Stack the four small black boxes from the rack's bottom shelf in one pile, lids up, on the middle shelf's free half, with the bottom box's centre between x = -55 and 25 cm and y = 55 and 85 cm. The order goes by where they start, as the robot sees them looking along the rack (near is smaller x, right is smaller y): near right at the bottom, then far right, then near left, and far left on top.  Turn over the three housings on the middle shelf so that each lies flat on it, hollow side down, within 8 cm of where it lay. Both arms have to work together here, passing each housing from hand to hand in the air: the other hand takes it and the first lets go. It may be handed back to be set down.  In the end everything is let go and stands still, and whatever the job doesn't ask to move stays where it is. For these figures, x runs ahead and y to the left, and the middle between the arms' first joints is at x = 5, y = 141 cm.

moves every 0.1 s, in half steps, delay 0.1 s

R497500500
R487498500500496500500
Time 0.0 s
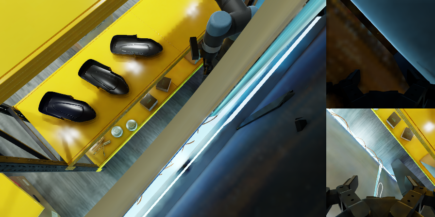C573 R548718369500600499491501600085 L639715284500600499493501600085

R474496500500492500500
R457492500502486499500
R443492501502482499500
R426492502502478499500
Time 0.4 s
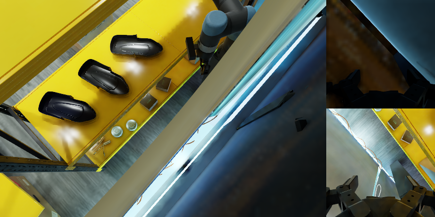C573 R543717368500600500485500599085 L639715284500600499493501600085

R415494505500474497500
R402494507500472497500
R393496512500468497500
R382500518500466497500
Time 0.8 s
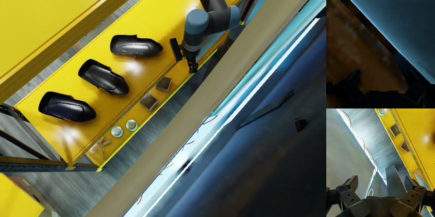C573 R529715369501600500471500596085 L639715284500600499493501600085

R373506525500462497500
R365512531500462497500
R360518538500460497500
R356524546499460496500
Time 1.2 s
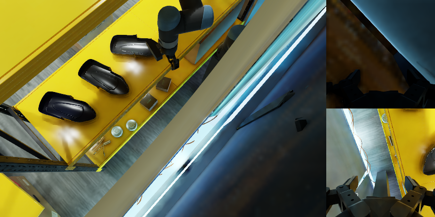C573 R503716373502600500447501585085 L639715284500600499493501600085

R353530555499458496500
R354538563499456496500
R357546570499456496500
R360554578498458494500
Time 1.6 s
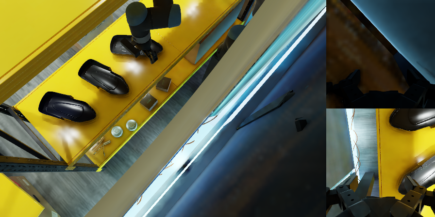C573 R477721383504600501427503568085 L639715284500600499493501600085

R365560584498458494500
R371564588496458495500
R380568590498460497500
R390570593498462497500
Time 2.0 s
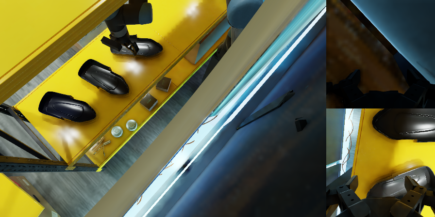C573 R455730396507600501413506549085 L639715284500600499493501600085

R403572593498464497500
R411572591495466496500
R423570587495470496500
R434566581495472496500
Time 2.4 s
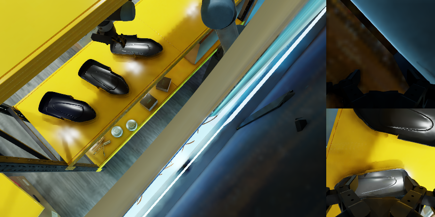C573 R435744414509600500403508525085 L639715284500600499493501600085

R445560573498476497500
R456552564498478497500
R466544551499484498500
R477534538499488498500
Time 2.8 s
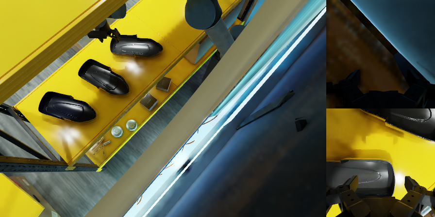C573 R425754427510599500401510509085 L639715284500600499493501600085

R486524524499494498500
R495512514
R501506507
R502504503
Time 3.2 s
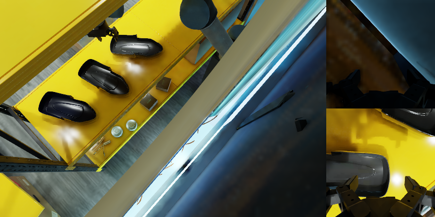C573 R422757431510599499401510505085 L639715284500600499493501600085

R501504502
R503504500
R503504500
R503504500
R501504502
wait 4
R499510508500500500460
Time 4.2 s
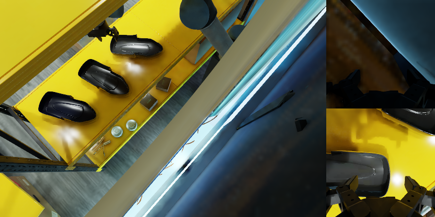C573 R422757431511599499401511505085 L639715284500600499493501600085

R497518515500502500460
R495526519500502500461
R493526521500502500476
R493526521500502500492
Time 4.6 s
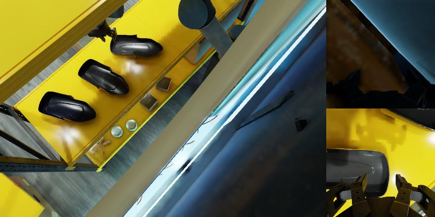C573 R421760433511599499401511506049 L639715284500600499493501600085

R494526522
R497520515
R497522512
R497526510500502500500
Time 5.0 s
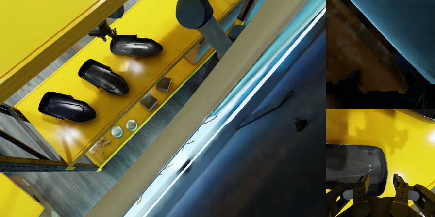C573 R421764437511599499401511507045 L639715284500600499493501600085

R497534510
R497532510
R497530510
R497528510
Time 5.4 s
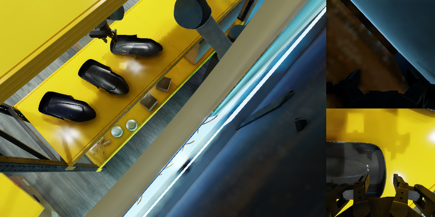C573 R420769438511599499401511508045 L639715284500600499493501600085

R498524507500502500500
R500522503
R501520502
R501520502
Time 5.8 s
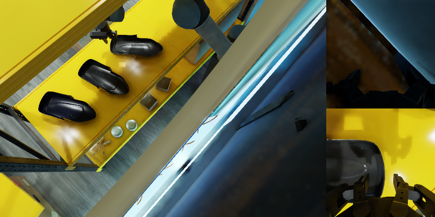C573 R420774439511599499401511508045 L639715284500600499493501600085

R500518500
R500518500
R500516500
R500514500
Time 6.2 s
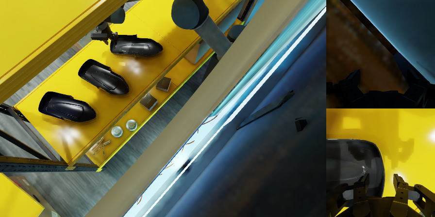C573 R420776439511599499401511509045 L639715284500600499493501600085

R500512500
R500512500
R500510500
R500510500
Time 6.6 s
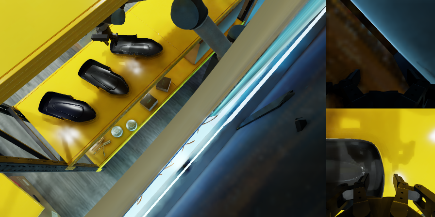C573 R420779439511599499401511509045 L639715284500600499493501600085

R500510500
R500508500
R500508500
R502506499
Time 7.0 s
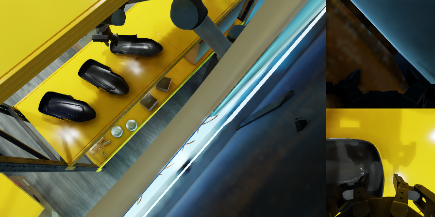C573 R420780439511599499401511509045 L639715284500600499493501600085

R500508500
R500506500
R500506500
R500506500
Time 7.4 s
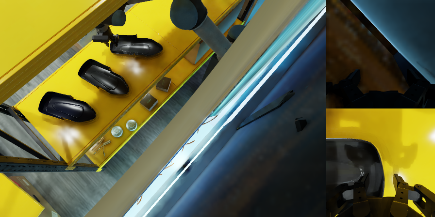C573 R420781439511599499401511509045 L639715284500600499493501600085

R500506500
R500506500
R500506500
R500506500
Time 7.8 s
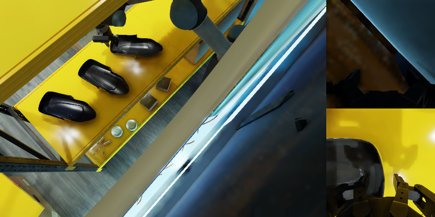C573 R420782439511599499401511509045 L639715284500600499493501600085

R500504500
hold
hold
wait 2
R500500500500500500460
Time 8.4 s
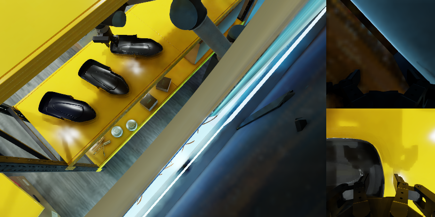C573 R420783439511599499401511509045 L639715284500600499493501600085

R500500500500500500460
R500500500500500500460
R500498500500500500471
R500498500500500500482
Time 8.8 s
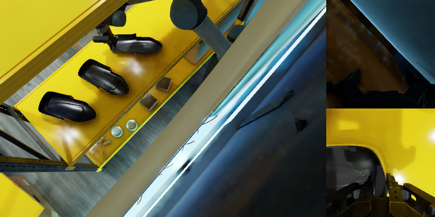C573 R420782439511599499401511509018 L639715284500600499493501600085

R500498500500500500482
R502496499500500500482
hold
hold
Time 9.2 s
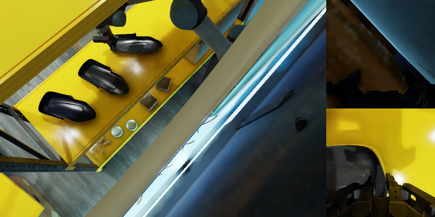C573 R420782439511599499401511509017 L639715284500600499493501600085

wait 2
R500484500
R500474500
R497464500
R497460500
R496458501500500500490
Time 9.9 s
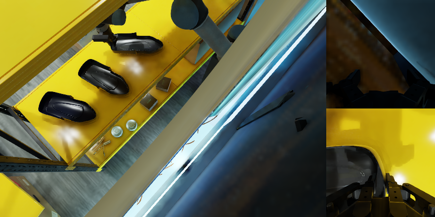C573 R421779439511599499401512509016 L639715284500600499493501600085

R496470501
R496470501502500499485
R496466501502500499486
R496456501500500497487
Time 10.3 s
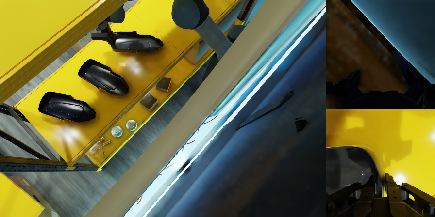C573 R421775439513599499401513509013 L639715284500600499493501600085

R494456499499500498488
R496456498500500497488
R494468499500500500488
R496480501
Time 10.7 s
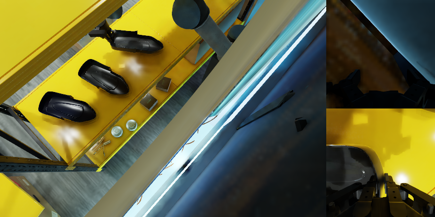C573 R421769439515599498402515509011 L639715284500600499493501600085

R496490501
R497490500
R497490500
R497492500
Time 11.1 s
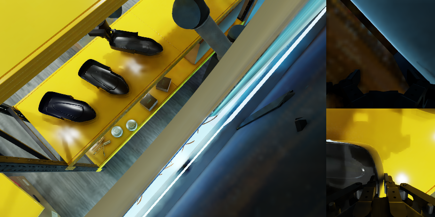C573 R421768439515599498402516509010 L639715284500600499493501600085

R497494500
R497496500
hold
hold
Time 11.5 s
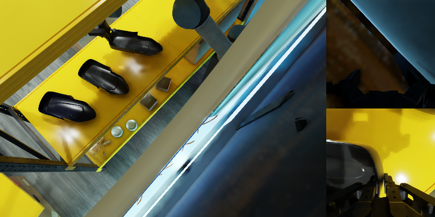C573 R421767439515599498402515509010 L639715284500600499493501600085

hold
R500496497
R502490486501506502490
R502482470504512505490
R504472454505520506490
R508466438505524509490
R512458427506530511490
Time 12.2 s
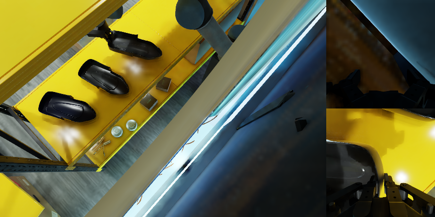C573 R421763434512599499402512517010 L639715284500600499493501600085

R518454415505534514490
R523450409504540515490
R529448404502542516490
R533444401501544517490
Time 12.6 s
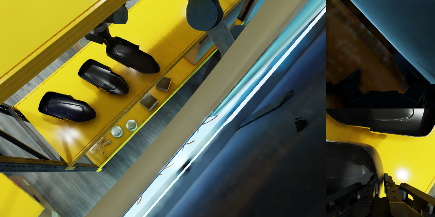C573 R423755421504600501407504536010 L639715284500600499493501600085

R536444399501544517490
R541446400498544517490
R545448402495544516490
R547450408492542516490
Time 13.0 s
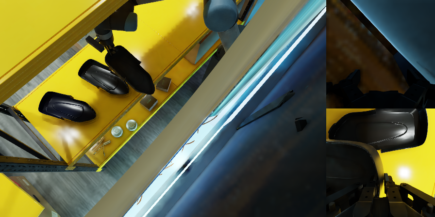C573 R430743401492600501423493563010 L639715284500600499493501600085

R549454414491540515490
R550458421490538513490
R547464430491534512490
R542470440490530510490
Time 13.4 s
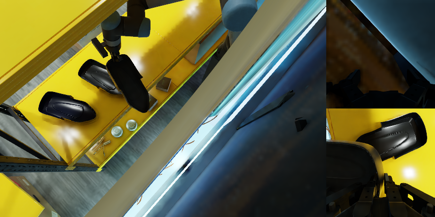C573 R439734386482598499442490581010 L639715284500600499493501600085

R534478453492522509490
R527484464494516505490
R517492477497510502490
R509500488
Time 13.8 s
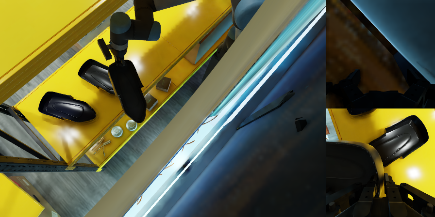C573 R444729378477597497454491588010 L639715284500600499493501600085

R503504498
R503506500
R503506500
R502506499
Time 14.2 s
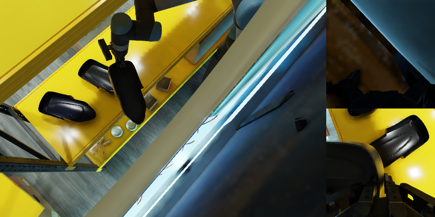C573 R445729377477597497456492589010 L639715284500600499493501600085

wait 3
R503502498500502500490
R507502492498508501490
R515504483495516504490
R523504474492524506490
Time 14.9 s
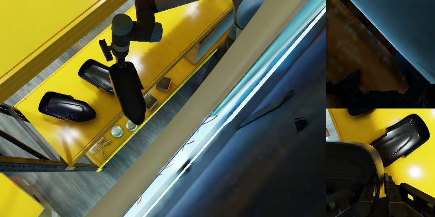C573 R446729376476597497458492591010 L639715284500600499493501600085

R533504467491530507490
R539504462488536507490
R545504457485542507490
R550504456482546509490
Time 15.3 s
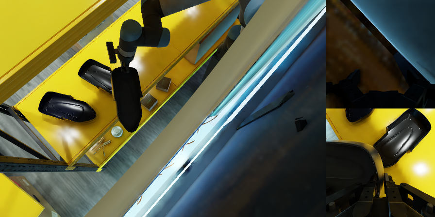C573 R452731370472596496477497597010 L639715284500600499493501600085

R556504454482548509490
R559506455479548509490
R561506455476550508490
R559506459476548508490
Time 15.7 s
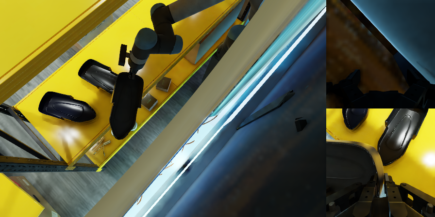C573 R461732362465594494507509599010 L639715284500600499493501600085

R559504462476546508490
R557504466476542506490
R554504471476540506490
R547504476481534505490
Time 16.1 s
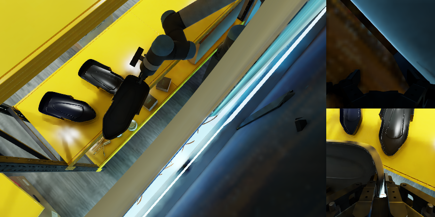C573 R472733356459591491534524591010 L639715284500600499493501600085

R540504479482528503490
R529502485487520503490
R518500491491512502490
R509498495497506502490
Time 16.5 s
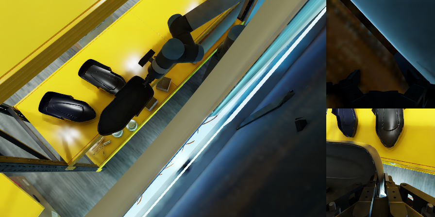C573 R479734352456589489548534581010 L639715284500600499493501600085

R504498499
hold
hold
hold
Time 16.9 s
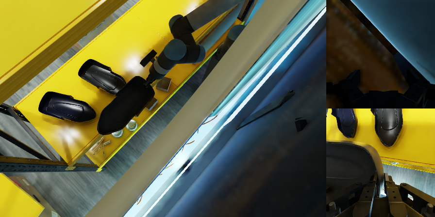C573 R480735352455589489549535580010 L639715284500600499493501600085

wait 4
L492498499501498502500
L464494495501494507500
L424488490501488514500
L383482487503482523500
L351476484508476529500
L323472483510472535500
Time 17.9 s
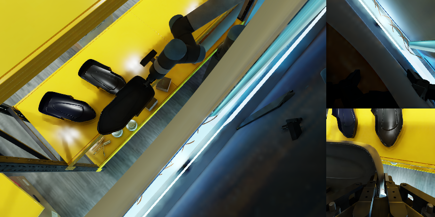C573 R480734352455588489549535580010 L628713282492600500487499599085

L303470483514470537500
L288470487516470541500
L281470492520470542500
L282472497523472543500
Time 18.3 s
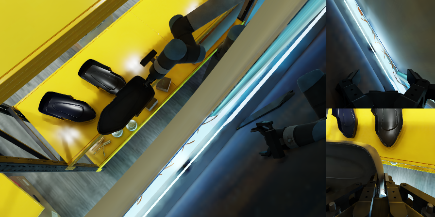C573 R480734352455588489549535580010 L589708279466594505469484594085

L290474500526476540500
L302480506527480538500
L319484511527482535500
L341490514526486530500
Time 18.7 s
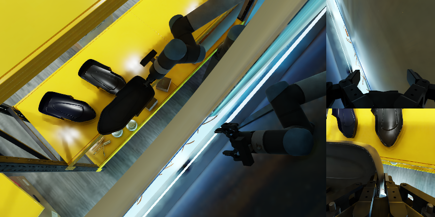C573 R480734352455588489549535580010 L555704279444582511462463585085

L367494514524490527500
L394498516520492522500
L423500514516494518500
L452500510510498510500
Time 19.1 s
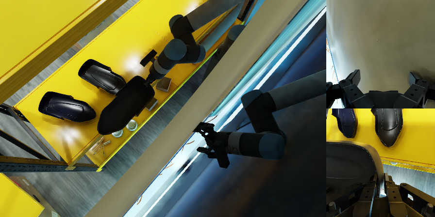C573 R480734352455588489549535580010 L528702281429568518465443574085

L478502504505500504500
L494500502
hold
hold
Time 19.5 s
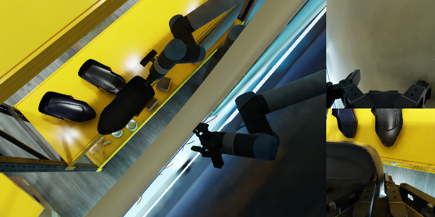C573 R480734352455588489549535580010 L524702282427565519466440572085

hold
L492500503501500502500
L475502507506500505500
L450502511511498511500
L427504516518498517500
L412508523523498520500
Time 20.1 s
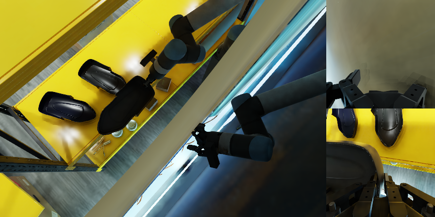C573 R480734352455588489549535580010 L519702283424561522468435569085

L403514532528498524500
L399522540532500526500
L401530546535504526500
L409542553535508526500
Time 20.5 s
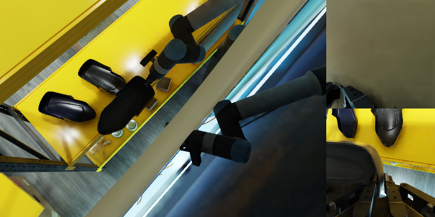C573 R480734352455588489549535580010 L502705289416544531479420556085

L423550557537510525500
L439560562536512523500
L457566561535516519500
L472574562531518517500
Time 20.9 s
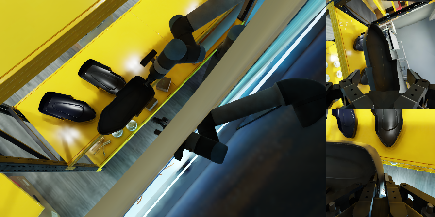C573 R480734352455588489549535580010 L489712298413524542493408539085

L485574559527518515500
L494572555523516513500
L501564544517514509500
L506552534514510505500
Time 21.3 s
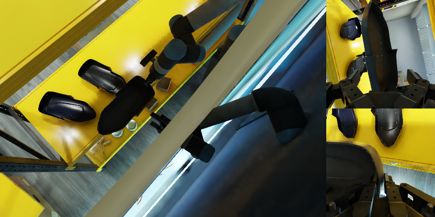C573 R480734352455588489549535580010 L486726310417506555507402521085

L504534522508508504500
L503516510
L500506503
hold
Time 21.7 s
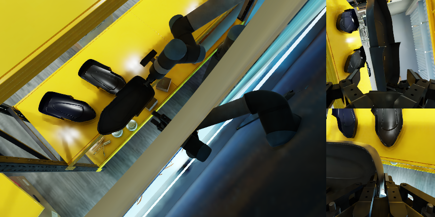C573 R480734352455588489549535580010 L486731313420501559510402515085

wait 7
L483502511506500501500
L448506538518502501500
L423512564527504502500
L431512564527506502500
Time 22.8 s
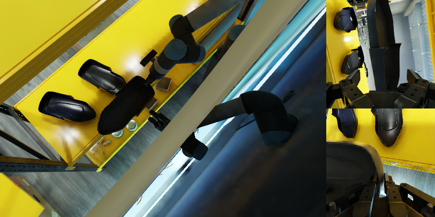C573 R480734352455588489549535580010 L481732317420497560511401509085

L465508537514504502500
L491502512
hold
hold
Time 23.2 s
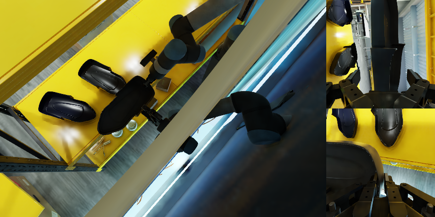C573 R480734352455588489549535580010 L475734323421491561512401500085

hold
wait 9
L500500500500500500460
L500500500500500500460
L500500500500500500460
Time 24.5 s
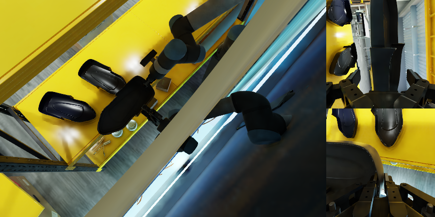C573 R480734352455588489549535580010 L475734323421491561512401500084

L500498500500500500460
L500498500500500500460
L500498500500500500460
L500498500500500500464
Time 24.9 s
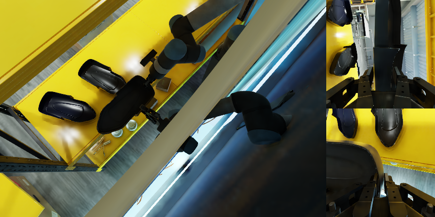C573 R480734352455588489549535580010 L475734323421491561512401500036

L500498500500500500464
L500496500500500500464
hold
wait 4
R500502500500500497540
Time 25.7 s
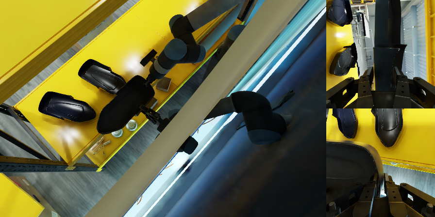C573 R480734352454588489549535580010 L475734323421491561512401500036

R500502500500500497540
R500502500499500498540
R499502498500500500540
R504492502500500500531
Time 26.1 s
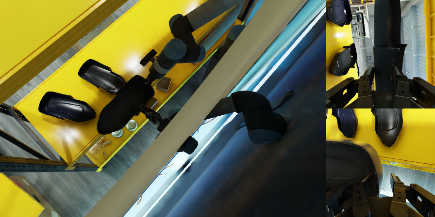C573 R480734352455589489549535580041 L475733323421491561512401500036

R510480503500500500517 L500504500
R514470505500500500505 L500504500
R508480504 L500504500
R508478504 L500504500492498506490
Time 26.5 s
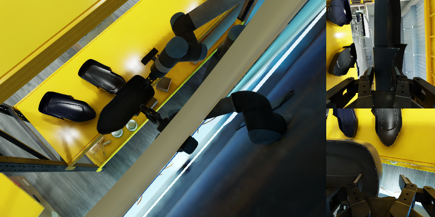C573 R481731352455589489549535580064 L475733323421491561512401500036

R511476504498500501500 L500504500484498512490
R515468506497500502500 L500504500477498516490
R509476505 L499504498485498509490
R509478508492500503500 L499506498480498513490
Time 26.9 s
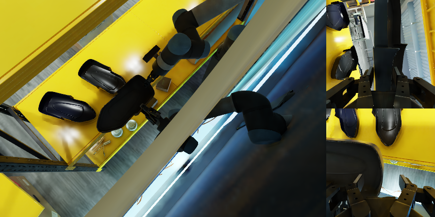C573 R483727353455588488549536580065 L475733324421491561519402510036

R511478511490500503500 L499502498476496518490
R510480510490502503500 L499504498478498517490
R510484510490502503500 L500506497478496517490
R509486511485502504500 L500504497473496521490
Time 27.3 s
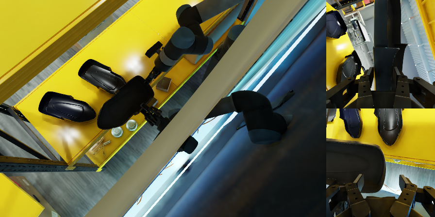C573 R485724354453587483548541577065 L475733324421491561528407522036

R511482514482500506500 L500506497465494527490
R511482514484502505500 L498504497465496527490
R511482514484502505500 L499504498467496526490
R511482514484502505500 L499506498465496527490
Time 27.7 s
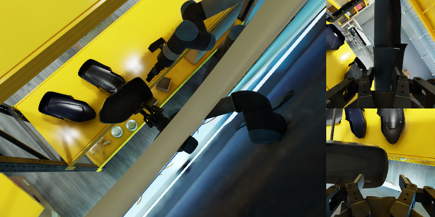C573 R487721356451584476547549573065 L475733324421490561540417539036

R511482514482500506500 L500510497466496524490
R511482514484502505500 L499508496464496525490
R511482514484502505500 L499508496466494524490
R511482514484502505500 L499506496465494527490
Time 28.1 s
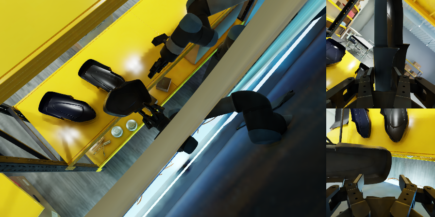C573 R489718358448579467546558567065 L475733324422491561552438558035

R512484516484502505500 L499506496465494527490
R511484514484502505500 L499504498465496527490
R511482514484502505500 L499506498467496526490
R511482514482500506500 L500506497467496526490
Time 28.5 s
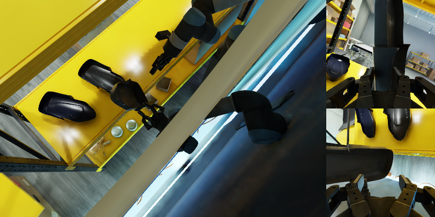C573 R492715360446574459545566560065 L475732324421491561559462571035

R512482516482502506500 L500510497467496526490
R511484514484502505500 L499512498464496525490
R511482514484502505500 L498510497464496525490
R511482514484502505500 L499510496464494525490
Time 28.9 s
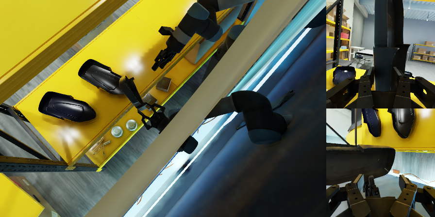C573 R494712362443567452543574552065 L475732324422490561562488578035

R511482514482502506500 L499508496467494526490
R511484514484502505500 L499508496467494526490
R511484514484502505500 L499506498465496527490
R511482514484502505500 L499508498465496527490
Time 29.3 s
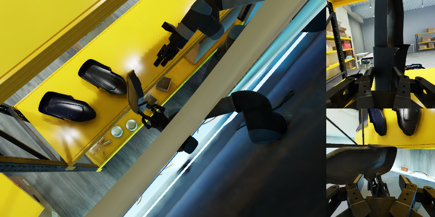C573 R496708364441560446541580543065 L475732323421490561559516579035

R511482514484502505500 L499508498465496527490
R511482514484500505500 L500510497466496524490
R513484513484502505500 L500512497466496524490
R513484513485502507500 L500510497469496522490
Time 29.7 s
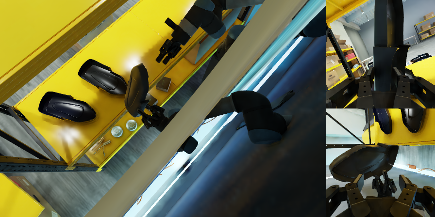C573 R498706366439553441539585536065 L475732324421490561553540575034

R507490509489502506500 L499506496478496517490
R503488508492500503500 L499508496484498512490
R501486504494500502500 L499506496487498510490
R502484506494502502500 L498508497486498508490
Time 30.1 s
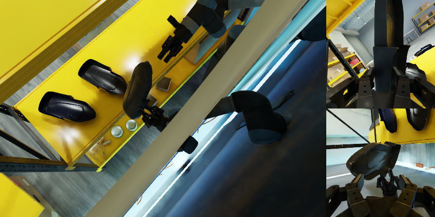C573 R499703368437546437537589528065 L475732324422490561545558567034

R501484504494502502500 L499510496488496507490
R501486504 L499508496489498509490
R501490502 L500504497492498506490
R498490501498500501500 L499504498492500506490
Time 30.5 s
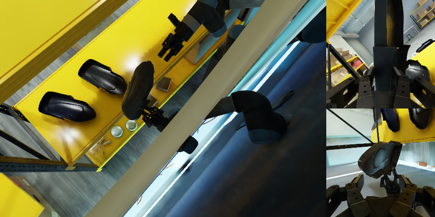C573 R500701368437544436536590525065 L475733324421490561541566563034

R498490501 L499508498492498503490
R497488500 L498506497494498505490
R497488500 L499508496494498502490
R496488501 L499504496
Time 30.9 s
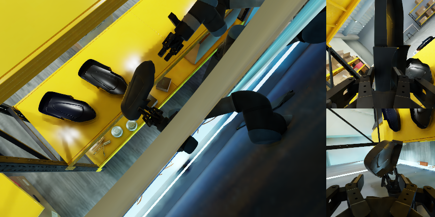C573 R500699368437543435536590525065 L475733324421490561539570561034

R497490502 L500508497496500501490
R498492501 L500506497497500502490
R497492500 L499506496495498504490
R497490500 L499506496
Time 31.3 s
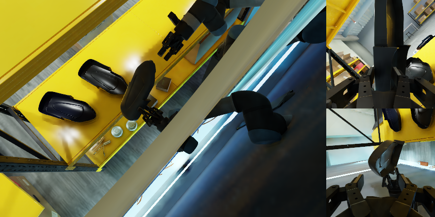C573 R499698368437543436536590525065 L475733324421491561537572559034

R497490500 L499506498495498504490
R498492501498500501500
R497492500 L500504500495500504490
R497492500 L500506500495500504490
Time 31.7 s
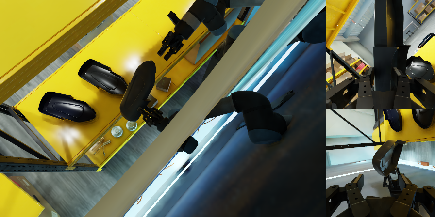C573 R499697368437543435536590525065 L475733323421490561536573558034

R497492500 L500506500495500504490
R498494501 L499506498494500502490
R498494501 L499508498
R498494501 L499506498
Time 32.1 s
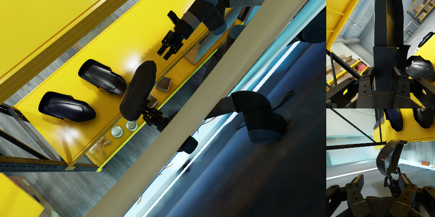C573 R499696368437542435536590524065 L475733324421491561534576556034

R498494501 L500504497
R500496500 L500504497
L500504500
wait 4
R489502499499502498500
R465512491494502492500
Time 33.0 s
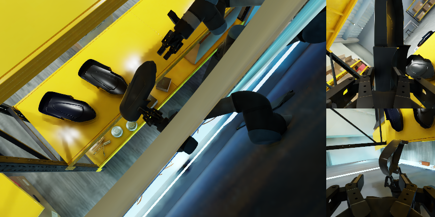C573 R499696368437542435535590524065 L475733323421491561534576555034

R438528479487504487500
R423542469485504484500
R425548465486504485500
R445540472490502487500
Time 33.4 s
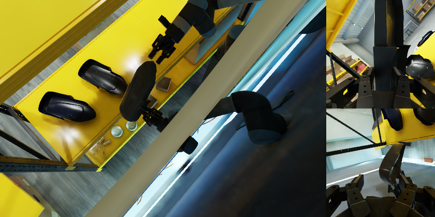C573 R490699365438542434541589518065 L475733323421491561534576555034

R473522485495502494500
R494508495
hold
hold
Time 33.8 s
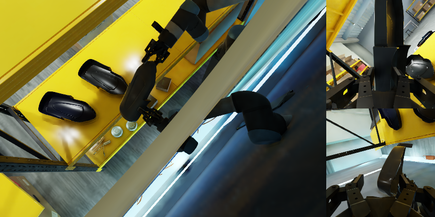C573 R483704361439542433546588514065 L475733323421491561534576555034

hold
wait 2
R500502500499500498460
R500502500500500500460
R500502500500500500460
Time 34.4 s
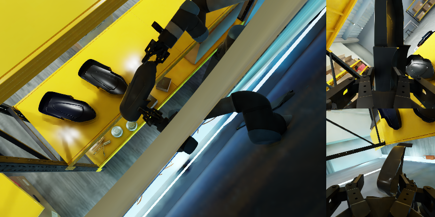C573 R483704361439542433546588513057 L475733323421491561534576555034

R500500500502500499460
R500500500499500498467
R500498500500500500475
R501498502501500502478
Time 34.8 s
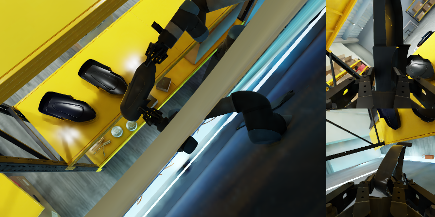C573 R483704361439543433547587513021 L474733324421491561534576555034

R501498502501500502478
R500496500500500500479
hold
hold
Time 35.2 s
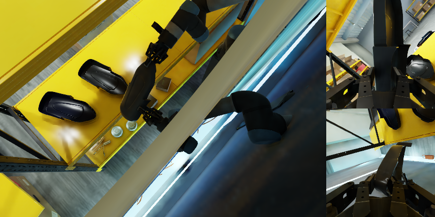C573 R483704361439543433547587514021 L474733324421491561534576555034

hold
hold
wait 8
L500500497500500500540
L500498497500498500540
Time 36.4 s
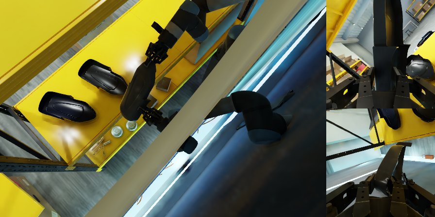C573 R483704361439543433547587514021 L474733324422491561534576555034

L500498497500498500540
R500500500500500500480 L500498497500500500540
R500502500500500500480 L500494500500502503532
R500502500500500500480 L500496500500500503519
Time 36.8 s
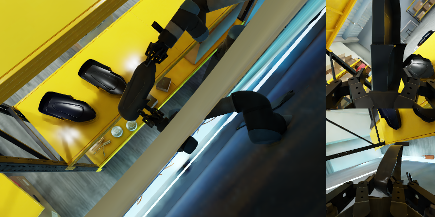C573 R483704361439543433546588514019 L474733323421491561534576555071

L509496493500498500508
R500504500 L517492487
R500504500 L525484483
R500504500 L524480482
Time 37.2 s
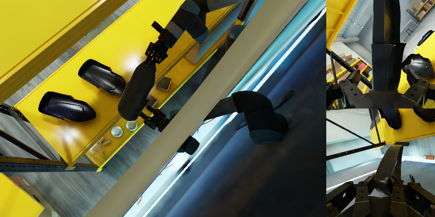C573 R483703361439542433546588514019 L476733322421492560534576555085

R500504500 L522480483
L521480484
L517484489
L519480488
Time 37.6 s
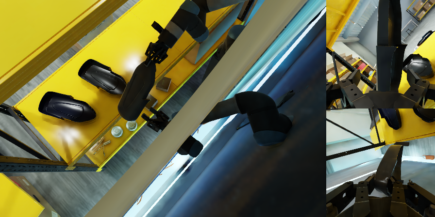C573 R483704361439543433546588514019 L480732319421492560534576555085

L520476487
L523470484
L523470484
L522470483
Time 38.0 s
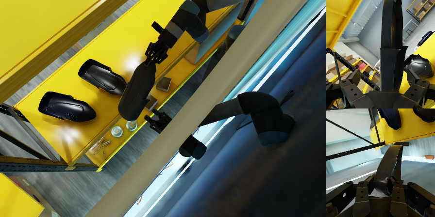C573 R483704361439543433546588514019 L483729316421492560534576555085

L522470483
L514478489
L509484495
L503490500
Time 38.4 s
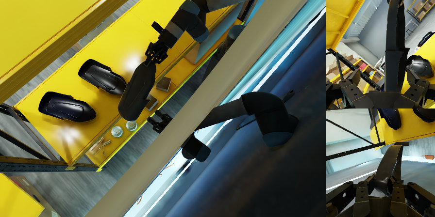C573 R483704361439543433546588514019 L486726314421492560534576555085

L503492500
L503492500
L501492502
L500494500
L500496500
hold
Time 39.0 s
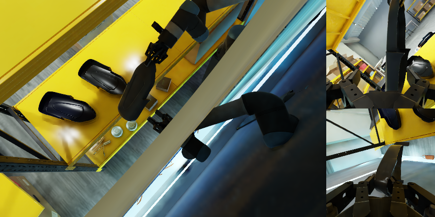C573 R483704361439543433546588514019 L487725314421491561534576555085

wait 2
R494500505502502503490
R479502519510510510490
R458502537519520521490
R442496552526530530490
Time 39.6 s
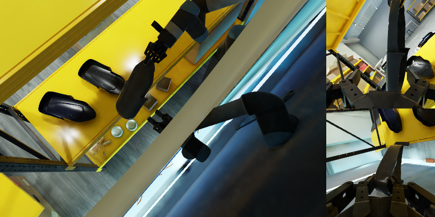C573 R482704362437543435545588515019 L487725314421491561534576555085

R436486565525536536490
R441474568524540537490
R453466567518538537490
R469466554514532532490
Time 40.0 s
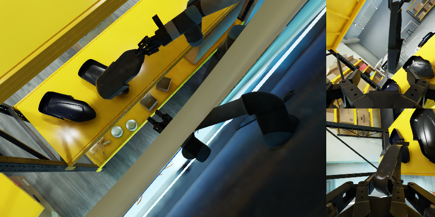C573 R471702374417536457529593521019 L487725314421491561534576555085

R483474536509522521490
R494488515503510510490
hold
hold
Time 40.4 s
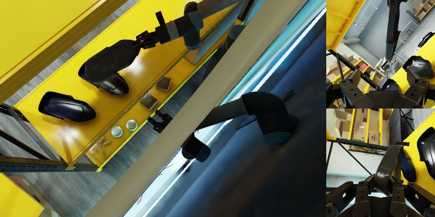C573 R467697382407525474519595524019 L487725314421491561534576555085

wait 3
R496504505500502500490
R486524521499510498490
R474552545497522500490
R470580569496536501490
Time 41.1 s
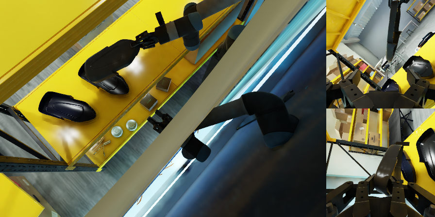C573 R466699382406524475519596523019 L487725314421491561534576555085

R473600586494544502490
R485612598492550503490
R499618607491552505490
R519616607492554506490
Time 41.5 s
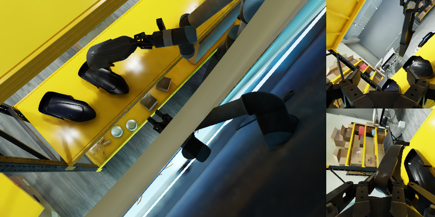C573 R461715397403523499522596514020 L487725314421491561534576555085

R537608603491552507490
R549594593492548509490
R554578580493542508490
R548558559495532506490
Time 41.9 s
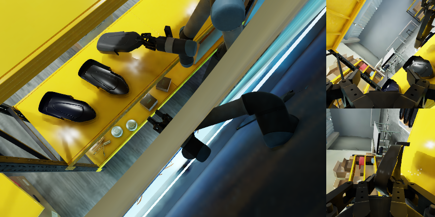C573 R466734416406519529520598501020 L487725314421491561534576555085

R533536536495520504490
R517516515498508501490
R505504504
hold
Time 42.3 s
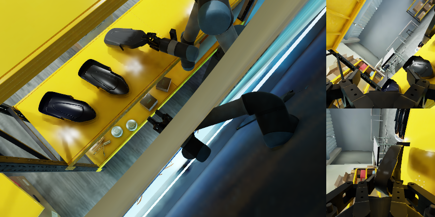C573 R473742424411517543517598496020 L487725314421491561534576555085

hold
hold
R500506500 L500500500533504474500
R500512500 L500500500568508447500
R500516500 L500500500593512428500
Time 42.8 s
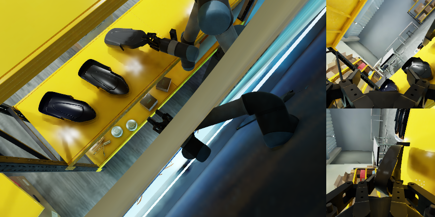C573 R473743424411517543517598496020 L487725314421491561540567563085

R500516500 L500500500590512430500
R500510500 L500500500560508453500
R497510500 L499506498554506458500
R497508500 L500508497555504457500
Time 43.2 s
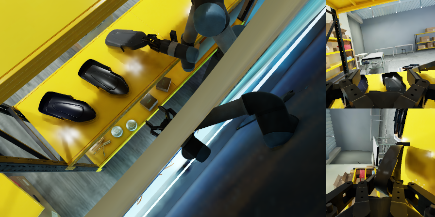C573 R473745424411517543517598496020 L487724314422491561560511579085

R497510500 L500508497562506452500
R500508500 L499508498556506454500
R500508500 L499506498551506461500
R500508500 L499508498549506459500
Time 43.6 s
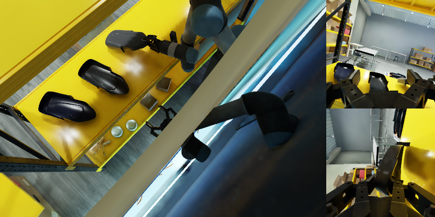C573 R473747424411517543517598496020 L487724314421491561560467572085

R498508501 L499508498543504467500
R497508500 L499510498538504468500
R497506500 L500508497535504473500
R498506501 L500508500535504473500
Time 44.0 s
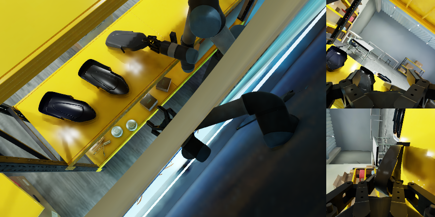C573 R473748424411517543517598496020 L487724314421491561553440559085

R498504501 L499508498533504474500
R498506501 L499510498532502473500
R498506501 L499510498527502476500
R498506501 L500510497528502478500
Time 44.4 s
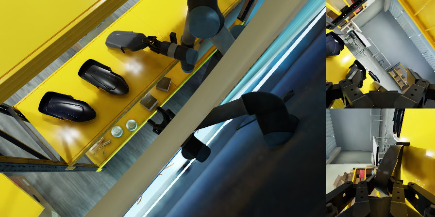C573 R473749424411517543517598496020 L487724314421491561541419541085

R498506501 L499508498530504477500
R498508501 L500508500533504474500
R498508501 L499512498532504473500
R498510501 L499510498532504473500
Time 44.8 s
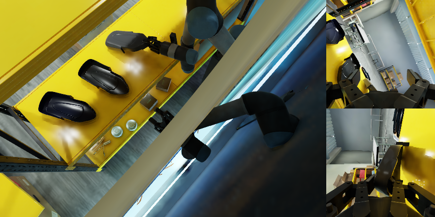C573 R473749424411517543517599496020 L487723314421490561531409526085

R497508500 L499510498529504475500
R497506500 L499508498519502485500
R498504501 L500508497506500495500
R498504501 L500508497
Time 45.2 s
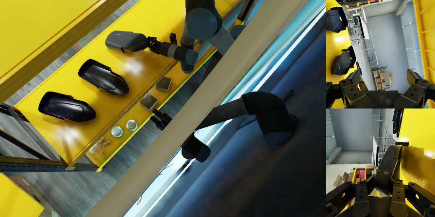C573 R473750424411517543517599496020 L487724314421491561518402509085

R498504501 L499512498
L499510498
L499508498
L499508498
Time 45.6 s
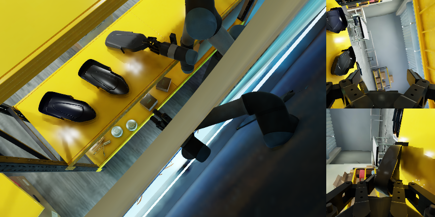C573 R473751424411517543517598496020 L487724314421491561518402509085

L499506498
L502506499
hold
hold
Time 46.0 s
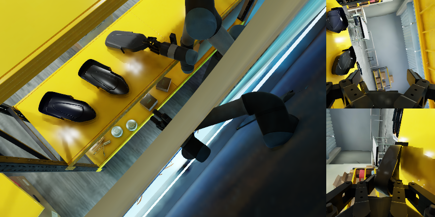C573 R473751424411517543517598496020 L487725314421491561518402509085

R503512498496502495540
R508522494493504491540
R511530491490506487540
R513526490490506490535
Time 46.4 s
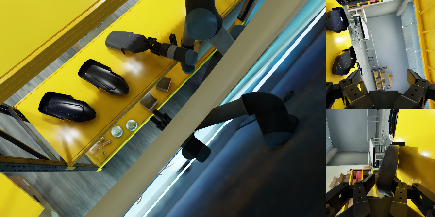C573 R474754424413522544521598493036 L487725314421491561518402509085

R511526491491504492522
R512526493494502492510
R511526494495500494500
R509526493495500494500
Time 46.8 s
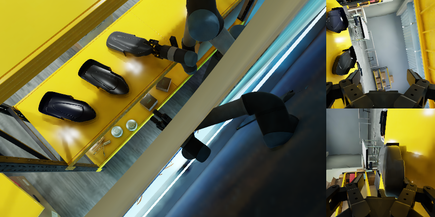C573 R475759423415529545526596488064 L487725314421491561518402509085

R507524492496500495500
R508522494498500494500
R506516495
R505514496498500497500
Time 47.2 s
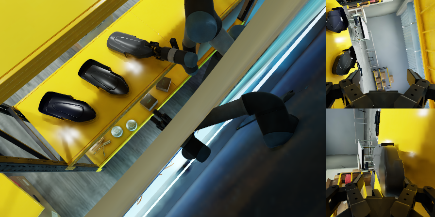C573 R477764422417533544531594486065 L487725314421491561518402509085

R504512495
R505514496498500497500
R505512496
R503512498498500497500
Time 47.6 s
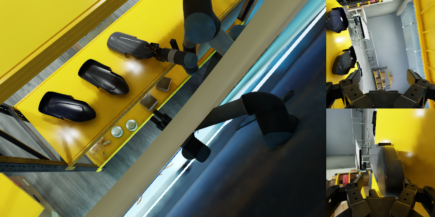C573 R477767421418536544532593485065 L487725314421491561518402509085

R503510498
R502508496
R503508498499500498500
R503506498
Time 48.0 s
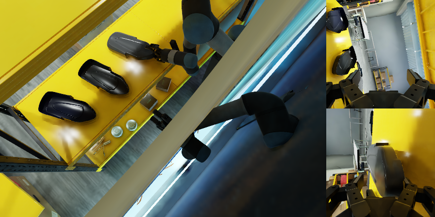C573 R478769421418537544534593484065 L487725314421491561518402509085

R503506498
R503502498
R503504498499500498500
R500502497
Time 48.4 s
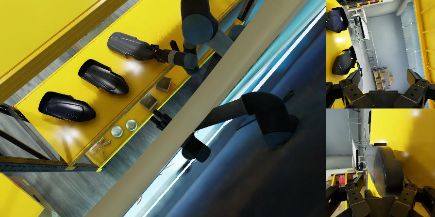C573 R478771421419539544535592484065 L487725314421491561518402509085

R500502497
R500500497
R503502498
R503502498497500500500
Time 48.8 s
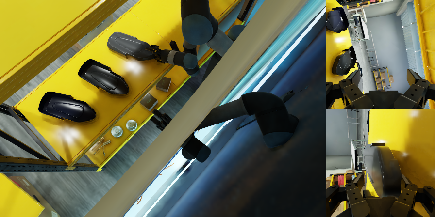C573 R478772421419540544536592483065 L487725314421491561518402509085

R500502497
R500502497
R502500499
R503500498
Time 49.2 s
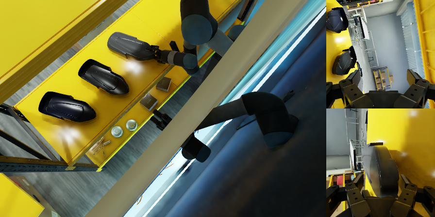C573 R478773421420541543537591482065 L487725314421491561518402509085

R502500499
hold
hold
hold
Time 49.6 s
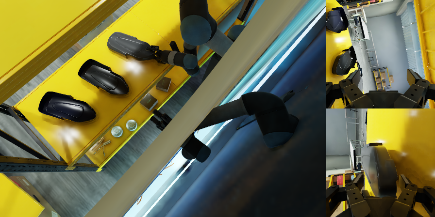C573 R478773421419540543536591482065 L487725314421491561518402509085

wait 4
R511498491
R521496488
R531496484
R529494485
R528494484
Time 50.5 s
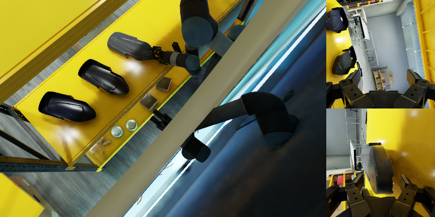C573 R481773419419540543536591482065 L487725314421491561518402509085

R526494485
R527494486
R521492488
R520486490
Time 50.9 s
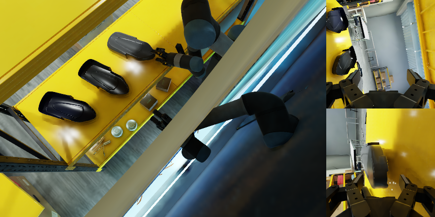C573 R486772416419540543536591482065 L487725314421491561518402509085

R517478489
R521474488
R520472490
R521474488
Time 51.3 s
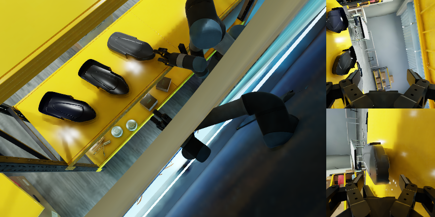C573 R490769414419540543536592482065 L487725314421491561518402509085

R520472490
R518476491
R512484496
R506494498
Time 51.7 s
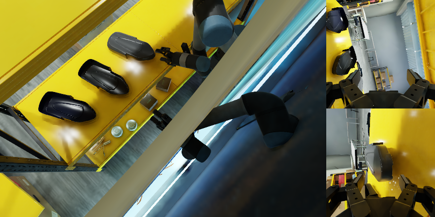C573 R493765413419540543536592482065 L487725314421491561518402509085

hold
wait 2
R498500497502498496500
R487502487507494492500
R476506473513486487500
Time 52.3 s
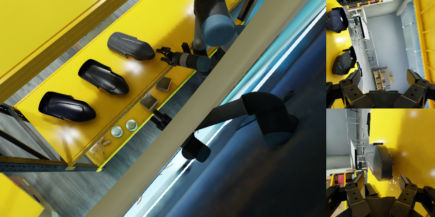C573 R494764412419541543537591483065 L487725314421491561518402509085

R464508457519478483500
R456510443527470476500
R448506429532464473500
R445504416537460469500
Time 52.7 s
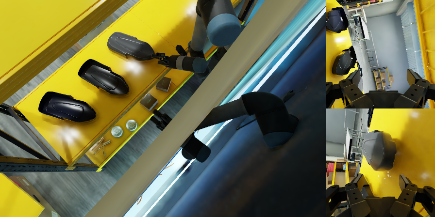C573 R487766404419546537550587502065 L487725314421491561518402509085

R445498406540454467500
R446494398544450466500
R450488392546446467500
R456480387546444467500
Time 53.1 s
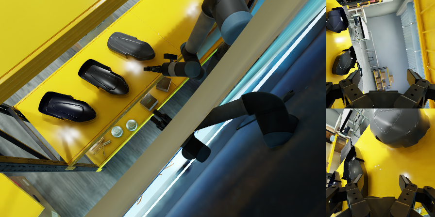C573 R479767390420554528561572534065 L487725314421491561518402509085

R466472384546442467500
R475466386545442470500
R483462389543442474500
R492458398540444477500
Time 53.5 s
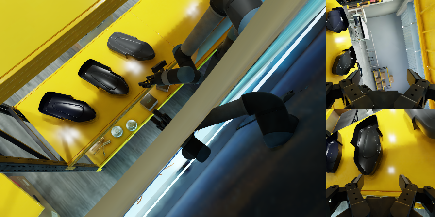C573 R472762367425564516551540576065 L487725314421491561518402509085

R499454404536446477500
R507456414532452480500
R509458427528456484500
R510464441523464487500
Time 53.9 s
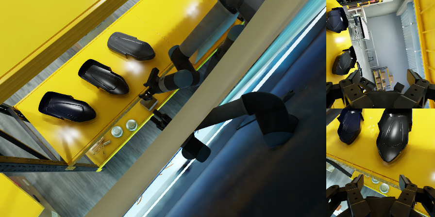C573 R473755350431572508527515595065 L487725314421491561518402509085

R510470457517472492500
R506480472509484495500
R502488486504492499500
R498494494
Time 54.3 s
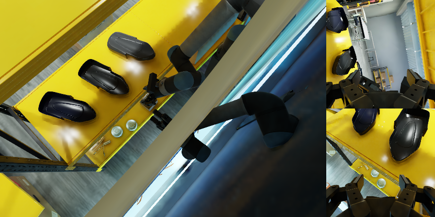C573 R475751344434575505512504599065 L487725314421491561518402509085

R498496497
R496496498
R497496500
R497498500
R499498498
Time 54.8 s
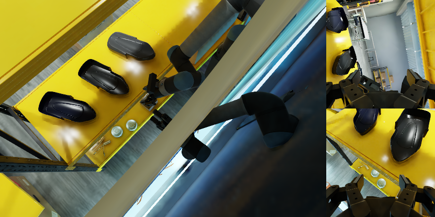C573 R475751343434575505511503599065 L487725314421491561518402509085

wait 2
R496502501
R480502500505498496500
R459506499509492493500
R433508499514486489500
R414512503516482485500
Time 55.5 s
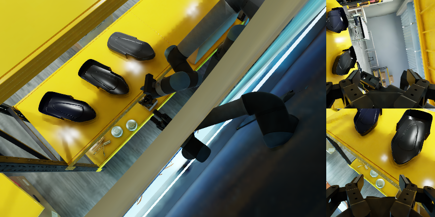C573 R470750343436576505508500600065 L487725314421491561518402509085

R396512507519480483500
R381516513521476478500
R372518521523470477500
R363520532522466476500
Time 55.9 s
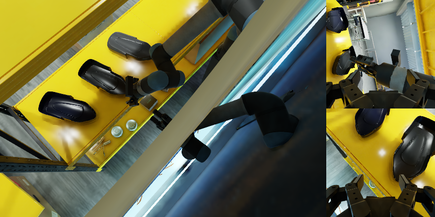C573 R454752343442581507496489599065 L487725314421491561518402509085

R359522543520464474500
R356524553519464473500
R361524565518462471500
R366524576515460473500
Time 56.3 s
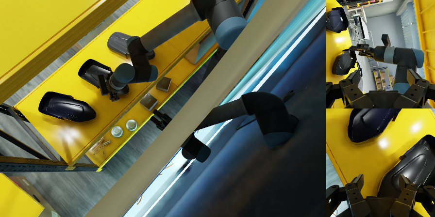C573 R425755352456590506468478592065 L487725314421491561518402509085

R374524585512458473500
R383526591508458474500
R395524596505460474500
R410524600502462476500
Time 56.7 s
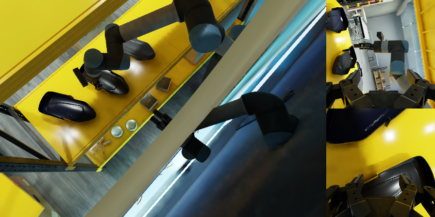C573 R403759367471596503442480579065 L487725314421491561518402509085

R423522600500464480500
R433522597497464482500
R446520590496468485500
R458518583495472486500
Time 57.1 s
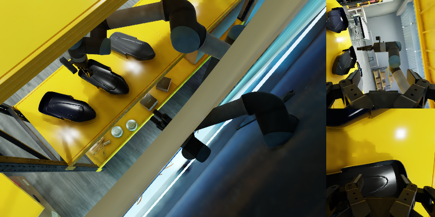C573 R390761382481598498425487565065 L487725314421491561518402509085

R469518572494478489500
R477516561495480491500
R484514545497486492500
R492510529498492497500
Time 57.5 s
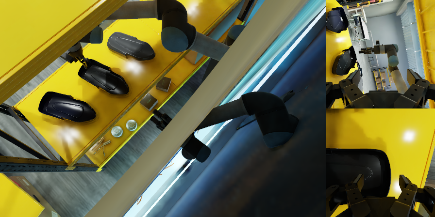C573 R383763396489599492415495553065 L487725314421491561518402509085

R497508512
R499508506
hold
R500504503
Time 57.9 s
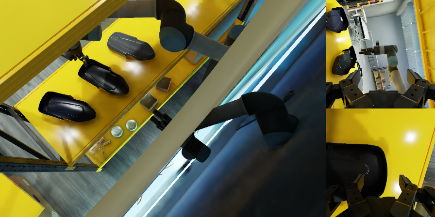C573 R382764399490599491413496550065 L487725314421491561518402509085

R501504502
R501504502
R501504502
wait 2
R493536501
R483602501
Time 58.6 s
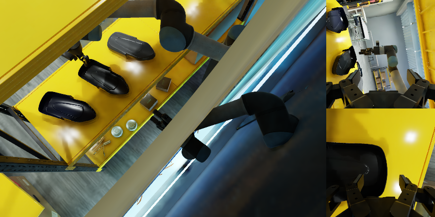C573 R382765399491599491413496550065 L487725314421491561518402509085

R480628500
R489588499
R499530498
R502504499
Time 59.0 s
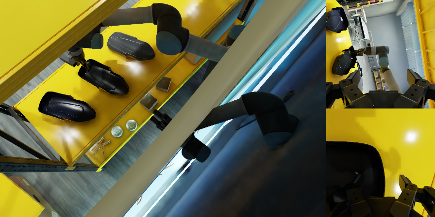C573 R380781399491599491413496550065 L487725314421491561518402509085

hold
hold
hold
hold
R502500499500500500460
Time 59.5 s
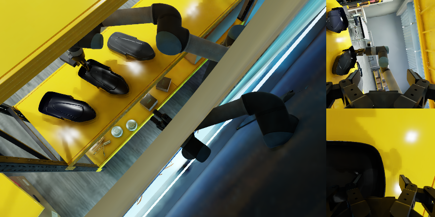C573 R380782399491599491413496550065 L487725314421491561518402509085

R502500499500500500460
R502500499500500500460
R499496498500500500460
R499496498500500500467
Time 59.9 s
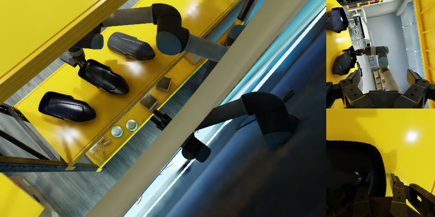C573 R380782399491599491413497550029 L487725314421491561518402509085

R499496498500500500475
R500500500500500500487
R500500500500500500488
R500500500500500500488
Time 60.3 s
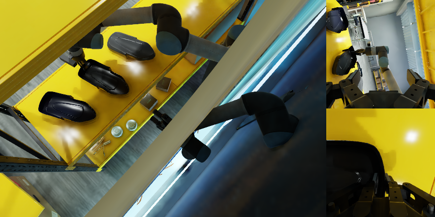C573 R380782399491599491413497550012 L487725314421491561518402509085

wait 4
R506490501
R510478500500500497490
R514470502
R512466503498500497490
R512464503
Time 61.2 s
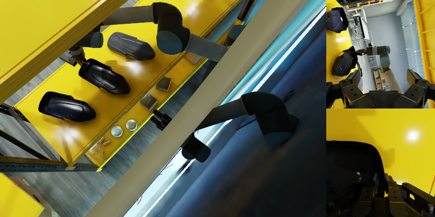C573 R381779399492599491413498550011 L487725314421491561518402509085

R512462503498500497490
R511468504
R515472506498500497490
R521474507498500497490
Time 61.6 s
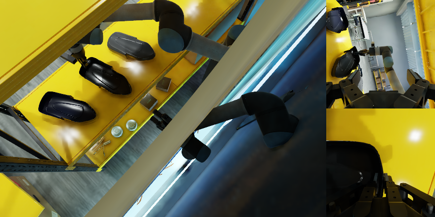C573 R384774399495599489413501550009 L487725314421491561518402509085

R526472508496500495490
R526474508496500495491
R526474508495500494491
R526474508495500494491
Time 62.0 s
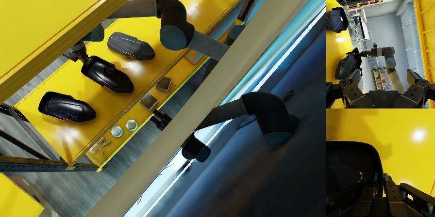C573 R389770400498599487413504549009 L487725314421491561518402509085

R526474508496500495491
R516482508
R506488505
R498492504
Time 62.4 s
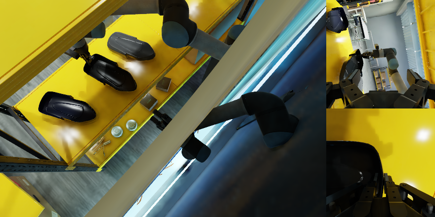C573 R392767400501599486413508549009 L487725314421491561518402509085

R500494503
R500494503
R500494503
R498494504
R500496503
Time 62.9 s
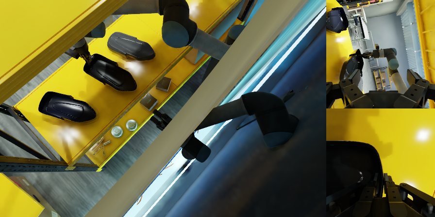C573 R393767400501599485413508549009 L487725314421491561518402509085

hold
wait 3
R500498497502502499491
R504496492502504499491
R508490484503510500491
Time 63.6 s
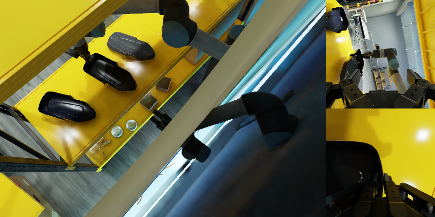C573 R393766400501599486414508550009 L487725314421491561518402509085

R514488472502514503491
R519480463504520505491
R526474455504524505491
R532470447505528504491
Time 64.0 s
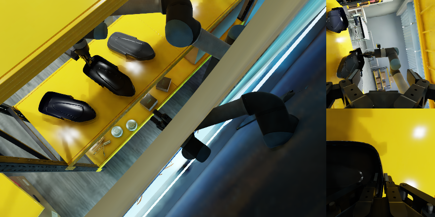C573 R395763396497599487419505558009 L487725314421491561518402509085

R540466441505532506491
R547464436505536506491
R554460436503540510491
R560460431503542510491
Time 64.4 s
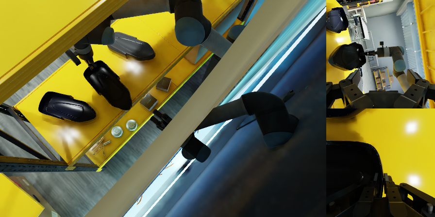C573 R401758387492599491431501572009 L487725314421491561518402509085

R570460431500544513491
R575460430499544511491
R583460434495546514491
R588460434495548514491
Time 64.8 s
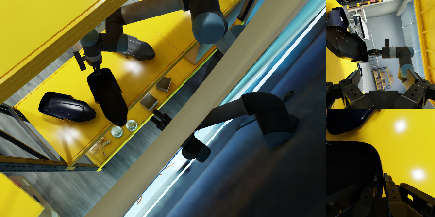C573 R412750376483598495453497588009 L487725314421491561518402509085

R596462438492550516491
R599466441491548517491
R604470448488548517491
R604472452487546515491
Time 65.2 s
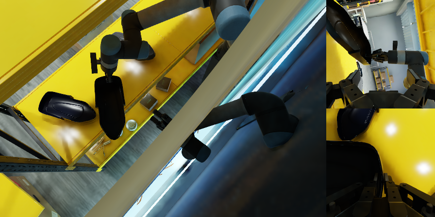C573 R431742364470595497486498599009 L487725314421491561518402509085

R607474458484546515491
R606478464482544516491
R604480468482542516491
R600484473481540515491
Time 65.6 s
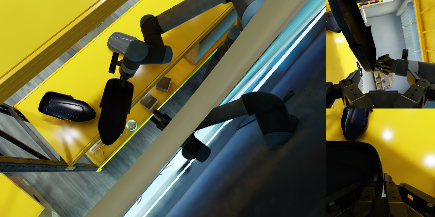C573 R450737356460592498515509598009 L487725314421491561518402509085

R595488479483536513491
R589492484481532512491
R581494488483528511491
R571496491483526511491
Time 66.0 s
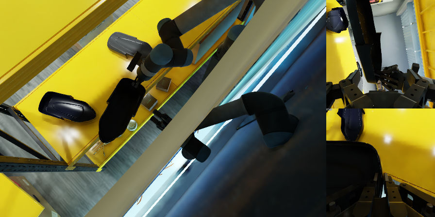C573 R467735353452588497535522591009 L487725314421491561518402509085

R561498493486522508491
R550500496488518507491
R538500496491512505491
R523502497494508502491
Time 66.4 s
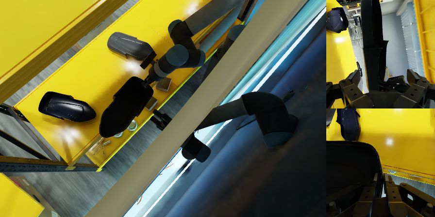C573 R477734352447585496546532583009 L487725314421491561518402509085

R510502497
R504502499
R504502499
R504504499
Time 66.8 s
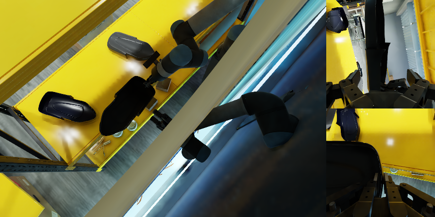C573 R479733352446584496548534581009 L487725314421491561518402509085

R502504499
R502502499
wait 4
L472508519498496494500
L428528558488488481500
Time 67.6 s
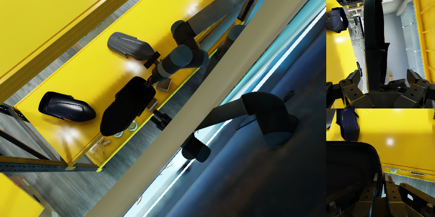C573 R480734352447584496547534581009 L486725314421491561518402509085

L414538575483484478500
L446526552486490485500
L483508518495496496500
L501498504
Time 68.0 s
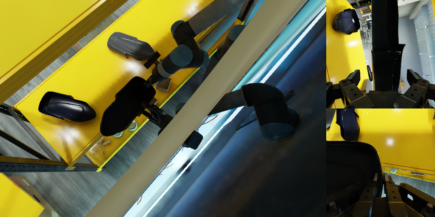C573 R480734352447584496547534581009 L475730323417504555506402517085

L500498503
L500498503
hold
hold
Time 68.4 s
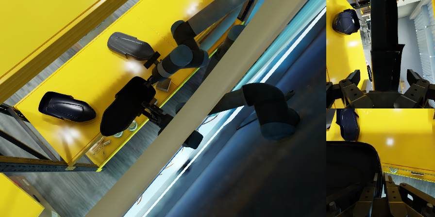C573 R480734352447584496547534581009 L475730323416504555507402518085

hold
hold
L501500502500500500460
L500500500500500500460
L500500500500500500460
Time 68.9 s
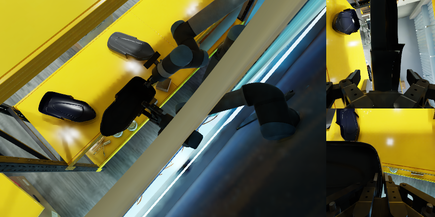C573 R480734352447584496547534581009 L475730324417504555507402518084

L500498500500500500460
L500500500500500500460
L500500500500500500460
L500496500500502500461
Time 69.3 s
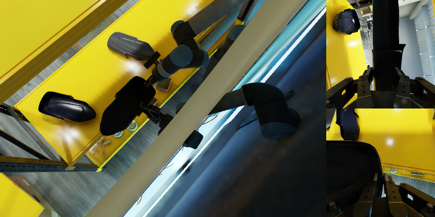C573 R479734352446584496548534581009 L475730324416505555506402518039

L500496500500502500461
L500496500500500500461
hold
hold
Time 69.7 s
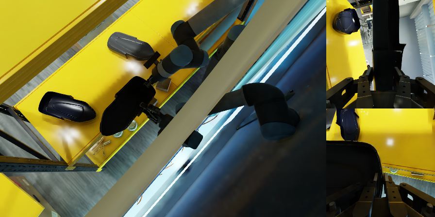C573 R479734352446584496547534581009 L475730324417505555506402518038

L501496502
L501496502
L501496502
L500496500
L500496500
L501496502
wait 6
R500502500500500500540
R500502500500500500540
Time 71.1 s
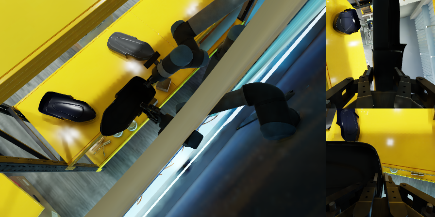C573 R479734352446584496547534581009 L475730324416505555506402518038

R500502500500500500540
R503502500500498497540 L500500500500500500464
R508492501500498497531 L499506498500500500464
R514480502500500500518 L498508497500500500464
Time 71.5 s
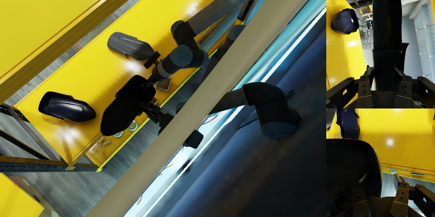C573 R479734352446584496547534581046 L475729324417504555507402518036

R517468502500500503505 L498508497
R514470502 L498512497
R514472502497500500500 L498512497492500503490
R514470505496500501500 L500510497486500508490
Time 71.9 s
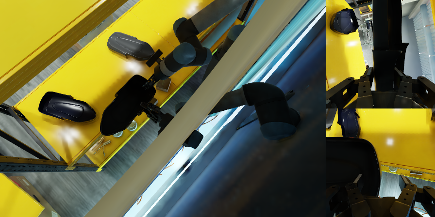C573 R482730352447585496547534582064 L475729324417504555508402518036

R515464506494500502500 L500508497480500513490
R511468507494500502500 L500506497483500511490
R509474511488500501500 L498504497475502514490
R507476515483500501500 L499506498469502519490
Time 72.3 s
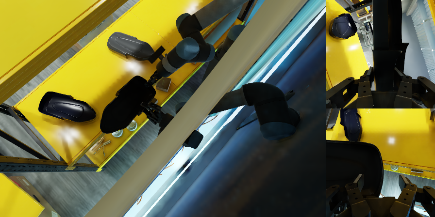C573 R485726353447584493547537580064 L475729324417504555515405529036

R506474521478500502500 L499504498463502524490
R505474519478500502500 L500504497464500525490
R505476519480500503500 L499504498463502524490
R505476519480500503500 L499504498463502524490
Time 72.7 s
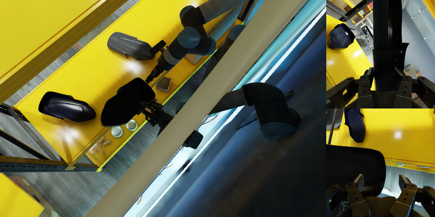C573 R486722356447583482547546575064 L475729324417504555528417548036

R504476522481500502500 L499506498463502524490
R504476522480500500500 L500506497463500524490
R505476519480500500500 L500506497463500524490
R505476519478500502500 L499506498463502524490
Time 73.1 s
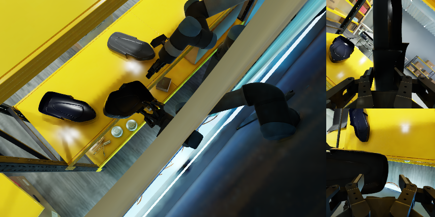C573 R487719359447580472546555569064 L475729324417504555540436565036

R505478519480500503500 L499502498464502525490
R506478521480500503500 L499502498463502524490
R506478521478500502500 L500506497463500524490
R506476521478500502500 L499506498463502524490
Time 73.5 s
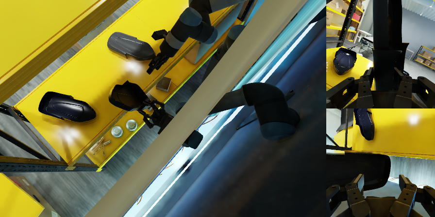C573 R488715362447575461546564561064 L475729324417504555549460577036

R505476519480500500500 L499502498463502524490
R505476519481500502500 L499504498463502524490
R505478519481502502500 L500506497463500524490
R506478521480502503500 L500502497462502527490
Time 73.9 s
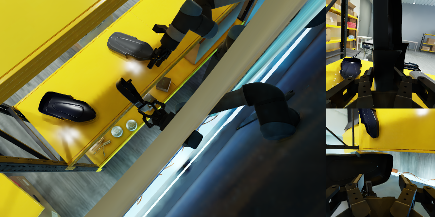C573 R489712364447570453546571554064 L475729324417504555554483582036

R506478521478500502500 L499504498463502524490
R506476521478500502500 L499502498463502524490
R505478519480500500500 L499506498463500524490
R505478519481500502500 L502502499463502524490
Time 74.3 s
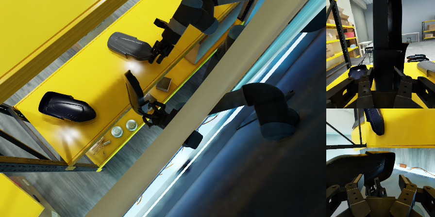C573 R490708368446562443546578542064 L475729324417504555555515582036

R506478521481500502500 L500502500463502524490
R506478521480500503500 L500502500463502524490
R507478519480500500500 L499500498464500525490
R506480518480500500500 L500502497466502524490
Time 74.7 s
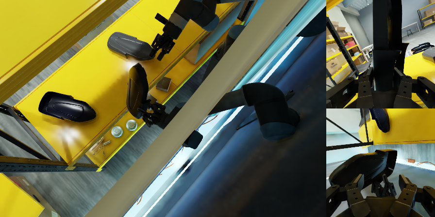C573 R491704371446554435545583532064 L475729324417504555552542574036

R505486514487500500500 L500502500477500516490
R502486509490500503500 L500504500481500512490
R501484507492500503500 L499506498485500509490
R501480507491500502500 L499502498481502512490
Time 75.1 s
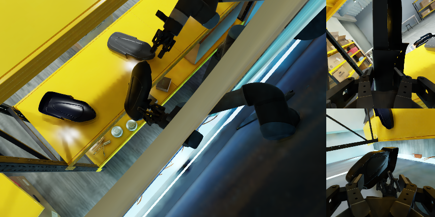C573 R492702373447549431545585525064 L475729324417504555547557567035

R502482509493500501500 L499504498485502509490
R501486507493500501500 L500504497488500507490
R499484506 L500504497491500505490
R498486501 L500506497492500503490
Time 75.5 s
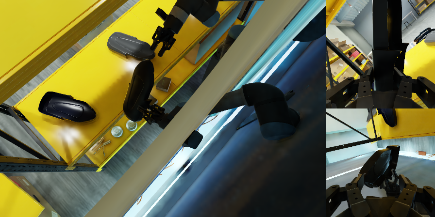C573 R492699374447545428545587520064 L475729324417504556543567560035

R498486501 L499502498494500505490
R497486500 L499502498494500505490
R497486500 L499502498495500504490
R497486500 L499506498494500502490
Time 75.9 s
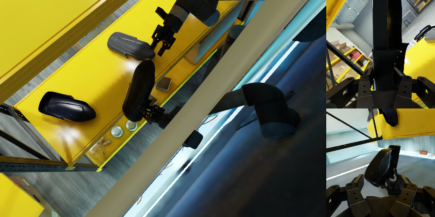C573 R492698374447544428545587520064 L475729324417504556541571557035

R498488501 L499506498
R498490501 L500504497496500501490
R500490500 L500502497497500502490
R499488498
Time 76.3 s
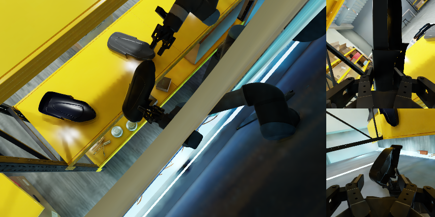C573 R491697374447544428545587520064 L475729324417504556541573555035

R499488498 L499502498495500504490
R497488500
R498490501498502501500 L499502498495500504490
R498490501
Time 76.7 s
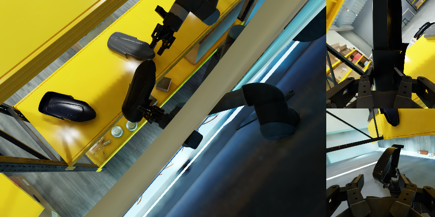C573 R491696373447544428545587520064 L475729324417504556540574554035

R500490500 L499504498495500504490
R497490500 L502504499
R497490500 L502504499494500502490
R498490501 L499504498
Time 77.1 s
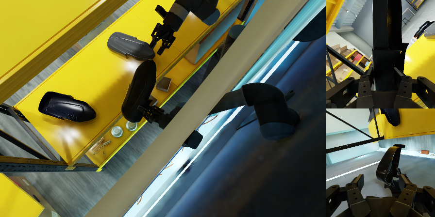C573 R491695373446543428546587518064 L475729324417504556539576552035

R500492500
R500494500
R498494501
R500494503
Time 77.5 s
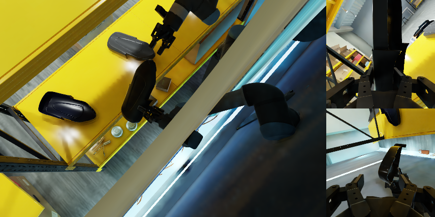C573 R491694373446543428546587518064 L475730324417504556538577551035

R498494501
hold
hold
hold
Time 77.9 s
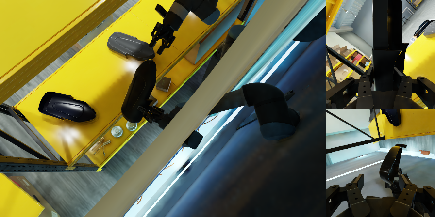C573 R491694373446543428545587519064 L475730324417504556538577551035

hold
R498504497
R488514484
R476526468500504497500
R468536452501506494500
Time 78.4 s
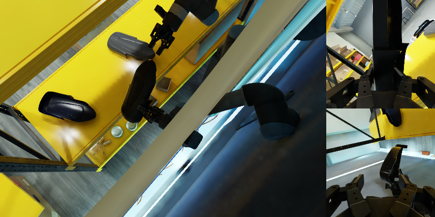C573 R489694372445543428545587519064 L475730324417504556538577551035

R469538443498508494500
R474534447496506495500
R485522461496506498500
R495512481
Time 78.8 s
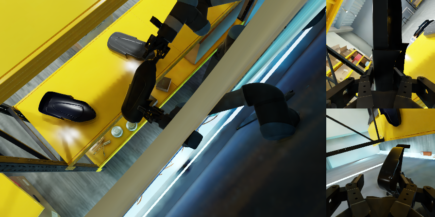C573 R484700363443544430548586516064 L475730324417504555538577551035

R499506493
R502506499
R502506499
R502504499
R502504499
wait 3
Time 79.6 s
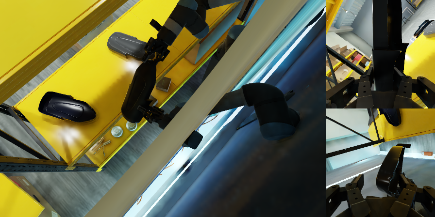C573 R484701361443544431548586515064 L475730324417504555538577551035

hold
R500500500500498500460
R500500500500498500460
R500500500500500500460
R498498501500502500460
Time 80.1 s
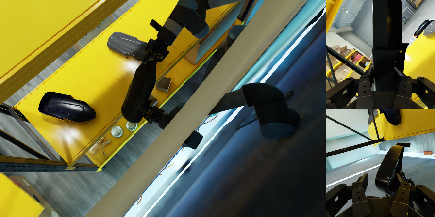C573 R484701361443544430548586515049 L475730324417504555538577551035

R500498500500500500467
R500498500500500500476
R500498500500500500476
R498498501500500500479
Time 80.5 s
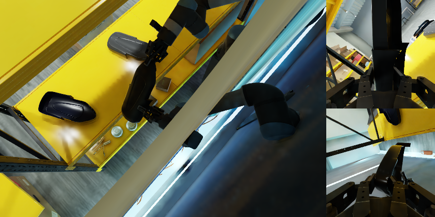C573 R484701361443544430548586515021 L475730324417504556538577551035

R498498501501500502478
R498498501501500502478
hold
hold
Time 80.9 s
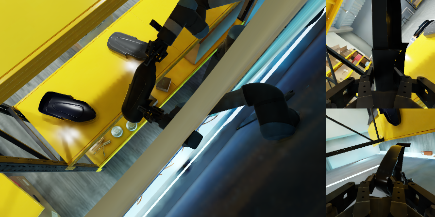C573 R484701361443544430548586515021 L475730324417504556538577551035

hold
L502500499500500500540
L502500499500500500540
L502500499500500500540
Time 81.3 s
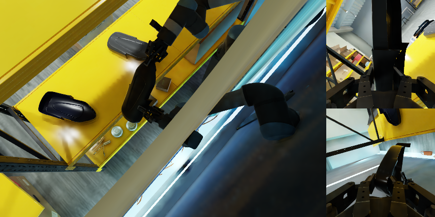C573 R484701361443544430548586515021 L475730324417504556538577551039

L500500500500500500540
L501498502500500500530
L501498502500500500518
L509494495500500500506
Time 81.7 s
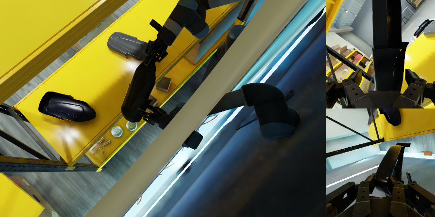C573 R484701361443544430548586515021 L475730324417504555538577551082

L520486490
L526482485
L526480485
L523480487
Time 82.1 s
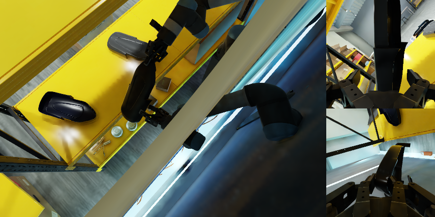C573 R484701361443544430548586515021 L478729322417505555538577551085

L521480488
L518482491
L520478490
L521476488
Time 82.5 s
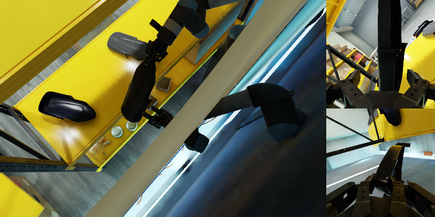C573 R484701361443544430548586515021 L482727319417505555539577551085

L525472486
L525472486
L525470486
L525470486
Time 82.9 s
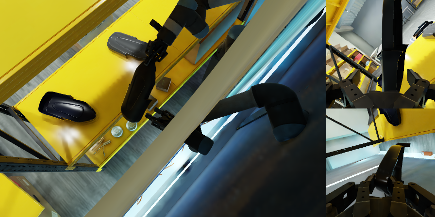C573 R484701361443544430548586515021 L485724317417505555539577551085

L517478492
L509486498
L504492502
L504492502
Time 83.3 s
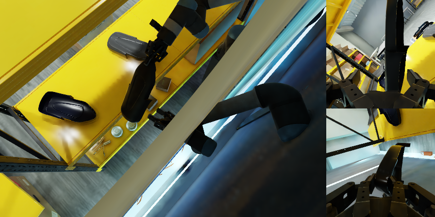C573 R484701361443544430548586515021 L488722315417505555538577551085

L501494502
hold
hold
hold
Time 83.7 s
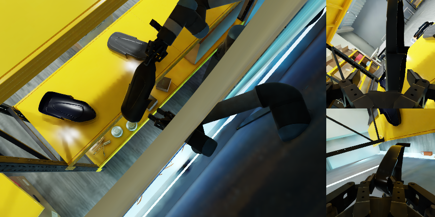C573 R484701361443544431548586515021 L488721315417504555538577551085

hold
R497502500
R488506504503504500490
R473516508507508499490
R459524512510512500490
R444534513514516502490
R432538517517520502490
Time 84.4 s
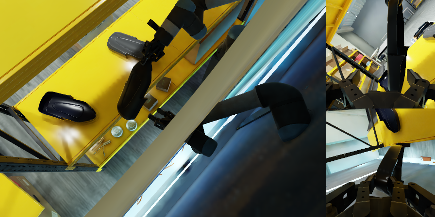C573 R478703363439546436548586517021 L488721315417504555538577551085

R422544520520524503490
R416546525520526503490
R410550524521530507490
R407550527519532508490
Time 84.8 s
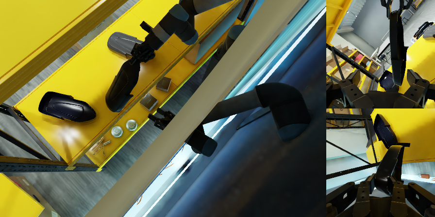C573 R466709367430551450549585519021 L488721315417504555538577551085

R408550525519536511490
R411548526517538512490
R417548524517540515490
R423548522515540516490
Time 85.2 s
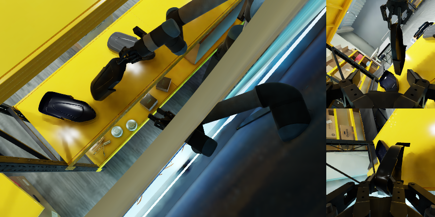C573 R447718373416549476546587518021 L488721315417504555538577551085

R435546520512542516490
R447546516509542518490
R461546512506542521490
R475548510504540522490
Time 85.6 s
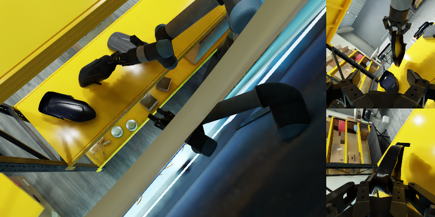C573 R436724377409542500541590514021 L488721315417504555538577551085

R489546509503538520490
R501548507502536519490
R509548505499534518490
R517546502499532518490
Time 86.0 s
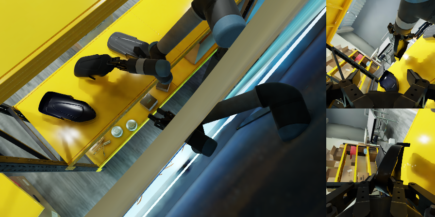C573 R433731379407528524531595507021 L488721315417504555538577551085

R521544501498528517490
R526540500498522514490
R523536500497518510490
R520528500498512507490
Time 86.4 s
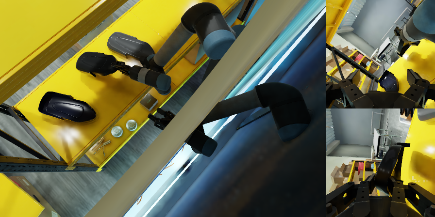C573 R437739380411517542519598500021 L488721315417504555538577551085

R512520499498508504490
R506514498
R502510496
R502510496
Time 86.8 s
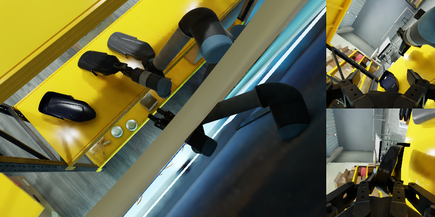C573 R439741381412515546516599498021 L488721315417504555538577551085

R502508496
R502508496
R503506498
R502504499
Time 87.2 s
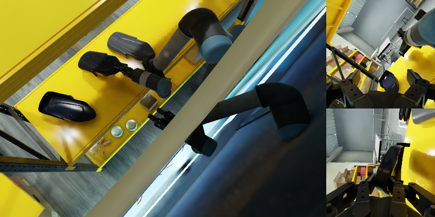C573 R439742380412515546516599498021 L488721315417504555538577551085

hold
hold
R500508500
R500514500
R500518500
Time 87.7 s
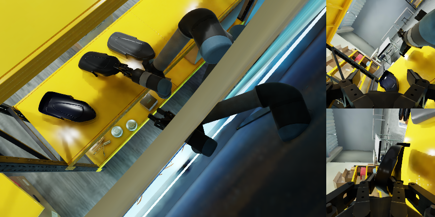C573 R439743380412516546517599499021 L488721315417504555538577551085

R500516500
R500514500
R500510500
R500508500
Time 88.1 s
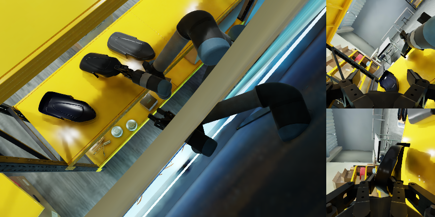C573 R439746380413516546517599499021 L488721315417504555538577551085

R500508500
R499508498
R499508498
R499506498
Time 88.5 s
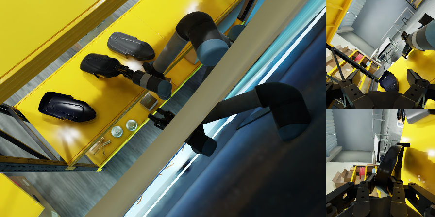C573 R439747380413516546517599499021 L488721315417504555538577551085

R500504500
R500504500
R500504500
R500506500
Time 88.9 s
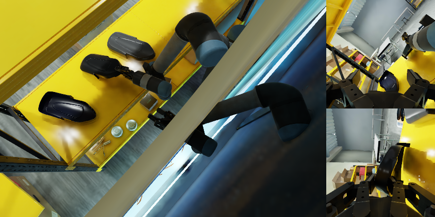C573 R439749380412516546517599499021 L488721315417504555538577551085

hold
R498504501
R498504501
R500504500
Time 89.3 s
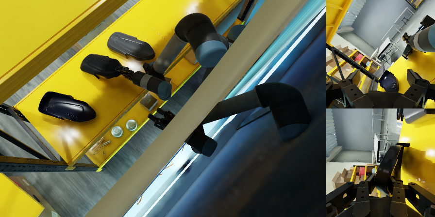C573 R439750380412516546517599499021 L488721315417504555538577551085

R500504500
R498504501
R498506501
hold
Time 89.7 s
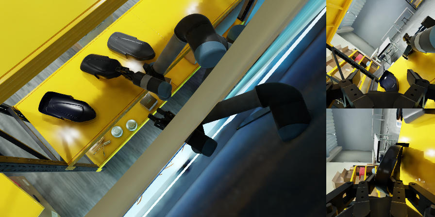C573 R439750380412516546517599499021 L488721315417504555538577551085

hold
hold
hold
R503510498495502496540
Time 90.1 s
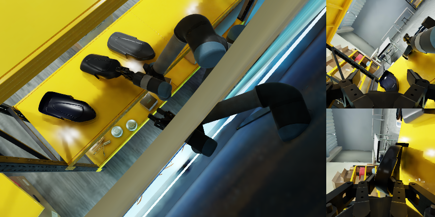C573 R439751380412516546517599499021 L488721315417504555538577551085

R508522497491502492540
R512530496487502490540
R512526496488502491534
R512524496489502493521
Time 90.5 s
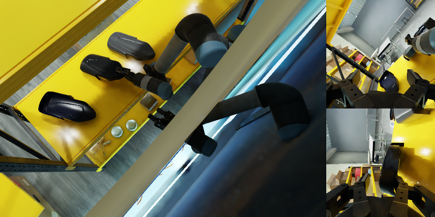C573 R440755380414522546521597493050 L488721315417504555538577551085

R511524494491500492508
R511526494493500491500
R509524495494500492500
R508522497495500494500
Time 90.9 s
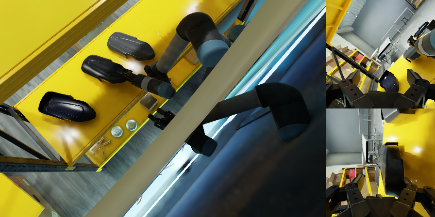C573 R442761379416529545526596488065 L488721315417504555538577551085

R508520497495500494500
R508516497496500495500
R506514498496500495500
R506512498
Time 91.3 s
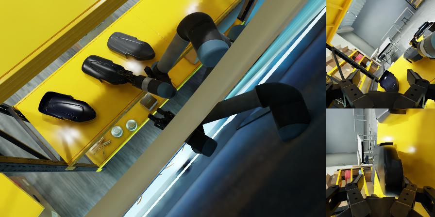C573 R443764378417533544530594485065 L488721315417504555538577551085

R504516499499500496500
R504514499499500496500
R504514499
R504514499499500496500
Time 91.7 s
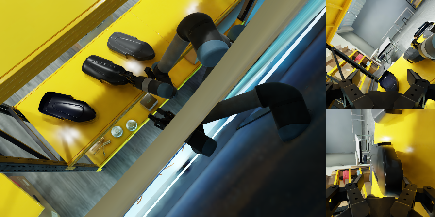C573 R443767378417535544532594484065 L488721315417504555538577551085

R504512499
R504512499499500496500
R504512499
R504510499
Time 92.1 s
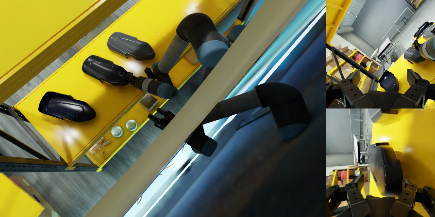C573 R444768378418537544533593484065 L488721315417504555538577551085

R504508499499500498500
R504508499
R503508498
R502506499499500498500
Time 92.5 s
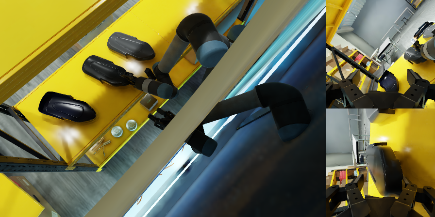C573 R444770378418538544534592483065 L488721315417504555538577551085

R502506499
R503508500499500496500
R503506500
R503506500
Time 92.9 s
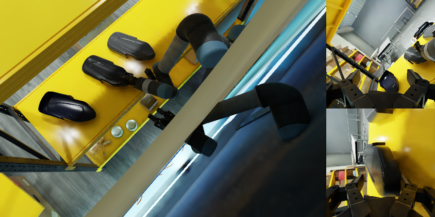C573 R444771378419539543535592482065 L488721315417504555538577551085

R503504500
R503506500
R503506500
R503508500499500498500
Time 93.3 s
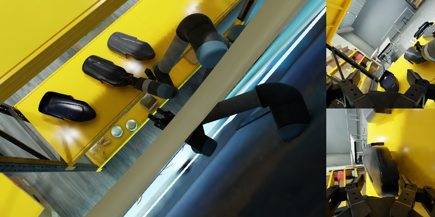C573 R444772378419540543535592482065 L488721315417504555538577551085

R503506500
R503504500
hold
hold
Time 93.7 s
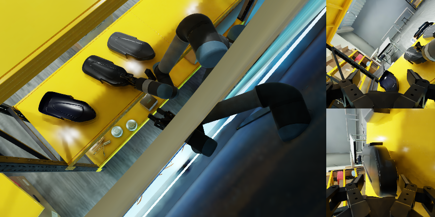C573 R444773378419540543536591482065 L488721315417504555538577551085

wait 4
R511496494
R521496488
R528494484
R528494484
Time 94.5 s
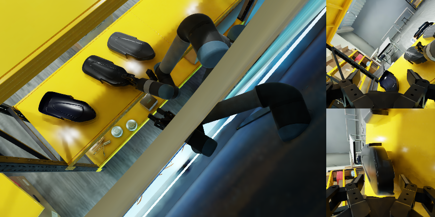C573 R446773377420541543536591482065 L488721315417504555538577551085

R529492482
R529494482
R526494485
R520494487
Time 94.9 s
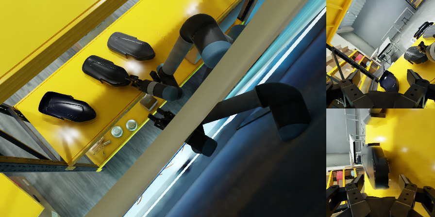C573 R451772374420541543536591482065 L488721315417504555538577551085

R520486487
R520478487
R521474488
R521474488
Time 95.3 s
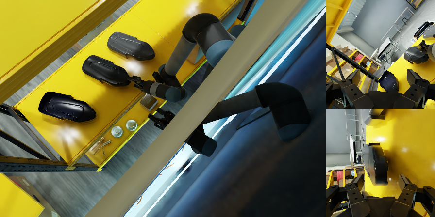C573 R456770372420541543536591482065 L488721315417504555538577551085

R520474487
R522472486
R519476488
R512484493
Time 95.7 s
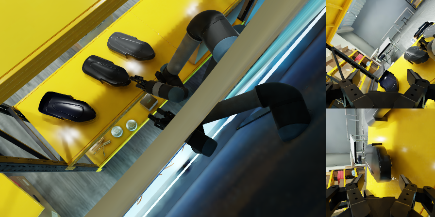C573 R459765370420541543536591482065 L488721315417504555538577551085

R505494496
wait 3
R496496495502498499500
R487492490504492495500
R473484481508486491500
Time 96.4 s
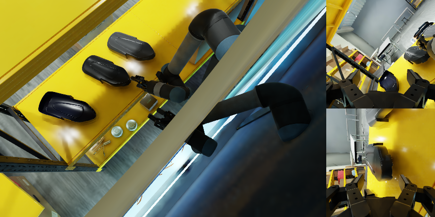C573 R460764369419541543537591482065 L488721315417504555538577551085

R456472473513478487500
R443462466518472484500
R434450460522464480500
R430440455525458480500
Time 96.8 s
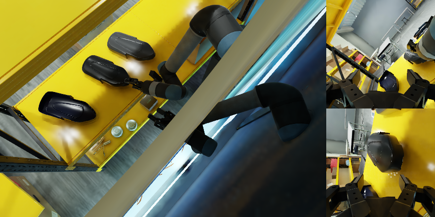C573 R454761365418544536545589494065 L488721315417504555538577551085

R427428455528454481500
R429418454529450482500
R430410455532448486500
R436402456533448490500
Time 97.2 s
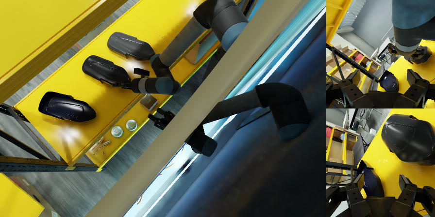C573 R440747355416551518554580527065 L488721315417504555538577551085

R441398460532448493500
R451394462530448497500
R459396466529450498500
R468400472527456502500
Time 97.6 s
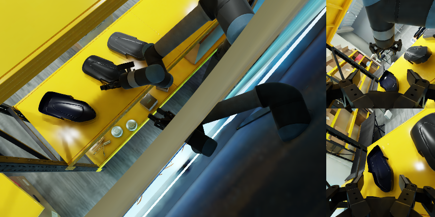C573 R430730348415553500543568559065 L488721315417504555538577551085

R473410478522462503500
R481424485518468504500
R486440488514476505500
R492460493510486503500
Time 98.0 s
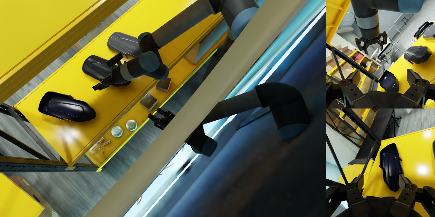C573 R426716343416553488526559576065 L488721315417504555538577551085

R494478499504494502500
R497490502
R497492502
R497494502
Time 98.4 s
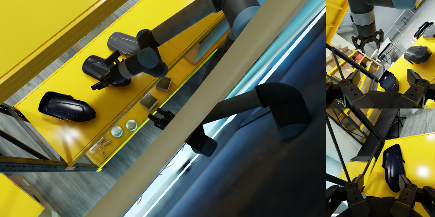C573 R426712343416553486522557579065 L488721315417504555538577551085

R497494502
R497494502
R498496501
hold
hold
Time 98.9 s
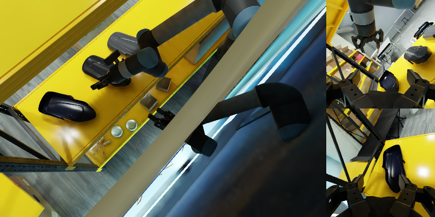C573 R425712343416553486522557579065 L488721315417504555538577551085

R497500500
R489502496504496499500
R478508492512492499500
R466518489519486495500
R456528486525484493500
R449534484531480491500
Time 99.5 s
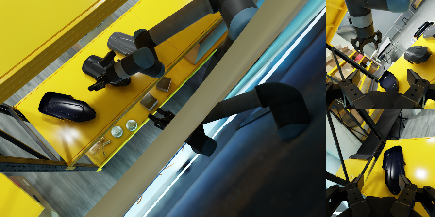C573 R421712341417554485518551584065 L488721315417504555538577551085

R443540481535476490500
R438546479539470488500
R433550479541466488500
R432556477543464487500
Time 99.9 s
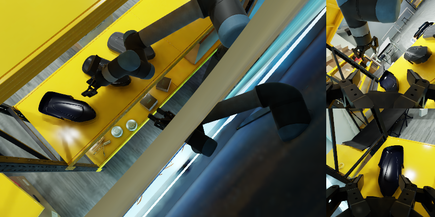C573 R412717339422561485508533594065 L488721315417504555538577551085

R431560480543460487500
R434564480545458486500
R435566482545454486500
R440568481543452487500
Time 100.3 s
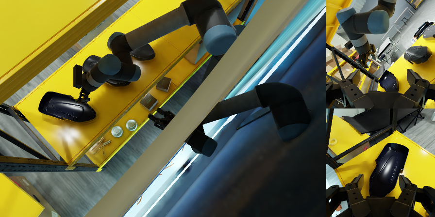C573 R399727334432572485482503598065 L488721315417504555538577551085

R445572484541450484500
R452574487539450485500
R457574490538450483500
R464572490535450486500
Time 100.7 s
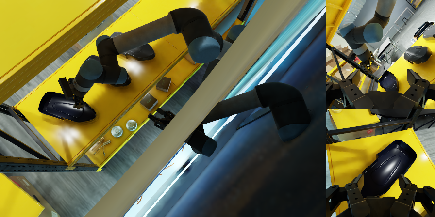C573 R389737332443581485452482586065 L488721315417504555538577551085

R468570492532450486500
R475570494527450486500
R480568497525452486500
R486564498522456486500
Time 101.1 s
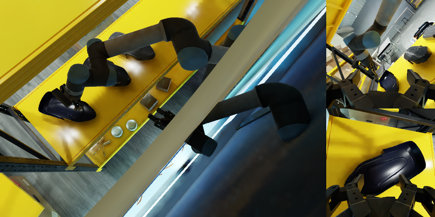C573 R383747330455588485426472562065 L488721315417504555538577551085

R492558499519460488500
R494554499515466491500
R498548501514470492500
R498542501509476493500
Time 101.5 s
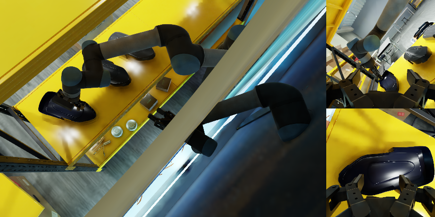C573 R382756330464592486412472538065 L488721315417504555538577551085

R501534502507482492500
R500526500504488495500
R500520500503494498500
R501516502
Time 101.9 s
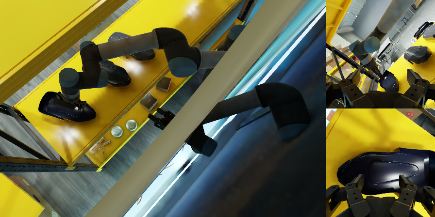C573 R381759330468594486408473528065 L488721315417504555538577551085

R501514502
R503510500
R502508499
R503508500
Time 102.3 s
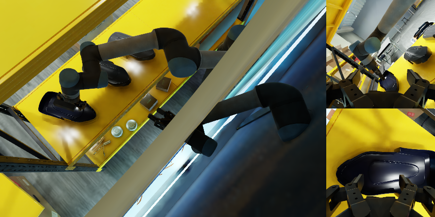C573 R381760330468594486408473527065 L488721315417504555538577551085

R500504500
R500504500
hold
hold
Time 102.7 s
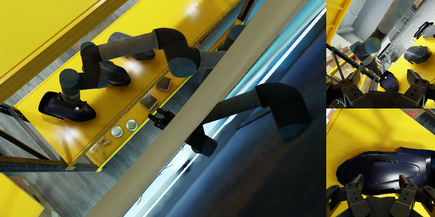C573 R381760330469594486408473527065 L488721315417504555538577551085

hold
hold
R502514499500502497460
R502526499500502497460
R503534498500502497460
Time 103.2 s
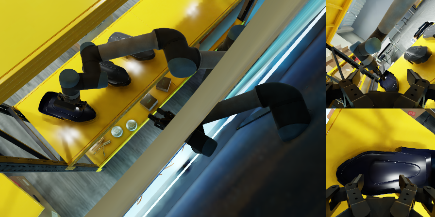C573 R382761330469594486408473527064 L488721315417504555538577551085

R503534498500500497460
R503536498500500497467
R502536496500500497475
R502534496500500497488
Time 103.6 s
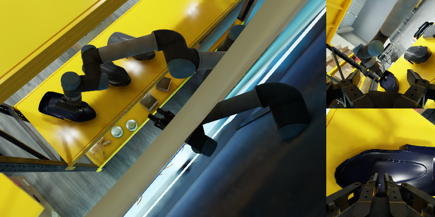C573 R382767330471595487407475528006 L488721315417504555538577551085

R502526496
R502522496
R502520496
R502524496
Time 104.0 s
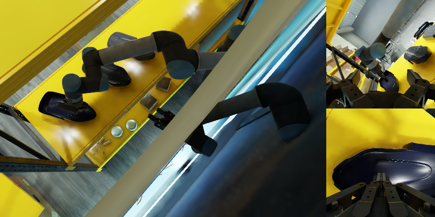C573 R382772330471595487407476528001 L488721315417504555538577551085

R502524496
R502522496
R503520498
R503518498
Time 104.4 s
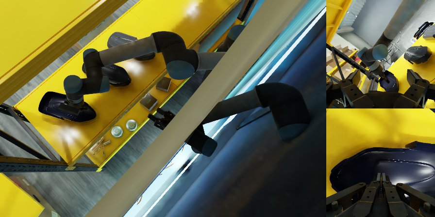C573 R382774330471595487407476528001 L488721315417504555538577551085

R502518496
R502514496
R502514496
R502512496
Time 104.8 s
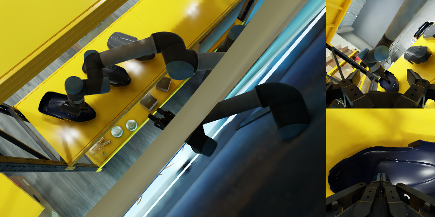C573 R382777330472595487407476528001 L488721315417504555538577551085

R502510496
R502510496
R502510496
R502508496
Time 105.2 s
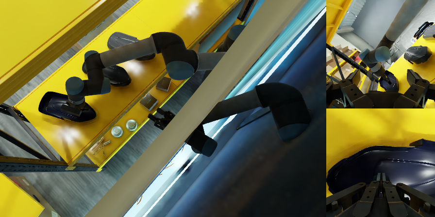C573 R382779330472595487407476528001 L488721315417504555538577551085

R502508496
R502508496
R502508496
R502508496
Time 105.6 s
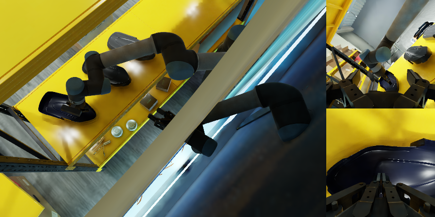C573 R382780330471595487407476528001 L488721315417504555538577551085

R502510496
R502510496
R502510496
R503510498
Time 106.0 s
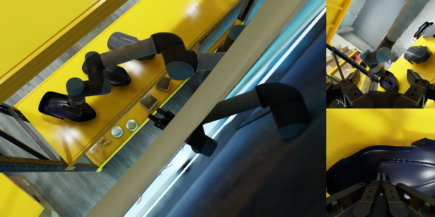C573 R382780330471595487407476528001 L488721315417504555538577551085

R503510498
R502506496
R500502497
R502502496
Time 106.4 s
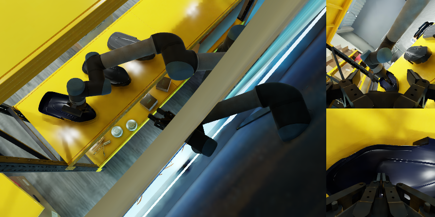C573 R382782330472595487407476528001 L488721315417504555538577551085

hold
hold
hold
hold
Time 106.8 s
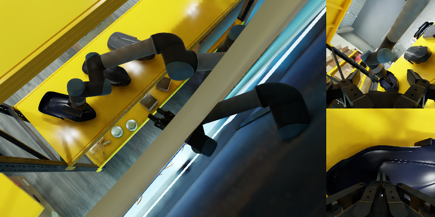C573 R382782330472595487407476528001 L488721315417504555538577551085

R512498496502500496499
R522498493502500493499
R531498491504500492499
R531496491502500493499
R534496491502500493499
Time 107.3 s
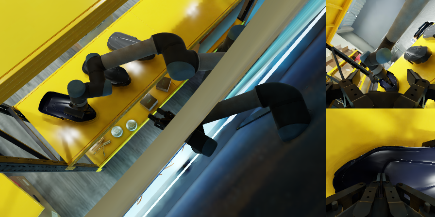C573 R386783329476596488406480527001 L488721315417504555538577551085

R531494491502500493499
R531492491504500495499
R527492492504500495499
R529494492504500495499
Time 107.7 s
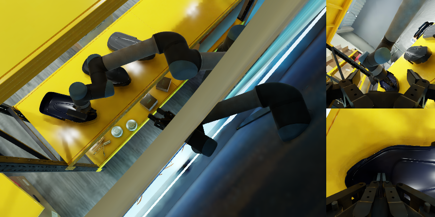C573 R391783327479597490405483527001 L488721315417504555538577551085

R529494492502500493499
R534494491504500492499
R534496491504500492499
R533496490504500492499
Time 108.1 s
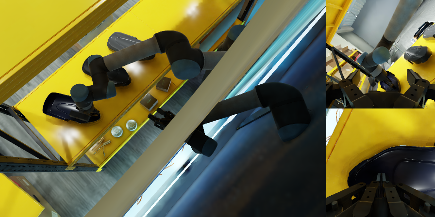C573 R397783326484598492405487527001 L488721315417504555538577551085

R534498491502500493499
R534498491504500492499
R529498492504500495499
R528498491504500495499
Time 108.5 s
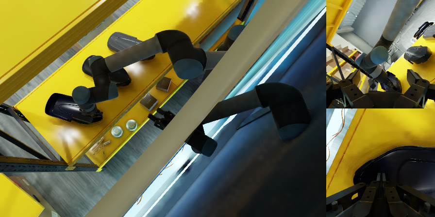C573 R403783324489599494404491527001 L488721315417504555538577551085

R531498491502500493499
R535500490504500492499
R535500490504500492499
R535502490504500492499
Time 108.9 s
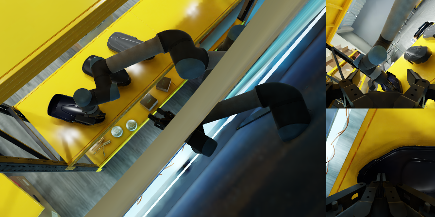C573 R408782322492600496404494526001 L488721315417504555538577551085

R537502492505500491499
R537504492505500491499
R500500500500500500499
R500500500
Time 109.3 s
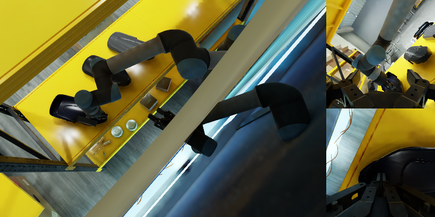C573 R412782321496600497404496526001 L488721315417504555538577551085

R481498505
hold
R500502503
R500490503
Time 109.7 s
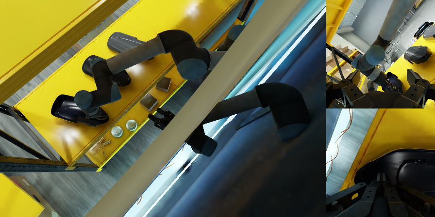C573 R411781321495600497404496526001 L488721315417504555538577551085

R500478503
R500468503
R497462502
R497458502
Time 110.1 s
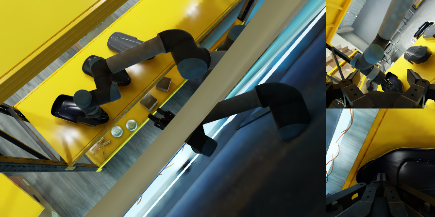C573 R412779321496600497404497526001 L488721315417504555538577551085

R496454501
R497458502
R496458501
R497456502
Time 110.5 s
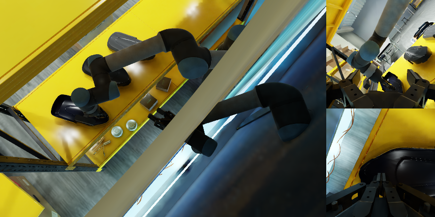C573 R412774321496600497404497526001 L488721315417504555538577551085

R497452502
R497452502
R497454502
R496452501
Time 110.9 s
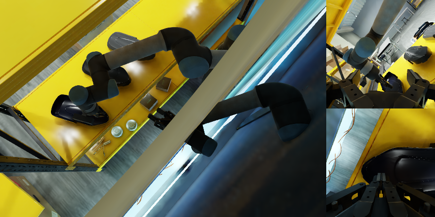C573 R412768321496600497404497526001 L488721315417504555538577551085

R497456502
R496468501
R497482502
R497486502
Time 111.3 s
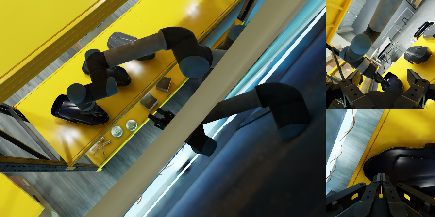C573 R412763321496600497404497526001 L488721315417504555538577551085

R497490502
R497490502
R497490502
R498494501
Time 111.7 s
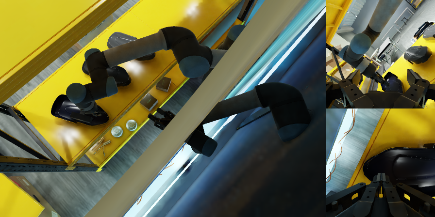C573 R412762321495600497404496526001 L488721315417504555538577551085

R498496501
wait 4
R481500502496502505499
R433500509489506519499
R375502521481512535499
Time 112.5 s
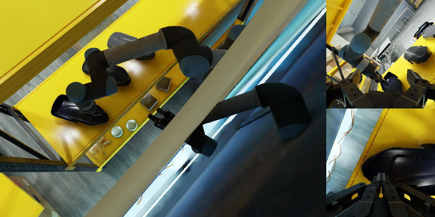C573 R409761322493600496404494527001 L488721315417504555538577551085

R336502536477516546499
R331498547477516548499
R357494547479514544499
R406496535485510529499
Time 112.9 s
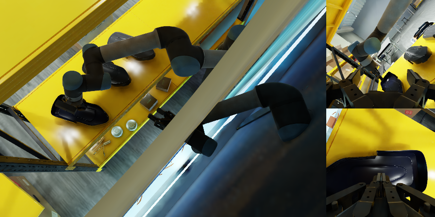C573 R382759328464592484412472538001 L488721315417504555538577551085

R458504517493504513499
R491512505
R502516499
R502510499
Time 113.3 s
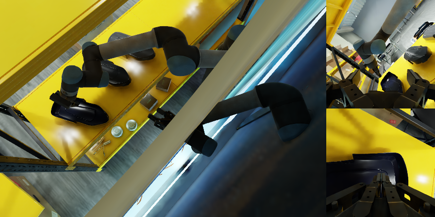C573 R373758332455587481416465542001 L488721315417504555538577551085

R502510499
R502510499
R502510499
R500508500
R500506500
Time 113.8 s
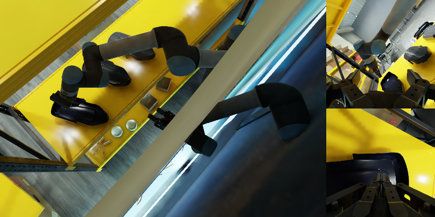C573 R373758332455587481416466542001 L488721315417504555538577551085

hold
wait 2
R497544500500500497499
R493626501502500493499
R493658501504500492499
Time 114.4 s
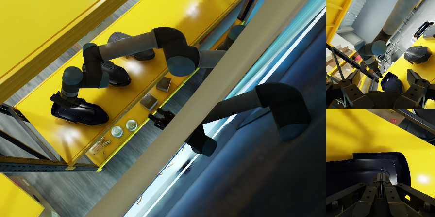C573 R373760332456588481416466542001 L488721315417504555538577551085

R496604501
R498528501
R499496498
R499496498
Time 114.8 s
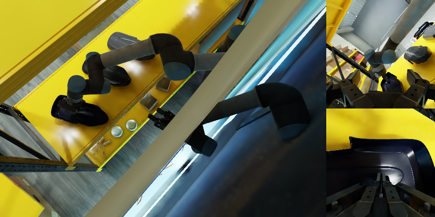C573 R372781332459590482414469541001 L488721315417504555538577551085

R499496498
R499496498
hold
hold
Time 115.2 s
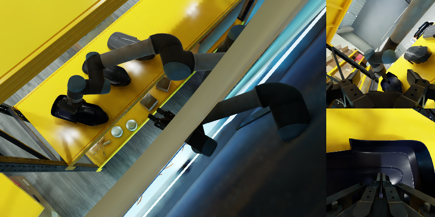C573 R372780332459589483414469541001 L488721315417504555538577551085

hold
hold
R507498509
R513498520502500496499
R518496529505500494499
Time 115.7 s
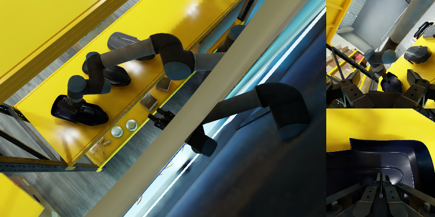C573 R373781332459590483414469541001 L488721315417504555538577551085

R514492532504500492499
R516492533505500494499
R516492533502500493499
R514492527504502495499
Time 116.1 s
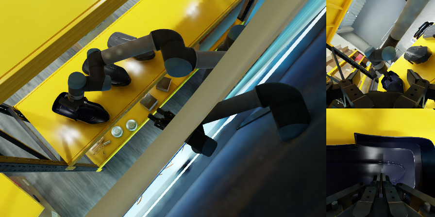C573 R376781337463592485413471540001 L488721315417504555538577551085

R513492530502502493499
R516492531504502495499
R519494534504500492499
R519494534504500492499
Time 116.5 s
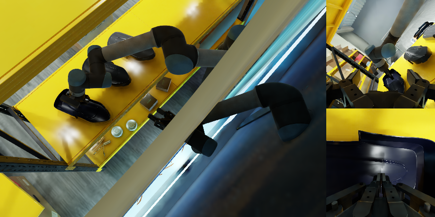C573 R379780342467593487412474540001 L488721315417504555538577551085

R517494535504500492499
R519494534502502493499
R515494529504502495499
R516494528502502493499
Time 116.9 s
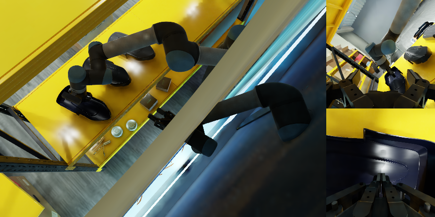C573 R382780346471595489411477539001 L488721315417504555538577551085

R519494531504500492499
R523494533504500492499
R521494534504500492499
R520494532502502493499
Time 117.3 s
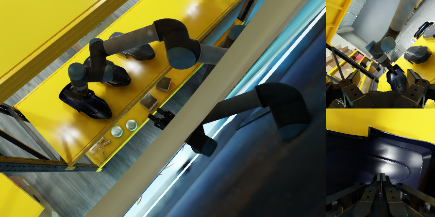C573 R385779351475596491410480539001 L488721315417504555538577551085

R520494532502502493499
R518494527502500493499
R519494528502500493499
R522494528502500493499
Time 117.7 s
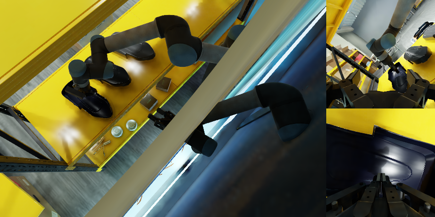C573 R389779355479598493409484538001 L488721315417504555538577551085

R524494532504502492499
R523494530504500492499
R523494530504502492499
R523494530502500493499
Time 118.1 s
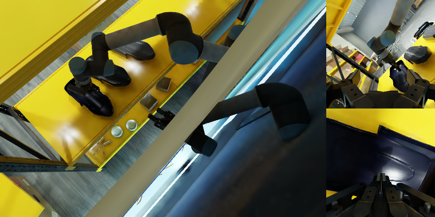C573 R393778359484599495408487538001 L488721315417504555538577551085

R520494525502502493499
R509482518
R501472512
R496462508
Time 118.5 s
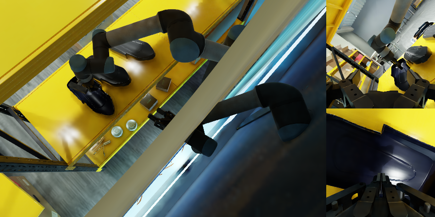C573 R396777362488599496408490538001 L488721315417504555538577551085

R495460506
R495456506497502502499
R493456508
R495464506
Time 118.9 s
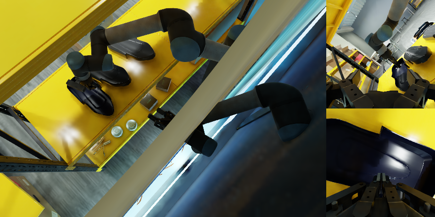C573 R395772363488599495408490539001 L488721315417504555538577551085

R486474508497502502499
R476480511495504504499
R468480514492506506499
R467486513491506505499
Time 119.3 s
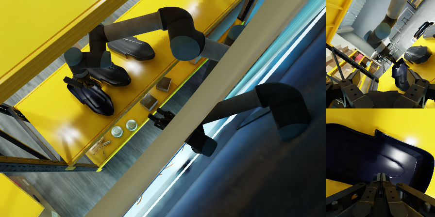C573 R393768363486599494409490540001 L488721315417504555538577551085

R468488514491506505499
R467490513492506503499
R479494512494506502499
R477498510494504502499
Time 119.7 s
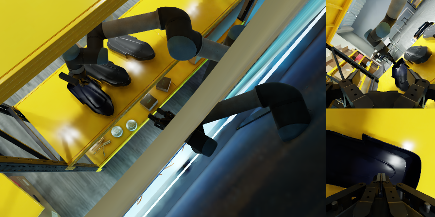C573 R387766365483598489411489544001 L488721315417504555538577551085

R474500512492504503499
R467500516492506503499
R467498516492506503499
R468498514492506503499
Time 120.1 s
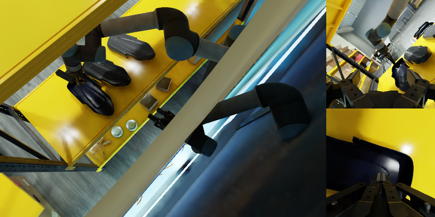C573 R382765367481597485412489546001 L488721315417504555538577551085

R471500512492506503499
R474500512492506503499
R483500511496504501499
R485500509497504502499
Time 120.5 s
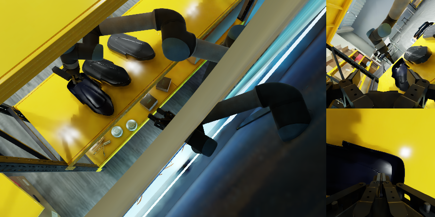C573 R378765368478596482414490549001 L488721315417504555538577551085

R485500509497504502499
R480500510494504502499
R482500509494502502499
R483502508
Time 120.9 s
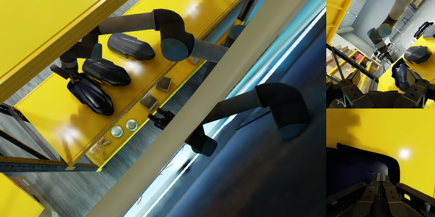C573 R375765369476595480415489551001 L488721315417504555538577551085

R486502508497504502499
R487502510
R489502509496504501499
R489500509
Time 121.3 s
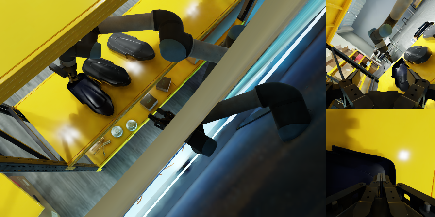C573 R373765370475594479416489553001 L488721315417504555538577551085

R491502507
R491502507498502501499
R492502506
R492502506496502501499
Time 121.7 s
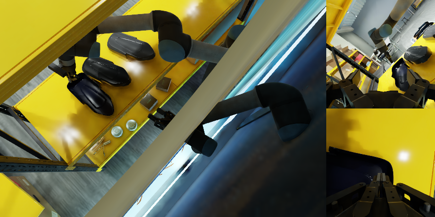C573 R371764370474594478416490553001 L488721315417504555538577551085

R493500508
R493502508
R493502508
R494502505
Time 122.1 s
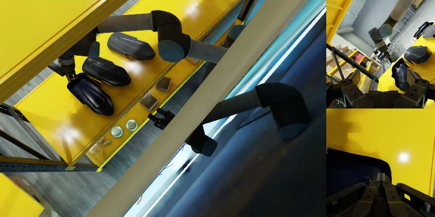C573 R370764371474594476416490554001 L488721315417504555538577551085

R495502506498502501499
R495502506
R493502508
R492496506497502500499
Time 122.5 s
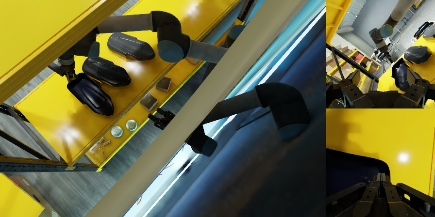C573 R369765371473593476417490554001 L488721315417504555538577551085

R492498506
R495500506
R496502505
R498502504
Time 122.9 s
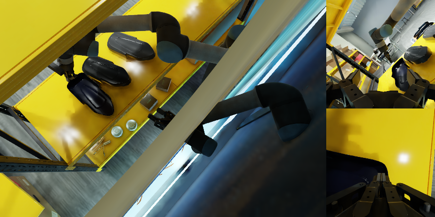C573 R368764372473593475417490555001 L488721315417504555538577551085

R498502504
R498502504
R501502504
hold
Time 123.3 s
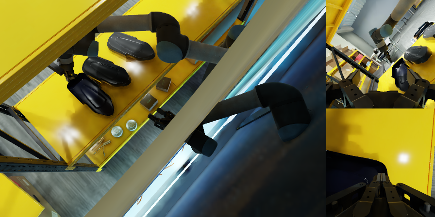C573 R368764372473593475417491555001 L488721315417504555538577551085

hold
R498496501
hold
hold
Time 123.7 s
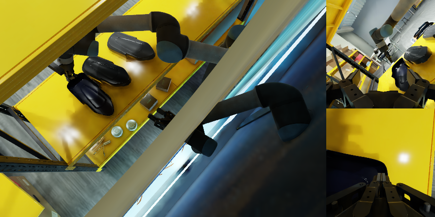C573 R368765372473593475417491555001 L488721315417504555538577551085

hold
hold
R503502510499506498540 L500500500537498476500
R505504519498512497540 L500500500572496452500
R506506528496516495540 L500500500598494434500
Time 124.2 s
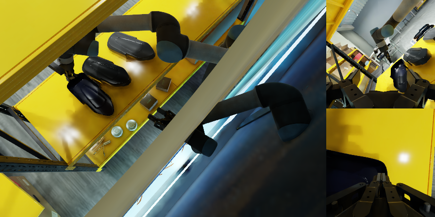C573 R368765372473593475417491556001 L488721315417504555540574554085

R505504529496514495530 L500502500598496434500
R505510526496512495517 L500500500596496438500
R504514522496512498505 L501498502592496442500
R501512514497508500500 L500500500564496458500
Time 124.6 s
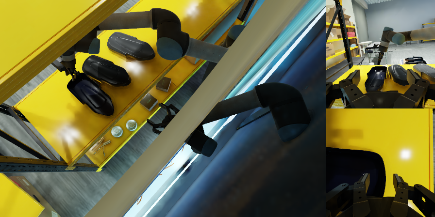C573 R369768378474593475423496564044 L488721315417504556556499583085

R501512507 L500502500553496464500
R498514501 L500500500548498468500
R499522498499502498500 L500498500553498464500
R497520500 L500496500545498470500
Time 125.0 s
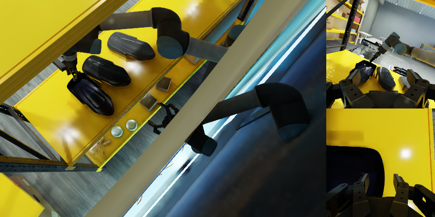C573 R369771379474593475425496566045 L488721315417504555548456576085

R497522500 L500498500540498474500
R499520498 L502496499537498476500
R499520498 L500496500536498477500
R499520498 L500500500531498478500
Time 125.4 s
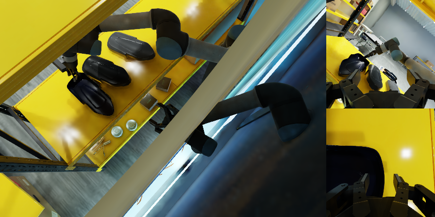C573 R369773379474593475425497567045 L488721315417504555538431562085

R500520497 L502498499528498481500
R500518497 L502498499525498483500
R500516497 L500496500520500487500
R500516497 L500496500519500488500
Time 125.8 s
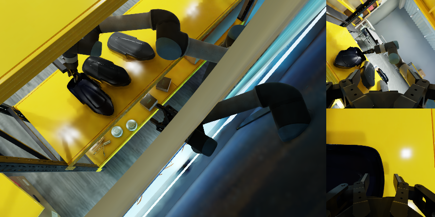C573 R369776379474593475426497567045 L488721315417504555528417549085

R500516497 L500496500517500489500
R500514497 L502500499519498488500
R500514497 L502500499517498489500
R500514497 L502500499515498491500
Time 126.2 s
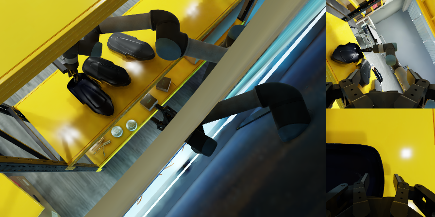C573 R368777379474593475426497567045 L488721315417504555521410539085

R502514496 L500496500512500493500
R502514496 L500498500512500493500
R502514496 L500498500512500493500
R499512496 L502502499511498491500
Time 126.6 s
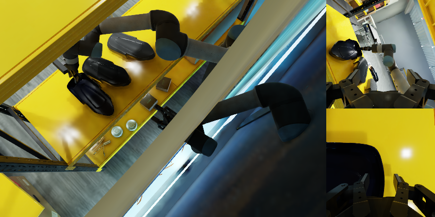C573 R368778379474593475426497567045 L488721315417504555517407532085

R499512496 L502502499511498491500
R501512494 L499502498511500491500
R502512496 L500498500512500493500
R502512496 L500500500512500493500
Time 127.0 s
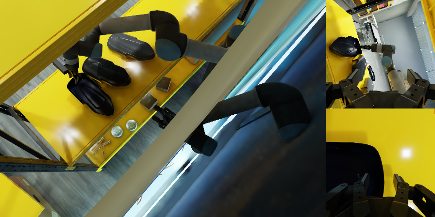C573 R368779379474593475426497567045 L488721315417504555511404525085

R501510494 L502502499512498493500
R501512494 L499500498511500491500
R502510496 L499500498508500494500
R502508496
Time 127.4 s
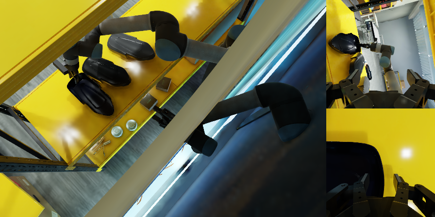C573 R368780379474593475426497567045 L488721315417504555507402518085

R502506496
R501504494
R500502497
hold
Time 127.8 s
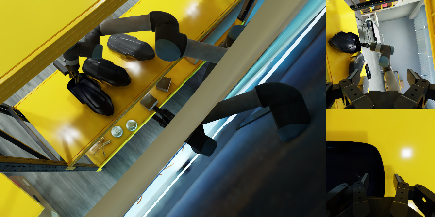C573 R368781379474593475426497567045 L488721315417504555506402517085

hold
hold
R500502500500500500460
R500502500500500500460
R500500500500500500460
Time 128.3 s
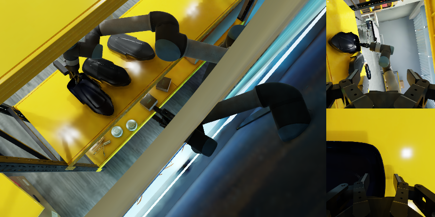C573 R368781379474593475425497567037 L488721315417504555506402517085

R502500499500500500470
R502500499500500500487
R500500500500500500488
R502500499500500500488
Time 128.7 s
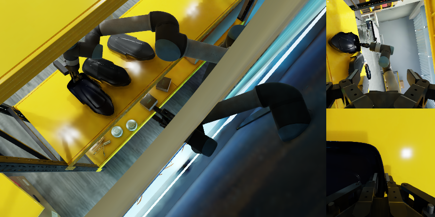C573 R368781379474593475426497567012 L488721315417504555506402517085

R502500499500500500488
hold
hold
hold
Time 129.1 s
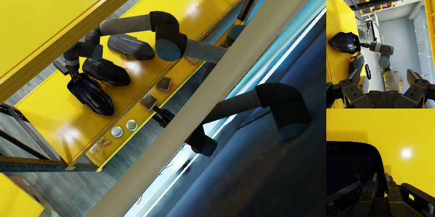C573 R368781379474593475426497567012 L488721315417504555506402517085

hold
R505490496
R508480491499500498490
R513470487
R513466487498500497490
R511462489
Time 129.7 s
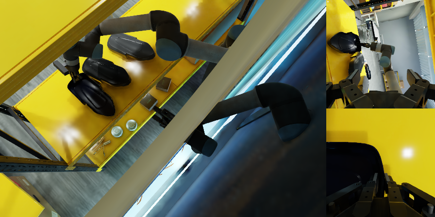C573 R370779378475593474426498567011 L488721315417504555506402517085

R511462489498500497490
R510460487
R507468492
R509470488497500500491
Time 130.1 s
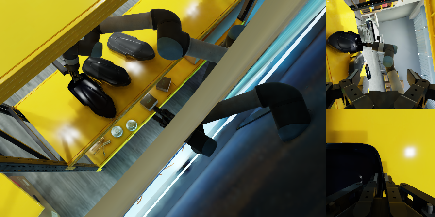C573 R372775376477594473425501567009 L488721315417504555506402517085

R513474485496500498491
R520470480495500496491
R520470480495500496491
R520470480495500496491
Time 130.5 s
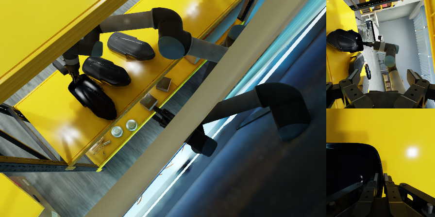C573 R375771373479594472425504566009 L488721315417504555506402517085

R520472480495500496491
R521470478495500496491
R519472483
R510478490
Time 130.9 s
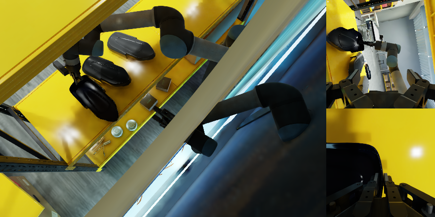C573 R378769370482593469425507566009 L488721315417504555506402517085

R503486498
R499488498
R499490498
R499488498
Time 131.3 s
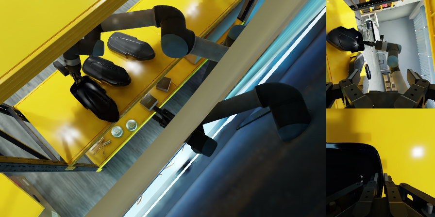C573 R380768368482593469425508566009 L488721315417504555506402517085

R498488501
R498490501
R498494501
R498496501
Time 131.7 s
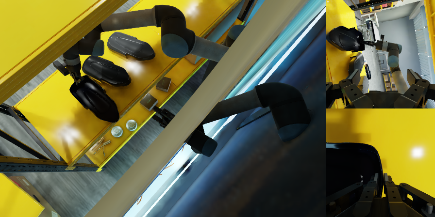C573 R380767368482593468425508566009 L488721315417504555506402517085

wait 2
R502496499
R505492494502506499491
R515488486503510498491
R526484475504516499491
R537480466506520501491
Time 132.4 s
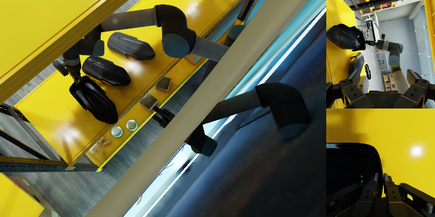C573 R381765367481594470428508569009 L488721315417504555506402517085

R547474459507526502491
R556468454507530502491
R566466451507534502491
R576462451505538504491
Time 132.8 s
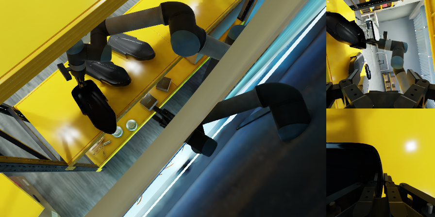C573 R389759360475594477441504581009 L488721315417504555506402517085

R587462453505542506491
R599458454503544510491
R608456457501546512491
R617456462498548514491
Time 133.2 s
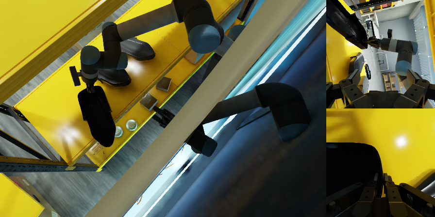C573 R405752352466593487464500593009 L488721315417504555506402517085

R622458469497548515491
R628460476493548518491
R633464483490548520491
R637466490489548521491
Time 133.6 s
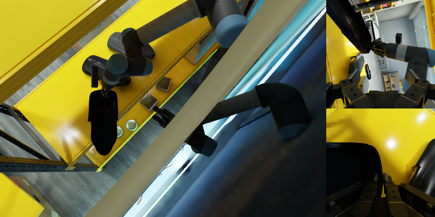C573 R427744346455589497494500600009 L488721315417504555506402517085

R636468499487544523491
R630472505486542521491
R627476510483538521491
R619480514482536519491
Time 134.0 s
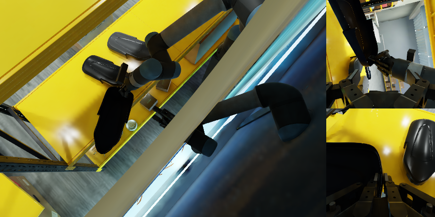C573 R451737346443582504522510597009 L488721315417504555506402517085

R612484520482532519491
R597488521483530518491
R584490521487524515491
R569494517489518511491
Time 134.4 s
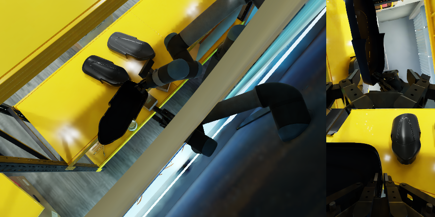C573 R469734349435576507537523590009 L488721315417504555506402517085

R552498515492514509491
R532500508495508506491
R514502505
R506502501
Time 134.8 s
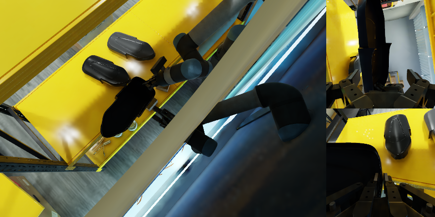C573 R479733352431572509544531584009 L488721315417504555506402517085

R503504500
R503504500
R501504502
R501504502
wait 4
L495510504
L491522507502498503500
L486528511
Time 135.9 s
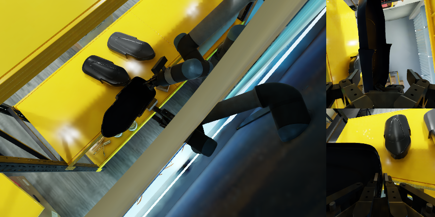C573 R479733352431572509544531584009 L488722315417504555506402516085

L485528514504498502500
L485526514504500502500
L488526514
L489522511502500503500
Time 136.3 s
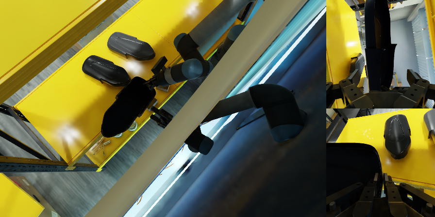C573 R479733352431572509544531584009 L485727317416501554507401514085

L491516512
L489508511
L485504514
L483504513
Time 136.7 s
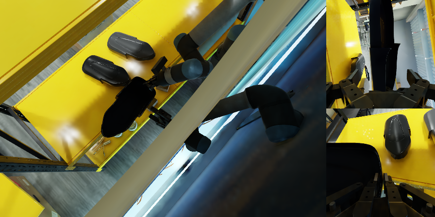C573 R479733352431572509544531584009 L483730318416500554508401513085

L484504515
L485504514503500500500
L487502513
L489502511
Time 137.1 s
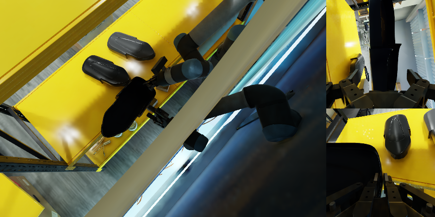C573 R479733352431572509544531584009 L481730320416500554509401513085

L490502510
L490502510
L492502509
L493502511
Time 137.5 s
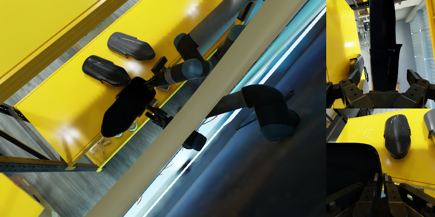C573 R479733352431572509544531584009 L479731321416499554509401512085

L493502508
L492502509
L493502508
L495502509
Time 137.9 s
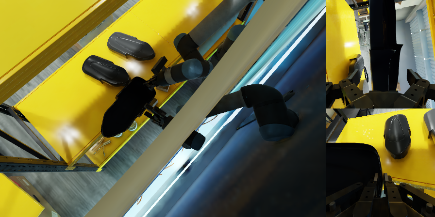C573 R479733352431572509544531584009 L478731322416499554509401512085

L495500506
L493500508
L493502508
L495502509
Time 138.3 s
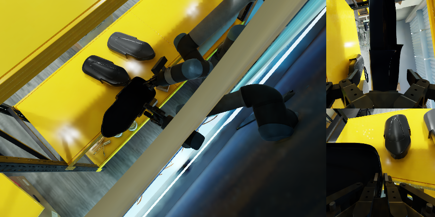C573 R479733352431572509544531584009 L477731322416499554509401512085

L495502506
L495500506
L495502506
L495502509
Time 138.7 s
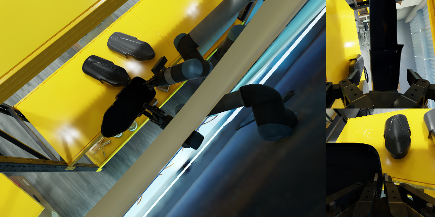C573 R479733352431572509544531584009 L476731323416499554509401512085

L496502508
L496500505
L498500504
L498500504
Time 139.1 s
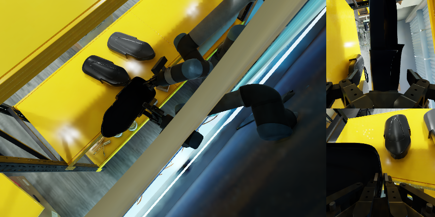C573 R479733352431572509544531584009 L476731323416499554509401512085

hold
hold
hold
L501500502500500500460
L500500500500500500460
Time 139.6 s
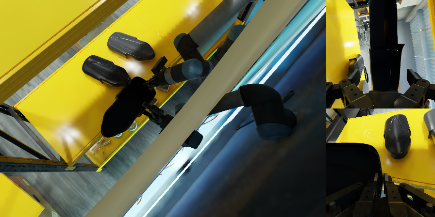C573 R479733352431572509544531584009 L476731324416499554509401512084

L500500500500500500460
L500498500500500500460
L500498500500500500460
L500498500500500500460
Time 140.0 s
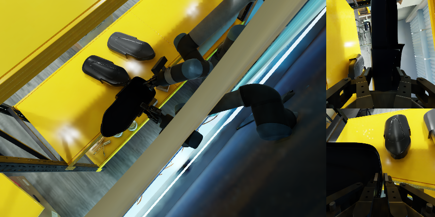C573 R479733352431572509544531584009 L475732324416500554508401512041

L500496500501500502461
L503496500501500502462
L501494502501500502462
L500494500
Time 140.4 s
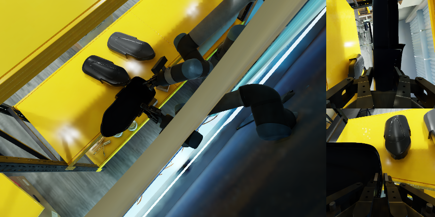C573 R479733352431571509544531584009 L476732324416499554508401512038

L500492500
L500494500
R502504499 L501494502
R502504499 L500494500
R502504499 L500494500
R502504499 L500494500
R502504499 L501496502
R502506499 L501496502
R502506499 L501496502
R502504499 L500496500
R502504499 L500496500
R502506499 L501496502
R503506498
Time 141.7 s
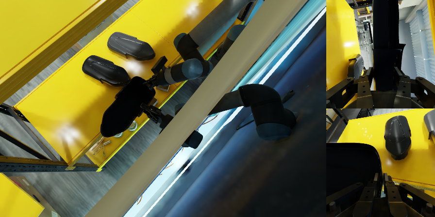C573 R479733352430571509544532584009 L475732324416499554509401512038

R503506498
R503506498
R502506499
R502506499500500497540
R502506499500500497540
R503506498500500497540
R502504499499500498540 L500500500499500498465
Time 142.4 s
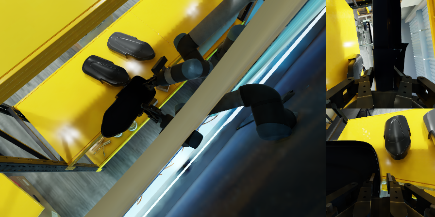C573 R479733352431571510544531584027 L476731324416499554509401512035

R509492498499500498531 L499504498499500498465
R516482498500500500519 L499506498499498498465
R523474497500500500505 L499508498
R523472497 L499510498
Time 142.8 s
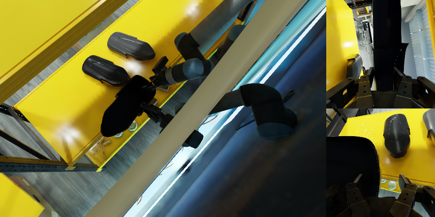C573 R481732352432572509544531584064 L476730324416499554509401512035

R514480499 L500506497
R514478502496500501500 L500506497491500505490
R516476505493500501500 L500506497483500511490
R521468507490498500500 L499506498477500516490
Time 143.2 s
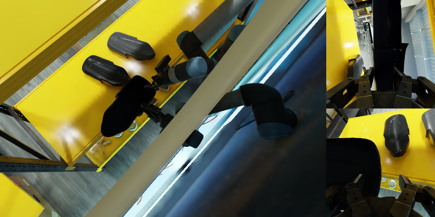C573 R484729352432573508544532584064 L476730324416499554511402515035

R515476506493498501500 L498506497483500511490
R509478511487498500500 L498508497477498513490
R507480515482498499500 L500508497471498518490
R506476521477498500500 L500506497463498524490
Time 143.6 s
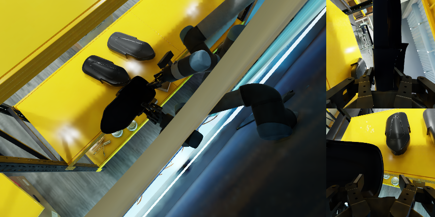C573 R486726352432573504543536583064 L476730324416499554518405525035

R506476521479496499500 L500502497463500524490
R503476520479496499500 L499504498462500522490
R503474520478496497500 L499508498460500523490
R505476519476498498500 L499506498461498525490
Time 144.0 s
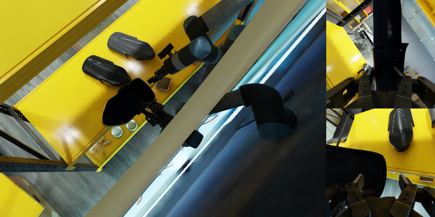C573 R488722355433574490542548577064 L476731324416499554533420550035

R506476521476496498500 L500504497461498525490
R506478521477496500500 L500506497463498524490
R504476522479496499500 L499506498462500522490
R506476521479498499500 L499504498463500524490
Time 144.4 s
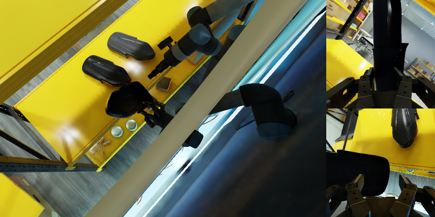C573 R488718359435573478541558571064 L476731324416499554544440567035

R506476521478496497500 L499504498463498524490
R506478521476496498500 L500504497463498524490
R503478520477496500500 L500506497462498522490
R505478519479498499500 L500504497460500523490
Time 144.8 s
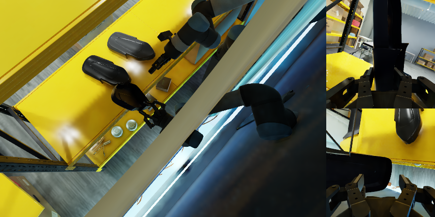C573 R489715362437570465540567563064 L476731324416499554551465579035

R505476519479496499500 L500502497461500525490
R506476521478496497500 L500500497461500525490
R506478521477496500500 L500502497463498524490
R506478521479498499500 L499504496463498524490
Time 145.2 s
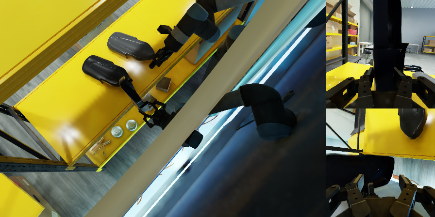C573 R490711365439565454540575554064 L476731324416499554554494584035

R506478521479496499500 L499502496463498524490
R506478521478496497500 L499502498461498525490
R506478521478496497500 L499504498462498522490
R505478519478498497500 L499502498463498524490
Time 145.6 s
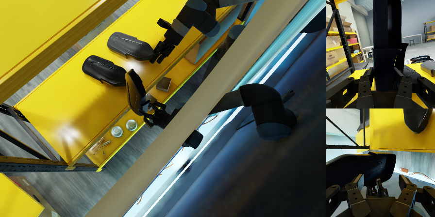C573 R491708368442559444540581544064 L476731324416499554552522582035

R505478519479496499500 L500502497463500524490
R506480518479496499500 L502502499463500524490
R506480518480496500500 L500504500463500521490
R505486514486498498500 L499506498475498514490
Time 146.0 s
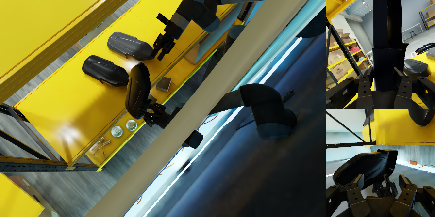C573 R492704371444551435540586533064 L476731324416499554547548574035

R503486510489500499500 L499502498480498513490
R502484509490500500500 L499502498483498511490
R500478510488498501500 L500502500480500513490
R502482509490498500500 L500504500483500511490
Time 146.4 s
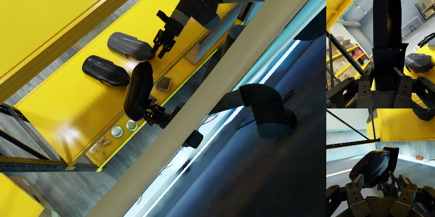C573 R492702373446546430541588526064 L476731324416499554541562567035

R502484506 L500502500486500508490
R500484503 L499506498491500505490
R498484501 L499506498492500503490
R497484500 L499504498494500502490
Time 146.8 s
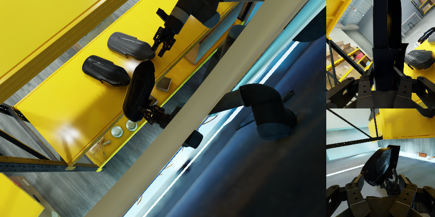C573 R492700373446544428541588523064 L476730324416499554538569561035

R499486498 L500506497494498502490
R499486498498500501500 L500504497495498504490
R498486501
R498486501 L499500498497500502490
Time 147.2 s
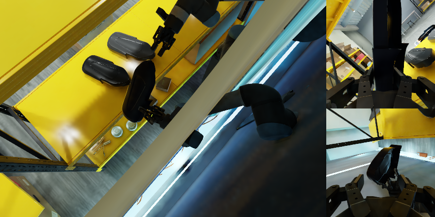C573 R492698373446544428541588523064 L476731324416499554537572559035

R498488501 L499504498496500501490
R497490500 L500504500
R499490498 L500504500496500501490
R499488498
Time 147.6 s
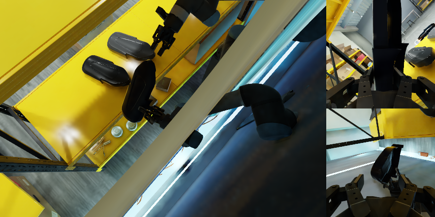C573 R492697373446543427541589522064 L476731324416499554536574557035

R500488500 L500498500495500504490
R500488500
R500490500 L500498500495500504490
R500488500498500501500
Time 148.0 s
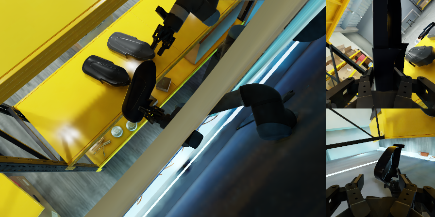C573 R492696373447543427541588522064 L476731324416499554535575556035

R499488498 L500500500495500504490
R499488498
R498490501
R498492501
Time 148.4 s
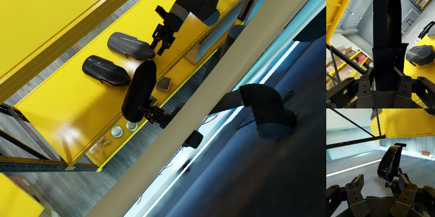C573 R492695373447542427541589521064 L476731324416499554534577555035

R498494501
R498494501
R500494503
R501496502
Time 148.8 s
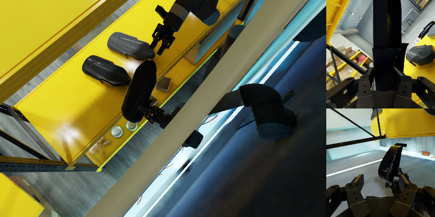C573 R491694373447542427541589521064 L476731324416499554534577554035

hold
hold
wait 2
R495504496
R485512484500502497500
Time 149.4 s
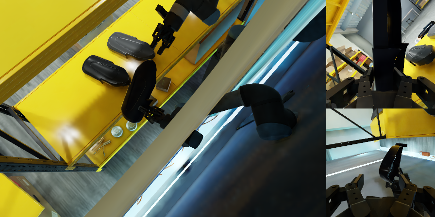C573 R492694373446542427540589522064 L476731324416499554534577554035

R473524468502504496500
R466532453501504494500
R466536446499506496500
R471532449496506495500
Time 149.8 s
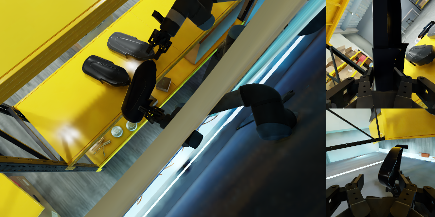C573 R488697368445544428542588522064 L476731324416499554534577554035

R481522462
R493512481
R499504493
hold
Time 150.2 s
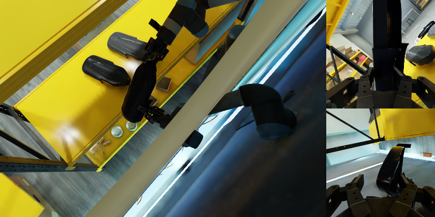C573 R484701361444544429544588519064 L476731324416499554534577554035

hold
hold
R500502497500500500460
R500502497500500500460
R500502500500500500460
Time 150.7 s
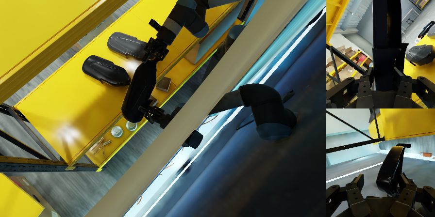C573 R484701361444544429544588519064 L476731324416499554534577554035

R500502500500500500460
R500502500500500500467
R500500500500500500476
R500500500500500500476
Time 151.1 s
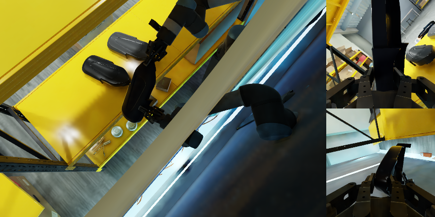C573 R484701361444543429544588519024 L476731324416499554534577554035

R500500500500500500478
R500500500500500500478
R500500500500500500478
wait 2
L499500498498500501540
L499500498498500501540
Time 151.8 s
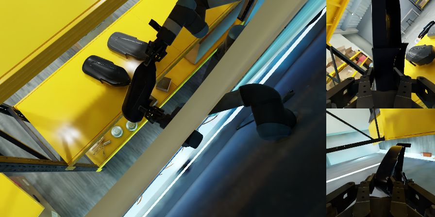C573 R484701361444544429544588519022 L476731324416499554534577554035

L499500498500500500540
L502502499499500498540
L500500500499500498530
L501498502500500500518
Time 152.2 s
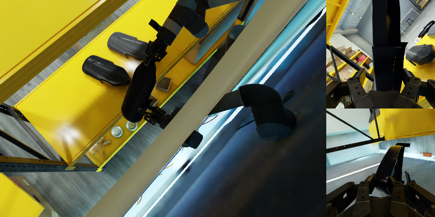C573 R484701361444544429544588519021 L476731324416499554534577554073

L509490495501500502506
L520486490
L526486485
L526482485
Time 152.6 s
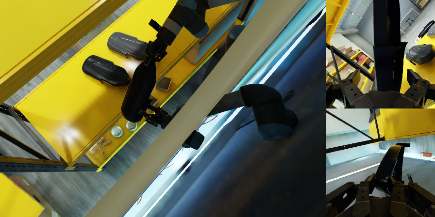C573 R484701361444544429544588519021 L477731323416499554533577554085

L525482486
L521482488
L518484491
L520482490
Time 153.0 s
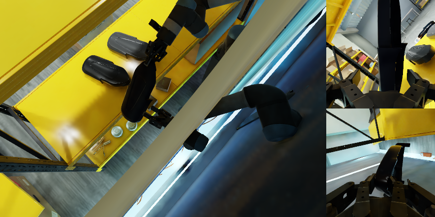C573 R484701361444544429544588519021 L481729320416499554533577554085

L523476490
L526474488
L526472488
L525474486
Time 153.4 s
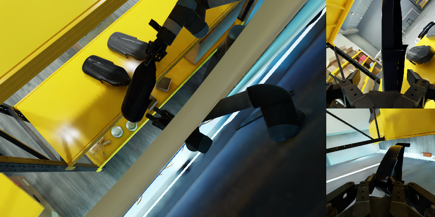C573 R484701361444544429544588519021 L484726318416499554533577554085

L525472486
L517480492
L510486497
L504492502
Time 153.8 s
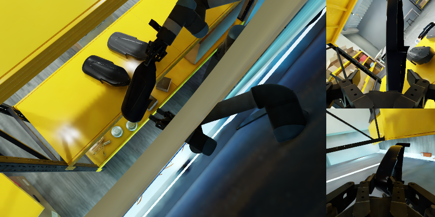C573 R484701361444544429544588519021 L488723315416499554533577554085

L502492503
L501492502
L501494502
hold
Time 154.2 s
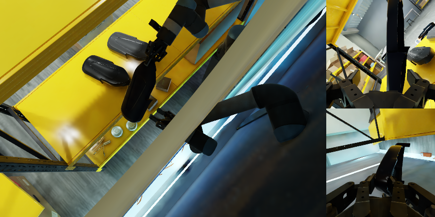C573 R484701361444544429544588519021 L489722315416499554533577554085

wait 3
R494500502
R477498503503502500490
R451498505508506501490
R421496506512510503490
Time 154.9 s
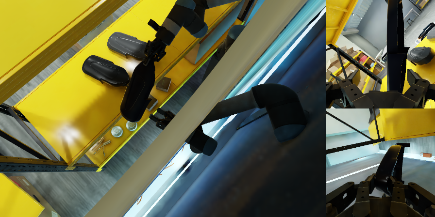C573 R482701361444544430545587519021 L489722315416499554533577554085

R395498505515514503490
R371500504518518504490
R352504498519522505490
R334506492519526508490
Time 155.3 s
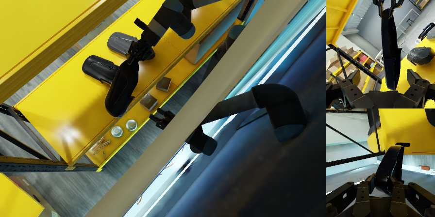C573 R462702363436550441545586524021 L489722315416499554533577554085

R323510483519528511490
R318516474518530514490
R318524464517532515490
R325534451513536517490
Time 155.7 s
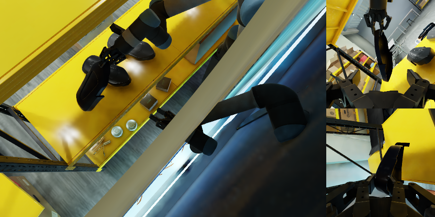C573 R434703361426551457544586526021 L489722315416499554533577554085

R335542440510536520490
R354550429507538522490
R374556423504536522490
R398564417500538523490
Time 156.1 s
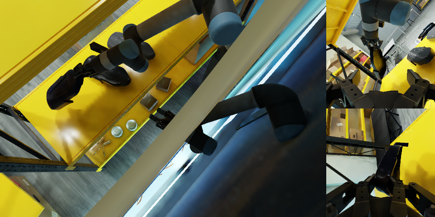C573 R403711351412544480539589523021 L489722315416499554533577554085

R424570418498536524490
R449574418496534524490
R473576422494530522490
R492576431493528521490
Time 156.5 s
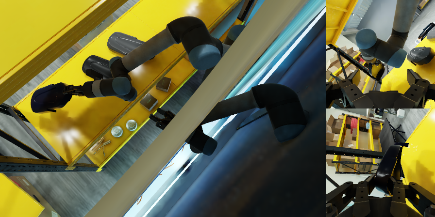C573 R387725335404529503529595513021 L489722315416499554533577554085

R506574439492526519490
R514568449492522516490
R518556458493516513490
R517542469495512509490
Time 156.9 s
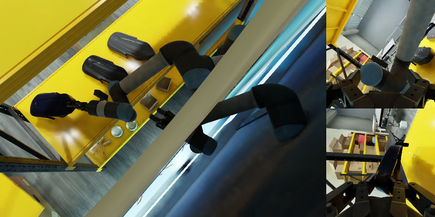C573 R388738325403518518519598505021 L489722315416499554533577554085

R513526480496508505490
R505512491
R502504496
hold
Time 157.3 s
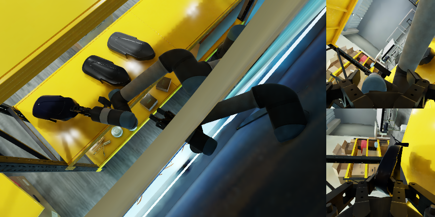C573 R390742322404515522516599502021 L489722315416499554533577554085

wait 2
R500508497
R500514497
R500518497
R500516500
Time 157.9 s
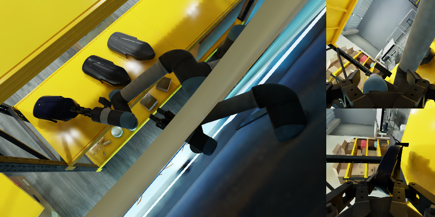C573 R390744321404515522516599502021 L489722315416499554533577554085

R500514500
R500512500
R500512500
R500510500
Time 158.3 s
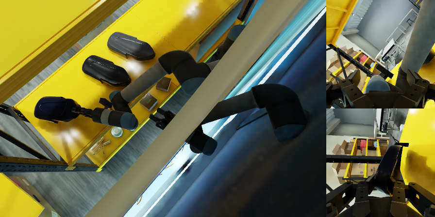C573 R390746321404515522516599502021 L489722315416499554533577554085

R500508500
R500508500
R500508500
R499506498
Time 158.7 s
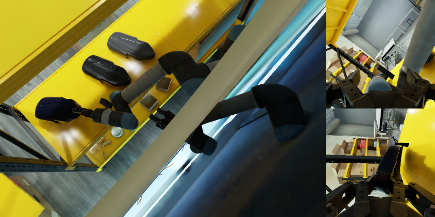C573 R390748321404515522516599502021 L489722315416499554533577554085

R499506498
R500504500
R500506500
R500506500
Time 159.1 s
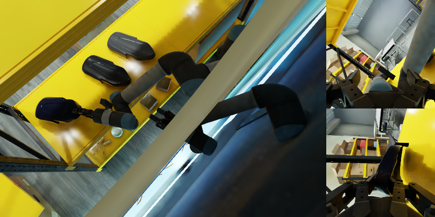C573 R390749321404515522516599502021 L489722315416499554533577554085

R500506500
R500506500
R500506500
R500508500
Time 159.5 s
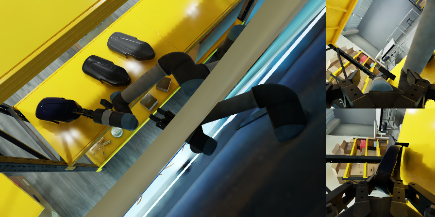C573 R390750321404515522516599502021 L489722315416499554533577554085

R500506500
R500506500
hold
hold
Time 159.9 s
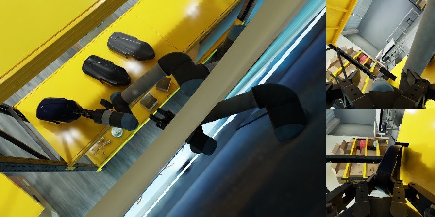C573 R390751321404515522516599502021 L489722315416499554533577554085

hold
hold
R504512499496500495540
R510524497493502491540
R515530496492502486540
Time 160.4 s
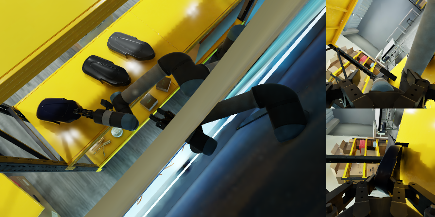C573 R390752321404517522518598501025 L489722315416499554533577554085

R513524497492502486534
R512522499493500488521
R510524497494500489508
R510524497497500490500
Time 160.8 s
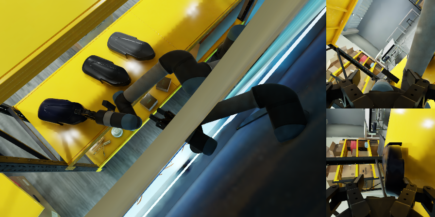C573 R392758321406525522525597496064 L489722315416499554533577554085

R509522498498502491500
R509518498497500492500
R506516498497500492500
R506512498498500494500
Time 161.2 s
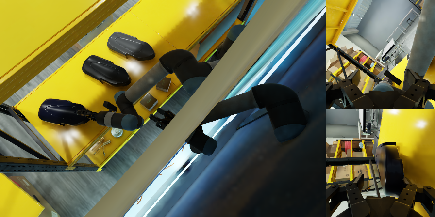C573 R394763321408531522531595494064 L489722315416499554533577554085

R503508500499500496500
R504508499499500496500
R504512499
R503510500499500496500
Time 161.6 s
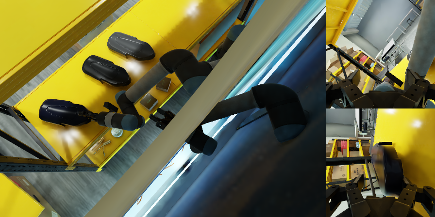C573 R395767320409535521534594493064 L489722315416499554533577554085

R503508500
R503510500499500496500
R502508503
R502510503499500496500
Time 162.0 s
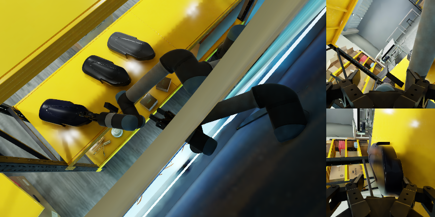C573 R395769320409536521536593493064 L489722315416499554533577554085

R501506502
R501506502
R501504502499502498500
R501506502
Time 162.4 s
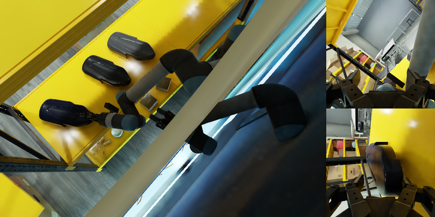C573 R395770320410538521537593492064 L489722315416499554533577554085

R501506502
R501506502500500497500
R501506502
R501508502
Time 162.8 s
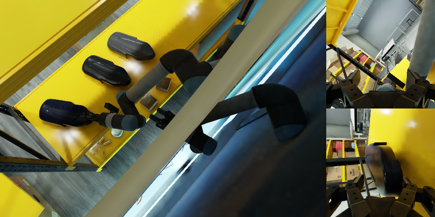C573 R395771320410539521538592492064 L489722315416499554533577554085

R501504502
R501506502500500497500
R501508502
R501508502
R501506502499500498500
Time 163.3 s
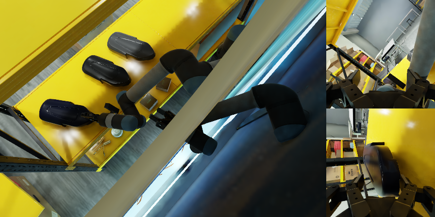C573 R396772320411540521539592492064 L489722315416499554533577554085

R501508502
R501506502
R501504502
R501504502
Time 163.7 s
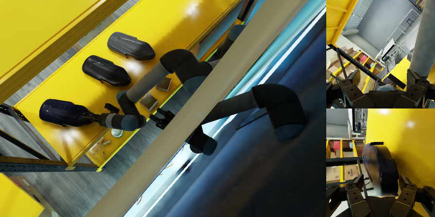C573 R396773320411540521539592491064 L489722315416499554533577554085

R501502502
R501502502
hold
hold
hold
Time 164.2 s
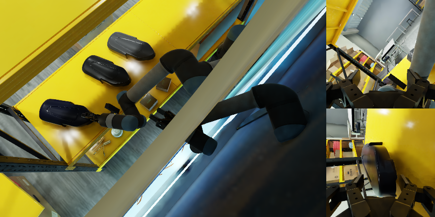C573 R396773320411540521540591492064 L489722315416499554533577554085

hold
L501530482503498490500
L510612434512496470500
L533726366528492441500
L531688390523494452500
L566744360537490436500
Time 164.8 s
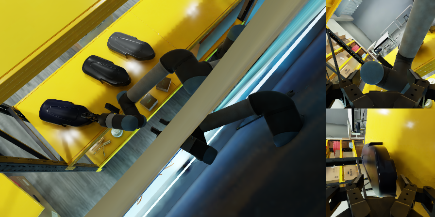C573 R396773320411540521540591491064 L492744302415512552547563562085

L622812335555484417500
L614776353551486428500
L659778369561482425500
L601662427538488458500
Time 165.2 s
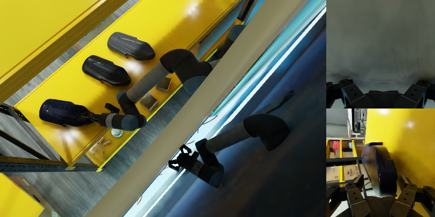C573 R396773320411540521540591491064 L509790277421532552560520578085

L692766395571476428500
L730766418585468427500
L707732431574472435500
L695686465570472446500
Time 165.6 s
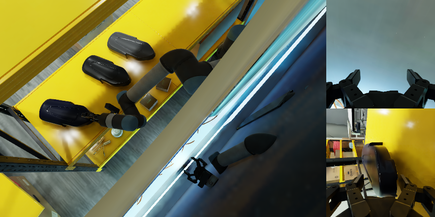C573 R396773320411540521540591491064 L537828262428540557547469582085

L691662489572472452500
L666640493564474458500
L622592507546480472500
L579560507531488481500
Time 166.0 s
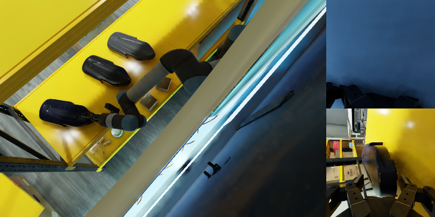C573 R396773320411540521540591491064 L572859257430536561516424563085

L566550507526490485500
L521516504508496497500
L506508505
L506508505
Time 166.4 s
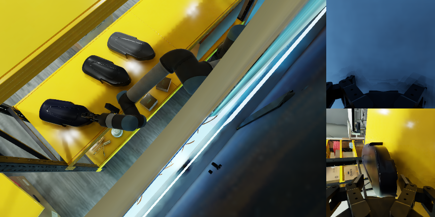C573 R396773320411540521540591491064 L580865258429533562508416554085

L505508504
L507508502
L504506502
L504504502
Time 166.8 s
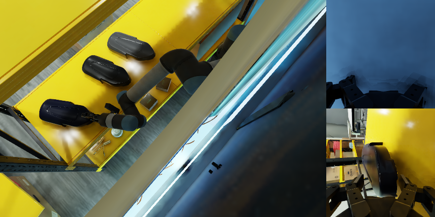C573 R396773320411540521540591491064 L581866258429533562508416554085

hold
hold
L499500508503502500500
L501498534508508501500
L503492569518514507500
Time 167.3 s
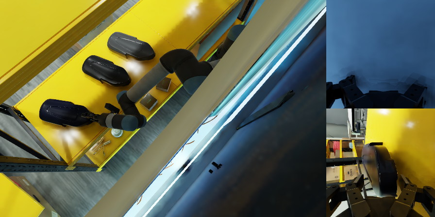C573 R396773320411540521540591491064 L581866259429533563508416553085

L504484603527518509500
L503472624537518515500
L507468636542514515500
L507462636547508514500
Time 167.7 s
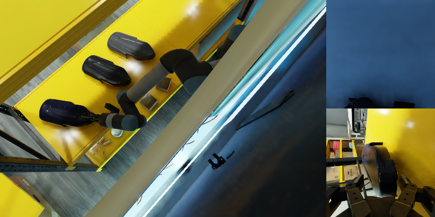C573 R396773320411540521540591491064 L582863278435516574518408536085

L508464628549500510500
L507468616546492507500
L504480600542482503500
L502492584535474496500
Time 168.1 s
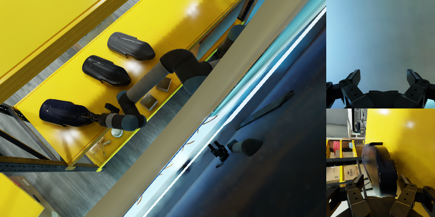C573 R396773320411540521540591491064 L584857300434490574524403508085

L504512568526470488500
L510528555515468481500
L514540545507470477500
L521546534500474474500
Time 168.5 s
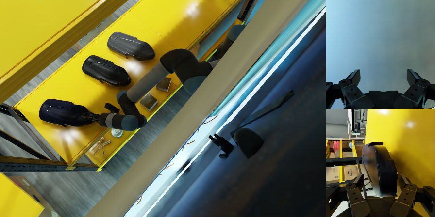C573 R396773320411540521540591491064 L585860312420485558516401496085

L524546527496480475500
L522538518494486479500
L515526513495492486500
L508512507498496494500
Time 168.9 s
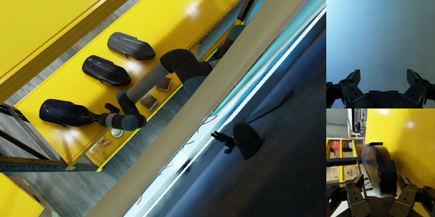C573 R396773320411540521540591491064 L589868317412498548502400499085

hold
hold
hold
hold
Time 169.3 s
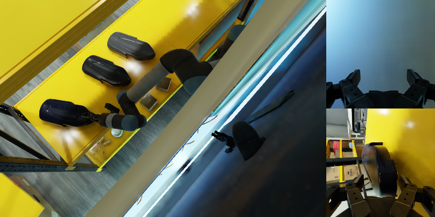C573 R396773320411540521540591491064 L590869317412500547500400500085

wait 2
R512498499
R522496496
R532496493
R533494490
R534496489
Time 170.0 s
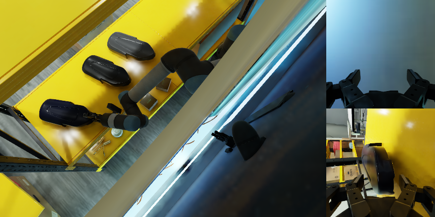C573 R399773320411541521540591491064 L590869317412500547500400500085

R533494490
R531496488
R525494490
R524488489
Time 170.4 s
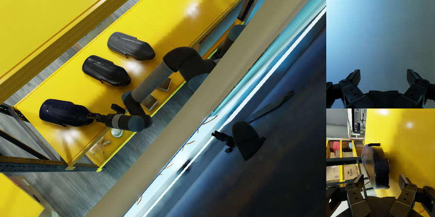C573 R405772319411541521540591491064 L590869317412500547500400500085

R524480492
R525476490
R525476490
R525476490
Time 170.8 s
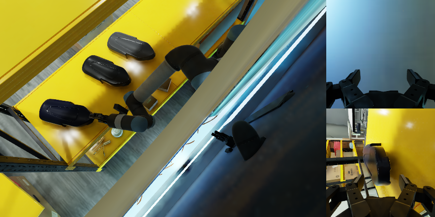C573 R409769318411541521540591491064 L590869317412500547500400500085

R525476490
R521478491
R514488492
R508496494
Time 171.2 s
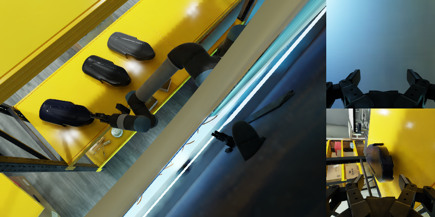C573 R412764317411540521539591491064 L590869317412500547500400500085

R505502496
R505502496
R504500495
R502500496
hold
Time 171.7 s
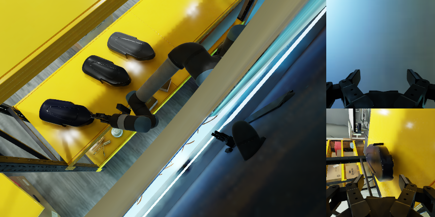C573 R413764316411540521540591491064 L590869317412500547500400500085

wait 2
R502504476499496496500
R506514422499488488500
R515528357494478479500
R529538318492472473500
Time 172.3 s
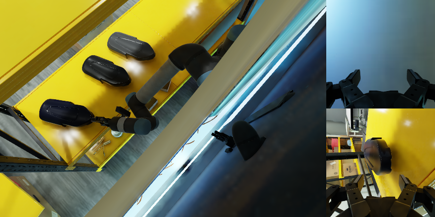C573 R414765308412544517544590493064 L590869317412500547500400500085

R539538325494474472500
R536530376497480480500
R520520441500490490500
R506514485
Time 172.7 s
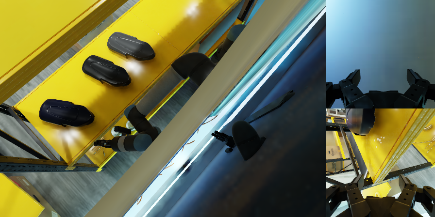C573 R419770281418557503557582497064 L590869317412500547500400500085

R499510498
R499510498
R500510500
R500510500
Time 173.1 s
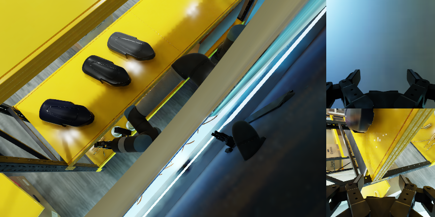C573 R420770280418557502557582497064 L590869317412500547500400500085

R500508500
R500506500
hold
hold
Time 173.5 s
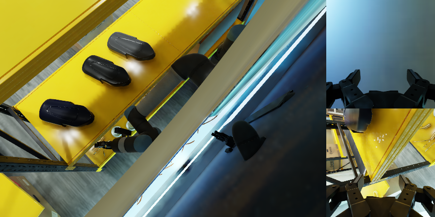C573 R420771280418558502558582497064 L590869317412500547500400500085

hold
R502508499
R501530494499500493500
R501564489502500486500
R505600484503502478500
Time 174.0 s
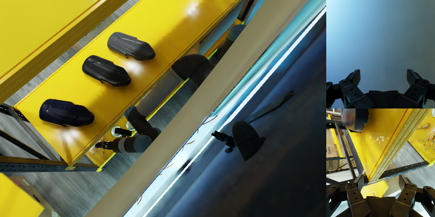C573 R420774279420560502560580498064 L590869317412500547500400500085

R509632483504502472500
R519660483503504465500
R532684486504504459500
R545702493504508454500
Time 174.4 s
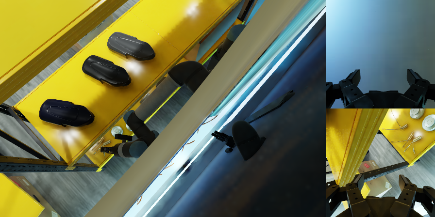C573 R423799276433574505574568499064 L590869317412500547500400500085

R560714502506510449500
R575720512510516447500
R592722525511518446500
R608718535513522445500
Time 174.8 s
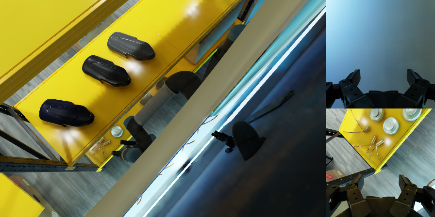C573 R435839277460591513591541495064 L590869317412500547500400500085

R625710545514524443500
R634694553518526445500
R643676561520528447500
R647654566522528450500
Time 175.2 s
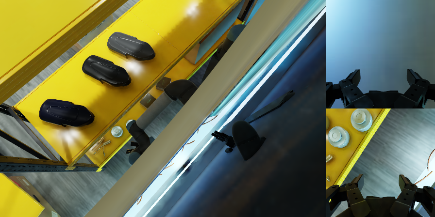C573 R458876285497597526598508483064 L590869317412500547500400500085

R648632567523528452500
R643612567524528456500
R633592561523526462500
R621574558523524467500
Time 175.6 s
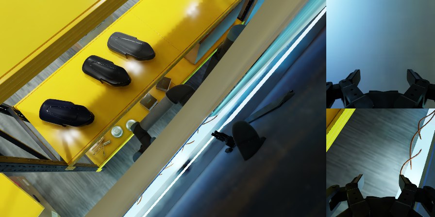C573 R482898296527589536593484468064 L590869317412500547500400500085

R603554552521520471500
R585540541517518477500
R562526531515514483500
R536514517508508491500
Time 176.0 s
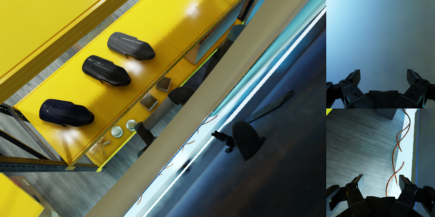C573 R504910306550576542583472452064 L590869317412500547500400500085

R515506509505504496500
hold
R495496496
R497496500
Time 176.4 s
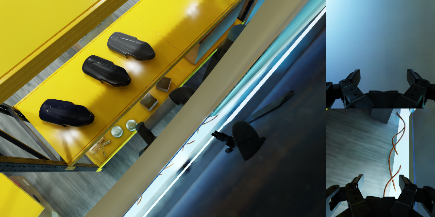C573 R507912307553573543581471449064 L590869317412500547500400500085

R496496498
hold
R496498498
hold
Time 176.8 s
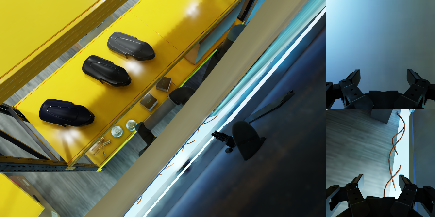C573 R507912307553573543581471449064 L590869317412500547500400500085

hold
R470484478493500508500
R403448423478500527500
R324390358460500549500
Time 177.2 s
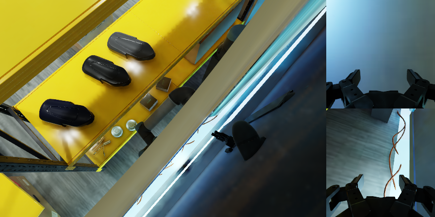C573 R504911305551575542582472449064 L590869317412500547500400500085

R278334321448500563500
R351376380465500543500
R376376401469500539500
R415404432478500527500
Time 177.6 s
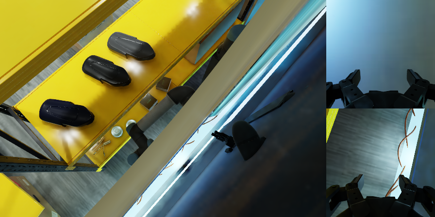C573 R475889281526595520588486455064 L590869317412500547500400500085

R431422447483500523500
R483480488496500505500
hold
hold
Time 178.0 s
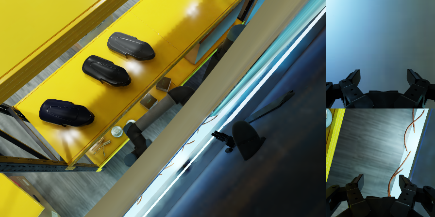C573 R464877273514598511589493455064 L590869317412500547500400500085

hold
hold
hold
hold
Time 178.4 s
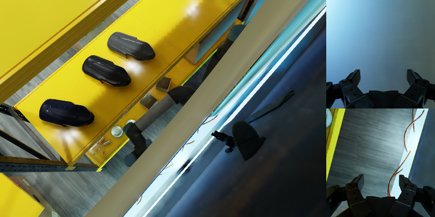C573 R464877272514598511589493455064 L590869317412500547500400500085

R484516522501512504500
R449546575505538514500
R424570624509562521500
R435564621509558518500
R470536569505532509500
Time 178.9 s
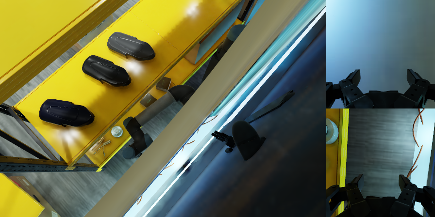C573 R456883283509599511579500439064 L590869317412500547500400500085

R494514522502508503500
R502504503
R502504503
R503504500
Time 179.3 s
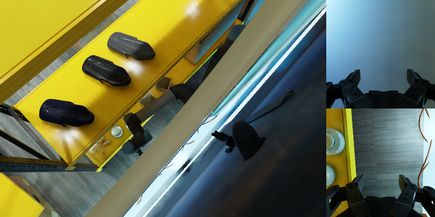C573 R452887292506599513570505429064 L590869317412500547500400500085

R503504500
hold
hold
hold
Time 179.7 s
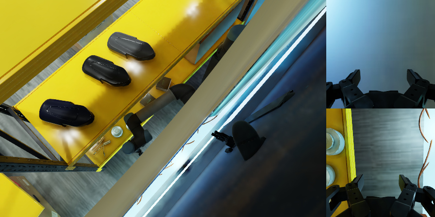C573 R452888292506599513570505429064 L590869317412500547500400500085

R495504519500506497500
R474516571502526493500
R450528648503552488500
R436540721504576482500
R443542776503594478500
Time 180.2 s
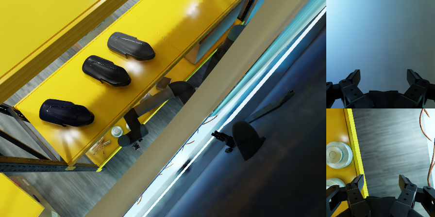C573 R447891308514598512554503416064 L590869317412500547500400500085

R467542807505608474500
R489526701504572482500
R508522696504574482500
R528518709506582478500
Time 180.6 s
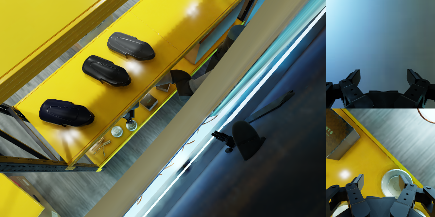C573 R441897353531595502502501400064 L590869317412500547500400500085

R547518767508608471500
R561510719506592472500
R558504663504572479500
R540500598502546486500
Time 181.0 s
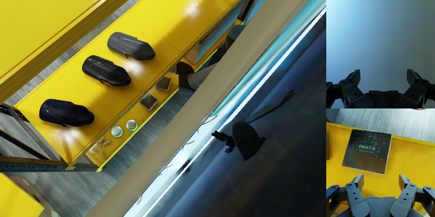C573 R448900390542590486453509412064 L590869317412500547500400500085

R519498544501520494500
R504500512
hold
hold
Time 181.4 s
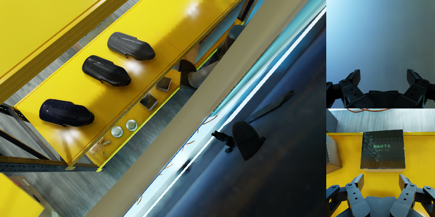C573 R454899402544588479438512423064 L590869317412500547500400500085

hold
R503532500
R510592500
R517616499
R514578499
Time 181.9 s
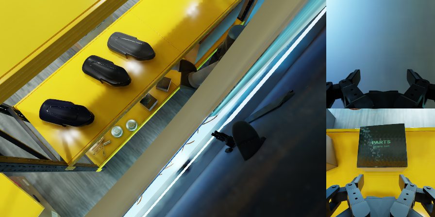C573 R454905402543588479438512423064 L590869317412500547500400500085

R506524501
hold
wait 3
R509502493500496500496
R518502484500494500500
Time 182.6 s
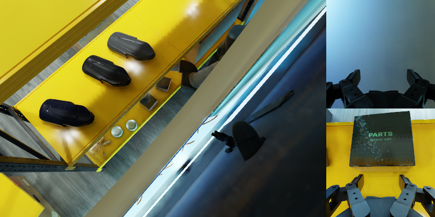C573 R456915402544588479438512423064 L590869317412500547500400500085

R524502479500490500500
R524502476499490498500
R526502478499488498500
R526504475500490500500
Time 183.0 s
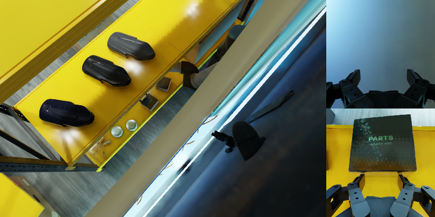C573 R459915399545587481441512420060 L590869317412500547500400500085

R524502479500490500500
R527502479498494497500
R528500481495494494500
R532498480495496491500
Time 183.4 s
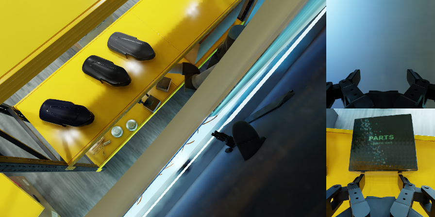C573 R463916396547587483446512417060 L590869317412500547500400500085

R530498480494496489500
R532498480494498489500
R530498480493498491500
R530498480494496492500
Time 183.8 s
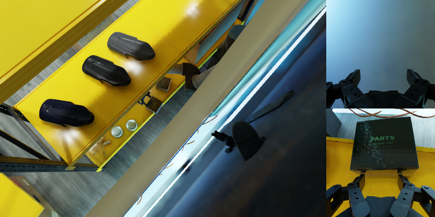C573 R470916392553582480448513415060 L590869317412500547500400500085

R511488489495496494500
R500478497
R488470504
R485468507
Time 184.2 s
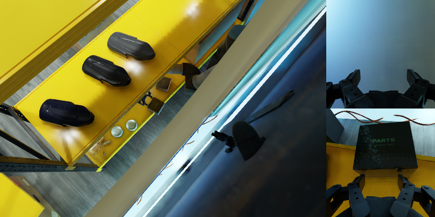C573 R472914391556580479450513414060 L590869317412500547500400500085

R481466507
R479464509
R482470506
R485468507
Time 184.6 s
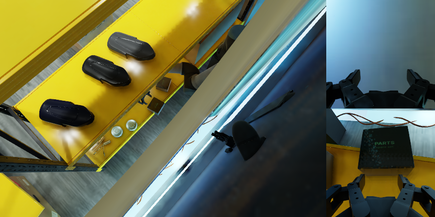C573 R470909392557580479450513414060 L590869317412500547500400500085

R488464504
R486458505
R485460504
R485460504
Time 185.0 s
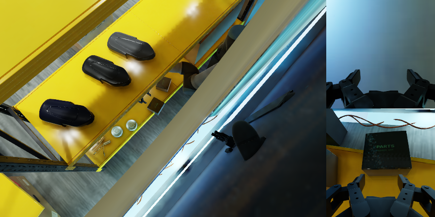C573 R469904393557580479450513414060 L590869317412500547500400500085

R488460504
R488460504
R490472503
R491484502
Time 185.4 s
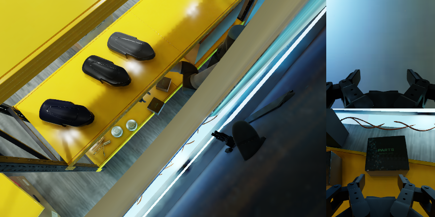C573 R468899393557580479450513414060 L590869317412500547500400500085

R494492502
R494492502
R494494502
R496498501
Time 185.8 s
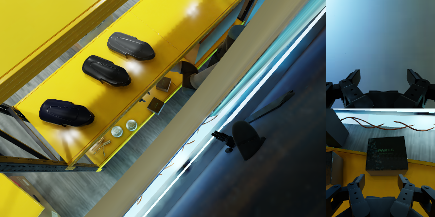C573 R468897393556580479450512414060 L590869317412500547500400500085

hold
hold
hold
R488504507501502504500
R455510527504504512500
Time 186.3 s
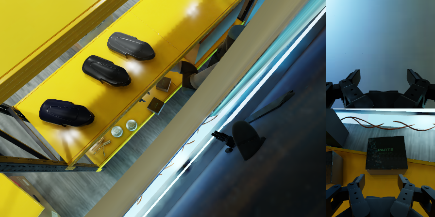C573 R467897394556580479450512414060 L590869317412500547500400500085

R410518557507506522500
R371524588509508531500
R348522610512510539500
R340516624515512542500
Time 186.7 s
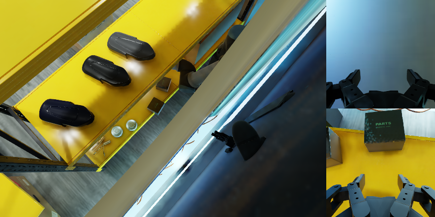C573 R450900405542589481445508417060 L590869317412500547500400500085

R345508630516512541500
R366500624515512536500
R396494604514510527500
R434494569509508518500
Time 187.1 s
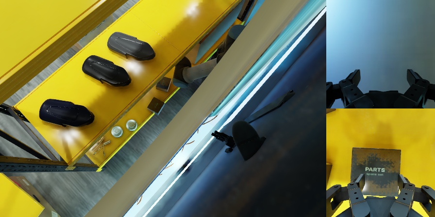C573 R423901427518598488438501421060 L590869317412500547500400500085

R470498530503504508500
R493500508
hold
hold
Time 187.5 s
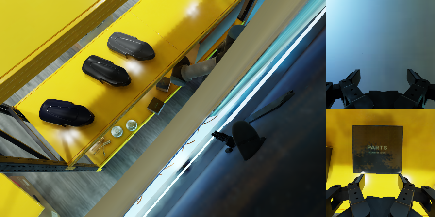C573 R418901433512599490436500423060 L590869317412500547500400500085

hold
L493504501
L476518501
L447538503
L421562508
L398578518
L380590527
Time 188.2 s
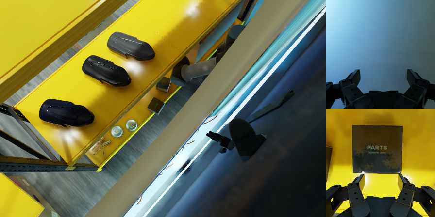C573 R417901433512599490436500423060 L581874318412500547500400500085

L364596540
L352598554
L347596570
L348592585
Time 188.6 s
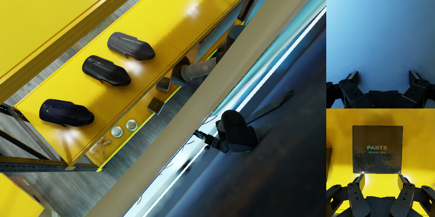C573 R417901433512599490436500423060 L556890324412499547500400500085

L353586598
L363576611
L375564617
L392554619
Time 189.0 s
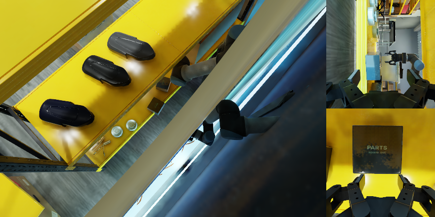C573 R417901433512599490436500423060 L525906344412499547500400500085

L411544614
L430534605
L447526589
L464520568
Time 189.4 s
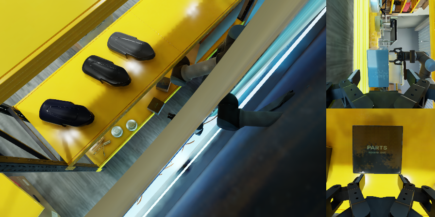C573 R417901433512599490436500423060 L508912364412499547500400500085

L482516542
L498512517
L505510504
L506508498
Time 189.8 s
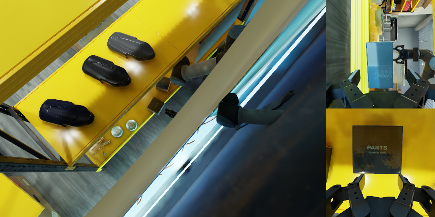C573 R417901433512599490436500423060 L503914372412499547500400500085

L506508498
L508508497
L508508497
L506506498
L502502499
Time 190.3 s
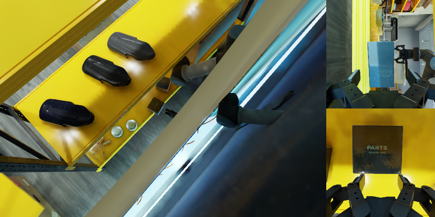C573 R417901433512599490436500423060 L504914372412500547500400500085

hold
hold
L492502503
L471504512
L447506523
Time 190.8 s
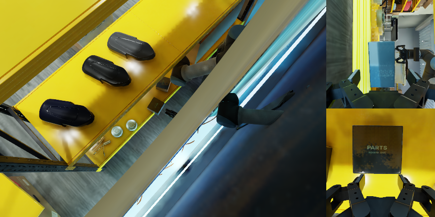C573 R417901433512599490436500423060 L503915372412500547500400500085

L436502532
L443498531
L460494523
L481496512
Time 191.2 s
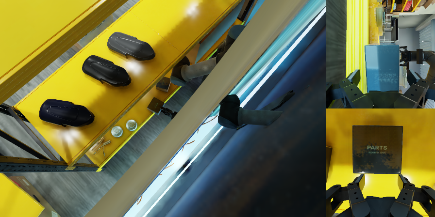C573 R417901433512599490436500423060 L493915376412500547500400500085

L495500504
hold
hold
hold
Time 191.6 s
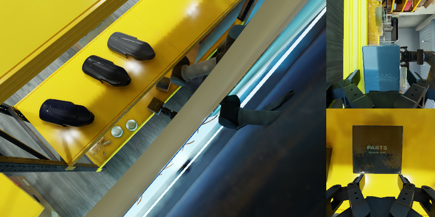C573 R417901433512599490436500423060 L491915377412500547500400500085

hold
L500500503500500500460
L500500503500500500460
L500500503500500500460
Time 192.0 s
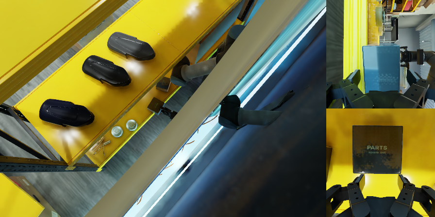C573 R417901433512599490436500423060 L491915377412500547500400500077

L500500500500500500460
L500500500500500500460
L500500500500500500460
L500500500500500500460
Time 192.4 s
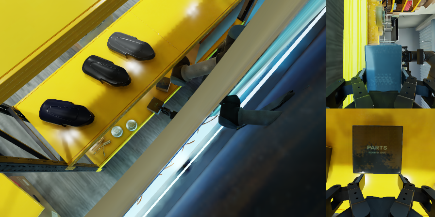C573 R417901433512599490436500423060 L491915378412500547500400500057

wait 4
L505488496
L509478493
L511468491
L505464491
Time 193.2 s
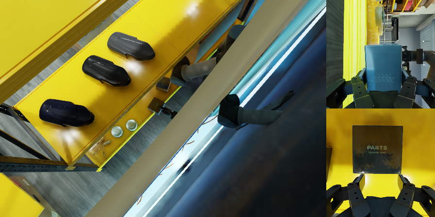C573 R417901433512599490436500423060 L493913377412501547499400500057

L504462492
L501466492
L504468489
L507470487
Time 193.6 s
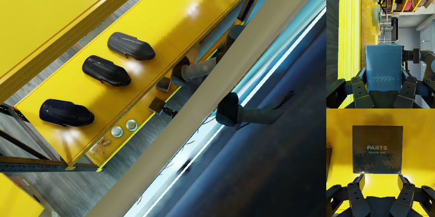C573 R417901433512599490436500423060 L495909376412501547499400500057

L512468483
L512468483
L512468483
L509470485
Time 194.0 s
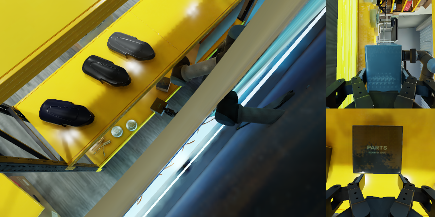C573 R417901433512599490436500423060 L499906373412501547499400500057

L509470485
L511468484
L512468483
L512468483
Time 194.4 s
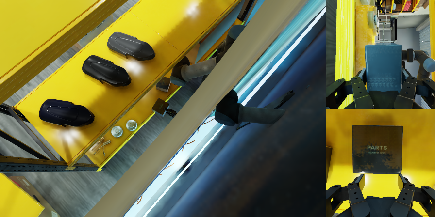C573 R417901433512599490436500423060 L503902370412501547499400500057

L512468483
L511470484
L503476490
L495484496
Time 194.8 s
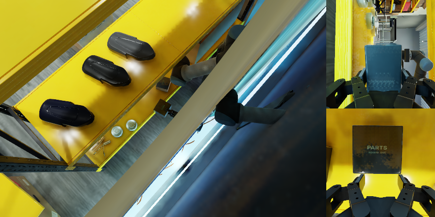C573 R417901433512599490436500423060 L506899367412501547499400500057

L492488499
L492488499
L492488499
L492488499
L494492499
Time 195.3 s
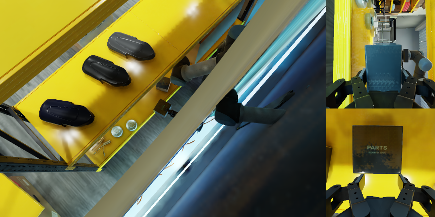C573 R417901433512599490436500423060 L506898367412500547499400500057

L497496500
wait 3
L496494495
L489476486
L477448470500496500490
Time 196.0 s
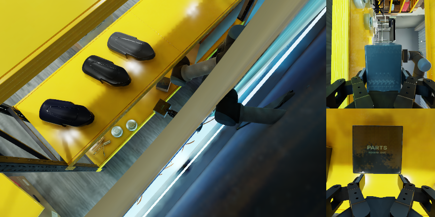C573 R417901433512599490436500423060 L505897367412500547500400500057

L465420451500494500490
L457392435500492500490
L455368416500492500490
L460342399499490498490
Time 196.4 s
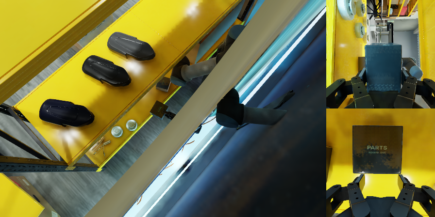C573 R417901433512599490436500423060 L499881357410500544500400500057

L468324383499488498490
L482306369500488500490
L501292360500486500490
L525284352500486500490
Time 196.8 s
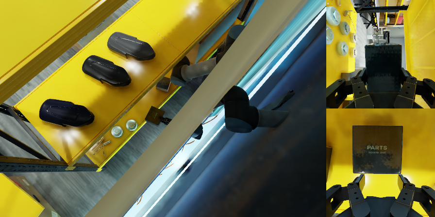C573 R417901433512599490436500423060 L494849336407500537500400500057

L549278351500486500490
L575280351500486500490
L601286359500486500490
L622294367500484500490
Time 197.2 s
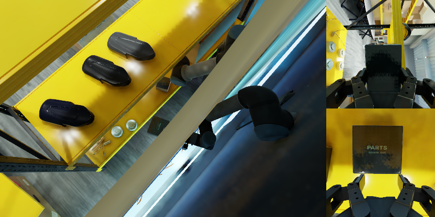C573 R417901433512599490436500423060 L504808309404500529500400500057

L643306381500484500490
L658324398502484499490
L670342416502486499490
L674362434500488500490
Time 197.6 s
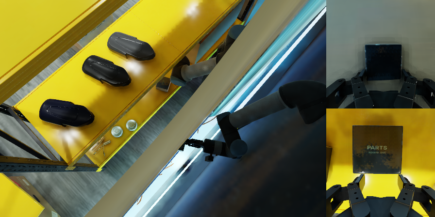C573 R417901433512599490436500423060 L526777290402500520500400500057

L673382452500488500490
L664404467500488500490
L652422481502488499490
L637442490500490500490
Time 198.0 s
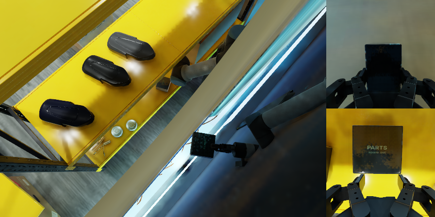C573 R417901433512599490436500423060 L561752279401500511500400500057

L618458499500492500490
L595470502500494500490
L569480505
L542490503500498497490
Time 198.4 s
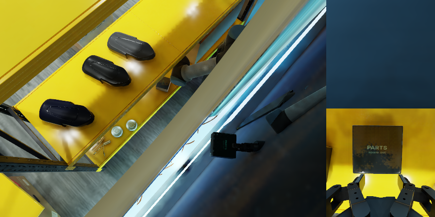C573 R417901433512599490436500423060 L581744279400499506501400500057

L520500503
L504504502
L500504500
hold
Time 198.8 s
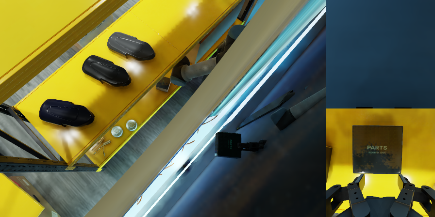C573 R417901433512599490436500423060 L585742279400500506500400500057

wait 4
R499512506
R496522511502500503500
R494530515
R494528515504500505500
R499530511
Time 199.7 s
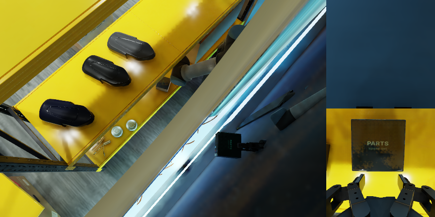C573 R416904435510599491436500423060 L585743279400500506500400500057

R499524511504502502500
R502524509
R501522507
R501522502
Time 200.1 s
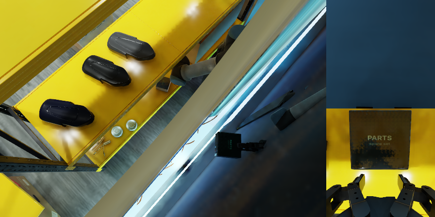C573 R416908437509599493435500424060 L585743279400500506500400500057

R501520502
R500516503
R500514503
R498512501
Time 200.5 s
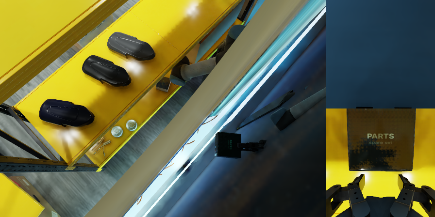C573 R416912437510599493435500424060 L585743279400500506500400500057

R498512501501500502500
R498510501
R500510500
R504512499
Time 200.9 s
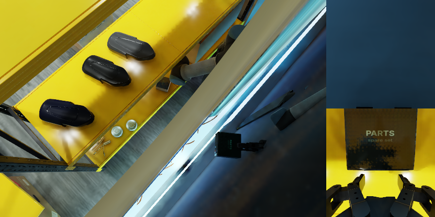C573 R416913438509599493435500424060 L585743279400500506500400500057

R503512500
R503510500
R503510500
R500508500
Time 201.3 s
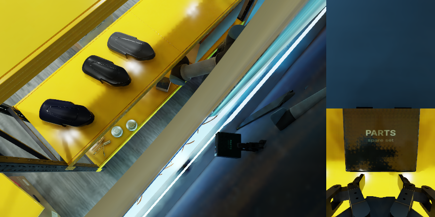C573 R416915438509599493435500424060 L585743279400500506500400500057

R500508500
R500508500
R501506502
R501506502
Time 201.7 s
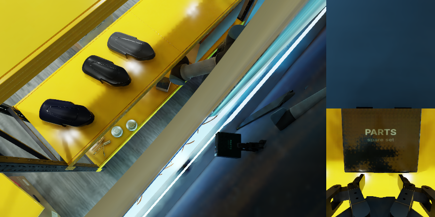C573 R416916438509599493435500424060 L585743279400500506500400500057

R500506500
R500508500
R500506500
R500506500
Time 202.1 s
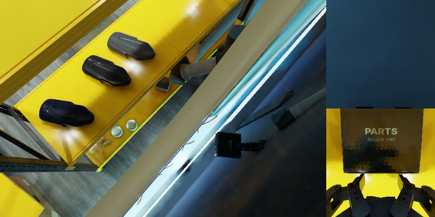C573 R416917438509599493435500424060 L585743279400500506500400500057

hold
hold
hold
hold
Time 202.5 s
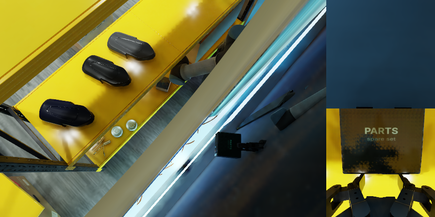C573 R416917438509599493435500424060 L585743279400500506500400500057

R509500493500502500500
R519502485496504498500
R526504478495506496500
R529506475495506494500
R532506476495506494500
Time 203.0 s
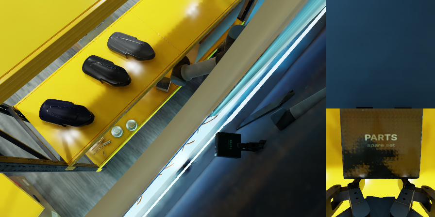C573 R419917436510599491433500425060 L585743279400500506500400500057

R533508474495504494500
R526510478496504495500
R526508478495504494500
R528506474492506493500
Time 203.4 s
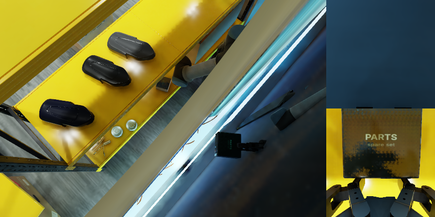C573 R422917433512599488431500428060 L585743279400500506500400500057

R534506469491506492500
R532506470492506493500
R534508471494506492500
R532506470492506493500
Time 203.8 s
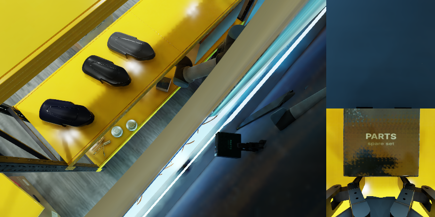C573 R427917429516597484428500430060 L585743279400500506500400500057

R532506470494506492500
R530504470492506493500
R530506470494504492500
R530506467492504493500
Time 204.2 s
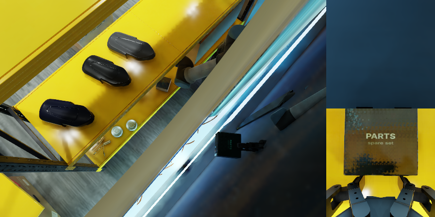C573 R431917425519596479426500433060 L585743279400500506500400500057

R531506468492504493500
R531506468492506493500
R531506468492504493500
R530506467492504493500
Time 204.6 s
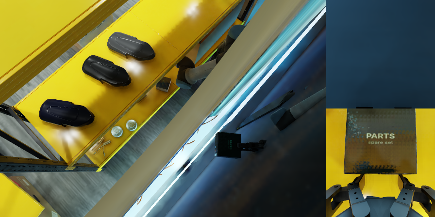C573 R435917420521594474424500435060 L585743279400500506500400500057

R523504474496502495500
R523504474496502495500
R525504473496502495500
R530506467494502495500
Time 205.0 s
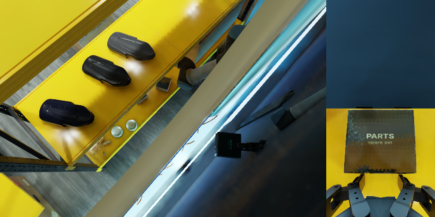C573 R438917416523593471423500437060 L585743279400500506500400500057

R527506466494502495500
R529506465494502495500
R527504466494502495500
R530504467494502495500
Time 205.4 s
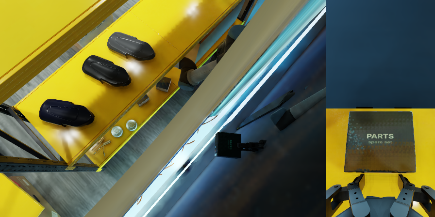C573 R442917412525591468422500438060 L585743279400500506500400500057

R523504474496502495500
R523506474496502495500
R524506472496500495500
R527506466494500495500
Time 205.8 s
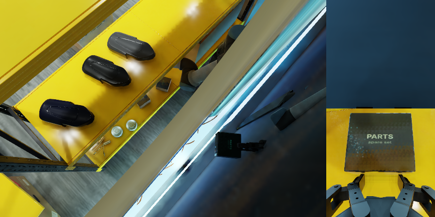C573 R444917408527590466421500439060 L585743279400500506500400500057

R529504465494498495500
R529504465494500495500
R529504465495498496500
R527504466496500495500
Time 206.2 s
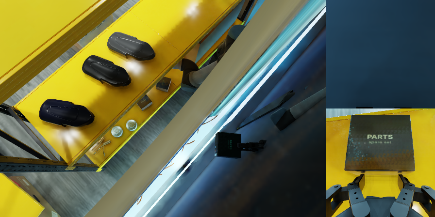C573 R448917403529588462421500439060 L585743279400500506500400500057

R520504474
R522504473496498495500
R524504472495498496500
R527504466495496496500
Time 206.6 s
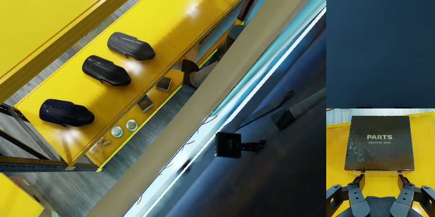C573 R450917399531587461421500439060 L585743279400500506500400500057

R527504466
R527506466496496495500
R529504465496496495500
R527504466496496495500
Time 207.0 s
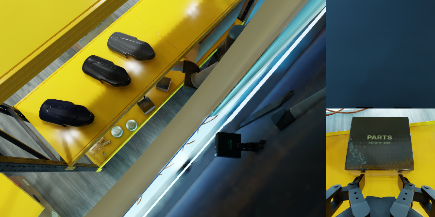C573 R454916394532586460422500437060 L585743279400500506500400500057

R520502474
R522504476496496498500
R524504472496494498500
R527504466496494495500
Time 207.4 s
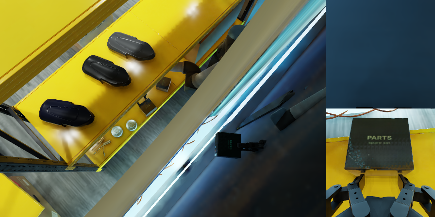C573 R457916390535584459424500435060 L585743279400500506500400500057

R527504466496494495500
R528504468496494495500
R527504466498492497500
R527504466498494497500
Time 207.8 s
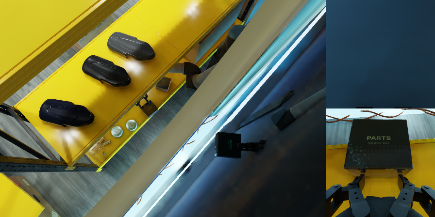C573 R461916385538583458426500432060 L585743279400500506500400500057

R522504476
R513494490
R502484503
R498476507
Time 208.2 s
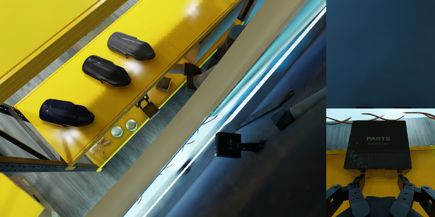C573 R463916382540582459428500431060 L585743279400500506500400500057

R493472508
R492470509
R490468510
R490474510
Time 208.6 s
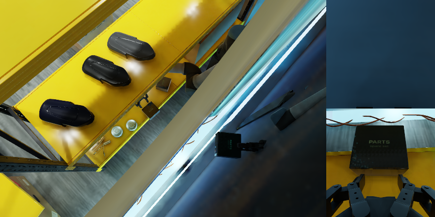C573 R461911383540582458428500431060 L585743279400500506500400500057

R493472508
R495470506
R495464504
R495464504
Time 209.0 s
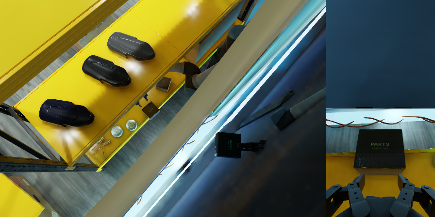C573 R460906384540582458428500431060 L585743279400500506500400500057

R495464504
R495464506
R494466505
R497478502
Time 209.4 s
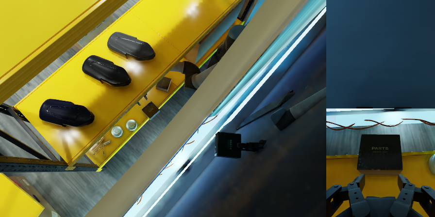C573 R460901385540582458428500431060 L585743279400500506500400500057

R498490501
hold
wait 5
R504502512502496499500
R516510546501488494500
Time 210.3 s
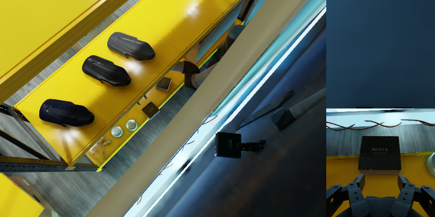C573 R459898386540582459428500431060 L585743279400500506500400500057

R531516592500476490500
R547518633499466486500
R561514657495458481500
R570506666490456477500
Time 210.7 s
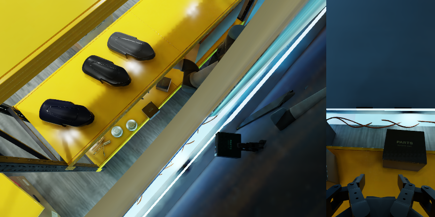C573 R466901403551579466440504420060 L585743279400500506500400500057

R575496662483456475500
R570488643480460478500
R558486614480468480500
R538490572486480485500
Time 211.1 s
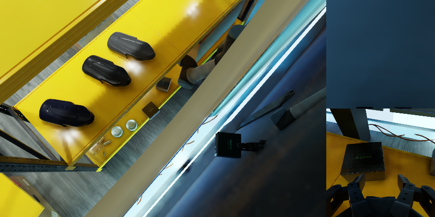C573 R479900431570567475464503407060 L585743279400500506500400500057

R517494532494490492500
R503498508
hold
hold
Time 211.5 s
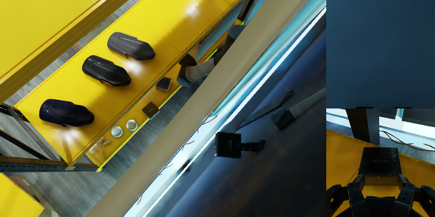C573 R482899437575562477470500405060 L585743279400500506500400500057

hold
R501534502
R511598504
R518622504
R517582502
R509528498
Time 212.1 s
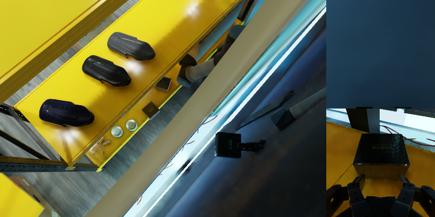C573 R484913438575563477470500404060 L585743279400500506500400500057

R506506498
R506506498
R504504499
R504504499
R504504499
R504502499
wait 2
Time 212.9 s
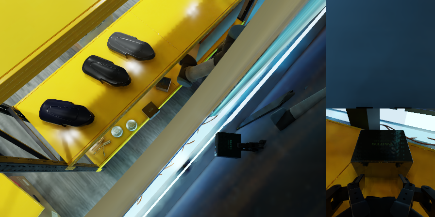C573 R484915438575562477470500404060 L585743279400500506500400500057

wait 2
R512502496499498498500
R521502491498496497500
R530504490499494496500
R530502487499492496500
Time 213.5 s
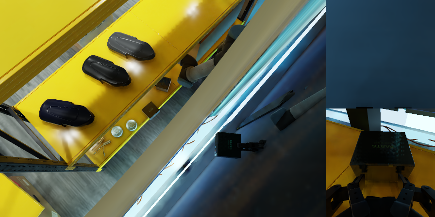C573 R487916437576561477472500404060 L585743279400500506500400500057

R533502487499492496500
R532502486498492494500
R520502490499496496500
R520500490498492494500
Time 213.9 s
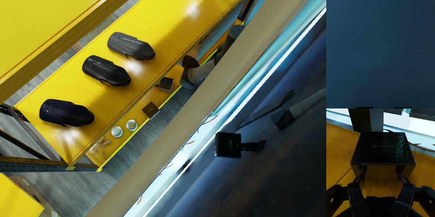C573 R493916436579559480476500403060 L585743279400500506500400500057

R524500489498490491500
R533500487499488488500
R533500487499490488500
R533500487497488490500
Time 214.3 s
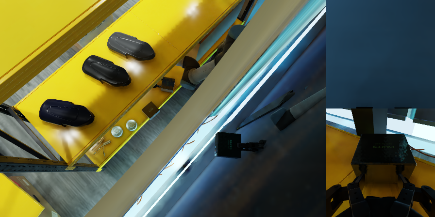C573 R497916434582554484481500402060 L585743279400500506500400500057

R523500490498492494500
R523500490498492491500
R525498490499494488500
R533498490499492486500
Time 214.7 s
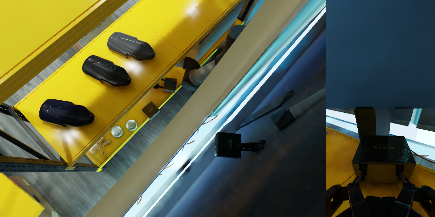C573 R501916433585551487485500401060 L585743279400500506500400500057

R531498491500494487500
R534500491499492486500
R525500493497494490500
R525500493497498490500
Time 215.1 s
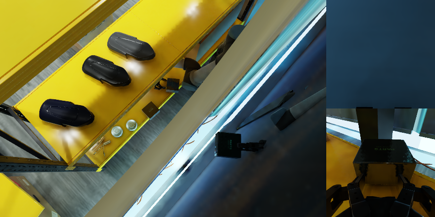C573 R507916432590542491490500401060 L585743279400500506500400500057

R526500495499502488500
R535500496499504483500
R535500496499504483500
R532500496498502484500
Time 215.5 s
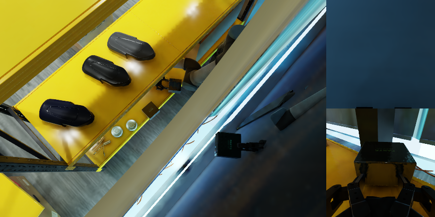C573 R512916431593535490489500401060 L585743279400500506500400500057

R512488499498502491500
R497478500
R484470502
R481468502
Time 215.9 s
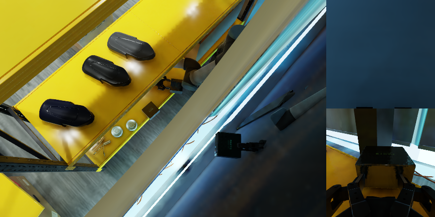C573 R515914431595529488488500401060 L585743279400500506500400500057

R477468503
R477466503
R478472502
R483468501
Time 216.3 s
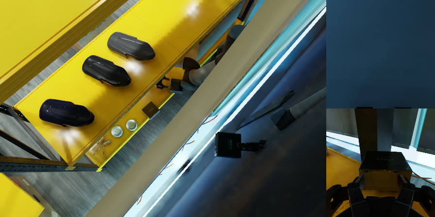C573 R512909431595529488488500401060 L585743279400500506500400500057

R486466498
R487462500
R489464499
R490464500
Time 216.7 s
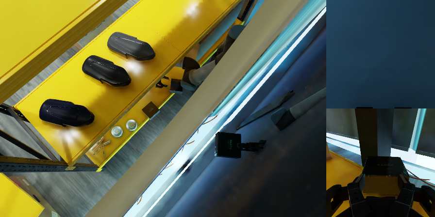C573 R511904431595529488488500401060 L585743279400500506500400500057

R489462499
R489464499
R492478499
R494488499
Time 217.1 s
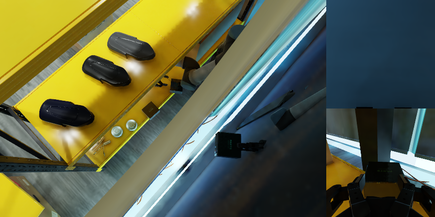C573 R510898431595529488488500401060 L585743279400500506500400500057

R494496499
R494496499
R496498498
R496496498
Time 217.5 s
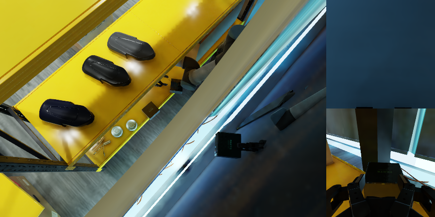C573 R510897431595529488488500401060 L585743279400500506500400500057

R496496498
R497498500
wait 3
R486504505503502508500
R454514526512510521500
R408524554521524544500
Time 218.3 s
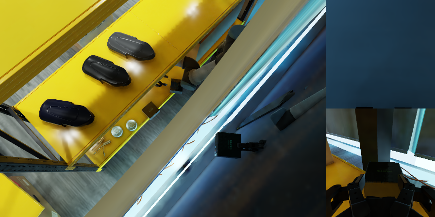C573 R509897431595530488488500401060 L585743279400500506500400500057

R364526585531536562500
R332514613535544574500
R322494633538544575500
R331472638534542570500
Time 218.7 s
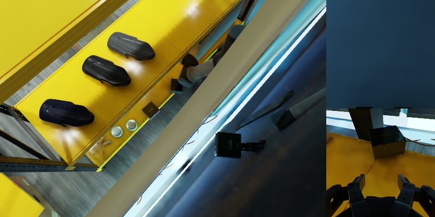C573 R488902444575563480468509406060 L585743279400500506500400500057

R363462624527536558500
R412466586517524538500
R460482543508512517500
R490494513
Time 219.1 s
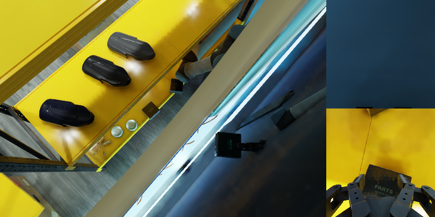C573 R461896466541589480443508418060 L585743279400500506500400500057

R499498506
R501500504
hold
hold
hold
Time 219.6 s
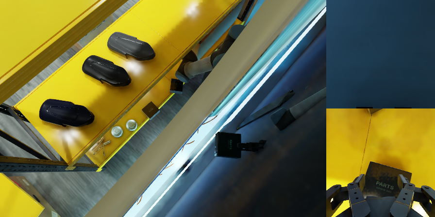C573 R460896467540590481442508419060 L585743279400500506500400500057

hold
R490504510504504505500
R461514535509514515500
R429524565516528531500
R414528585518536537500
R419522585518536537500
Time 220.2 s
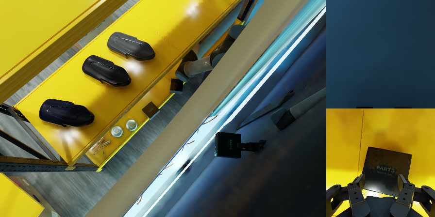C573 R454898473530594483436506424060 L585743279400500506500400500057

R447516562511524524500
R475508530506512511500
R496508505
R503506498
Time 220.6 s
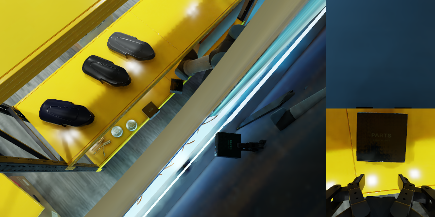C573 R442900485510599488423500436060 L585743279400500506500400500057

R503504498
R502504499
R500504497
R500502497
hold
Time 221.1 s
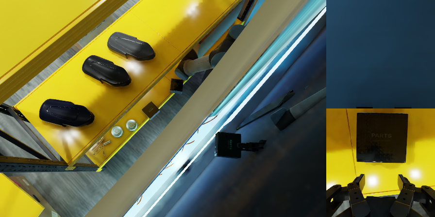C573 R443901485511599487423500436060 L585743279400500506500400500057

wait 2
R503534498
R509596493496504498500
R515622491495506496500
R514584492496504498500
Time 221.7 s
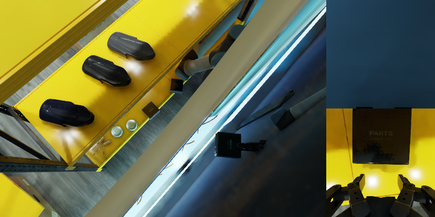C573 R443906485511599487423500437060 L585743279400500506500400500057

R508528497
R506506498
R504504499
R504504499
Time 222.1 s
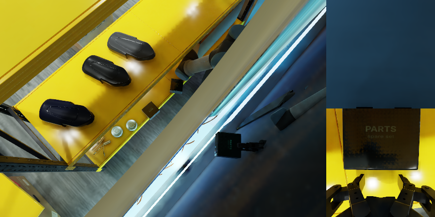C573 R444916484511598485422500438060 L585743279400500506500400500057

R503504498
R502504499
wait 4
R508500491498502497500
R517500482495506496500
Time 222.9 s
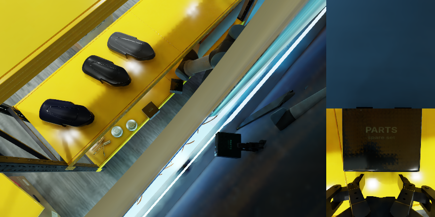C573 R445917484512598485422500438060 L585743279400500506500400500057

R522502476494508495500
R520504474494508495500
R522504473494506495500
R520502474495506496500
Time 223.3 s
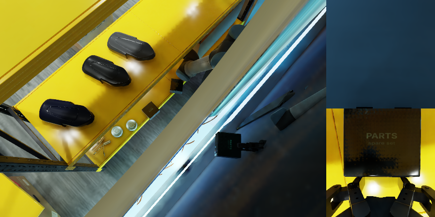C573 R448917480513597481419500441060 L585743279400500506500400500057

R519502473494506495500
R521500471492508493500
R521500468489508493500
R521500468489508493500
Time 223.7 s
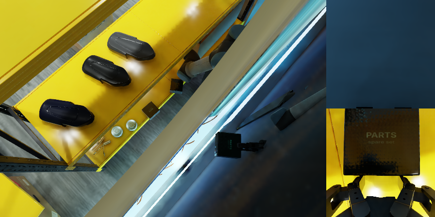C573 R451918476516596477417500445060 L585743279400500506500400500057

R521500468489508493500
R520500474491508495500
R519498473491508495500
R518500474491506495500
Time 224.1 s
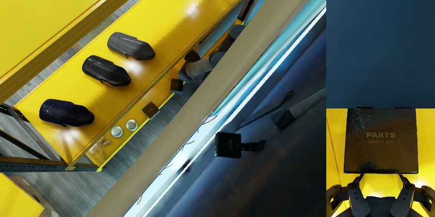C573 R455917470518593469414500450060 L585743279400500506500400500057

R518500468489506493500
R518500468489504496500
R518498468489504496500
R520498470491504495500
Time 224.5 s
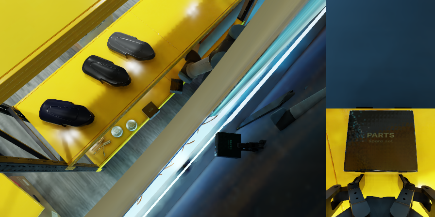C573 R458917466520591463412500452060 L585743279400500506500400500057

R516500472491504495500
R516500472491504495500
R516500468491502495500
R517498467491502495500
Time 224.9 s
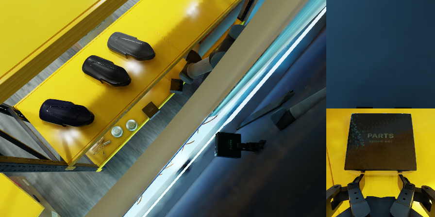C573 R460917461521588457411500455060 L585743279400500506500400500057

R517500467491500495500
R517500467489502496500
R517500467488500494500
R516500465488502494500
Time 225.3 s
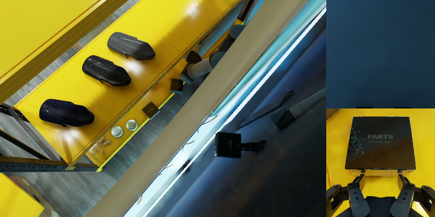C573 R464917455524584451410500456060 L585743279400500506500400500057

R512500473492500496500
R512498473494500495500
R514498469492498496500
R516500465491496495500
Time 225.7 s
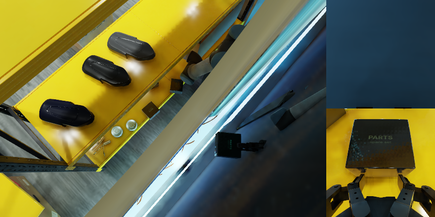C573 R466917450526580446410500456060 L585743279400500506500400500057

R514500466489496496500
R516500465491496495500
R514498466491496495500
R513498465491496495500
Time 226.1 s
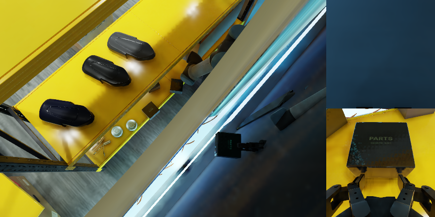C573 R468917446529576442411500455060 L585743279400500506500400500057

R512500470492498496500
R511498471492496496500
R512500470492494496500
R514498466491492495500
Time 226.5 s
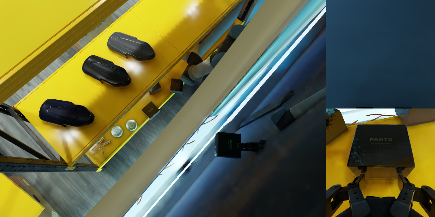C573 R471917440533572439412500453060 L585743279400500506500400500057

R514498466492494496500
R514498466491494495500
R514498466491494495500
R514498466491494495500
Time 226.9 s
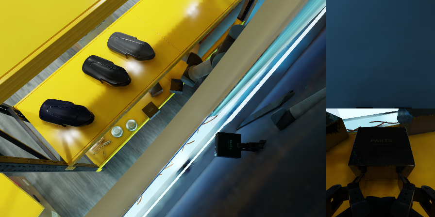C573 R474916435536568437413500450060 L585743279400500506500400500057

R509498475495494496500
R512498476495494496500
R515500473494492495500
R517498469491490495500
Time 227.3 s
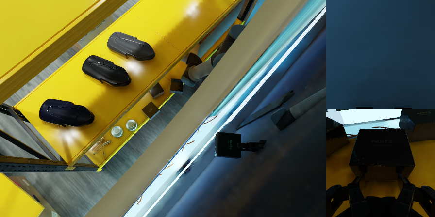C573 R476916430541564435415500447060 L585743279400500506500400500057

R516500468491490495500
R514498469491490495500
R514498469494490495500
R512496473494492495500
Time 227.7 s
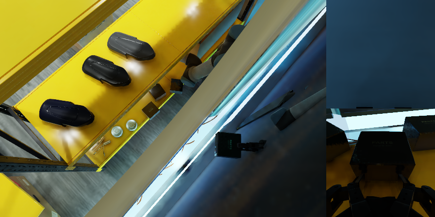C573 R479917424547558434418500443060 L585743279400500506500400500057

R513496475495492496500
R515496473494490495500
R516496472494488495500
R518498471492486493500
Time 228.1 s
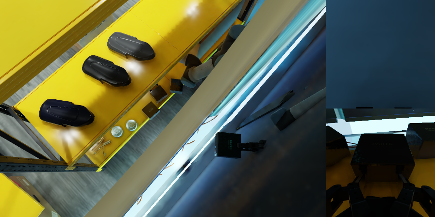C573 R482916420552554434421500438060 L585743279400500506500400500057

R516498472492488493500
R516498472494488495500
R515496473494488495500
R518496474494486495500
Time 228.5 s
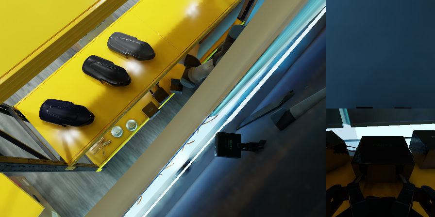C573 R485916416558550435425500434060 L585743279400500506500400500057

R520498474494484492500
R520498474495484494500
R519496473495486494500
R513496480495490496500
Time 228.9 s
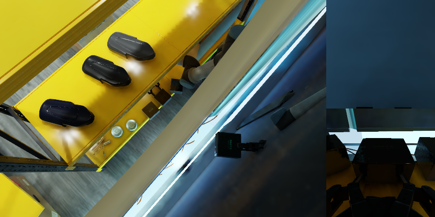C573 R490916410566544439432500427060 L585743279400500506500400500057

R501486494498494497500
R489476506
R485468509
R485468509
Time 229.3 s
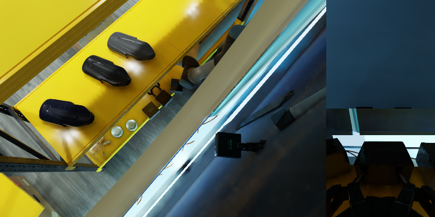C573 R490914409569542441434501425060 L585743279400500506500400500057

R484466512
R484466512
R484470512
R487470510
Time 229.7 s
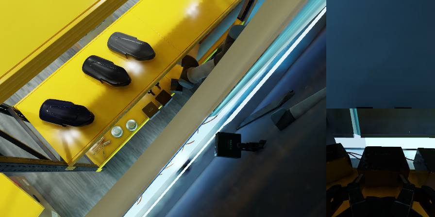C573 R488909411569542441435501424060 L585743279400500506500400500057

R489466509
R491462507
R492462506
R492462506
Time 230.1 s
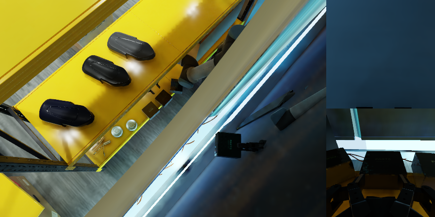C573 R487905412569542441435501424060 L585743279400500506500400500057

R492462506
R492466506
R494476505
R494488505
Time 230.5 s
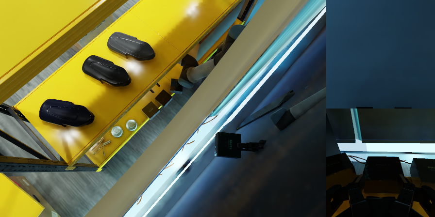C573 R487898412569542441435501424060 L585743279400500506500400500057

R495494504
R495496504
R495496504
R497496502
R497496502
R498498501
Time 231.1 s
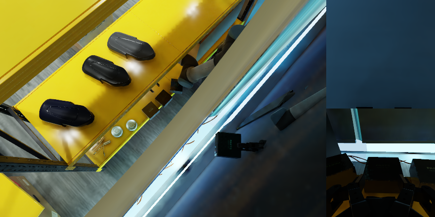C573 R486897413569542441435501424060 L585743279400500506500400500057

hold
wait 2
R499500496498494504500
R501502484495478509500
R500504470489452516500
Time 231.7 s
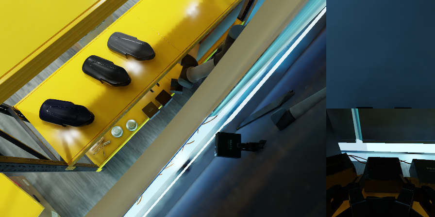C573 R486897413569543441435500424060 L585743279400500506500400500057

R499506456485430519500
R493504445479412522500
R488500436475400520500
R481494429472392516500
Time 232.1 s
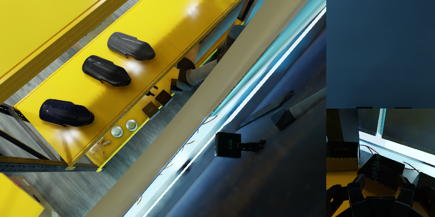C573 R485898405583548472477484404060 L585743279400500506500400500057

R475490426471394512500
R472486425474402505500
R473484430477414500500
R478484439483430498500
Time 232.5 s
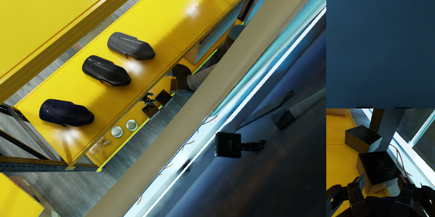C573 R481896392583552519540468414060 L585743279400500506500400500057

R485490458489456499500
R493496478497480500500
R499500493
hold
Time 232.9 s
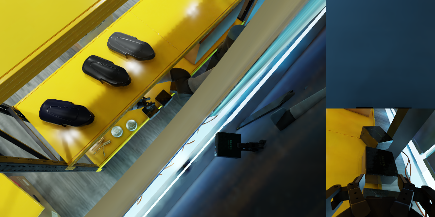C573 R479895386576554536560463429060 L585743279400500506500400500057

hold
hold
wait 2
R498500491497494500500
R490494475495476496500
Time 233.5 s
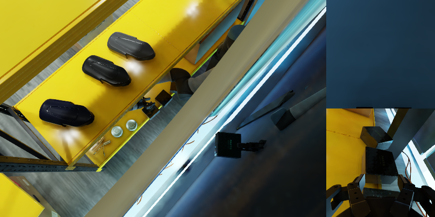C573 R478894385576554537560463429060 L585743279400500506500400500057

R478488449491452495500
R465478419487428490500
R458468391485410487500
R459456365487400480500
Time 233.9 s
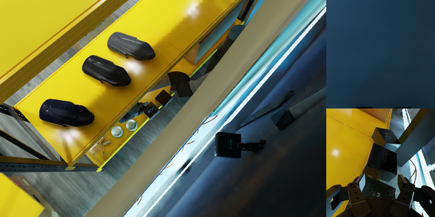C573 R476893378567553552574458448060 L585743279400500506500400500057

R465446347490394477500
R473438334496396475500
R485436334502404476500
R496440348506418478500
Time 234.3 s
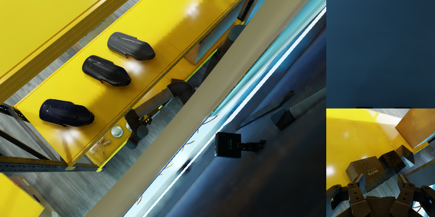C573 R469883348524550583581443511060 L585743279400500506500400500057

R503450376507436482500
R503466419504460489500
R502482463502482496500
R500492490
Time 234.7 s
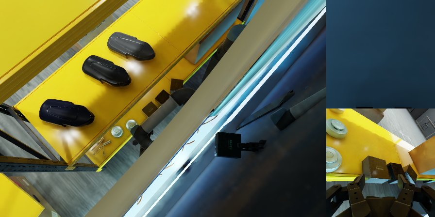C573 R470876328497546589566434536060 L585743279400500506500400500057

hold
hold
hold
R519516515507500492500
R567554557523500474500
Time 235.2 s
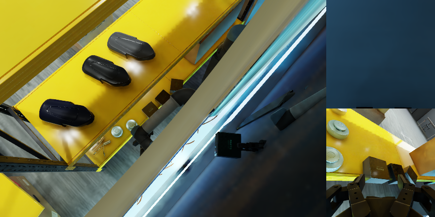C573 R470875327496546589565434537060 L585743279400500506500400500057

R624588609543500451500
R662596640553500438500
R659576637552500440500
R616548600537500456500
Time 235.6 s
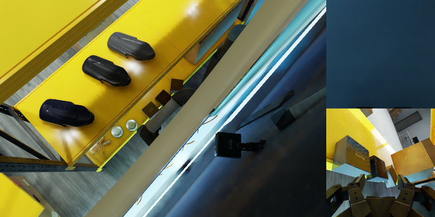C573 R491889346506522597543411517060 L585743279400500506500400500057

R556520550518500478500
R511504511504500495500
hold
hold
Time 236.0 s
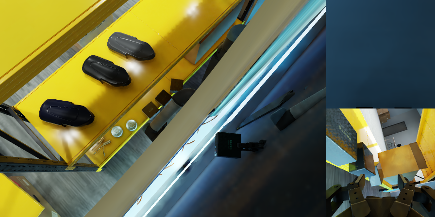C573 R502893355508509599529405506060 L585743279400500506500400500057

hold
hold
hold
hold
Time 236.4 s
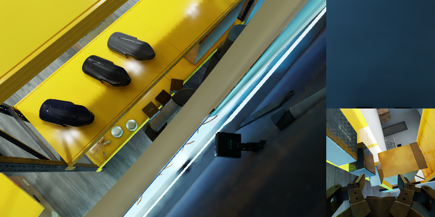C573 R502893355508509599529405506060 L585743279400500506500400500057

R505504509502500496500
R510514530503498485500
R521524557505498471500
R529528576506498462500
R530522575506498462500
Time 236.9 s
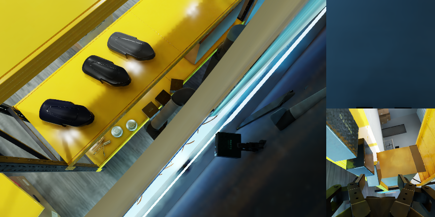C573 R505896362508506600518402504060 L585743279400500506500400500057

R522512554505498474500
R510502525500498487500
R499498506
R496496498
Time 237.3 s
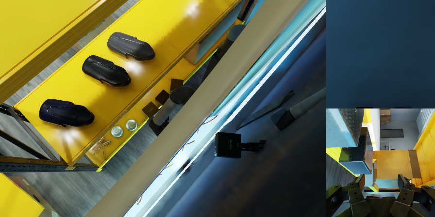C573 R509899371507502600503400502060 L585743279400500506500400500057

R496496498
R496496498
R496498498
R498498497
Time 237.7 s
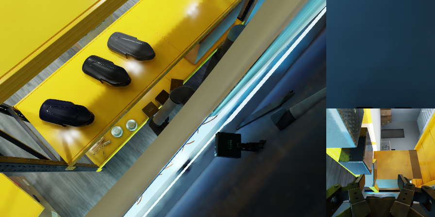C573 R509898371507503600503400502060 L585743279400500506500400500057

hold
hold
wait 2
R496522505502494499500
R490566520505478496500
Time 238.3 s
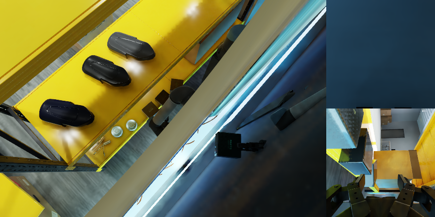C573 R508898370507503600503400503060 L585743279400500506500400500057

R487606533506464495500
R492598532505464494500
R498554517502480496500
R504516505502494499500
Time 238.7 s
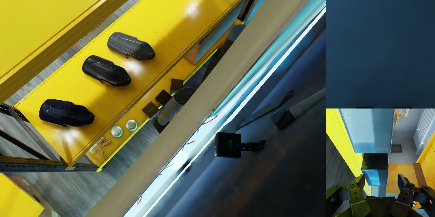C573 R506912375490500600501400500060 L585743279400500506500400500057

R506504501
R504504502
R504504502
R504504502
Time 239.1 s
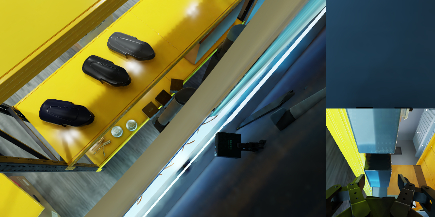C573 R506914375488500599500400500060 L585743279400500506500400500057

R504502502
hold
hold
hold
hold
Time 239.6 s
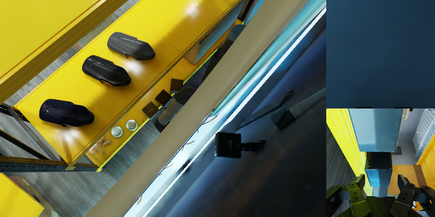C573 R506914375488500599500400500060 L585743279400500506500400500057

hold
R497502510500500500525
R495502519500500500525
R494502525500500500524
R492500522500500500511
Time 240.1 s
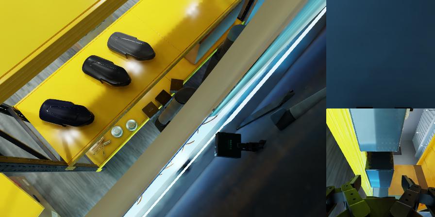C573 R506915377487499599500400499074 L585743279400500506500400500057

R492500519
R491498517
R491498515
R493498513
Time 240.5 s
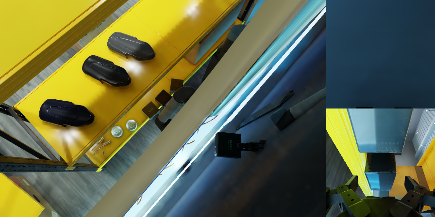C573 R506915381487499599500400499084 L585743279400500506500400500057

R493498513
R493496513
R491496512
R493496511
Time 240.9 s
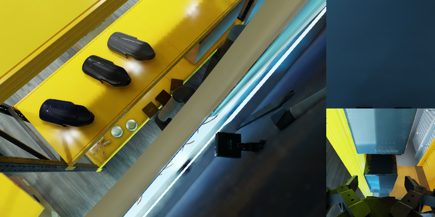C573 R505915383487499599500400499084 L585743279400500506500400500057

R495496509
R493496508
R493496508
R493498508
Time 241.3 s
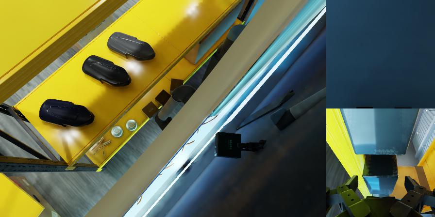C573 R505915385487499599500400499084 L585743279400500506500400500057

R493496508
R494496505
R495496506
R495498506
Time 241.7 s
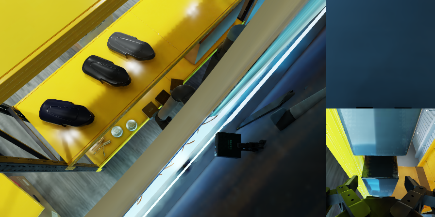C573 R505915386487499599500400499084 L585743279400500506500400500057

R493498508
R494498505
R494496505
R494496505
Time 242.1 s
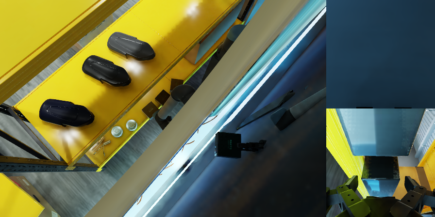C573 R505915387487499599500400499084 L585743279400500506500400500057

R494496505
R494496505
R494496505
R495496504
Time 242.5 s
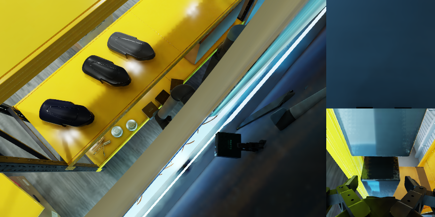C573 R505915388487499599500400499084 L585743279400500506500400500057

R494498502
R494496499
R494496499
R496498501
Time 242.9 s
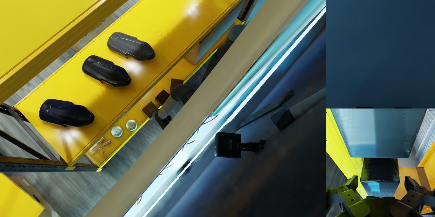C573 R504915388487499599500400499084 L585743279400500506500400500057

hold
hold
hold
hold
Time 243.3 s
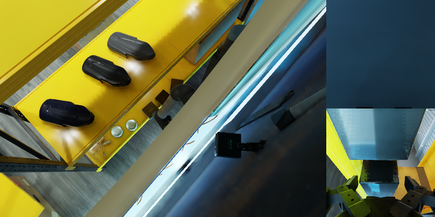C573 R504915388487499599500400499084 L585743279400500506500400500057

R500500500500500500460
R500500500500500500460
R500500500500500500460
R500500500500500500460
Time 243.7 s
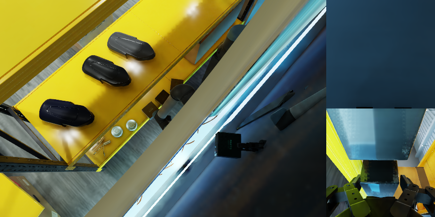C573 R504915388487499599500400499063 L585743279400500506500400500057

R500500500500500500460
R500500500500500500460
R500500500500500500460
hold
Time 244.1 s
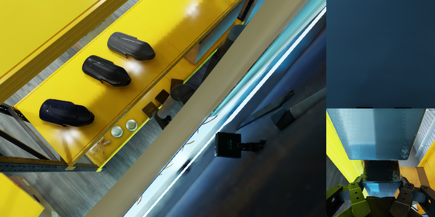C573 R504915388487499599500400499057 L585743279400500506500400500057

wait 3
R503488498
R504476495
R504468492
R503468490
R503466490
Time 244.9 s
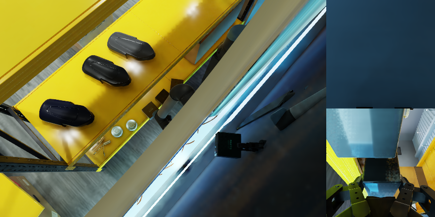C573 R504912388487499599500400499057 L585743279400500506500400500057

R504466489
R504468489
R504480492
R501490494
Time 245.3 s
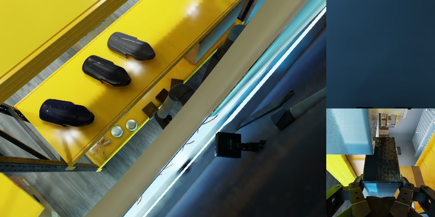C573 R505906387488499599500400499057 L585743279400500506500400500057

R499498496
R499498496
R500498497
R500498497
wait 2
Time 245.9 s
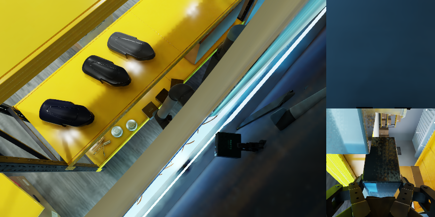C573 R505905386487499599500400499057 L585743279400500506500400500057

hold
R498490494
R493466485
R490430470500502497490
R489390456
R490354445502502496490
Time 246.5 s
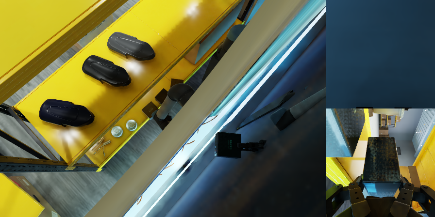C573 R504897383488499599499400499057 L585743279400500506500400500057

R499324440
R510298441504500495490
R527278446502500493490
R543262457502502493490
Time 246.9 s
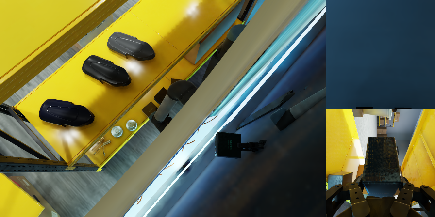C573 R504870374488499599498400498057 L585743279400500506500400500057

R562256469502502496490
R577258486504502495490
R592268502504502495490
R600284518504502495490
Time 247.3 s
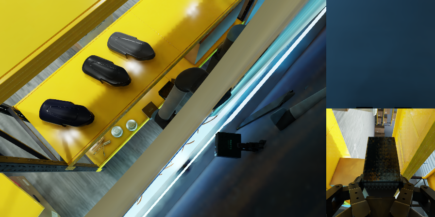C573 R514826367489497599494400497057 L585743279400500506500400500057

R606304532504502495490
R605330540
R597358544502502496490
R583388542
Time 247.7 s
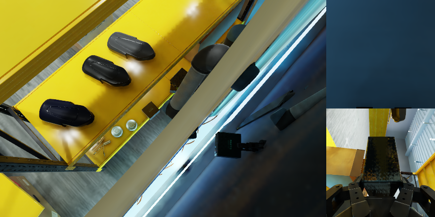C573 R534786373491496599491401495057 L585743279400500506500400500057

R563418535503500498490
R538452523
R517480512
R504496505
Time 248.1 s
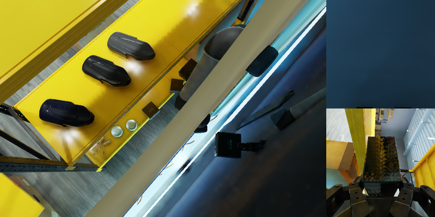C573 R545772378491495599490401494057 L585743279400500506500400500057

hold
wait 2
R489500521
R465500573497502502490
R442498641493502508490
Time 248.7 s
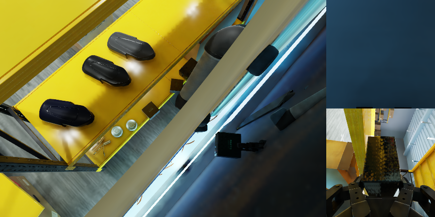C573 R544772381491495599490401494057 L585743279400500506500400500057

R439496689490502513490
R456494701491502515490
R479494676493502513490
R495496620497502510490
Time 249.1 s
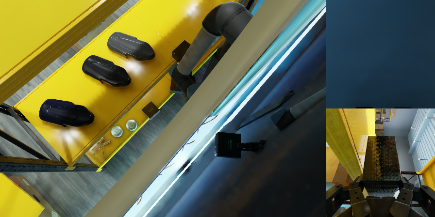C573 R535771413492499600497400499057 L585743279400500506500400500057

R500498556
R500500513
hold
hold
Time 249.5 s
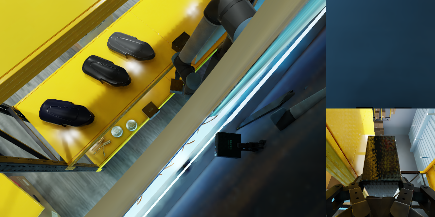C573 R535771423493500600500400500057 L585743279400500506500400500057

hold
R498508501
R498514501
R500518500
R501516502
R501516502
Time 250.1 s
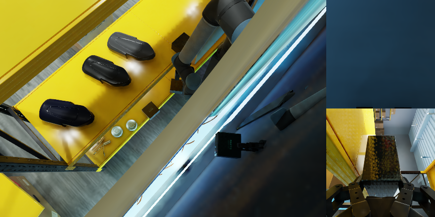C573 R534773423493500600500400500057 L585743279400500506500400500057

R501516502
R500514500
R500514500
R500512500
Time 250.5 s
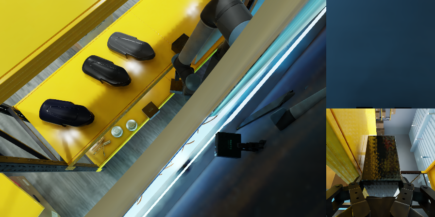C573 R534775424493500600500400500057 L585743279400500506500400500057

R501512502
R501510502
R500510500
R500510500
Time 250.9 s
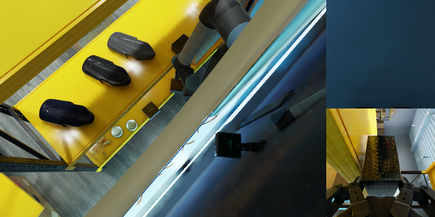C573 R535776424493500600500400500057 L585743279400500506500400500057

R500508500
R503508500
R503508500
R500510500
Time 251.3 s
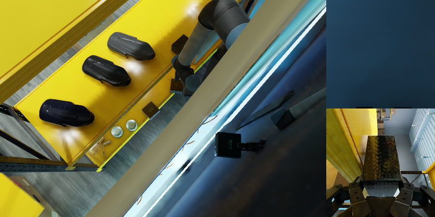C573 R535777424493500600500400500057 L585743279400500506500400500057

R500508500
R500508500
R501508502
R501510502
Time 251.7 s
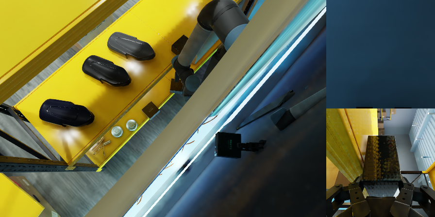C573 R534778424493500600500400500057 L585743279400500506500400500057

R500510500
R500508500
R500506500
hold
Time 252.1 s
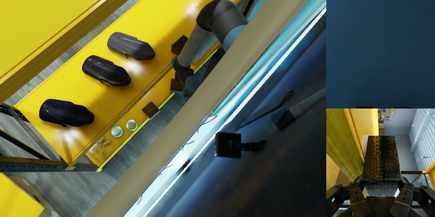C573 R534779424493500600500400500057 L585743279400500506500400500057

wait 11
R500504500500500500528
R500504500500500500528
R501504502500500500528
R501502502500500500521
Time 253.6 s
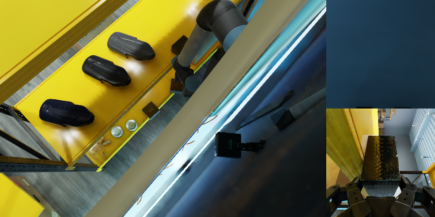C573 R534779424493500600500400500070 L585743279400500506500400500057

R501502502500500500508
R500500500
R501500489
R502500476
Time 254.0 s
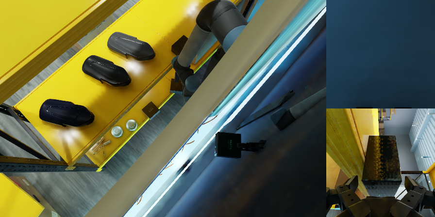C573 R535780424493500600500400500084 L585743279400500506500400500057

R501500466
R503500465
R503500465
R503500468
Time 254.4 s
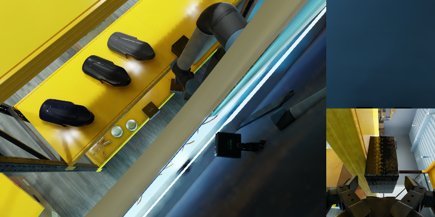C573 R535780418493500600500400500084 L585743279400500506500400500057

R501500472
R501488479
R502478486
R501468489
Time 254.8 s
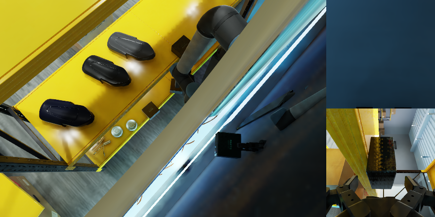C573 R535779414493500600500400500084 L585743279400500506500400500057

R500466487
R499466486
R500466487
R500466487
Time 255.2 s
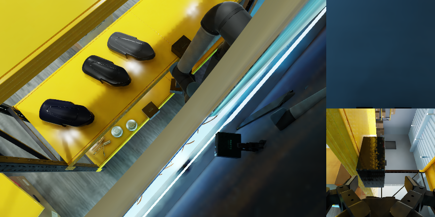C573 R536774412493500600500400500084 L585743279400500506500400500057

R500466487
R498478491
R499488496
R499496498
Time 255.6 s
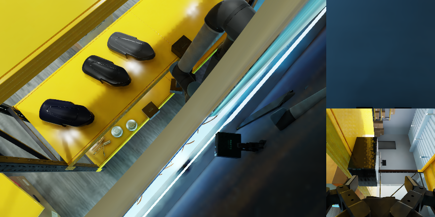C573 R536769410493500600500400500084 L585743279400500506500400500057

R499496498
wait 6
R492490493492508506500
R469462483472526526500
R440424468447544549500
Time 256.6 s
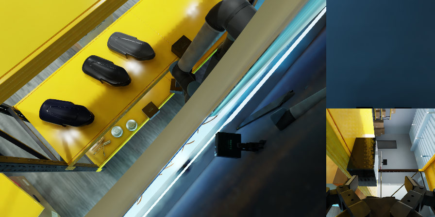C573 R535768410493501600501400501084 L585743279400500506500400500057

R417392461429554562500
R414382461427546559500
R435406472445530543500
R467452487473512521500
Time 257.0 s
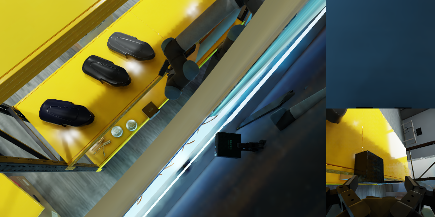C573 R521749403516544588541416535084 L585743279400500506500400500057

R490488497494504505500
hold
hold
hold
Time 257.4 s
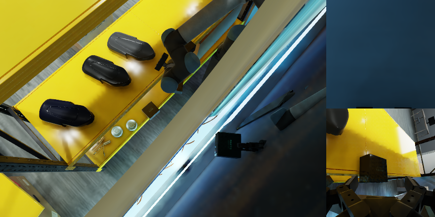C573 R519745402516552584547421539084 L585743279400500506500400500057

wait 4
R506502508496502501500
R525504529486510498500
R550506555473518498500
R574514572460526498500
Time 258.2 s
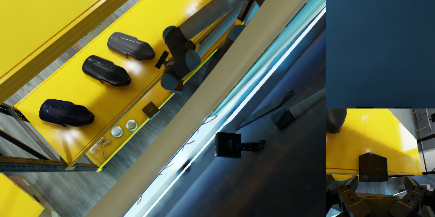C573 R521746405519556581548423542084 L585743279400500506500400500057

R590524574448528502500
R595538563439526507500
R592546547437522516500
R579554530438516525500
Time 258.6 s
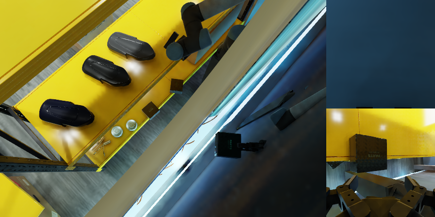C573 R534750416529575559556437553084 L585743279400500506500400500057

R562556515444508533500
R539556505454502536500
R522550498467498536500
R510540497478498530500
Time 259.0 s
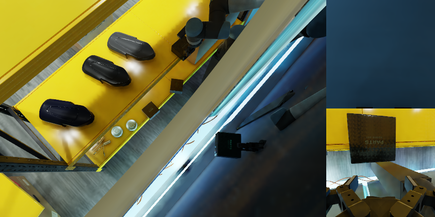C573 R546760420516595526569470566084 L585743279400500506500400500057

R505524496487498520500
R503512498495498509500
R502504499
hold
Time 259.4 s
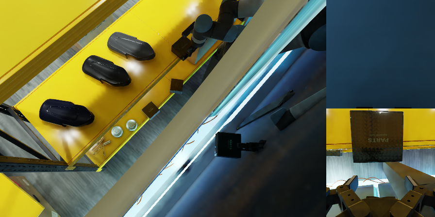C573 R547765420502599516571487569084 L585743279400500506500400500057

hold
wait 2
R497512500
R492536503
R488566507499498498500
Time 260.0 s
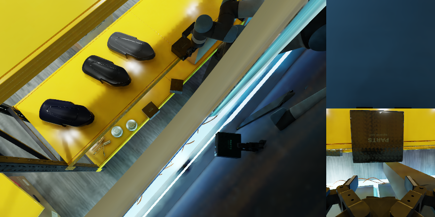C573 R547766420502599516571488569084 L585743279400500506500400500057

R491584507
R496580505499496498500
R501558502
R503528500
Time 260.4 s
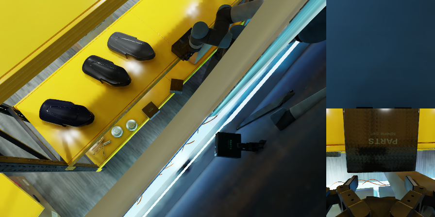C573 R545778421502599515570488570084 L585743279400500506500400500057

R502508499
hold
hold
hold
R492502509501502502475
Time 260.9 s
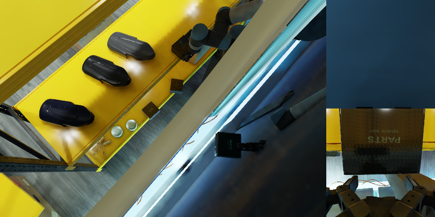C573 R545781421502599515570488571084 L585743279400500506500400500057

R482504516505506504475
R476506521506508505476
R476506521506508505491
R476504521504506505500
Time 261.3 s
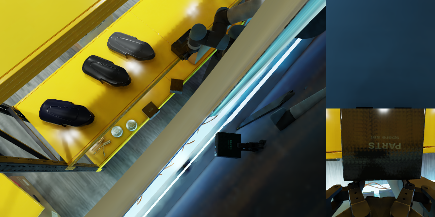C573 R542782423500598518572488568060 L585743279400500506500400500057

R476500524506508505500
R474498525506508505500
R474496528508510507500
R475498527508508507500
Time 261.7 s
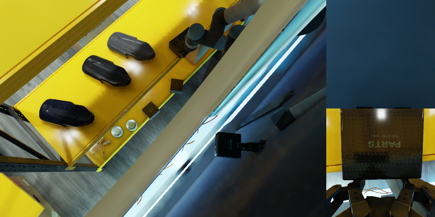C573 R538782427498598521576488564060 L585743279400500506500400500057

R475498527509510508500
R477498523506508505500
R477496523505506504500
R477496526505504504500
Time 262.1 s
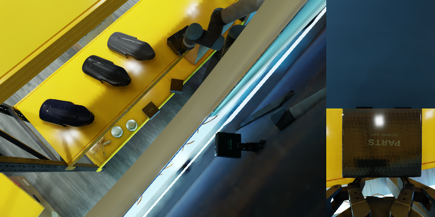C573 R535782431496597525579488560060 L585743279400500506500400500057

R478496530505504504500
R478498530505504504500
R478496530505504504500
R476498531505504504500
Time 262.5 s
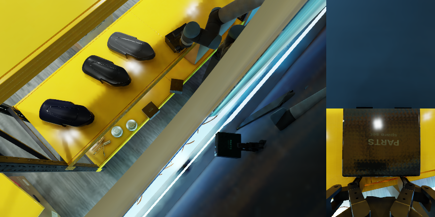C573 R532782435495596528581488558060 L585743279400500506500400500057

R479496529505504504500
R481498527
R481496527
R478498530501502502500
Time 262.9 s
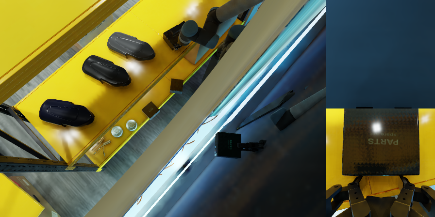C573 R528782440494595530582488556060 L585743279400500506500400500057

R478498530501504502500
R478498530
R479498532
R481498527500502500500
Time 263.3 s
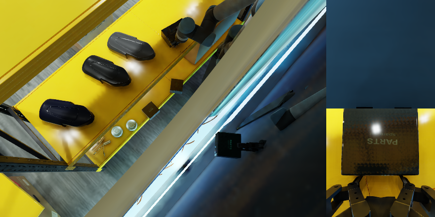C573 R525782445494595531583488555060 L585743279400500506500400500057

R481498527500504500500
R478498527499506498500
R478498530497506500500
R478500530496504498500
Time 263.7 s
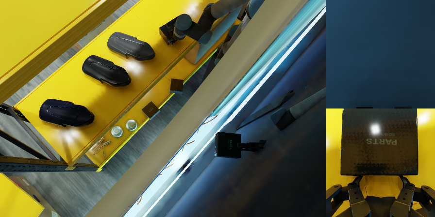C573 R522782450495595531584487553060 L585743279400500506500400500057

R479500529496504498500
R479500529498504497500
R482498526497506500500
R491488512
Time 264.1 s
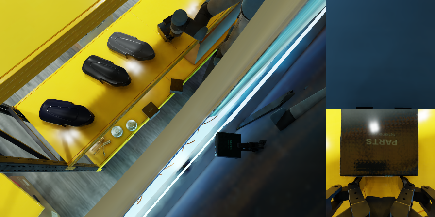C573 R518782455497596529585488551060 L585743279400500506500400500057

R500478497
R506470488
R504468489
R504468489
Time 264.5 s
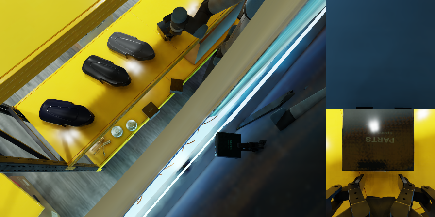C573 R519779454498596528586488550060 L585743279400500506500400500057

R504466489
R503472490
R501470494
R499468496
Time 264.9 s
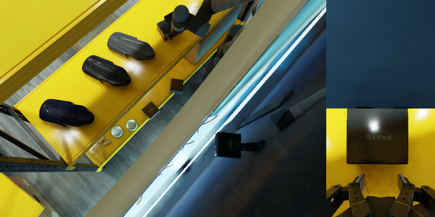C573 R520774452498596527586488550060 L585743279400500506500400500057

R500462497
R499462496
R499464498
R498464497
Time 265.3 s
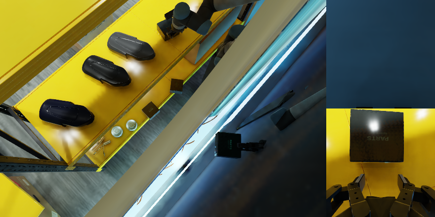C573 R520768451498596527586488550060 L585743279400500506500400500057

R499464498
R499474498
R498486501
R498496501
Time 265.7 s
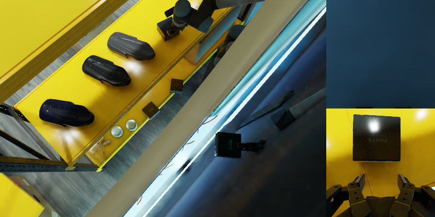C573 R521764450498596527586488550060 L585743279400500506500400500057

R497496502
R497496502
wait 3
R496496498502496499500
R484486492506488498500
R468474484511478494500
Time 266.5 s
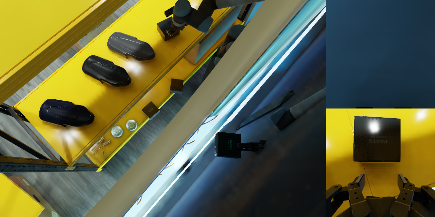C573 R520763451497596528585488551060 L585743279400500506500400500057

R450460471515466493500
R434446457518454491500
R421432440524444492500
R408420420530438490500
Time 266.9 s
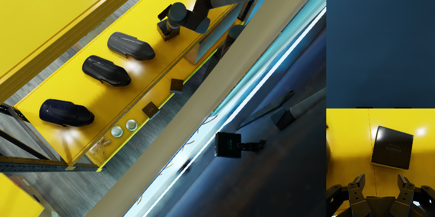C573 R510755445493593537571479567060 L585743279400500506500400500057

R402410396533434490500
R401402369535430490500
R407394344539426492500
R416390317542424495500
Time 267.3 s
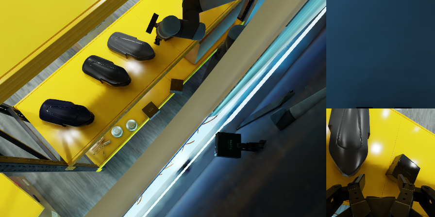C573 R493737425479584550537459583060 L585743279400500506500400500057

R433386296543424497500
R453384279543426500500
R477384268541430501500
R501388266539434505500
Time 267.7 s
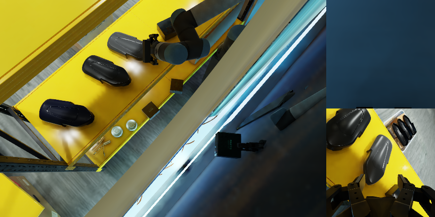C573 R482718393457571556502439579060 L585743279400500506500400500057

R526394272538440506500
R544404286535444509500
R559412305532452508500
R563426333526458508500
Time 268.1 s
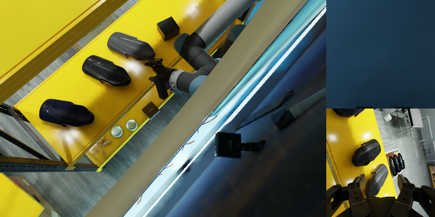C573 R486696347431554548476420555060 L585743279400500506500400500057

R562438364522468508500
R550456401515476506500
R533476439511486504500
R515494473506494501500
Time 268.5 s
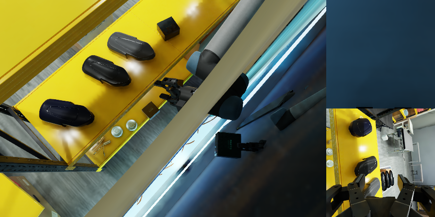C573 R496685325420546540471413541060 L585743279400500506500400500057

R502504493
R499504498
R499504498
R499504498
R499506498
R499504498
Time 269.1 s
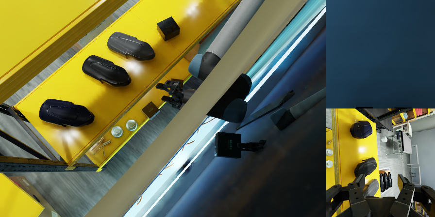C573 R498684322419544539470412538060 L585743279400500506500400500057

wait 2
R496506498
R486522495503504500500
R474546490504508502500
R459574483508514504500
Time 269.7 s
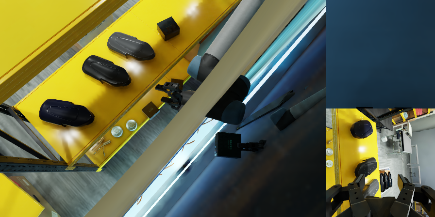C573 R496686321420544540471412537060 L585743279400500506500400500057

R447598480509518505500
R437622478513520507500
R430646478516522511500
R426668479518522514500
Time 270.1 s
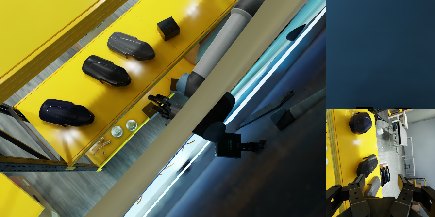C573 R487705317423538551478409534060 L585743279400500506500400500057

R425690485519520515500
R427708491521516517500
R430728498523514517500
R436744506525510519500
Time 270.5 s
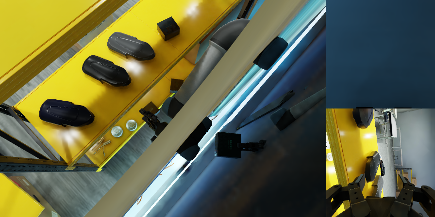C573 R474740314427523564490403524060 L585743279400500506500400500057

R447760516523504520500
R460770526523498520500
R472780539522494518500
R489784551521488514500
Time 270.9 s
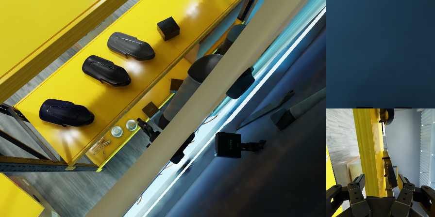C573 R466782317427507568501401511060 L585743279400500506500400500057

R506786564519484511500
R522782574513480507500
R538776585510480503500
R554764592507478499500
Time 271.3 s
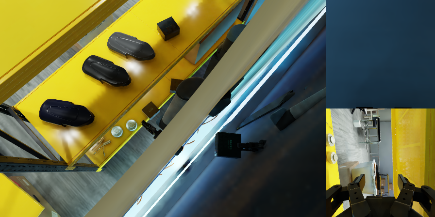C573 R466833327421493561509400499060 L585743279400500506500400500057

R566748595505478496500
R575728596501478494500
R579704596499482493500
R580676590498484491500
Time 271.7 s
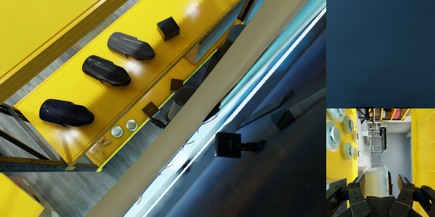C573 R478880344413492549507400497060 L585743279400500506500400500057

R575648581498486491500
R565618568495490491500
R550584552497494492500
R530550532499496496500
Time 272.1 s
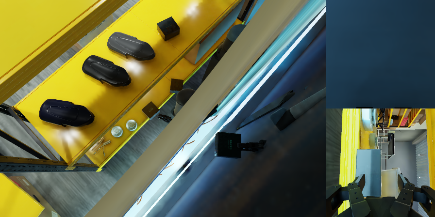C573 R493910360408499540501400499060 L585743279400500506500400500057

R513520513
R501506504
hold
hold
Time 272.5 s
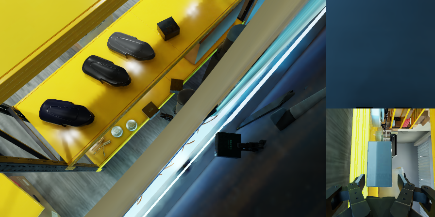C573 R496915362408500539500400499060 L585743279400500506500400500057

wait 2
R490500503500500500525
R481500507500500500525
R475502510500500500524
R476502508500500500511
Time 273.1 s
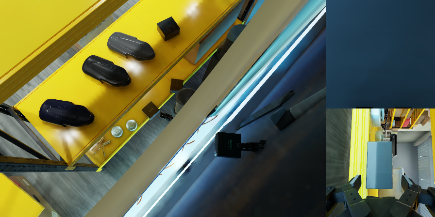C573 R494915363408500539500400499073 L585743279400500506500400500057

R478502507
R482502506
R486502505
R488502507
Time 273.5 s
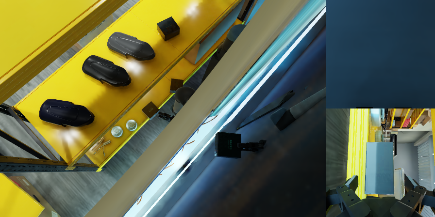C573 R490915364408500539500400499084 L585743279400500506500400500057

R488502507
R488502507
R489500506
R491500505
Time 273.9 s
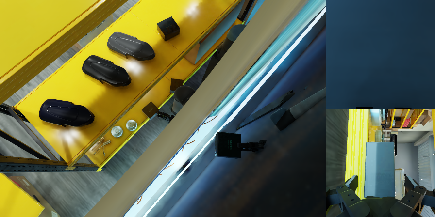C573 R487915365408500539500400499084 L585743279400500506500400500057

R491500505
R491500502
R491500505
R492500503
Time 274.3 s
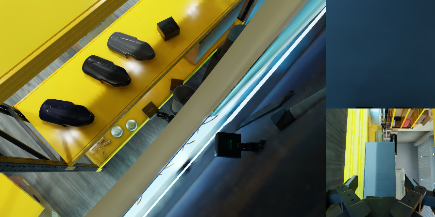C573 R486915366408500539500400499084 L585743279400500506500400500057

R494500505
R495500504
R494500502
R494500502
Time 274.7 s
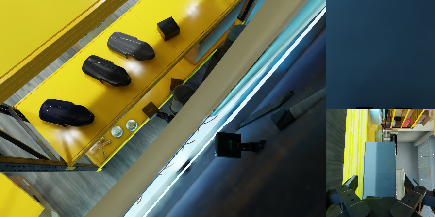C573 R485915366408500539500400499084 L585743279400500506500400500057

R494500502
R495500504
R495500504
R495500504
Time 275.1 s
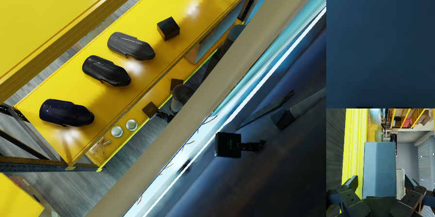C573 R484915367408500539500400499084 L585743279400500506500400500057

R494500502
R494500502
R496500501
hold
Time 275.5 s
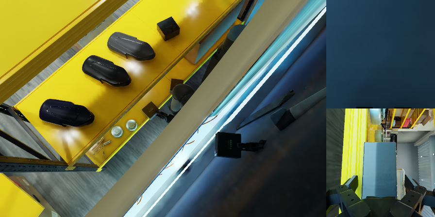C573 R483915367408500539500400499084 L585743279400500506500400500057

hold
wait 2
R498500501500500500460
R498500501500500500460
R500500500500500500460
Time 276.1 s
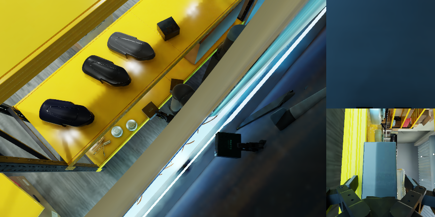C573 R483915367408500539500400499084 L585743279400500506500400500057

R500500500500500500460
R500500500500500500460
R500500500500500500460
R500500500500500500460
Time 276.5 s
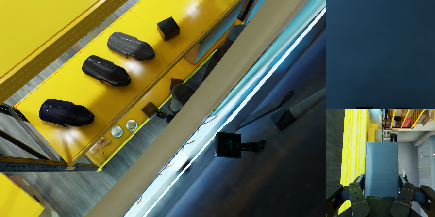C573 R483915367408500539500400499057 L585743279400500506500400500057

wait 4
R503488498
R505478496
R506468495
R505466494
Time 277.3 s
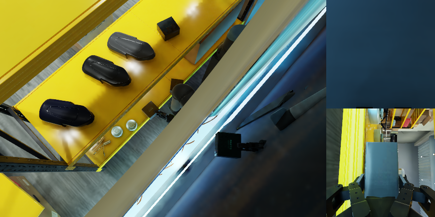C573 R483914367408500539500400499057 L585743279400500506500400500057

R504462492
R503462490
R503464490
R501476492
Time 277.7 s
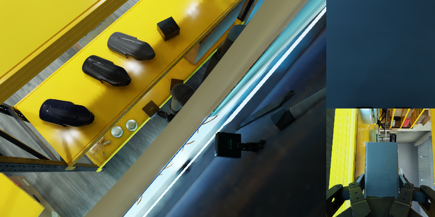C573 R485908367408500539499400499057 L585743279400500506500400500057

R499486496
R498494497
R498494497
R496494495
R496494495
R498496497
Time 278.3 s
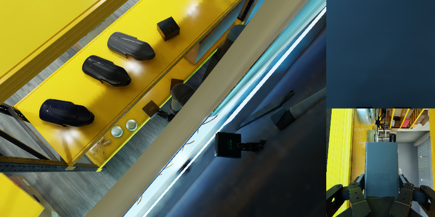C573 R485906366408500539500400499057 L585743279400500506500400500057

hold
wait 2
R494492492
R478470472498494501490
R458436442497486502490
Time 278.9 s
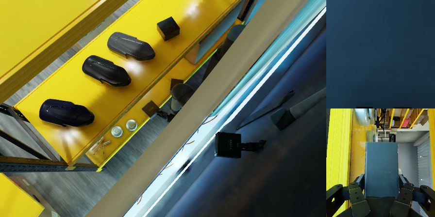C573 R484904365408500538500400500057 L585743279400500506500400500057

R437400412496478505490
R423366385496470505490
R417336367496464508490
R422306353496460508490
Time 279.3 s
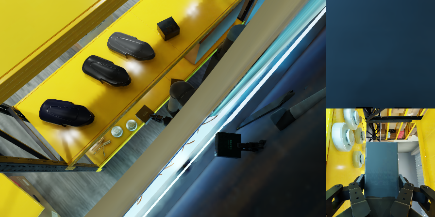C573 R473885349403498525503400502057 L585743279400500506500400500057

R432282347495456509490
R450262344496452511490
R469248349497450512490
R494240358497450512490
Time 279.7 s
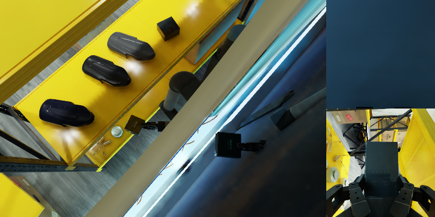C573 R461845321400492497508401506057 L585743279400500506500400500057

R519240371497450512490
R544248387498450514490
R565262404499452516490
R580280423501454514490
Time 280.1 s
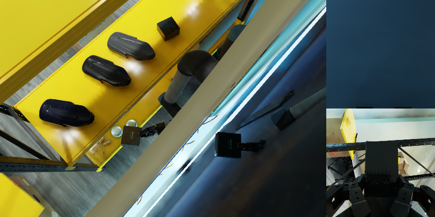C573 R465799299407483466514402511057 L585743279400500506500400500057

R590302440500458513490
R595328457501462512490
R592358469500466510490
R580390479502472509490
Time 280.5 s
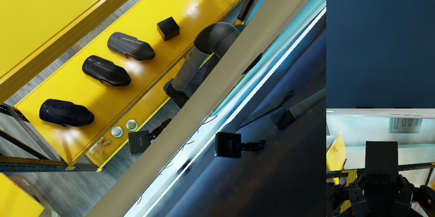C573 R481763288421476444518403515057 L585743279400500506500400500057

R563422487501480507490
R539454492501488504490
R519480498
R504496499
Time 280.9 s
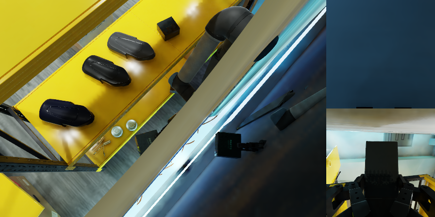C573 R492750286429473435520404517057 L585743279400500506500400500057

hold
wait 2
R486500518500506500490
R457496571500518497490
R418492649501538492490
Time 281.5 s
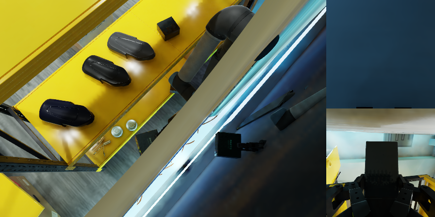C573 R491749288428474436520404517057 L585743279400500506500400500057

R392488733500556487490
R389488804499574486490
R431492715500552490490
R455496745500558490490
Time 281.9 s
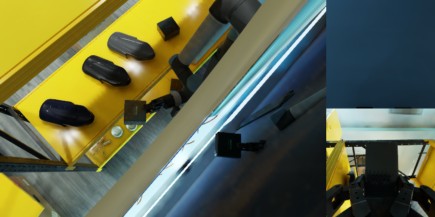C573 R473748329409480465518402510057 L585743279400500506500400500057

R482500797500570487490
R486498763500562490490
R525502764499566488490
R568512787499574488490
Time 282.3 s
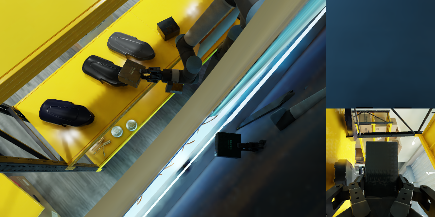C573 R470747372401486499514401504057 L585743279400500506500400500057

R565510753499566488490
R594514723500562490490
R625518714499566488490
R614516687498558491490
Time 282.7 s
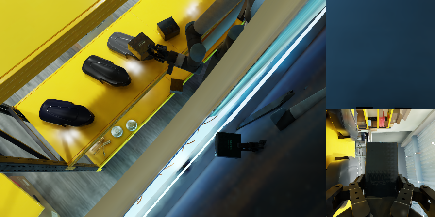C573 R484750419409493541508400500057 L585743279400500506500400500057

R615514646498550491490
R620516622498548491490
R642520635498554491490
R593514577499534496490
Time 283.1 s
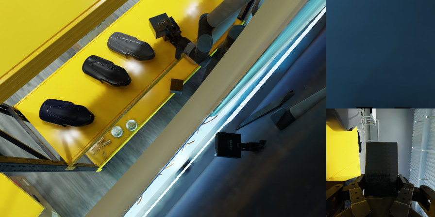C573 R507753448429499570501400500057 L585743279400500506500400500057

R541508534500514497490
R509502508
hold
hold
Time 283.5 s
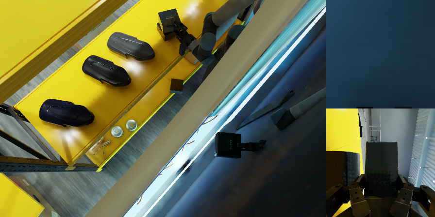C573 R516754455437500577500400500057 L585743279400500506500400500057

hold
R500508500
R500514500
R500518500
R500518500
R500518500
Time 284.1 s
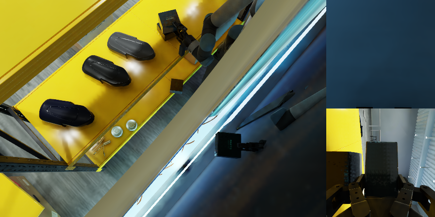C573 R515756455437500577500400500057 L585743279400500506500400500057

R500518500
R500516500
R502514499
R502514499
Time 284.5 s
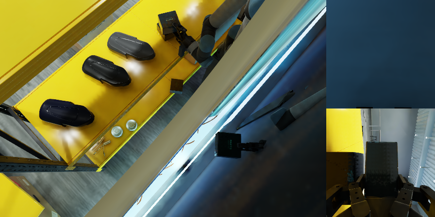C573 R515758455437500577500400500057 L585743279400500506500400500057

R503512500
R501512502
R502510499
R502512499
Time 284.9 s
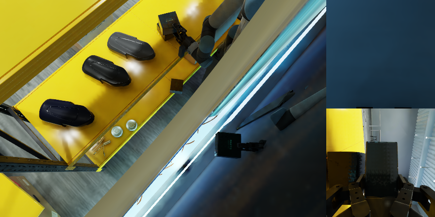C573 R515760455437500577500400500057 L585743279400500506500400500057

R502510499
R500510500
R500508500
R500508500
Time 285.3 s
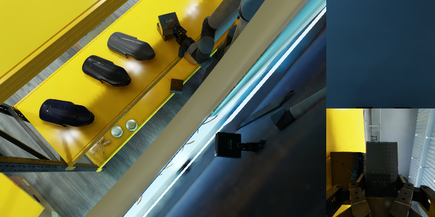C573 R515761455437500577500400500057 L585743279400500506500400500057

R502508499
R502510499
R502510499
R500508500
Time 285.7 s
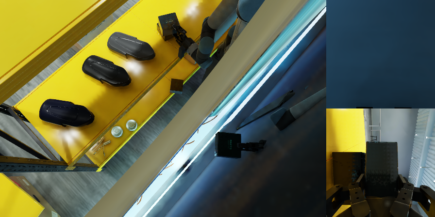C573 R515762455437500577500400500057 L585743279400500506500400500057

R502508499
R502508499
R502506499
R500504500
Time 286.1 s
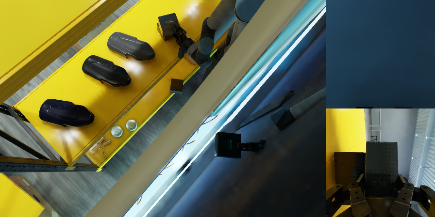C573 R515763455437500577500400500057 L585743279400500506500400500057

hold
hold
hold
R500502500500500500528
R500502500500500500528
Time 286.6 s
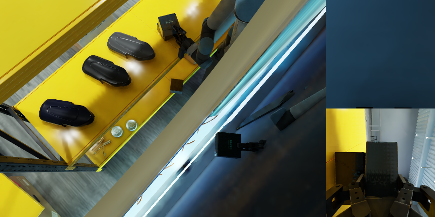C573 R515763455437500577500400500057 L585743279400500506500400500057

R502500499500500500528
R503500500500500500522
R502500499500500500509
hold
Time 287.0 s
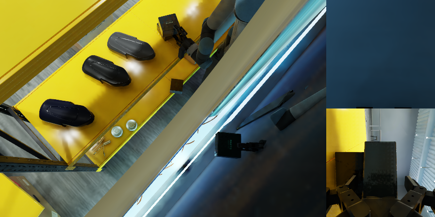C573 R515763455437500577500400500085 L585743279400500506500400500057

R508502491
R515502483
R520504474
R520504474
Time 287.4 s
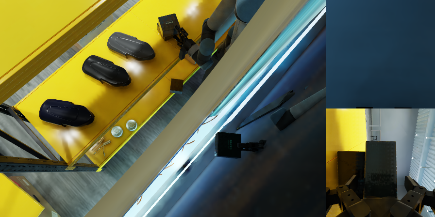C573 R516763454437500577500400500084 L585743279400500506500400500057

R520504474
R505492484
R491482489
R481474495
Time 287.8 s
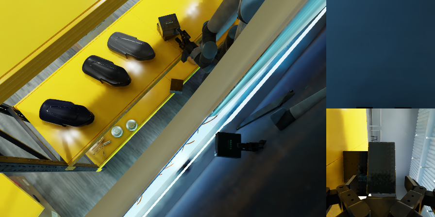C573 R519763450437500577500400500084 L585743279400500506500400500057

R481474495
R479472496
R482478496
R482476496
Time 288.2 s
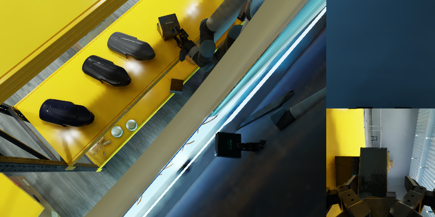C573 R516759449437500577499400500084 L585743279400500506500400500057

R482476496
R478470494
R478470494
R478470494
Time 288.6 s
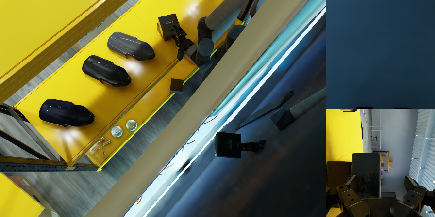C573 R513755448437500577499400500084 L585743279400500506500400500057

R482476496
R486486508
R490494523
R492496532
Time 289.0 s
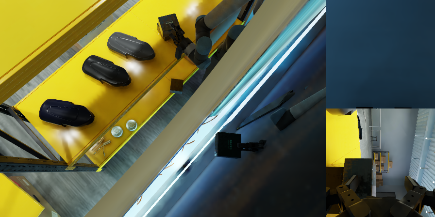C573 R510752449437500577500400500084 L585743279400500506500400500057

R492498532
R492498532
R492498532
R496498524
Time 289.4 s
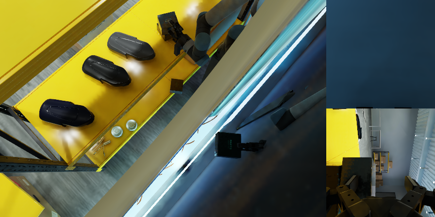C573 R508752454437500577500400500084 L585743279400500506500400500057

R504490505
R511480491
R515472483
R513472485
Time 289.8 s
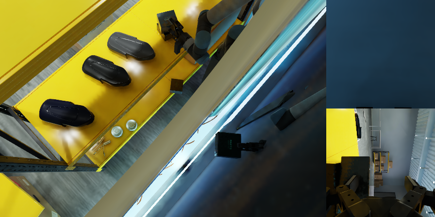C573 R509750455437500577499400500084 L585743279400500506500400500057

R512472483
R512472483
R511470481
R511474484
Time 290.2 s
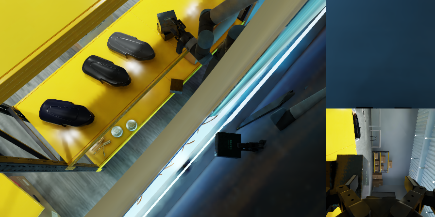C573 R511745452437500577499400500084 L585743279400500506500400500057

R505482491
R500492497
R497496500
R497496500
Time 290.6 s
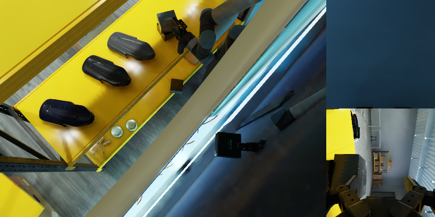C573 R513743451437500577500400500084 L585743279400500506500400500057

R497496500
R497496500
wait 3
R496496498
R482490493505502496500
R462480484511506491500
R441472472519510485500
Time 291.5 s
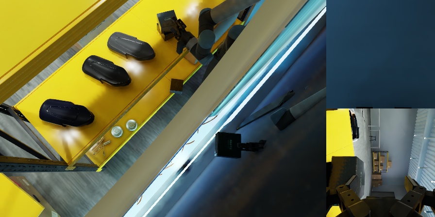C573 R510741450437499578499400498084 L585743279400500506500400500057

R425468455521512481500
R416472434523512477500
R411482407524514472500
R414496379523516467500
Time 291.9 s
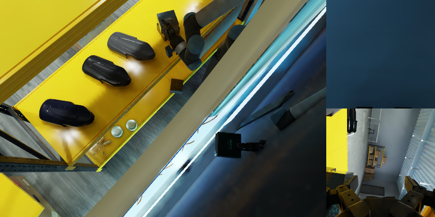C573 R497736441443496582486402485084 L585743279400500506500400500057

R422512353520518464500
R439532327516518462500
R459552307511516459500
R485570291507514457500
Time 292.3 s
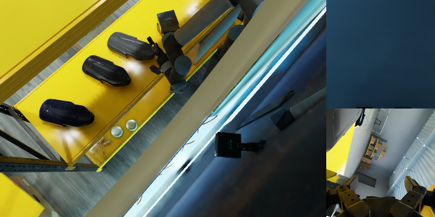C573 R484738413452497587463410477084 L585743279400500506500400500057

R510582287503512455500
R532594290502510453500
R548596304501508456500
R558594326499504460500
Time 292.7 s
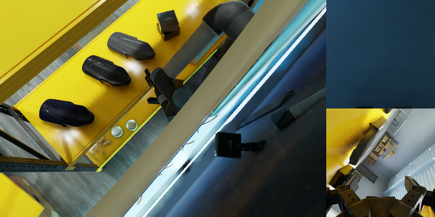C573 R486752375459508591438425479084 L585743279400500506500400500057

R561584357497502467500
R554568393498500474500
R535544435499500483500
R515522471501500492500
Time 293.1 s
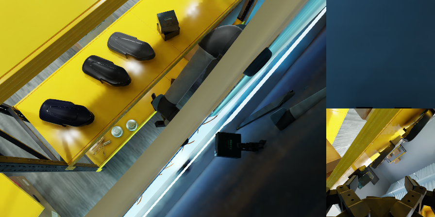C573 R496765350463517591424438481084 L585743279400500506500400500057

R504510495
R500506500
R501506502
R498504501
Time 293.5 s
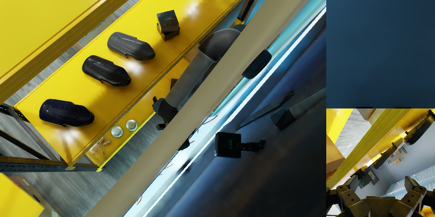C573 R497767348463518591423440480084 L585743279400500506500400500057

R500504503
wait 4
R497512500498502501500
R493538501498504507500
R486578501497506512500
R479622506496510521500
R477662513495514526500
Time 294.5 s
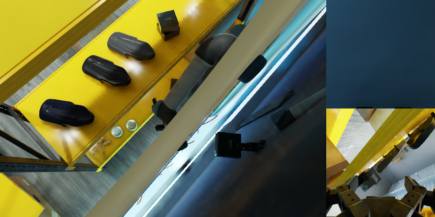C573 R495776348465517592425436483084 L585743279400500506500400500057

R481694525496516534500
R489722539495516536500
R504744555495518542500
R521760572494518545500
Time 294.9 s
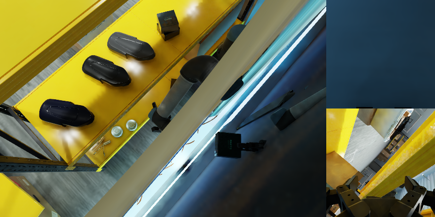C573 R493807352470513594436423490084 L585743279400500506500400500057

R541768589496518546500
R561766605497516545500
R582754616499516544500
R598738624500516543500
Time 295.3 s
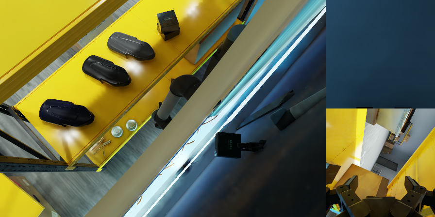C573 R499855367477508597460408498084 L585743279400500506500400500057

R610714625502514542500
R613688620501512537500
R610656610501510534500
R598624594501508527500
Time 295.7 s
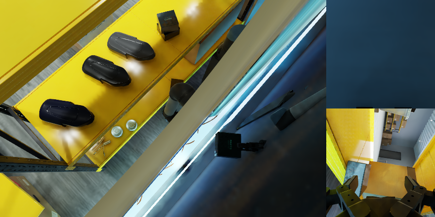C573 R521899393484502599487401500084 L585743279400500506500400500057

R576588572502506522500
R550552545500504513500
R522522518499502506500
R505506504
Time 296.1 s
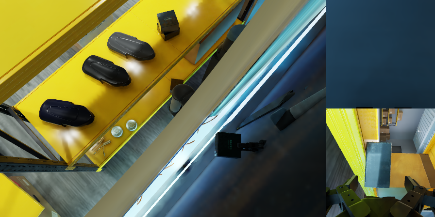C573 R533913404487500599499400500084 L585743279400500506500400500057

hold
hold
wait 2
R488502527
R471504580
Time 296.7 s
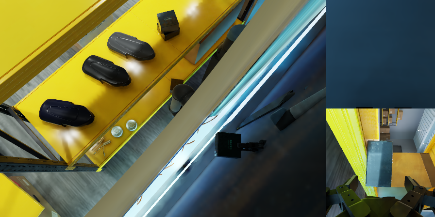C573 R534914405488500599499400500084 L585743279400500506500400500057

R468506603
R483504569
R496502521
hold
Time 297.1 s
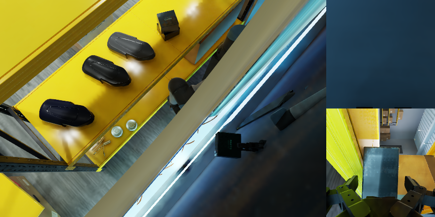C573 R530915418488500599500400500084 L585743279400500506500400500057

hold
hold
R501500502500500500460
R501500502500500500460
R500500500500500500460
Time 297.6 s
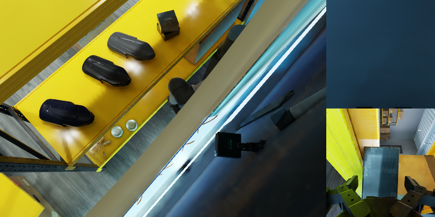C573 R530915419488500599500400500077 L585743279400500506500400500057

R500498500500500500460
R502502496500500500460
R500500500500500500460
R500500500500500500460
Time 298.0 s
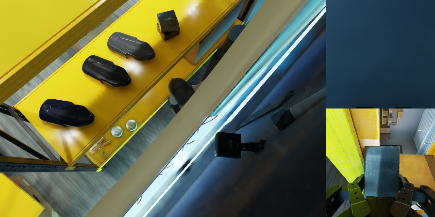C573 R530915418488500599500400500057 L585743279400500506500400500057

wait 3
R500488497
R502476496
R502466493
R498466491
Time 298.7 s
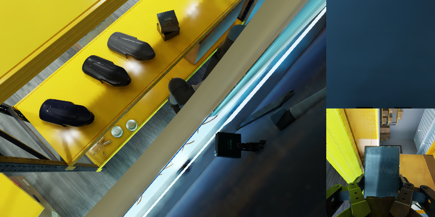C573 R531913418488500599499400500057 L585743279400500506500400500057

R498466491
R497464490
R497464490
R495474491
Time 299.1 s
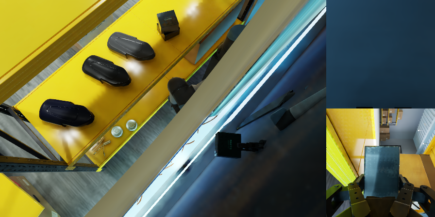C573 R531907417488500599499400500057 L585743279400500506500400500057

R496488495
R496496495
R496496495
R496496495
R495496496
R496498498
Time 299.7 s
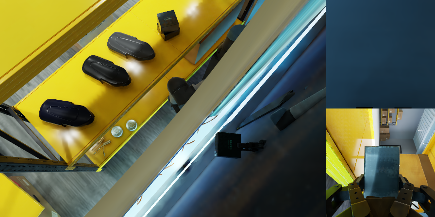C573 R531905417488500599499400500057 L585743279400500506500400500057

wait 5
R495494494
R480474475499494496490
R461442447499490488490
R445408419498484481490
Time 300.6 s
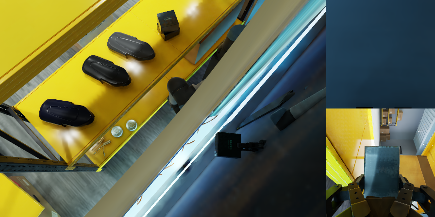C573 R530904415487500599499400500057 L585743279400500506500400500057

R436378395498482478490
R440350377498478474490
R451326361500474470490
R467306353500470467490
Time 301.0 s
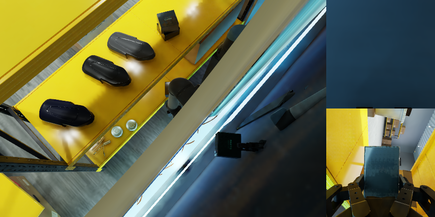C573 R519883398477504597486401501057 L585743279400500506500400500057

R489294355501468466490
R512286362503466462490
R535286375506464462490
R552292391507464464490
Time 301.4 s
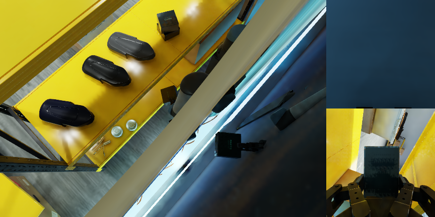C573 R517842369457511590462408493057 L585743279400500506500400500057

R568302412507464467490
R574320432508466468490
R579342454509468473490
R572368469510472477490
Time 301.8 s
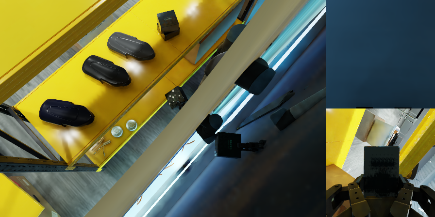C573 R529806354441518579447418479057 L585743279400500506500400500057

R563396484508476481490
R547424492506482485490
R530454497504488492490
R513480497502494496490
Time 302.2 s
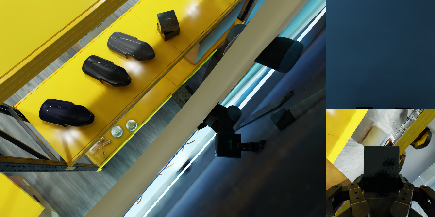C573 R539788350433521571442426467057 L585743279400500506500400500057

R504496499
hold
hold
hold
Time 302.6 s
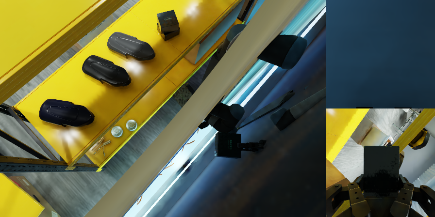C573 R540787350432522570442426466057 L585743279400500506500400500057

R492494506500502503490
R471476525499506508490
R442450552498510517490
R415424583498512524490
R397406612498514530490
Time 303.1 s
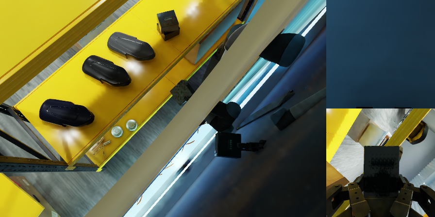C573 R534781356433518572445423468057 L585743279400500506500400500057

R389392641497516535490
R391386666497518538490
R402386684495516539490
R421392698493514536490
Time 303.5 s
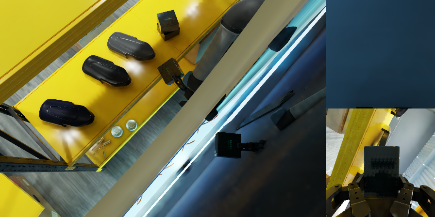C573 R515762382438505579461412474057 L585743279400500506500400500057

R445402704491512535490
R470416703490512533490
R493434693488510530490
R512450678485510527490
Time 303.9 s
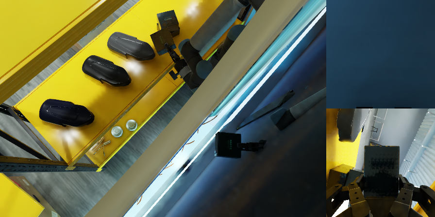C573 R505745418444496583479404482057 L585743279400500506500400500057

R528466658483508523490
R538480635482508522490
R544492610483506521490
R542500584485506517490
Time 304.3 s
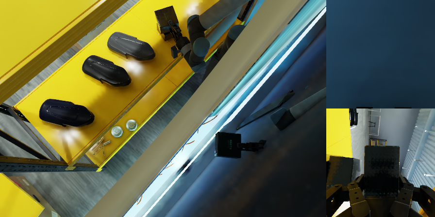C573 R510739446449497586493400493057 L585743279400500506500400500057

R534504560489504511490
R520502535492502506490
R509502515
R504500505
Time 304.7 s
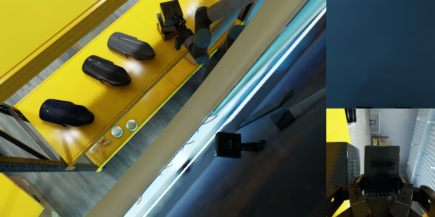C573 R516739456451500587500400500057 L585743279400500506500400500057

hold
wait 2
R500508500
R500514500
R500520500
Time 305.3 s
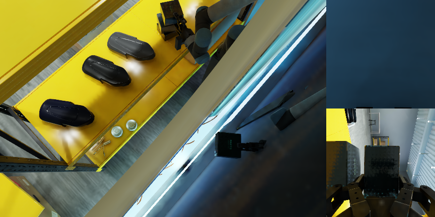C573 R516739456451500587500400500057 L585743279400500506500400500057

R500518500
R500516500
R500514500
R500514500
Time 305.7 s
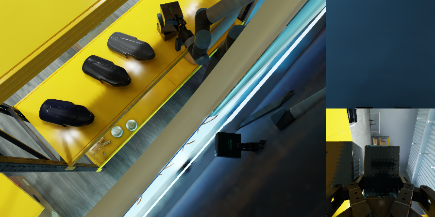C573 R516742456451500587500400500057 L585743279400500506500400500057

R500514497
R500514497
R500512497
R500510500
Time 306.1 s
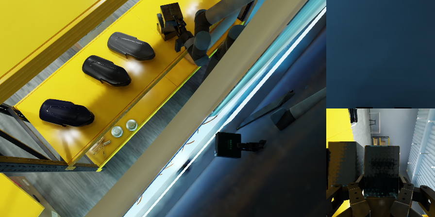C573 R516744456451500587500400500057 L585743279400500506500400500057

R500510500
R500510500
R500510500
R500508500
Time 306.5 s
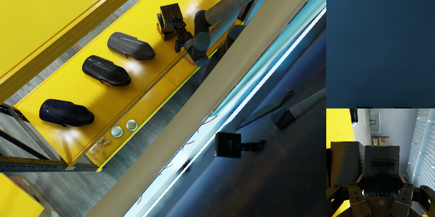C573 R516745456451500587500400500057 L585743279400500506500400500057

R500508500
R500508500
R502508499
R502508499
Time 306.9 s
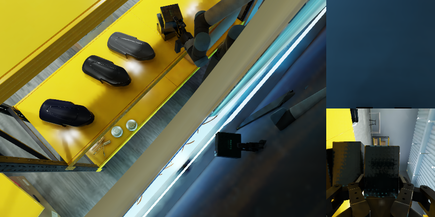C573 R516746456451500587500400500057 L585743279400500506500400500057

R499508498
R499510498
R499510498
R500506500
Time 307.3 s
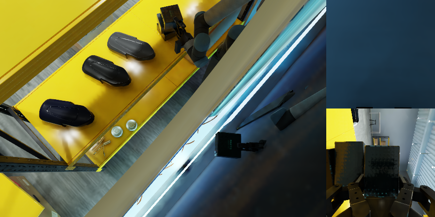C573 R516747456451500587500400500057 L585743279400500506500400500057

hold
hold
hold
hold
R500502500500500500528
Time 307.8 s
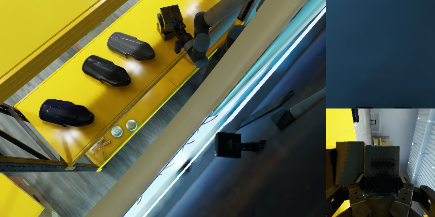C573 R516748456451500587500400500057 L585743279400500506500400500057

R500502500500500500528
R500500500500500500528
R502500499500500500521
R502500499500500500508
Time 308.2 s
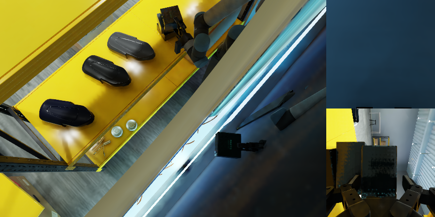C573 R516748456451500587500400500076 L585743279400500506500400500057

R500500500
R504500489
R511502479
R515504471
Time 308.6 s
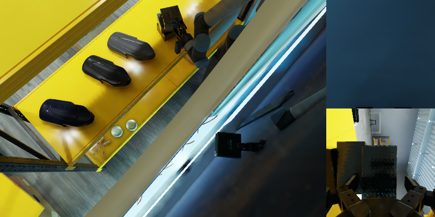C573 R517748455451500587500400500084 L585743279400500506500400500057

R513504475
R502492483
R494478492
R488468494
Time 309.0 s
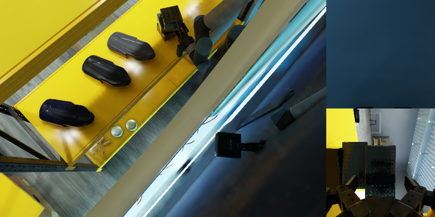C573 R518748451451500587500400500084 L585743279400500506500400500057

R488468494
R489472496
R489472496
R489470496
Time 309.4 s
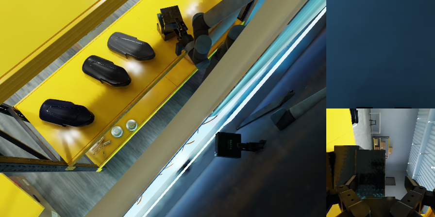C573 R517743450451500587500400500084 L585743279400500506500400500057

R486466495
R486464495
R489470496
R489480509
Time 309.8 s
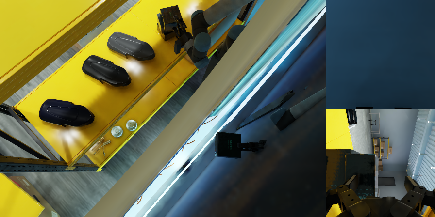C573 R515738449451500587500400500084 L585743279400500506500400500057

R486492521
R485496529
R485496529
R486496531
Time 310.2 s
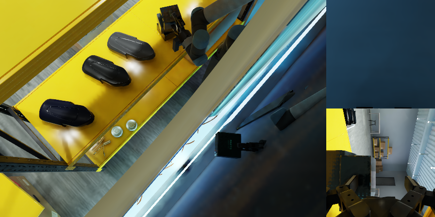C573 R512736453451500587500400500084 L585743279400500506500400500057

R488498530
R490498523
R499488506
R507480489
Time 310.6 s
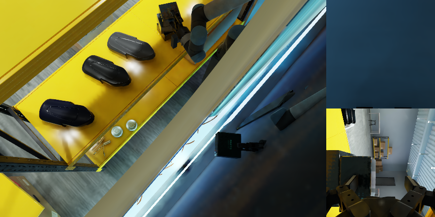C573 R510736457451500587500400500084 L585743279400500506500400500057

R511472481
R508472481
R508470481
R508470481
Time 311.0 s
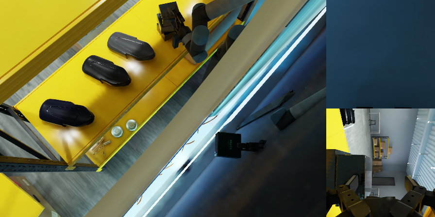C573 R512733455451500587500400500084 L585743279400500506500400500057

R510470480
R508474484
R504482489
R500490497
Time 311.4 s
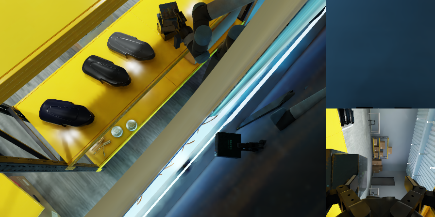C573 R514728451451500587500400500084 L585743279400500506500400500057

R499494498
R499496498
R499496498
R497496500
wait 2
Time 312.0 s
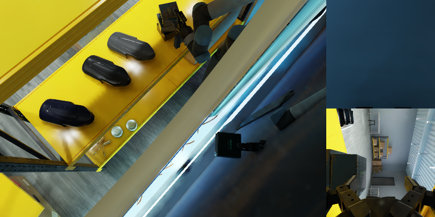C573 R514727451451500587500400500084 L585743279400500506500400500057

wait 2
R486504485500496500500
R446520443498480501500
R399546376496458505500
R365574303493436508500
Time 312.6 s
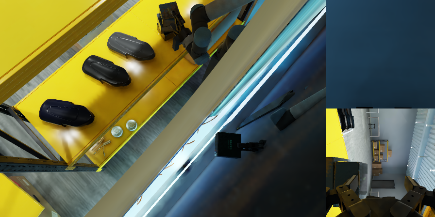C573 R508729445445500583501400501084 L585743279400500506500400500057

R365598240489424509500
R418570318492450503500
R445582298492448503500
R469598271491442505500
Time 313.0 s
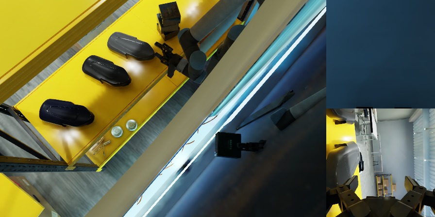C573 R488743408418501557504400507084 L585743279400500506500400500057

R476588296491448502500
R501582322493456501500
R516574344493462501500
R522576342493462501500
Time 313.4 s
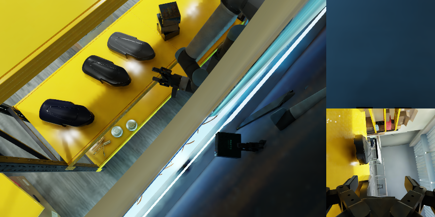C573 R485758372404502529502401513084 L585743279400500506500400500057

R515534431497484500500
R503510485
hold
hold
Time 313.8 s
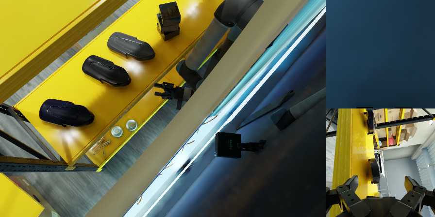C573 R487765358402502518501401515084 L585743279400500506500400500057

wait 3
R502510493502498499500
R506534478504496495500
R513572455510492490500
R523612432516488485500
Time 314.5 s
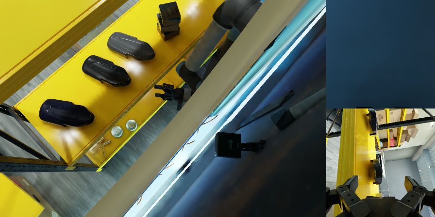C573 R488769356401503516499401513084 L585743279400500506500400500057

R539648417522484480500
R557680410528482478500
R578706412534480476500
R600728420539478475500
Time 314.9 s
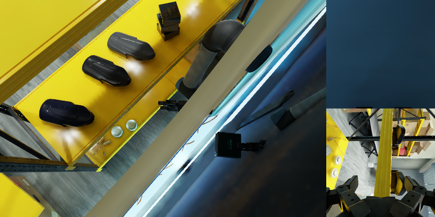C573 R493791343401512509488401501084 L585743279400500506500400500057

R619742435540476477500
R635748459541474478500
R646746486544474481500
R648736512545474483500
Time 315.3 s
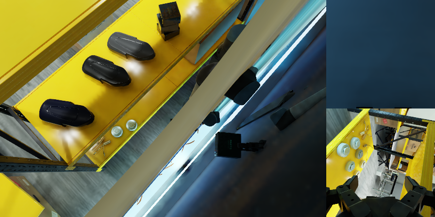C573 R514834331403526499475407474084 L585743279400500506500400500057

R645720537543476487500
R634696556540478489500
R618666568537480492500
R595632568531484494500
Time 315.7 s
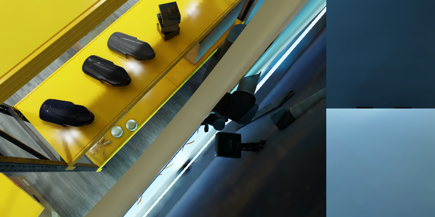C573 R542879337407537492474421444084 L585743279400500506500400500057

R571598559522488496500
R543558540513492497500
R520524520507496499500
R506504505
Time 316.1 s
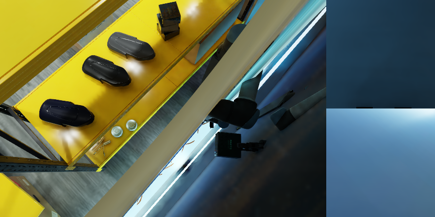C573 R554895346409540490476430433084 L585743279400500506500400500057

hold
hold
hold
L489498506
L461492518500508500490
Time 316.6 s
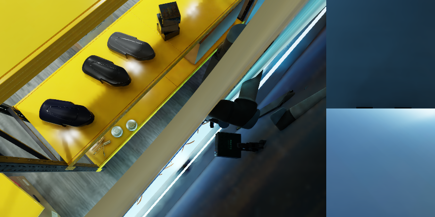C573 R554896346409540490477430432084 L585743279400500506500400500057

L417482539500516500490
L373472565500528500490
L338466600500534500490
L313460637500542500490
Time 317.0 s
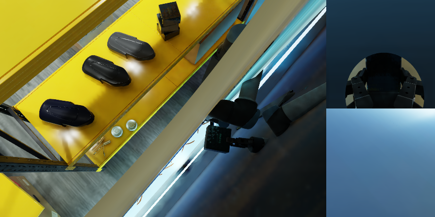C573 R555896347409540490477431432084 L569739287401500517500400500057

L299454681500548500490
L298452722500552500490
L372468655500534500490
L383470679500534500490
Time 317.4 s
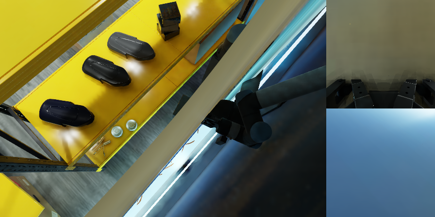C573 R555896347409540490477431432084 L534731319410500545500400500057

L384464726502542499490
L397468704500538500490
L421470718500538500490
L435466753500540500490
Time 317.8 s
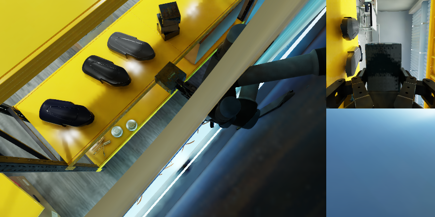C573 R555896347409540490477431432084 L516725354423500563500400500057

L444470725500536500490
L472474722500534500490
L489474741500536500490
L491476714500532500490
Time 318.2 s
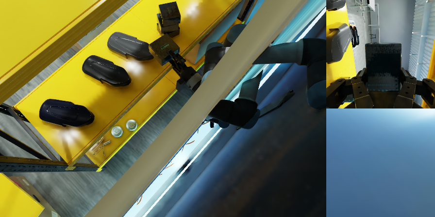C573 R555896347409540490477431432084 L507719395439500579500400500057

L510484692499528498490
L523484690499528498490
L538478731500534500490
L538486673500526500490
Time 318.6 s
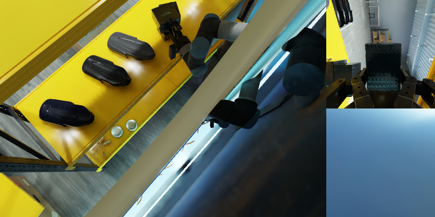C573 R555896347409540490477431432084 L509715434456500590500400500057

L526494606500516500490
L513500546500506500490
L504502512
L501504502
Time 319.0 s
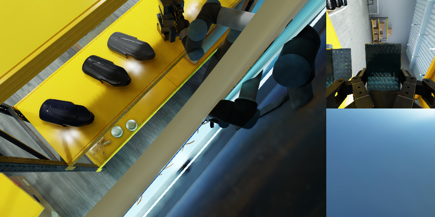C573 R555896347409540490477431432084 L513713452464500593500400500057

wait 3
L502510506
L502522509
L501532512
L501536512
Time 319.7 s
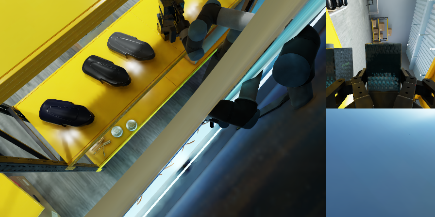C573 R555896347409540490477431432084 L513715453464500593501400500057

L501536512
L501534512
L500532510
L501526507
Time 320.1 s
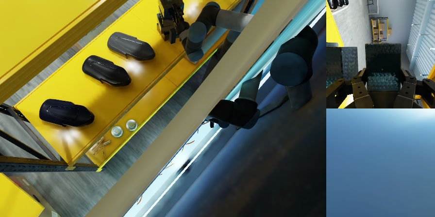C573 R555896347409540490477431432084 L514720455464500593501400500057

L501526504
L501526504
L501528504
L500524503
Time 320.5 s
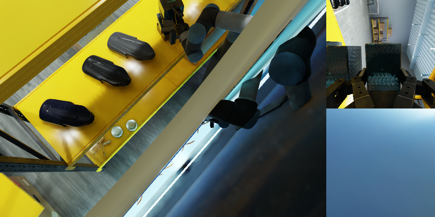C573 R555896347409540490477431432084 L514723456464500593501400500057

L500522503
L500522503
L500522503
L500520503
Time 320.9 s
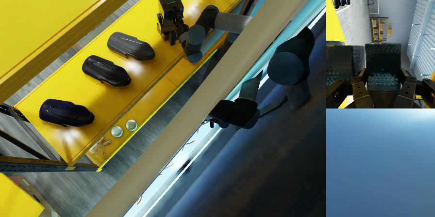C573 R555896347409540490477431432084 L514727457464500593501400500057

L500518503
L501516502
L501516502
L501516502
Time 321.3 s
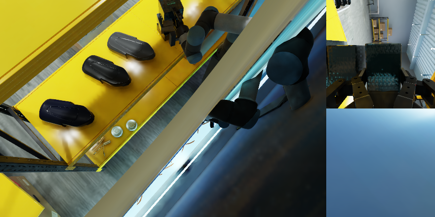C573 R555896347409540490477431432084 L514728457464500593501400500057

L498514501
L500514500
L500512500
L500512500
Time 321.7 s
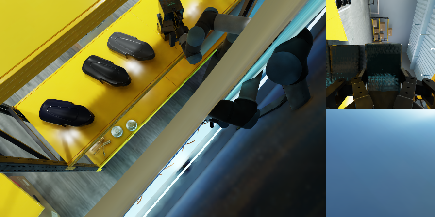C573 R555896347409540490477431432084 L514730457464500593501400500057

L498510501
L500512503
L500512503
L501512502
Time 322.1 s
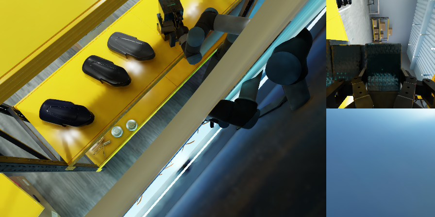C573 R555896347409540490477431432084 L514731457464500593501400500057

L500512500
L500512500
L498512501
L498510501
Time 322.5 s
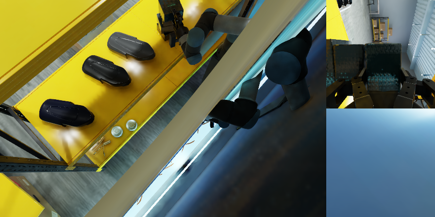C573 R555896347409540490477431432084 L514732457464500593501400500057

L500508500
L500506500
L500506500
hold
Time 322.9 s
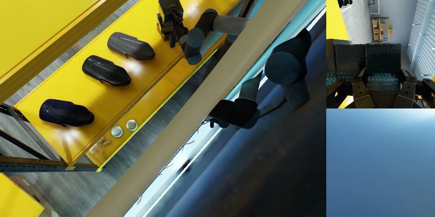C573 R555896347409540490477431432084 L514733457464500593500400500057

hold
hold
L500502500499500498528
L500500500499500498528
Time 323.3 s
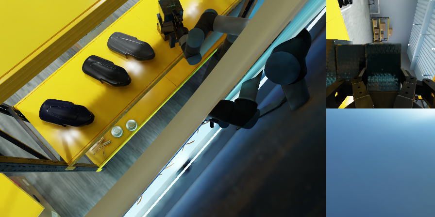C573 R555896347409540490477431432084 L514733457464500593500400500057

L500500500500500500528
L500498500500500500522
L500500500500500500510
hold
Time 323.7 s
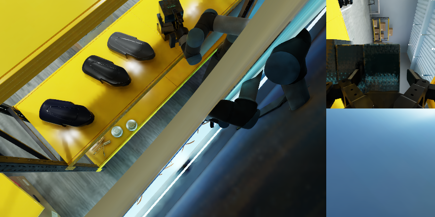C573 R555896347409540490477431432084 L514733457464500593500400500085

L504500489
L508502478
L511504469
L511500469
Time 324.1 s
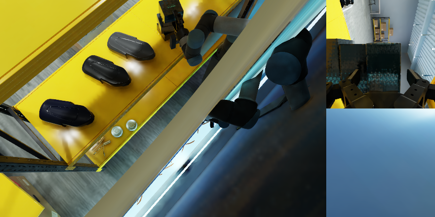C573 R555896347409540490477431432084 L515734455464501593500400501085

L506484478
L500468490
L495458496
L495458496
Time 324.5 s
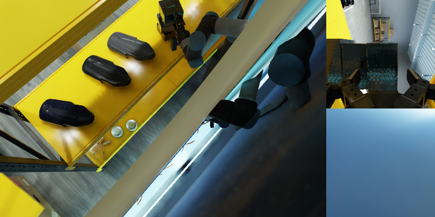C573 R555896347409540490477431432084 L516732453464501593499400501085

L496466495
L496464495
L495462496
L494454495
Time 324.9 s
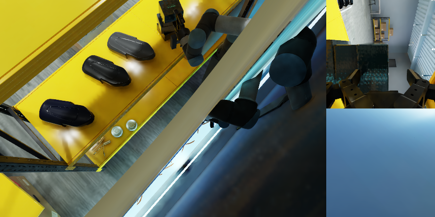C573 R555896347409540490477431432084 L515729452464501593499400501085

L494456495
L496464495
L493476508
L492486519
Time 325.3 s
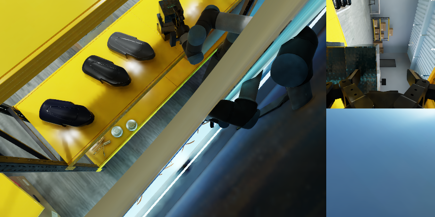C573 R555896347409540490477431432084 L514723453464501593499400501085

L489488529
L490494530
L490496530
L490500530
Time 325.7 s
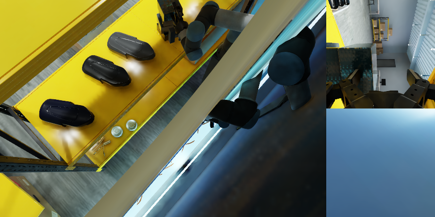C573 R555896347409540490477431432084 L512721457464500593500400500085

L492500526
L499496506
L506490485
L510486474
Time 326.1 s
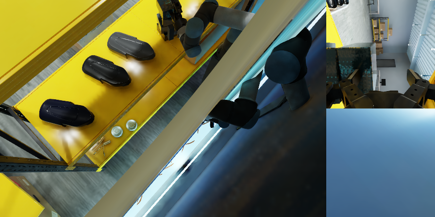C573 R555896347409540490477431432084 L511721461464500593500400500085

L509482473
L508480474
L508480474
L507482479
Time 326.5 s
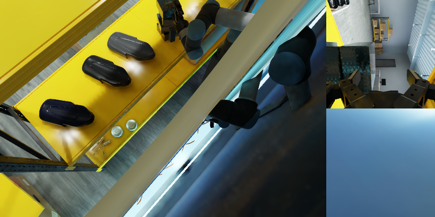C573 R555896347409540490477431432084 L513719456464501593500400501085

L509480475
L509476473
L511474469
L511474469
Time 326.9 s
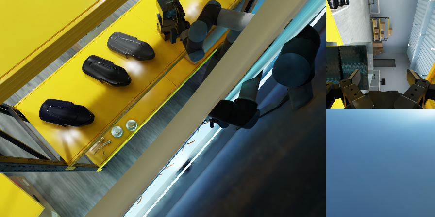C573 R555896347409540490477431432084 L515717453464501593500400501085

L511474469
L511474471
L507482482
L503488490
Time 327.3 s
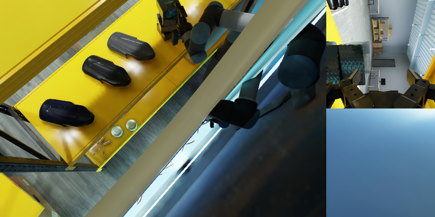C573 R555896347409540490477431432084 L516714449464501593500400501085

L501492494
L501492494
L501492494
L501492494
L500494497
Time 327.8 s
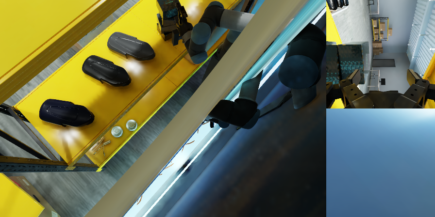C573 R555896347409540490477431432084 L516713448464501593500400501085

hold
hold
hold
hold
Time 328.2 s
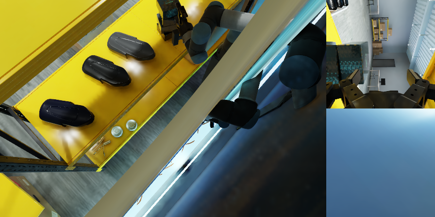C573 R555896347409540490477431432084 L517712447464500593500400500085

hold
hold
hold
hold
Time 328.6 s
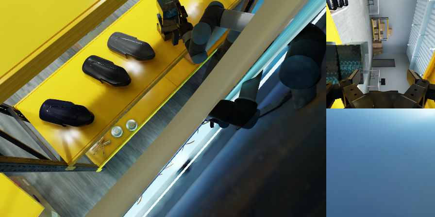C573 R555896347409540490477431432084 L517712447464500593500400500085

hold
hold
hold
hold
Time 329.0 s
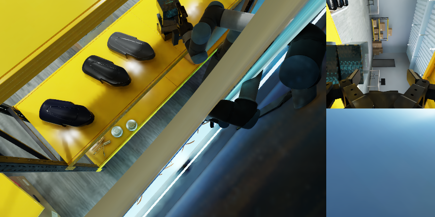C573 R555896347409540490477431432084 L517712447464500593500400500085

done
